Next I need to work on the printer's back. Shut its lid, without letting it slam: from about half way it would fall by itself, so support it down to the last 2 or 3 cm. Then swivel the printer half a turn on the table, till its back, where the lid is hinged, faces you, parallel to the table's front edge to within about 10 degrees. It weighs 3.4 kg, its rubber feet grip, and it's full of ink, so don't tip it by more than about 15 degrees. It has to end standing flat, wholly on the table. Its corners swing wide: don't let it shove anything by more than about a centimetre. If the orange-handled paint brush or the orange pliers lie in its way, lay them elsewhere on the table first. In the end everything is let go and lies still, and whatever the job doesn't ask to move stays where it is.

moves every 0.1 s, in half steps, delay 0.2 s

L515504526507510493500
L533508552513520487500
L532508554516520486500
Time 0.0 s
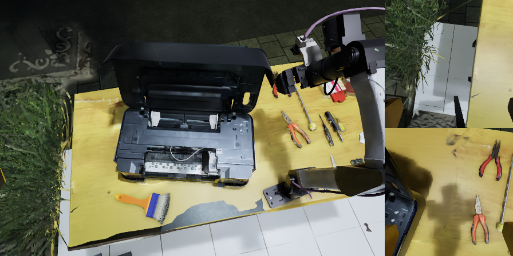C565 R582636358484589542595501532094 L376636279485587547595500530094

L539506571520526484500
L542502581524530480500
L536498572522526484500
L542500577524530482494
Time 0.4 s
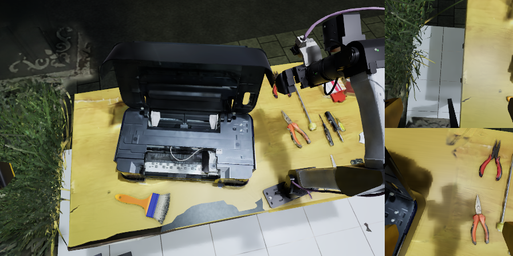C565 R582636358484589542595501532094 L382639288499585553598490518094

L546500581528532481494
L541498569526528485500
L544498575526530483500
L548494582528532481500
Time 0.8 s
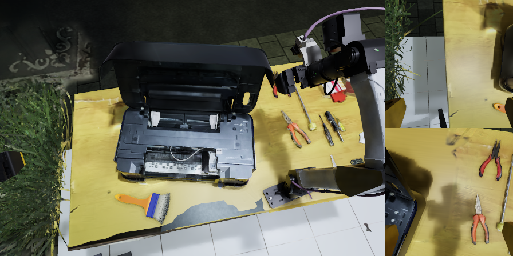C565 R582636358484589542595501532094 L387640296511580558598481507089

L541492571526528485500
L544496575526530483500
L548496580528534481500
L543492569526530483500
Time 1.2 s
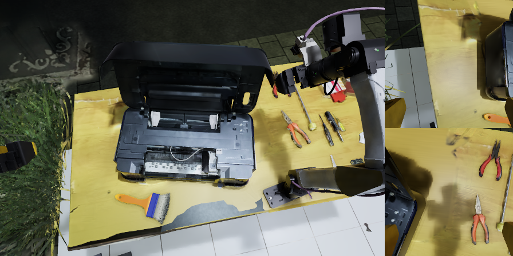C565 R582636358484589542595501532094 L392642304524574563596474494089

L546496573526532481494
L550494576530534481494
L545490565528530485500
L549492570528532483500
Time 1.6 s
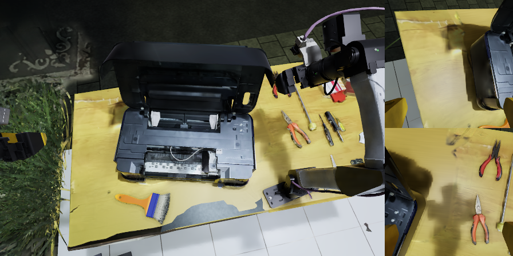C565 R582636358484589542595501532094 L397643314538566565592466480084

L550490574530534479500
L544490563526530483500
L545488567528532481495
L549478572532534479495
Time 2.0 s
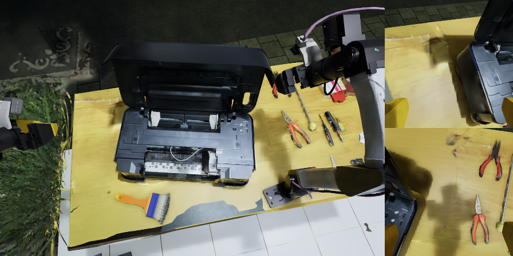C565 R582636358484589542595501532094 L403646324552557564585460466084

L544470563532530483500
L547472567534532482500
L551470572536534480500
L542468561532530483500
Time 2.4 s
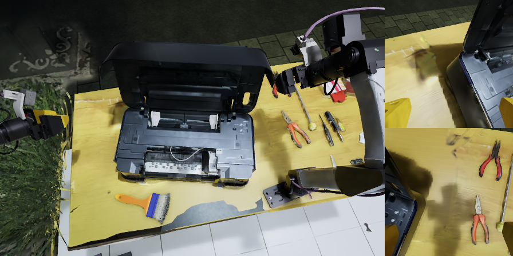C565 R582636358484589542595501532094 L408649332564547561577457453079

L547474565532532481500
L549474566533534477500
L542470557528530481500
L546476559528532479494
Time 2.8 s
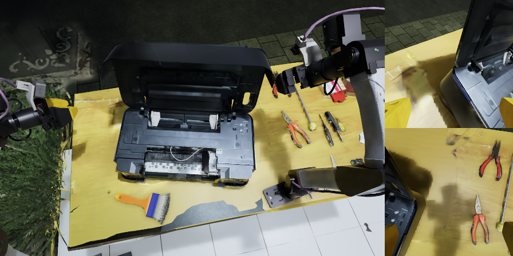C565 R582636358484589542595501532094 L414649342574535557567457439079

L548476561529534477494
L541474551528530481500
L543480551526530481500
L541480545524530480500
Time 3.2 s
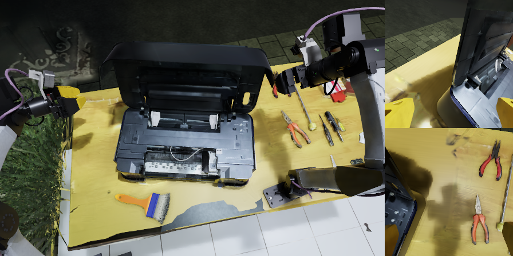C565 R582636358484589542595501532094 L420650353584523550555458427074

L539476548526530481500
L531480531520524486500
L526482523517522488500
L522480518517520490500
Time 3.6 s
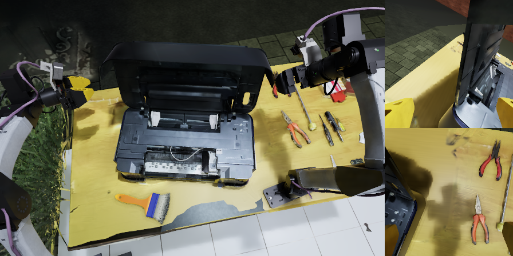C565 R582636358484589542595501532094 L425651361590511542543460419074

L522480520519518490500
L522488518515518492500
L520492516513516491500
L517490514513516493500
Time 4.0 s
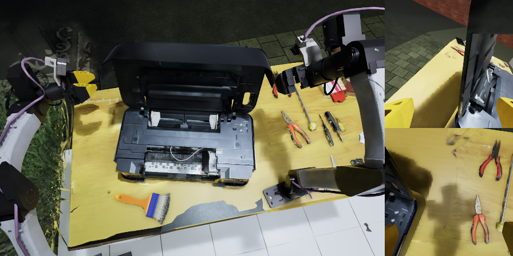C565 R582636358484589542595501532094 L427650364593505537536462415074

L515490512511514493500
L515488512513514495500
L515490510511512495500
L514492503508510497500
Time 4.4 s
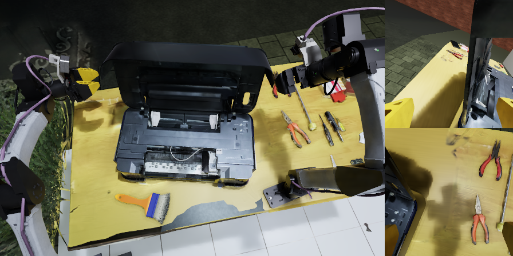C565 R582636358484589542595501532094 L428650367594502534532464413074

L510494499506508499500
L506494499506506501500
L506496499506506501500
L506498499506506501500
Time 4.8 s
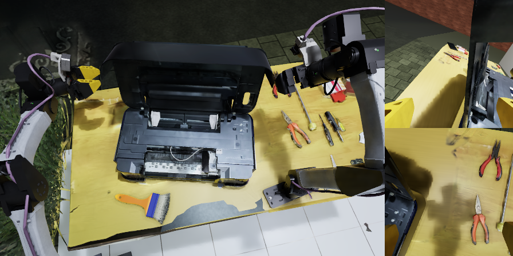C565 R582636358484589542595501532094 L429649367595500532530464411074

L504504500
L504506500
L502504500
hold
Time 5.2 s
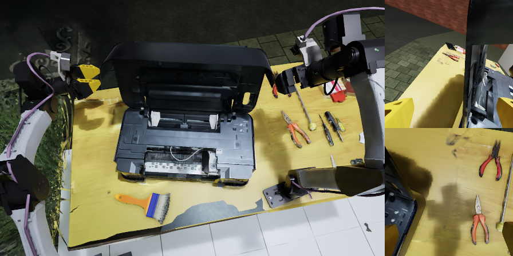C565 R582636358484589542595501532094 L430649367596499529527466410074

hold
hold
L524496503504498500490
L550494503508498503490
L570492506510498503488
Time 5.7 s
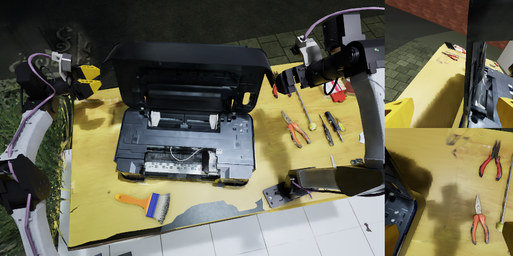C565 R582636358484589542595501532094 L430649367596499529527467410070

L580492507512498503493
L576490508514496503490
L565490513515492506493
L535484496529490509488
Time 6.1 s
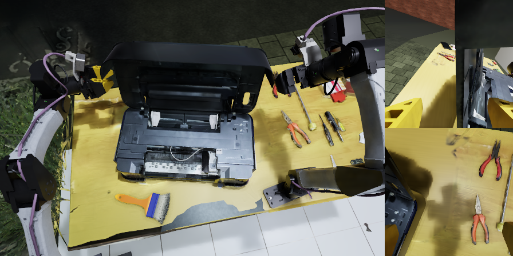C565 R582636358484589542595501532094 L444649366597499524523470407055

L508480479539490512491
L492478459549490513486
L483454448561492515491
L485436436571496518487
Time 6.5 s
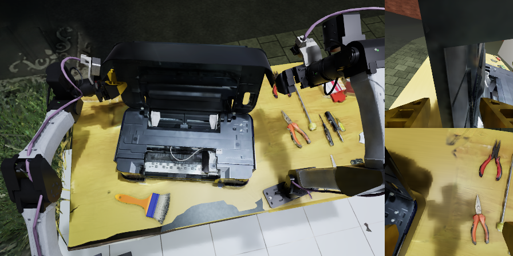C565 R582636358484589542595501532094 L449655365596501529528482406038

L490432423574504518491
L493438415574508518494
L495446415574512518500
L497454415574514518500
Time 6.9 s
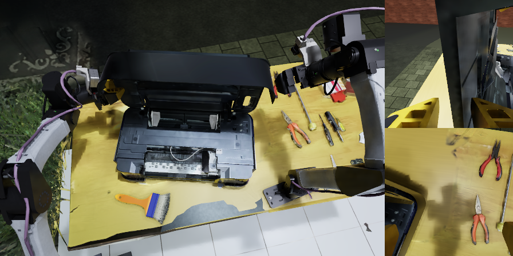C565 R582636358484589542595501532094 L448653359595502532532505405028

L497460413573516518500
L499466411571516518500
L499472411571516518500
L499478415571514518500
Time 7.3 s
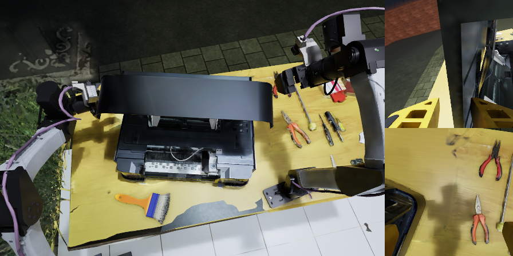C565 R582636358484589542595501532094 L446654350595501530528533410027

L499482417569514515500
L498488423569514515500
L496496429567512515500
L495504435565508513500
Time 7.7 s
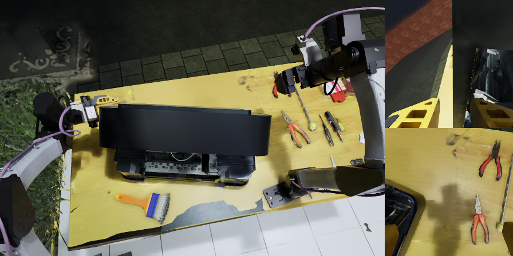C565 R582636358484589542595501532094 L446656341597501525520558421027

L494510439563506513500
L492510445563504513500
L491506449565504513500
L491502453569502511500
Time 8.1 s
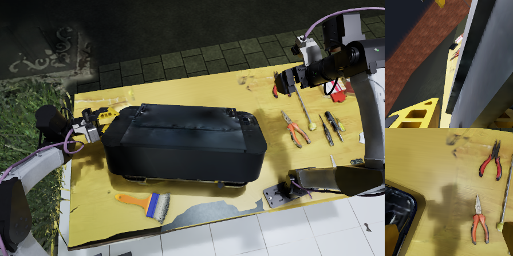C565 R582636358484589542595501532094 L447663333598501520512576436027

L491500455569504511500
L492500459567504511500
L492500465561504509500
L491496471548502507500
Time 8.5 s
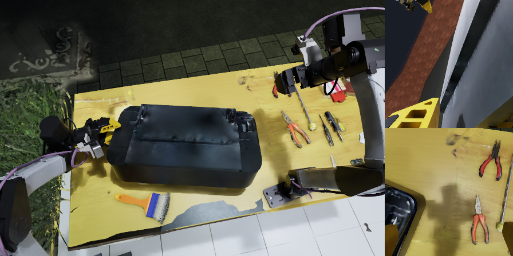C565 R582636358484589542595501532094 L446669328598501519507590457027

L491500475540502506500
L492506479534502506500
L492508479526502505500
L492512481522502504500
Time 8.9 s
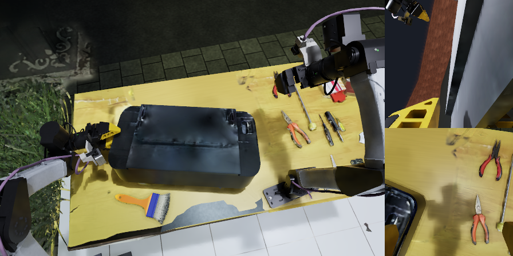C565 R582636358484589542595501532094 L446670326598501518503597478027

L492516483520500504500
L492516483516500502500
L492516485514500501500
L492518485512500501500
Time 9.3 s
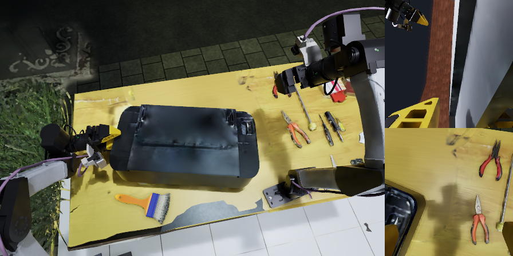C565 R582636358484589542595501532094 L446671325598500518502599488027

L491520487506500503500
L491520489
L491520491
L491518493494498501500
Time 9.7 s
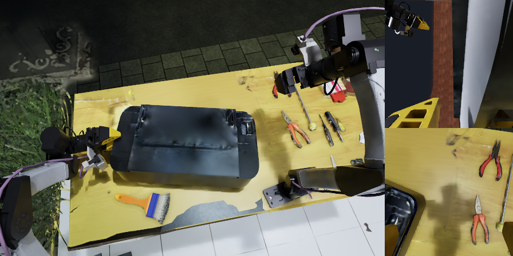C565 R582636358484589542595501532094 L446671324599500517501600496027

L491518493492496499500
L493518493490496499500
L492516495488496499500
L492516495486498499500
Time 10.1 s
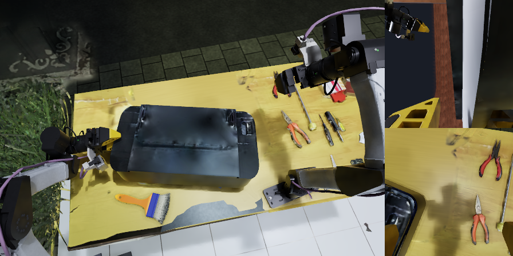C565 R582636358484589542595501532094 L446672324599500517500600500026

L492514495486500499500
L492514495486500499500
L492514495486500499500
L492514495486500499500
L492514495486500499500
L492514495486500499500
L492514495486500499500
L492514495486500499500
L492514495486500499500
L471514491486500499500
L449514488486500499500
L435510483482498498500
L420504479478496498500
L428480480472486497500
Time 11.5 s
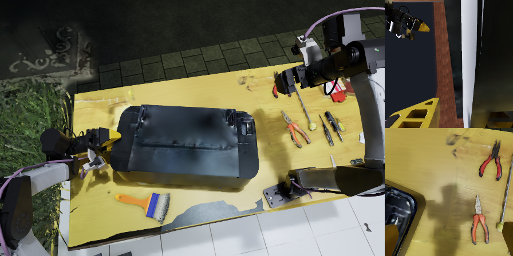C565 R582636358484589542595501532094 L441674323598500519501600496026

L472438481478484498500
L509406475478482500500
L513396477478474502500
L517414476471468505507
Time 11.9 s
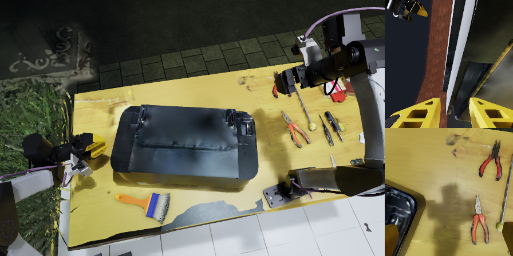C565 R582636358484589542595501532094 L433668318596502529504598480026

L521434472465464504507
L530456467461464508507
L532468461459464512500
L535484455456466515506
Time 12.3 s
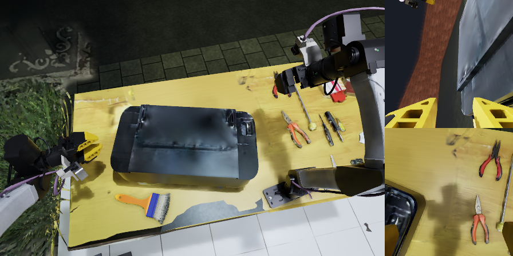C565 R582636358484589542595501532094 L435658313591509541505595468033

L536496450456468519505
L536516446453470523506
L534528441453472525500
L532536441455474529506
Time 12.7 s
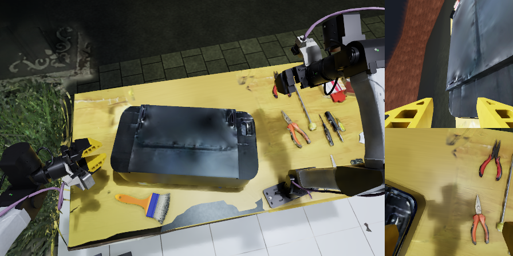C565 R582636358484589542595501532094 L441656304583526549502587450041

L529536441458476532500
L524536442462478534505
L522530448466480535500
L517524454472480537500
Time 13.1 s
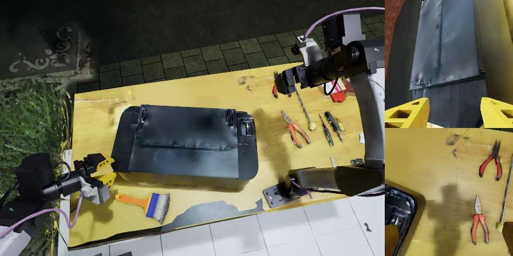C565 R582636358484589542595501532094 L448665291574551544493570429047

L516518460476482536500
L514520465478482538500
L513520471480484538500
L514526481480484538500
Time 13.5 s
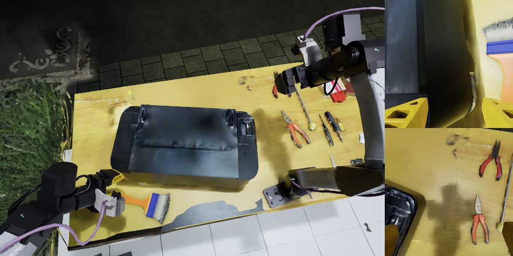C565 R582636358484589542595501532094 L451674280559573534483552417048

L516530486480484538500
L517532492484484538500
L518530498486484539500
L519526508492484537500
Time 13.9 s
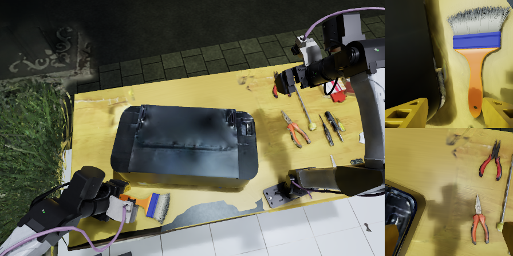C565 R582636358484589542595501532094 L453684273536591519474530408048

L519522514497484532500
L518514518499486526500
L516496520504488515500
L520492522507490511500
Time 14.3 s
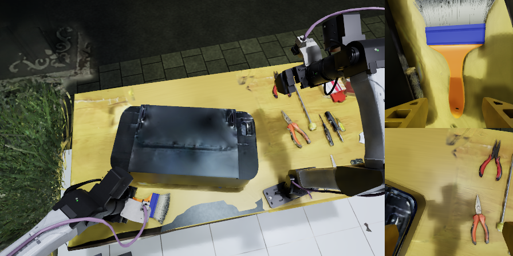C565 R582636358484589542595501532094 L454691271518598512473516405048

L522490520509492507500
L526494519507494507500
L524496519507494507500
L526494521507494507500
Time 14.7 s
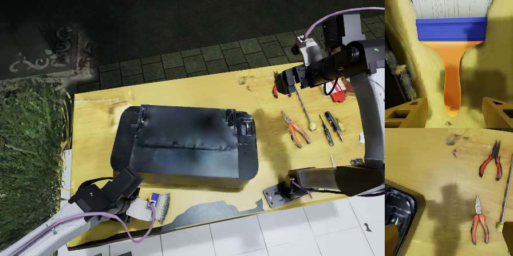C565 R582636358484589542595501532094 L454694272508599510474511404048

L526492521508496505500
L528492519508496505500
L524488519508496501500
L524484517508498499500
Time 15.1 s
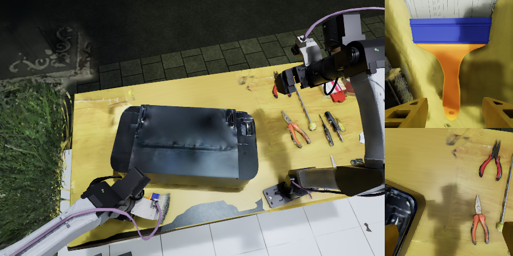C565 R582636358484589542595501532094 L455696272502600508475508404048

L522480516511498495500
L524480519511498495500
L524480519511498493500
L524480517511498493500
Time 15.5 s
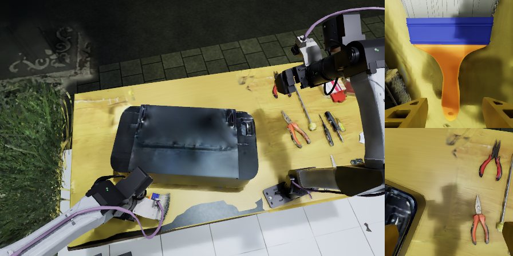C565 R582636358484589542595501532094 L455696272500600508475508403048

L521484514509498495500
L513488511506500497500
L507492507
L504498504
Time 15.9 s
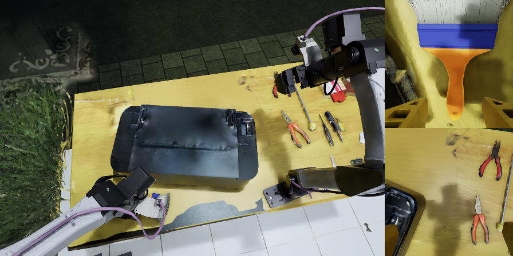C565 R582636358484589542595501532094 L457694274502599511476511404048

hold
hold
hold
L498526500
L496546498500504498500
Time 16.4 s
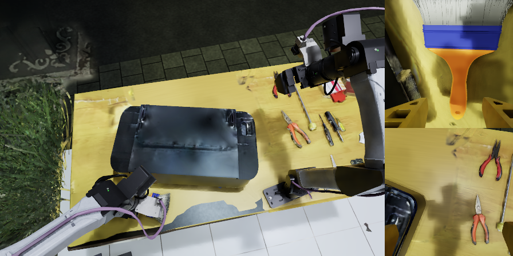C565 R582636358484589542595501532094 L457694274502599512476512404048

L492556495
L489560493498506502500
L494552497498506500500
L496548498
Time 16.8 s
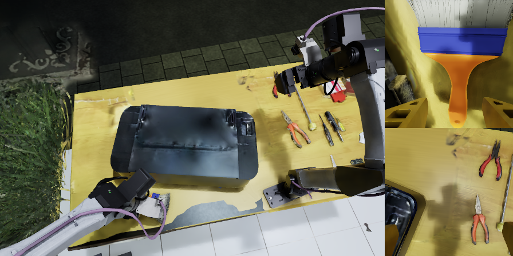C565 R582636358484589542595501532094 L457700274503599513475513404048

L496540498
L494536495
L494532495
L493532493
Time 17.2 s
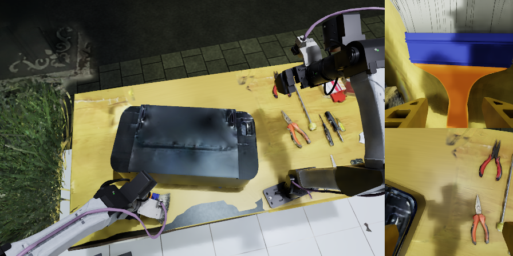C565 R582636358484589542595501532094 L457704274504599513474514404048

L491534491496504504500
L491534491496504504500
L491530491496504504500
L489522491496502502495
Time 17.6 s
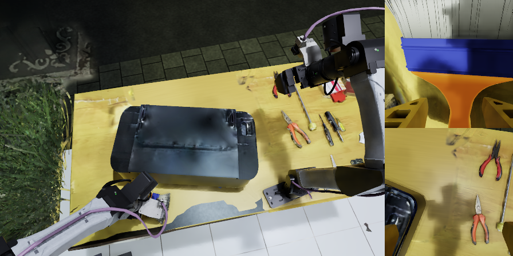C565 R582636358484589542595501532094 L458707274504599514474514404048

L489518491496502502495
L489516491496504504490
L489516491496504504490
L489516491496504504490
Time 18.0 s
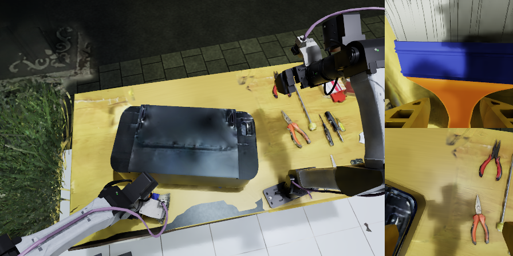C565 R582636358484589542595501532094 L458708275504599514474514404041

L489514491496502504490
L489514493496502504490
L490512495498500502490
L492512497500500502490
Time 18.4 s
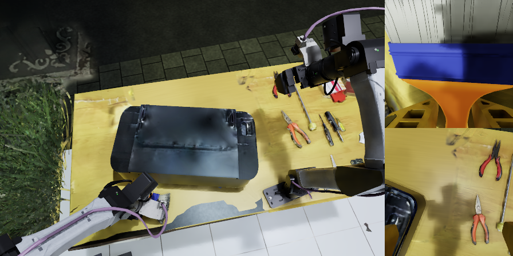C565 R582636358484589542595501532094 L458708274504599512473513405026

L492512497500500502490
L492512499500500502495
L492512497500500502495
L492512497500500502495
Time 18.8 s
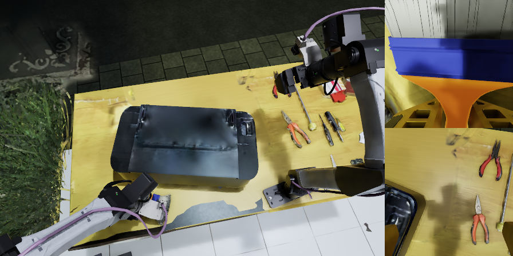C565 R582636358484589542595501532094 L458708274504599512473513405022

L492512497500500502505
L492512497
L492512497
L492512497
L492512497
L492512497
L492512497
L492512497
L492512497
L492512497
L492512497
L492512497
L488484497
L484454496498498502500
L459442492498488504500
L435430487500480502500
L451440493502484498500
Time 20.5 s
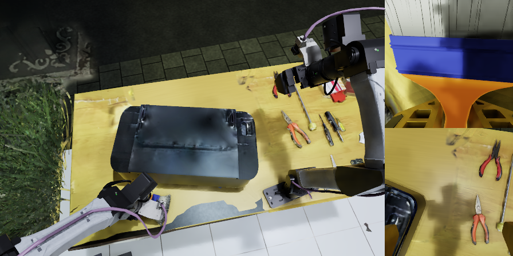C565 R582636358484589542595501532094 L454706273503599511475511404022

L437458483502480500500
L426480476498476502500
L410486472496470502500
L408480476500466500500
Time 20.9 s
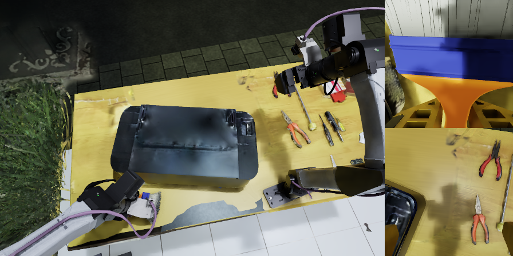C565 R582636358484589542595501532094 L445701271502599512485512402021

L412476480502464500500
L426480482500470500500
L433484487500464500500
L439488487500460500500
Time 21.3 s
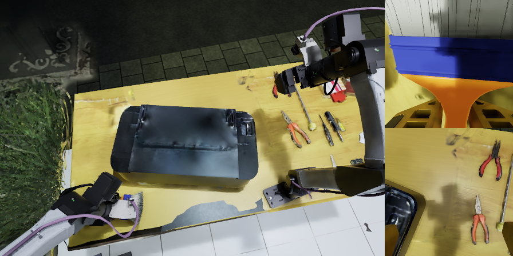C565 R582636358484589542595501532094 L431699269499599513502513401021

L443488492500454500500
L448486496500450500500
L452488501500446500500
L454488501500446500500
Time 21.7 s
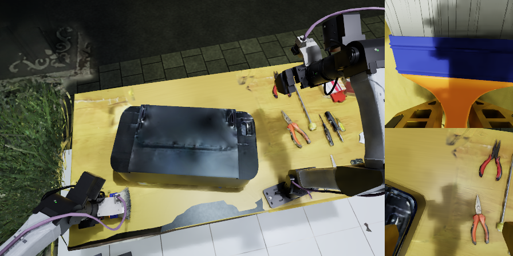C565 R582636358484589542595501532094 L424699268497599512521512403021

L454488501500444500500
L454488501500444500500
L457488503502444500500
L461490506502446500500
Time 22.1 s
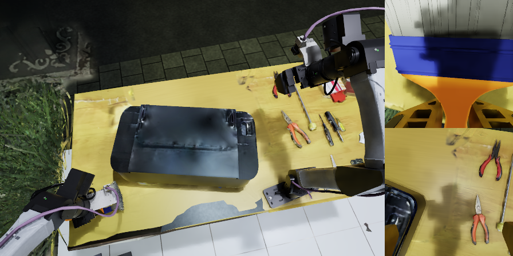C565 R582636358484589542595501532094 L417699269494599510546512412021

L470492513502446500500
L478494518500444500500
L485494527502444500500
L488492533504442500500
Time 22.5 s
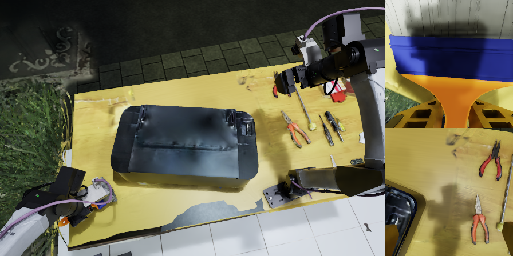C565 R582636358484589542595501532094 L413701269491599507566511426021

L490492535506440501500
L490492537506440501500
L490492537508440501500
L490492539508440503500
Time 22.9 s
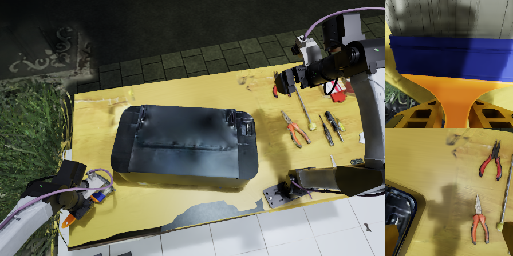C565 R582636358484589542595501532094 L412702273490599503583510446021

L488494539508442503500
L488496539506442503500
L488500533506450503500
L491504525506460503500
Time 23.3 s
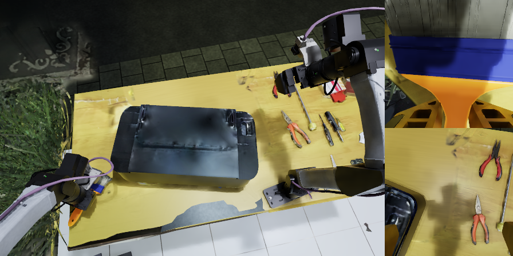C565 R582636358484589542595501532094 L411704278488599500595511472021

L494500519506472503500
L494500517506482503500
L494502515506488503500
L495504513506492503500
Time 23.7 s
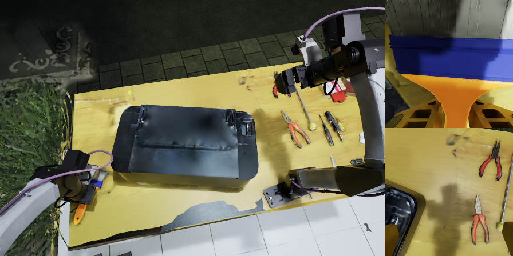C565 R582636358484589542595501532094 L411706279488599499598511483021

L493508509506492503500
L493508505504494502500
L492506501502494504500
L494500501500494504500
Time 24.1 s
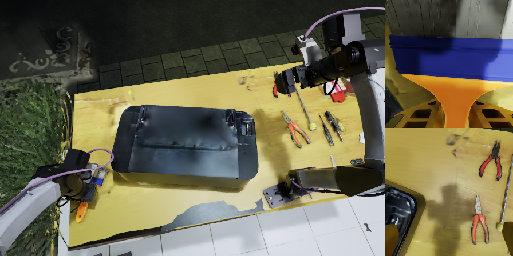C565 R582636358484589542595501532094 L411708281488599501598512485021

L494498499
L492498499
L492496497
L492496497
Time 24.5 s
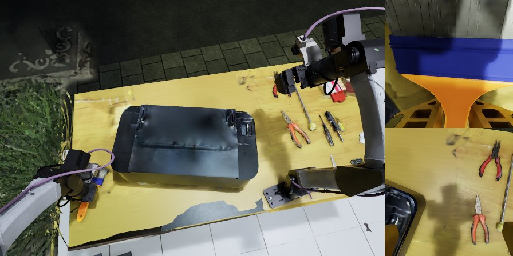C565 R582636358484589542595501532094 L411708281488599501598512486021

L494496499
L496496500
L496496500
L498498500
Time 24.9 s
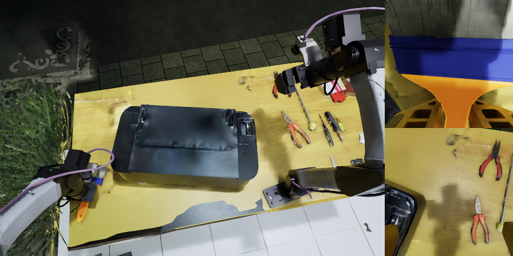C565 R582636358484589542595501532094 L411708281487599502598513488021

hold
hold
hold
hold
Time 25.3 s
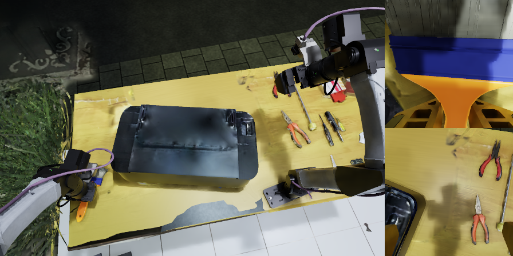C565 R582636358484589542595501532094 L410708281486599501598514488021

L500498500500502498525
L502498500500502498525
L502498502500502498515
L504500502
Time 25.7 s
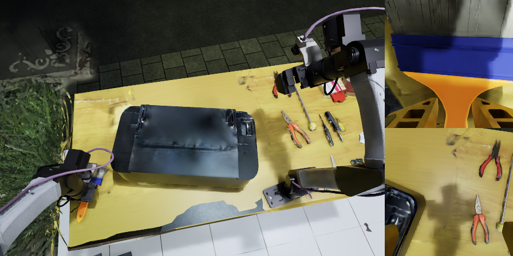C565 R582636358484589542595501532094 L410708281486599501598514488045

L504498504
L504500502
L504500502
hold
L504500502
L504500502
hold
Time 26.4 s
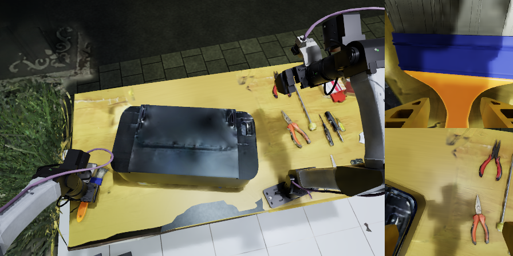C565 R582636358484589542595501532094 L410708281486599500598514487045

hold
hold
hold
R478506480498492500491 L500478500
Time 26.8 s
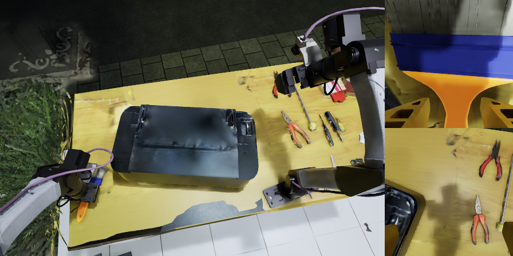C565 R582636358484589542595501532094 L410708281487599500598513487045

R458512459498484498491 L500456500
R442518439496478498487 L501440510504500498500
R441518431496478498491 L503430512504500496500
R449518434496480498486 L510444533509502489500
R453522435494480497490 L517462550512504481500
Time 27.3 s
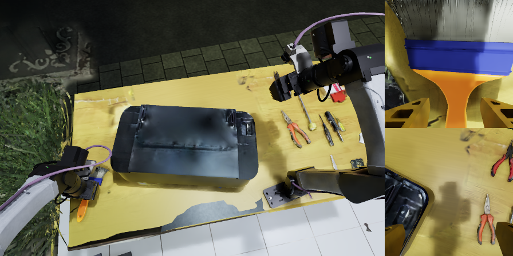C565 R573637350479590539590502544078 L411702284488599504598512487045

R471520453494488497495 L514480542510504483500
R476518457496490496490 L517492552510506479491
R478518457496490496491 L521502565513508475491
R473520451496486496495 L524502579517508474494
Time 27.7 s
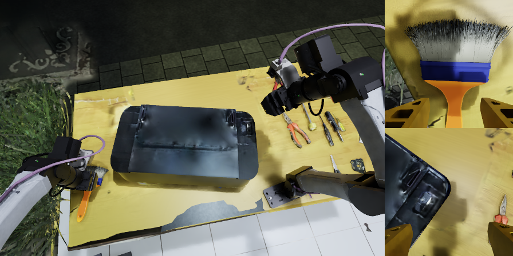C565 R565640342475590535584502554064 L413696291495599510599506486042

R473518449496486498490 L526500591523508472494
R475518449496486498490 L530496598525510471494
R477518453496486498495 L530496596525512473500
R479520451496486496490 L530494598525512471494
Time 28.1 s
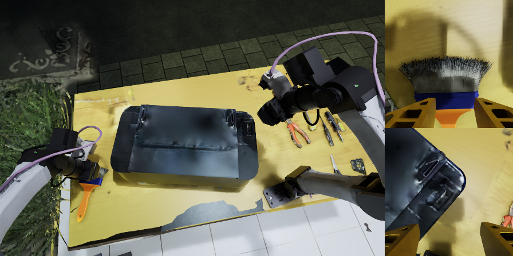C565 R559642334472591531578502563050 L416696303508598517598494483031

R479522449494484495490 L532494598527514471495
R481520452496486496495 L528494592527514473500
R483520452496486496490 L530492594529514471494
R485520450496484496491 L532490598529516469494
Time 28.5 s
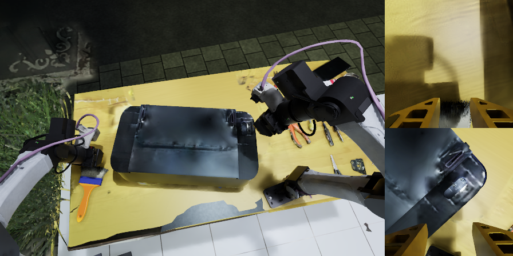C565 R553644326470592526570503571040 L419696316522594527596484477026

R489518455496486496495 L528490592529514471500
R489520453496486496490 L528488594531516471494
R489522451497484494490 L530488594531518469495
R493520457497486494495 L527486585529516473500
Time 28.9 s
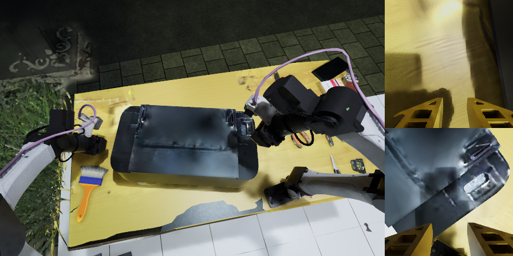C565 R549647316468593520560504580024 L423696330537586536591474469017

R493522455497486494491 L531486590533518471494
R493524451497484494491 L533484590535518470494
R495522457497486494494 L528484577531516473500
R495522455499486494494 L529482582533518471500
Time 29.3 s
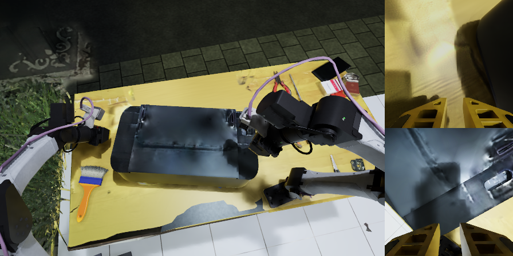C565 R546650308468594514551505586013 L427696342550575543585467459011

R493526451499484494494 L531478586537522470500
R496522461498488496500 L525478571533518475500
R496524461498486496495 L527480569533520473495
R495526457498484496500 L533478568535522472495
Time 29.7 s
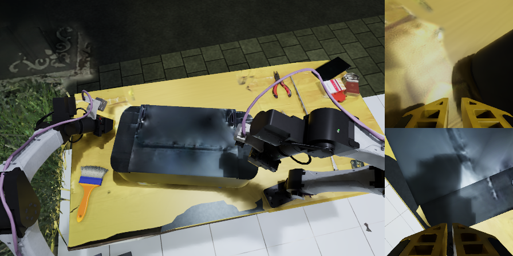C565 R545653300470595508541505591004 L430696352560564548579464450011

R494538441499476494500 L538476580542526468493
R495544437499476492500 L540478577544530466500
R498550443499478492500 L543478567544532466500
R498554447501480492500 L546472559544532466500
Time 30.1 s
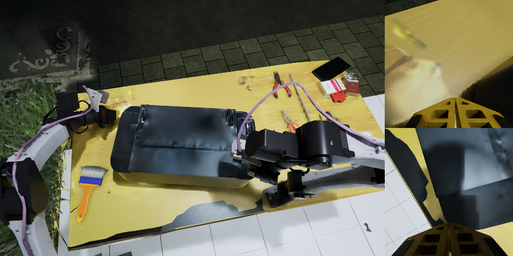C565 R544658291473596503529506595000 L434695362572549550568463437000

R501564454503482490500 L549468548546534469500
R503570456503482488500 L554466538545536471500
R505578468505488488500 L556468526545538473500
R506584479505492488500 L563470515545540475500
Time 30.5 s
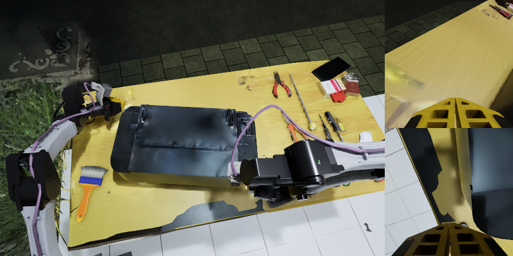C565 R545668281479598499516505599000 L439694372583529547555468422000

R507580489507496489500 L568472501545542479500
R506574497507498491500 L567476491544542481500
R504554504507498495500 L560478480544540485500
R503538512 L555480476542538486500
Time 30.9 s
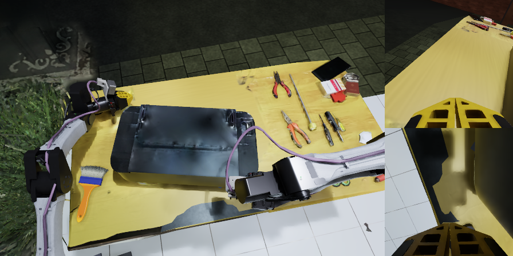C565 R547681278487599499511502599000 L448691375593511536537481409000

R500518518 L540484468533530491500
R502510522 L528488465527522495500
R504506523 L516494464517514496500
R506506521 L508498465510510497500
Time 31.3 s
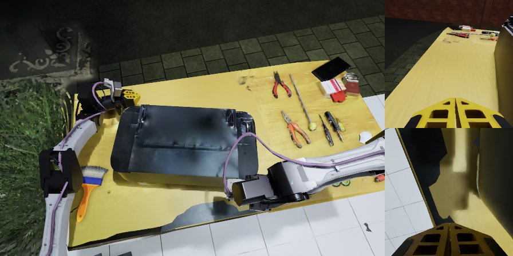C565 R547685279487599500511502599000 L454689373597501523523495403000

R510506521506498497500 L507488471508508499500
R514506522509498495500 L509472477512510499500
R517506528515500494500 L510458479514512500500
R520508536521502492500 L515456473514518500500
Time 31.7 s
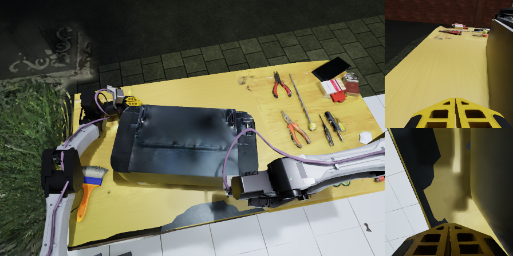C565 R546685281487599501512500599000 L455695369598501520520493402000

R525506547525504491500 L518458464512522499500
R530506556529506489500 L521460454510528499500
R533506564536508488500 L524464446510532499500
R534504574539510488500 L525466440508536499500
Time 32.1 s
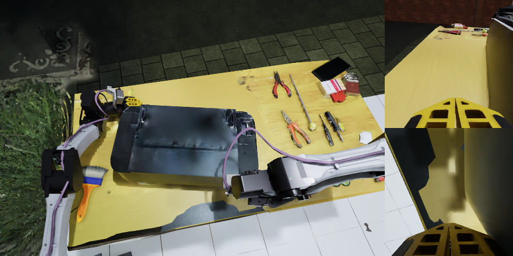C565 R546685282487599503511498599000 L455695368598500519519495402000

R536504578544512487500 L527466437506538499500
R539504585546512487500 L527468435504540498500
R539502587546510487500 L526468430502538498500
R541502591545508489500 L524470428500536498500
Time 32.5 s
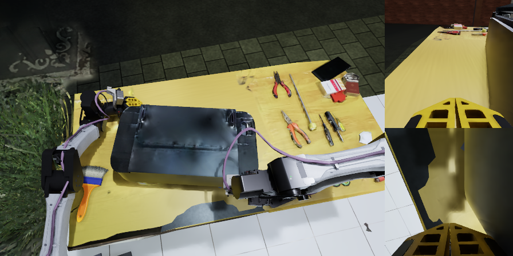C565 R546685282487599503510498599000 L455695368598500519519498402000

R540502593545506489500 L522470424498534498500
R540500597545506491500 L522472424494534499500
R538500597545504491500 L522474424492532499500
R536500598545504491500 L522476422492532499500
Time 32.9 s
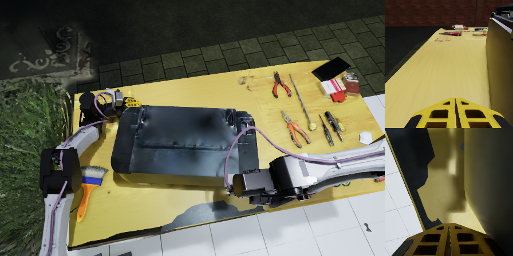C565 R547685283485599503508499600000 L454694367598499521521501402000

R532500598547504493500 L524476422492532499500
R528500598547504493500 L524478422492532499500
R526500597547506495500 L526478422492532499500
R524498597547506495500 L526478422492532497500
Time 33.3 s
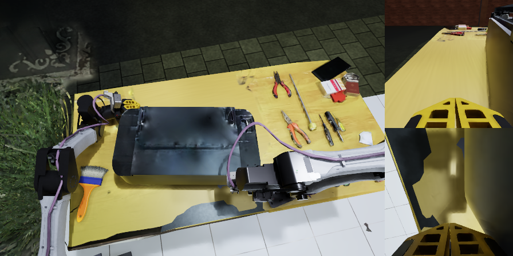C565 R549684285484599502504499600000 L453694365597500525525501403000

R522498599547506497500 L528480423492534497500
R518496598549506497500 L531480421492534497500
R513496600548506499500 L531482421490532497500
R511496600548506499500 L533484419490532497500
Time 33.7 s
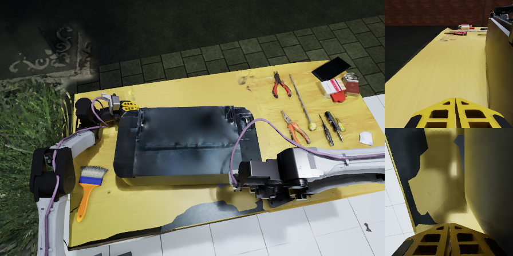C565 R551684287483599501500499600000 L452693363596500529529502404000

R509494602550506501500 L533484417490534497500
R505492601550508503500 L535484417490534499500
R507492603548514507500 L537486416490536499500
R509492604547520509500 L539486414490536499500
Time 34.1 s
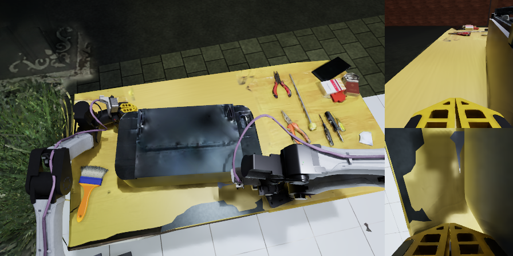C565 R552684289482598500497499600000 L450693362594500533533502406000

R509492604547526511500 L539486414490538497500
R509490604545532511500 L541488414490536497500
R507490601543536511500 L542488412490538497500
R505488601541538510500 L542488412490536497500
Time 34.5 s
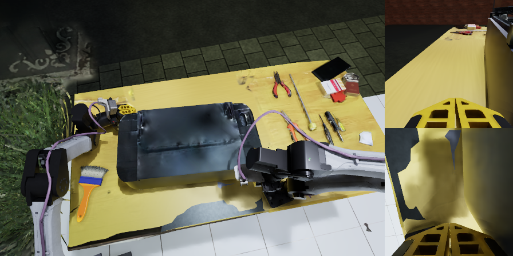C565 R554684291477597501497499600000 L449693360594500535535502406000

R501488601541538510500 L544488412490536497500
R499486599541538512500 L544490412490536497500
R495484598539536512500 L544490412490536497500
R491484600539536514500 L546490410490536497500
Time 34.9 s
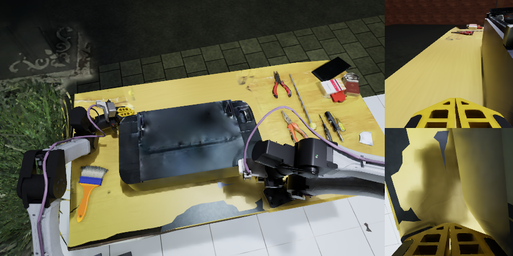C565 R556683295473596502506499600000 L448693357593501538538501407000

R488484597539536512500 L546490408490538495500
R486484597539536514500 L546490408490538495500
R492492572529530507500 L538488430492530495500
R500500554522524502500 L530486445492526497500
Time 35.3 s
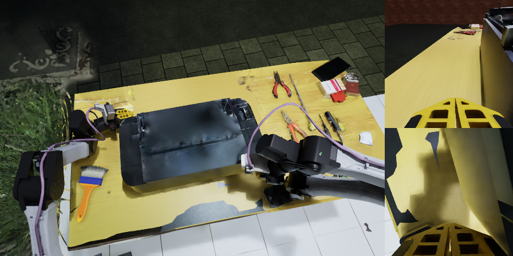C565 R557683297471596502511501599000 L448692355591500541541502409000

R504506541516518498500 L525482458494522497500
R504506541516518498500 L525482458492522497500
R511510531513516493500 L520480466494516497500
R516512524509514491500 L515480471494514497500
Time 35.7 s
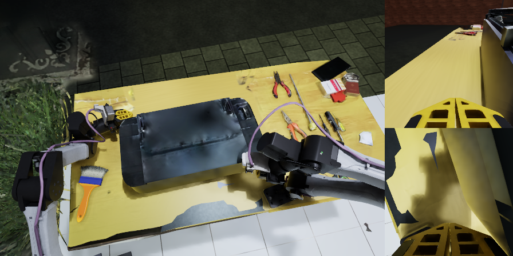C565 R557683297470595502513502599000 L447692355591500541541502409000

R518514518505514490500 L511478475496510496500
R521516512503512488500 L508476479496508496500
R523518509501512488500 L506476483496506496500
R524518503499510488500 L503474486498506498500
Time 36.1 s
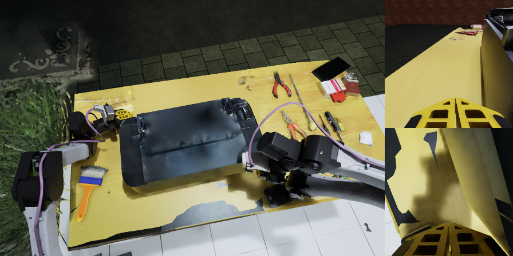C565 R558683297471596501514503599000 L447692355591500542542500409000

R524518499497508488500 L501472490500504498500
R525516493495506487500 L499472494502502498500
R523514494495504489500 L499470492
R521512494497502490500 L501472492
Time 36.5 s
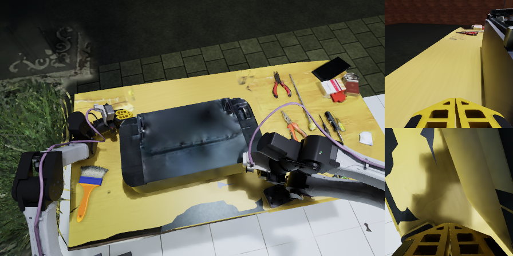C565 R559684297473596501516503599000 L447692355591500542542499409000

R517512496497502492500 L501472492
R517512496497502492500 L503470492
R515512496497502492500 L503470492
R515512496499502492500 L503472492
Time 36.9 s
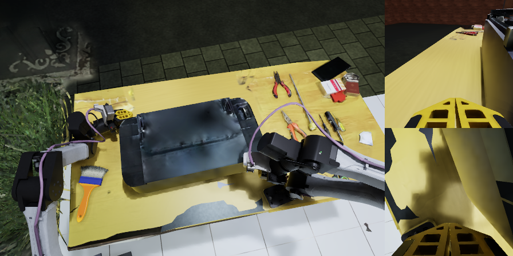C565 R559684297474597501516503599000 L447692355591500542542499409000

R514510498499502492500 L501472492
R510506499 L503472492
R504502500 L503478492
L503490494
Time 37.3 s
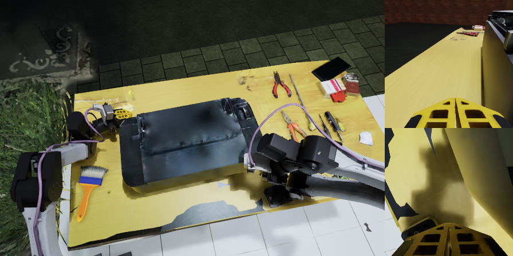C565 R561686296477597501517504598000 L447690355590500543543498410000

L502502496
L502504496
L502504496
L502504496
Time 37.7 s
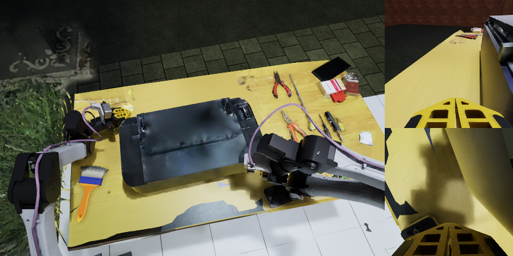C565 R561686297478598500518504598000 L447688355591499542542499409000

L502504496
L502506498
L502504498
L502504498
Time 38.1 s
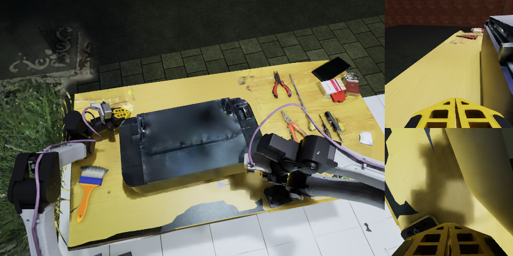C565 R561686297478598501518503598000 L447688355591499542542500409000

L502504498
L502504498
R495496512504506504500 L502504498
R489494525507514507500 L502504498
R484490535511518511500 L524510482498512500500
R479488544515522514500 L544514468496522500500
R472482557524522517500 L553516455496528500500
R464478573534522518500 L560520444494534499500
R461474580538522518500 L563522438494538499500
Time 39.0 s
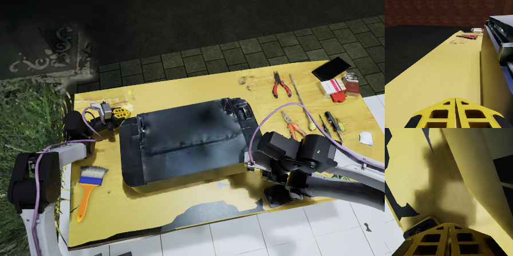C565 R561686297477597499522506597000 L447688355591499542542500409000

R459472586540524520500 L565522435492540499500
R456472588540528522500 L564524430492538499500
R454472592537532526500 L564524426490536499500
R450470595535540532500 L563524422488534499500
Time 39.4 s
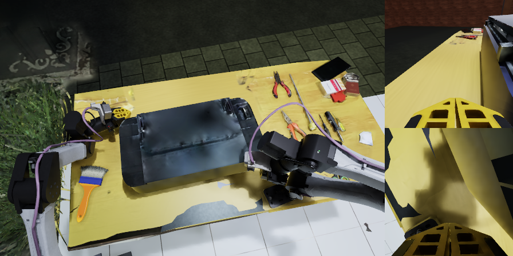C565 R561686297476597499522506597000 L447688354591499542542502409000

R447468597532548538500 L563524420488532501500
R447466599534550542500 L563526418488532501500
R445464601534550544500 L563526418488532501500
R445462601534548544500 L563524420488532501500
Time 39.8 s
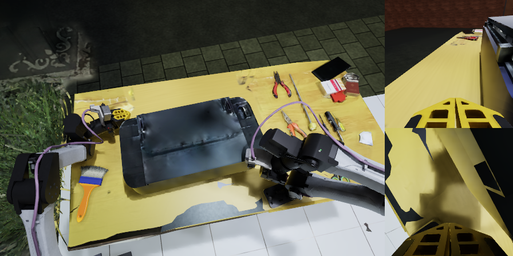C565 R561686298471596498533512594000 L446688353590498544544502410000

R445460603532546542500 L563524420488532501500
R446458605532546542500 L563524420488532503500
R446454607532544542500 L563524420488532503500
R448454609534542542500 L565524420488532501500
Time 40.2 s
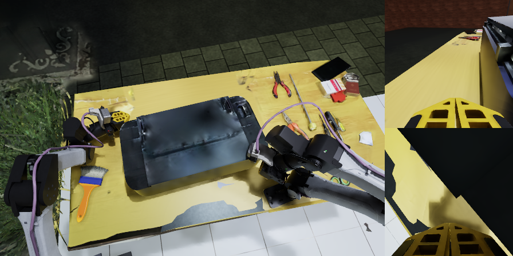C565 R560685300462593498548522585000 L446688350588498547547502412000

R448452611536540542500 L565524420488532501500
R450450611536538542500 L565524422488532501500
R452450613536536542500 L565524420488532501500
R453448616536534540500 L565524420488532501500
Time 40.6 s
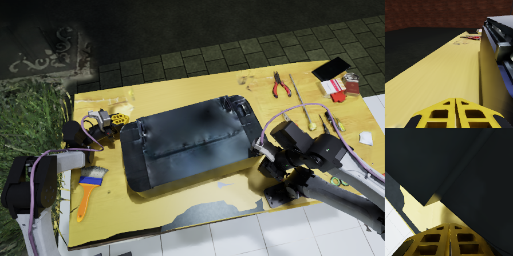C565 R560684301455589498558531576000 L446688348587498549549502413000

R455448616538532540500 L565522420488532501500
R457448616538530538500 L565522422488532501500
R461448617540528539500 L567522423488532501500
R465448619540526537500 L567522423488530501500
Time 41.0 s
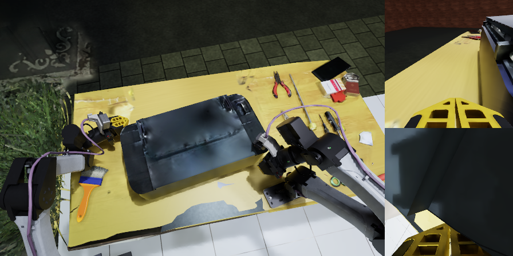C565 R560683303447585498566542562000 L445688346586498551551502414000

R469448619541524535500 L567522423488530501500
R473450620541520533500 L567522421488530501500
R477452620543516529500 L567522423488530501500
R481454619550508523500 L567522423488530503500
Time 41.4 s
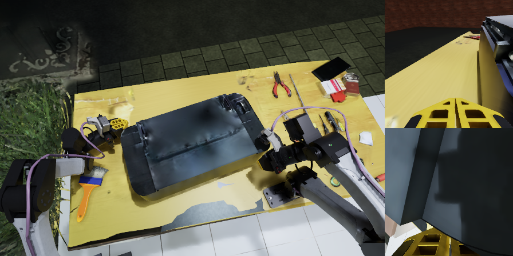C565 R560682306439579499570555546000 L445688344584498554554502416000

R483456619556500520500 L567522423488532503500
R485458619561496517500 L567522423486532502500
R487458621563494515500 L569522423488530501500
R487458623567492513500 L569520423488530501500
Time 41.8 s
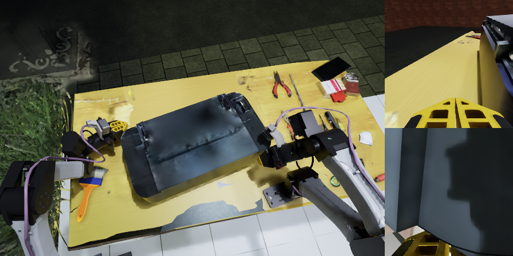C565 R560682308435576498570560538000 L445688342583499556556502417000

R500500500500500500500 L500500500500500500500
R500500500500500500500 L500500500500500500500
R495500493 L504500498
R494500495 L506500499
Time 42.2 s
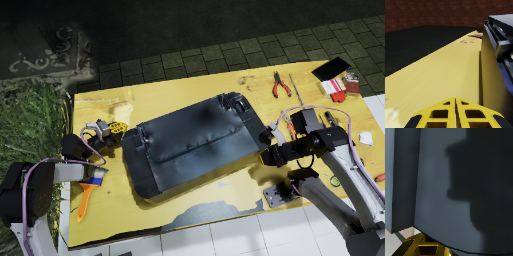C565 R561682309435576498570561538000 L445688341581499559559502419000

R494500495 L506500499
L506500499
L506500499
L506500499
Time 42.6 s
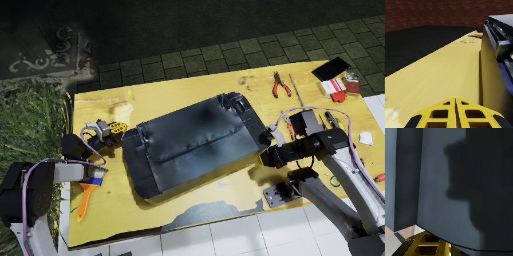C565 R561682308436577498571560537000 L445688341581499559559502419000

L506500499
L506500499
L504500498
L504500498
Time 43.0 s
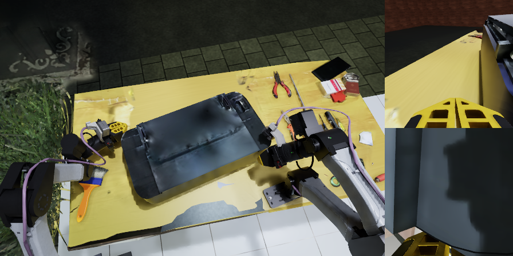C565 R561682308436577499571560538000 L445688341581499559559502419000

L504500498
R501498506512492503500 L504500498
R503498512521486506500 L504500498
R502496518531480507500 L525510497506510505500
R502494520535476510500 L543520497511520511500
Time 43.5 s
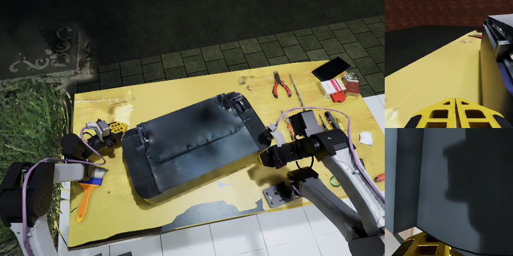C565 R561682309436577500569558543000 L445688341581499558558502419000

R495484532539478512500 L554522486511526509500
R489474549541484512500 L558526470507526509500
R483466561543490513500 L557532458501526506500
R480458572549492515500 L564532449499528506500
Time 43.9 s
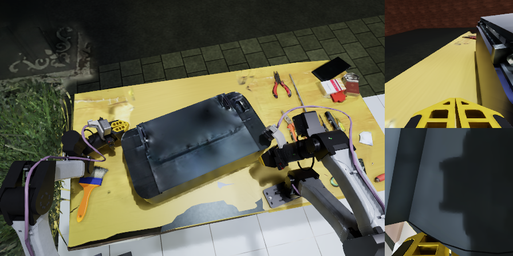C565 R562683309435576502566555551000 L447687342585497553553507415000

R480456578551492516500 L568534445499530506500
R479452584555492516500 L571534441499534506500
R480452588554494518500 L569534437499532506500
R482450591554494518500 L569534435499530506500
R482450595552494518500 L570534431499528508500
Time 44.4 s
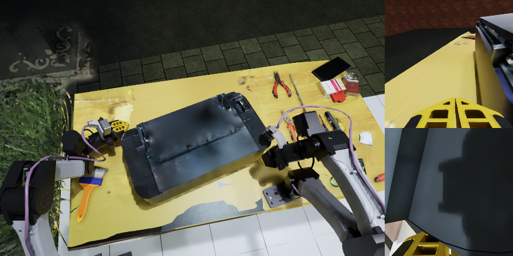C565 R562683309435576502565555552000 L447687342585497553553507415000

R483450599552494518500 L568534427499528508500
R485448603555496516500 L568534425499526508500
R485446605556496518500 L569534421497526508500
R486444609556496518500 L569534419497528508500
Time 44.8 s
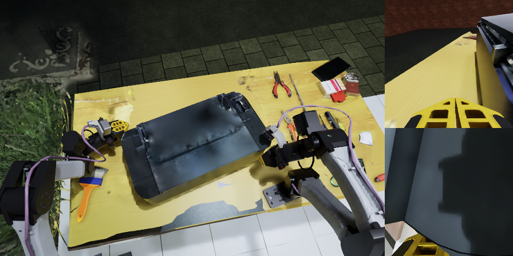C565 R562683310434575500564557551000 L446687342584497554554507416000

R488444611556498518500 L571534415497530508500
R488446613555498516500 L571534415497530508500
R490446614555500516500 L572534413497530510500
R490446614555500516500 L572534413499532510500
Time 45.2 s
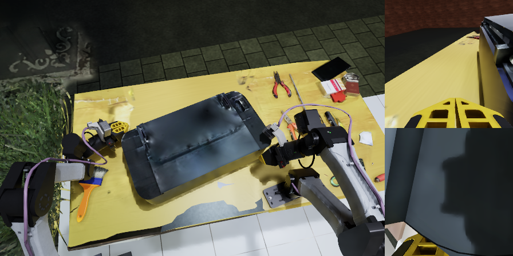C565 R562683311432574500563559550000 L446687341582497558558506419000

R492446614555500516500 L572534411499532510500
R492448614555500516500 L572532413499532510500
R494448614555500516500 L572532413497532510500
R494448614555500516500 L572532413497532510500
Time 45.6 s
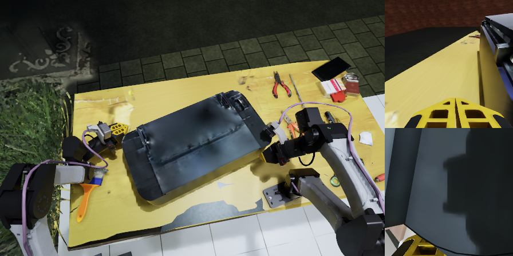C565 R563683313432573500563560549000 L446687339580498560560506420000

R494448614553500516500 L572532413497532510500
R494448614553500516500 L572532413497532508500
R496450612553500516500 L574530413499532508500
R500500500500500500500 L500500500500500500500
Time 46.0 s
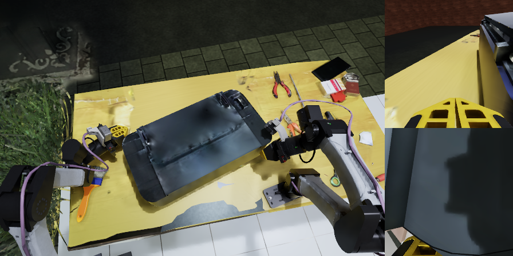C565 R564683315431572499563561548000 L446688337578499562562506422000

R500500500 L500500500
R495498493 L505504494
R496500496 L507504495
R496500496 L505504494
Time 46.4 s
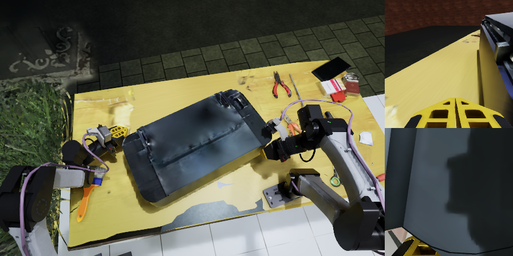C565 R564683315431573500564561548000 L446688337578499562562505422000

L505504494
L504504496
R498500496 L505504494
R498500496 L504502496
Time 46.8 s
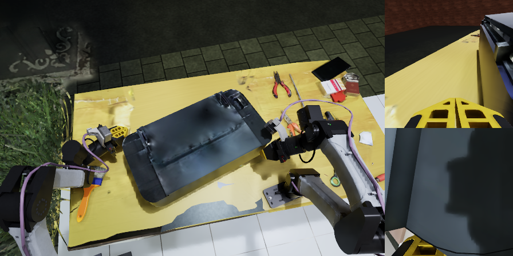C565 R563683315431573501564560549000 L446688337578499562562505422000

R501490506506500503500 L519514492503506506500
R502482518515498506500 L533526490503512510500
R500476536525498507500 L545528479503518510500
R495468550533496510500 L556528466501526508500
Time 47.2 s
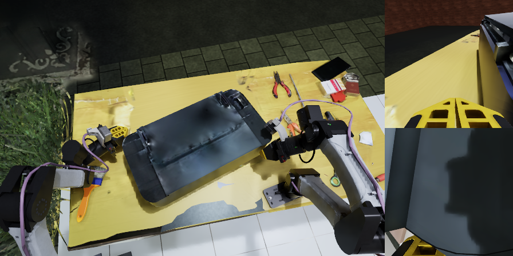C565 R563683315431573501564559549000 L446688337578499562562506422000

R492462559537496512500 L563530455499528508500
R488456571545496515500 L570532445497534506500
R488452575547496515500 L575532442497536506500
R487448581551496516500 L577534438497538506500
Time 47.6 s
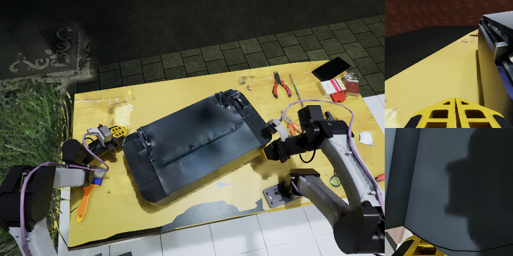C565 R564683315431573502563559550000 L446688337579499561561508421000

R489448585551498516500 L578532434497536508500
R491448587549498515500 L576532432497536508500
R492448592549498515500 L576532428497534508500
R494450596549498515500 L576534426497532508500
R495448598551498516500 L577534422497530508500
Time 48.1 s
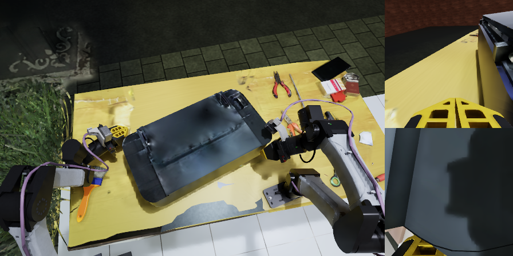C565 R564683315431572500563561548000 L446687337579499561561508421000

R497448600551500514500 L575534420495530508500
R497448604551500514500 L577534416495530508500
R499448604553500514500 L577534416495532510500
R499450606553500514500 L576534414495532510500
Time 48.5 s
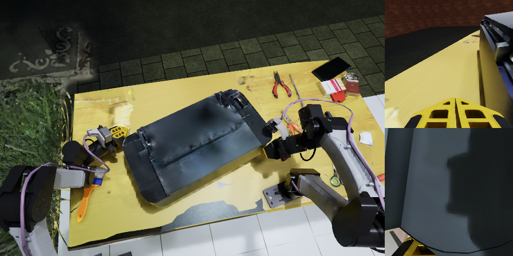C565 R564683316430571499563562546000 L446687337577498563563508423000

R500450609555500514500 L576532414495532510500
R498450608557498512500 L576532414495532510500
R498450608557496512500 L576532414495532510500
R496450610559494512500 L578530414495534510500
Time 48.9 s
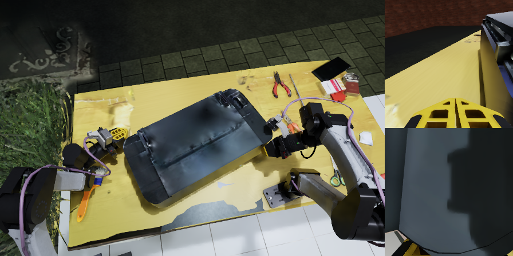C565 R565683317429571497563564543000 L446688335575499566566507425000

R496450610561494513500 L578530414495534510500
R496452610561494513500 L578530414495534510500
R494452610563494513500 L578530414495534512500
R494452612561492513500 L578530412495534512500
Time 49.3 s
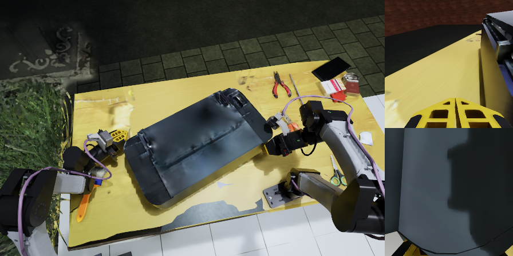C565 R566683318430571496563565543000 L446688334574499568567507426000

R494452612561492515500 L578528412495534512500
R494452612563492515500 L578528412495536510500
R492452612563492515500 L578528414495536510500
R500500500500500500500 L500500500500500500500
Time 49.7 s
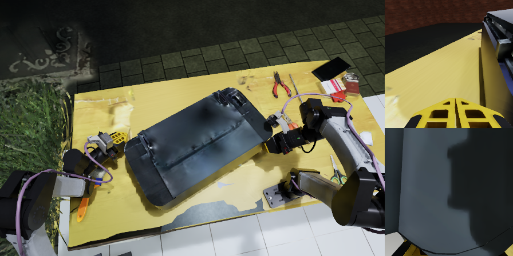C565 R566683320430571494562565544000 L446688332572501569569507428000

L500500500
L506502497
R501500506 L506502497
R501500506 L506502497
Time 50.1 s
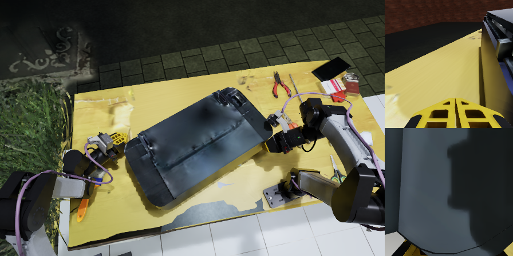C565 R566683320430571494562565544000 L446688331572501570570506428000

R508494521516502498500 L521510494499510506500
R514486538529502495500 L537520490499518512500
R509480549536502498500 L549522479499524512500
R503474565542502503500 L558524466497528510500
R498468574546500507500 L563524455497530508500
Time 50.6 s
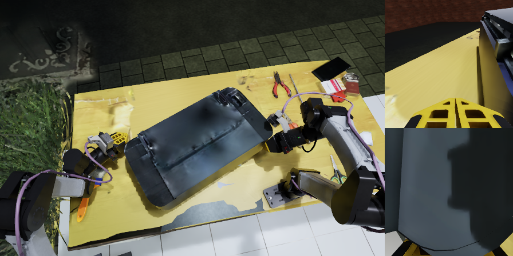C565 R567683321431572497563563546000 L447688332574502567567507426000

R495462584549500511500 L570526445495534508500
R492460590553500512500 L575526442495538508500
R492456594557500514500 L579526438495540508500
R494456596557498514500 L578526434495538508500
R493456600555498514500 L578526432495536508500
R493456602555496514500 L578526430495536508500
R493456604555496514500 L578528426495534508500
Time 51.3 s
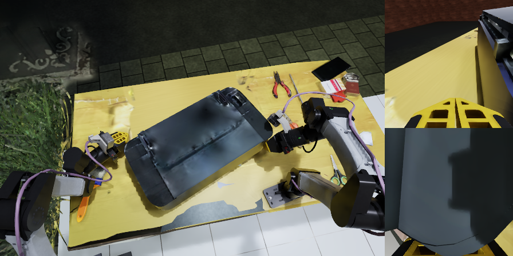C565 R567683321431573497563562547000 L447688332574502567567507426000

R495456606557496514500 L577526424495534508500
R494456610559496514500 L577526420493532507500
R494454612561494515500 L579526418493532507500
R494454614561494517500 L579526416495534508500
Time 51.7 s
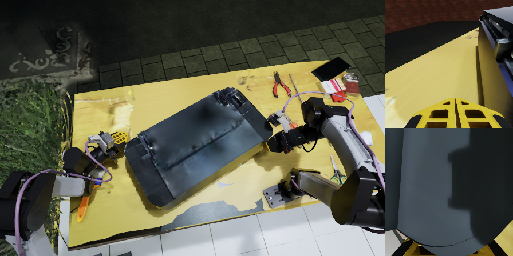C565 R567683321431572496563563546000 L447688332573502568568507427000

R492454614563492517500 L579526416495534510500
R492456614563492517500 L579526416497534510500
R492454614563492515500 L580526414497534510500
R492454616563494517500 L580524414497534510500
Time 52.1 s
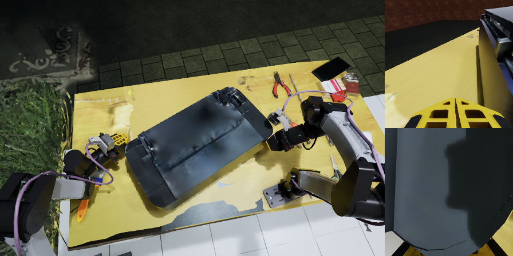C565 R568683322430571493562564545000 L447688330571503570570506428000

R492454616563494517500 L580524414497534510500
R489456618563494517500 L580524414497536510500
R488456615562494519500 L580524414497536510500
R487456617562494519500 L580524414497536510500
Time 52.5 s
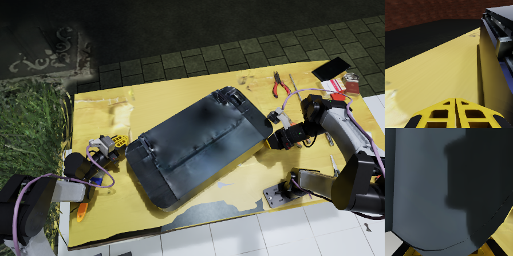C565 R568684323431571491561565546000 L447689329569504572572506430000

R487456619562494519500 L580524412497536510500
R487456619562494519500 L580522412497536508500
R485456619562494521500 L580522412497536508500
R485456617564494521500 L580522412497536510500
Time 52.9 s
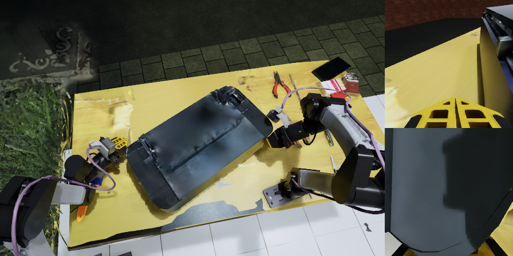C565 R569684325431571489560565547000 L447689327568504574573506432000

R483456617562494521500 L580522414497538510500
R483458617562494521500 L580522412497538510500
R483458619562496523500 L582522412497538510500
R481458619562496523500 L582520412495538510500
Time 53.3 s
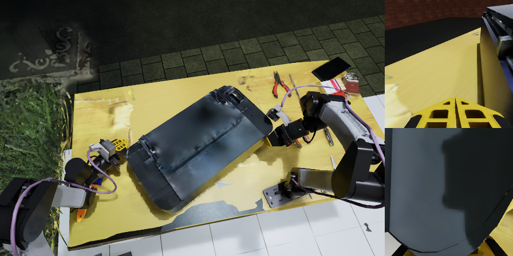C565 R569684326431571488559565548000 L447689326566505575575506434000

R481458619562496523500 L582520414495536508500
R481458621562496523500 L582518412495538508500
R479458622562496525500 L582518412495538508500
R479458622562496525500 L584516412495538508500
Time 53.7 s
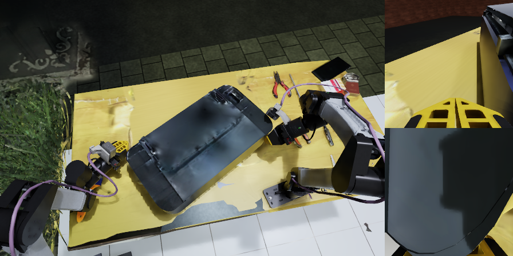C565 R569684327431571486558565549000 L448689324564506576576504436000

R477458622562496525500 L582516414495538508500
R477458620562498525500 L581514416495538508500
R475458620561498527500 L581514416495538508500
R475460622561498527500 L581512416497538508500
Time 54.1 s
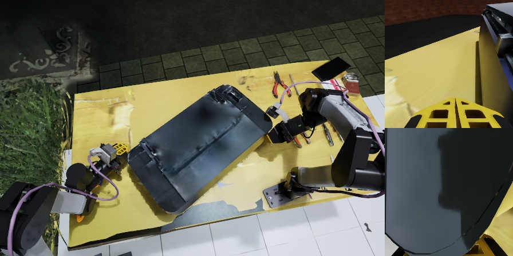C565 R570684328432571484557565550000 L448689322563507578578503437000

R475460622561498527500 L583510416497538508500
R473460624561498527500 L584510414497538508500
R473460624559498529500 L583508416497538506500
R471460624559498529500 L583508416495538506500
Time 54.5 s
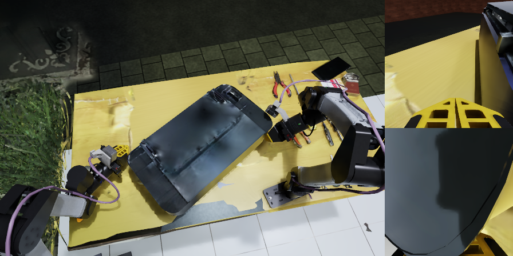C565 R570685329432571483556565551000 L448690320561509579579502439000

R469460623561498529500 L583508416495538506500
R467460623561498531500 L583508418495538506500
R467462621561498531500 L583506418496538504500
R465462623559498530500 L583506418496538504500
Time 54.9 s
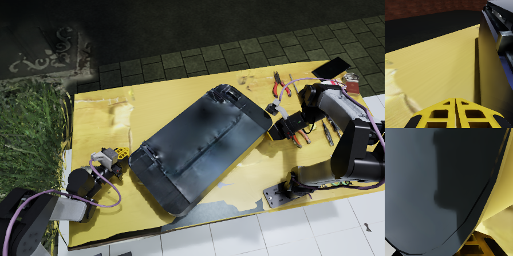C565 R570685331433572482555565552000 L449690318559511580581501441000

R465462623559498532500 L585504419494538501500
R463462623559498532500 L585504419494538501500
R500500500500500500500 L500500500500500500500
R500500500500500500500 L500500500
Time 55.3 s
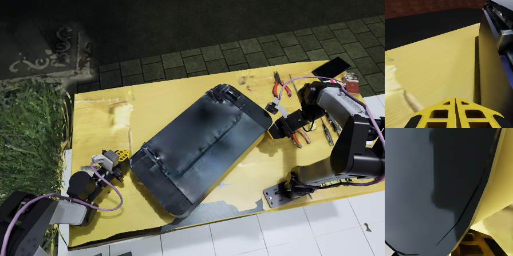C565 R571685332433572481555565552000 L449690316557513581582501443000

R499498492 L501500508
R499498492 L501500506
R499498494 L503500506
R499496494 L501500506
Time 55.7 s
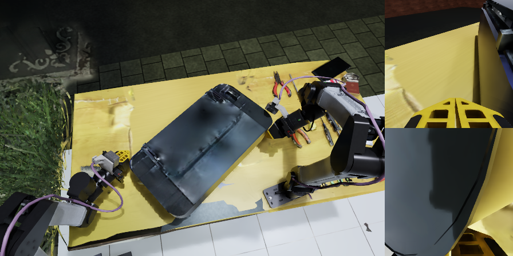C565 R571685332434573482555564554000 L450690316558512580581501441000

R499496494 L501500506
R499496494 L501500506
R500492500506502503500 L501500506
R503488506512504505500 L501500506
R503486512519506506500 L519500506504508504500
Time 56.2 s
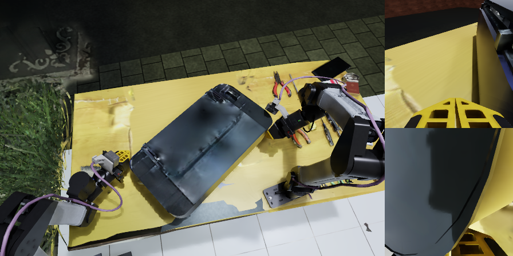C565 R571685332434573483556563554000 L450690316559512580581501441000

R504484519523506507500 L540498504507518507500
R495480530527504513500 L551500493505524507500
R487476543528502517500 L559504478503530506500
R480472552530502521500 L562508466501530506500
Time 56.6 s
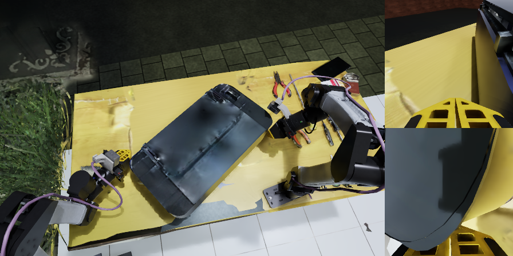C565 R572684333433574491557558558000 L451689317561511579579502439000

R475466560534502524500 L569510457502536504500
R473462565537502526500 L573510454502538504500
R472460569539504528500 L576510450500540504500
R472460573539504528500 L576510448500540504500
R472460575539502528500 L576510446500538504500
R472460577539502530500 L576510444500538504500
R471462579539500530500 L577510442498536504500
R471462581537500530500 L577510440498536504500
R469462583537500530500 L577508438498534504500
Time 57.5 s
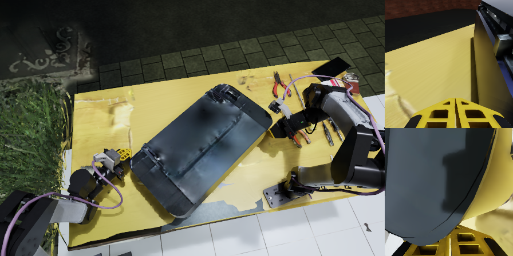C565 R572684333433573491556558559000 L451689317561511579579502439000

R469462585539500530500 L577508436496534504500
R468462587541500531500 L580508434496532504500
R468462589541498531500 L580508430496534504500
R466462593543498531500 L582508428496534502500
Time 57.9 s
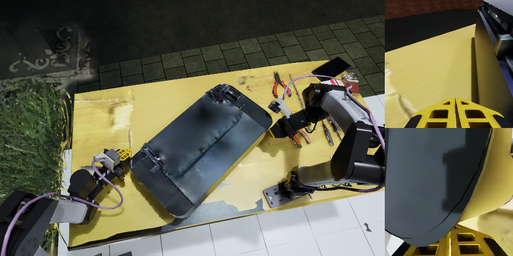C565 R572684333432572488555561558000 L451689317559512580581501441000

R466462595543498531500 L584508427494538501500
R465462597545500531500 L587506423494538501500
R463462599547500531500 L589506421494540501500
R463462601547498531500 L589506419494540501500
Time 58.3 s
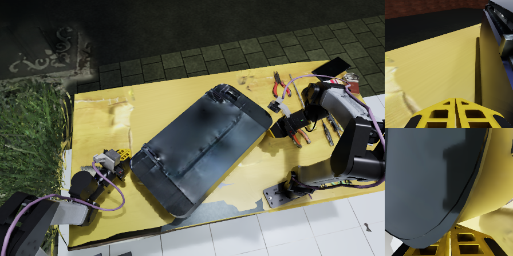C565 R572684333432571485554563556000 L450689317556512582583501444000

R461462600547498531500 L589506421494542499500
R461462602549498531500 L589506421494542499500
R459462602549498531500 L587504423494542499500
R459462604551498532500 L589504421494542499500
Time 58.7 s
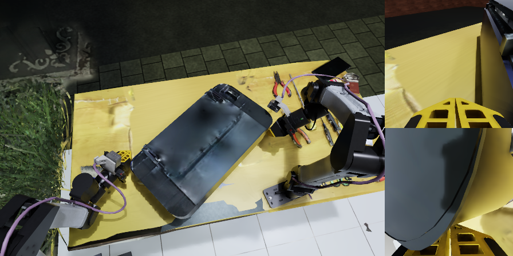C565 R572684334432571483553564556000 L451689315554513583584501446000

R457462604551498532500 L589504421494542499500
R455462604551498534500 L587504425494540499500
R454464606551498534500 L587504425494540497500
R452464608551498534500 L587502425494540497500
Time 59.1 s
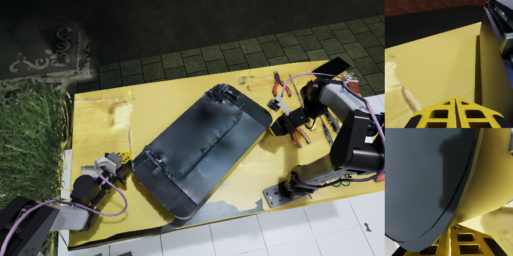C565 R572685335432571482552564557000 L451690314553514584584501447000

R452464608551498534500 L587502425496540498500
R452464609553498534500 L587502423496542498500
R450464611553498534500 L589502423496542498500
R450464611553500534500 L589502423496542498500
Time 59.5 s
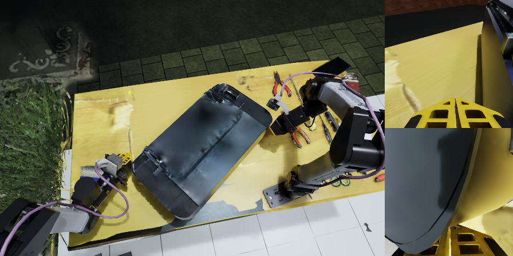C565 R572685335433571480552565556000 L451690313551514585586501449000

R448464613552500536500 L589500421496542500500
R445464615552500536500 L589500423496542500500
R445464615552500536500 L587500425496542500500
R444464613552500538500 L586500427496542498500
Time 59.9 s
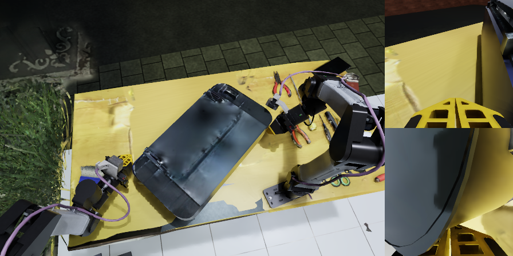C565 R573685337434572478551564557000 L452690311549515586587501450000

R442464612552500538500 L584500429496540498500
R441464614554498538500 L586498429496540498500
R439464614554498538500 L586498429498540498500
R439464616554498540500 L586498429498540498500
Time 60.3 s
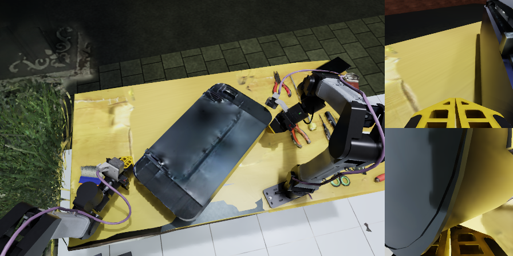C565 R573686337435572477551564557000 L453690310548515586587501451000

R437464614554498540500 L586496429498540498500
R437464616554500540500 L586496427498540498500
R435464618554500540500 L588496427498540498500
R435464616554500542500 L588496429498540498500
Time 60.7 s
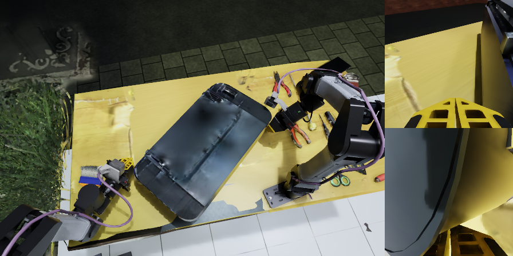C565 R573686338436573475550564558000 L453690308546516587588501453000

R433464614552500542500 L586494431498538498500
R500500500500500500500 L500500500500500500500
R500500500500500500500 L500500500
R499496492 L504500498
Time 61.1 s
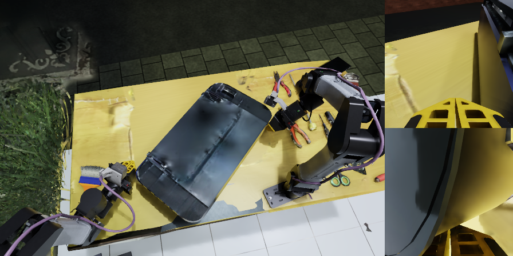C565 R573687339437573475550563559000 L455690306546516588589501454000

R499496494 L504498498
R499496494 L504498498
R499496494 L504500498
R499496494 L504498498
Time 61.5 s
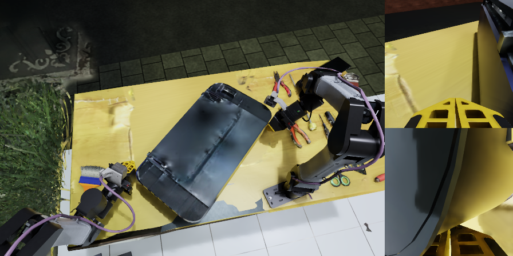C565 R573687339437574477550562560000 L455690306546516587588501453000

R499496494 L504498498
R497488506509504511500 L525496495502514500500
R496482518520506520500 L543492491504528498500
R486474533527508525500 L554492480504534498500
R479470550533506528500 L567494471502540498500
R470468557533504528500 L574496464502542498500
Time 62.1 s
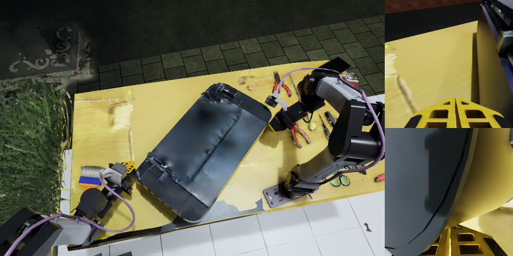C565 R573685340433572482549562562000 L455690306548516586587501451000

R465464567537506532500 L581496456500548496500
R460460570539508534500 L586496453500550496500
R458456574538508536500 L590496449500552496500
R458456576538508536500 L590496447500550496500
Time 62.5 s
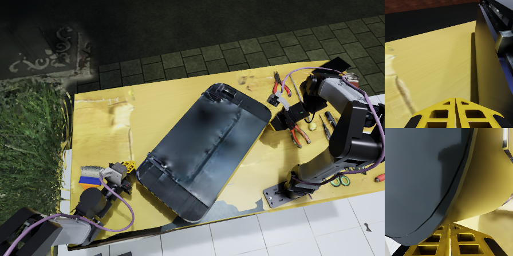C565 R573685340432571483548561563000 L455690306548516586587501451000

R455458578538506536500 L590496445500548496500
R455458580538506536500 L590496445500548496500
R453458583538504536500 L591496443500546496500
R453458585538504536500 L591496441500546498500
R450458587538504536500 L591494439500544498500
R450460589538502536500 L591494437500544498500
R448460591538502536500 L591494435500542498500
R448460593539502534500 L594494434500542496500
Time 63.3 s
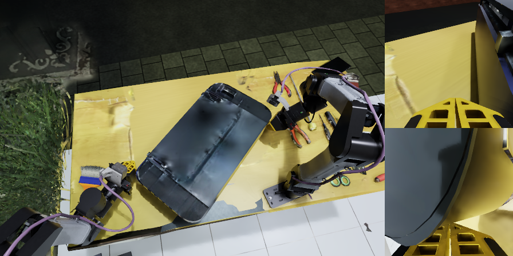C565 R573685340432571482548562563000 L455690306547516587588501452000

R446460595541502535500 L594494434500544496500
R444462595541500535500 L594492434500542498500
R442462592538500536500 L591492435500542498500
R442464594538500536500 L592492433500540498500
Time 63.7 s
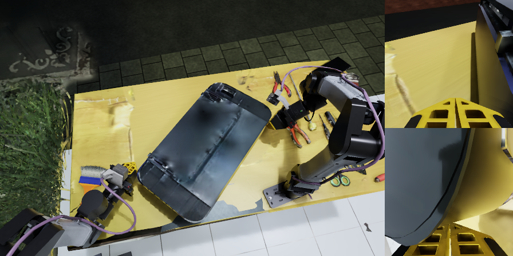C565 R573685341432571481547561563000 L456690305546516587589501453000

R440464594538500536500 L592490433500540498500
R440464592540500537500 L592490433500540498500
R438466590538500536500 L592488433500540496500
R454478570527498527500 L589488435500540496500
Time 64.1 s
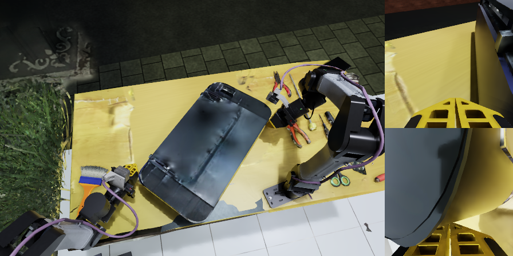C565 R574685343433572480547561564000 L457690303544517588589501455000

R469490549516496516500 L589488437502540496500
R476496540513496513500 L589486439502538496500
R483500530509496509500 L589486439502538496500
R482500534511498511500 L589484441502538496500
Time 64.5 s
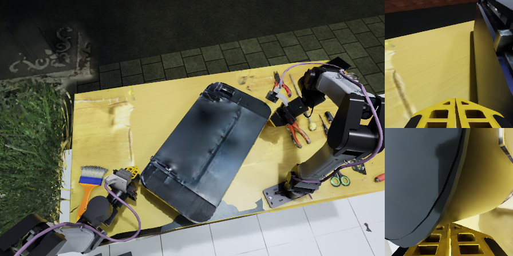C565 R574685344434572479546561564000 L459690301543517589590501457000

R482498536511498511500 L591484441502538496500
R484496536511498513500 L590484445504538496500
R484494536513498513500 L588482447505538494500
R484494538512500515500 L590482449505538494500
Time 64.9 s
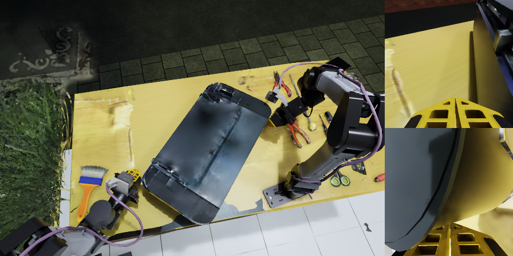C565 R574686344434572478545561564000 L460690299541517590591501458000

R484494538512500515500 L590480447505538494500
R484494538512502515500 L592480450505538494500
R484492540512502515500 L592480450505538494500
R486492541512502515500 L592480450505538494500
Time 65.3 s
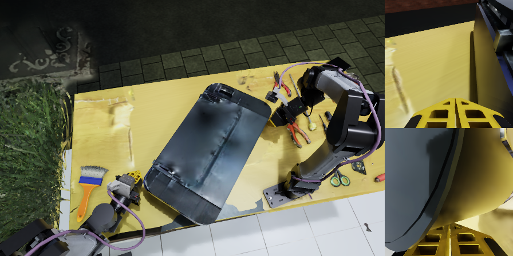C565 R574686344434571477544562565000 L461690297539517591592501461000

R486492541512502515500 L594478450507538495500
R486492541512502515500 L594478452507538495500
R486492541512502515500 L593478454507538495500
R486490541512504515500 L591478456507536495500
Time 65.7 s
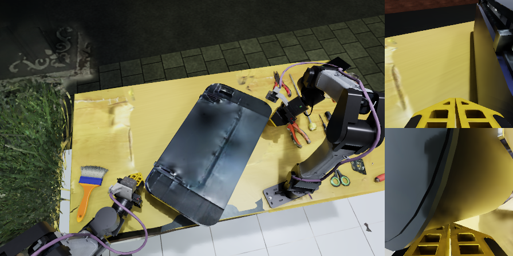C565 R575686345433571476543562566000 L463690295538516591592501462000

R484492538512504517500 L589476459507534495500
R484492538512504517500 L589476461507534493500
R484492538510502517500 L586476463507532493500
R484492538510502517500 L586474463507532493500
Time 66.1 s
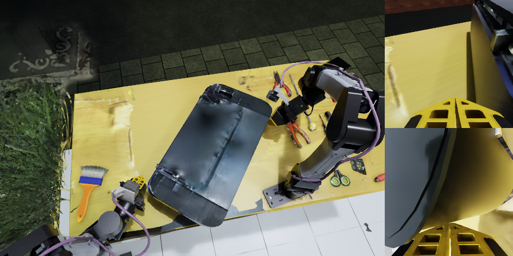C565 R575686345433570476542563566000 L465690293538516591592501462000

R484490538512504515500 L586474465507530493500
R484490536512504515500 L584474467507528493500
R484490535512504515500 L584474469507528493500
R484490536512504517500 L584472471507528493500
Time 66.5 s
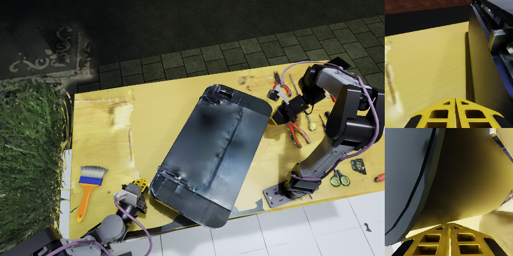C565 R576687346432569475540563566000 L466690291537516592593501462000

R484490535512506517500 L583472473507528493500
R484490535510506517500 L583472473507526493500
R484490535510506517500 L583472473507526491500
R484490535510504517500 L585472475507526491500
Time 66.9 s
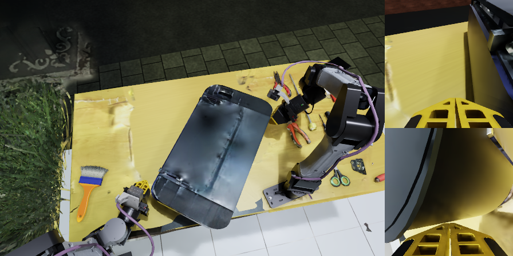C565 R576687347431568476539563567000 L468690289536516592593501463000

R484490535510504515500 L583470477509524491500
R484490535510504515500 L583470477509524491500
R484490535510506515500 L587470475507526491500
R484490535510506515500 L589470473507526491500
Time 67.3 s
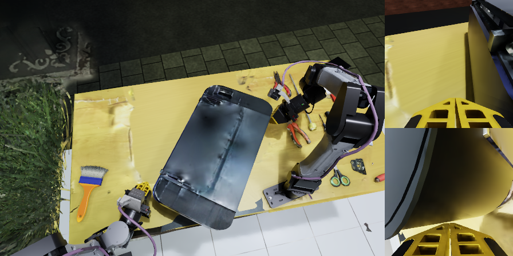C565 R576687347430567475538564567000 L468690288533515593594501466000

R484492533510506517500 L589470475507526491500
R484492533510506517500 L589470477507524491500
R484492533510504517500 L587470479507524491500
R485492531510504515500 L589470479507524491500
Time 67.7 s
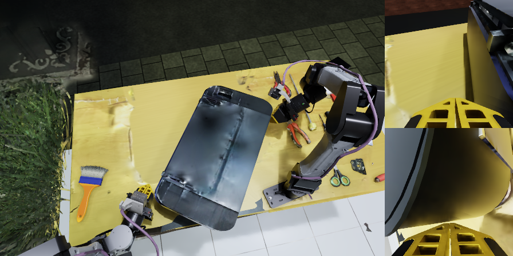C565 R577687348429566476537564567000 L470689286533515593594501467000

R485490529511504513500 L589470479507524491500
R485490529511504511500 L589470479507524491500
R485492529511504511500 L591468480507526491500
R485492527509502511500 L593470480505526490500
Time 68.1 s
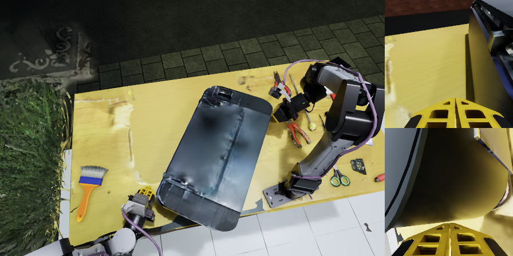C565 R577687349428566476536564568000 L471689284530514594595501470000

R484494522507502511500 L593470480505526490500
R484494520505500509500 L592468482505524490500
R484494516505500509500 L590470482505524490500
R484494516505500509500 L590468484505524490500
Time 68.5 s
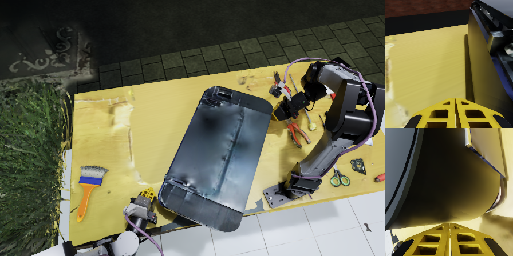C565 R577687352428566478535561571000 L473689283529514595596501471000

R483494512503500508500 L590468484505522490500
R483494510501498508500 L590468486505522490500
R483494510501498508500 L590468486505520488500
R483496506499498508500 L588468487505520488500
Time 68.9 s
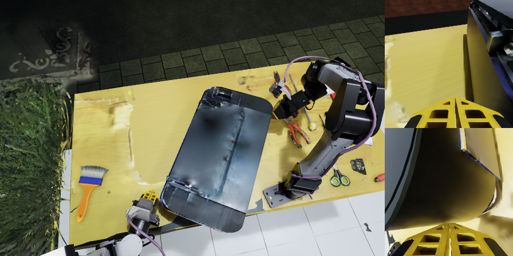C565 R577687353428567480535560572000 L475689281528513595596501472000

R484496500497496506500 L588468487505520488500
R484496498497496506500 L588468487505520488500
R486496497495496506500 L590468488505522488500
R491498491494496501500 L573474496505516492500
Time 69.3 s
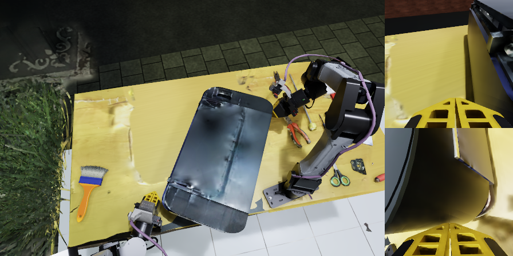C565 R577687355428567481535558574000 L476689280525513596597501475000

R493500487492494499500 L558476504505510494500
R496502483490494499500 L547480509504508496500
R496502483490494499500 L547480509504508496500
R500504482488494497500 L539482512504506498500
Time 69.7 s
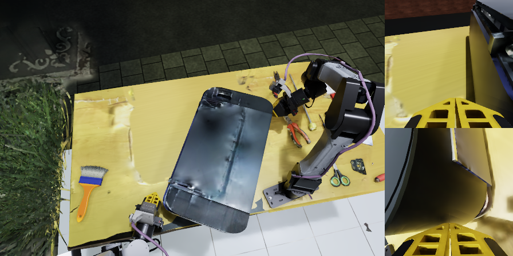C565 R577687356428567482534557575000 L476689280523512597597501477000

R500504480488494497500 L533484514504502500500
R502504478487494495500 L528484517504500500500
R504504478487494495500 L522486518504498502500
R507506477487494493500 L516486520504496502500
R507506477487494493500 L512488521504492504500
R509506475487494493500 L508488523504492504500
R509506475487494493500 L508488523504492504500
R509506475487494493500 L510490521504492504500
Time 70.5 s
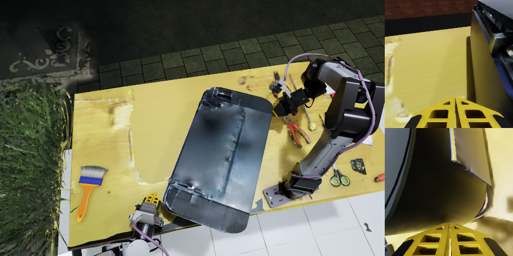C565 R577687356428567482534557575000 L476689280522512597597502478000

R507506475487494493500 L510490521504494504500
R509506475487494493500 L510490521504494504500
R507506477487494493500 L510490521504494504500
R506504483491496493500 L510490521504494502500
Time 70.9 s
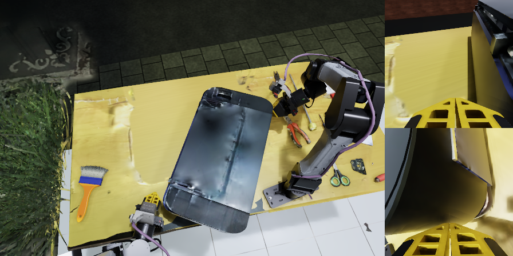C565 R578687355429567479534558574000 L476689280522512597598502478000

R505502488494498495500 L510490521504494504500
R503500494 L510490521504494504500
L510490521504494504500
L510490521504494504500
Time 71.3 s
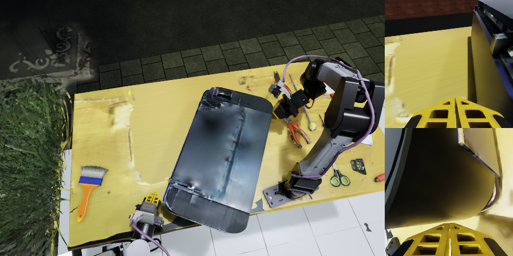C565 R578688353431568476534560572000 L476689280522512597598502478000

L510490521504494504500
L510490521504494504500
L510490521504494504500
R517500496504504504500 L494488521501494508500
R533500490507506507500 L478488522499492514500
R538500488516512516500 L468486513495492528500
R537498490526516523500 L464484502490492537500
R523492496535518528500 L455482491489488547500
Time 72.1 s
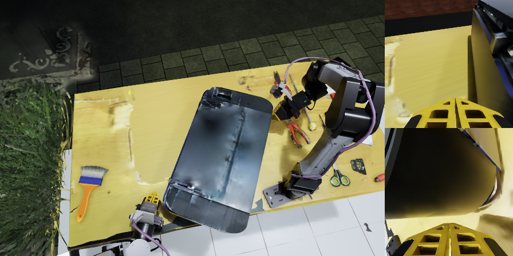C565 R582689351429567478535561571000 L476689280523514596597505476000

R511488509545520529500 L448488482488486555500
R502488516551520532500 L442498478487484565500
R500488520555522532500 L439502473486484571500
R495488524557522532500 L439498471488486573500
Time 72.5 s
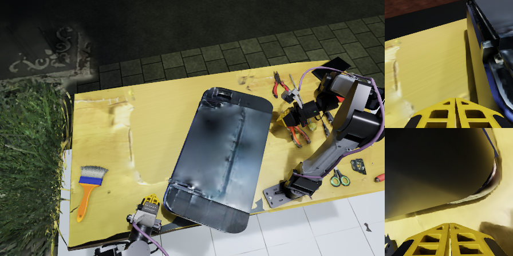C565 R585689347419558492534558574000 L475683276524523594594518471000

R493486523557522532500 L439492469488490573500
R489482525559522530500 L435484469490490575500
R487482523559522529500 L428478474494488576500
R488482521562520525500 L428468474498490576500
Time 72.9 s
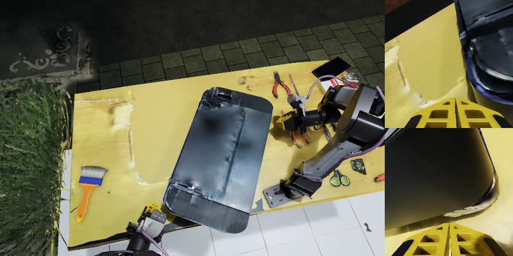C565 R584688347410543510533550580000 L477680268525538589585536461000

R492480521564518521500 L426462474500494576500
R493482523555518516500 L426452474502496577500
R494484521541518514500 L430444474504498575500
R492490521537514508500 L432440475506498575500
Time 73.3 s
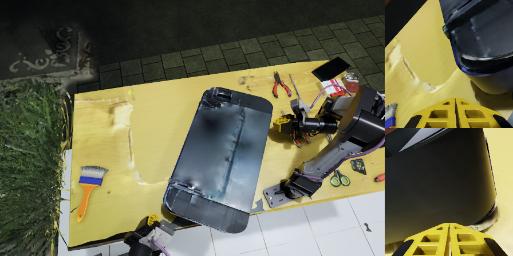C565 R581686347407528525534536587000 L477675259520551584570552451000

R487490523542508503500 L432442475506500577500
R487492525541504496500 L430440476508502577500
R483490524539502494500 L430434478510504577500
R488488521531502495500 L432446499515500562500
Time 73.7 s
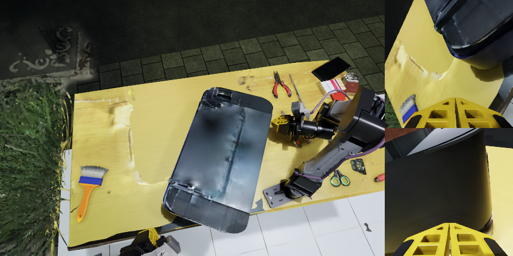C565 R579686347408522532537523590000 L476665248513563577549563440000

R494490517520504500500 L436464519521496549500
R496490516514502503500 L440476534524492535500
R493490511509502507500 L452476537525494527500
R489486507507500509500 L461476540526494523500
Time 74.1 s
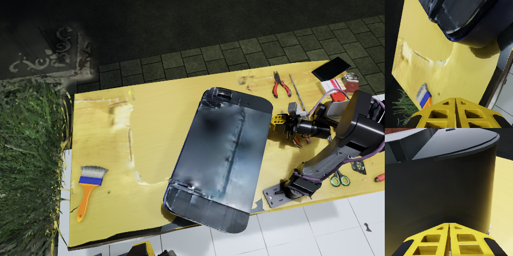C565 R577685348408521533536516592000 L473662244506566575539567437000

R485486506505500509500 L465476541526494519500
R481484506505498511500 L472474537526496517500
R477482504505498513500 L478474532525498513500
R475482503505498513500 L485476527523500511500
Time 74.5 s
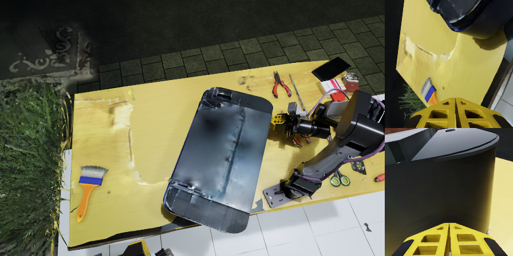C565 R577685348408521533536516592000 L470662245501566575536570438000

R474480503505496513500 L492480521519500506500
R471480505507496513500 L496484516516500504500
R471480505507494513500 L501490510510500501500
R469480507507494513500 L501494506506500499500
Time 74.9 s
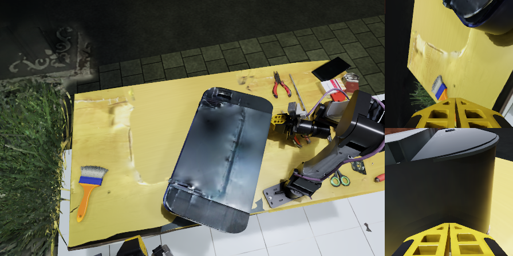C565 R577685348408521533536516592000 L468660248498560580533576444000

R469482507507492511500
R467482509507492511500
R467484509507490511500
R467484507507490509500
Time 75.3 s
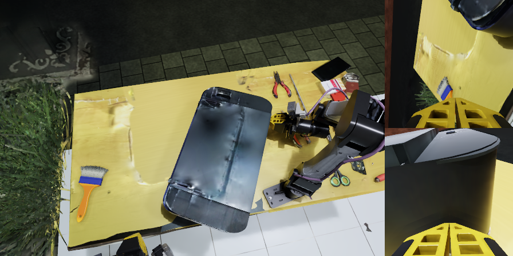C565 R576685349407520532535515592000 L468659249498557582533578446000

R500500500500500500500 L500500500500500500500
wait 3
R499500508502500500500
R500500518504500498500
R494498515504498500500
R488496515508496501500
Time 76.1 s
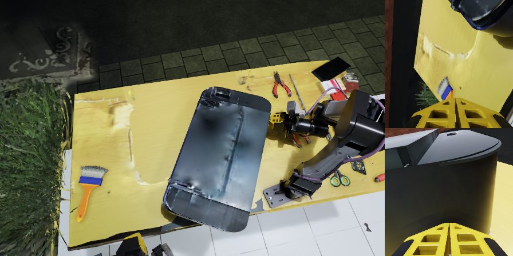C565 R576684349407519532535516592000 L468659249498557582532578446000

R485492512510494503500
R481492510510494503500
R479490510510492503500
R477490510510492505500
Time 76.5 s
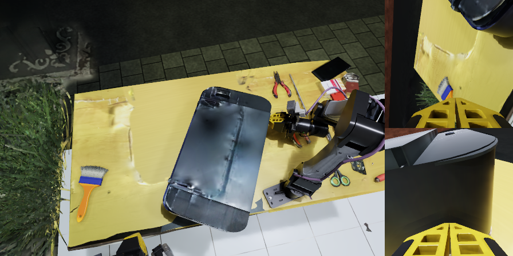C565 R576685349407519532535518592000 L468659249498557582532578446000

R475490511512492505500
R473490511512490505500
R473490511512490503500
R473490511512490503500
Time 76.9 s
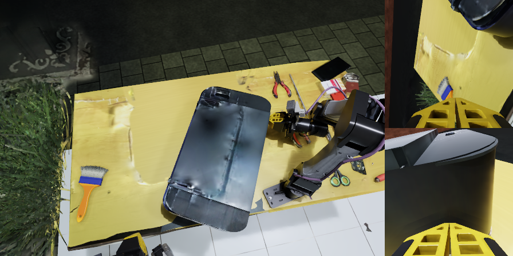C565 R575684350407519532535517592000 L468659249498557582532578446000

R473490511510490503500
R473492511510488503500
R471492511512488503500
R471492511512488503500
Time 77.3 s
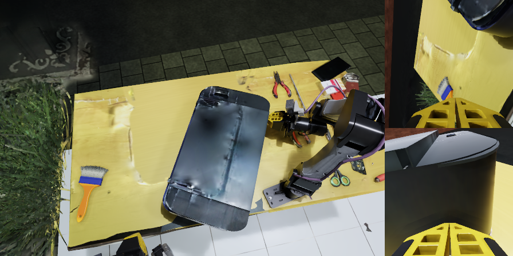C565 R574684351407518531534516593000 L468659249498557582532578446000

R471494509510488503500
R471494509510488503500
R471494509510488503500
R500500500500500500500
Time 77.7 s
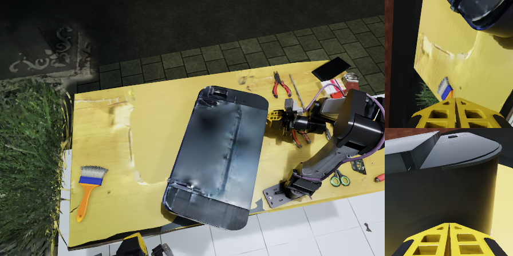C565 R574683351406518529532515594000 L468659249498557582532578446000

R500500500
hold
hold
R499504508504498496500
R498508518511494493500
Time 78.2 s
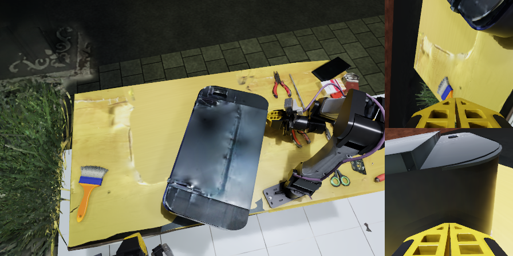C565 R573683351406518529532515594000 L468659249498557582532578446000

R494506515511494495500
R488502515510492497500
R483500510510492499500
R479498510510490501500
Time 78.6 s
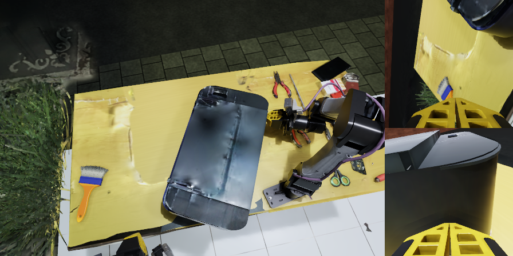C565 R574684351406518529532515594000 L468659249498557582532578446000

R477496510510490501500
R477496510510490503500
R475496509510490503500
R473496511510488503500
R471496511510488503500
R471496511512486501500
R500500500500500500500
hold
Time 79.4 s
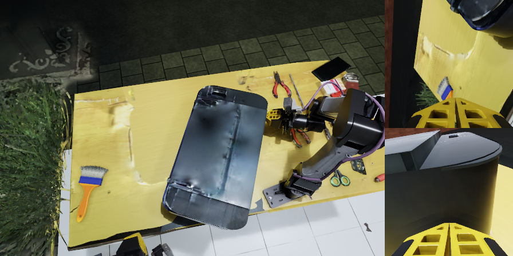C565 R573683352406519528531514594000 L468659249498557582532578446000

R507500495
R507500495
R506500497
R506500501
R508500505
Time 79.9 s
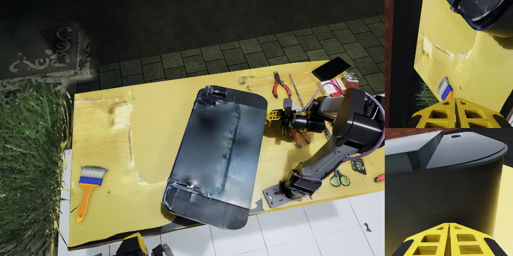C565 R572683350405518527529515594000 L468659249498557582533578446000

R507500507
R507502507
R507500507
R507504513506500497500
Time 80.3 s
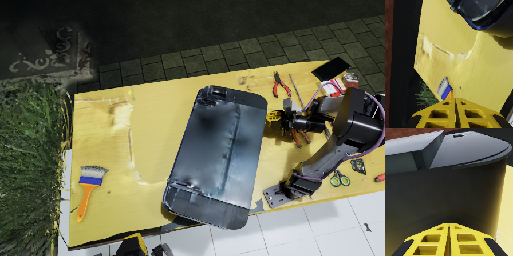C565 R573683351405518526529515595000 L468659249498557582533578446000

R506508521509498493500
R496506516508496497500
R489502509506496499500
R485500504504496502500
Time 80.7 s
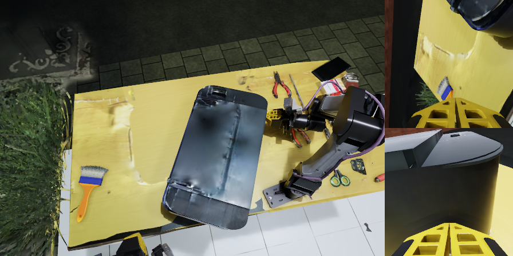C565 R574684353406519527529511595000 L468659249498557582533578446000

R482496500504496504500
R484494500504496504500
R484494500501496506500
R482494500503496506500
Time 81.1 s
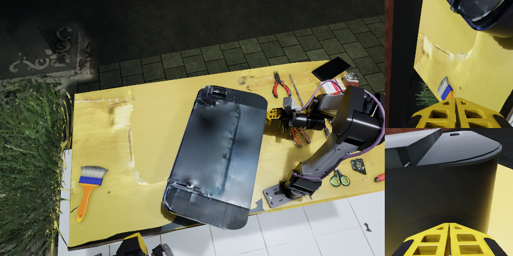C565 R573684353405519526528511595000 L468659249498557582533578446000

R480494502503494506500
R477494504504494504500
R475494503504492504500
R475494505506492505500
R473492505508490505500
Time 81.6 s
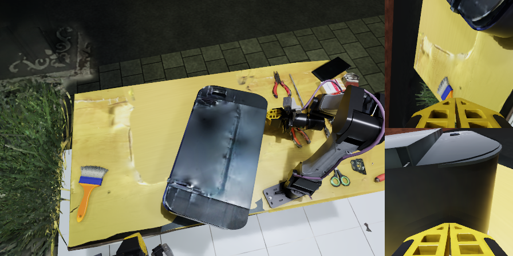C565 R573684353405519526528512595000 L468659249498557582533578446000

R471492507508490505500
R469492509508490505500
R467492509510488503500
R467492509510488503500
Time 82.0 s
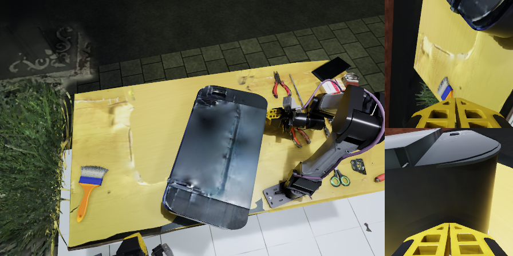C565 R573684353405519525528512595000 L468659249498557582533578446000

R465492508510488503500
R465494506510488505500
R465494506510488505500
R463494506510488505500
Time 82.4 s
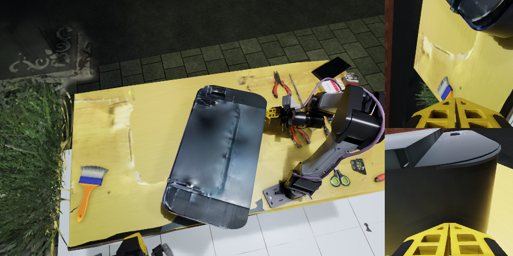C565 R572684354405520524526511596000 L468659249498557582533578446000

R463494504510488505500
R461494504510488505500
R459494506510486505500
R459494506510486505500
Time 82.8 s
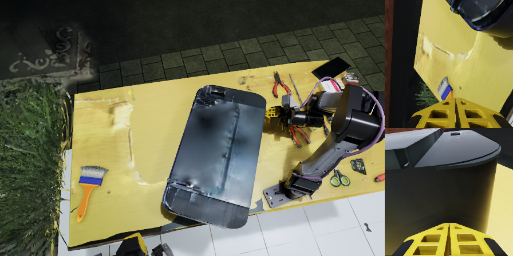C565 R572684354405520523526510596000 L468659249498557582533578446000

R500500500500500500500
R500500500
hold
R496500498
R511500495488500501500
R525500491478502500500
R529502491477500489500
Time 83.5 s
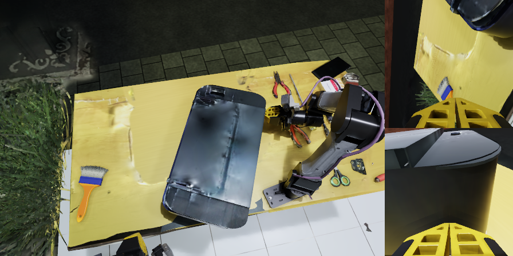C565 R572684354405520523525511596000 L468659249498557582533578446000

R529502489480500480500
R522502486485494470500
R519498488486494462500
R519498494491492457500
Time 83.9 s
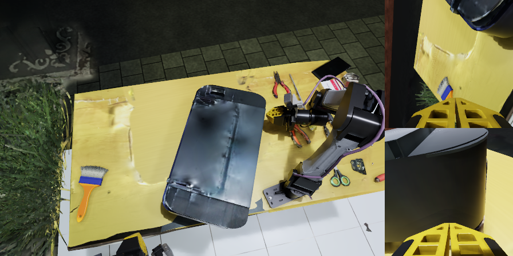C565 R576685354407531519526518595000 L468659249498557582533578446000

R517502494491492453500
R513508495495490451500
R508510497497488449500
R504510498501486450500
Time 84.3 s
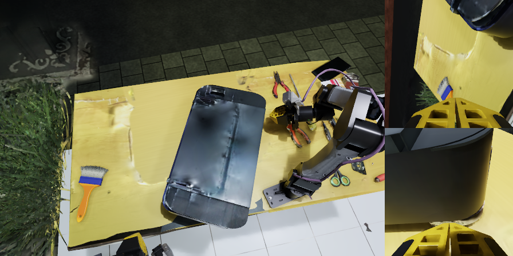C565 R578685352415551514525516595000 L468659249498557582533578446000

R506508503505486450500
R504506504507484451500
R502506504509484451500
R497504508509484453500
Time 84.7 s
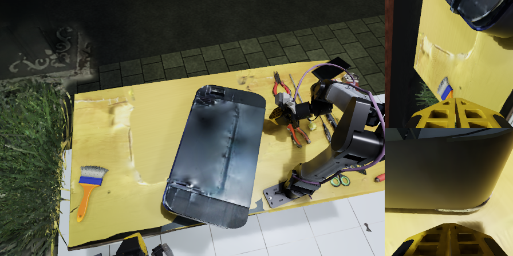C565 R577687350426567506519512597000 L468659249498557582533578446000

R495502510511486457500
R490500515512490467500
R488498521511496477500
R487496523512500485500
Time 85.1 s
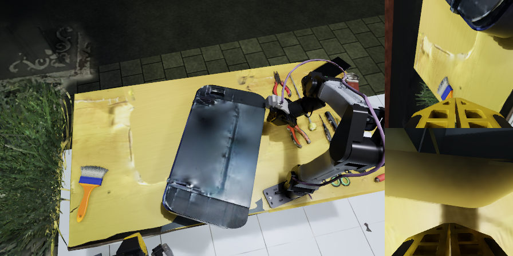C565 R574689348442581499510508599000 L468659249498557582533578446000

R485492527511502491500
R485486529514502498500
R483482530516502504500
R476474532519500510500
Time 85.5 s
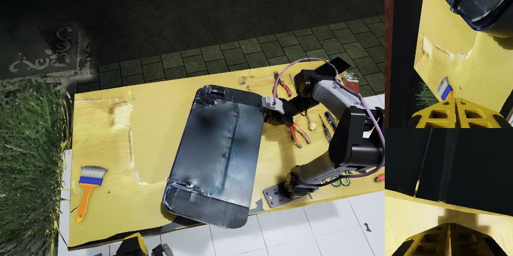C565 R572690349445584498509508599000 L468659249498557582533578446000

R466468535520498516500
R454458535523496525500
R444452536525494531500
R440448536525494533500
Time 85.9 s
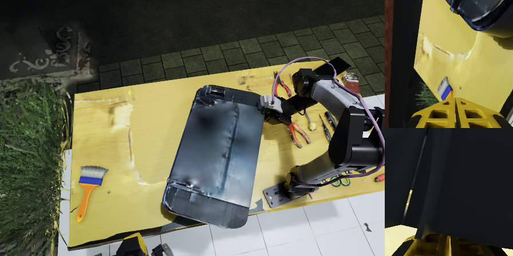C565 R571689350444583499508506599000 L468659249498557582533578446000

R431440539528492539500
R425436538528490543500
R421432540529490545500
R419432540529488545500
R417432541529488547500
R415432543529488547500
R413432543529488547500
R411430545529486547500
R410430547529486549500
R408430548529486549500
R407432546529486549500
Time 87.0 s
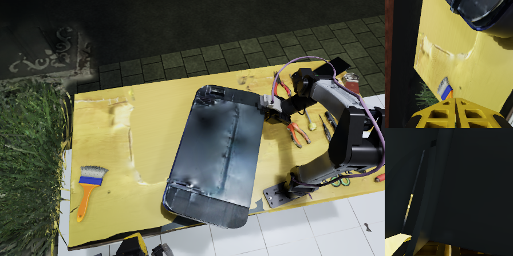C565 R570689350444583499508507599000 L468659249498557582533578446000

R404432548531486552500
R404432550531484552500
R402432550531484552500
R400432550531484552500
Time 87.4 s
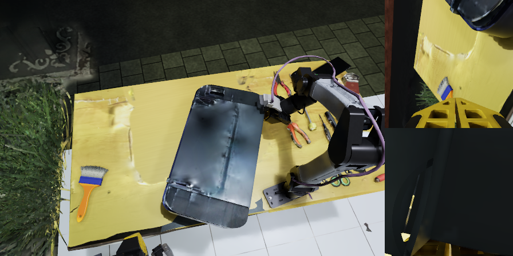C565 R570689351444583499508507599000 L468659249498557582533578446000

R400432550530484554500
R400434550530484554500
R398434549530482554500
R396434551530482554500
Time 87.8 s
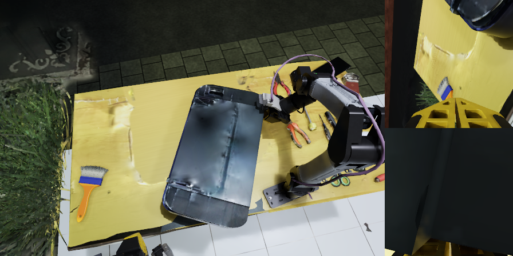C565 R570688351444583498508508599000 L468659249498557582533578446000

R394434551532482556500
R394434551532482556500
R394434551532482556500
R392434551532482556500
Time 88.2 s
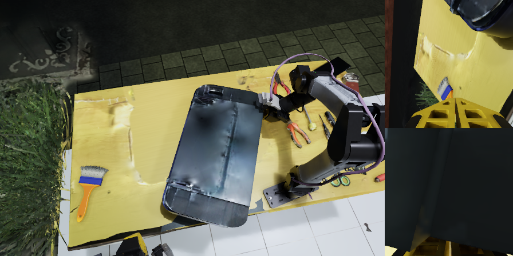C565 R569688351444583497507509599000 L468659249498557582533578446000

R390434551532482558500
R390434551532482558500
R388434550530482558500
R388434550530482558500
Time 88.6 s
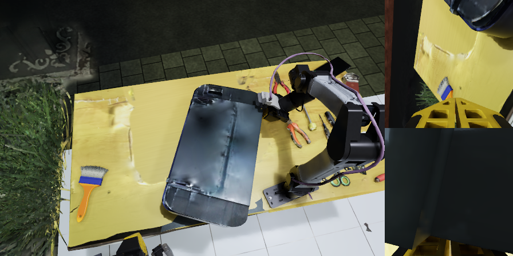C565 R569688352443582497507508599000 L468659249498557582533578446000

R386436550532482558500
R386436548532482560500
R386436548530482560500
R384436548530480560500
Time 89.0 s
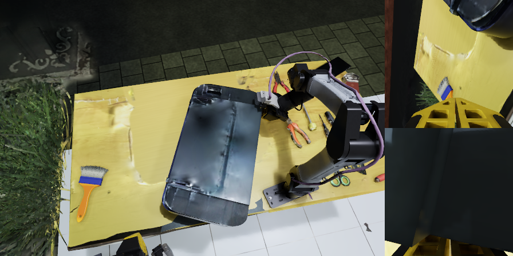C565 R568688353443582496506509599000 L468659249498557582533578446000

R382436550530480560500
R382434550532480562500
R382434548532480562500
R382434546532480562500
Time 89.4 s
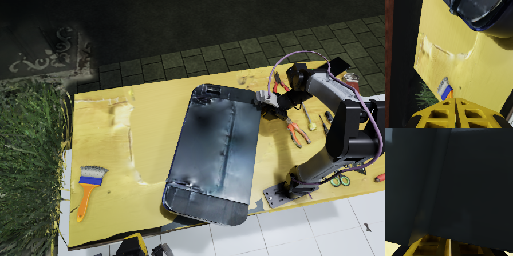C565 R567688353443582495505509599000 L468659249498557582533578446000

R380434547532480562500
R378434547532480562500
R378434547530480562500
R378434545529480564500
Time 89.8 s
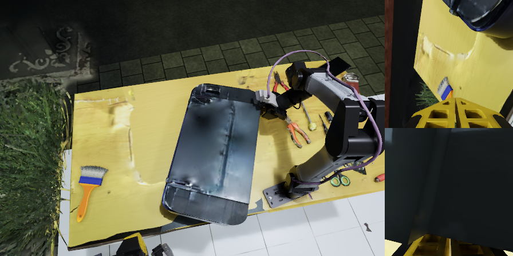C565 R566688354443582495505509600000 L468659249498557582533578446000

R379434543529480564500
R500500500500500500500
R500500500500500500500
R496498502
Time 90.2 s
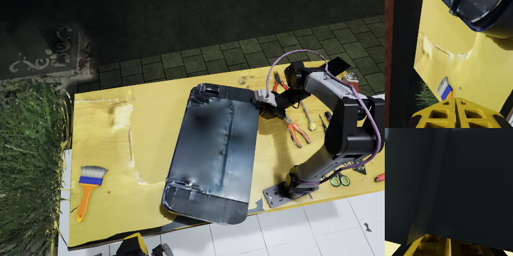C565 R566688354442582494504510599000 L468659249498557582533578446000

R492498503
R493498505
R495498506
R488490521515500510500
R482480534526502517500
R462468538529498527500
R444454538532494538500
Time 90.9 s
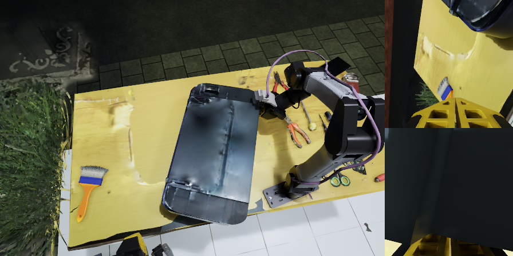C565 R566688354442581495504510599000 L468659249498557582533578446000

R430444537532490544500
R415434539533488552500
R411428539534488556500
R405422540536486558500
R403424540536486560500
R401424542536484560500
R399422543536484560500
R397422543536484560500
R395422545536484560500
R393422545536482562500
R390422547536482562500
R388422546536482562500
R386422548535482564500
R388422548535482564500
R388422548535482564500
R388422548535482564500
R386422548535482564500
R386422548535482564500
R388422548535482564500
R388422548536482562500
R388422548535482564500
R386422548535480564500
R386420548535480564500
R386420548535480564500
R386422548533482564500
R386422546533482564500
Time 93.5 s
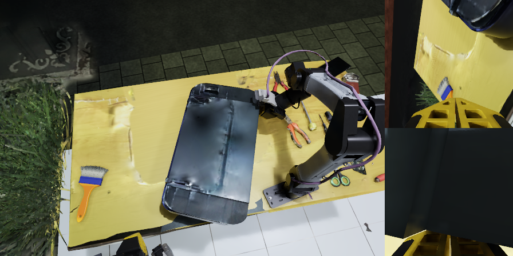C565 R566688355441581496504508600000 L468659249498557582533578446000

R384422546531480564500
R384422546533480564500
R386424546533480564500
R387424544531482564500
R385424542531480564500
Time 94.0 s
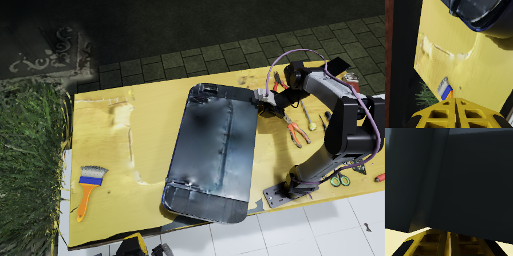C565 R565688356441580496504507600000 L468659249498557582533578446000

R385424544531480564500
R385424544531480564500
R383424544531480564500
R383424542529480564500
R383424542529480564500
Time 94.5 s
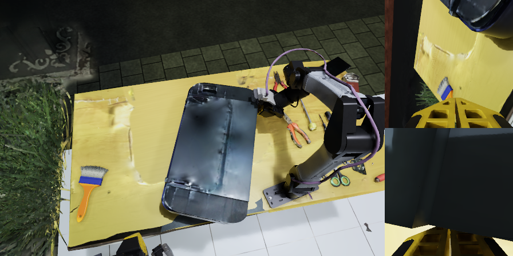C565 R564688356440580496503507600000 L468659249498557582533578446000

R381424541529480564500
R381426540529480564500
R381426540527480563500
R500500500500500500500
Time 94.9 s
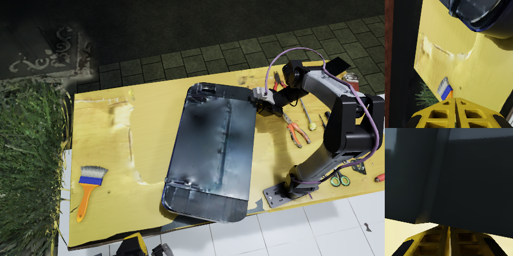C565 R563687357439579497503506600000 L468659249498557582533578446000

R500500500500500500500
R496498502
R494498503
R512498501501502506500
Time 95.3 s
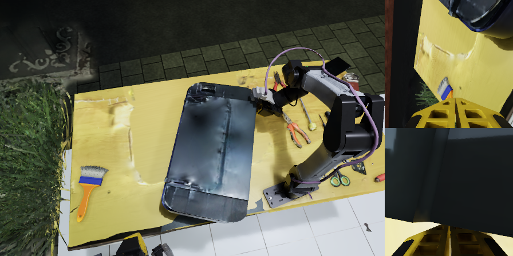C565 R563688357439579496503507600000 L468659249498557582533578446000

R528498499499506510500
R536498500496510522500
R536496502495516532500
R520496502494516542500
R504492502495514548500
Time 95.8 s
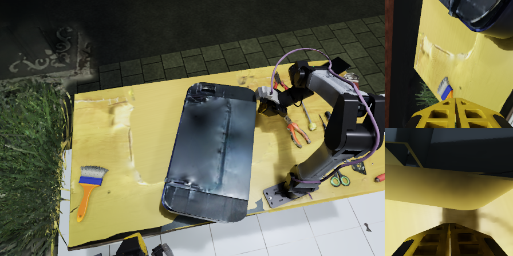C565 R571688358434575499510510599000 L468659249498557582533578446000

R492490503494512554500
R486488502496512556500
R479486504498510556500
R475482503500510556500
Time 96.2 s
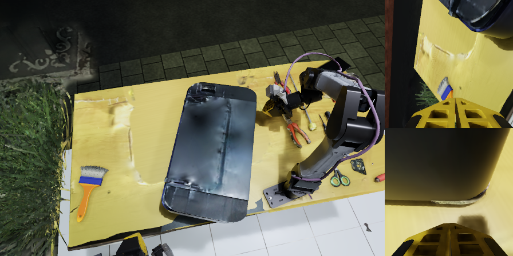C565 R573688360421561501514516598000 L468659249498557582533578446000

R471482505504510557500
R474482503508510557500
R474482503509510551500
R475482505507512545500
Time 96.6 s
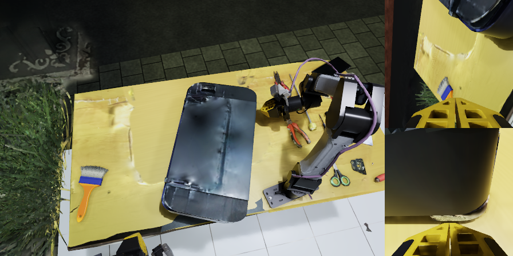C565 R570687360409541504513520597000 L468659249498557582533578446000

R473480505514508534500
R471482507522504524500
R471486507518502516500
R471492507513502511500
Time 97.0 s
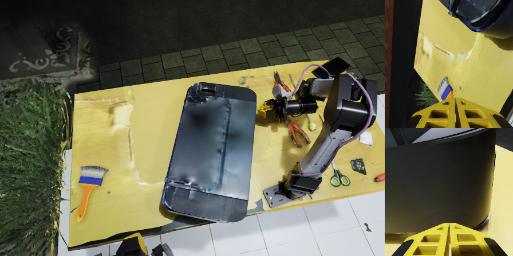C565 R568686361404525508513517598000 L468659249498557582533578446000

R475492505509502509500
R481488506507502509500
R481480506507500509500
R480476502507500511500
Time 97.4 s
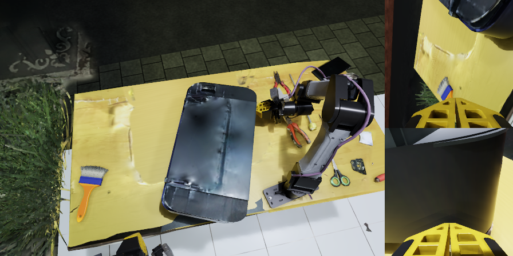C565 R565687361403522508512514598000 L468659249498557582533578446000

R476474499505498511500
R470472499507498513500
R464470498506496515500
R460466498506494515500
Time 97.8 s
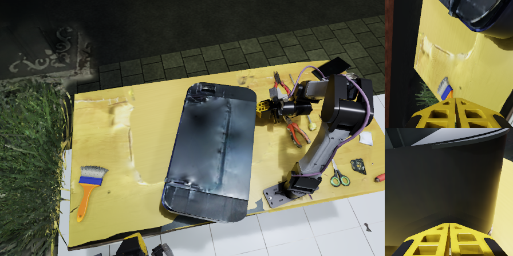C565 R564687361403522508512514598000 L468659249498557582533578446000

R456466497506494517500
R454464497508494517500
R452464497508492517500
R450464497508490517500
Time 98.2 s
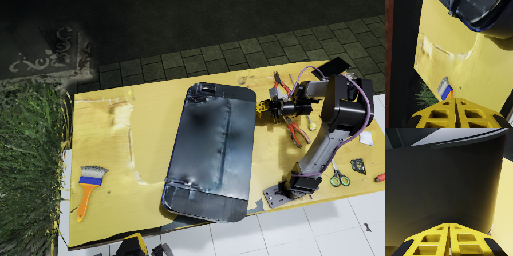C565 R564687361403522509512514598000 L468659249498557582533578446000

R450466497508490517500
R448466498508490517500
R448466498506488517500
R446468498506488517500
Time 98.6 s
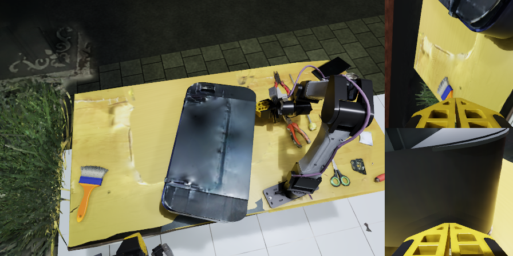C565 R564687361403522509512513598000 L468659249498557582533578446000

R446468498506488517500
R448472496504488517500
R448474496502488516500
R446474496502488516500
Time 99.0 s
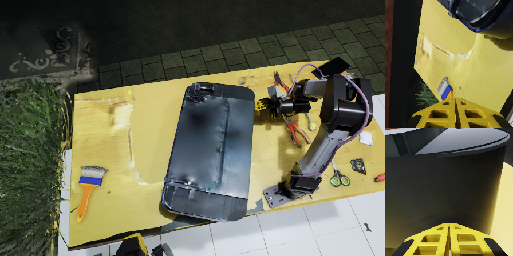C565 R563686362403521508510512599000 L468659249498557582533578446000

R446476494502488516500
R446478494502488516500
R444478496502486516500
R444478496500486516500
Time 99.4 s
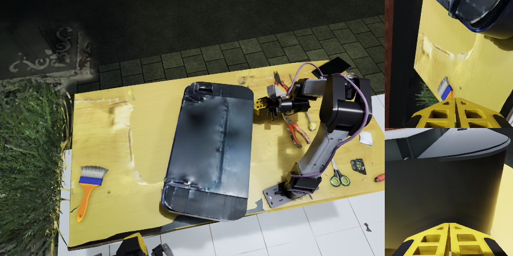C565 R562685363402521507509511599000 L468659249498557582533578446000

R444480494500486516500
R445482492500486514500
R445484492500486514500
R443484492500486514500
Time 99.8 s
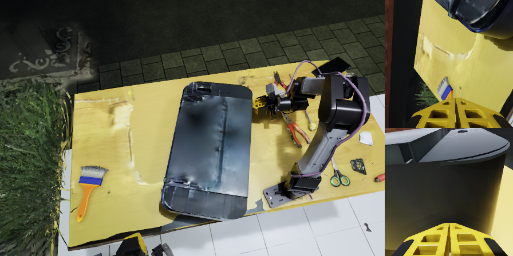C565 R561684364402520505507511599000 L468659249498557582533578446000

R443484492500486514500
R443486490500486514500
R443486490500486514500
R441486490501486512500
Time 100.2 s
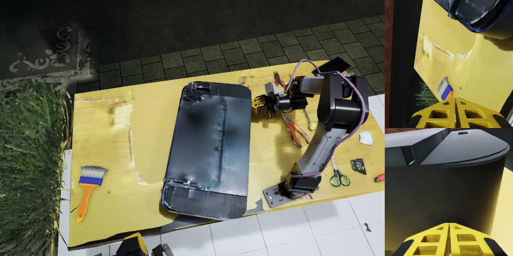C565 R560684364402520504506511599000 L468659249498557582533578446000

R441488490501484512500
R439488489501484512500
R439488487501482512500
R500500500500500500500
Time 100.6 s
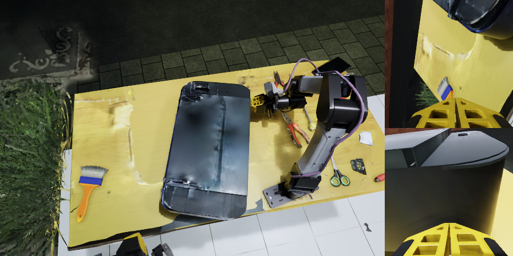C565 R559684365402519504506511599000 L468659249498557582533578446000

R500500500500500500500
hold
R494500497
L500520520507494487500
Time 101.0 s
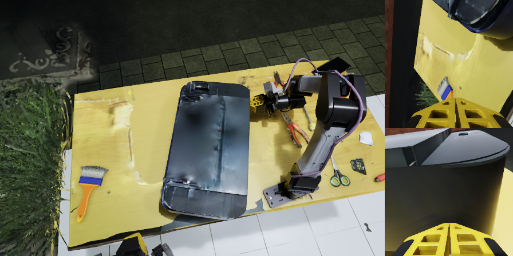C565 R559684365402519503505512599000 L468660249498557582533578447000

L498538540513490475500
L496554554520486464500
L504548559523486454500
L514540556526486446500
L518536556528486445500
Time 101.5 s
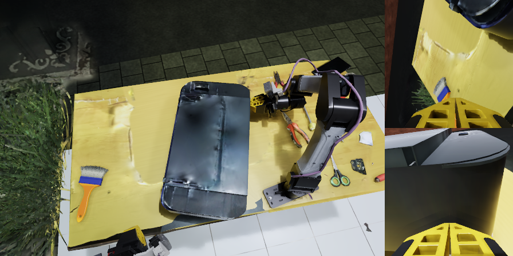C565 R559684365402519503505512599000 L465669255496553585543578454000

L518532554530486443500
L519528552530486443500
L519522548530486441500
R498498498 L519516546531486439500
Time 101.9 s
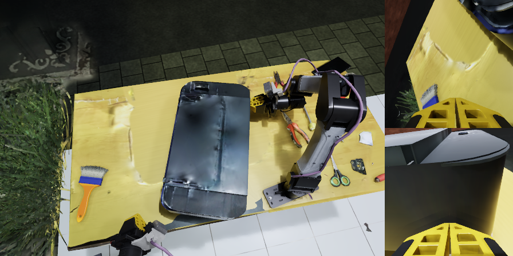C565 R559684365402519503505511599000 L463679264498543590560573467000

R498498498 L519510544531486439500
R498498498 L522510543531484439500
R498498498 L524508541530486441500
R498498498 L524506539529486441500
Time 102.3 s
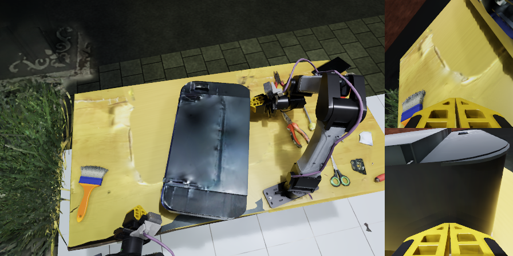C565 R559684365402519503505511599000 L463684270500532595578560480000

L522498535529488439500
R498498498 L525490533529490435500
R498498498 L525488529527492435500
L523484529527492435500
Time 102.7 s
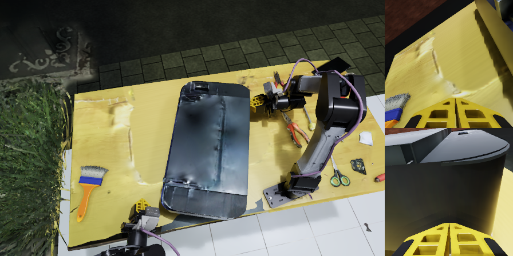C565 R559684365402519503505511599000 L465689276499521598590543492000

L523476525527494435500
L522474518525496438500
L523472511520498448500
L523472507517500458500
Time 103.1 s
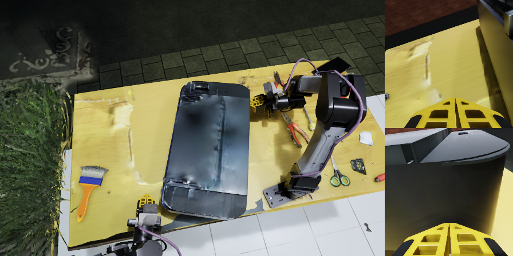C565 R559684365402519503505511599000 L469691280499510599598519499000

L528474503511500469500
L530480501508502479500
L528484497505506487500
L525490495503508490500
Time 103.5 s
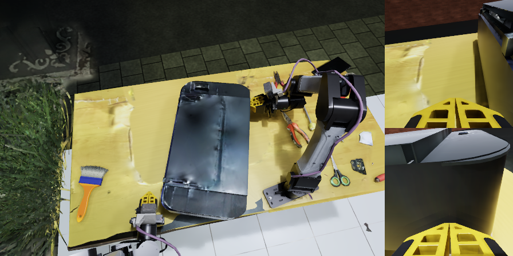C565 R559684365402519503505511599000 L472689281498505600600507502000

L531494493503514492500
L541492490501518490500
L554490488501524488500
L564488485501530488500
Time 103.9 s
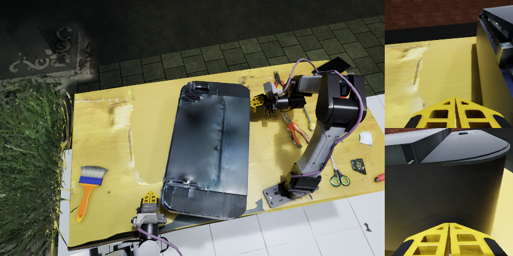C565 R559684365402519503505511599000 L472688281498505600600505502000

L572486482501534486500
L583484481502538484500
L587482479502540484500
L591482478502542484500
L595482474502542484500
L600482472502542484500
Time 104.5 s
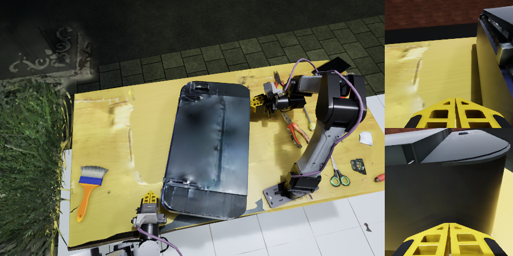C565 R559684365402519503505511599000 L472688281498504600600505502000

L604482471502540484500
L608482469502542484500
L612482468501544486500
L618482466501546486500
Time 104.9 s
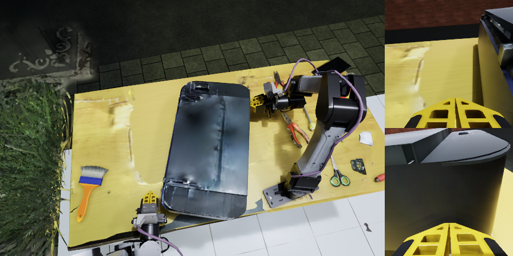C565 R559684365402519503505511599000 L472688281494504600600504505000

L622482465501548486500
L622482465501548486500
L622482467501548488500
L622482467501548488500
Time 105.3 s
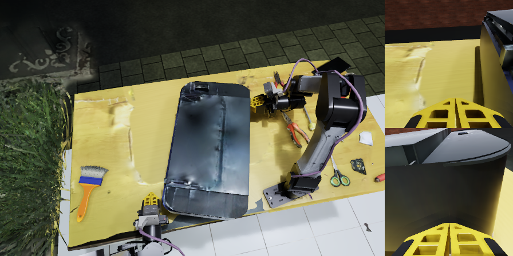C565 R559684365402519503505512599000 L473688280493503600600503507000

L624484469501548490500
L624484469501548490500
L624484471501550490500
L628484472499552490500
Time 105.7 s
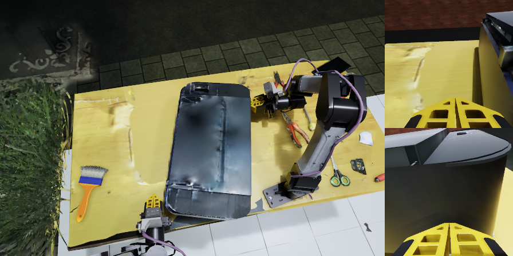C565 R559684365402519503505512599000 L475688279491502600600502509000

L630484470499552492500
L632484470499552492500
L632486472499552492500
L625484475501550490500
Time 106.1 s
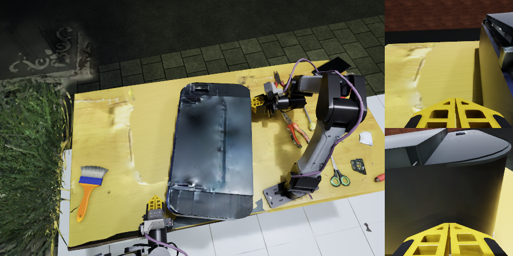C565 R559684365402519503505512599000 L477688277490501600599503510000

L625486475499552492500
L627486475499554492500
L634486474499556492500
L636486474499558492500
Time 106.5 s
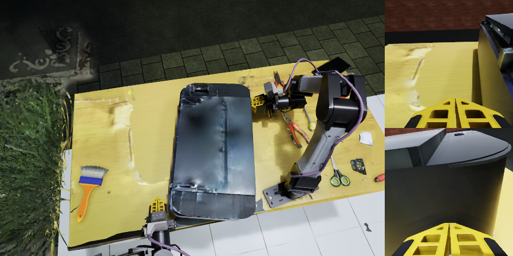C565 R559684365402519503506512599000 L479687276489500599599502511000

L638486475499560492500
R496502502 L639486475499562492500
R496502502 L642486473499562492500
R496502502 L646486473499564494500
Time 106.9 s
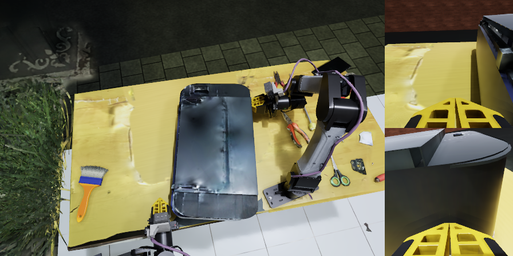C565 R559684365402519503506512599000 L481687275488500599599502512000

R496502502 L648486472497566494500
R496502502 L648486474497566494500
R496504500 L646486473497566494500
R496504500 L643486475497564492500
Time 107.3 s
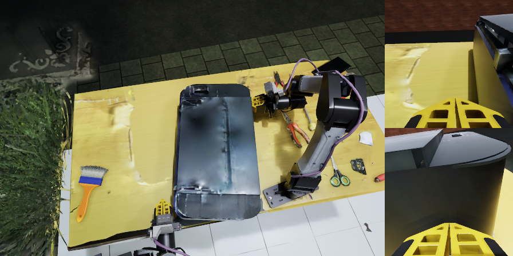C565 R559684365402519504506511599000 L484687274491500600600502509000

R496504500 L619490483498554496500
R496504500 L600494489498546498500
R496504500 L587496493498540498500
R496504500 L587496493498540498500
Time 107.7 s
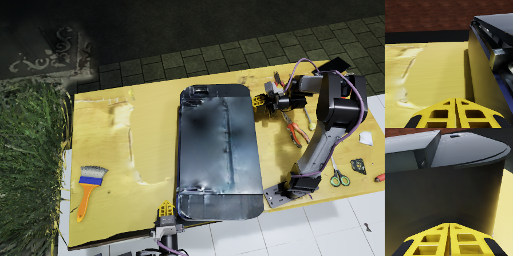C565 R559683365402518504506511599000 L485687274492500600600502508000

R496504500 L579498494498536500500
R496504500 L571498496498532500500
R496504500 L567500497498530502500
R496504500 L561500498498526502500
R496504500 L554502500498524502500
R496504500 L550502501498522504500
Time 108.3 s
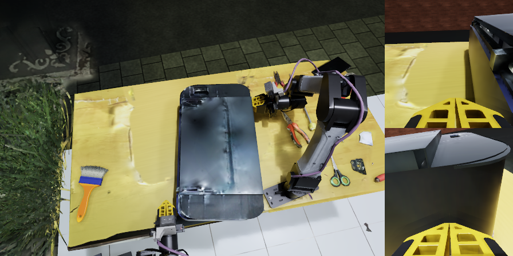C565 R559683365402518504506511599000 L485687274491500600600502509000

R496504500 L546504503498520504500
R496504500 L546504503498520504500
R496504500 L548504503498522504500
R496504500 L548504501498522504500
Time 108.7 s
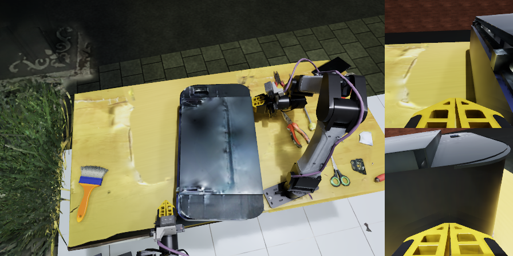C565 R559683365402518504506511599000 L485687274490500600599502510000

R496504500 L548504501498524502500
R496504500 L548504501498524502500
R496504500 L548504501498524502500
R496504500 L548504501498524502500
R496504500 L548504501498524502500
R496504500 L548504501498524502500
R496504500 L548504501498524502500
R496504500 L548504501498524502500
R496504500 L548504501498524502500
R496504500 L548504501498524502500
R496504500 L500500500500500500500
R496504500
R496504500
R496504500 L504500500
R496504500 L506500501
R496504500 L506500501
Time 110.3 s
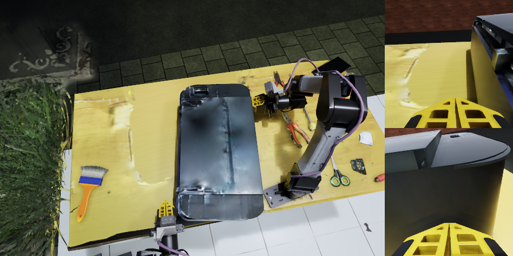C565 R559683365402518504506511599000 L485687274490500599599503510000

R496504500 L506500501
R494504501488498501500 L494498499498508498500
R493506505476498499500 L482496500496512498500
R493506507462498500500 L482492496488520497500
R491508511454500501500 L491484493483526492500
R491510513451500503500 L502482484473528487500
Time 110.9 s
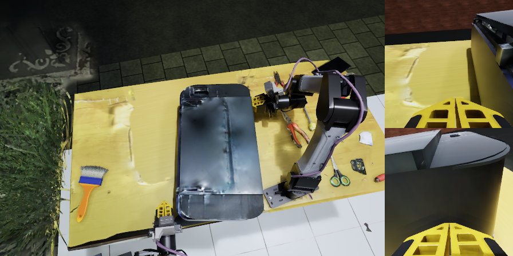C565 R559683365402519502506517598000 L482688273493501600600506507000

R491510513451500503500 L503494476463528490500
R490512515451500503500 L500504466456522495500
R488512515451498503500 L500502460450514495500
R479510508463496504500 L497496449448506494500
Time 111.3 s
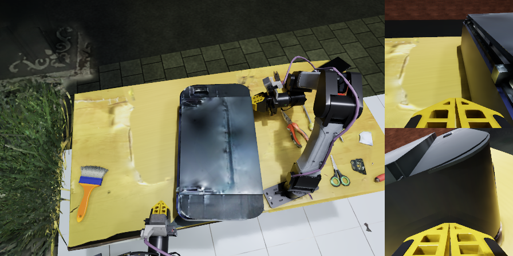C565 R559684367402519499506539592000 L483680272505513599600495496000

R468508501477494506500 L486492444446500498500
R460506494487492507500 L475484437446492500500
R455504491489490507500 L469476432448484500500
R451502491489490507500 L464468428450478501500
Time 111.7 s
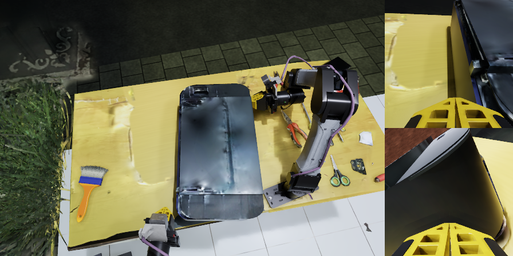C565 R559684368402518496506550586000 L487674263510538592599485496000

R449504488489490507500 L458468427451474503500
R453506487489490507500 L452474426453468507500
R500500500500500500500 L500500500500500500500
R500500500 L500500500500500500500
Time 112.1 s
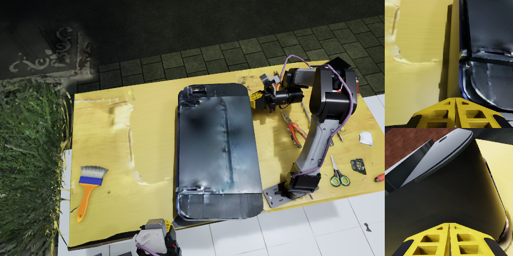C565 R557683368402517496505550586000 L488665254507555583597478507000

L497506506
L504480498
L502486500
L498494500
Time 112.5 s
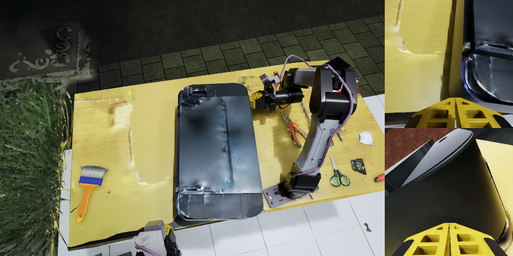C565 R557683368402517496505550586000 L488666254507556583597477507000

L498494500
R493510505496496500500 L475500491497494512500
R489520511490494497500 L449506486494488521500
R479516508490492499500 L451490467482480518500
R470514503492492501500 L462476446473474511500
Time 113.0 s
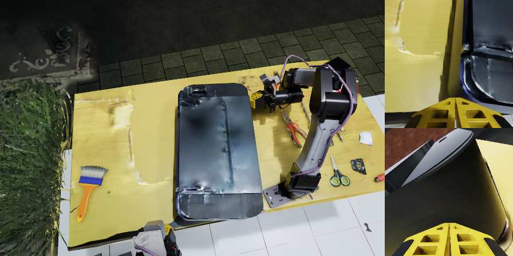C565 R557683368402517495505551586000 L487665254504556582597479510000

R462512498496492504500 L475478453477480506500
R454510495495490506500 L469494471485486508500
R450510495497488506500 L463512488490490515500
R449510492497488506500 L473514493495494513500
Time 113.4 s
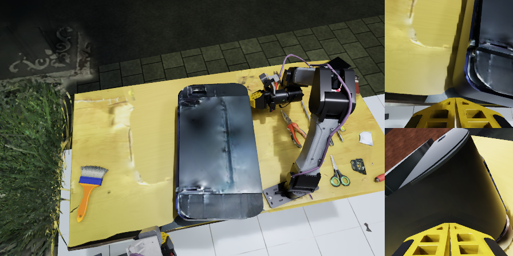C565 R557683369402518494505554584000 L485660248498564577596480519000

R500500500500500500500 L500500500500500500500
R500500500 L500500500500500500500
hold
hold
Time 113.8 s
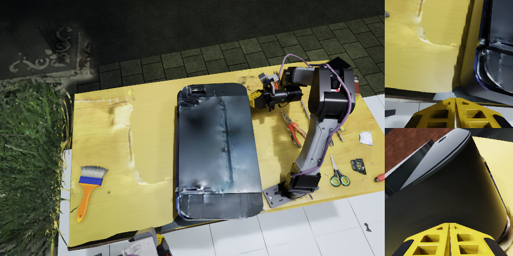C565 R557683369402517494504553585000 L483661248495565576596482521000

R494512503500498500500
R489522509498496498500
R479520504498494500500
R472518501498492502500
R464516498500490502500
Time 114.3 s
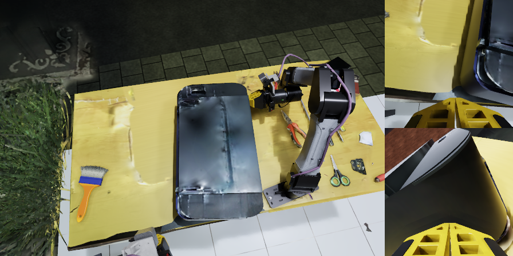C565 R557683369402517494504554584000 L483661248495565576596482521000

R456514495500488504500
R454512493500488504500
R452512493498488504500
R455514491498488504500
R455516491498488504500
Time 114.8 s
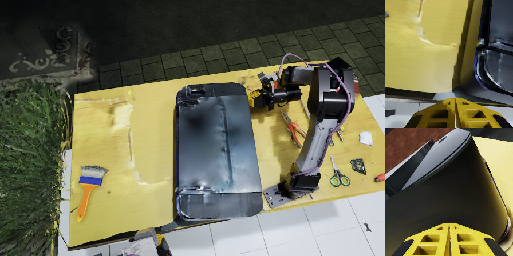C565 R555683369402517493503553585000 L483661248495565576596482521000

R455516491498486504500
R453516491498486504500
R452516493498486502500
R453516491498486502500
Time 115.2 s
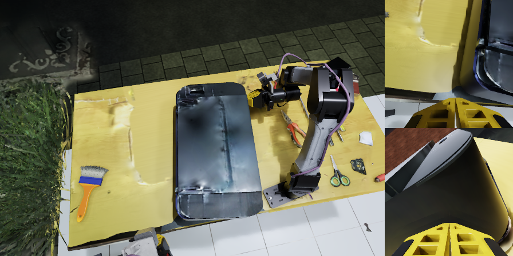C565 R555683369402516493503554584000 L483661248495565576596482521000

R500500500500500500500
R500500500
hold
hold
hold
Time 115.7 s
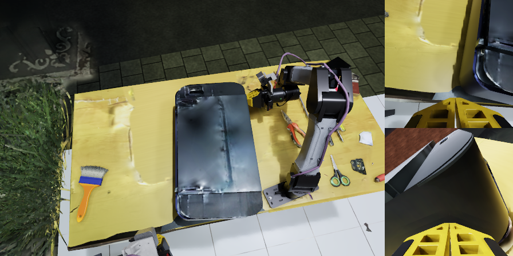C565 R555683369402516493503553585000 L484661248496565576596482521000

hold
R495514506500496498500
R493528513500494496500
R485526510500492496500
R475524505498492498500
R470522501500492500500
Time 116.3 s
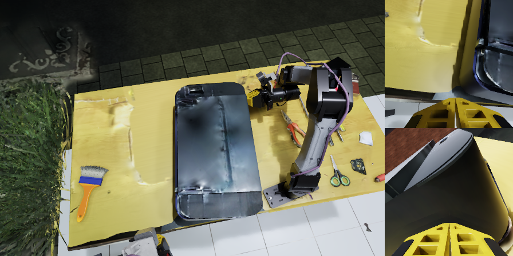C565 R555683370402517492502554584000 L484661248496565576596482521000

R464520498500490502500
R462520498502490502500
R460518496502488502500
R458518497502488502500
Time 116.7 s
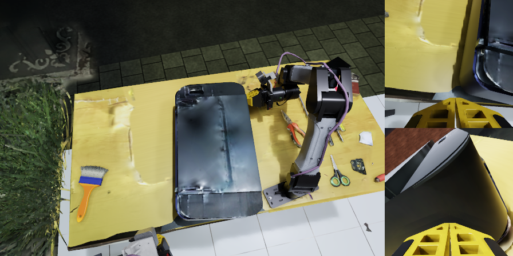C565 R554683370402517492503555584000 L484661248496565576596482521000

R456518497504488502500
R456518497502488502500
R454518497502488502500
R452518499504486502500
R500500500500500500500
R500500500
R509502495
R507502495
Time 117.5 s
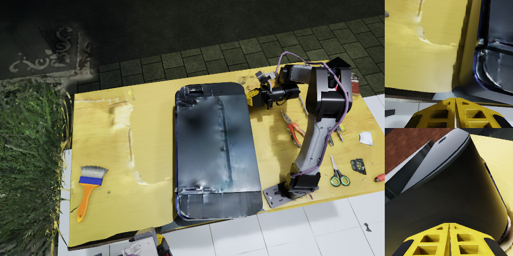C565 R554683370402517491502555584000 L484661248496565576596482521000

R507500495
R506502497
R506502497
R521502496503498494500
R536504498505496490500
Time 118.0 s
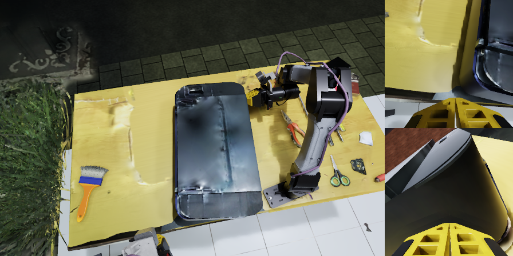C565 R554683370402517491502554584000 L484661248496565576596482521000

R544508499514492479500
R551512508523490472500
R553516510530490463500
R553514516535490457500
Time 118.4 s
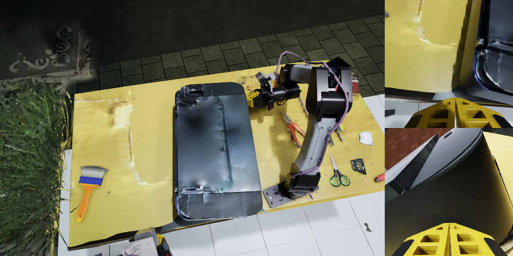C565 R556683367404524486500551586000 L484661248496565576596482521000

R548514519537488454500
R546520521533490451500
R542526525531490451500
R537524526532492449500
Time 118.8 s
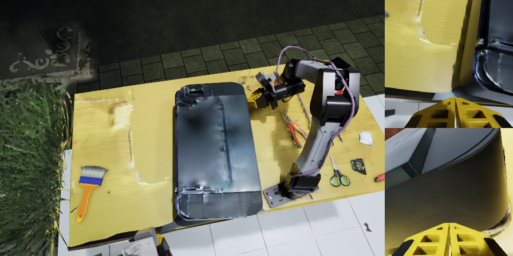C565 R558683366410540483501539592000 L484661248496565576596482521000

R529520527532490449500
R525518529532492449500
R525518529532492449500
R527518533532494449500
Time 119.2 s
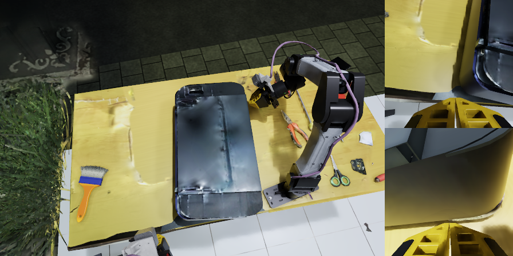C565 R559685365424562482498526597000 L484661248496565576596482521000

R527518533532496449500
R525518533531496451500
R522516535531498453500
R520514534529500457500
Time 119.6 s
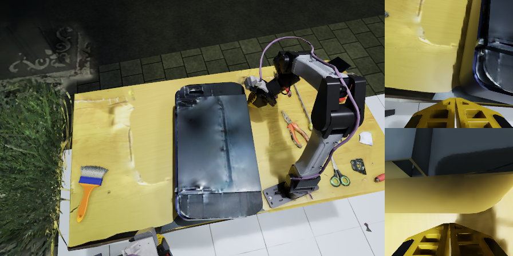C565 R557687365441579484494515599000 L484661248496565576596482521000

R516512536526504465500
R512510536521506474500
R508508537518508482500
R506504537515510490500
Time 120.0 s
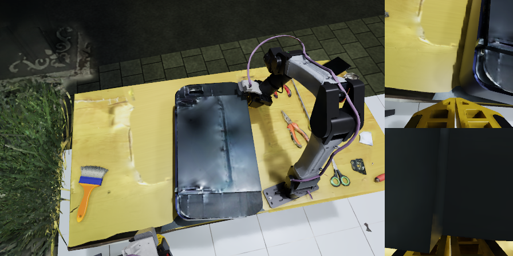C565 R555688364453587487490509599000 L484661248496565576596482521000

R504500537515510496500
R498494536514508501500
R486488535515506510500
R472484533514502516500
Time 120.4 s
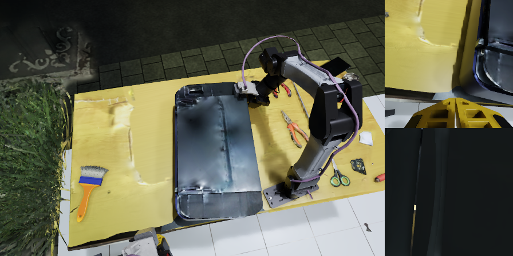C565 R554689365456589488491509599000 L484661248496565576596482521000

R456476532516500524500
R438468530515496532500
R427462526516494538500
R415456523515492544500
R409454522515492546500
R403450522515490548500
R401450522515488550500
R401450522517486550500
R397450521517486550500
R395450521517484550500
R393450521517482552500
R391450522517482552500
R389450522517480552500
R387450522516478554500
R385450522516478554500
R383450522516476556500
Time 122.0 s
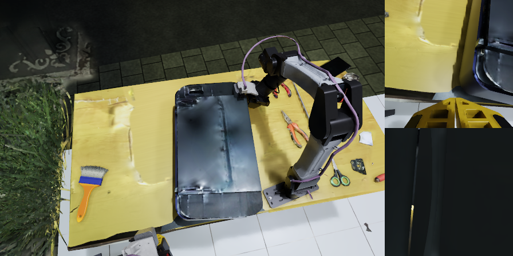C565 R554689365457589488491509599000 L484661248496565576596482521000

R379450521516476556500
R377450523514476558500
R375450523514476558500
R373450523514476560500
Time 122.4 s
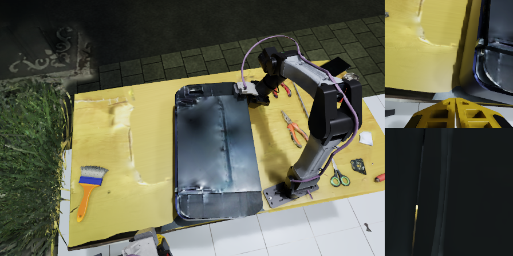C565 R554689364458590487488508599000 L484661248496565576596482521000

R371450522516476560500
R369452524516476560500
R367452524515476562500
R367452522515476562500
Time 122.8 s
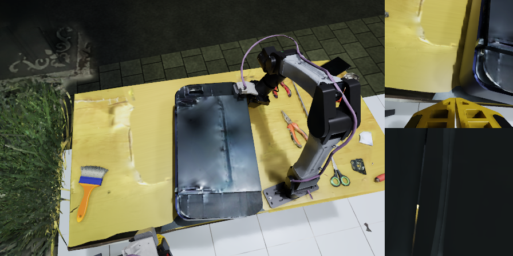C565 R554689364458590486486509599000 L484661248496565576596482521000

R500500500500500500500
R500500500500500500500
R496500500
R494498503
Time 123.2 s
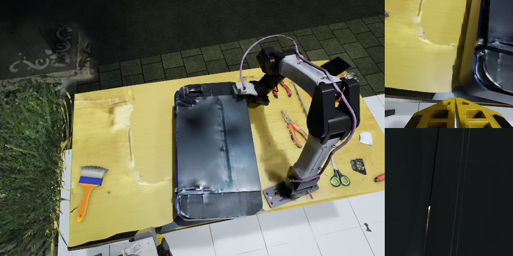C565 R554689364459590485486510598000 L484661248496565576596482521000

R493498505
R493498505
R493498505501500506500
R507498511503506510500
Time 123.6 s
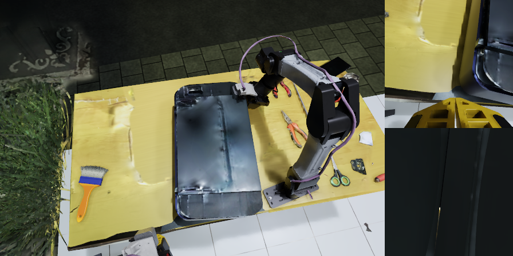C565 R554690363460590484486511598000 L484661248496565576596482521000

R523498514505510513500
R528498521508518523500
R533498534513528528500
R533496546517534532500
R534496558521538532500
R525492563522538535500
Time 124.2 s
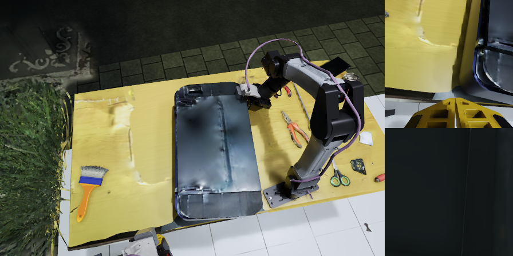C565 R556690362448584487492510599000 L484661248496565576596482521000

R519490564524538537500
R515486566526538541500
R515484566526536543500
R515484568525534545500
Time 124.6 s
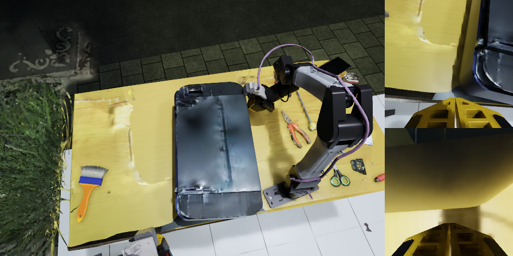C565 R558691366431573501508506599000 L484661248496565576596482521000

R513482568525532547500
R511484564525530547500
R510486559525526549500
R508494555523520551500
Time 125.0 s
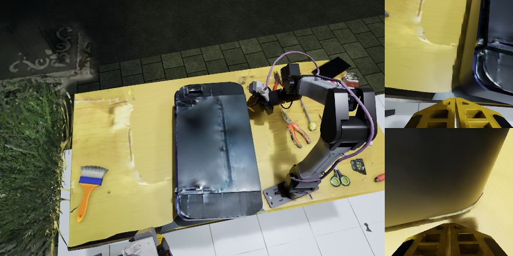C565 R558691368419558512519506598000 L484661248496565576596482521000

R508500553522516553500
R505516545519510550500
R502524534519506546500
R498514534520504534500
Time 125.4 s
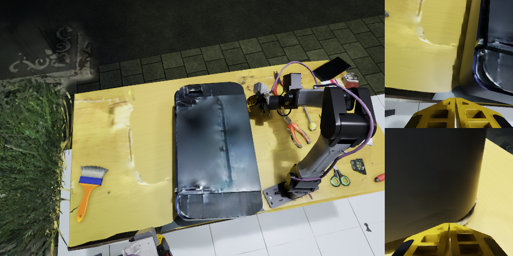C565 R556694370409536519524509597000 L484661248496565576596482521000

R496502534522504524500
R498486538523504514500
R494482534521506508500
R493480525519502506500
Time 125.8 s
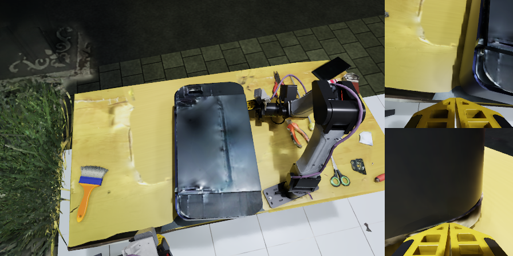C565 R555699371405522521524512596000 L484661248496565576596482521000

R492480521517498506500
R484478514517494506500
R477476508519490506500
R470472501519484508500
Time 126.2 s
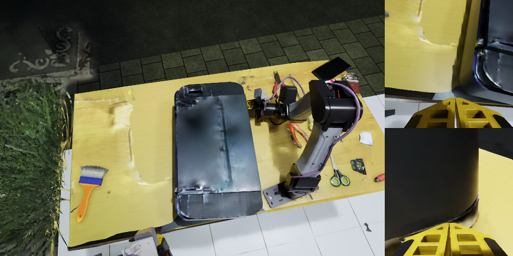C565 R554699371405521522525513596000 L484661248496565576596482521000

R461468492519480512500
R455466485519476514500
R452464481518472516500
R452460477518472516500
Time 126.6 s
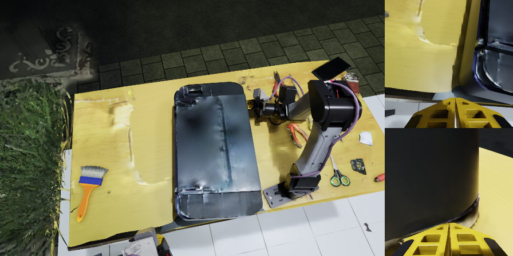C565 R553700371405522522526514596000 L484661248496565576596482521000

R452456475518470518500
R452456475518470518500
R452456477518470518500
R454456477518470518500
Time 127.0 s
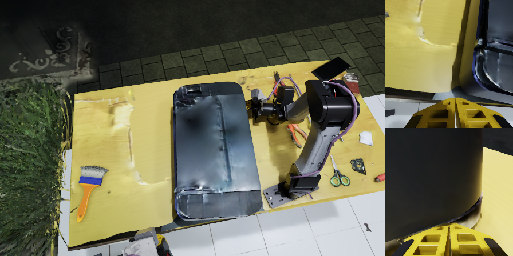C565 R552700371405522521525514596000 L484661248496565576596482521000

R454456479518470518500
R454456481518470518500
R454456483518470518500
R453456485518470518500
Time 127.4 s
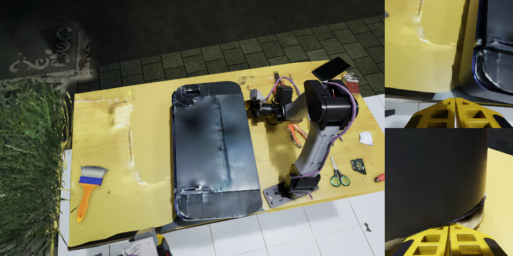C565 R550700370405522520523514596000 L484661248496565576596482521000

R455454487520470518500
R455452489520470518500
R455452489520470516500
R455452489520470516500
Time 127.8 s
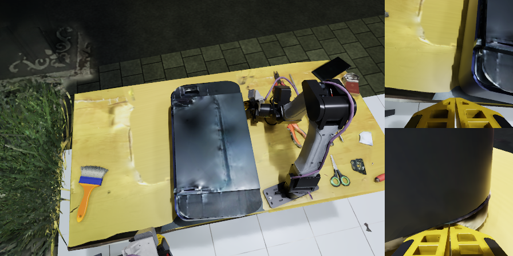C565 R549701370404522518522515597000 L484661248496565576596482521000

R455452489520470516500
R457454489520472518500
R457454489518472518500
R457454489518472518500
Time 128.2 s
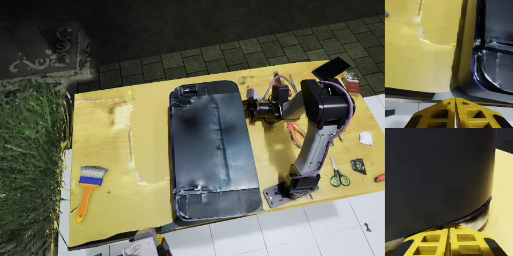C565 R547701370404522516519514597000 L484661248496565576596482521000

R457454491520472518500
R457454491520472518500
R456454493518472518500
R460452498520476516500
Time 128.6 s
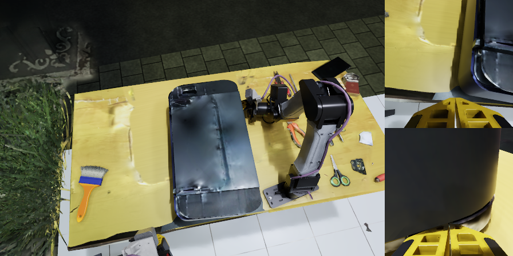C565 R546701370403521513517515597000 L484661248496565576596482521000

R462452498520476516500
R460452500520476516500
R458452499520474516500
R456452499520474516500
R458454499520474516500
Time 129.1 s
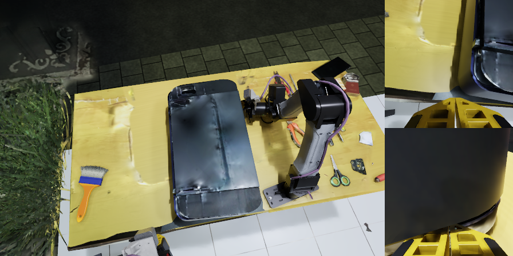C565 R544701370403521512515515598000 L484661248496565576596482521000

R458454499520476516500
R458454497520476516500
R458454499522476516500
R454456499522474516500
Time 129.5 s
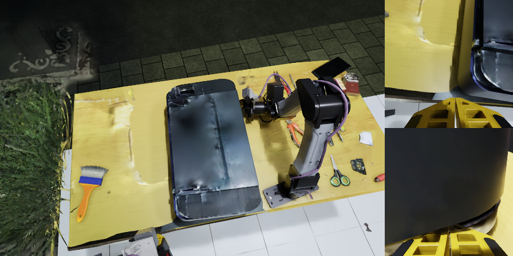C565 R543701370403521511514516598000 L484661248496565576596482521000

R452456499522474516500
R454456499522474516500
R454456499521476514500
R454456499521476514500
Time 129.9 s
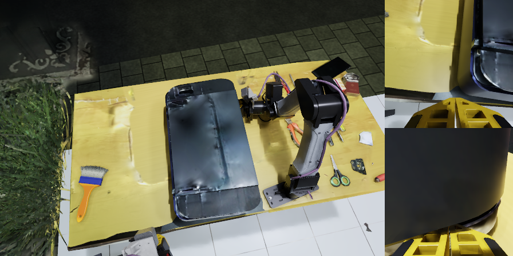C565 R542700371402520509512515598000 L484661248496565576596482521000

R454456499521476514500
R454456497521476514500
R456458497520476516500
R456458497520476516500
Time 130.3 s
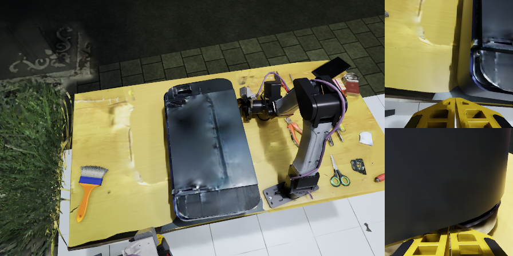C565 R541700371402520508511515598000 L484661248496565576596482521000

R454458497520474516500
R452458497521474514500
R452458497521476514500
R452458497523476514500
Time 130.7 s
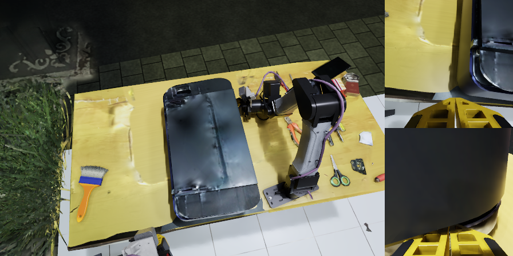C565 R540700371402520506509516598000 L484661248496565576596482521000

R454460495521476514500
R454460495521476514500
R452460497521476514500
R450460495521476514500
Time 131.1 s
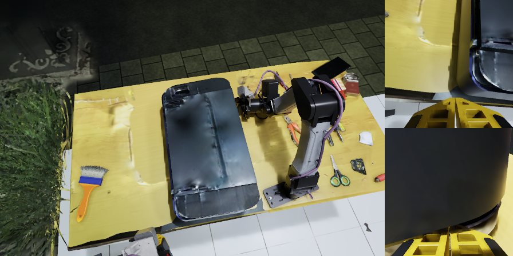C565 R539700372402520505508516598000 L484661248496565576596482521000

R467464509523484513500
R480466518523490511500
R489468525523494509500
R489470525523494509500
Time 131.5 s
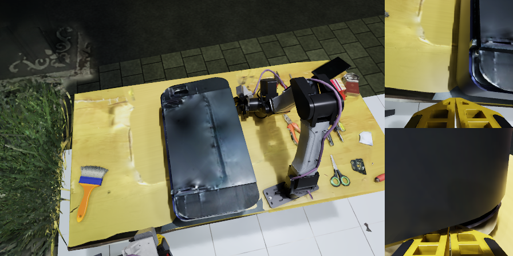C565 R538700372402520504507515599000 L484661248496565576596482521000

R497470532523496507500
R502472536523498507500
R506472541524502505500
R509474543524504505500
R515474548524506505500
R519476550524508503500
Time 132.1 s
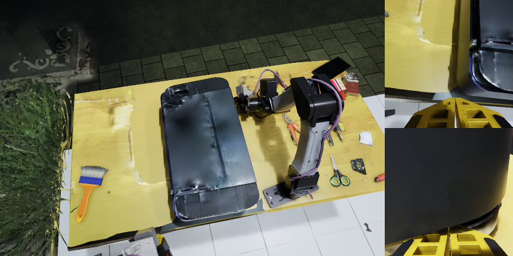C565 R538700372402520503507515599000 L484661248496565576596482521000

R522476555524510503500
R522476555524510503500
R520476552522510502500
R519476550522508502500
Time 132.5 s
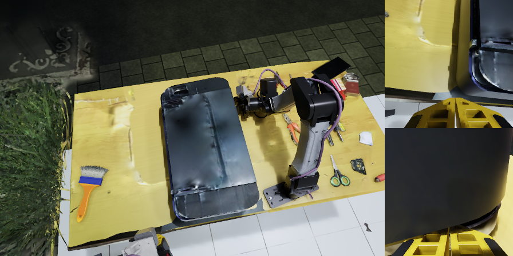C565 R538700372402520503506515599000 L484661248496565576596482521000

R519478550522508502500
R519478550522508502500
R517478548522508502500
R514482540520508502500
R508490523514504501500
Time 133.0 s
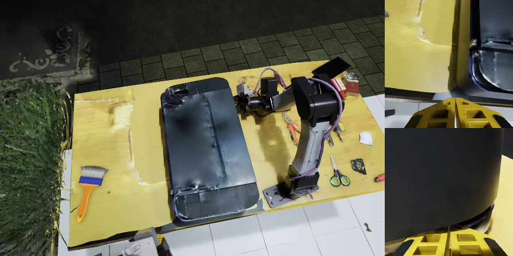C565 R539698376402519506508510599000 L484661248496565576596482521000

R503498510508502501500
hold
hold
hold
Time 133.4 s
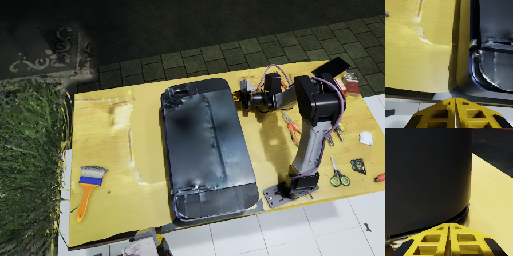C565 R541697379402518510511505599000 L484661248496565576596482521000

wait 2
R509500495
R517500488
R522500468
R522500444496500498500
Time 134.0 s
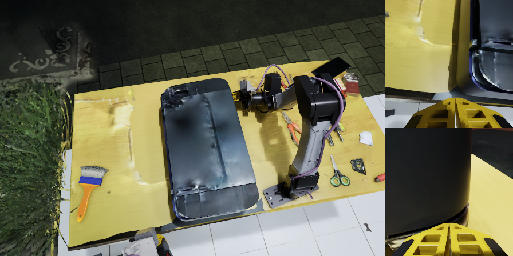C565 R541697379402518509510503599000 L484661248496565576596482521000

R522500426494502495500
R519498422494502495500
R509498437
R503502450
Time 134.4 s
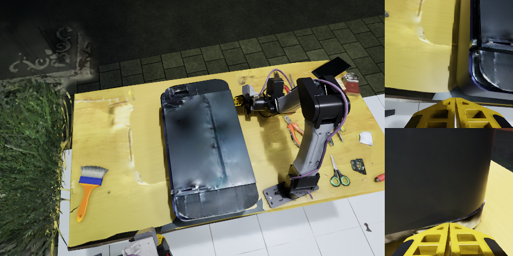C565 R543696369402519509510504599000 L484661248496565576596482521000

R497502470
R492502481
R490500485
R486502478496500498500
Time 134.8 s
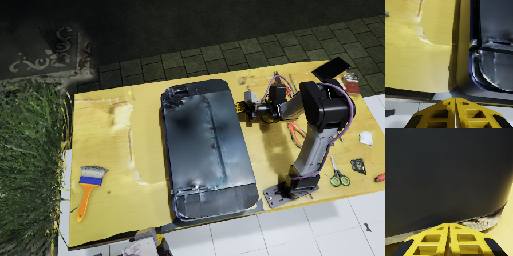C565 R543696366402518509510504599000 L484661248496565576596482521000

R483502468492494499500
R476500457490488503500
R468496442487482505500
R459494429485474508500
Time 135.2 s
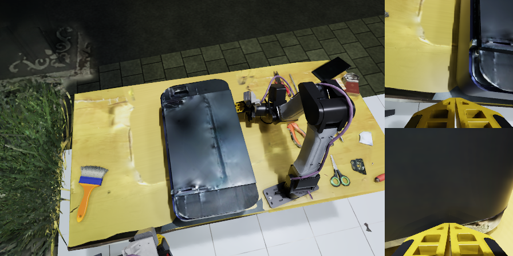C565 R543696366402518510511503599000 L484661248496565576596482521000

R452492418483470510500
R448490408481464512500
R446488404480462514500
R443486397480458516500
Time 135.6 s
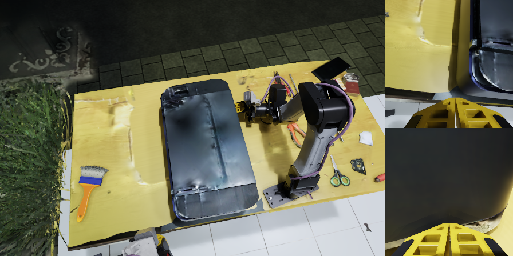C565 R543696366402518511512505599000 L484661248496565576596482521000

R440486399482456514500
R436488399484454514500
R434490400484454514500
R432488400484454514500
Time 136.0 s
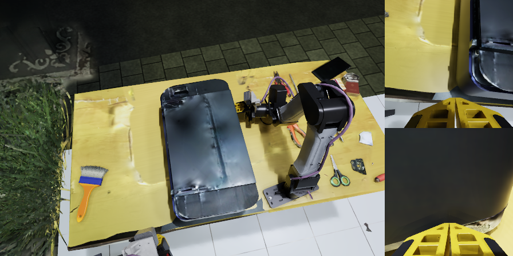C565 R543696365402517511512506599000 L484661248496565576596482521000

R430490402484452514500
R432492402485452512500
R434496404483454512500
R434496404483454510500
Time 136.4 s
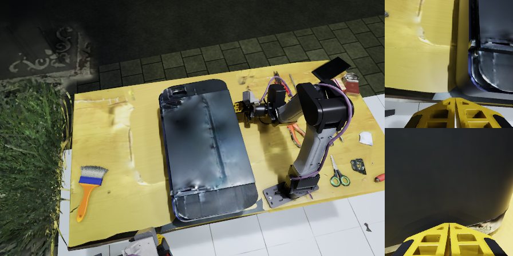C565 R541694365402516509510505599000 L484661248496565576596482521000

R434498404483454510500
R500500500500500500500
R500500500500500500500
R496500496
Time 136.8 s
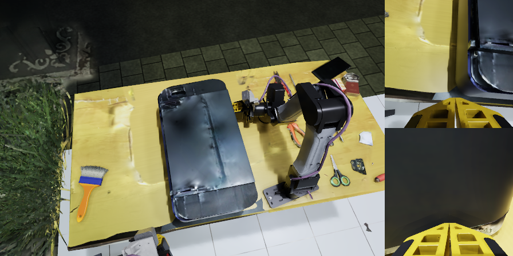C565 R540694365402515508509505600000 L484661248496565576596482521000

R497504494
R497506492
R497506492
R489518493491494493500
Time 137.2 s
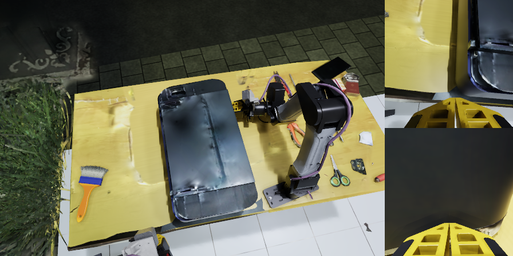C565 R540693365401515508508503600000 L484661248496565576596482521000

R479532492485490486500
R469528474483482490500
R461524452483478494500
R455520433482474498500
R448518422480472500500
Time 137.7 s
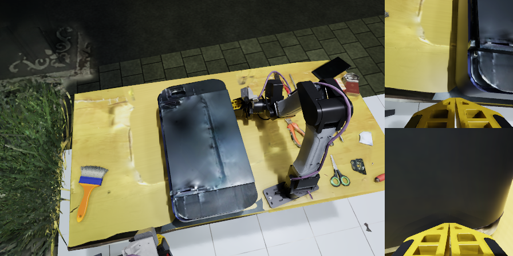C565 R540693367401516504505504600000 L484661248496565576596482521000

R446516418480470502500
R443516413478468502500
R441514413480468502500
R439514413480468502500
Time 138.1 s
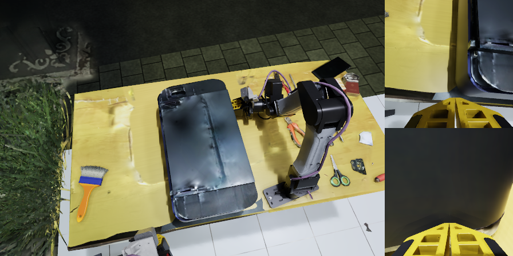C565 R540693367401516504504504600000 L484661248496565576596482521000

R437514415480468502500
R435514415480466502500
R431516414480466502500
R429516414480466502500
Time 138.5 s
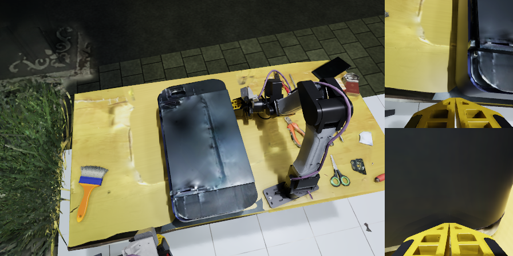C565 R539693367401517503504504600000 L484661248496565576596482521000

R429516414480466502500
R431516414478466502500
R429518414478466502500
R429518414478466502500
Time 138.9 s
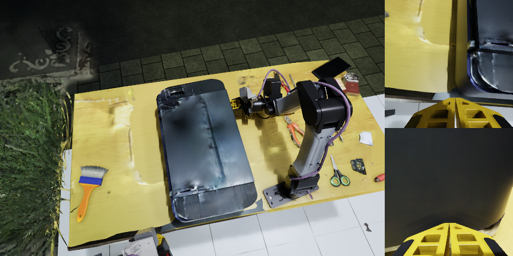C565 R538693367401517502503503600000 L484661248496565576596482521000

R431518414478466502500
R429520414478466502500
R429520414478466502500
R429520414478466500500
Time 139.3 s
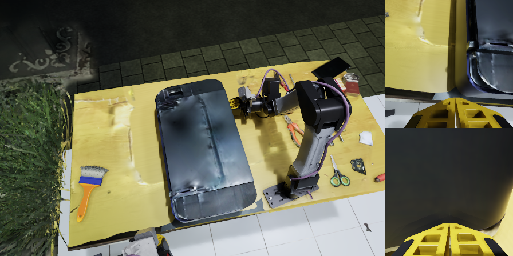C565 R537693367401516501501503600000 L484661248496565576596482521000

R429520414478466500500
R429520414478466500500
R500500500500500500500
R500500500500500500500
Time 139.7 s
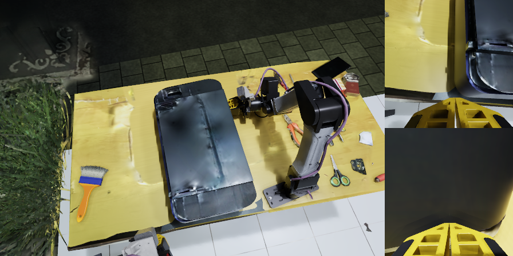C565 R536693367401516499500503600000 L484661248496565576596482521000

R506500497
R505502494
R505502494
R505504494
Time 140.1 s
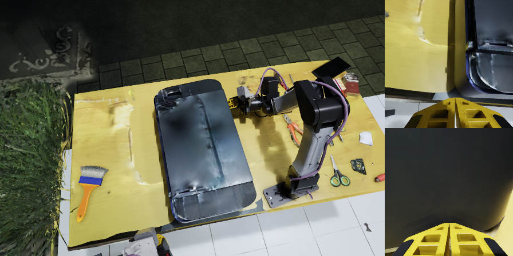C565 R536692367401516499499502600000 L484661248496565576596482521000

R505504492
R505504492
R512508501
R519510512494502497500
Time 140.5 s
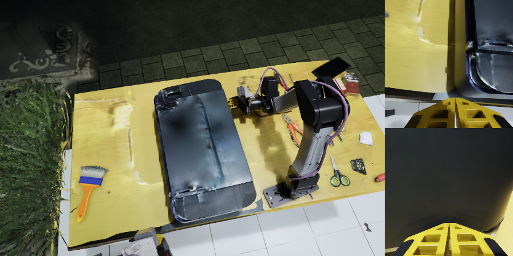C565 R536692367401516499499502600000 L484661248496565576596482521000

R515516532493504493500
R511528547491506491500
R503540551489508489500
R497546548487510487500
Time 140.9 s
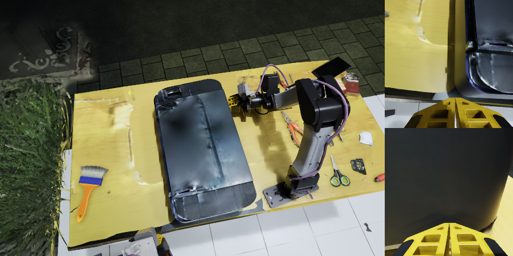C565 R537691372401516498499501600000 L484661248496565576596482521000

R494540534487510487500
R491532525489510489500
R492526515491508491500
R489522507493506493500
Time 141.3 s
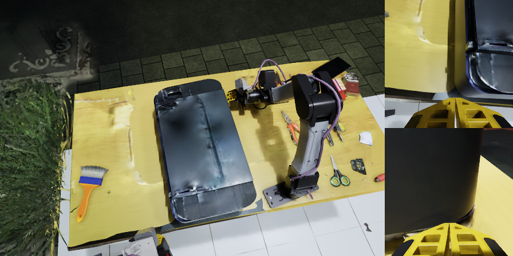C565 R536695378402519500501503600000 L484661248496565576596482521000

R486520500495504493500
R484516496494500495500
R479516486494496497500
R476514479492494499500
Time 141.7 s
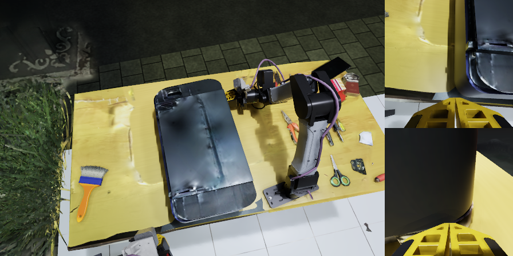C565 R534696378402519500501505600000 L484661248496565576596482521000

R469512469492488501500
R459508455490482503500
R451506446490478503500
R444506438489474505500
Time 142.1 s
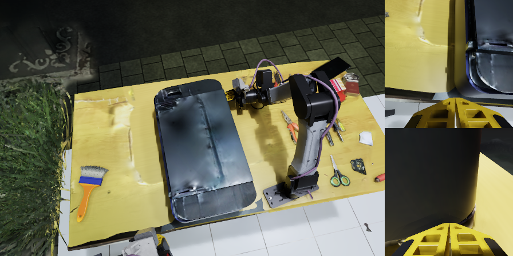C565 R534696378402519499500505600000 L484661248496565576596482521000

R441504431487472507500
R437502427487470507500
R435504429487470507500
R433504428487470507500
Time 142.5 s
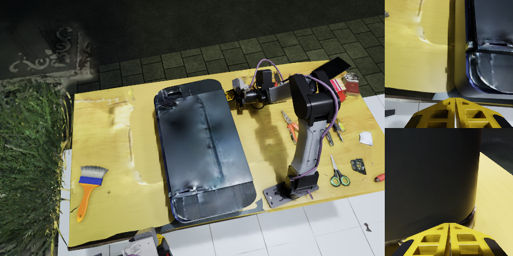C565 R534696378402520499500505600000 L484661248496565576596482521000

R429504428487470507500
R427504428487468507500
R425504430487468507500
R423504429487468507500
R421504429489468507500
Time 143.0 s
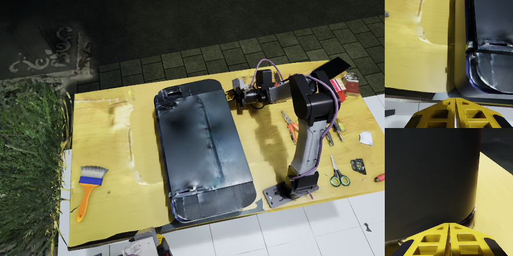C565 R534696378402519498499506600000 L484661248496565576596482521000

R419504429489468507500
R419504429489468505500
R417504429489468505500
R415506429489468505500
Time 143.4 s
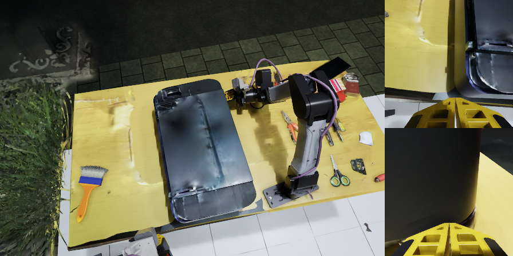C565 R533695378402518497498506600000 L484661248496565576596482521000

R417508429489468505500
R500500500500500500500
R500500500500500500500
R496500498
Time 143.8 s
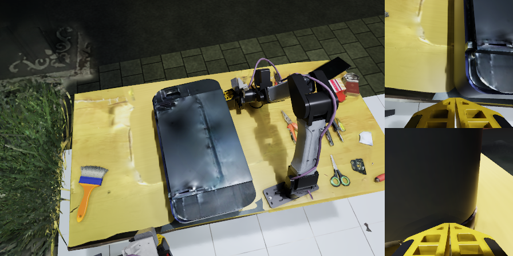C565 R532695378402518496497506600000 L484661248496565576596482521000

R494500495
R502504498
R510508501500502498500
R512520503499504494500
R512532505499508490500
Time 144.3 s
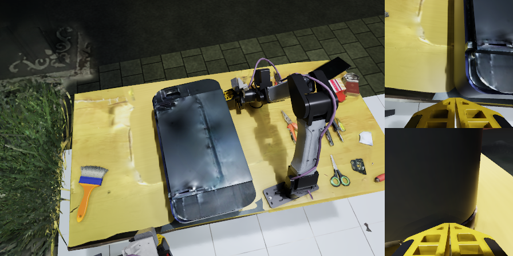C565 R532695378402518496497505600000 L484661248496565576596482521000

R506536505497510488500
R501542506497512488500
R498540504497510488500
R494536501495510489500
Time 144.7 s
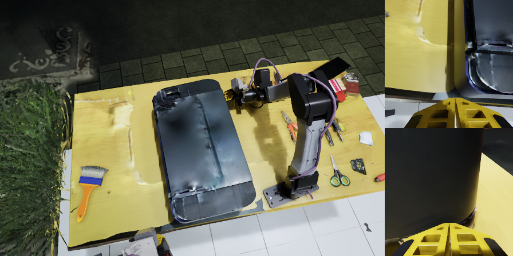C565 R532696378402520498498503600000 L484661248496565576596482521000

R492530495493506491500
R487526489492502495500
R482524480492498495500
R475522471492494497500
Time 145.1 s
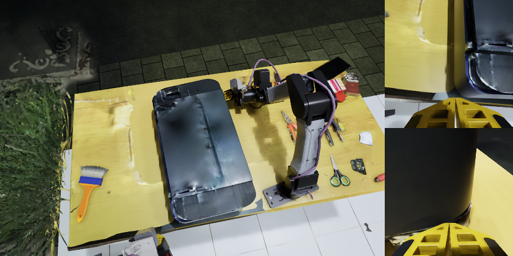C565 R532697379402521499500503600000 L484661248496565576596482521000

R466518460490488499500
R455516449490484501500
R448514440490480503500
R441512433490476503500
R437510429489474505500
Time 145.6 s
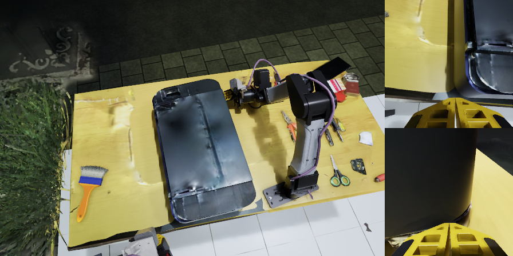C565 R532697379402521500500502600000 L484661248496565576596482521000

R434510424489472505500
R432510426489472505500
R430510426489470505500
R428510426489470505500
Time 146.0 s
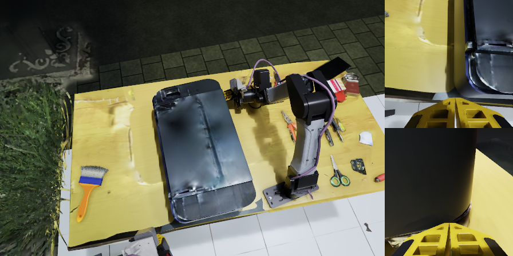C565 R532697379402521500500502600000 L484661248496565576596482521000

R424510425489470505500
R421510427489468505500
R419508427489468505500
R418510425490468503500
R420510423488468503500
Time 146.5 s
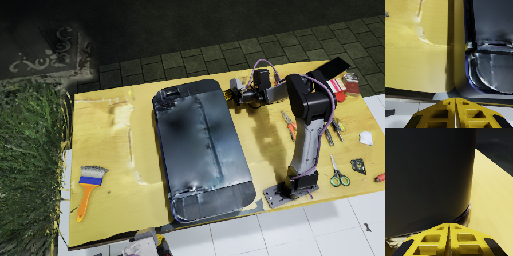C565 R531697380402520500500502600000 L484661248496565576596482521000

R418510423488468503500
R416510423488466503500
R500500500500500500500
R500500500
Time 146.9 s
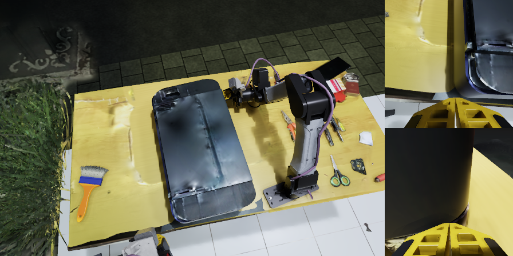C565 R531697380402521499499502600000 L484661248496565576596482521000

R507502495
R507502495
R505502492
R503502492
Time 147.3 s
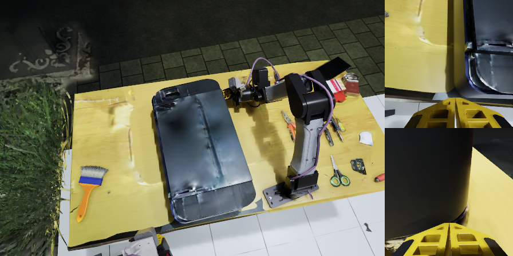C565 R531697380402520499499501600000 L484661248496565576596482521000

R503502494
R503502494
R515500488
R524500480
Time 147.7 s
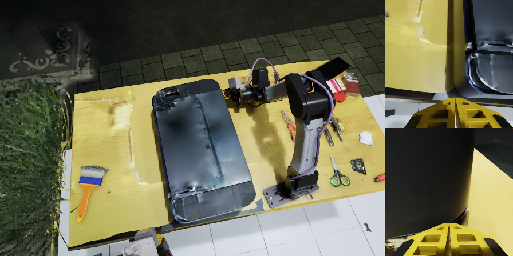C565 R531697380402520498499501600000 L484661248496565576596482521000

R529498453496500500500
R534494429496504500500
R531486415496504500500
R527480416
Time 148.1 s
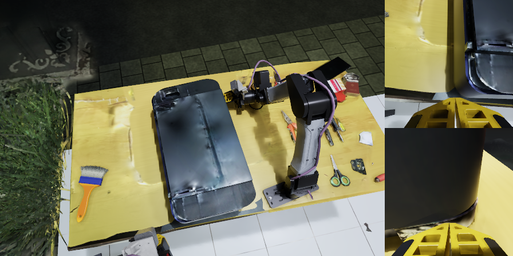C565 R534699374402521497498505600000 L484661248496565576596482521000

R520478442506504501500
R518482446506504501500
R516486447506506501500
R508490459504504500500
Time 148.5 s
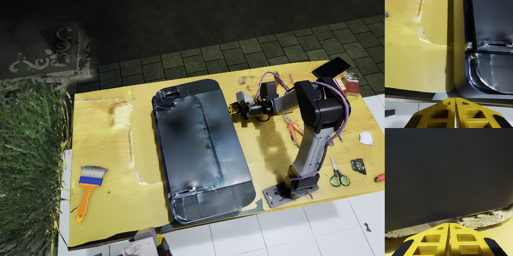C565 R537696361402521497499508600000 L484661248496565576596482521000

R501490476504504500500
R492490495506504501500
R490492499504504500500
R488492495502502500500
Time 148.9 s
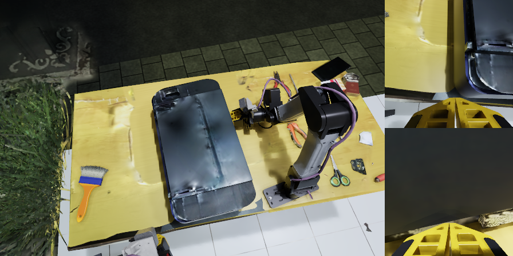C565 R538696355402520499500507600000 L484661248496565576596482521000

R485492490502498500500
R482494480500494502500
R481492472500490504500
R476490461497484506500
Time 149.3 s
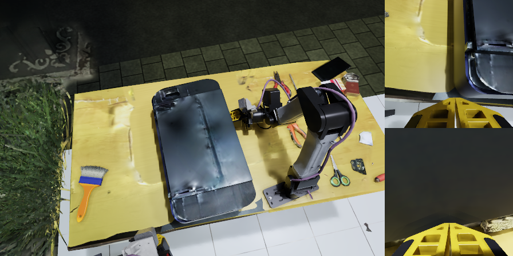C565 R537695354402519498499507600000 L484661248496565576596482521000

R468486446495476508500
R462484438493472509500
R458482427491468511500
R456480421491466513500
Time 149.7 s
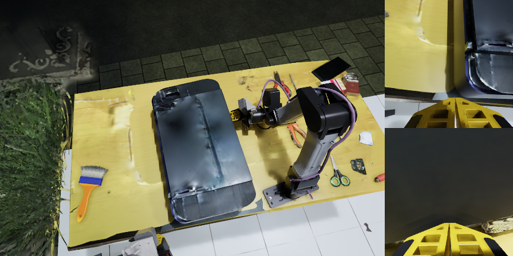C565 R537695354402519498499507600000 L484661248496565576596482521000

R455480417489464513500
R451480416491462513500
R447480416491462513500
R445478418491460513500
R441480417491460513500
R437480417491458513500
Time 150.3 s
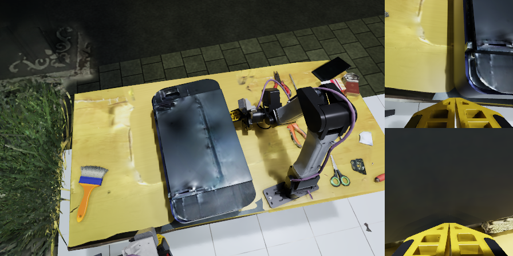C565 R537695354402519498499507600000 L484661248496565576596482521000

R435480417491458513500
R435482417491458513500
R500500500500500500500
R500500500500500500500
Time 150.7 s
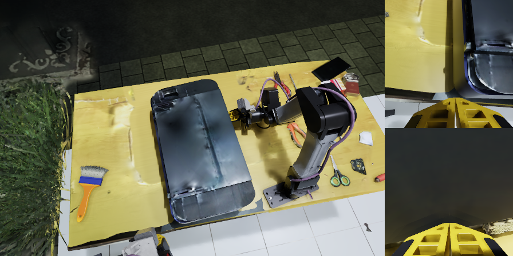C565 R536695354402519496497507600000 L484661248496565576596482521000

R506500497
R506500497
R504500496
R502500496
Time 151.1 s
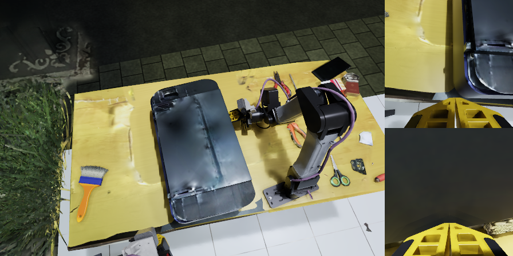C565 R536695354402518495496507600000 L484661248496565576596482521000

hold
hold
hold
hold
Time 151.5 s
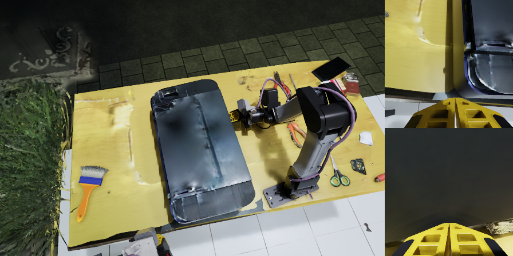C565 R536695353402518494495507600000 L484661248496565576596482521000

hold
hold
R484494484500494502500
R467488468497488506500
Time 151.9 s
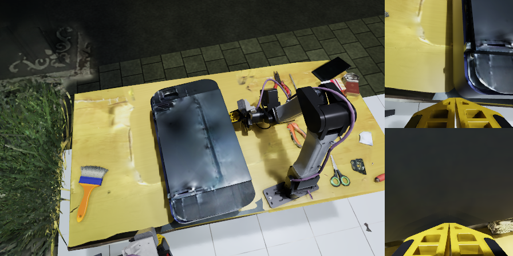C565 R536695353402518494495508600000 L484661248496565576596482521000

R463484456495480508500
R454482439495472512500
R451480430495468512500
R450478424495466513500
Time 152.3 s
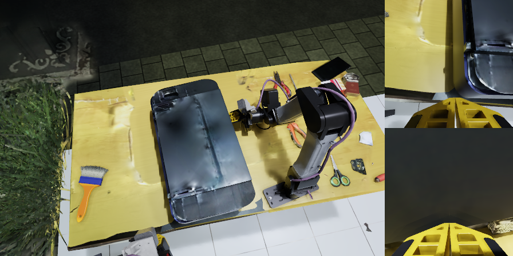C565 R536695353402518495496509600000 L484661248496565576596482521000

R442478425495462513500
R432478424495460513500
R424478423495458513500
R420480423495456512500
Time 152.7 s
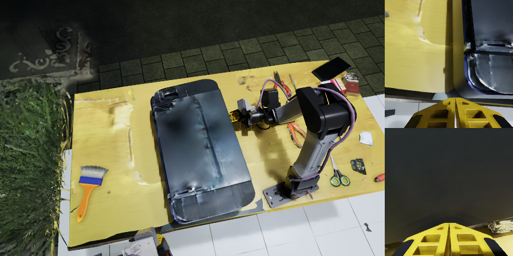C565 R535694353402518494495509600000 L484661248496565576596482521000

R500500500500500500500
R500500500500500500500
R510502497
R507502493
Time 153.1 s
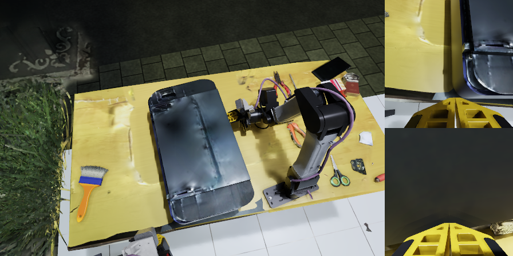C565 R534694352402518492494509599000 L484661248496565576596482521000

R505500494
R502500496
hold
hold
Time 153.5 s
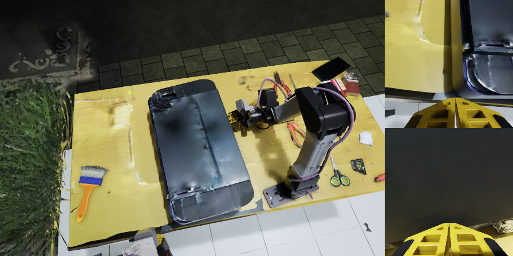C565 R535695351402517491492510599000 L484661248496565576596482521000

hold
hold
R506490515
R513484528502504500500
R506466553504506502500
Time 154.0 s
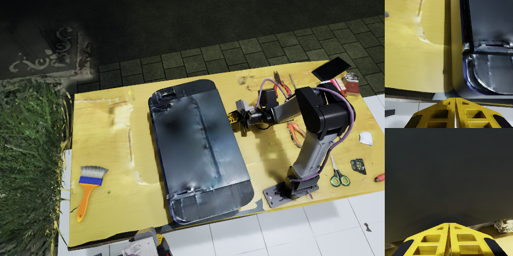C565 R535694351402517491492510599000 L484661248496565576596482521000

R495456564504508502500
R484450571502508504500
R478446578502510504500
R477456566500510502500
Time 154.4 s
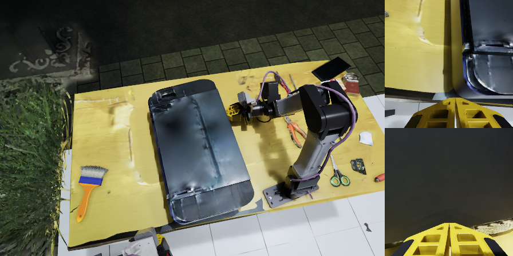C565 R536688361401516495496506600000 L484661248496565576596482521000

R476468552500510500500
R477490530496508498500
R474504515496506498500
R475508505
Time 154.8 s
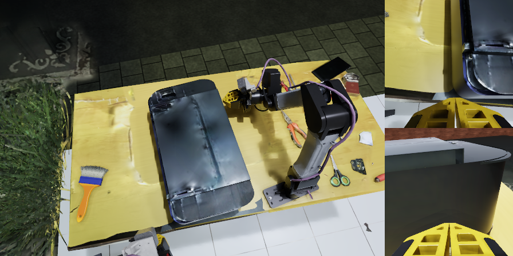C565 R534681369401513498499505600000 L484661248496565576596482521000

R478512502498502498500
R475514493496498498500
R472516483496494498500
R467514474496488500500
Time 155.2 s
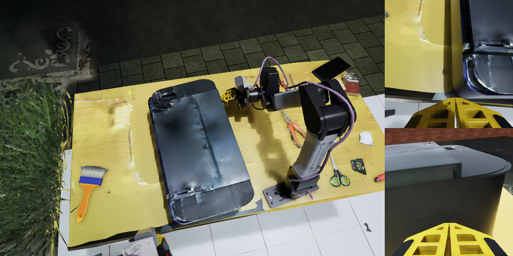C565 R530680368401513496497504600000 L484661248496565576596482521000

R463512468496486500500
R458512459496482502500
R453510451494478501500
R449508446494476503500
R446508442494474503500
R444508442494472503500
R442508441496472504500
R440508441496472504500
R436508443496470504500
R434508443496470504500
R432508442496470504500
R430508442496470502500
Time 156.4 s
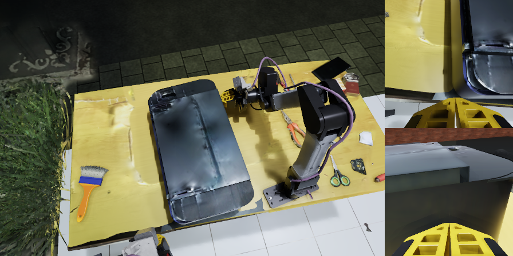C565 R530680368401512495495505600000 L484661248496565576596482521000

R428508442496470502500
R426508442496468502500
R426510442496468502500
R500500500500500500500
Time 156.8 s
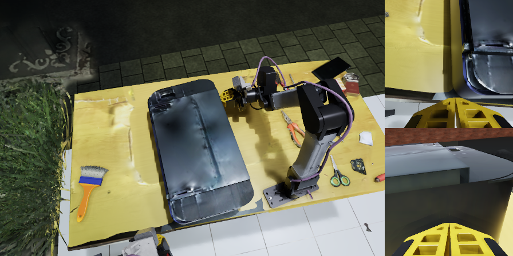C565 R529679368401512493494505600000 L484661248496565576596482521000

R500500500500500500500
R496500498
R493502493
R490506497500504498500
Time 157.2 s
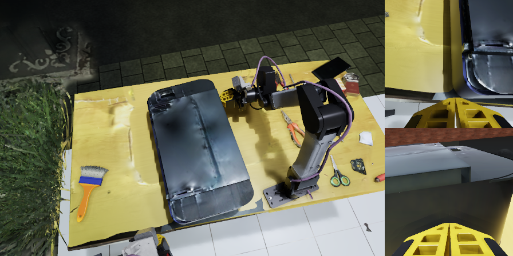C565 R529679368401512493493506600000 L484661248496565576596482521000

R484512496500508496500
R477512487500502496500
R470510479500496496500
R470508479500494498500
R468508476500494498500
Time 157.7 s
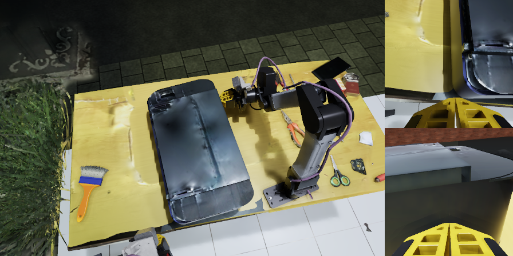C565 R529680368401512494494506600000 L484661248496565576596482521000

R469508474498494498500
R467506474500492498500
R465506472500492498500
R465506472498492498500
R463506470498490498500
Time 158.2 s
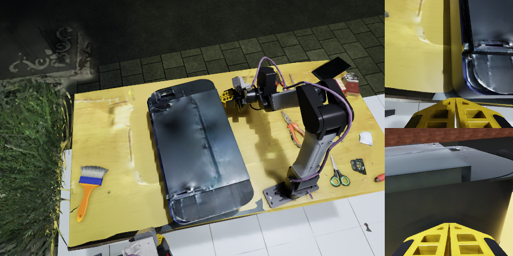C565 R529680368401512494495506600000 L484661248496565576596482521000

R463506468498490498500
R461506468500490498500
R461506466500488498500
R459506465498488498500
R460506463498488498500
R458506461498486500500
R456504461498486500500
R456504459498486500500
R454504459498484500500
R454504457500484500500
R453504455500484500500
R451504454498482500500
R451504452498482500500
R449504450498482500500
R449504450498482500500
R447502448498480500500
R447502448498480500500
R445502446498480500500
R446502444498478500500
R444502444498478502500
R444502442498478502500
R442502439498476502500
R440502439498476502500
R440500437498474502500
R439500435498474502500
R439500435498474502500
R437500433498472502500
R437500433498472502500
R435500431498472502500
R433500430498470502500
R431500430498470502500
R429500430498470502500
R427500430498470502500
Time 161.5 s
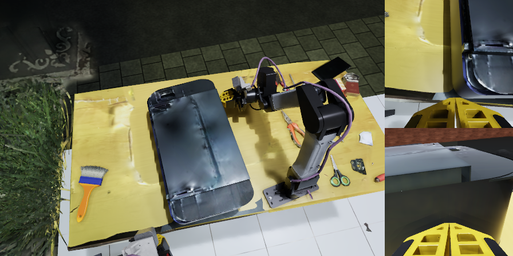C565 R529680368401512494495506600000 L484661248496565576596482521000

R425500430498468502500
R423500429498468502500
R421500429498468502500
R423500429498468502500
R500500500500500500500
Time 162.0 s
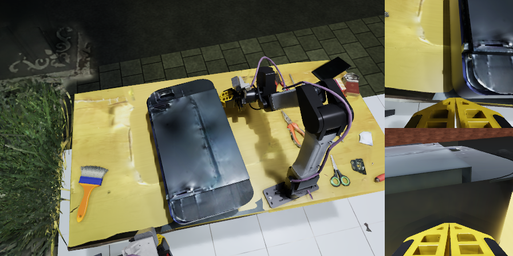C565 R528679368401512494494505600000 L484661248496565576596482521000

R500500500
R496500498
R494500495
R502508504
R509514513500500498500
R507534529500500496500
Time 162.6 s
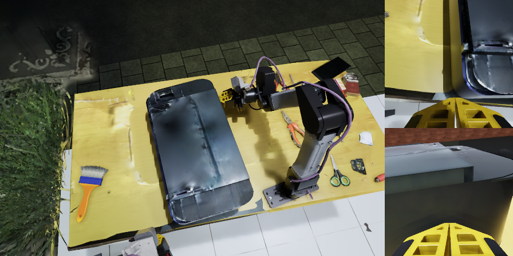C565 R528679367401512493494506600000 L484661248496565576596482521000

R502554540499502492500
R499580550495506489500
R495592550494508485500
R493586548496508485500
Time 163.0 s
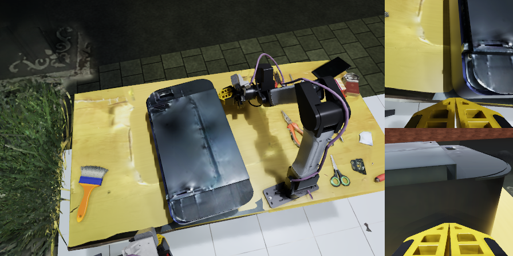C565 R528682372401513492493503600000 L484661248496565576596482521000

R491574543498510486500
R489554529499508490500
R486544517497508490500
R485534510499506492500
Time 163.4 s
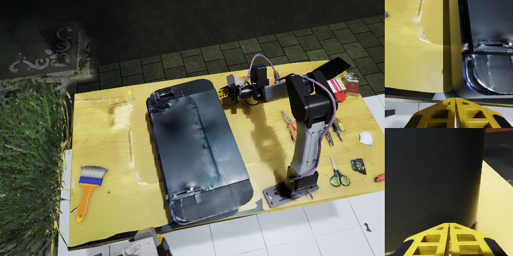C565 R527691378402517494495505600000 L484661248496565576596482521000

R487526511501506494500
R481522504500502496500
R478520498500500498500
R473514491500494500500
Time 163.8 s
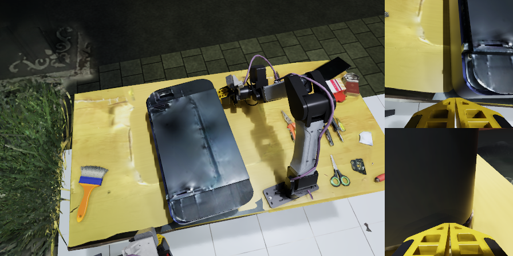C565 R526692379402518495495504600000 L484661248496565576596482521000

R467510484500492502500
R462502476502486504500
R453494465503480506500
R444486456505474509500
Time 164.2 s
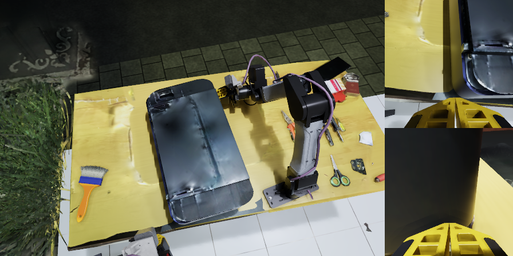C565 R526691379402517494495503600000 L484661248496565576596482521000

R437480447507470513500
R432474440507466513500
R428470436508464515500
R426470436508464515500
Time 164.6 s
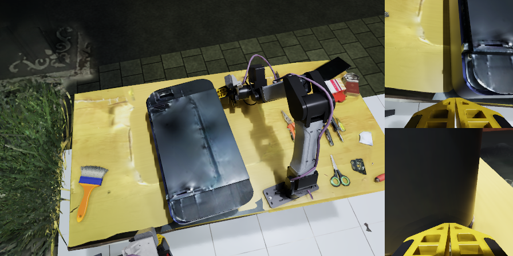C565 R526691379402517494495503600000 L484661248496565576596482521000

R424470436506462515500
R422470437508462515500
R418470437508462515500
R418474435506462515500
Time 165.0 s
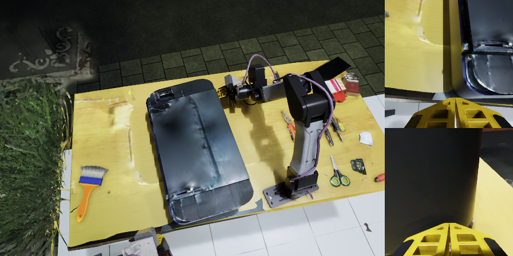C565 R525691379402517494494503600000 L484661248496565576596482521000

R500500500500500500500
R500500500500500500500
R496500496
R493500493
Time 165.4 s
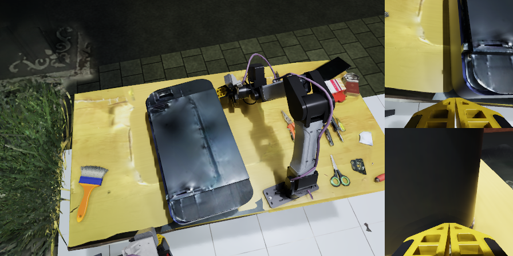C565 R525690379402517493493503600000 L484661248496565576596482521000

R507502491
R518502484
R527508457498496500500
R532510429498494498500
R525510436498494498500
R519512432498494498500
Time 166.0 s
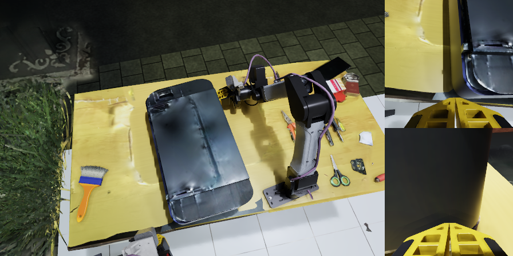C565 R528691374402517491492503600000 L484661248496565576596482521000

R520516424498494498500
R521518418496494498500
R523516416496494500500
R523516416498494500500
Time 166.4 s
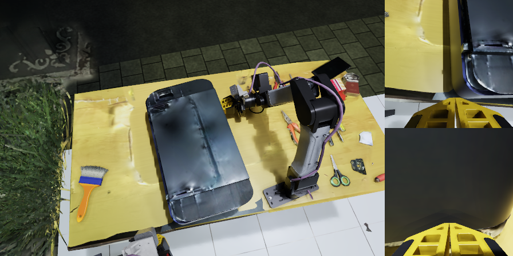C565 R531692363402518488489504599000 L484661248496565576596482521000

R520516424498494500500
R515514433498494498500
R508510441
R501508452
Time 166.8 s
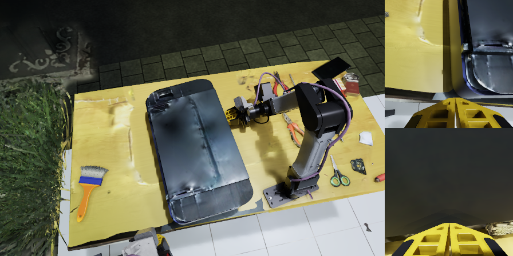C565 R534693352403518485486504599000 L484661248496565576596482521000

R494508465
R490506485
R487506491
R478500478496492502500
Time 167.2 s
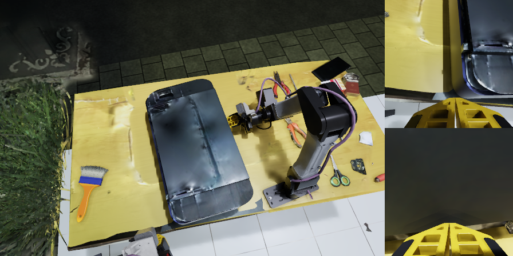C565 R535694347403518485486504599000 L484661248496565576596482521000

R470498465494486503500
R463492450493480507500
R455488435491472509500
R441480411490460515500
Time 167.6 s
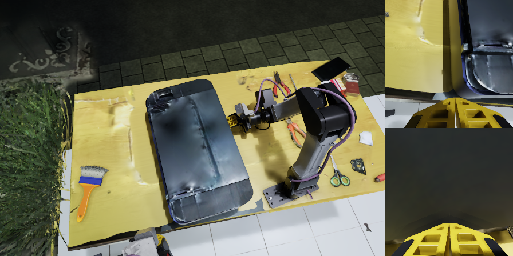C565 R534694347403517485485504599000 L484661248496565576596482521000

R428472388488450519500
R419472389490448517500
R500500500500500500500
R500500500500500500500
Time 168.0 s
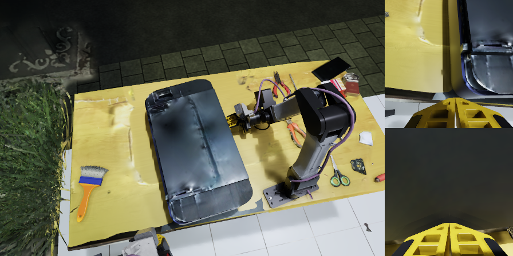C565 R533693347403517484484504599000 L484661248496565576596482521000

R512502497
R511502495
R507500495
R503500494
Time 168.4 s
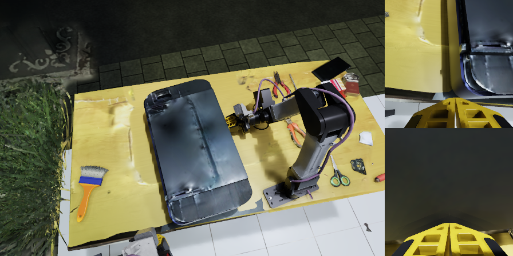C565 R533693346403517483483503598000 L484661248496565576596482521000

R500500496
hold
hold
hold
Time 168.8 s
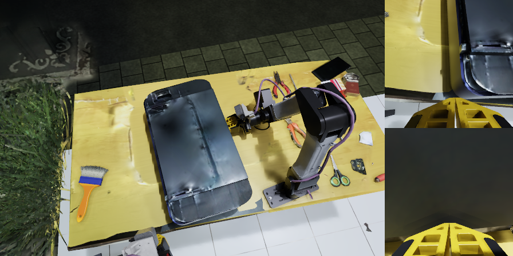C565 R533693346403517482483503598000 L484661248496565576596482521000

hold
hold
R484500480492492501500
R468500460485482504500
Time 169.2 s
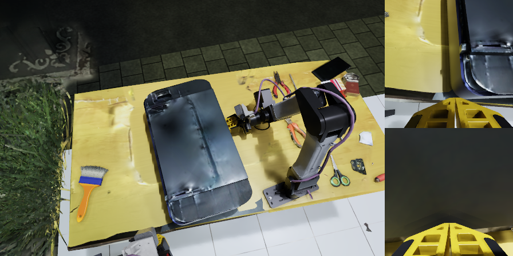C565 R533693345403517482482504598000 L484661248496565576596482521000

R464496446483476506500
R459492431479472508500
R456490425481468510500
R455488417481466512500
R451488416480466514500
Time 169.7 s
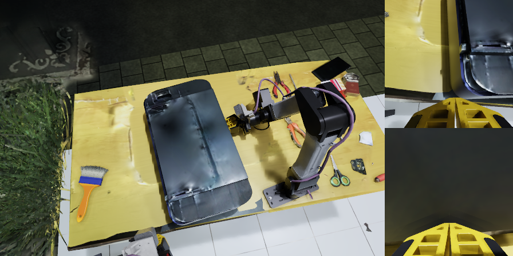C565 R533693345403516480481506598000 L484661248496565576596482521000

R449488416480466514500
R447490416483466512500
R500500500500500500500
R500500500500500500500
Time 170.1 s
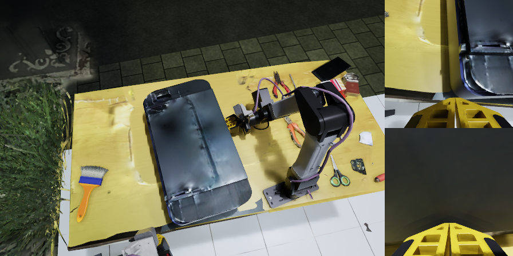C565 R532693344404516479480506598000 L484661248496565576596482521000

R508500499
R504500496
R504502496
R503508490
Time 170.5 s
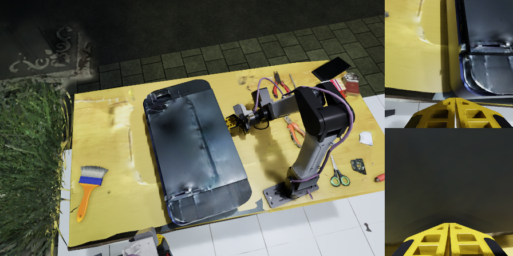C565 R532692345404516479479504598000 L484661248496565576596482521000

R503510492
R503510494
R486512482492496501500
R469514471490490503500
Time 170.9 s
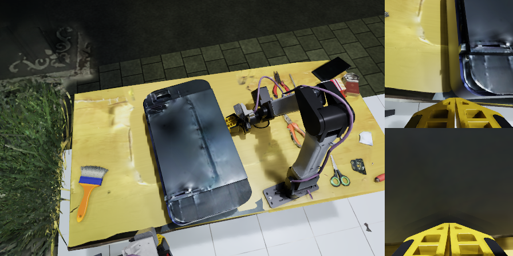C565 R532692344404516478478504598000 L484661248496565576596482521000

R463510452485484504500
R458504437483476506500
R455502429483472506500
R452498420483468508500
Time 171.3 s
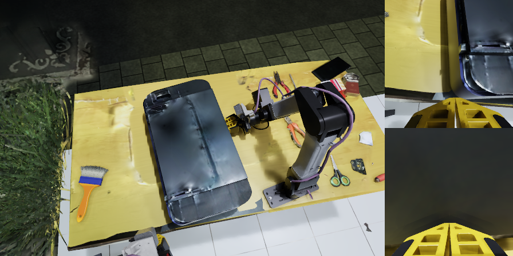C565 R532692344403513479479506598000 L484661248496565576596482521000

R450498420483468506500
R446498420485466506500
R444498420485466506500
R442498419485466506500
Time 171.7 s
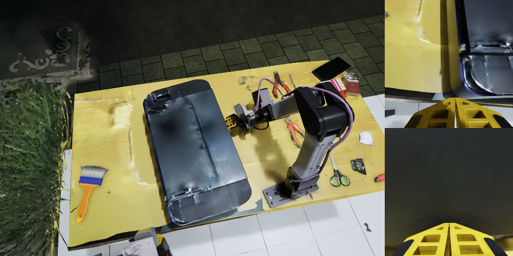C565 R532692344403513478479506598000 L484661248496565576596482521000

R500500500500500500500
R500500500500500500500
R506500499
R504500496
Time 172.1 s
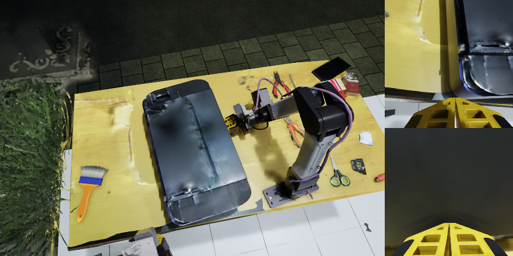C565 R532692344403513478478506597000 L484661248496565576596482521000

R504500498
R503506494
R503508494
R500508496
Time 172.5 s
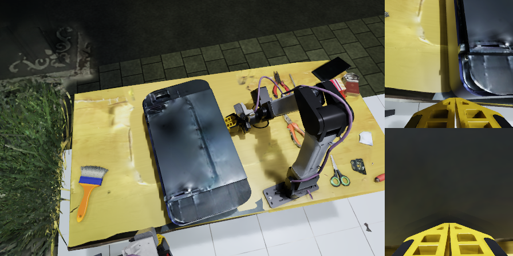C565 R532691344404513477477504597000 L484661248496565576596482521000

R500508498
R500506500
R500506500
hold
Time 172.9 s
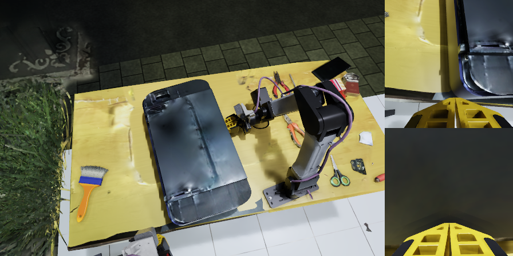C565 R532691344404513477477505597000 L484661248496565576596482521000

hold
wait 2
R505502511 L491526511501504510500
R510502519500502500500 L482554520504506521500
R514502524 L477570528505508527500
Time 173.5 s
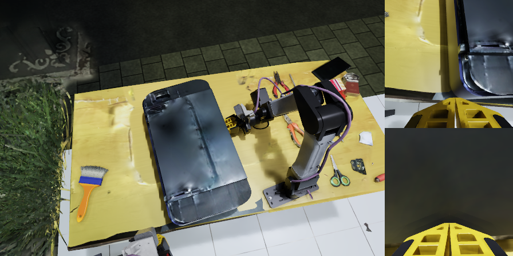C565 R532692345404513477477505597000 L483663248494565576597484521000

R507504531498504498500 L482572534507510527500
R496508540498506496500 L490572537507512525500
R489510549499508494500 L494576540509514525500
R482512571501510494500 L502578540509516525500
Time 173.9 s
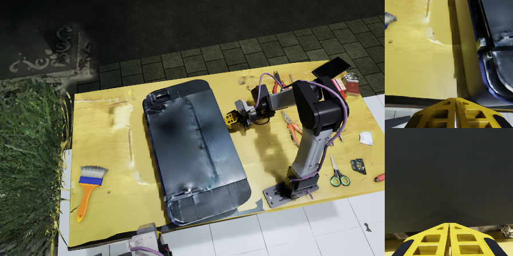C565 R533692350403513479479505598000 L478673252488563577598498518000

R476516588501514492500 L510578541509516525500
R476516592503514490500 L516568540510514521500
R474516594503516488500 L522550535508512515500
R471512599503516488500 L525534529509510511500
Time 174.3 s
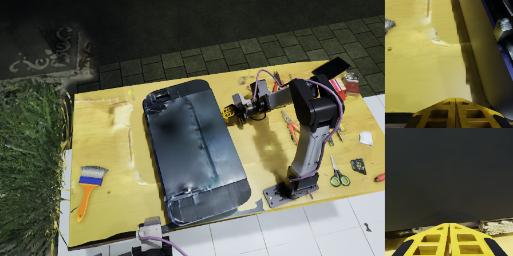C565 R531694360402513483484507598000 L476686257483559579599512512000

R474514592503516488500 L526520523507508507500
R473514582503516488500 L524512519508506505500
R470516571503516490500 L524504517506504503500
R471512549503512492500 L523498513
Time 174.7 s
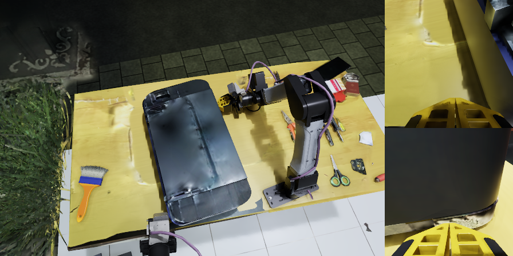C565 R528696374402516489490506599000 L478691260483557580598517508000

R471510531503510492500 L519494512
R474504517503508494500 L513496509
R476502514505506494500 L509496509
R483504510505506494500 L513496509504500496500
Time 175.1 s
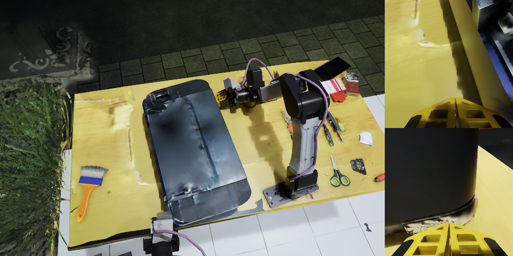C565 R525697378402518492493508599000 L480692260484557580598517508000

R487506511505506494500 L519496510507502493500
R483506504504502496500 L527494509507502489500
R480504498504500498500 L537490510508502483500
R471502489504496498500 L547486511511502477500
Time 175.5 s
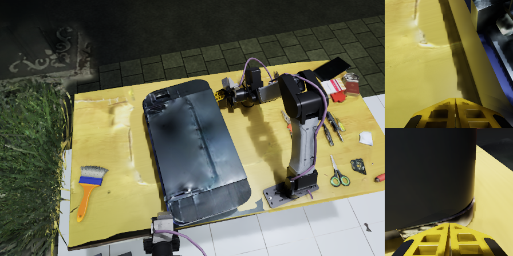C565 R524697379402519492494508600000 L480692260484557581598517507000

R466500480504492500500 L559482512511502471500
R461498472504488500500 L567480513514502465500
R454496461502484502500 L575476512514502461500
R445494452502478504500 L575476514514502459500
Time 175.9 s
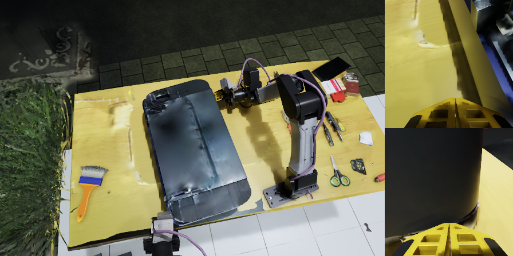C565 R522697378402518491492507599000 L480692260484557581598517507000

R436492441501474506500 L577476514514502459500
R433490434501472506500 L575476516514502459500
R427488428501470506500 L575476514514502459500
R425488428501468506500 L575476514514500459500
R423488427501468506500 L575476514514500459500
R421490427501468506500 L575476512514500459500
R419490427501468506500 L575476512514500461500
R417488427501466508500 L575476512514500461500
R415488427501466508500 L575476512514500461500
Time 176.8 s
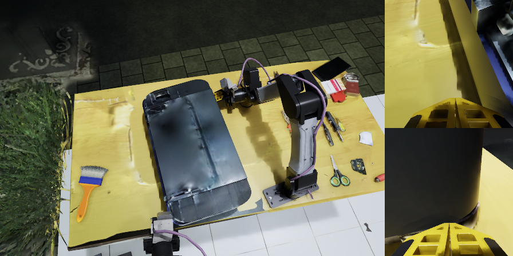C565 R522697378402518491492507599000 L480692260484557581598516508000

R413488426501466506500 L575476510514500461500
R411490426501466506500 L575476510514500461500
R409490426501466506500 L575476510514500461500
R408490424503466506500 L576476508514500463500
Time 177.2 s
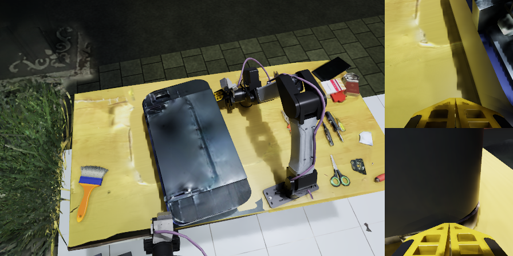C565 R522697378402518489491508599000 L480692260483557581598516510000

R406490423503466506500 L576476508514500463500
R500500500500500500500 L500500500500500500500
R500500500500500500500
R494500495
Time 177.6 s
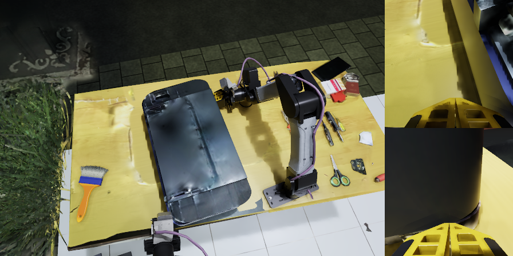C565 R522697378402517488490509599000 L480691260482556580598517511000

R492500495 L506500499
R486502497504502498500 L522496504505500490500
R478502498509504495500 L535492512508500483500
R465500484508498497500 L551486514511500475500
R455498471508492499500 L567480513514502467500
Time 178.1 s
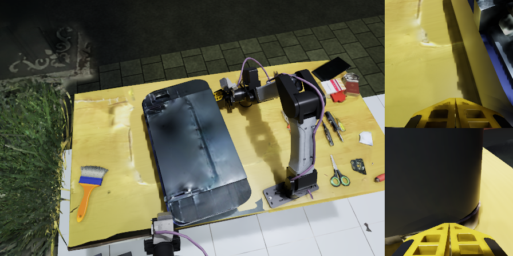C565 R522697378402517489490509599000 L480691260482556580598517511000

R448496460506488501500 L577476512514502459500
R441494451506484501500 L587472515517502454500
R437494447506482501500 L593470518517502452500
R432492440506478503500 L599466519518502448500
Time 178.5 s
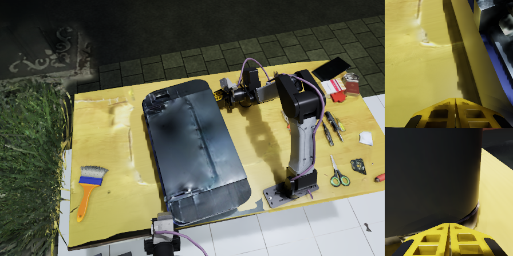C565 R522697378402517489491508599000 L480691260482556580598517511000

R432492442504478502500 L601466517518500448500
R430492442504476502500 L603468517518500448500
R428492440504476502500 L607468518518500448500
R426492440504474502500 L609468518518500448500
R424492440504472502500 L611468518518500448500
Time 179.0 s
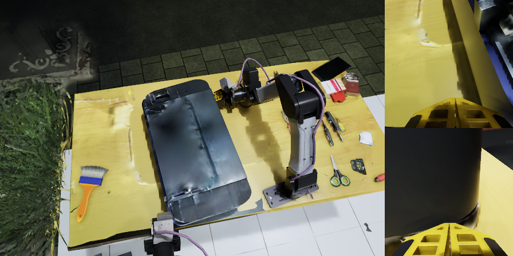C565 R522697378402517489491508599000 L480691260481556580598517511000

R422492439504472502500 L615468518518500446500
R420492439504470504500 L617468519520500446500
R422494435502470504500 L614468520520500446500
R421494433502468504500 L612468520520500448500
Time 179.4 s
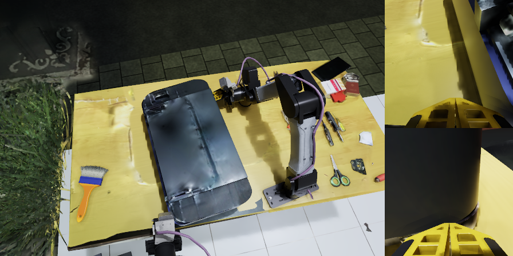C565 R521696378402517489490508599000 L481691260480556580598517513000

R421494431502468504500 L611468520520500448500
R421496431502468504500 L612468520520500448500
R500500500500500500500 L500500500500500500500
L500500500500500500500
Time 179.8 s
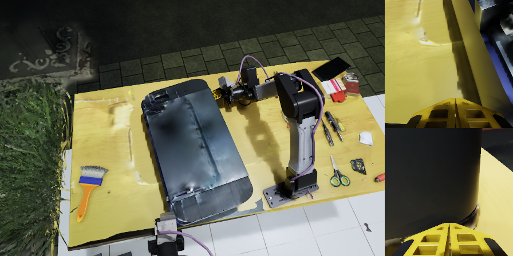C565 R521696379402517487488508599000 L482692260479556580598516514000

R503500490 L492500501
R503500488 L496500500
R503500488 L496498500
R499498490 L496492498
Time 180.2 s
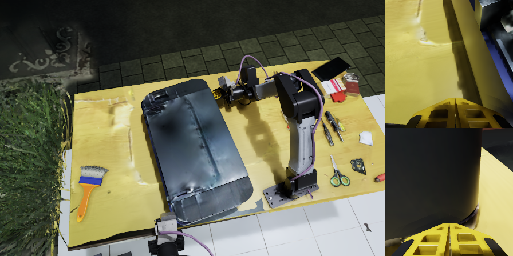C565 R521696379402517487488508599000 L482693260479556580598516514000

R497498490 L494490497
R497498490 L494490497
R487502487504498498500 L512484505503500490500
R475504487508500497500 L529476509506500483500
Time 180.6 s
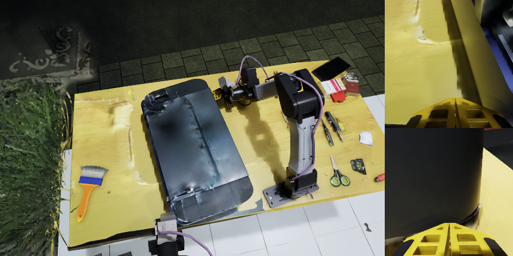C565 R521697378402517486488509599000 L483693260480556580598515514000

R462498476508494499500 L545476511509500475500
R452494465506488501500 L559472512514502467500
R443492454504482500500 L569466513514502461500
R434490443502478500500 L581462517517502456500
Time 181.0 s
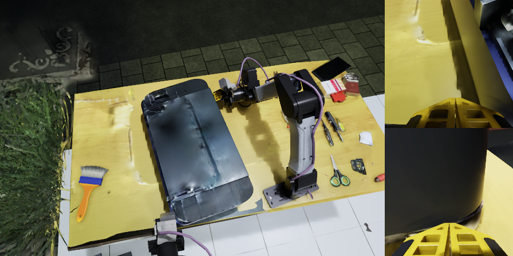C565 R521697378402517487488508599000 L483692260481556580598514514000

R430490438502476502500 L585458517519502452500
R427488432502474502500 L590456520520502448500
R425488432502474502500 L592456520520500448500
R423488431502472502500 L594456520519500450500
R421488431500470502500 L597456518520500448500
R419488431500470504500 L599456519520500448500
R417488429500468504500 L599456519519500450500
R415488429500468504500 L598456521519500450500
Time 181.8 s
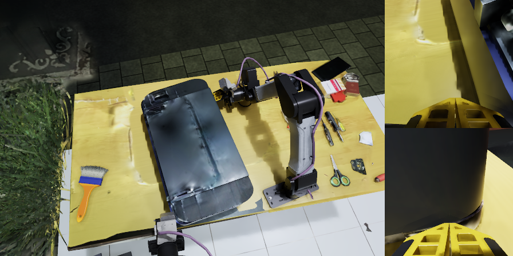C565 R521697378402517487488508599000 L483692260481557580598513514000

R413488426500468504500 L598456521519500452500
R500500500500500500500 L500500500500500500500
R500500500500500500500
R496500496
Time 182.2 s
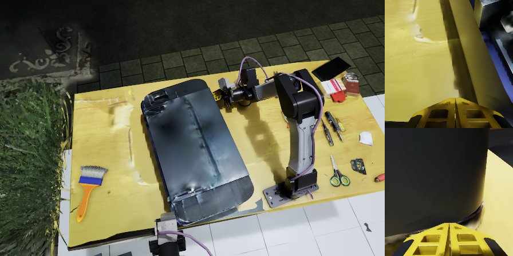C565 R521697378402517486487508599000 L484692260481558580598512515000

R494500495 L506500501
R483498490504490500500 L521490506505500494500
R473498485508482499500 L535482514509500491500
R453492471510476501500 L553478516512500481500
R436488457510472503500 L569472517517502474500
R417488433509468507500 L576470518518502466500
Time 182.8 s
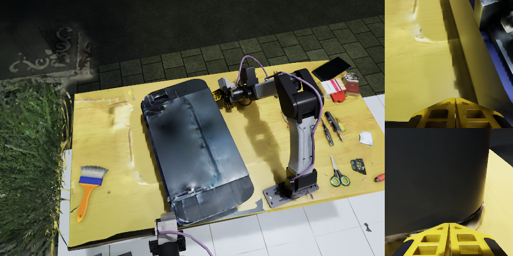C565 R520696378403518484484505599000 L484692259480557579598513515000

R397484414509462509500 L584468519520502460500
R384482403509458511500 L590466522521502456500
R386482403509460511500 L590464522521502456500
R393484406507460511500 L586466523521502458500
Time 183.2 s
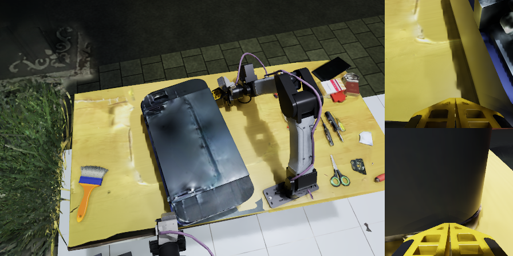C565 R519696378403519483483502598000 L484692259481557580598513514000

R500500500500500500500 L500500500500500500500
R500500500500500500500
R504500496
R501500492 L504500500
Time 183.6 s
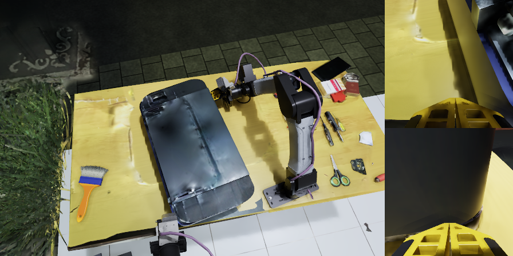C565 R519696378403519482482502598000 L485692259481558580598513514000

R502500496 L504500502
L504500500
L504500500
R498496500 L504500500
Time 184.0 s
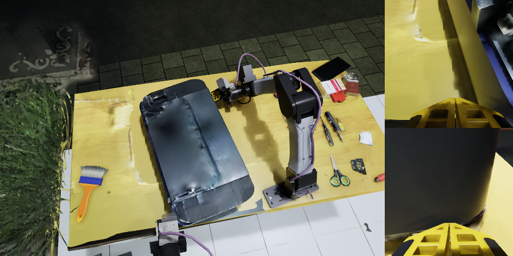C565 R520696377404519481481503598000 L485692259481558580598513514000

R498496502
R488500495498496500500 L519492506505498494500
R477504487496492502500 L535486512509496491500
R460498476498486504500 L551480514512498481500
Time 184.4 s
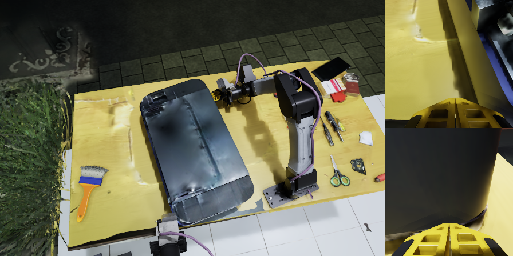C565 R520696376404519481481503598000 L485692259481557580598513514000

R442496460502480504500 L567476517515498471500
R420490441505472507500 L578474519518500462500
R400484423509466509500 L586470519521500456500
R389482414511462511500 L592468522521502454500
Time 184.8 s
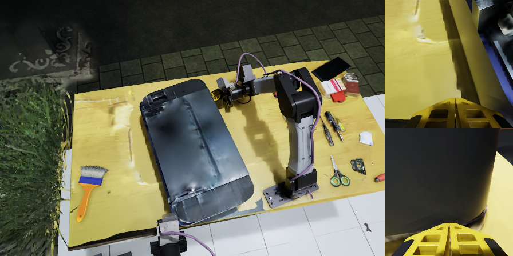C565 R519696376404518480480504598000 L484692259479557579598515515000

R374484414509458511500 L594468520519500454500
R382486415505460509500 L590468522519500458500
R376492414501456508500 L588470524518496460500
R500500500500500500500 L500500500500500500500
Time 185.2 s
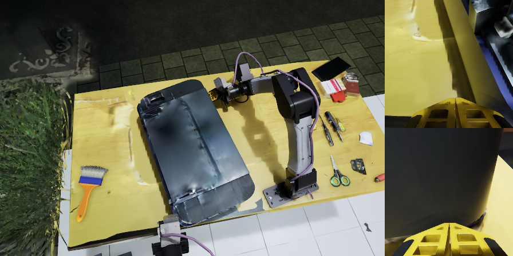C565 R516695376404518478477500597000 L487691258482558579598511515000

R500500500500500500500
R501500486 L487500505
R503498490 L487500505
R504496496 L490500503
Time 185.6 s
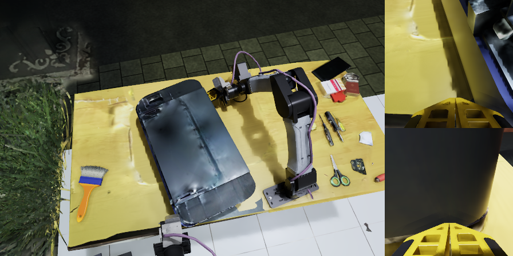C565 R516695376405518476476502597000 L488691258482558580598510516000

R502496496 L494496503
R500494498 L490496503
R500494498 L490496503
R484500496498496500500 L503492506502494504500
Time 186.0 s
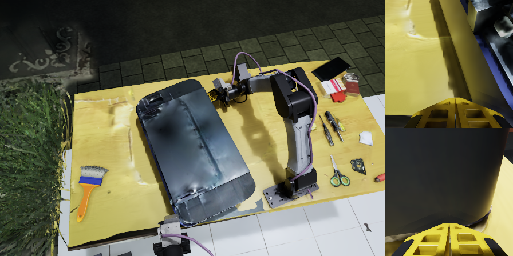C565 R516696375405518475475502597000 L488692258484558580599507515000

R470506497496492498500 L519488510504490504500
R452500481498486500500 L535484514507492495500
R436498463500480502500 L550482517514494481500
R419500433502472504500 L562480521518498468500
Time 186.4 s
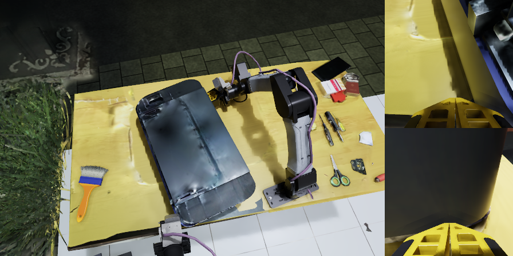C565 R515695377405518475475502597000 L487691258479558579598514517000

R401496413503466508500 L572476524520498462500
R393494408503464508500 L576476524520498462500
R379494407503460508500 L580476523518496460500
R383496407501460508500 L578476522518498462500
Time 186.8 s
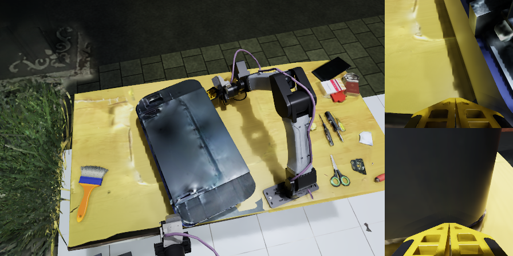C565 R515694377405518475474501597000 L487691258479558578598513517000

R375500406497458506500 L578478524516496464500
R500500500500500500500 L500500500500500500500
R500500500 L500500500
R496496500
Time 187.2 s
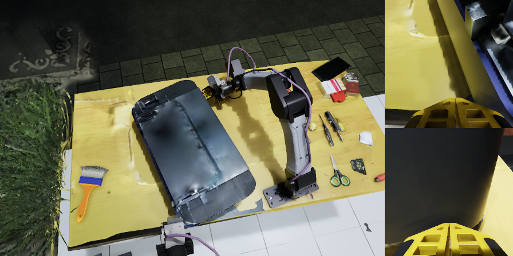C565 R511693376406517471471499596000 L489691257480559578598511517000

R500496504 L504500502
R497496506 L504500502
R497494506 L504500502
R497494506 L504500500
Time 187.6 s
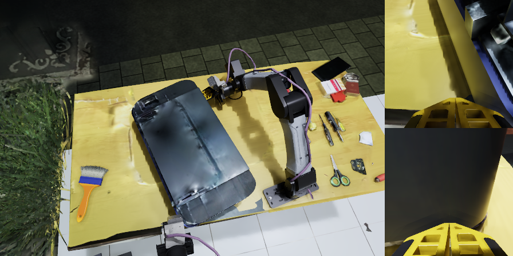C565 R511693376406517471471500596000 L489691257480559578598511517000

R484508502498496500500 L520500504505494494500
R468524499492492497500 L536500506507490493500
R450524477492484499500 L551494510512490485500
R437526447492478499500 L565490517515494473500
R424516417494472501500 L576486520518500462500
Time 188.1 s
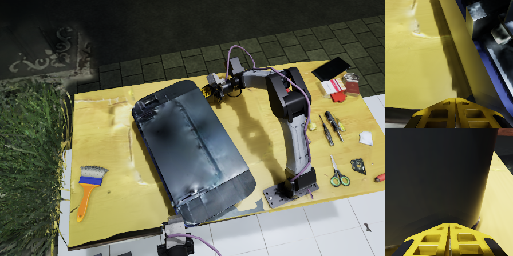C565 R509692379406517470470498595000 L489690257475558577597514521000

R407512395496466504500 L588484524521502456500
R403510395496466504500 L590482526521502454500
R389512393496462504500 L594482524519502454500
R391512394494462503500 L592482524519502456500
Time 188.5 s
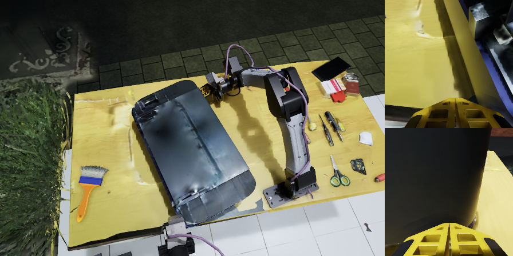C565 R509692379406517470469498595000 L489690257474558577597513522000

R500500500500500500500 L500500500500500500500
R500500500500500500500 L500500500
R509502493
R507502491
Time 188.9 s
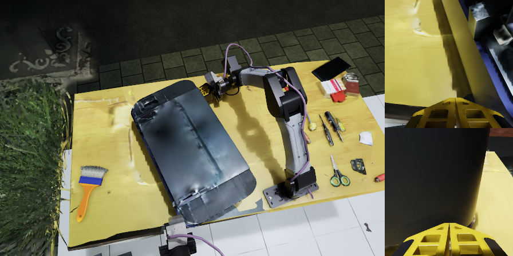C565 R508692379406517469468498595000 L490691257475559577597511523000

R507502493
R503500494
R500498496
hold
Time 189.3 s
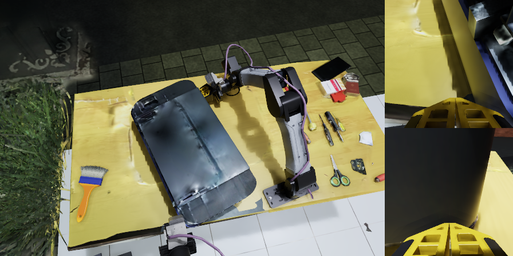C565 R508692378407517469468497595000 L490691257475559577597511523000

hold
R498518486492508495500 L517500506502500496500
R493538475485516488500 L531500511504500496500
R483532470487510491500 L544494519509500487500
R464512478497502494500 L556490526514500479500
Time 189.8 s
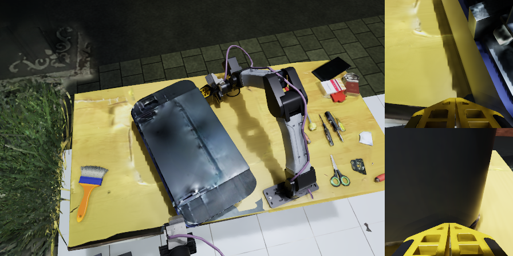C565 R510695376406517470470503595000 L490690257474558577597512523000

R452494483506496499500 L567486531520500468500
R447492470508490499500 L579482537522500460500
R446494464508488499500 L582478541525500456500
R444492460508486499500 L586476543527502453500
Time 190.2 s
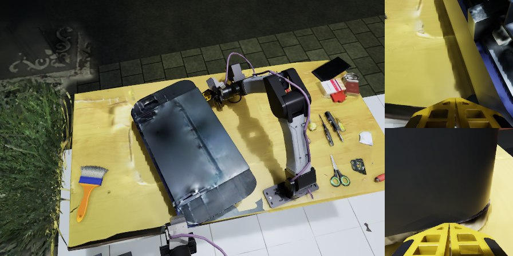C565 R510697376405517473474508596000 L490690257472558577596516523000

R442492460508486499500 L590476544527502453500
R442492460508484501500 L592476544527500453500
R440492459508484501500 L594476544527500453500
R440492457508482501500 L594476544525500454500
R440494455506482501500 L588476544525502456500
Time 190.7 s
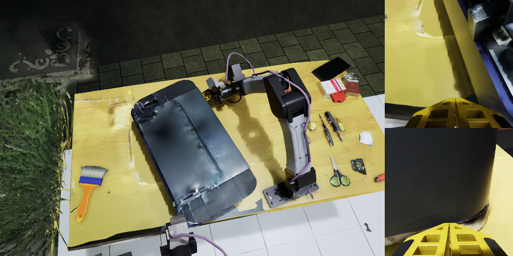C565 R510697376405517473474507596000 L491690257473558577596514524000

R443496452506480501500 L586476543525502458500
R500500500500500500500 L500500500500500500500
L500500500500500500500
R496500496
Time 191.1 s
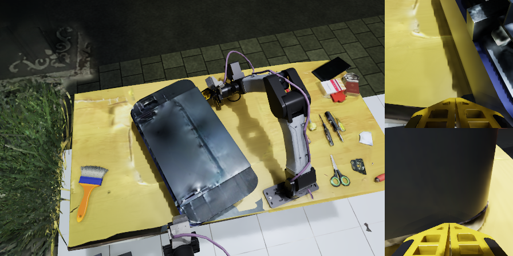C565 R509696377406519473474506596000 L492690257474558577596512524000

R496500496
R510488501498502496500 L479492504496498498514
R525476507497504492500 L457484505492496499508
R532442505494512481500 L429464527482492498517
R532410505495520473500 L412446547472486501511
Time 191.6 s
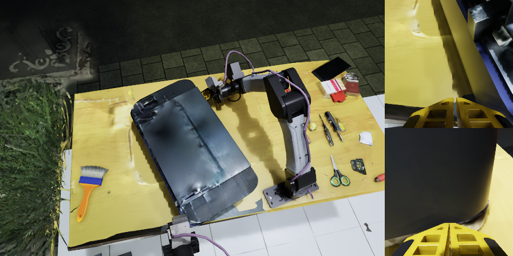C565 R510697376406519472473510596000 L491690257474558577597512523009

R528398501497524470500 L407442546466488502525
R523412494495526467500 L412452533463490504517
R519442490488528464500 L418470517461496508509
R515484492485522468500 L440490500465500510500
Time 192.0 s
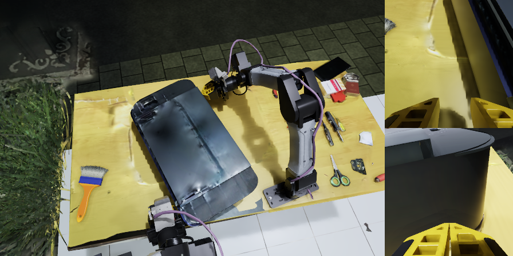C565 R513678376406527479481509598000 L479679269471565571595508531036

R513486487485524468500 L438492497465500508518
R510478483487526468500 L429488502463498506517
R507458475490528467500 L417480509461496504509
R500460480495522473500 L434484501468498503500
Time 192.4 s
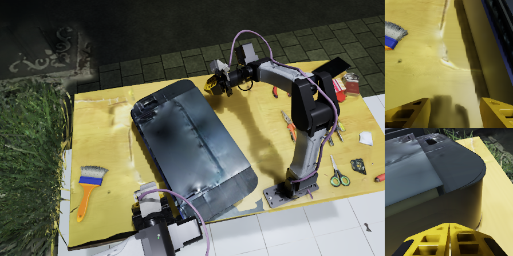C565 R516672374409540487494517598000 L469674276469572562594512533052

R497464475497524474500 L436486493468502503518
R495472471495528471500 L434488493466502502518
R492466463495530469500 L422486500464500500510
R495472473497526475500 L434490493468500499500
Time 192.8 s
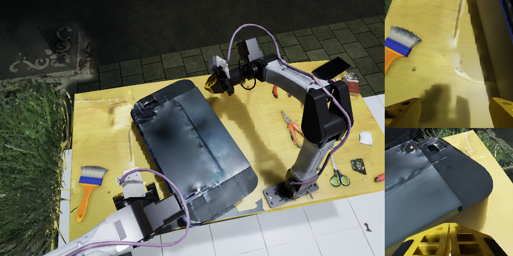C565 R514663369413549494504518598000 L460669281469577556593513534070

R493474471499528476500 L439488489468504497516
R490480467497532474500 L439488489468504495516
R483476454497534472500 L428486496467502492509
R488480466500528478500 L445488490473502493500
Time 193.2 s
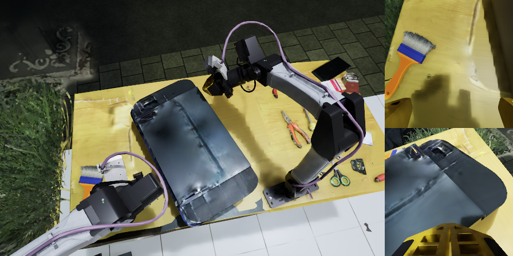C565 R512657363417556500513518597000 L451666285468581550592514536085

R491482467500532480500 L451486489473506491508
R490486467502534478500 L451484491473508487508
R483480454502536478500 L436478497474504483500
R484482464504530482500 L453480491479504486500
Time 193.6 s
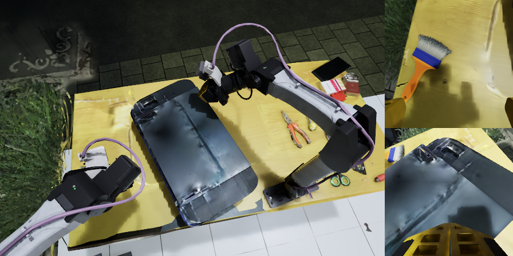C565 R508653354424564506523518596000 L439663288468585543592516537093

R487482468505532487500 L461480488480508484500
R485482470507536487500 L461484490480510484500
R478474457509538487500 L442480496480506480500
R481472468511530493500 L459482492484506482500
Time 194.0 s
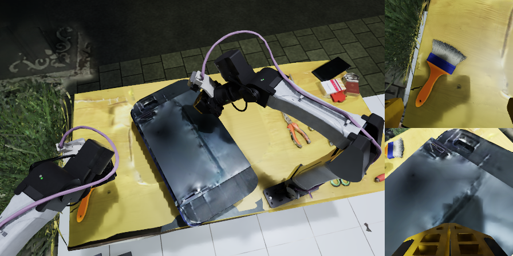C565 R505652343431571511531516594000 L428660291470588537591516538093

R483470472513534495500 L463482488486510480500
R483472472514536498500 L463482490486512478500
R476470459514538498500 L446480494486508476500
R477468469514530501500 L465482492490508479500
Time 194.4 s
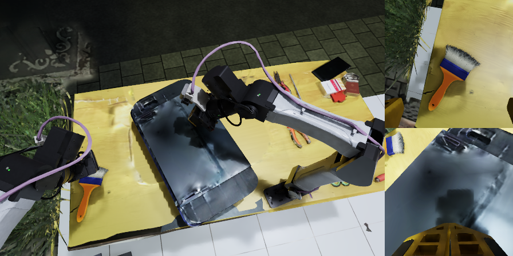C565 R501651332438576517539512591000 L416657293472591532591514539093

R480468476516534504500 L471484493490512479500
R481472472516536504500 L469488493490514477500
R476476459518538504500 L452484497493512475500
R477476469515530506500 L470488497492510479500
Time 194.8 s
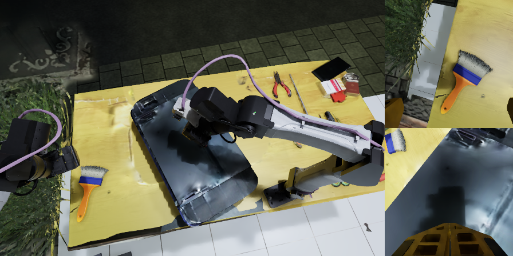C565 R497650319442578524546507588000 L402653295476592530591510541093

R477484475515534506500 L504498496492514481500
R475494473515536506500 L531508495492514483500
R470498459517538506500 L535512494492512483500
R473496467515530508500 L531510493494508483500
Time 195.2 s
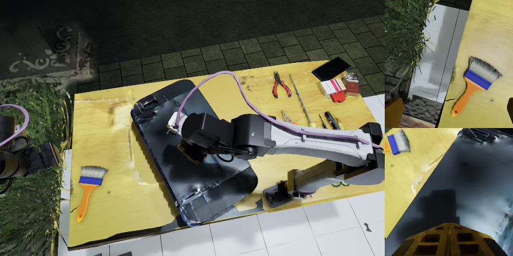C565 R495649310445577531552503585000 L396651295478593530591509540093

R477496473519534510500 L531510495494506483500
R477496471521536512500 L529510495494506483500
R472498457523536514500 L525508495494504485500
R476496465521530514500 L520504498497504490500
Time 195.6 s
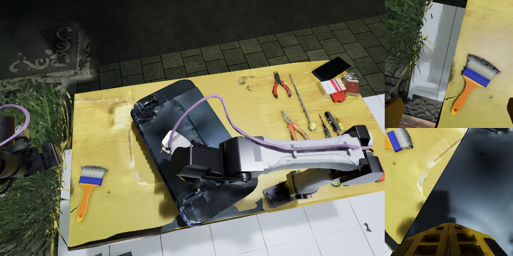C565 R492652300448577538558499582000 L398652295481594529592507538093

R479500472522532516500 L514500500499502494500
R479502470524534521500 L508498501
R475506455526534523500
R478502463522528520500
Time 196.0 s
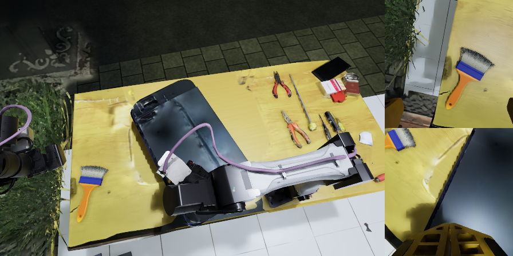C565 R490655289450573546564495577000 L401652294486595528593503536093

R481506468526528523500
R483508470527530527500
R480514458531530529500
R482510466527524527500
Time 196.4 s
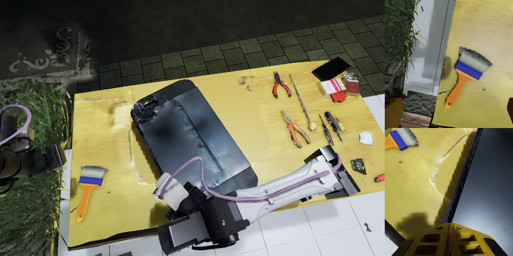C565 R488660278451567556570491571000 L401652294487595528593503536093

R483514468529522529500
R485514472532524536500
R482522464536522538500
R485538456540518541500
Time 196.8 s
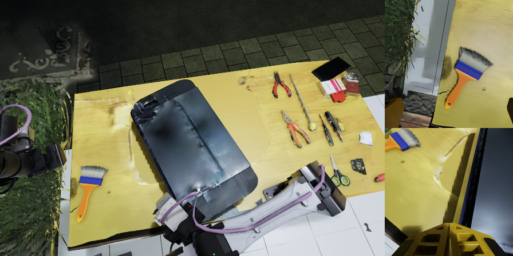C565 R487665271451560564574490566000 L401652294487595528593503536093

R486542460542516543500
R487530474540514542500
R488532481541510545500
R492534483543506545500
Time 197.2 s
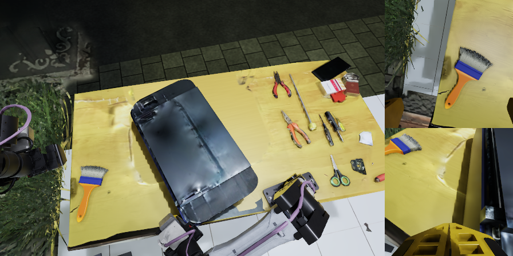C565 R486677261450545574578488561000 L401652294487595528593503536093

R499526490540502541500
R505516494536500536500
R510490505527498529500
R511478509522496524500
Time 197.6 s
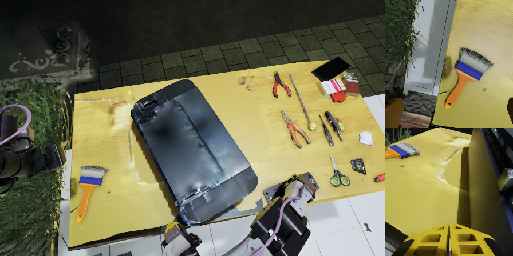C565 R488686259448528581582490556000 L400652294486595527593503536093

R507476509520494516500
R509482507519494508500
R513488513518496500500
R518492518519498492500
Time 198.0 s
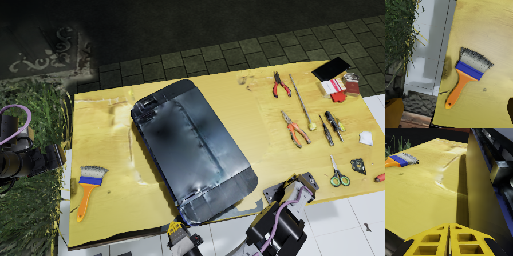C565 R489686259447522581583493556000 L400652294486595527593503536093

R524496523522500486500
R529500529524500478500
R535502532527500473500
R539506534528500467500
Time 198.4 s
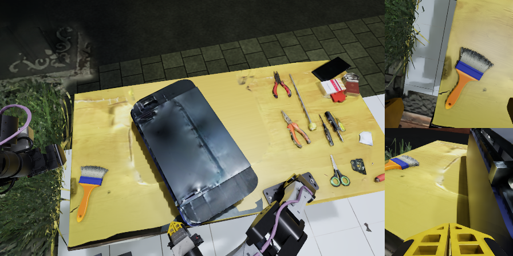C565 R489685260446522581583496556000 L400652294486595527593503536093

R543506535530500463500
R544508537530500461500
R548508537530500461500
R554508538530500461500
R558508538531498459500
R562508541533498457500
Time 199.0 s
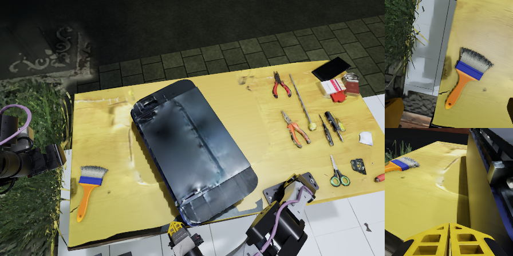C565 R489685260446521581583498556000 L400652294486595527593503536093

R564508541533498455500
R566508543535498453500
R566508543535498452500
R566508545533498451500
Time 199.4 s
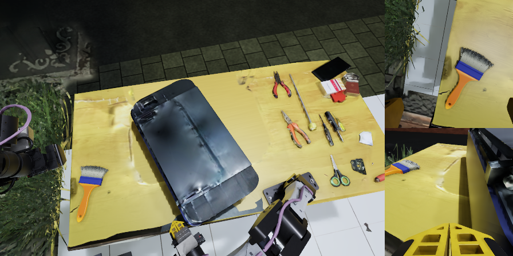C565 R491685260445520581583501556000 L400652294486595527593503536093

R568508545536498450500
R568510545536498450500
R500500500500500500500
R500500500500500500500
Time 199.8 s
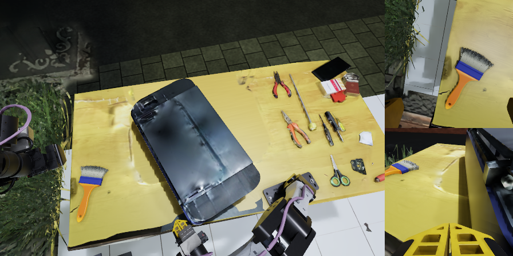C565 R492685261445522580583502556000 L400652294486595527593503536093

hold
hold
R500494502506498501500
R500492504508498503500
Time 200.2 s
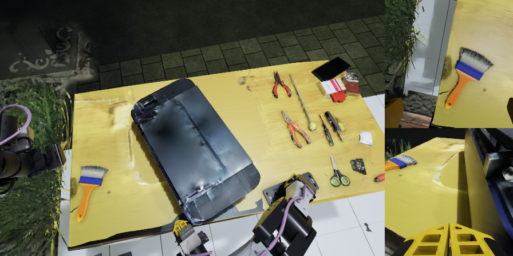C565 R493687261445525580583502556000 L400652294486595527593503536093

R500490502508498503500
R501486508514498500500
R505482513523496494500
R508480517531494489500
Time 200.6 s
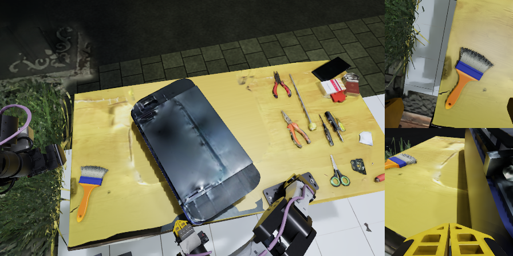C565 R493687261445525580583502556000 L400652294486595528593503536093

R512476517538492486500
R520480524541494478500
R527486531541494472500
R532488536544496466500
R538492540544496461500
R540494542545498457500
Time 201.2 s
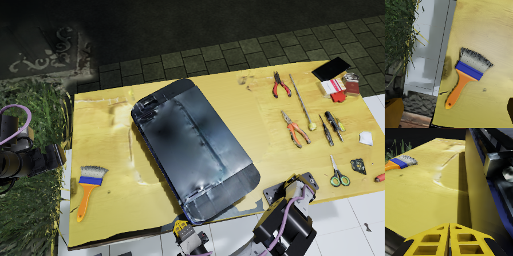C565 R493686260444523580582502557000 L400652294486595528593503536093

R543494545545498455500
R547494545545498455500
R551496548545496455500
R555496548545496453500
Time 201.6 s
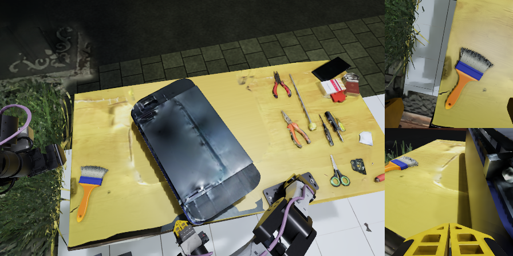C565 R493686260444523580582502557000 L400652294486595528593503536093

R557496548543498452500
R557496550537500452500
R559498553535500452500
R561498553533500451500
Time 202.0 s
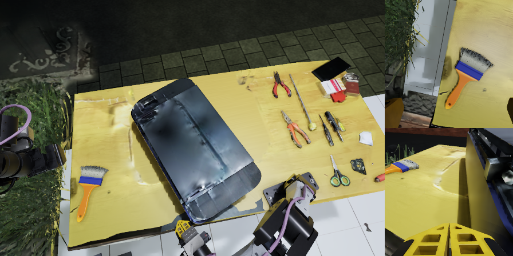C565 R494686260442518580581500559000 L400652294486595528593503536093

R559498551533500453500
R555498550533502453500
R553498550531502455500
R555498550531500455500
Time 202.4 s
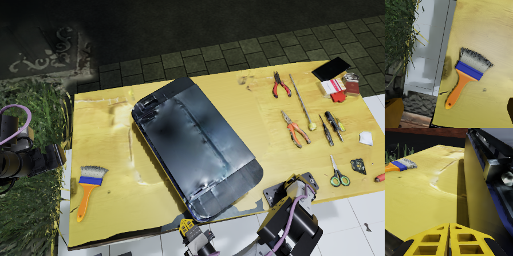C565 R497686261442518579580498560000 L400652294486595528593503536093

R559498551531500455500
R557498548533500455500
R553498548533500455500
R555498548533500455500
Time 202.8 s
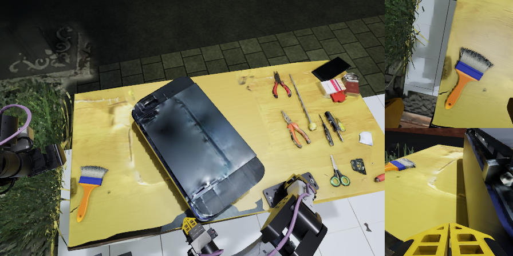C565 R500685262441518579580498561000 L400652294486595528593503536093

R557498548533500457500
R557498548533500455500
R500500500500500500500
hold
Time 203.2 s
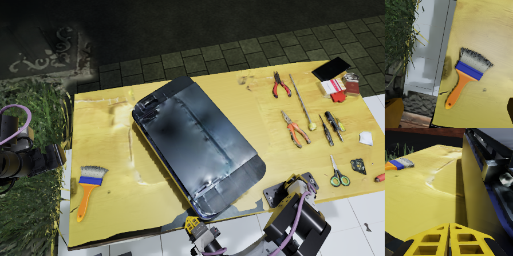C565 R501685263440518578579497561000 L400652294486595528593503536093

hold
hold
R507496509507498489500
R514490518512498481500
R522494522515498475500
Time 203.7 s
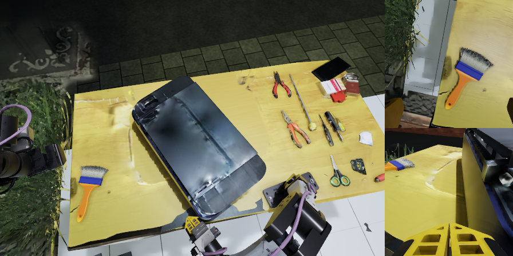C565 R501685263440518578579497561000 L400652294486595528593503536093

R529498527517500472500
R535500532520500468500
R538504536524500464500
R542504539524502462500
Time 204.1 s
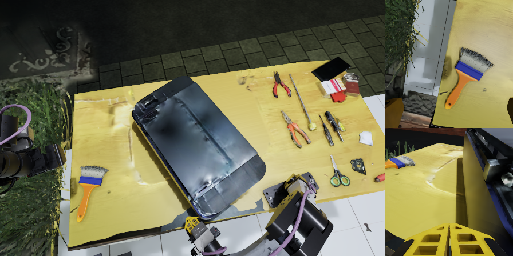C565 R501686263440519577578497562000 L400652294486595528593503536093

R544506541527502459500
R548506541527502459500
R552506544527500459500
R556504544527500459500
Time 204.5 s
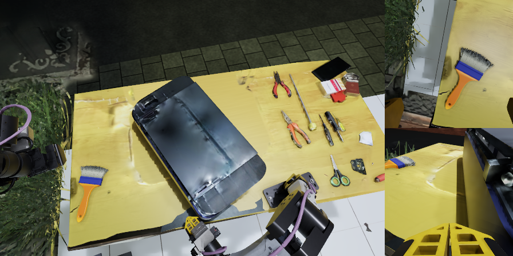C565 R501686263440520577578498562000 L400652294486595528593503536093

R558504544527500457500
R558504544529500455500
R558504544529500455500
R560504545531500455500
R562502545531500455500
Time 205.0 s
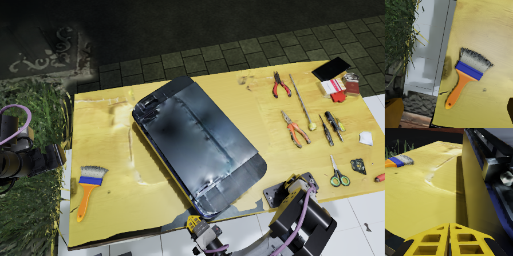C565 R502686264440522577578498562000 L400652294486595528593503536093

R563502547531500455500
R565502547533500453500
R565500549533500453500
R565500549533500451500
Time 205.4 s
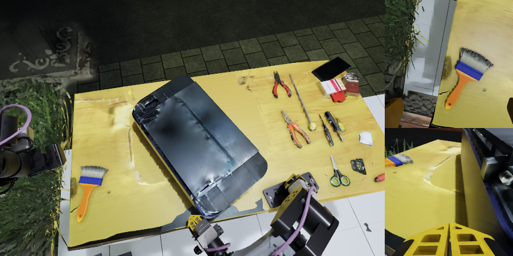C565 R504686264440523577579499562000 L400652294486595528593503536093

R567502549533500451500
R567500549533500451500
R567500549533500451500
R567500549533500451500
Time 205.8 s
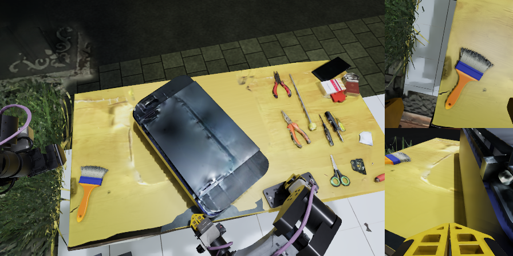C565 R506686265440524577578498562000 L400652294486595528593503536093

R567500549533500451500
R567500551533500453500
R567500551533500453500
R567498551533500453500
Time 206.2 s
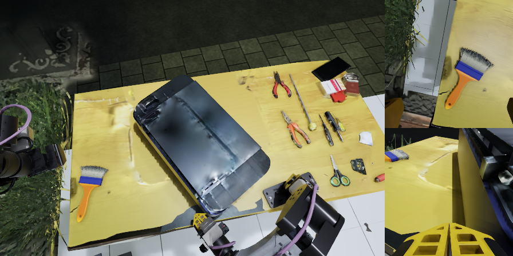C565 R508686265440525576578496563000 L400652294486595528593503536093

R565498553533502453500
R565498553533500453500
R566498555535500452500
R567496553535500452500
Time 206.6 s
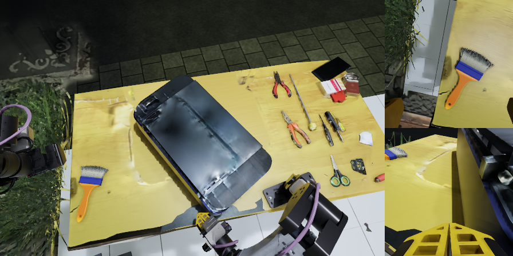C565 R509686266440526576578496563000 L400652294486595528593503536093

R565496553535500453500
R564498555535502453500
R566496557535502453500
R568496558535502452500
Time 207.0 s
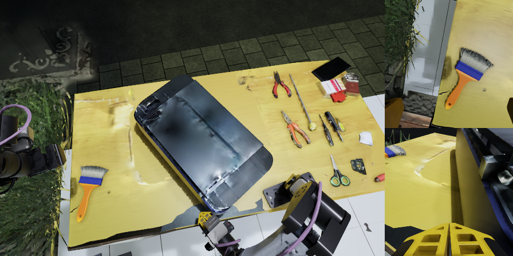C565 R511686266440527575577495563000 L400652294486595528593503536093

R570496558535502452500
R568496558535500452500
R568494560535500452500
R568496560537500452500
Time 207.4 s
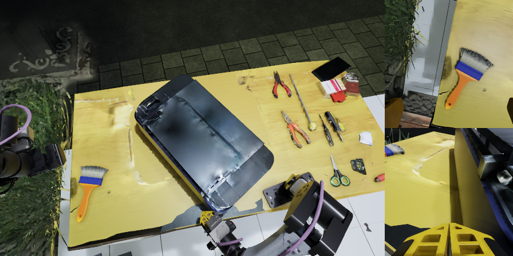C565 R513686267440528575577494563000 L400652294486595528593503536093

R566494559537500452500
R564494559537500452500
R566494559537498452500
R566494559537498452500
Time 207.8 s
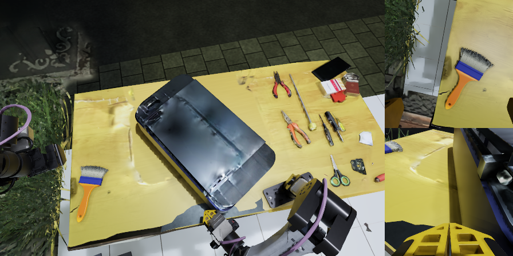C565 R516686268440529575576493564000 L400652294486595528593503536093

R564494559539498452500
R560494559539498454500
R560494561539498454500
R562492561539498454500
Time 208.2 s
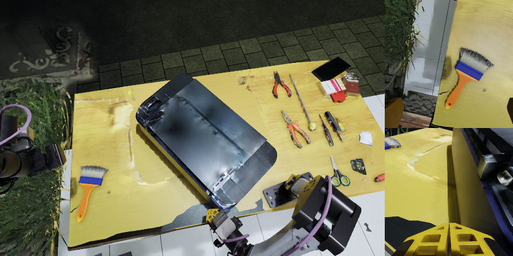C565 R518686268440530574575491565000 L400652294486595528593503536093

R562492561539498454500
R562492561539498454500
R560492561539498454500
R562492561539496454500
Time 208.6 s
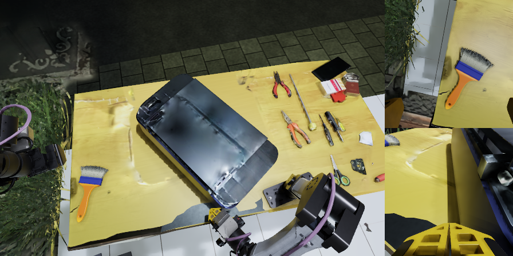C565 R520686269440532573574490566000 L400652294486595528593503536093

R560492563541496454500
R560492563541496454500
R560492563541498456500
R560492563541496456500
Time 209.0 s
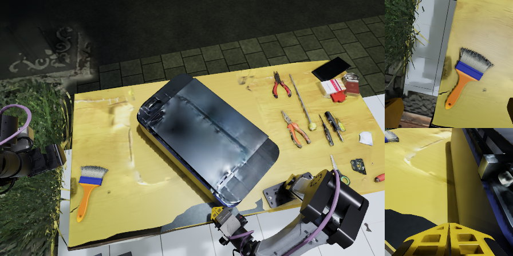C565 R521686270439534572573488567000 L400652294486595528593503536093

R560492563541496456500
R561492565541496456500
R559492565543496456500
R559492565543496456500
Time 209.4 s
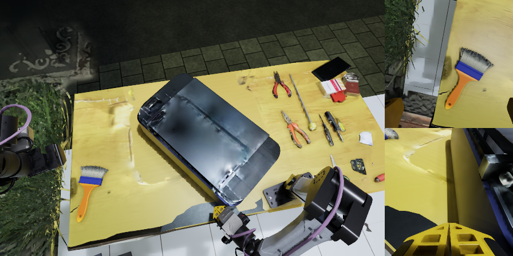C565 R523686271439535571572488568000 L400652294486595528593503536093

R561492565543496456500
R561492567543496456500
R561492567543498456500
R559492567543498456500
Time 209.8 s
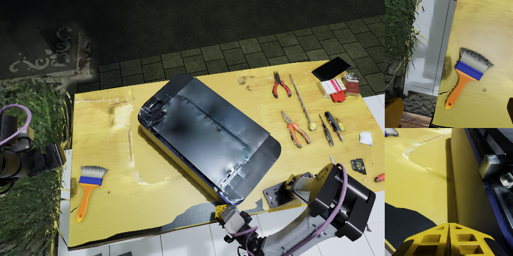C565 R525686271438536570571486569000 L400652294486595528593503536093

R561492567545496457500
R563492569545496457500
R563492571545496457500
R563492571545496457500
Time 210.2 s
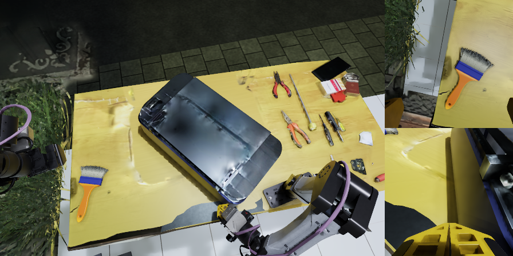C565 R526686272438537569570486570000 L400652294486595528593503536093

R563492571545496455500
R563492571545496455500
R563492571545498455500
R563492571545498455500
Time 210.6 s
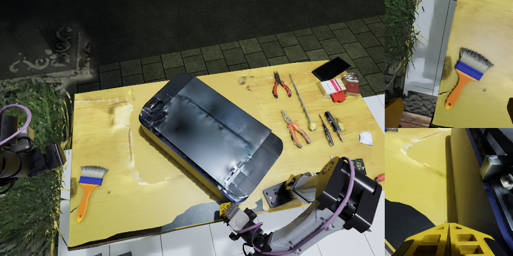C565 R528686272437539568568485571000 L400652294486595528593503536093

R563492573545496455500
R565492573545496453500
R566492576545496453500
R500500500500500500500
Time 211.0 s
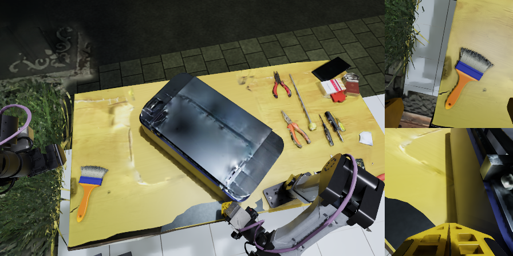C565 R530686273438541567567484572000 L400652294486595528593503536093

R500500500
hold
hold
R503498508509498491500
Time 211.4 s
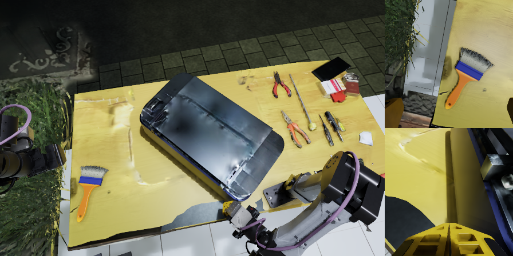C565 R530686273438541566567484573000 L400652294486595528593503536093

R507494513518498482500
R508490519525496475500
R511488525532496467500
R520492534532498467500
R529496545534500465500
R537496552536500466500
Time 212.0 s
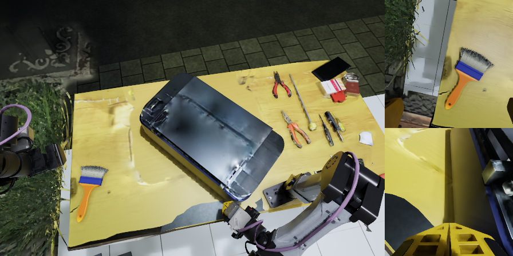C565 R529686273440543568565476572000 L400652294486595528593503536093

R544496559538502462500
R547496563541502460500
R551496568541502458500
R555496568541502458500
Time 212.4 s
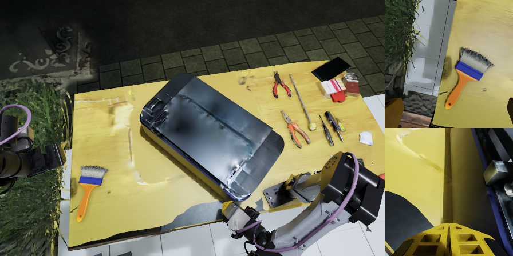C565 R529686273441544568564475572000 L400652294486595528593503536093

R557496570539502456500
R561496573539502456500
R564496575537502454500
R566496578537502454500
R568496580537502454500
R568496580539502454500
R568496580539500454500
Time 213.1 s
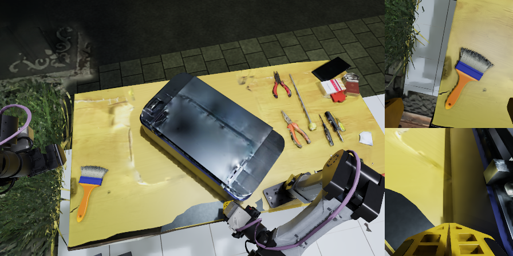C565 R530686274442547567564475573000 L400652294486595528593503536093

R568496582541500454500
R570496582541500454500
R569496584541500454500
R571496584541500454500
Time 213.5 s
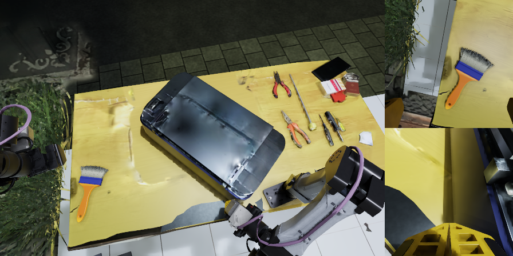C565 R532686274442550565563476574000 L400652294486595528593503536093

R571496586543500454500
R571496586543500454500
R571496588545500455500
R573496588545500455500
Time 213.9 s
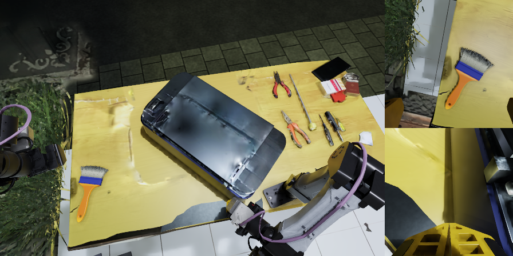C565 R533686275443552563562477575000 L400652294486595528593503536093

R573496590545500453500
R573496590545500453500
R575496593545500453500
R575496593547500453500
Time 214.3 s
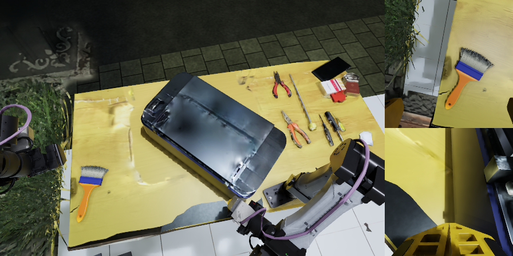C565 R534686275443554562562478576000 L400652294486595528593503536093

R576496595547500453500
R576496595547500453500
R578496597548500451500
R578496597550500451500
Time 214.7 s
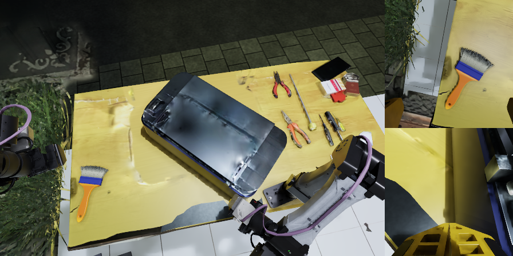C565 R535686276443557560561480577000 L400652294486595528593503536093

R578496599550500451500
R578496599552500451500
R580496601552500451500
R580496601552500451500
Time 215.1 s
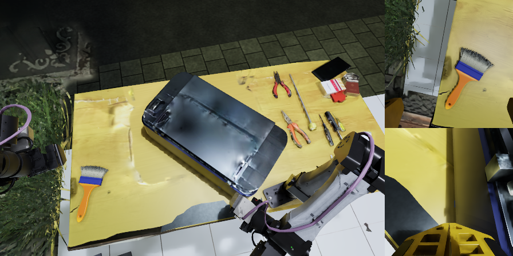C565 R536687277444559558560480578000 L400652294486595528593503536093

R579496603552500451500
R581496603552500451500
R581496603554500451500
R581496605554500451500
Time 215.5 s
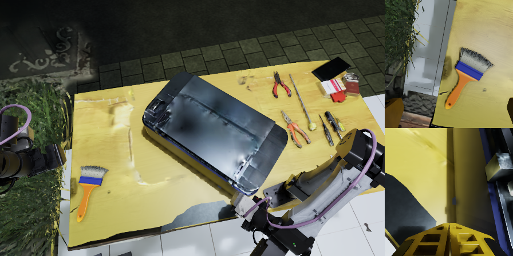C565 R537687277444561556559482578000 L400652294486595528593503536093

R583498606552500449500
R583498606550498449500
R585498606550496447500
R585500608550494447500
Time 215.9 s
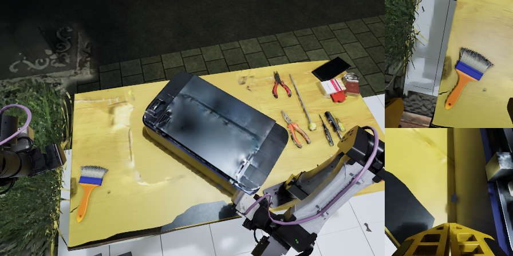C565 R538687278445564554559483579000 L400652294486595528593503536093

R585500608552494447500
R585500608552492447500
R585502606552492447500
R585502606552492447500
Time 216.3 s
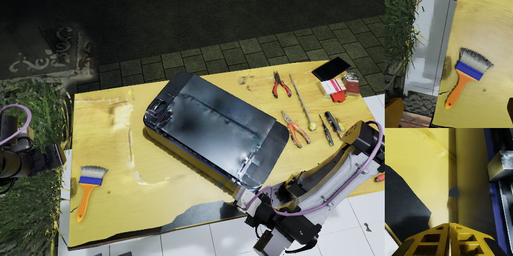C565 R541687279447569549556485582000 L400652294486595528593503536093

R500500500500500500500
R500500500500500500500
hold
R500500504
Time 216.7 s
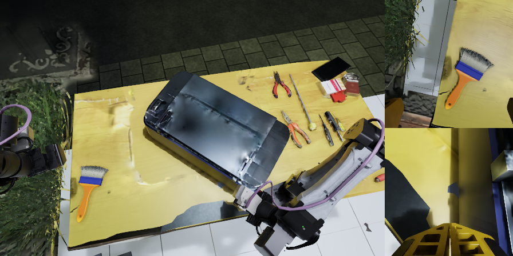C565 R541687279448571548554484582000 L400652294486595528593503536093

R500500504
R500500504
R505498513512504499500
R510494521522510498500
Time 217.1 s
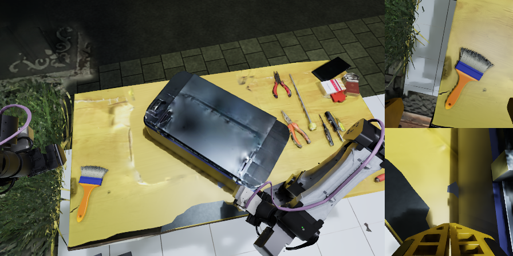C565 R541687279449571548554484582000 L400652294486595528593503536093

R513492532532512497500
R518490538538514498500
R527488549537512492500
R538488560538508486500
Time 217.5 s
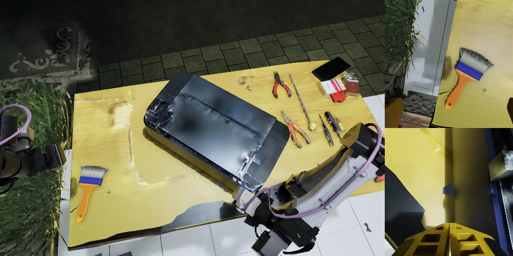C565 R541687280451567556558477578000 L400652294486595528593503536093

R547486567536506480500
R554486576541504472500
R558484579546502469500
R561484583548502465500
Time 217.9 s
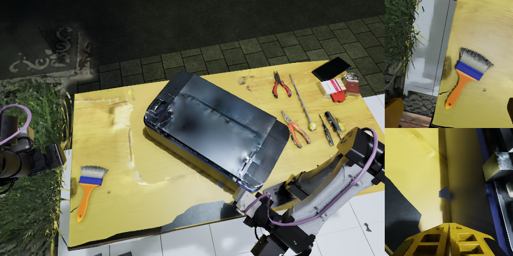C565 R541687280451564559561476576000 L400652294486595528593503536093

R563486585546500463500
R567486586544498461500
R569488588542496460500
R573488590541494458500
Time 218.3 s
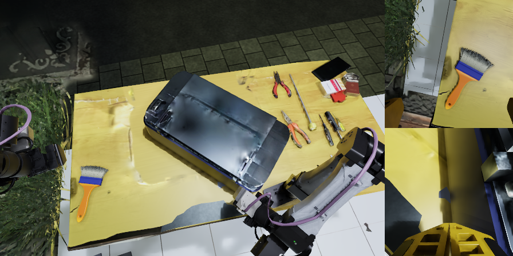C565 R541687280451564559562477575000 L400652294486595528593503536093

R573490590539492454500
R573492590541492452500
R573494590541492452500
R573494592543492452500
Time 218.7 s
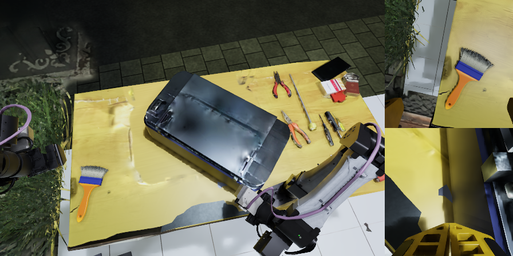C565 R543687281451568554559481578000 L400652294486595528593503536093

R575496593541492452500
R577498593541492452500
R576498595543490452500
R578500595543490452500
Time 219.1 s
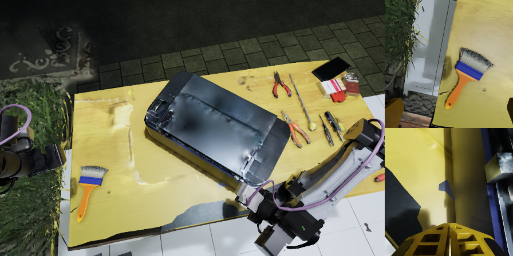C565 R543687281452572549556483581000 L400652294486595528593503536093

R580502597544490450500
R580502597544490450500
R582504599544490450500
R584506600544490450500
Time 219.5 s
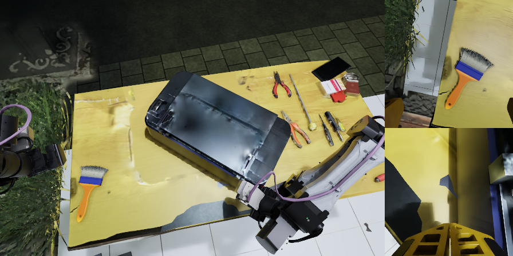C565 R545687282453578542552486584000 L400652294486595528593503536093

R586506600544488448500
R586506598544488448500
R586504598544486446500
R584504596544486448500
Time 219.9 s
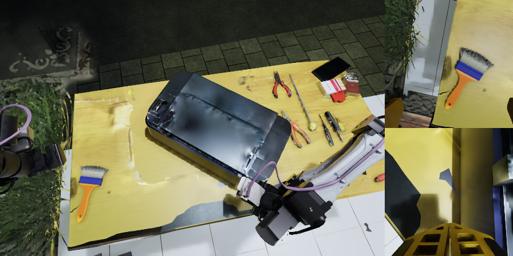C565 R546687283455582536549489586000 L400652294486595528593503536093

R582502593544486448500
R581500591542486450500
R500500500500500500500
R500500500500500500500
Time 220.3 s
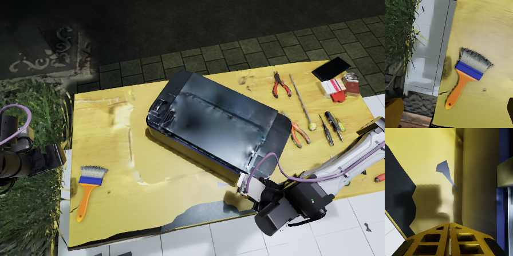C565 R548688283460586532546489588000 L400652294486595528593503536093

R500500504506500503500
R499498506
R499498506
R510496517512494499500
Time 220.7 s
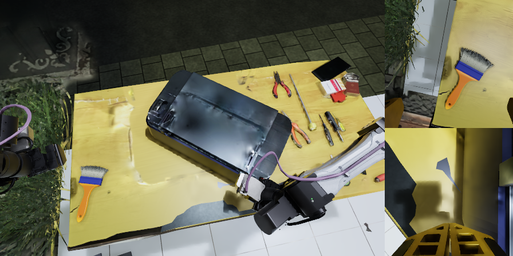C565 R548688284461587531546490588000 L400652294486595528593503536093

R521494528519488496500
R532496544527490491500
R540498559536494486500
R549500572542496480500
R556500580549498475500
R559500587551498473500
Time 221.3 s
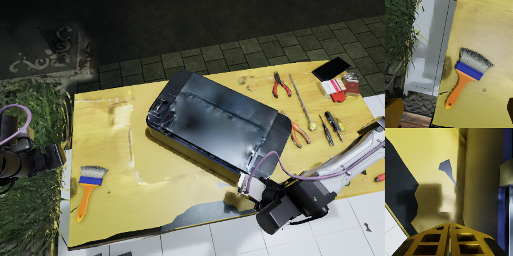C565 R548687283458586530544491589000 L400652294486595528593503536093

R563498591553498472500
R565498589550496469500
R569496590544496465500
R569496588540494462500
R569496586539492460500
R567496584537490460500
R568494582537488460500
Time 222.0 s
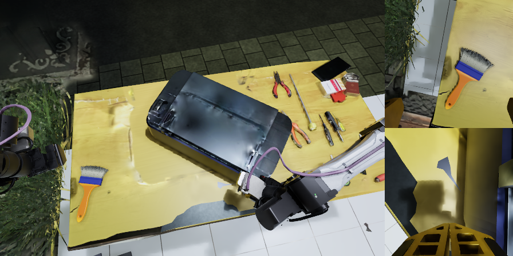C565 R549687284462589526544493590000 L400652294486595528593503536093

R566494581537488460500
R564492579536486462500
R560492577534488463500
R558492575532488463500
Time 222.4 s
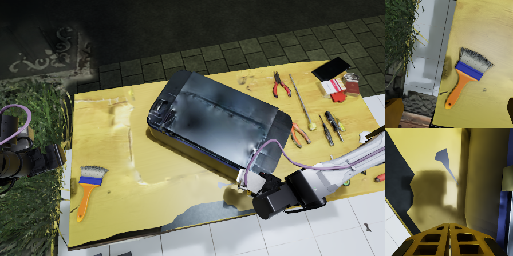C565 R551687285467592521540494591000 L400652294486595528593503536093

R557494572534488465500
R555494572534488467500
R551492572535488472500
R550492574535490474500
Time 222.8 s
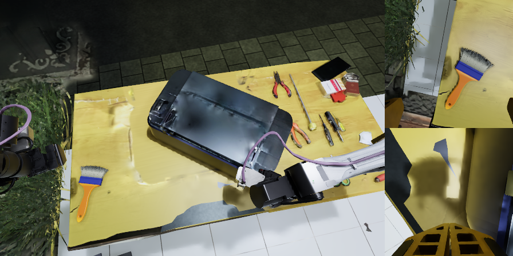C565 R552687286473595514535496593000 L400652294486595528593503536093

R548492576537492476500
R548492578539492476500
R548494578541494476500
R546494579541494478500
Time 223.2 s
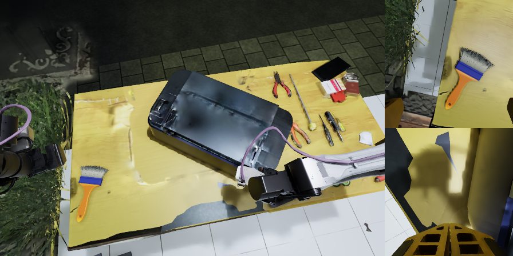C565 R553687286475596510532499595000 L400652294486595528593503536093

R546494581541494478500
R545494583543496478500
R545494585545494479500
R545496585545494479500
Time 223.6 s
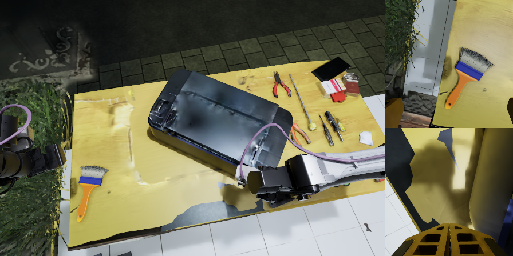C565 R554687287477597506529501596000 L400652294486595528593503536093

R543496587545496479500
R543496589547496479500
R542496591547496479500
R541496591549496477500
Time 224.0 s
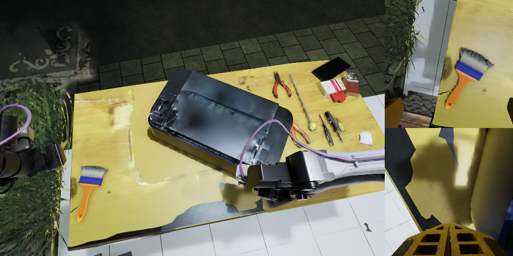C565 R554686287479598503527503596000 L400652294486595528593503536093

R538498593549496477500
R538498593549496477500
R536498594549496479500
R536498598551496479500
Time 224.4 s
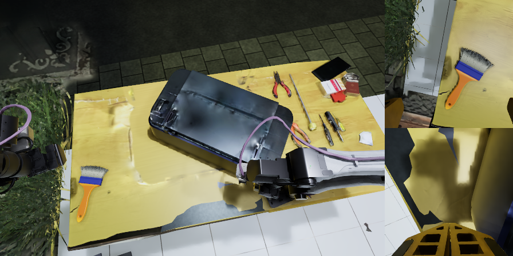C565 R555686288481598500524505597000 L400652294486595528593503536093

R536500598552496480500
R533500600552496480500
R531500602554496480500
R531500604554498480500
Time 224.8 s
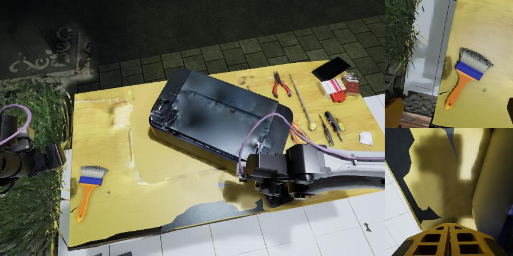C565 R556686288483599496521507598000 L400652294486595528593503536093

R531500606556498480500
R531502608556498480500
R528502610558496480500
R528502612558496480500
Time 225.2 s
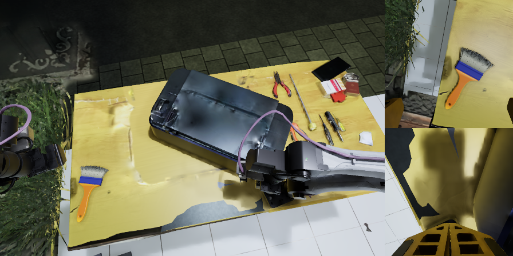C565 R557686289485599494519509598000 L400652294486595528593503536093

R528502614560496480500
R528502618560496480500
R527504620562496481500
R525504619562496481500
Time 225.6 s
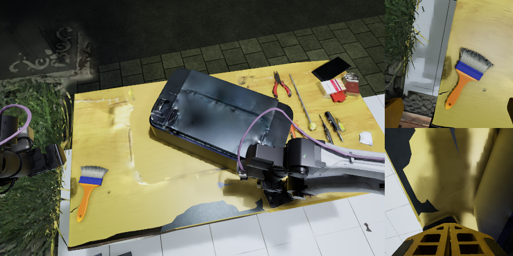C565 R558685290487599491517511598000 L400652294486595528593503536093

R525506621564496481500
R525506625567498479500
R526506628569498479500
R528508632569498477500
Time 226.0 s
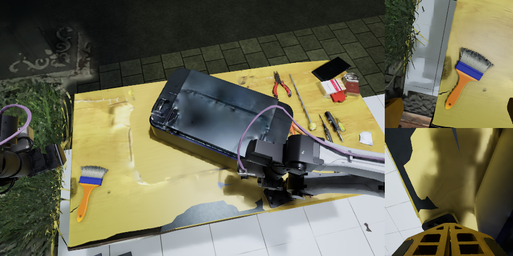C565 R558685290489599488514513598000 L400652294486595528593503536093

R500500500500500500500
R500500500500500500500
R499502494
R498502496
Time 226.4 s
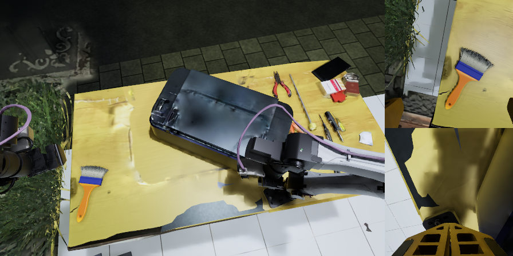C565 R559685290490599487514514598000 L400652294486595528593503536093

hold
R492502499
R492500499
R492500497
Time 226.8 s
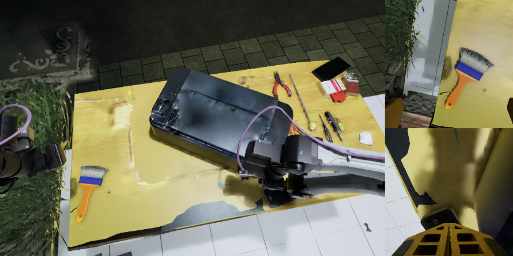C565 R559685290492599490515511598000 L400652294486595528593503536093

R487486493499504508500
R483470486497510510500
R481452494494520515500
R477436508493530523500
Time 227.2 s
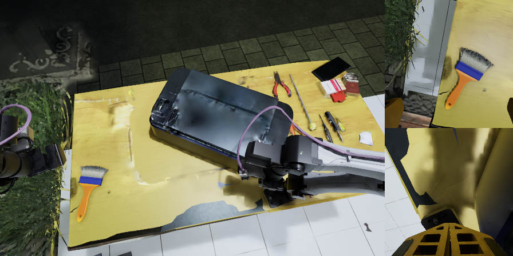C565 R560684289493599490517511598000 L400652294486595528593503536093

R480432520491538529500
R487434525489542529500
R491440527489540529500
R491442527491538529500
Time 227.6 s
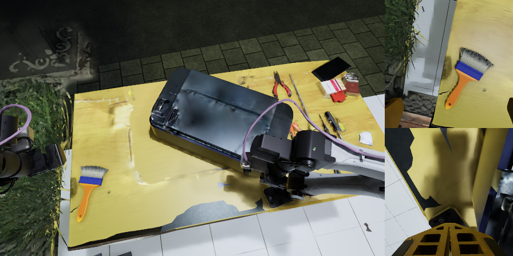C565 R559677293482598492534514593000 L400652294486595528593503536093

R491446531493538529500
R490450535495538530500
R494456542497538528500
R495458546499536528500
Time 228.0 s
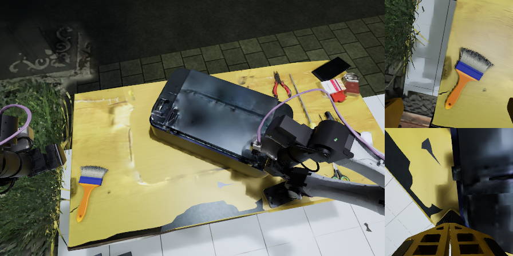C565 R562670300471596496555520581000 L400652294486595528593503536093

R497460550501534528500
R498462552503534528500
R502464557505534527500
R506466559505532525500
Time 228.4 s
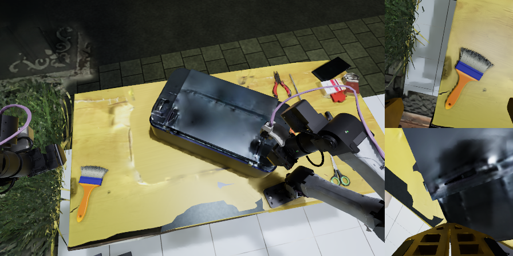C565 R566667308464593503574526562000 L400652294486595528593503536093

R509468561507532525500
R515470564507532525500
R519472564507532525500
R523472565509532525500
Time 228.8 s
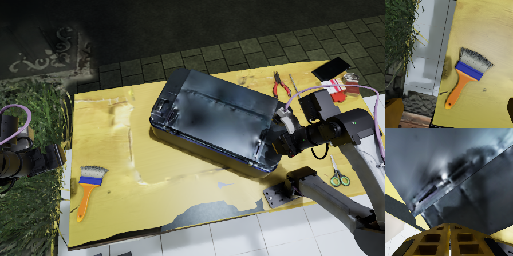C565 R572665316460591512586532540000 L400652294486595528593503536093

R529474565509530525500
R533476564509532525500
R539476565509530527500
R542478563511530527500
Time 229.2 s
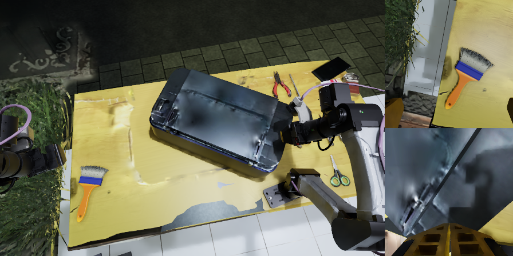C565 R580665325458589519590540516000 L400652294486595528593503536093

R544482561511530529500
R546486557513528530500
R546490555513528532500
R549494554512526534500
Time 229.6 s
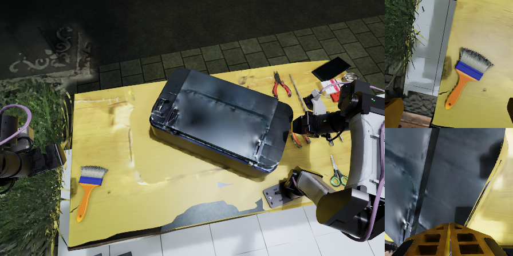C565 R590666331452585524586551492000 L400652294486595528593503536093

R545502551512524536500
R543508551510524537500
R535518548510522537500
R532526544510522539500
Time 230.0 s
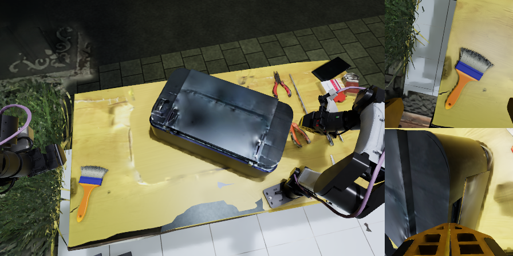C565 R599670336444577530573563474000 L400652294486595528593503536093

R522534541509520543500
R518538540509520545500
R510540539509518545500
R506542539509520543500
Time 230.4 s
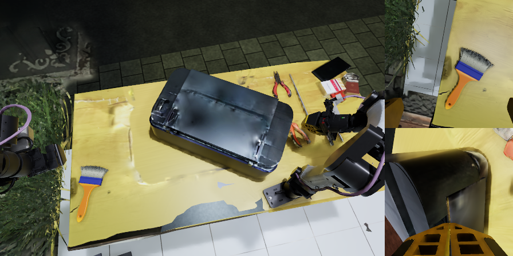C565 R603678339433566532554574461000 L400652294486595528593503536093

R500540538508520541500
R498538536508520539500
R492526535509518533500
R488516535509516525500
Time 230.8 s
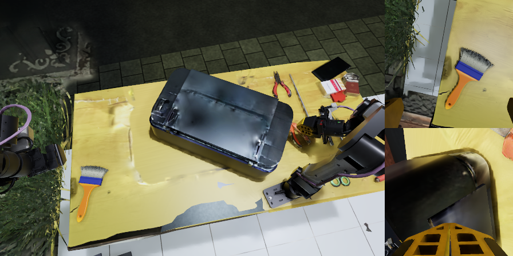C565 R602687341422553534534581452000 L400652294486595528593503536093

R484502535512514515500
R480494534513512509500
R475486525511508513500
R474476519510506517500
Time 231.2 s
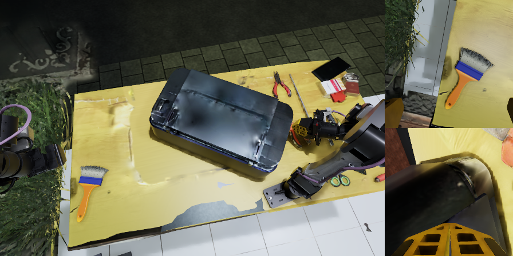C565 R600691344420547537525583450000 L400652294486595528593503536093

R472466517510506521500
R464462512507506525500
R460462514505504527500
R454458515503504530500
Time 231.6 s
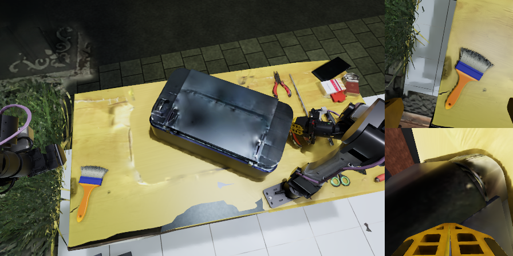C565 R597690345418543537521584450000 L400652294486595528593503536093

R447456528505500531500
R439456540507496531500
R434456551511492529500
R430454557512492534500
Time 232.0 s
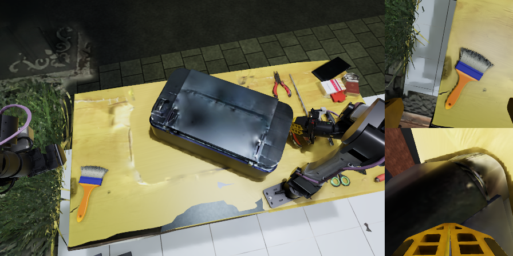C565 R596690346418545536522582448000 L400652294486595528593503536093

R500500500500500500500
R500500500500500500500
R501496486
R501494488
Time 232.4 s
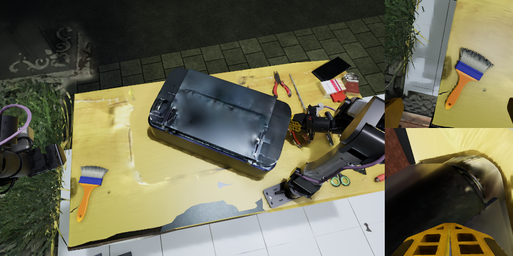C565 R596691347418548532526580446000 L400652294486595528593503536093

R499494492
R498494496506500503500
R498494498506500503500
R498492500506500503500
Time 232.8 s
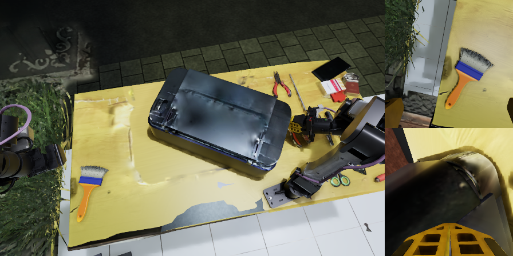C565 R596691346418548531526580445000 L400652294486595528593503536093

R500492500506502503500
R500492500506502503500
R500494502506502503500
R500492504
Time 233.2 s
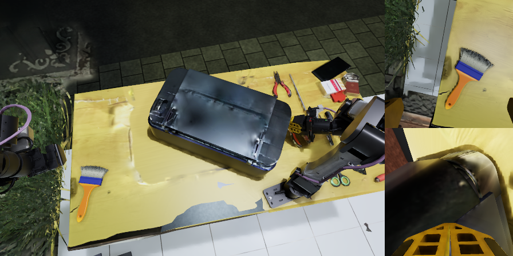C565 R596691345418548531526580446000 L400652294486595528593503536093

R500492504
R500494504
R500496504
hold
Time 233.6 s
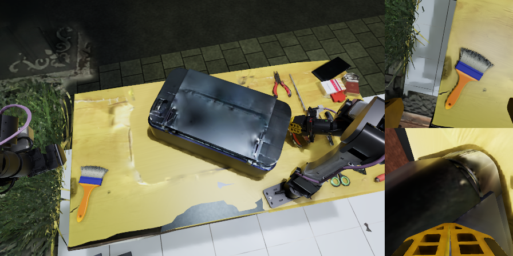C565 R596691345418546532525581447000 L400652294486595528593503536093

hold
hold
hold
R494492503505502507500
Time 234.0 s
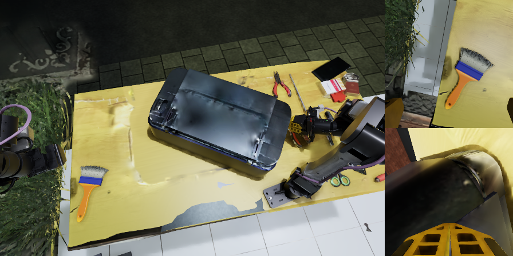C565 R596690346417546533524582448000 L400652294486595528593503536093

R487484507511506511500
R483476508516508516500
R481470512520508520500
R459462524513502526500
R434452535508494535500
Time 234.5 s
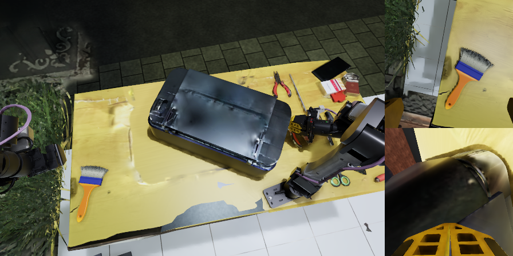C565 R595689346417542538520585451000 L400652294486595528593503536093

R424452552508490537500
R415450565508486537500
R500500500500500500500
R500500500500500500500
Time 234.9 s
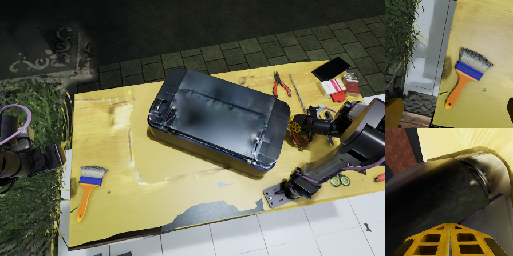C565 R594689347417540539519586452000 L400652294486595528593503536093

R490494495500496504500
R482492500502490502500
R496494500
hold
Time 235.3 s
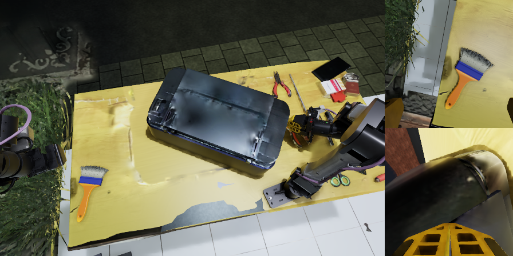C565 R594689346417540538519585452000 L400652294486595528593503536093

R502498502
R502498504
R493492511504498502500
R484486518508496505500
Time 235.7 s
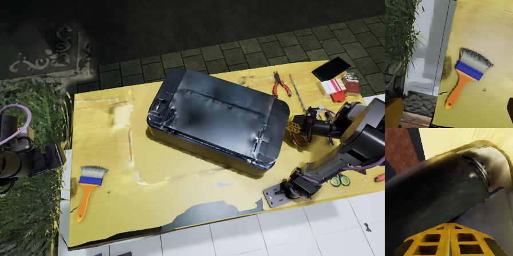C565 R594689346416540538519586452000 L400652294486595528593503536093

R463476522504494515500
R445466524501492524500
R429462541503488528500
R416458555505482533500
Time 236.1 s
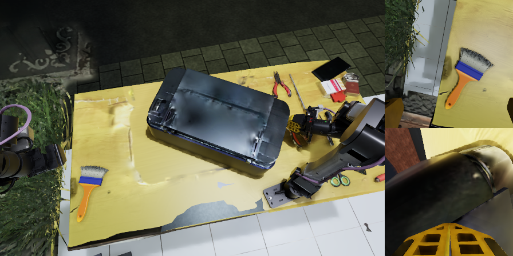C565 R593688347416540536520586452000 L400652294486595528593503536093

R420458548502488534500
R500500500500500500500
R500500500500500500500
R503502486
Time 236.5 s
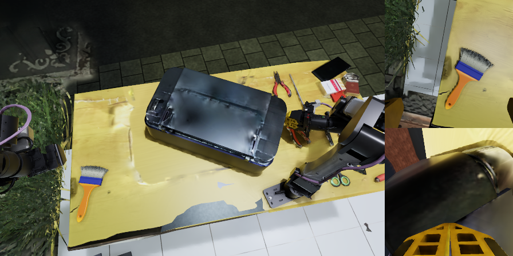C565 R591687351415540534523586455000 L400652294486595528593503536093

R501504490
R501504490
R499506494
R499506494
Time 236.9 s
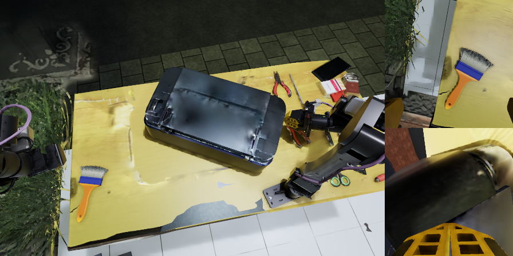C565 R592687350415539535522587456000 L400652294486595528593503536093

R498506496
R498506496
R511494489498498496500
R524480482501498490500
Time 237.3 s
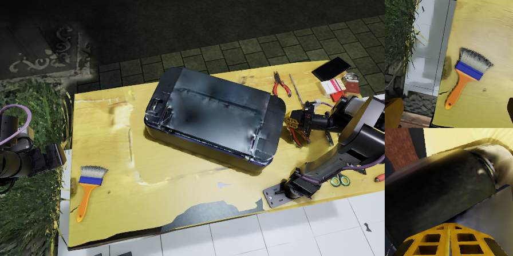C565 R591687349415539534522587456000 L400652294486595528593503536093

R529466475505494476500
R525458471508488463500
R514450465511482451500
R508452463508480449500
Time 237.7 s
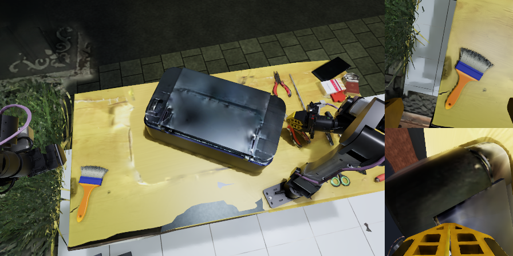C565 R595683347417543536527586458000 L400652294486595528593503536093

R500458460506478448500
R494462459504478448500
R482466458505474450500
R474466459505472450500
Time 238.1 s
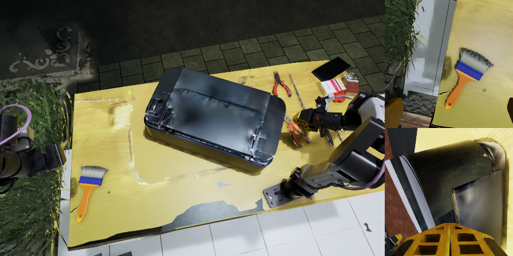C565 R595674342427560533550580467000 L400652294486595528593503536093

R468470460507470454500
R464474460507470454500
R460478459506468458500
R460482459508468461500
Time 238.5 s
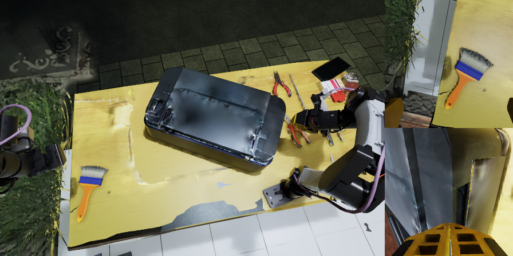C565 R588668336436572525570569483000 L400652294486595528593503536093

R460486461510468463500
R460490461510468465500
R462492460510466467500
R464494460511466471500
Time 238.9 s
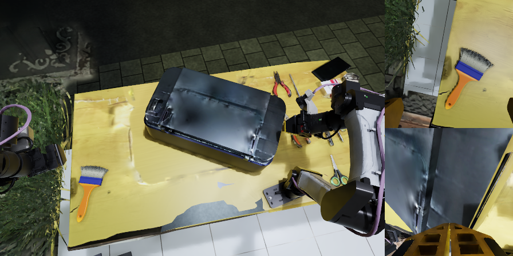C565 R577666327443581514582557504000 L400652294486595528593503536093

R468498460511466473500
R468498460513466475500
R470502459513466477500
R472506461512468479500
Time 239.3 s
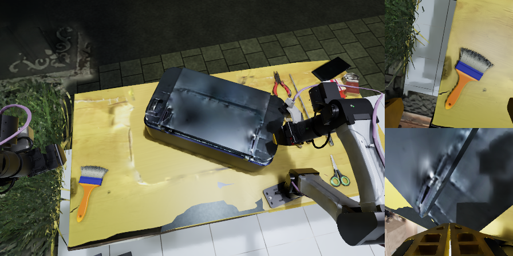C565 R567666316451587500583547530000 L400652294486595528593503536093

R476512461512468481500
R478518461512468483500
R480524464512468483500
R477526467514468483500
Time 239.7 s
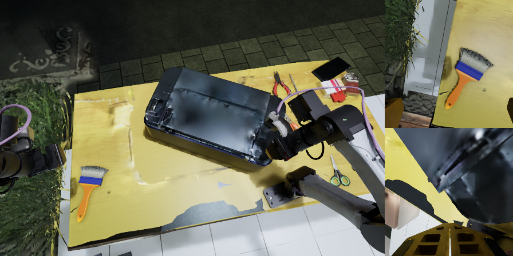C565 R562667304459591490575540552000 L400652294486595528593503536093

R477532473518468486500
R477536475519470488500
R480548482520472486500
R479556486522472486500
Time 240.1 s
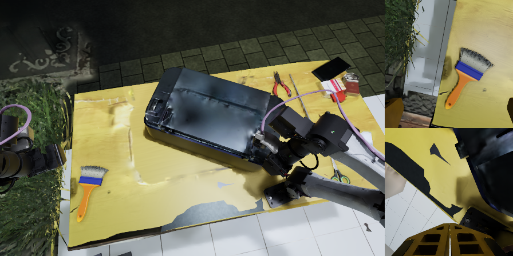C565 R560673294472594481563533571000 L400652294486595528593503536093

R482566496524476484500
R486570502526480483500
R486556521525490491500
R484538533523496496500
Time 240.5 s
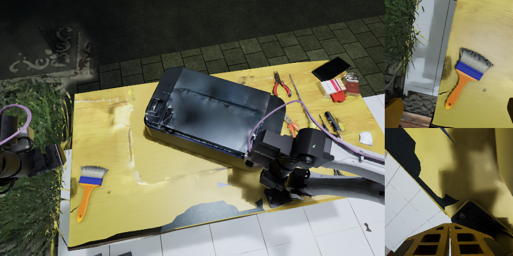C565 R561684288490598481551522583000 L400652294486595528593503536093

R481518542519502506500
R483506544517502508500
R486502541517502508500
R488502537517500506500
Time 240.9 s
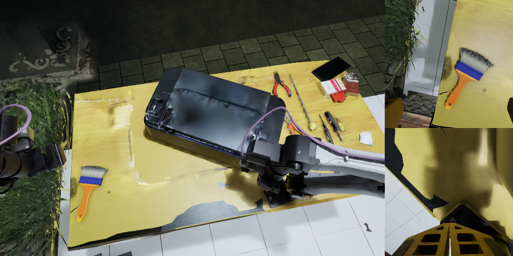C565 R562688290492598484552517584000 L400652294486595528593503536093

R488502537522500504500
R487502543526502505500
R489500549530504503500
R490500555532506503500
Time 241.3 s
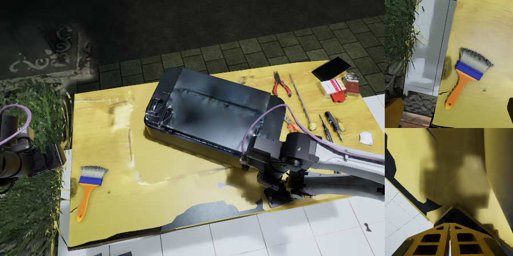C565 R562688292493599488551514585000 L400652294486595528593503536093

R490498555532506501500
R492498557532506501500
R491498561534508502500
R493496566538508502500
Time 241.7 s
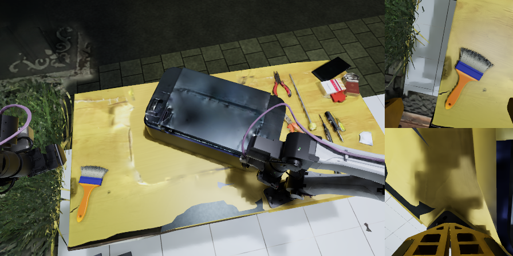C565 R562688294494599491551511585000 L400652294486595528593503536093

R493496570538508502500
R494496574538508502500
R496496578538506502500
R495496582540506502500
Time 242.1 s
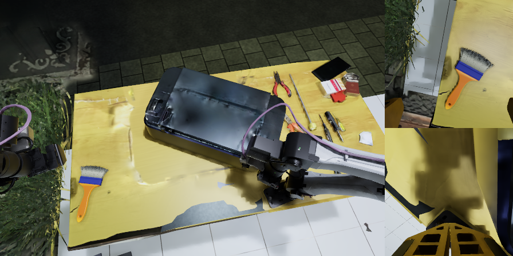C565 R562688294493599490549512586000 L400652294486595528593503536093

R497494586544506501500
R498496590546506499500
R498494594548508499500
R499494600550508499500
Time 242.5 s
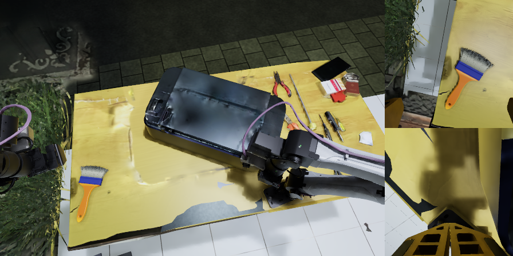C565 R563688294492599486546516587000 L400652294486595528593503536093

R499494604553508498500
R500494609555508498500
R502494615559510496500
R501494619561510496500
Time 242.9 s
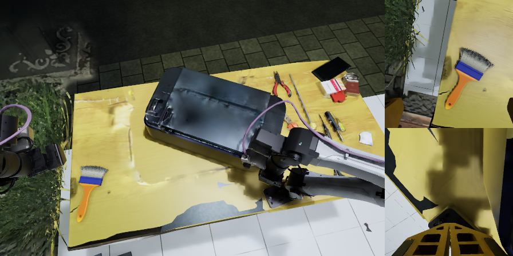C565 R563688293490598483543520588000 L400652294486595528593503536093

R503494623563512495500
R502494627565512495500
R504494631565514493500
R504494635567514493500
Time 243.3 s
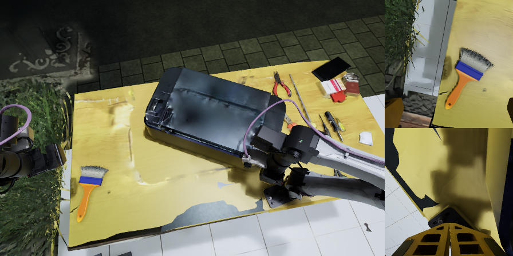C565 R563687293489597480540523589000 L400652294486595528593503536093

R503494639569514491500
R505494643571514492500
R504496649576512488500
R504496649578514488500
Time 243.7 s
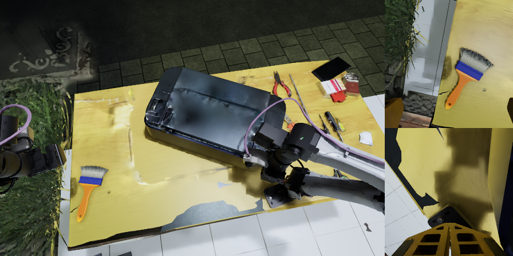C565 R563687294487597478537525589000 L400652294486595528593503536093

R502496653580512486500
R502496653580512486500
R502496651580512486500
R502496651582514487500
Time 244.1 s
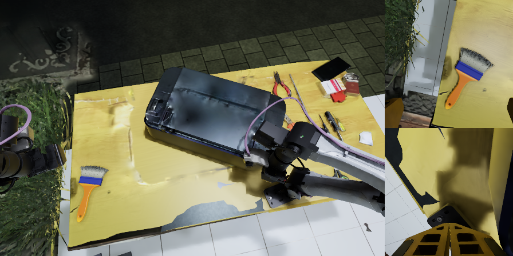C565 R564687294487596477536526590000 L400652294486595528593503536093

R500496651582514487500
R500496651582514487500
R500496651582514487500
R500496651582514487500
R500496651582514487500
R500496651582514487500
R500496651582514487500
R500496651582514487500
R500496651582514487500
R500496651582514487500
R500500500500500500500
hold
R502500504
R499502510
R497502510
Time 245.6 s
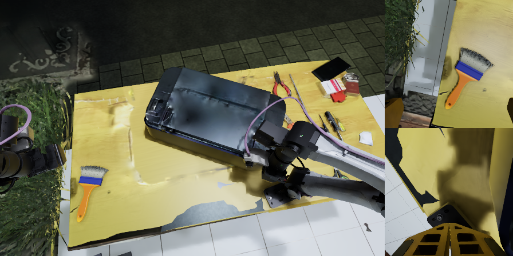C565 R564687294488596476536526590000 L400652294486595528593503536093

R497502510506502501500
R497502510506502501500
R487500509508500499500
R477496506512500497500
R471498509521500490500
R468498515530500487500
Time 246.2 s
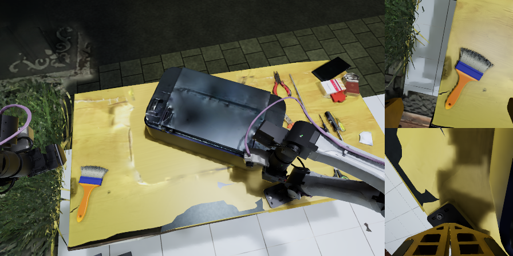C565 R564687293490597477535525590000 L400652294486595528593503536093

R465498526538502484500
R466498535544504483500
R466500537546506483500
R468500539548506483500
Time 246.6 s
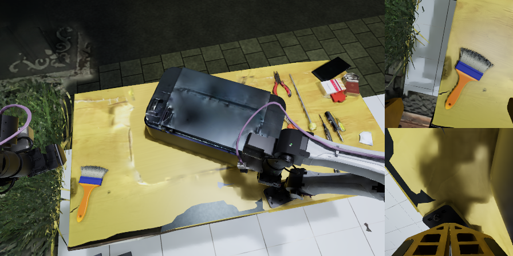C565 R561689292503599487531511594000 L400652294486595528593503536093

R468498539550504485500
R466496539550502485500
R466496537550502485500
R468496537548502487500
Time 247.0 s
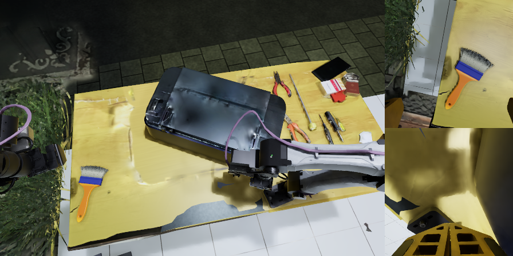C565 R559691295518598507528488595000 L400652294486595528593503536093

R474492537541502492500
R482490538535502496500
R486486539524502501500
R490486535518500504500
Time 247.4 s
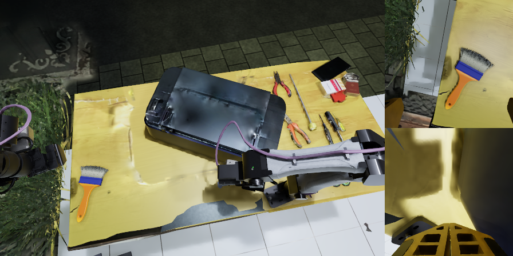C565 R557692299527593523525470592000 L400652294486595528593503536093

R493484531516500504500
R495484530516498504500
R498482534520496500500
R501478542524496499500
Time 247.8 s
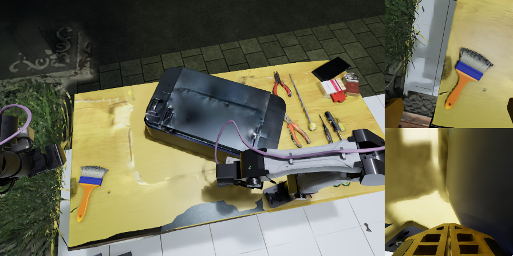C565 R557692301528592526525466591000 L400652294486595528593503536093

R508474553531496495500
R513470564537494494500
R517466570541494490500
R520462579547492489500
R521460583550492487500
R523458587552492487500
R525458587552492487500
R527458589552490487500
R526458591552490487500
R526458591552490487500
R500500500500500500500
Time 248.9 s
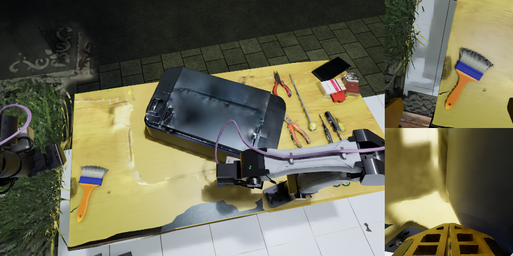C565 R557692301528592526526467591000 L400652294486595528593503536093

R500500500500500500500
hold
R502498504
R502500504
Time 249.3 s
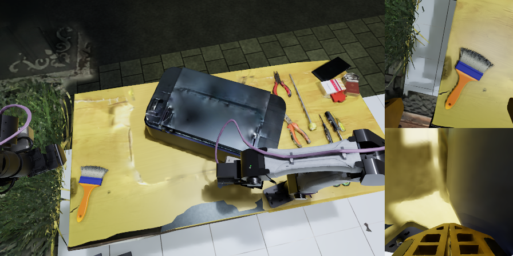C565 R557692301528592526526467591000 L400652294486595528593503536093

R496498502497494510500
R490494497492488521500
R487492495487484531500
R481490494486484535500
R482494498489486527500
R484498502492486519500
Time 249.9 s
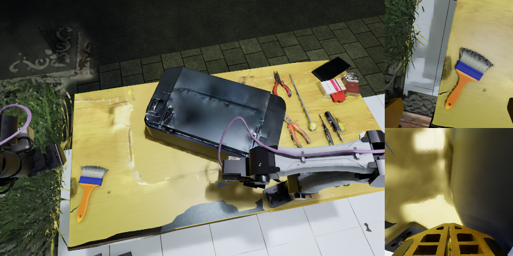C565 R557691300515596521525475594000 L400652294486595528593503536093

R489500507497490512500
R493498513503494506500
R498496522512498503500
R503496532518500500500
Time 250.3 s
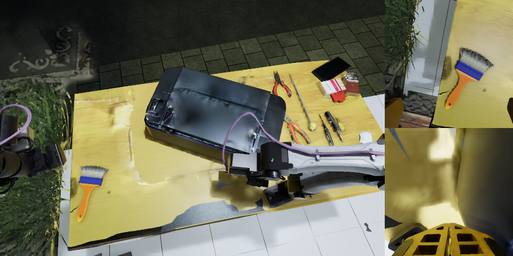C565 R556691300508598517522482596000 L400652294486595528593503536093

R507492543524500499500
R512490554531500495500
R516488560537502494500
R519486568541502490500
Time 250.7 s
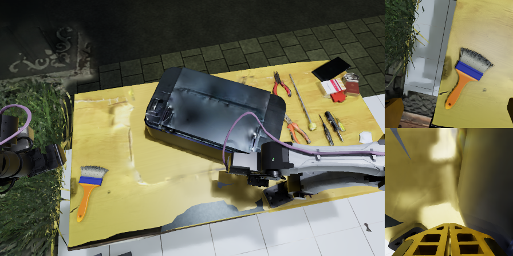C565 R556691300508598516522482596000 L400652294486595528593503536093

R520484573543502489500
R522482577547502489500
R524482579547502489500
R524482579547502489500
R525482581547500489500
R525482583547500491500
R525482585547500491500
R527482587547500489500
R529482590548498487500
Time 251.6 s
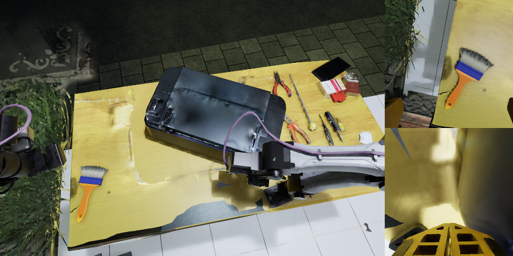C565 R556691300506599515523484596000 L400652294486595528593503536093

R528484592550498487500
R530484594552498485500
R530484596554498486500
R529484600556498486500
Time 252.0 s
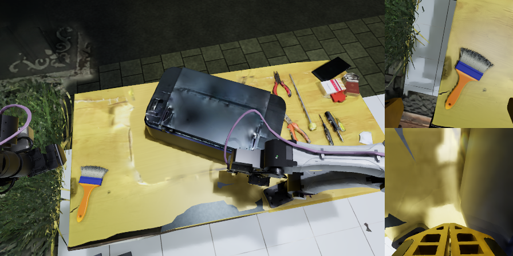C565 R556690299504599513522487597000 L400652294486595528593503536093

R531484602556498486500
R531484604558500484500
R531484606558498484500
R500500500500500500500
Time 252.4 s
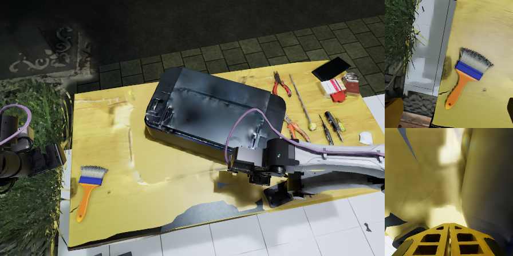C565 R556690299503599511522489597000 L400652294486595528593503536093

R500500500500500500500
R499502494
R498502496
R503500510513502495500
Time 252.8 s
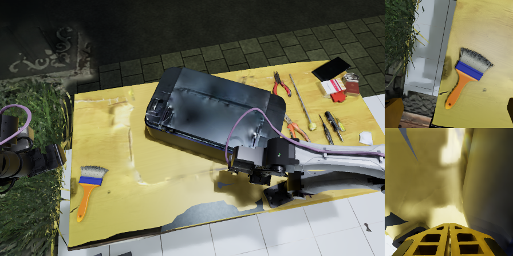C565 R556690299503599511522489597000 L400652294486595528593503536093

R505498525523504492500
R508496537531506489500
R507496545535506490500
R519486570548506487500
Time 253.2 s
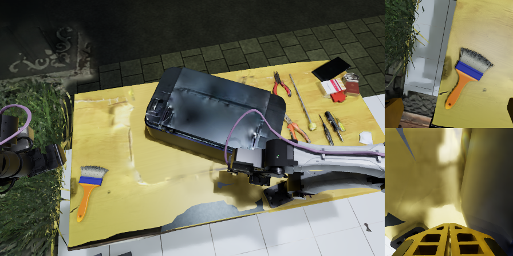C565 R556691300506599515521484596000 L400652294486595528593503536093

R528476598558506486500
R528476594556504488500
R530472612560502488500
R534468630563498491500
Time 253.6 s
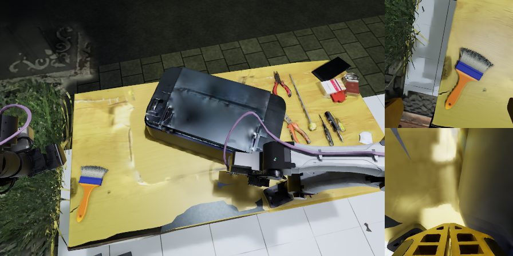C565 R556691300507598516522483596000 L400652294486595528593503536093

R535464647567496493500
R530462652569492493500
R525458656571488494500
R500500500500500500500
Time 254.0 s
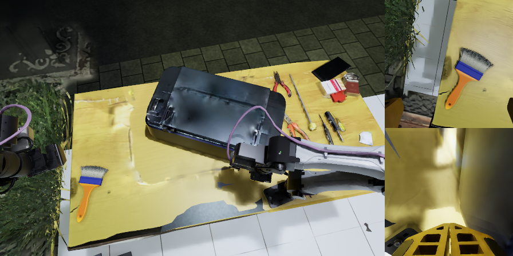C565 R558691303504599514525485596000 L400652294486595528593503536093

R500500500500500500500
R498502502510498497500
R497498514512504501500
R495496510510504505500
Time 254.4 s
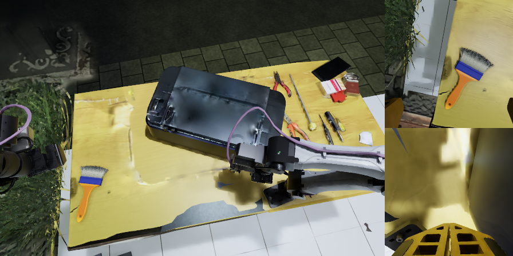C565 R559692302506599512520487597000 L400652294486595528593503536093

R495496510508504505500
R495496508508502505500
R493496507508502503500
R493496507508502503500
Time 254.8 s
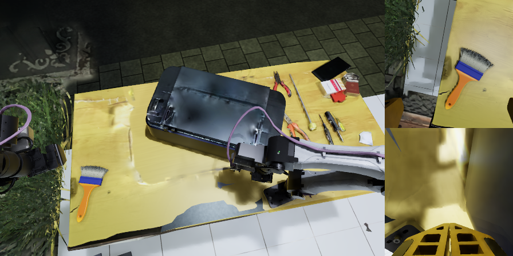C565 R559692302506599513522486597000 L400652294486595528593503536093

R493498507506502503500
R495498506
R496498504
hold
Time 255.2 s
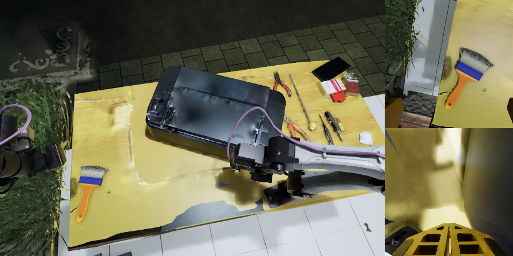C565 R559692303506599515522484596000 L400652294486595528593503536093

hold
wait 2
R499494514510498501500
R499490530518496500500
R499486542524494501500
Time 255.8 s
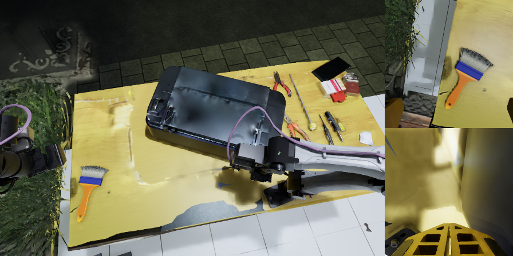C565 R558691303505598517523483596000 L400652294486595528593503536093

R501484550528492499500
R506476577543494497500
R511466604557498494500
R511462618561498496500
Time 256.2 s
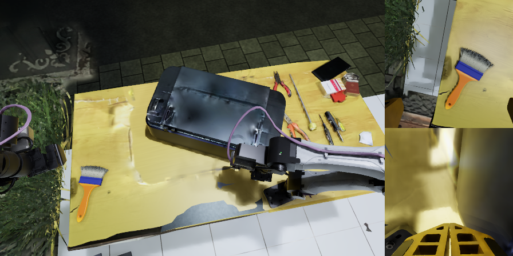C565 R558691304504598519521481596000 L400652294486595528593503536093

R512458630565500497500
R510458636567498497500
R504456633565494497500
R500500500500500500500
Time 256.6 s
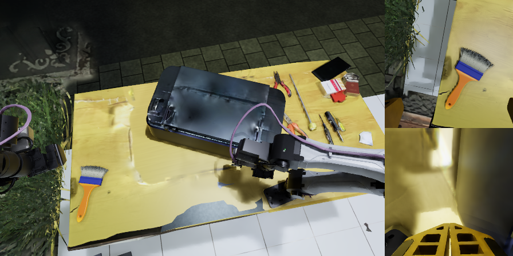C565 R560691307502598520522480596000 L400652294486595528593503536093

R500500500500500500500
R499504492504500496500
R500502496
R502504496
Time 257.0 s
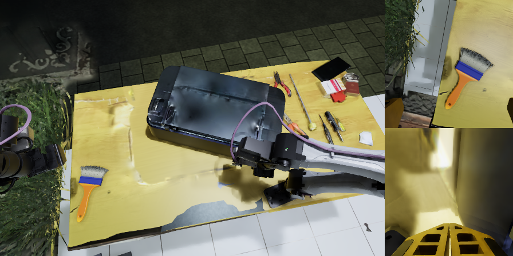C565 R559690307501598521520479596000 L400652294486595528593503536093

R504504498
R504504500
R504504498
R515502510509506487500
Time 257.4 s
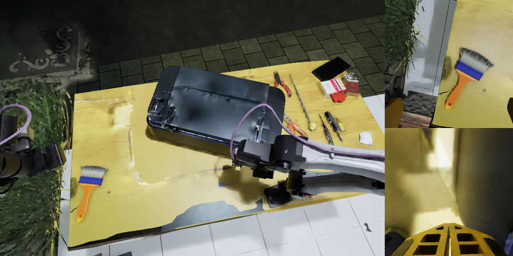C565 R559690307501598522521478595000 L400652294486595528593503536093

R524500521518512478500
R531496531525516471500
R534490538529518469500
R532476562539512476500
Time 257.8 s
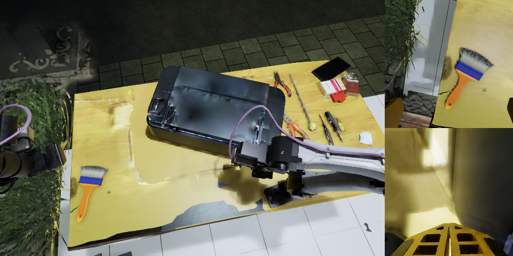C565 R561691308509596527522472593000 L400652294486595528593503536093

R535464588549506479500
R530458612550494481500
R530454636556486480500
R500500500500500500500
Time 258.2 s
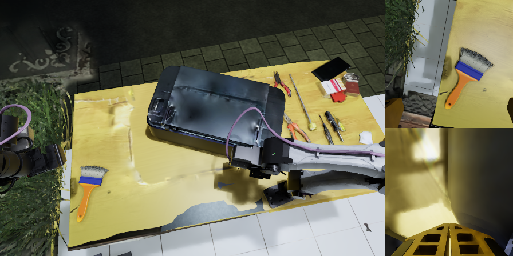C565 R561691309514595528524470592000 L400652294486595528593503536093

R500500500500500500500
R499502490506500497500
R501502494
R504502496
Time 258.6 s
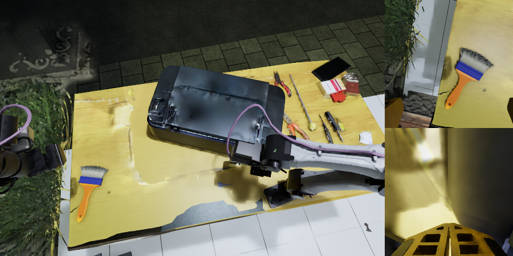C565 R561691310513595529523468592000 L400652294486595528593503536093

R506502501
R508502501
R508502501
R517500494490508501500
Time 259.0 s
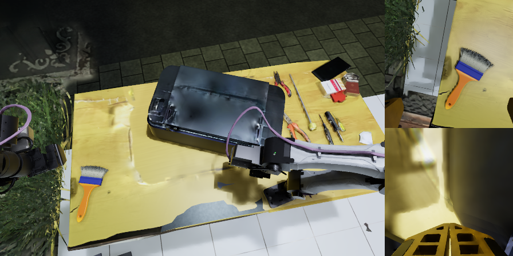C565 R560691310513595530524468592000 L400652294486595528593503536093

R526498487479514506500
R532494479471518509500
R535492474464518512500
R531494469463514510500
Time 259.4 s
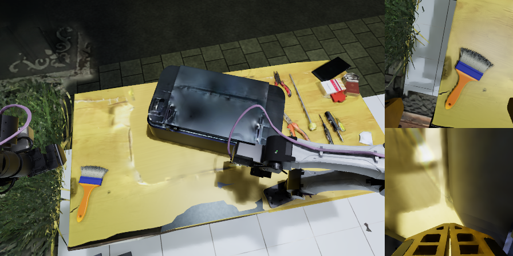C565 R563690310512596525531472591000 L400652294486595528593503536093

R531496469463512508500
R531496477472506501500
R528496487478502500500
R525496495490500495500
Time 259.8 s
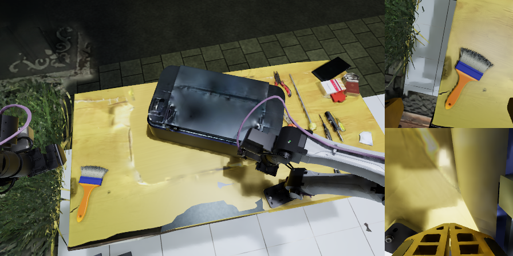C565 R566690308505599510541489590000 L400652294486595528593503536093

R522496502499500494500
R525494515507500491500
R525492525513502489500
R530490537520504486500
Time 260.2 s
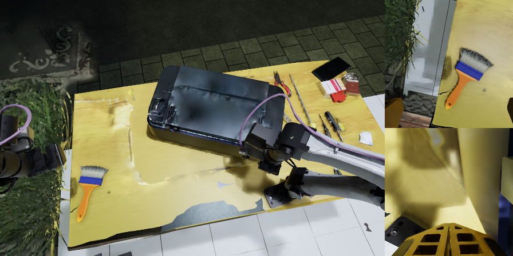C565 R567690307505600506541493591000 L400652294486595528593503536093

R533488550528506483500
R536486558534508482500
R539482569538510480500
R540482573543510478500
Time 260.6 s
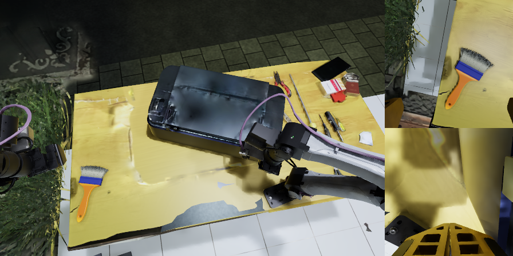C565 R567690307505600505539493592000 L400652294486595528593503536093

R542480577545512479500
R542480581545514479500
R543478585546514481500
R545478589546514481500
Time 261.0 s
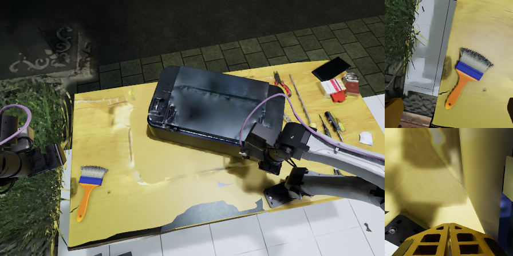C565 R567690307505600505538493592000 L400652294486595528593503536093

R546478591546516481500
R544478593546516481500
R542478595548516481500
R542476599548518481500
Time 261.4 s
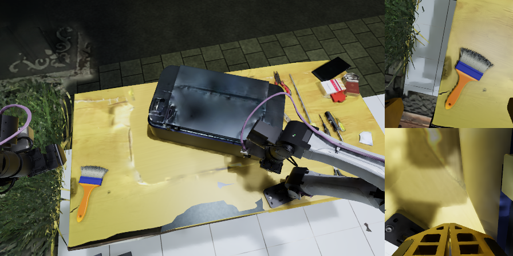C565 R568690308504600505538494592000 L400652294486595528593503536093

R541476603550518481500
R500500500500500500500
R500500500500500500500
R501502494
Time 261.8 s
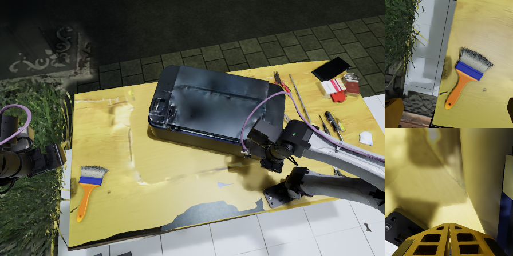C565 R568689308504600504537495593000 L400652294486595528593503536093

hold
hold
hold
hold
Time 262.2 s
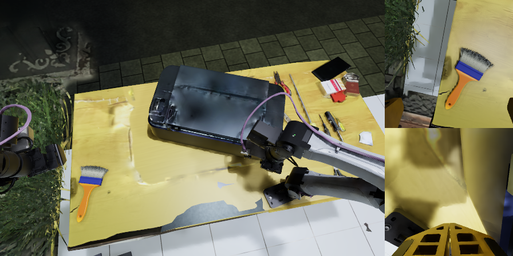C565 R568690308506600506537492592000 L400652294486595528593503536093

hold
hold
hold
hold
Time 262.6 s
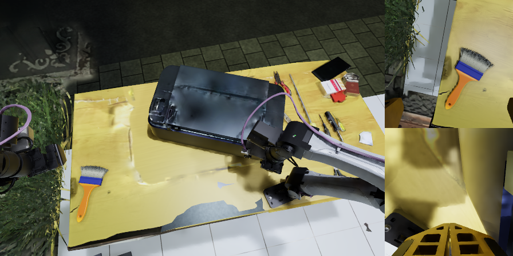C565 R568690308505600506538492592000 L400652294486595528593503536093

hold
R506496519508506499500
R514490540517512496500
R519484568531512493500
R522476595543514491500
R526476599546514487500
R529472624554504484500
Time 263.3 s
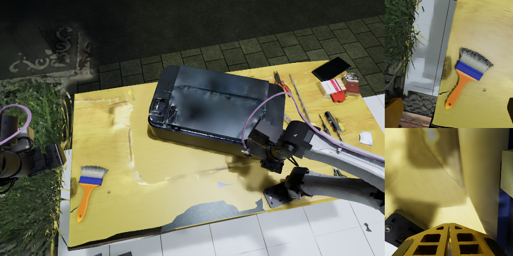C565 R568689308503600505538494592000 L400652294486595528593503536093

R532466648564496481500
R530466648566500481500
R525466641568504481500
R500500500500500500500
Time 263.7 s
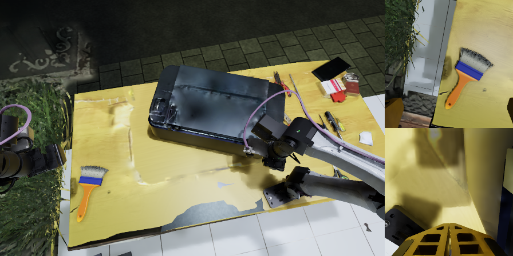C565 R569689309501600502535498594000 L400652294486595528593503536093

R500500500500500500500
R509498509508502499500
R510496519510506499500
R507498509506502501500
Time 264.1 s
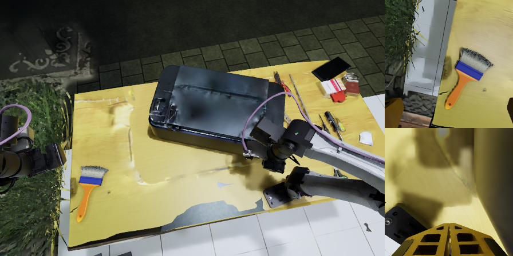C565 R569690308502600503533496594000 L400652294486595528593503536093

R505500507
R506500505
R504500504
R504500504
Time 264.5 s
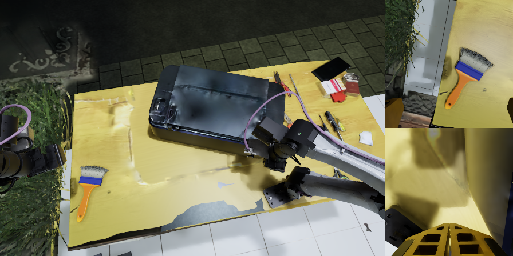C565 R570689309502600505534495594000 L400652294486595528593503536093

R502500504
hold
hold
hold
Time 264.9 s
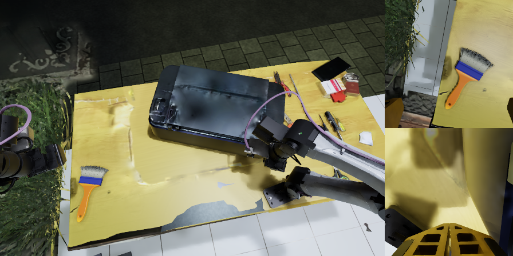C565 R570689309502600506534494594000 L400652294486595528593503536093

R484494496508500497500
R469488491515502494500
R456484493527504491500
R451480503539514492500
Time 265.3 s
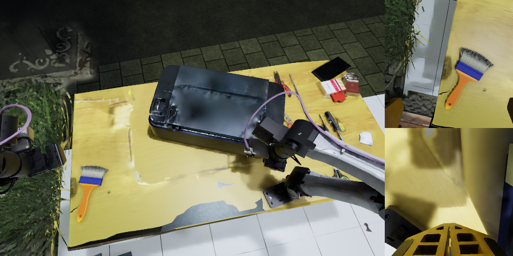C565 R569689308503600509531491595000 L400652294486595528593503536093

R456480513549522493500
R462480520555526498500
R469482525558528502500
R473480525560526506500
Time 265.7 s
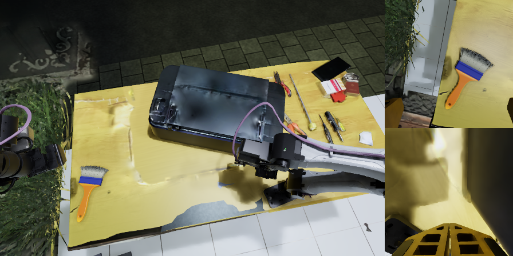C565 R563689306513596526527472592000 L400652294486595528593503536093

R477480526560524506500
R481482526561522509500
R487482525561520509500
R493484525561516509500
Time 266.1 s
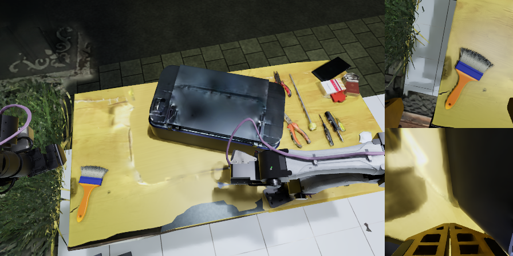C565 R560688308517586549532449580000 L400652294486595528593503536093

R503484526562514507500
R509486527562512507500
R511482527564508507500
R509480527564504507500
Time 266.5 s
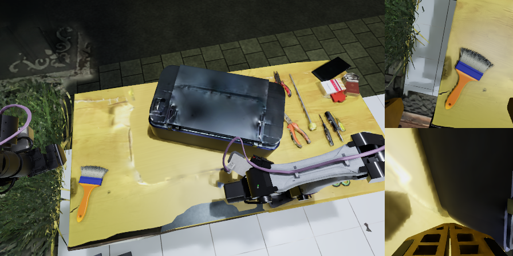C565 R558688310518570569537430562000 L400652294486595528593503536093

R511478527564500507500
R509476527563496509500
R509472529559494508500
R507470529557490508500
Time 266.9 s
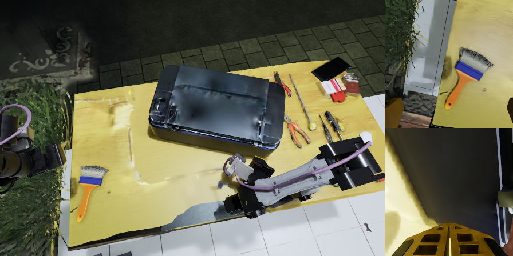C565 R560688313519549585537416540000 L400652294486595528593503536093

R505470531545490509500
R503472530536490506500
R499472528524490505500
R499476526516492500500
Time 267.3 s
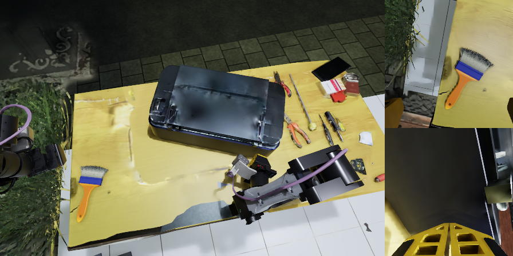C565 R562687316515530594540411522000 L400652294486595528593503536093

R500480520512494497500
R502482516510494497500
R504480517511494493500
R508478519511494491500
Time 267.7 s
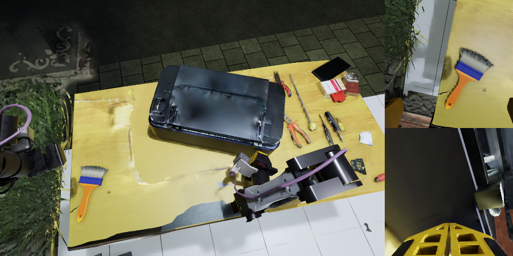C565 R562686318514528595540411520000 L400652294486595528593503536093

R512476521513496487500
R516472524514496485500
R520472524516498484500
R521470526516498482500
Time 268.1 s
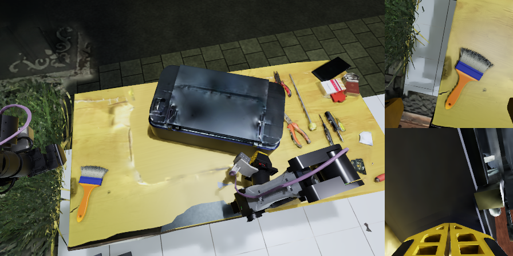C565 R562686318514528595541411521000 L400652294486595528593503536093

R521468526516498480500
R523468527516498480500
R523468527516498480500
R500500500500500500500
R500500500
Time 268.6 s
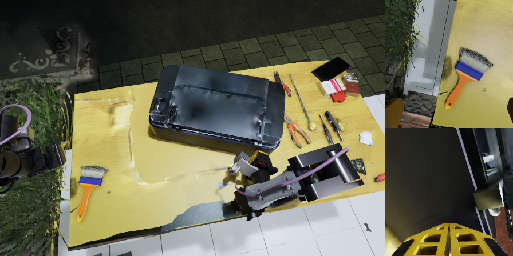C565 R563686318514528595541411520000 L400652294486595528593503536093

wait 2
R501490506505498494500
R501480510507494489500
R509476513508496485500
R514472516510496481500
R523474529514502481500
R528474539516506480500
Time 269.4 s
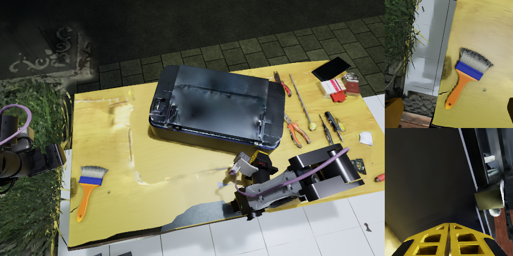C565 R563686318514529595540411521000 L400652294486595528593503536093

R533474548518508478500
R500500500500500500500
R500500500500500500500
R498492500
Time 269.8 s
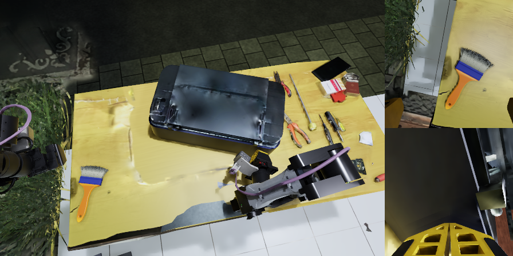C565 R563688318515530594541412522000 L400652294486595528593503536093

R504488502505502494500
R498488498505498494500
R500486500505498494500
R500486500505498494500
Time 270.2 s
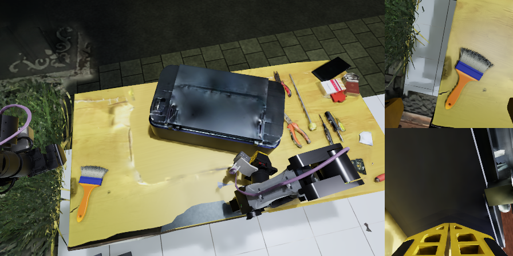C565 R563688318516531594542412522000 L400652294486595528593503536093

R496480502509496493500
R494472503511494491500
R491468505513492489500
R489464507513490489500
R491466509513490489500
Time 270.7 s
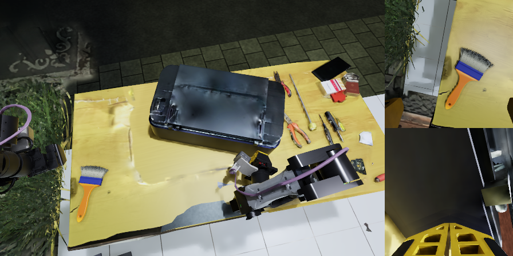C565 R563687318516529594541411520000 L400652294486595528593503536093

R495470510511492491500
R497472508511492489500
R499472508511492489500
R501470510511492487500
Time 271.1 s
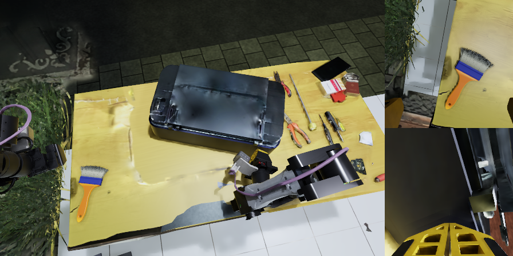C565 R562685319514525596537409519000 L400652294486595528593503536093

R503468510512492485500
R505468511512494483500
R507464513512492481500
R507462513514492479500
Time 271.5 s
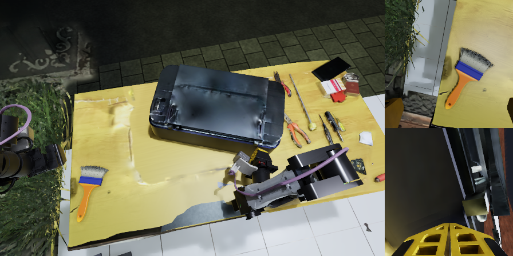C565 R562683319513524596536408518000 L400652294486595528593503536093

R507460513514492479500
R508460515514492479500
R510462517514494479500
R510462517514496479500
R512462519516496480500
R514462522516498480500
R514462524516498480500
R516462524516500478500
R500500500500500500500
R500500500500500500500
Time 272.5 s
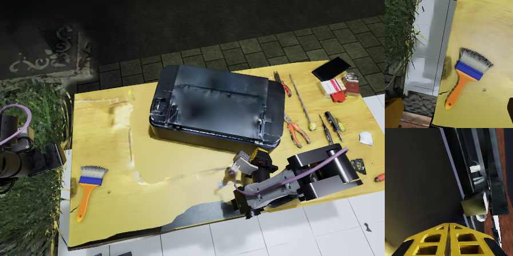C565 R562683320514523596536408517000 L400652294486595528593503536093

R495498491
R497498494
R496502483487504505500
R497504474473506509500
R499508470460508514500
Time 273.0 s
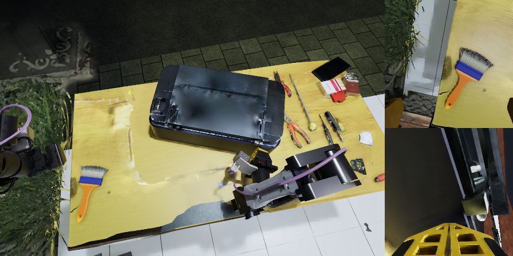C565 R562684319515525596538409518000 L400652294486595528593503536093

R503514472452508515500
R507520477451508509500
R506524479449508509500
R506526481449508509500
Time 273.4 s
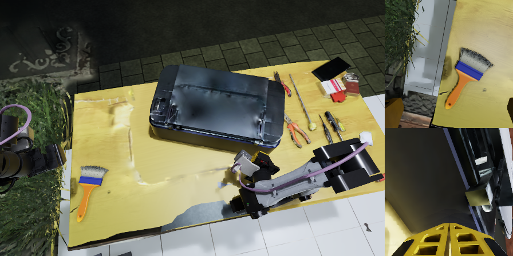C565 R562685316514545588548419534000 L400652294486595528593503536093

R504526482447506510500
R504526484447504510500
R503526486447502510500
R503526488451500511500
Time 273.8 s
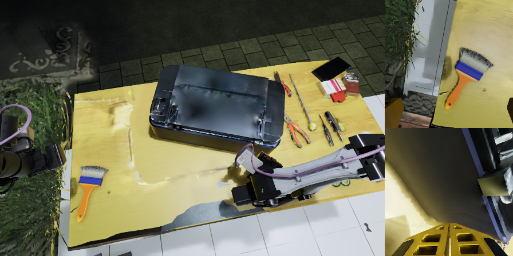C565 R565688315515569571558436550000 L400652294486595528593503536093

R501526488453498511500
R501524494461494508500
R496520500469492505500
R494512501484490502500
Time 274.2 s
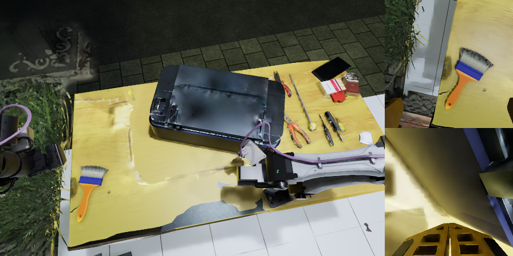C565 R567691316513582556564450559000 L400652294486595528593503536093

R492506503494492501500
R493500505502494500500
R497498510506496501500
R504484535514500501500
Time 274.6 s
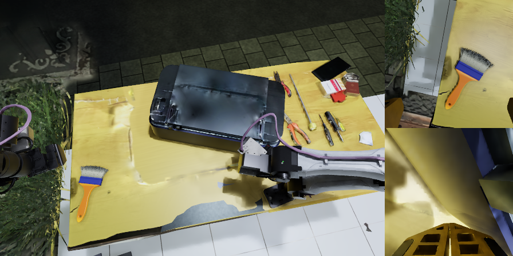C565 R567692316512585551562454563000 L400652294486595528593503536093

R512468560524504501500
R517454582534506500500
R521452589543510495500
R500500500500500500500
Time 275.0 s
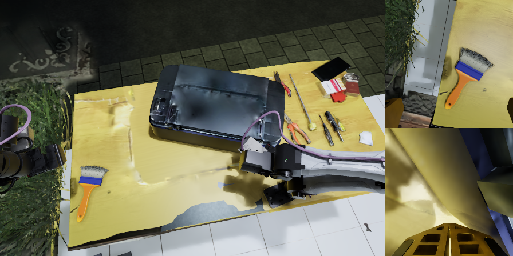C565 R567692316508588546564459566000 L400652294486595528593503536093

R500500500500500500500
R496504496
R494504495
R496502498
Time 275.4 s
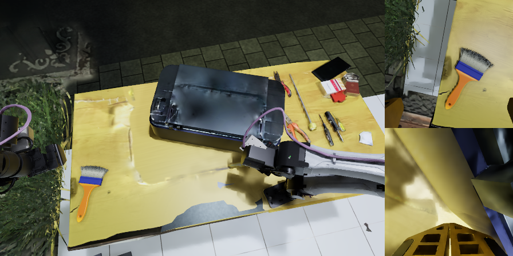C565 R568692317509588546563459566000 L400652294486595528593503536093

R500500502504504500500
hold
R500498504
R500498504
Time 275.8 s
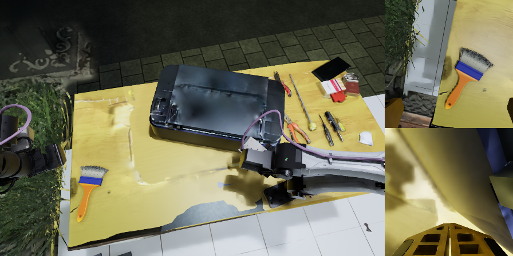C565 R567693316510588546563459566000 L400652294486595528593503536093

R500498504
hold
hold
hold
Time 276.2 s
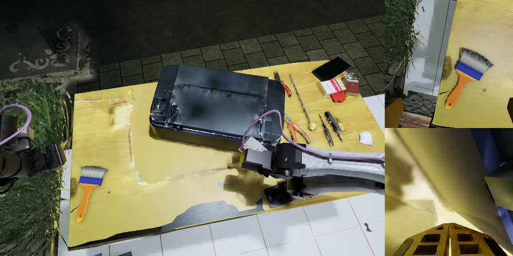C565 R568692316510588547563458565000 L400652294486595528593503536093

hold
R496500496492486497500
R497498492487474495500
R495496487479462494500
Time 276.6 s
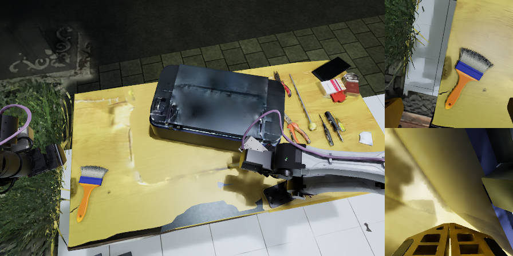C565 R568692316510588547563457565000 L400652294486595528593503536093

R494496483473456493500
R492496483469454491500
R488494483467450490500
R483490486467448492500
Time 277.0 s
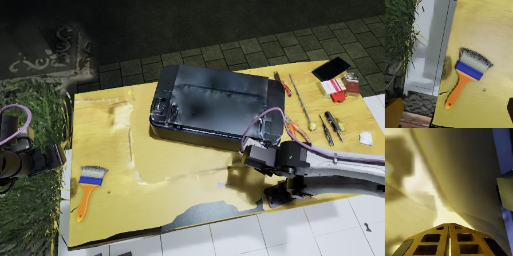C565 R568693315508591541549461578000 L400652294486595528593503536093

R481486488466446494500
R483486490468448495500
R483488490468448497500
R485490494474456497500
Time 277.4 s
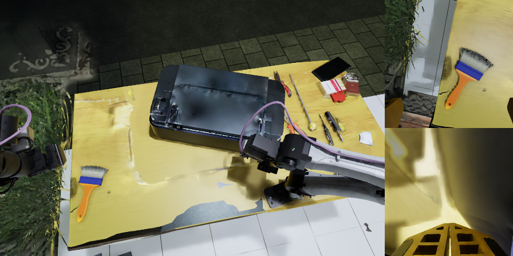C565 R567692315506595530530470590000 L400652294486595528593503536094

R484490498478466502500
R485484510492476503500
R484478520503486506500
R484470538517492508500
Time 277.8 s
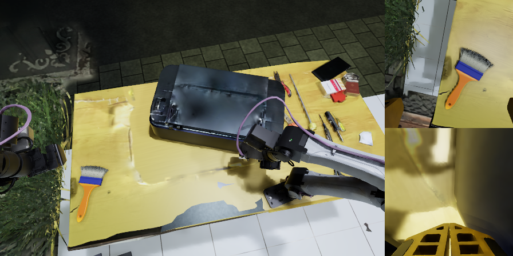C565 R567693314507598520514479597000 L400652294486595528593503536093

R482462556529498507500
R483456569535502508500
R481448580544504507500
R483444587548504507500
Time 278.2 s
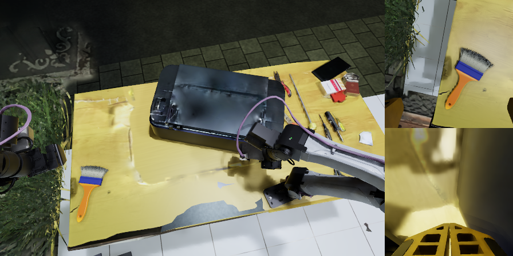C565 R568693314507598520512480597000 L400652294486595528593503536093

R482442593549506507500
R484440597551506508500
R483440599551506508500
R485438603551504508500
R485438605554502506500
R487438605556500504500
R486438607558500504500
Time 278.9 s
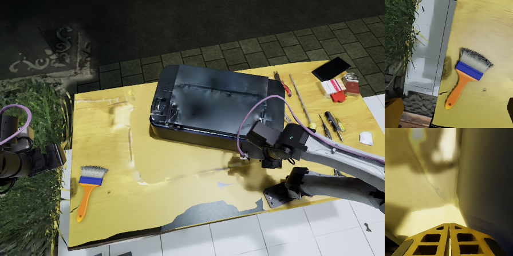C565 R568692315507598519512480597000 L400652294486595528593503536093

R486438609558500502500
R486438611560500502500
R486438613560500500500
R488438615562500501500
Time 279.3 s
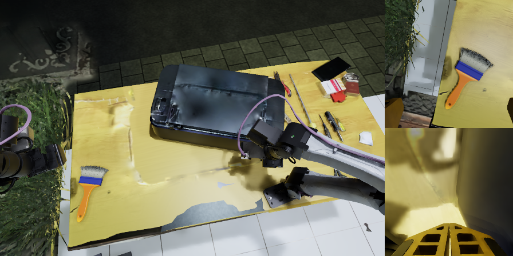C565 R569692315507598520509479597000 L400652294486595528593503536094

R489436620562502501500
R489436622564502499500
R489436622564502499500
R487436623566500499500
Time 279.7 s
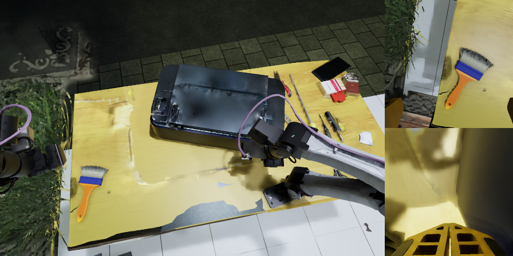C565 R569692316508598521506479598000 L400652294486595528593503536093

R489436625567502497500
R490434630569502497500
R490434630569502497500
R488434629569502497500
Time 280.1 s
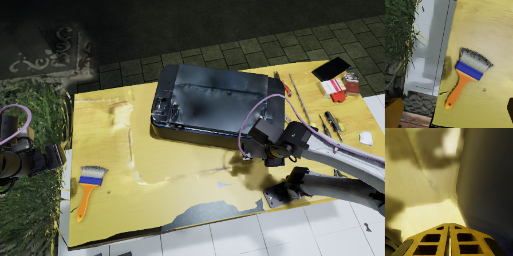C565 R570691316510597522503478597000 L400652294486595528593503536093

R486436627569502497500
R486436629571504498500
R486436631572506500500
R486434631572506500500
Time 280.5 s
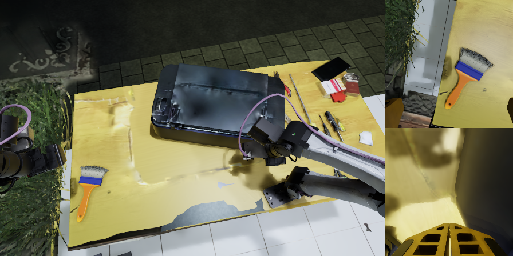C565 R571691317511597522500478597000 L400652294486595528593503536094

R486436631572508500500
R500500500500500500500
R500500500500500500500
hold
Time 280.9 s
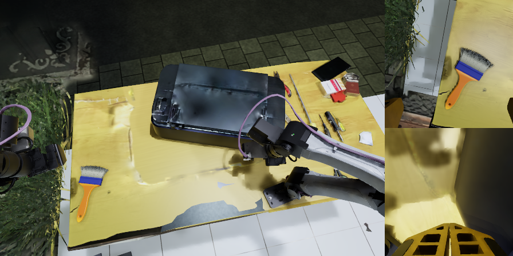C565 R571691317512597523498477597000 L400652294486595528593503536094

R499498506
R495502508510502497500
R489506509519504494500
R487508511521506492500
R486506515519508496500
R488504519516510500500
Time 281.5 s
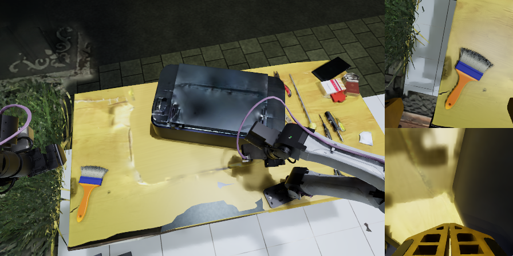C565 R570692317516594529496471596000 L400652294486595528593503536094

R490504519514508500500
R491496527518506502500
R490488539524506503500
R488476555534506504500
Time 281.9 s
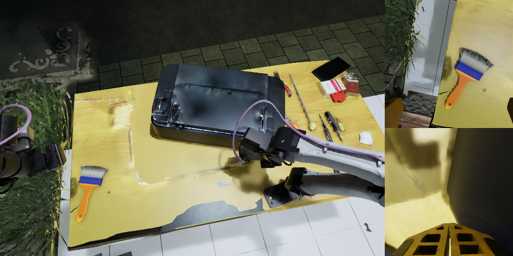C565 R570693319519592534498466594000 L400652294486595528593503536094

R486464571544506505500
R485454581550506505500
R484444593558506504500
R486438597562508505500
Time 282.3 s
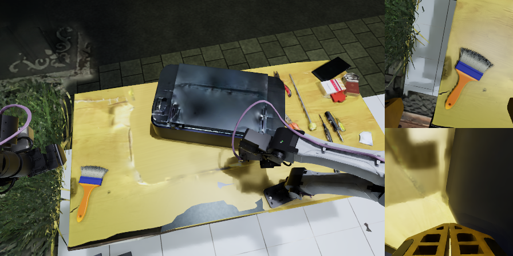C565 R570693319520592534499465594000 L400652294486595528593503536094

R485434603566508505500
R485434605568508503500
R486434607568506503500
R486434607568504503500
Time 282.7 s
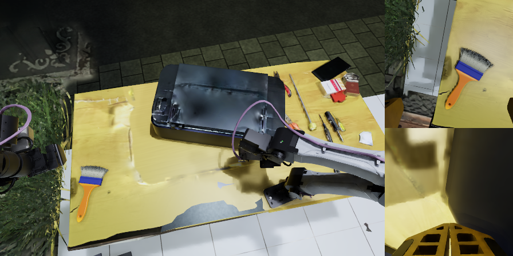C565 R570693319520591536500464593000 L400652294486595528593503536094

R485434605568504503500
R484434607570502502500
R484434607568502501500
R500500500500500500500
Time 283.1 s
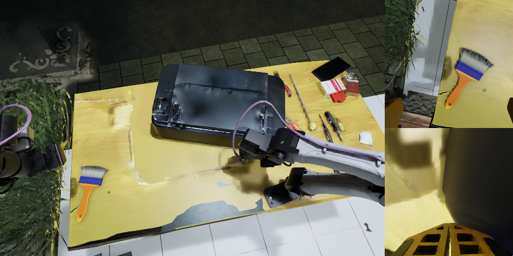C565 R571692321521590539499460592000 L400652294486595528593503536094

R500500500500500500500
hold
R498498504
R491490529514500503500
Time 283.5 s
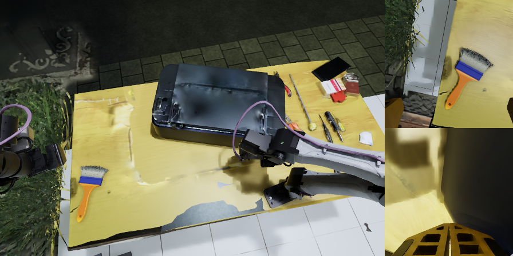C565 R571692321521589540498460591000 L400652294486595528593503536094

R482482552525500507500
R484468575542502504500
R482454597558502504500
R484438615572502502500
R485424635588504501500
R486424633586506501500
R483424625580508503500
R500500500500500500500
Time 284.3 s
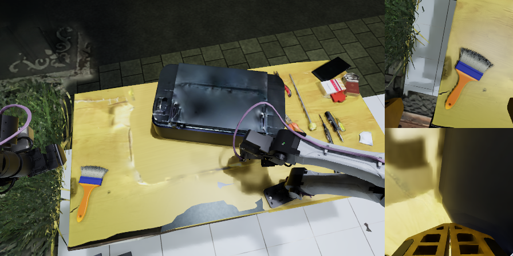C565 R571692322521588543496456590000 L400652294486595528593503536094

R500500500500500500500
R494500501
R492500503
R492500499
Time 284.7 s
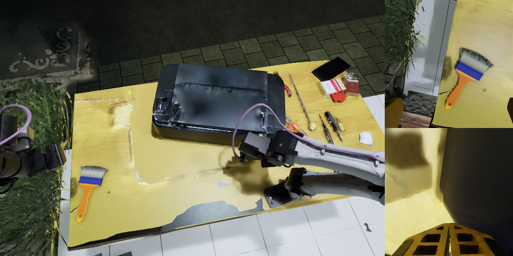C565 R572692322523586545494455589000 L400652294486595528593503536094

R496502500
R496502498
R496502498
R488496521509498507500
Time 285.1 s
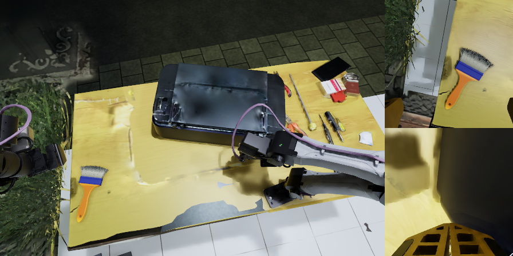C565 R571692323523586546495454588000 L400652294486595528593503536094

R479488546519498510500
R481472566531498511500
R481454584543500513500
R480438607555504514500
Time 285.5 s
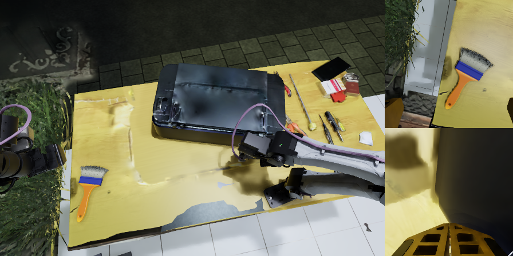C565 R571692323522586546495454588000 L400652294486595528593503536094

R482424629567508513500
R480422631567508513500
R500500500500500500500
R500500500500500500500
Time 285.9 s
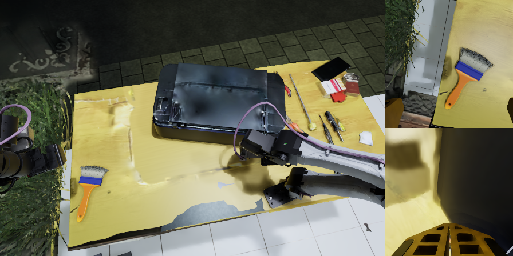C565 R570692324519586547494453588000 L400652294486595528593503536094

R498504484
R498504484
R503502490
R507502495
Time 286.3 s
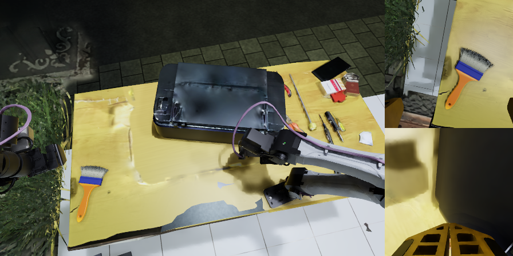C565 R569692325518585549495451587000 L400652294486595528593503536094

R506502497
R506502497
R506502497
R504500496
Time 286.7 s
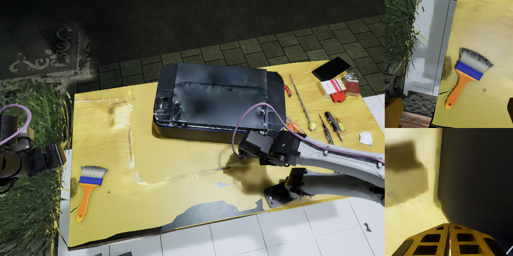C565 R570692324518585549496451587000 L400652294486595528593503536094

R504500498
hold
hold
hold
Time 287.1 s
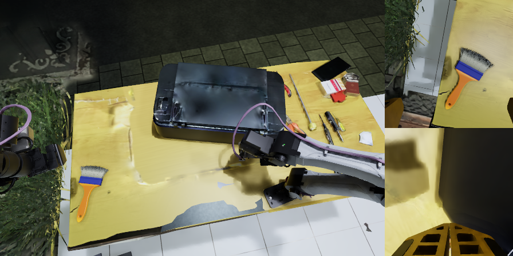C565 R570692324520585548495452587000 L400652294486595528593503536094

R507486525517500496500
R515472552531498491500
R513456568547498491500
R506444575555500492500
R503430587567506495500
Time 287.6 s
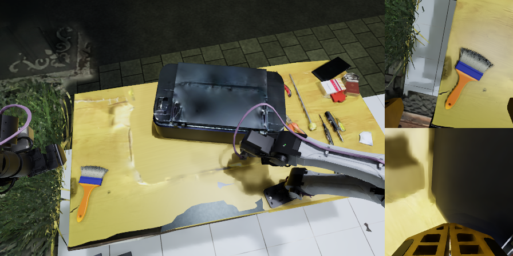C565 R572691326521582553493447584000 L400652294486595528593503536094

R503412603581512499500
R500500500500500500500
R500500500500500500500
R499506492
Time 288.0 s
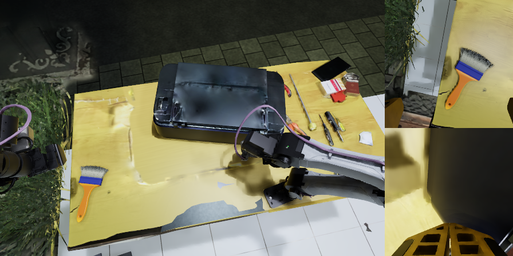C565 R572690327519580557490444582000 L400652294486595528593503536094

R495504493
R496502496
R496502498
hold
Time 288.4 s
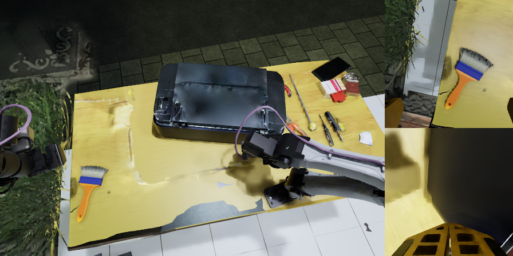C565 R573691327521580556491444582000 L400652294486595528593503536094

R496502498
R496502498
R491492523510500501500
R487484547522502498500
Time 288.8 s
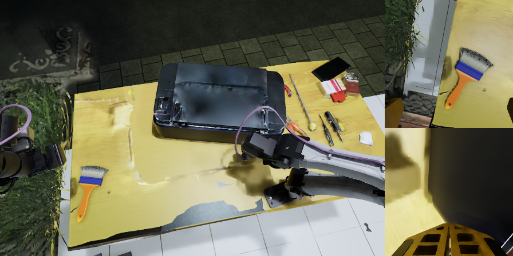C565 R573691326520580556491444582000 L400652294486595528593503536094

R485464565536504502500
R484444575548508505500
R486422595553508510500
R490404614557508512500
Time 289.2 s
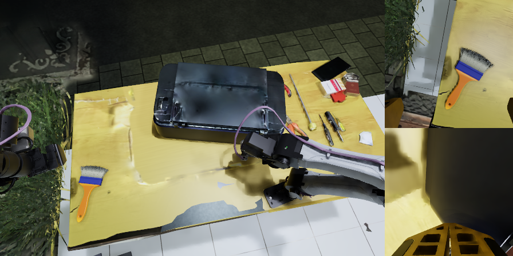C565 R572691327521579557491443582000 L400652294486595528593503536094

R500500500500500500500
R500500500500500500500
R495508489
R497508494
R500504496
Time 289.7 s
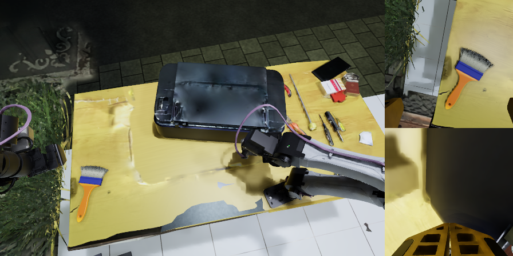C565 R572691328520579558491443582000 L400652294486595528593503536094

hold
R502496502
R502496504
R502496504
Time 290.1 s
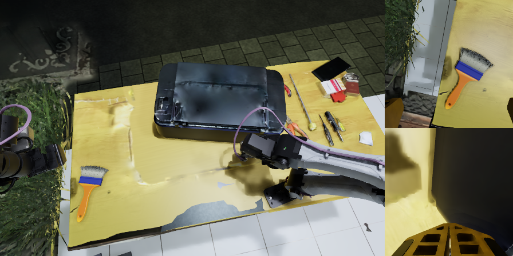C565 R572692327521579557491443582000 L400652294486595528593503536094

R496486496499506506514
R491476487497510510509
R481468486494520521496
R471464489490526533489
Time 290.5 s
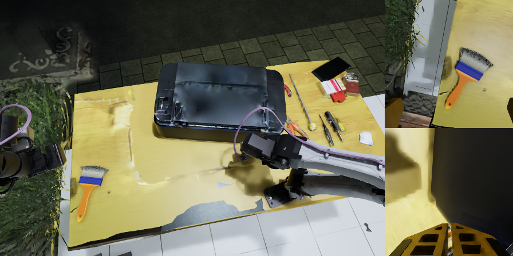C565 R572690326522579557493443582005 L400652294486595528593503536094

R469470489484534538500
R471476487480536540500
R471476487478538540500
R471476487475538542500
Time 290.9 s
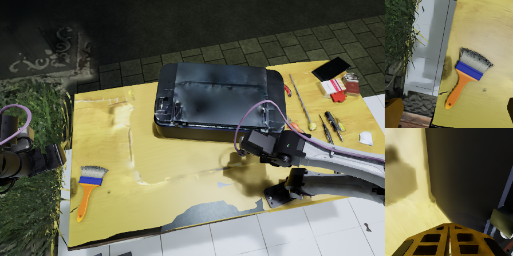C565 R569686326517584552512446583000 L400652294486595528593503536094

R471476487475538542500
R471476487475540542500
R471476485474540539500
R473476487474540539500
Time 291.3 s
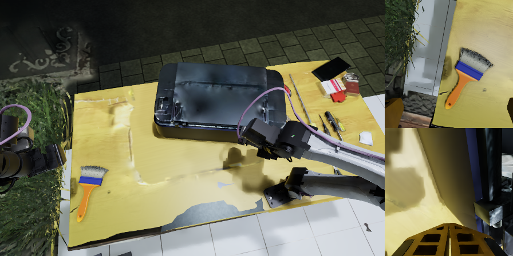C565 R567682326512590541537457583000 L400652294486595528593503536094

R475476489474540539500
R477474489474540539500
R477474489474540537500
R477474491476540538500
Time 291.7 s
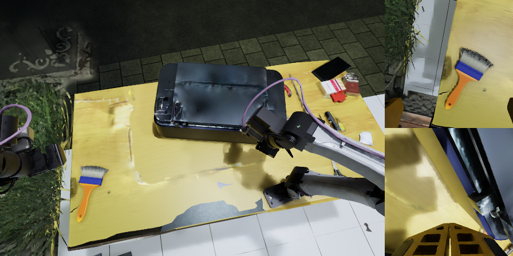C565 R567679325504596528562475574000 L400652294486595528593503536094

R479474492476542538500
R481474494476542538500
R481474494476542538500
R480474496476542536500
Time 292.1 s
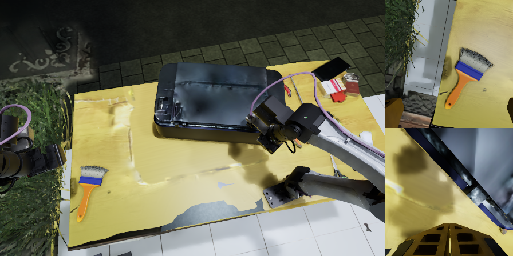C565 R567676325497598520578490562000 L400652294486595528593503536094

R480474496476542536500
R482474498476542536500
R484474498478542536500
R486474500478542536500
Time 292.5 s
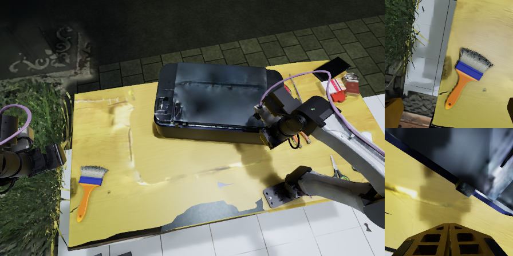C565 R568675325488599511591506541000 L400652294486595528593503536094

R486474500478542536500
R486474502478542536500
R486474502478540536500
R486474502478540536500
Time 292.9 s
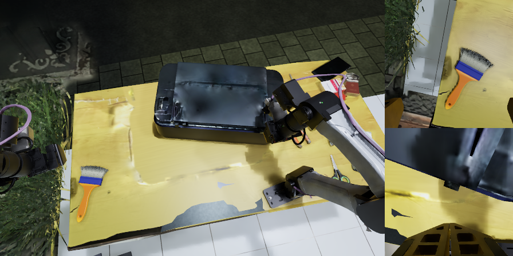C565 R571674325477597504597522514000 L400652294486595528593503536094

R485476504478540536500
R487476505480540536500
R487478505480540536500
R490480503478540536500
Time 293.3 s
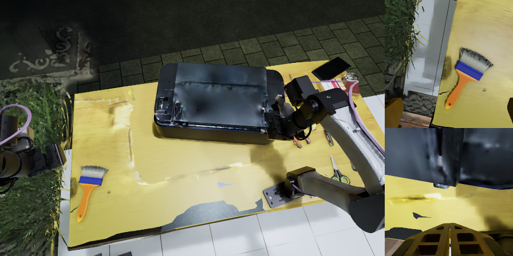C565 R572673326468595500594532491000 L400652294486595528593503536094

R490486503478540536500
R492490501476540536500
R492494499474540535500
R492498497472540535500
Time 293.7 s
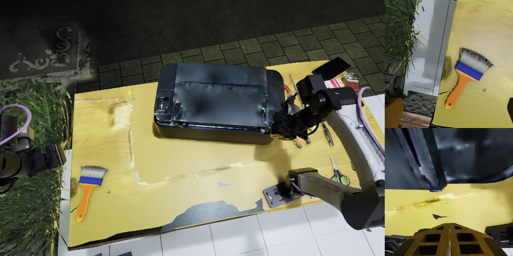C565 R574672326457590500585541467000 L400652294486595528593503536094

R492500497472540535500
R492500495474540535500
R492500495474540535500
R492502497474540535500
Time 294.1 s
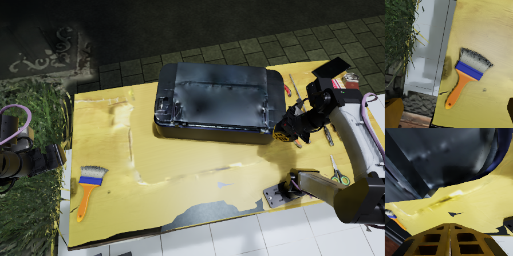C565 R576675325447585499570543443000 L400652294486595528593503536094

R492504497472538535500
R492504497472538535500
R494506495470538535500
R494506495470540535500
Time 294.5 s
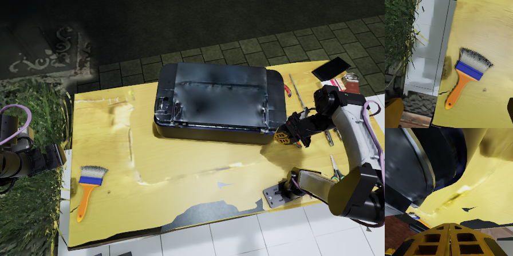C565 R578678324438578499551540424000 L400652294486595528593503536094

R495506493470538533500
R493504493470538533500
R493504493468538533500
R493506491466538533500
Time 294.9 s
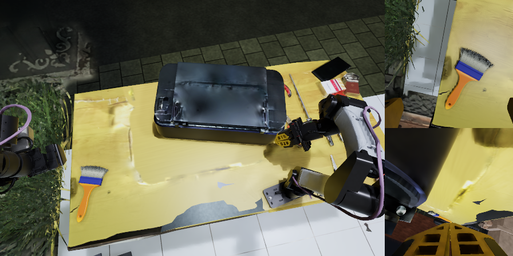C565 R579682321430571500531531410000 L400652294486595528593503536094

R492506495466536535500
R492504497466532533500
R490496501475524527500
R489494507477516526500
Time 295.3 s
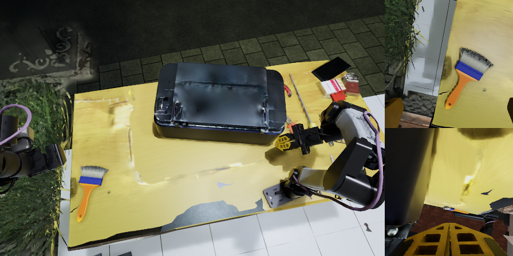C565 R580686319422563500513515402000 L400652294486595528593503536094

R489494511477512524500
R491496511475512525500
R492494517480512522500
R494492521484510520500
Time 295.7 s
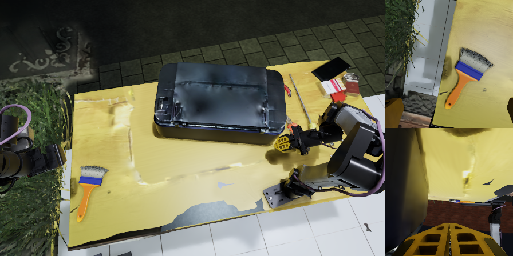C565 R579688318418556494508502400000 L400652294486595528593503536094

R493490523490510517500
R497486524499510512500
R496484520503508510500
R496482518503508508500
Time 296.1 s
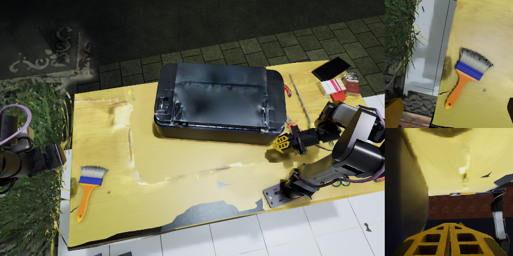C565 R579690318415552491506493400000 L400652294486595528593503536094

R496482518503508508500
R496482518503508508500
R497484514503506508500
R495486512501506508500
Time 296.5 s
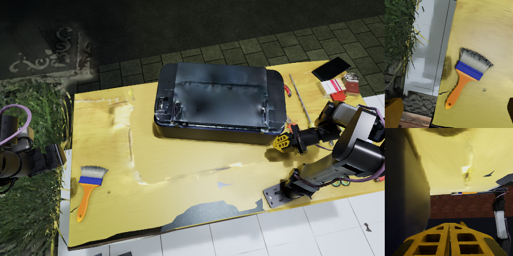C565 R579689319415551492505494400000 L400652294486595528593503536094

R497486512503506508500
R497488512503506506500
R497490512504504504500
R497492510506504505500
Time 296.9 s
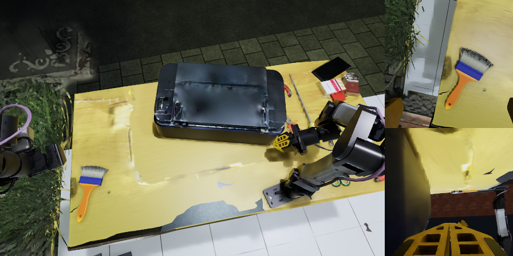C565 R578688319414550492505492400000 L400652294486595528593503536094

R499494510506504503500
R499496510506502503500
R499496510506502503500
R499496510506502503500
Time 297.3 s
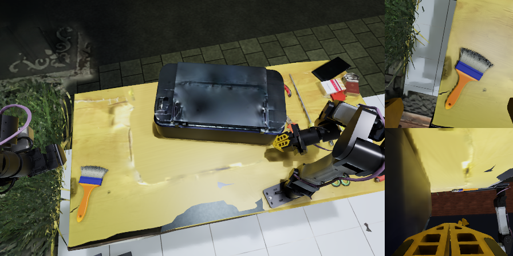C565 R578688319413549492504491400000 L400652294486595528593503536094

R501496510506502503500
R501496510506502503500
R501498510506502501500
R499498510508502501500
R501498510508502501500
R501498510508502501500
R502498522514506501500
R504496535520508500500
R509496551530510501500
R513494568538514500500
R516492580546516499500
R518490590552518500500
R518490590552518500500
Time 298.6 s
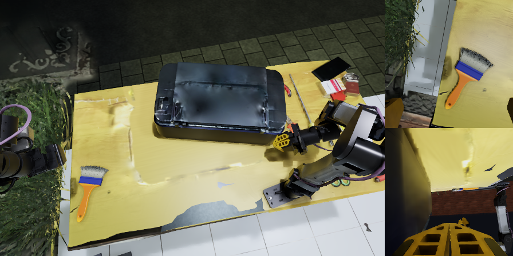C565 R578688320413549493504493400000 L400652294486595528593503536094

R516490590552518500500
R517492586548516501500
R515492582546514501500
R517492582544514501500
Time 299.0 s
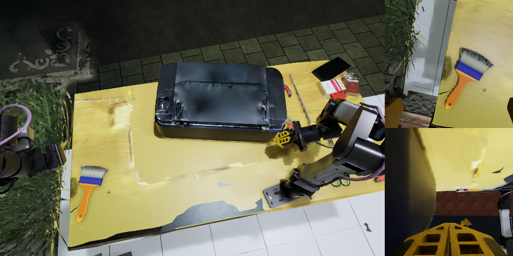C565 R579687323413549498501499400000 L400652294486595528593503536094

R500500500500500500500
hold
hold
hold
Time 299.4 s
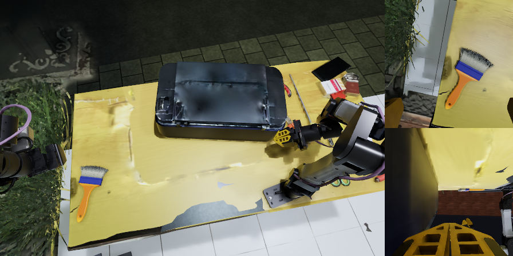C565 R579687324412548498501497400000 L400652294486595528593503536094

R504500515
R509500527504498498500
R512500539512502497500
R516502554525504495500
R517504564537508494500
R518504572543510493500
R518504572543510495500
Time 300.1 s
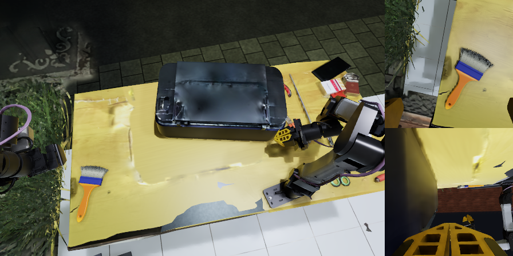C565 R580686325412547496501494400000 L400652294486595528593503536094

R518502576545510495500
R520502577543510495500
R519502581543510495500
R520502579541508496500
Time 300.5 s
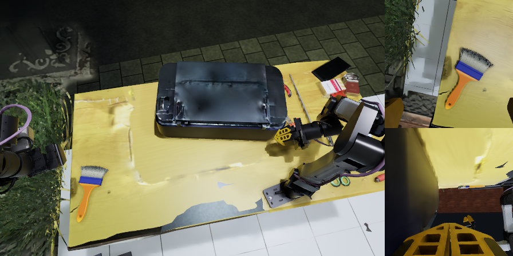C565 R580686326412548497501496400000 L400652294486595528593503536094

R518504574539508496500
R518506574539506496500
R518506574541506494500
R520508577541506494500
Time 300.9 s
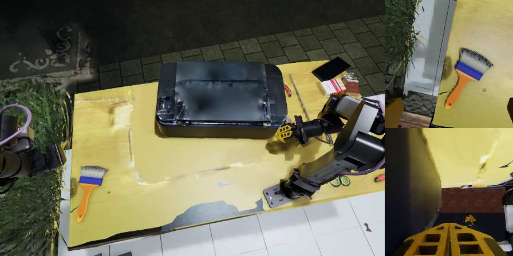C565 R580685327412547498500496400000 L400652294486595528593503536094

R520508577541506492500
R520508577541504492500
R520510577541504492500
R518510574541504492500
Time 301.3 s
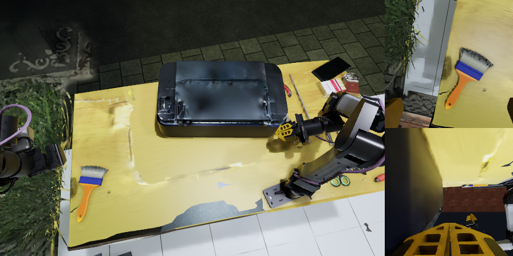C565 R581685330412547499499496400000 L400652294486595528593503536094

R518512572539504492500
R518512572541502490500
R520512577541502490500
R520514577541502488500
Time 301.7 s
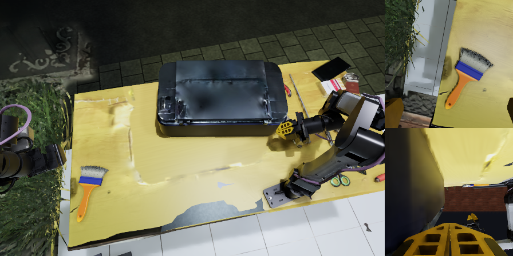C565 R582685331411546498499495400000 L400652294486595528593503536094

R518514574541502488500
R518516572539500488500
R518516572539500490500
R518516572541500488500
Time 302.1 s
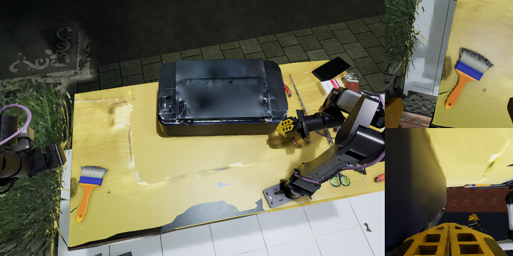C565 R582684333412547499499496400000 L400652294486595528593503536094

R519518570541500488500
R518518572544498487500
R520520575544498487500
R518520574542498484500
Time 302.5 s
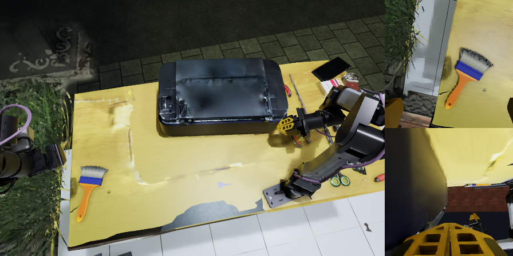C565 R583684334412547498499495400000 L400652294486595528593503536094

R520520575542498484500
R520522577544498485500
R520522577544498485500
R520522577544498485500
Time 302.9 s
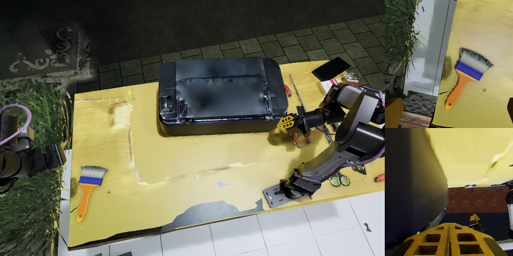C565 R584684336412548497500494400000 L400652294486595528593503536094

R520522579546498485500
R520522579546498485500
R520524579546498485500
R519524581546496483500
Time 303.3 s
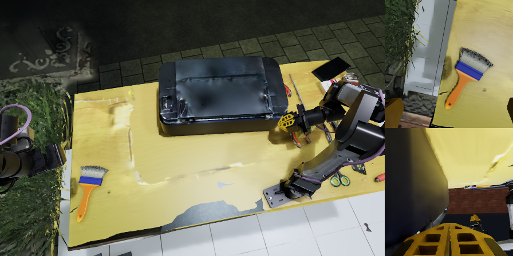C565 R584684337413549497501494400000 L400652294486595528593503536094

R521524581546496483500
R521524585548496483500
R521526583548498485500
R519526583548498485500
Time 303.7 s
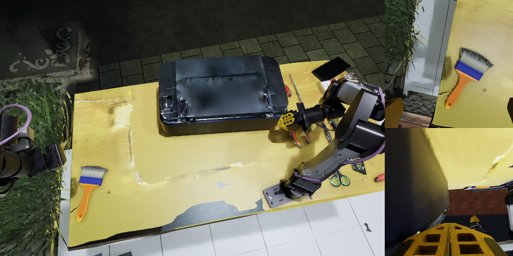C565 R585684339413550495502493400000 L400652294486595528593503536094

R519526585548498485500
R521526589550498485500
R522526591550498485500
R520526591552496485500
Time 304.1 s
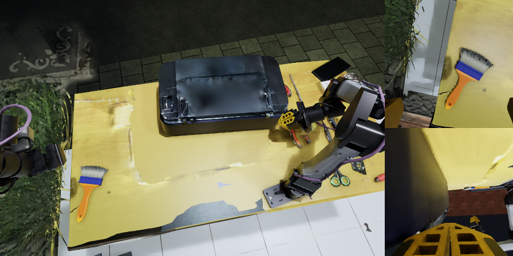C565 R585684339414550494502492400000 L400652294486595528593503536094

R520528591552498485500
R520528591552498485500
R520528591552498485500
R520528595552498485500
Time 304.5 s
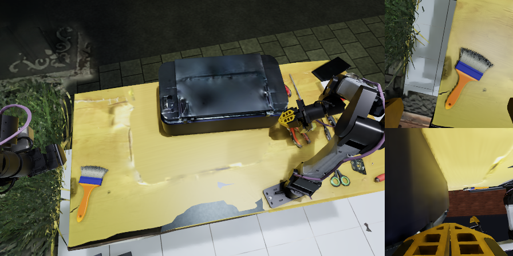C565 R585684340414550493503491400000 L400652294486595528593503536094

R520530597554498486500
R520530597554498486500
R520530597556498484500
R520530597556498484500
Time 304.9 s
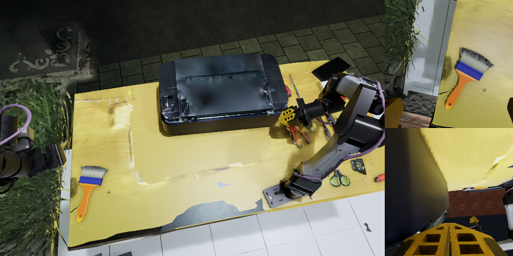C565 R586684342414551491504490401000 L400652294486595528593503536094

R522530599556498484500
R520530599554498484500
R520532599554498484500
R518534580546496483500
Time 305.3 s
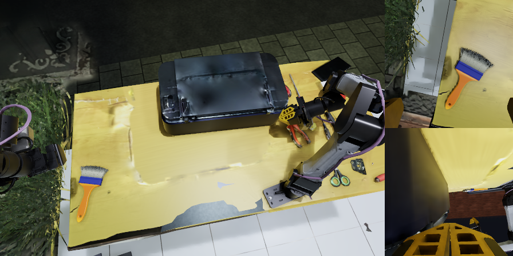C565 R587684343415552490505490401000 L400652294486595528593503536094

R517536564540494484500
R514538554534492484500
R515538552534494484500
R515540546532492483500
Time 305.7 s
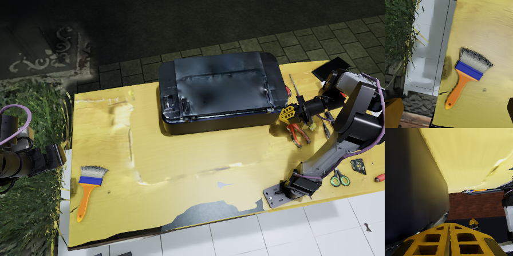C565 R587684344416553490506490401000 L400652294486595528593503536094

R514540540528492483500
R512540534524490482500
R513542528522490482500
R514542522518488482500
R512542515516488484500
R513542513514486483500
R512542515516486484500
R512544515516488482500
R512544515516488482500
R512544515516488482500
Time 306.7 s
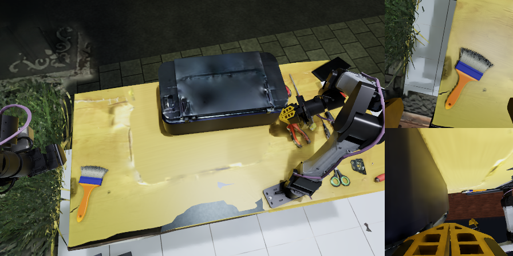C565 R587684344416553489506490401000 L400652294486595528593503536094

R512544515516488482500
R512544515516488482500
R512544515516488482500
R512544515516488482500
R512544515516488482500
R512544515516488482500
R512544515516488482500
R512544515516488482500
R512544515516488482500
R500500500500500500500
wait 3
R502504500
R502504500
R503500490515498492500
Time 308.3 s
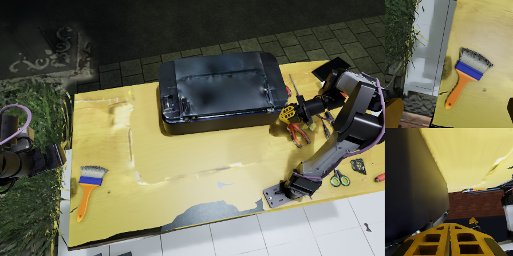C565 R587683344415552489506490401000 L400652294486595528593503536094

R504496478528498485500
R507490471541498478514
R510486463545498473506
R518488460538496468505
R522490460530496465500
R526488465528496463508
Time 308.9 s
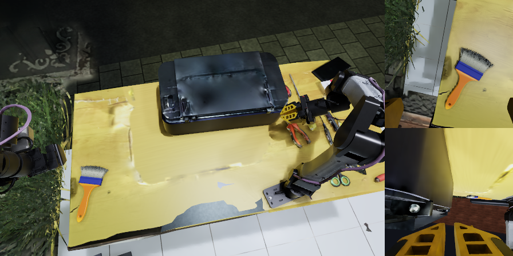C565 R586675343420559509504521402004 L400652294486595528593503536094

R526488465526498461507
R530488463525498458518
R532488465523498456515
R536488468521500454530
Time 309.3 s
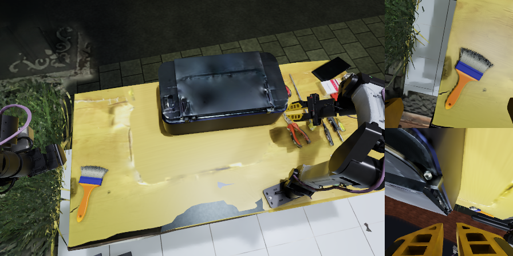C565 R588666342427564525506542410022 L400652294486595528593503536094

R537484472521502454523
R539476476523504452535
R541474478523506450523
R543474478523508450535
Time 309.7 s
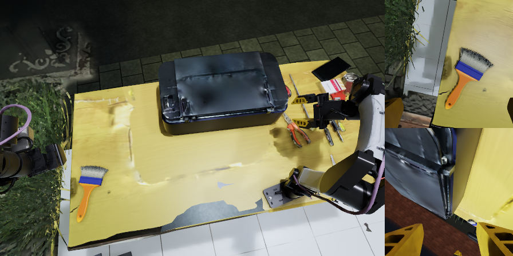C565 R590657340437567539512559420065 L400652294486595528593503536094

R544474481523508450523
R542496486510508461512
R537514490499508470500
R535530494490508477500
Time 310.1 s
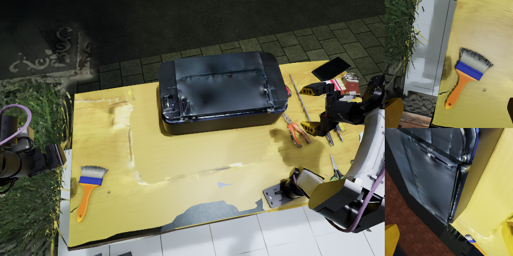C565 R592648338446567551519569430093 L400652294486595528593503536094

R533534495488508479500
R533534495488508479500
R533534495488508479500
R530532497490508481500
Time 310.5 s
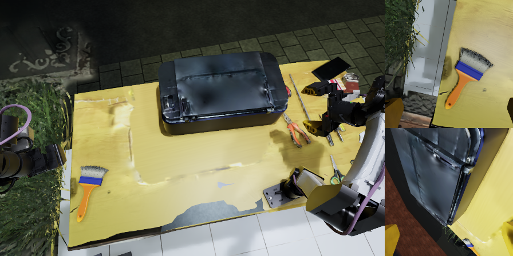C565 R592648338448568552521569431093 L400652294486595528593503536094

R526528497492506483500
R520522498491506487500
R514516498495504491500
R508508499497502494500
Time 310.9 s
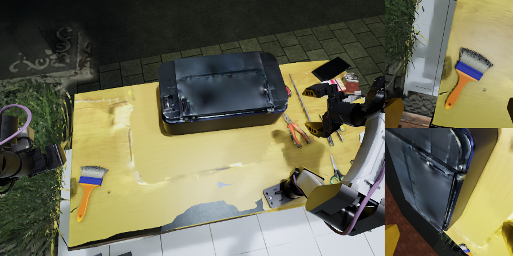C565 R595651338453572551523566428093 L400652294486595528593503536094

R504504498
hold
hold
hold
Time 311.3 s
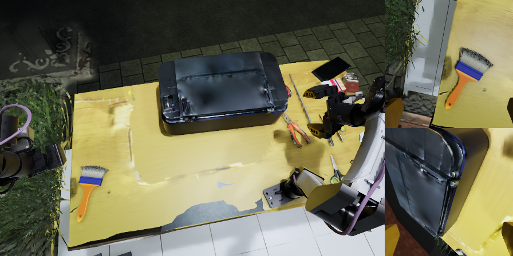C565 R597652337456575550525564427093 L400652294486595528593503536094

hold
hold
hold
hold
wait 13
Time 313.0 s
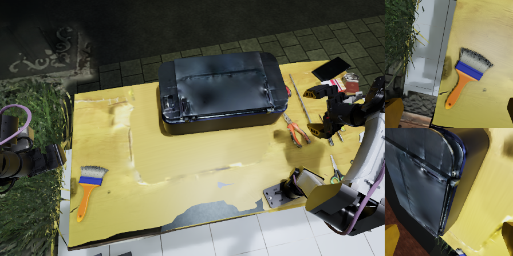C565 R596652337455574550524564427093 L400652294486595528593503536094

done
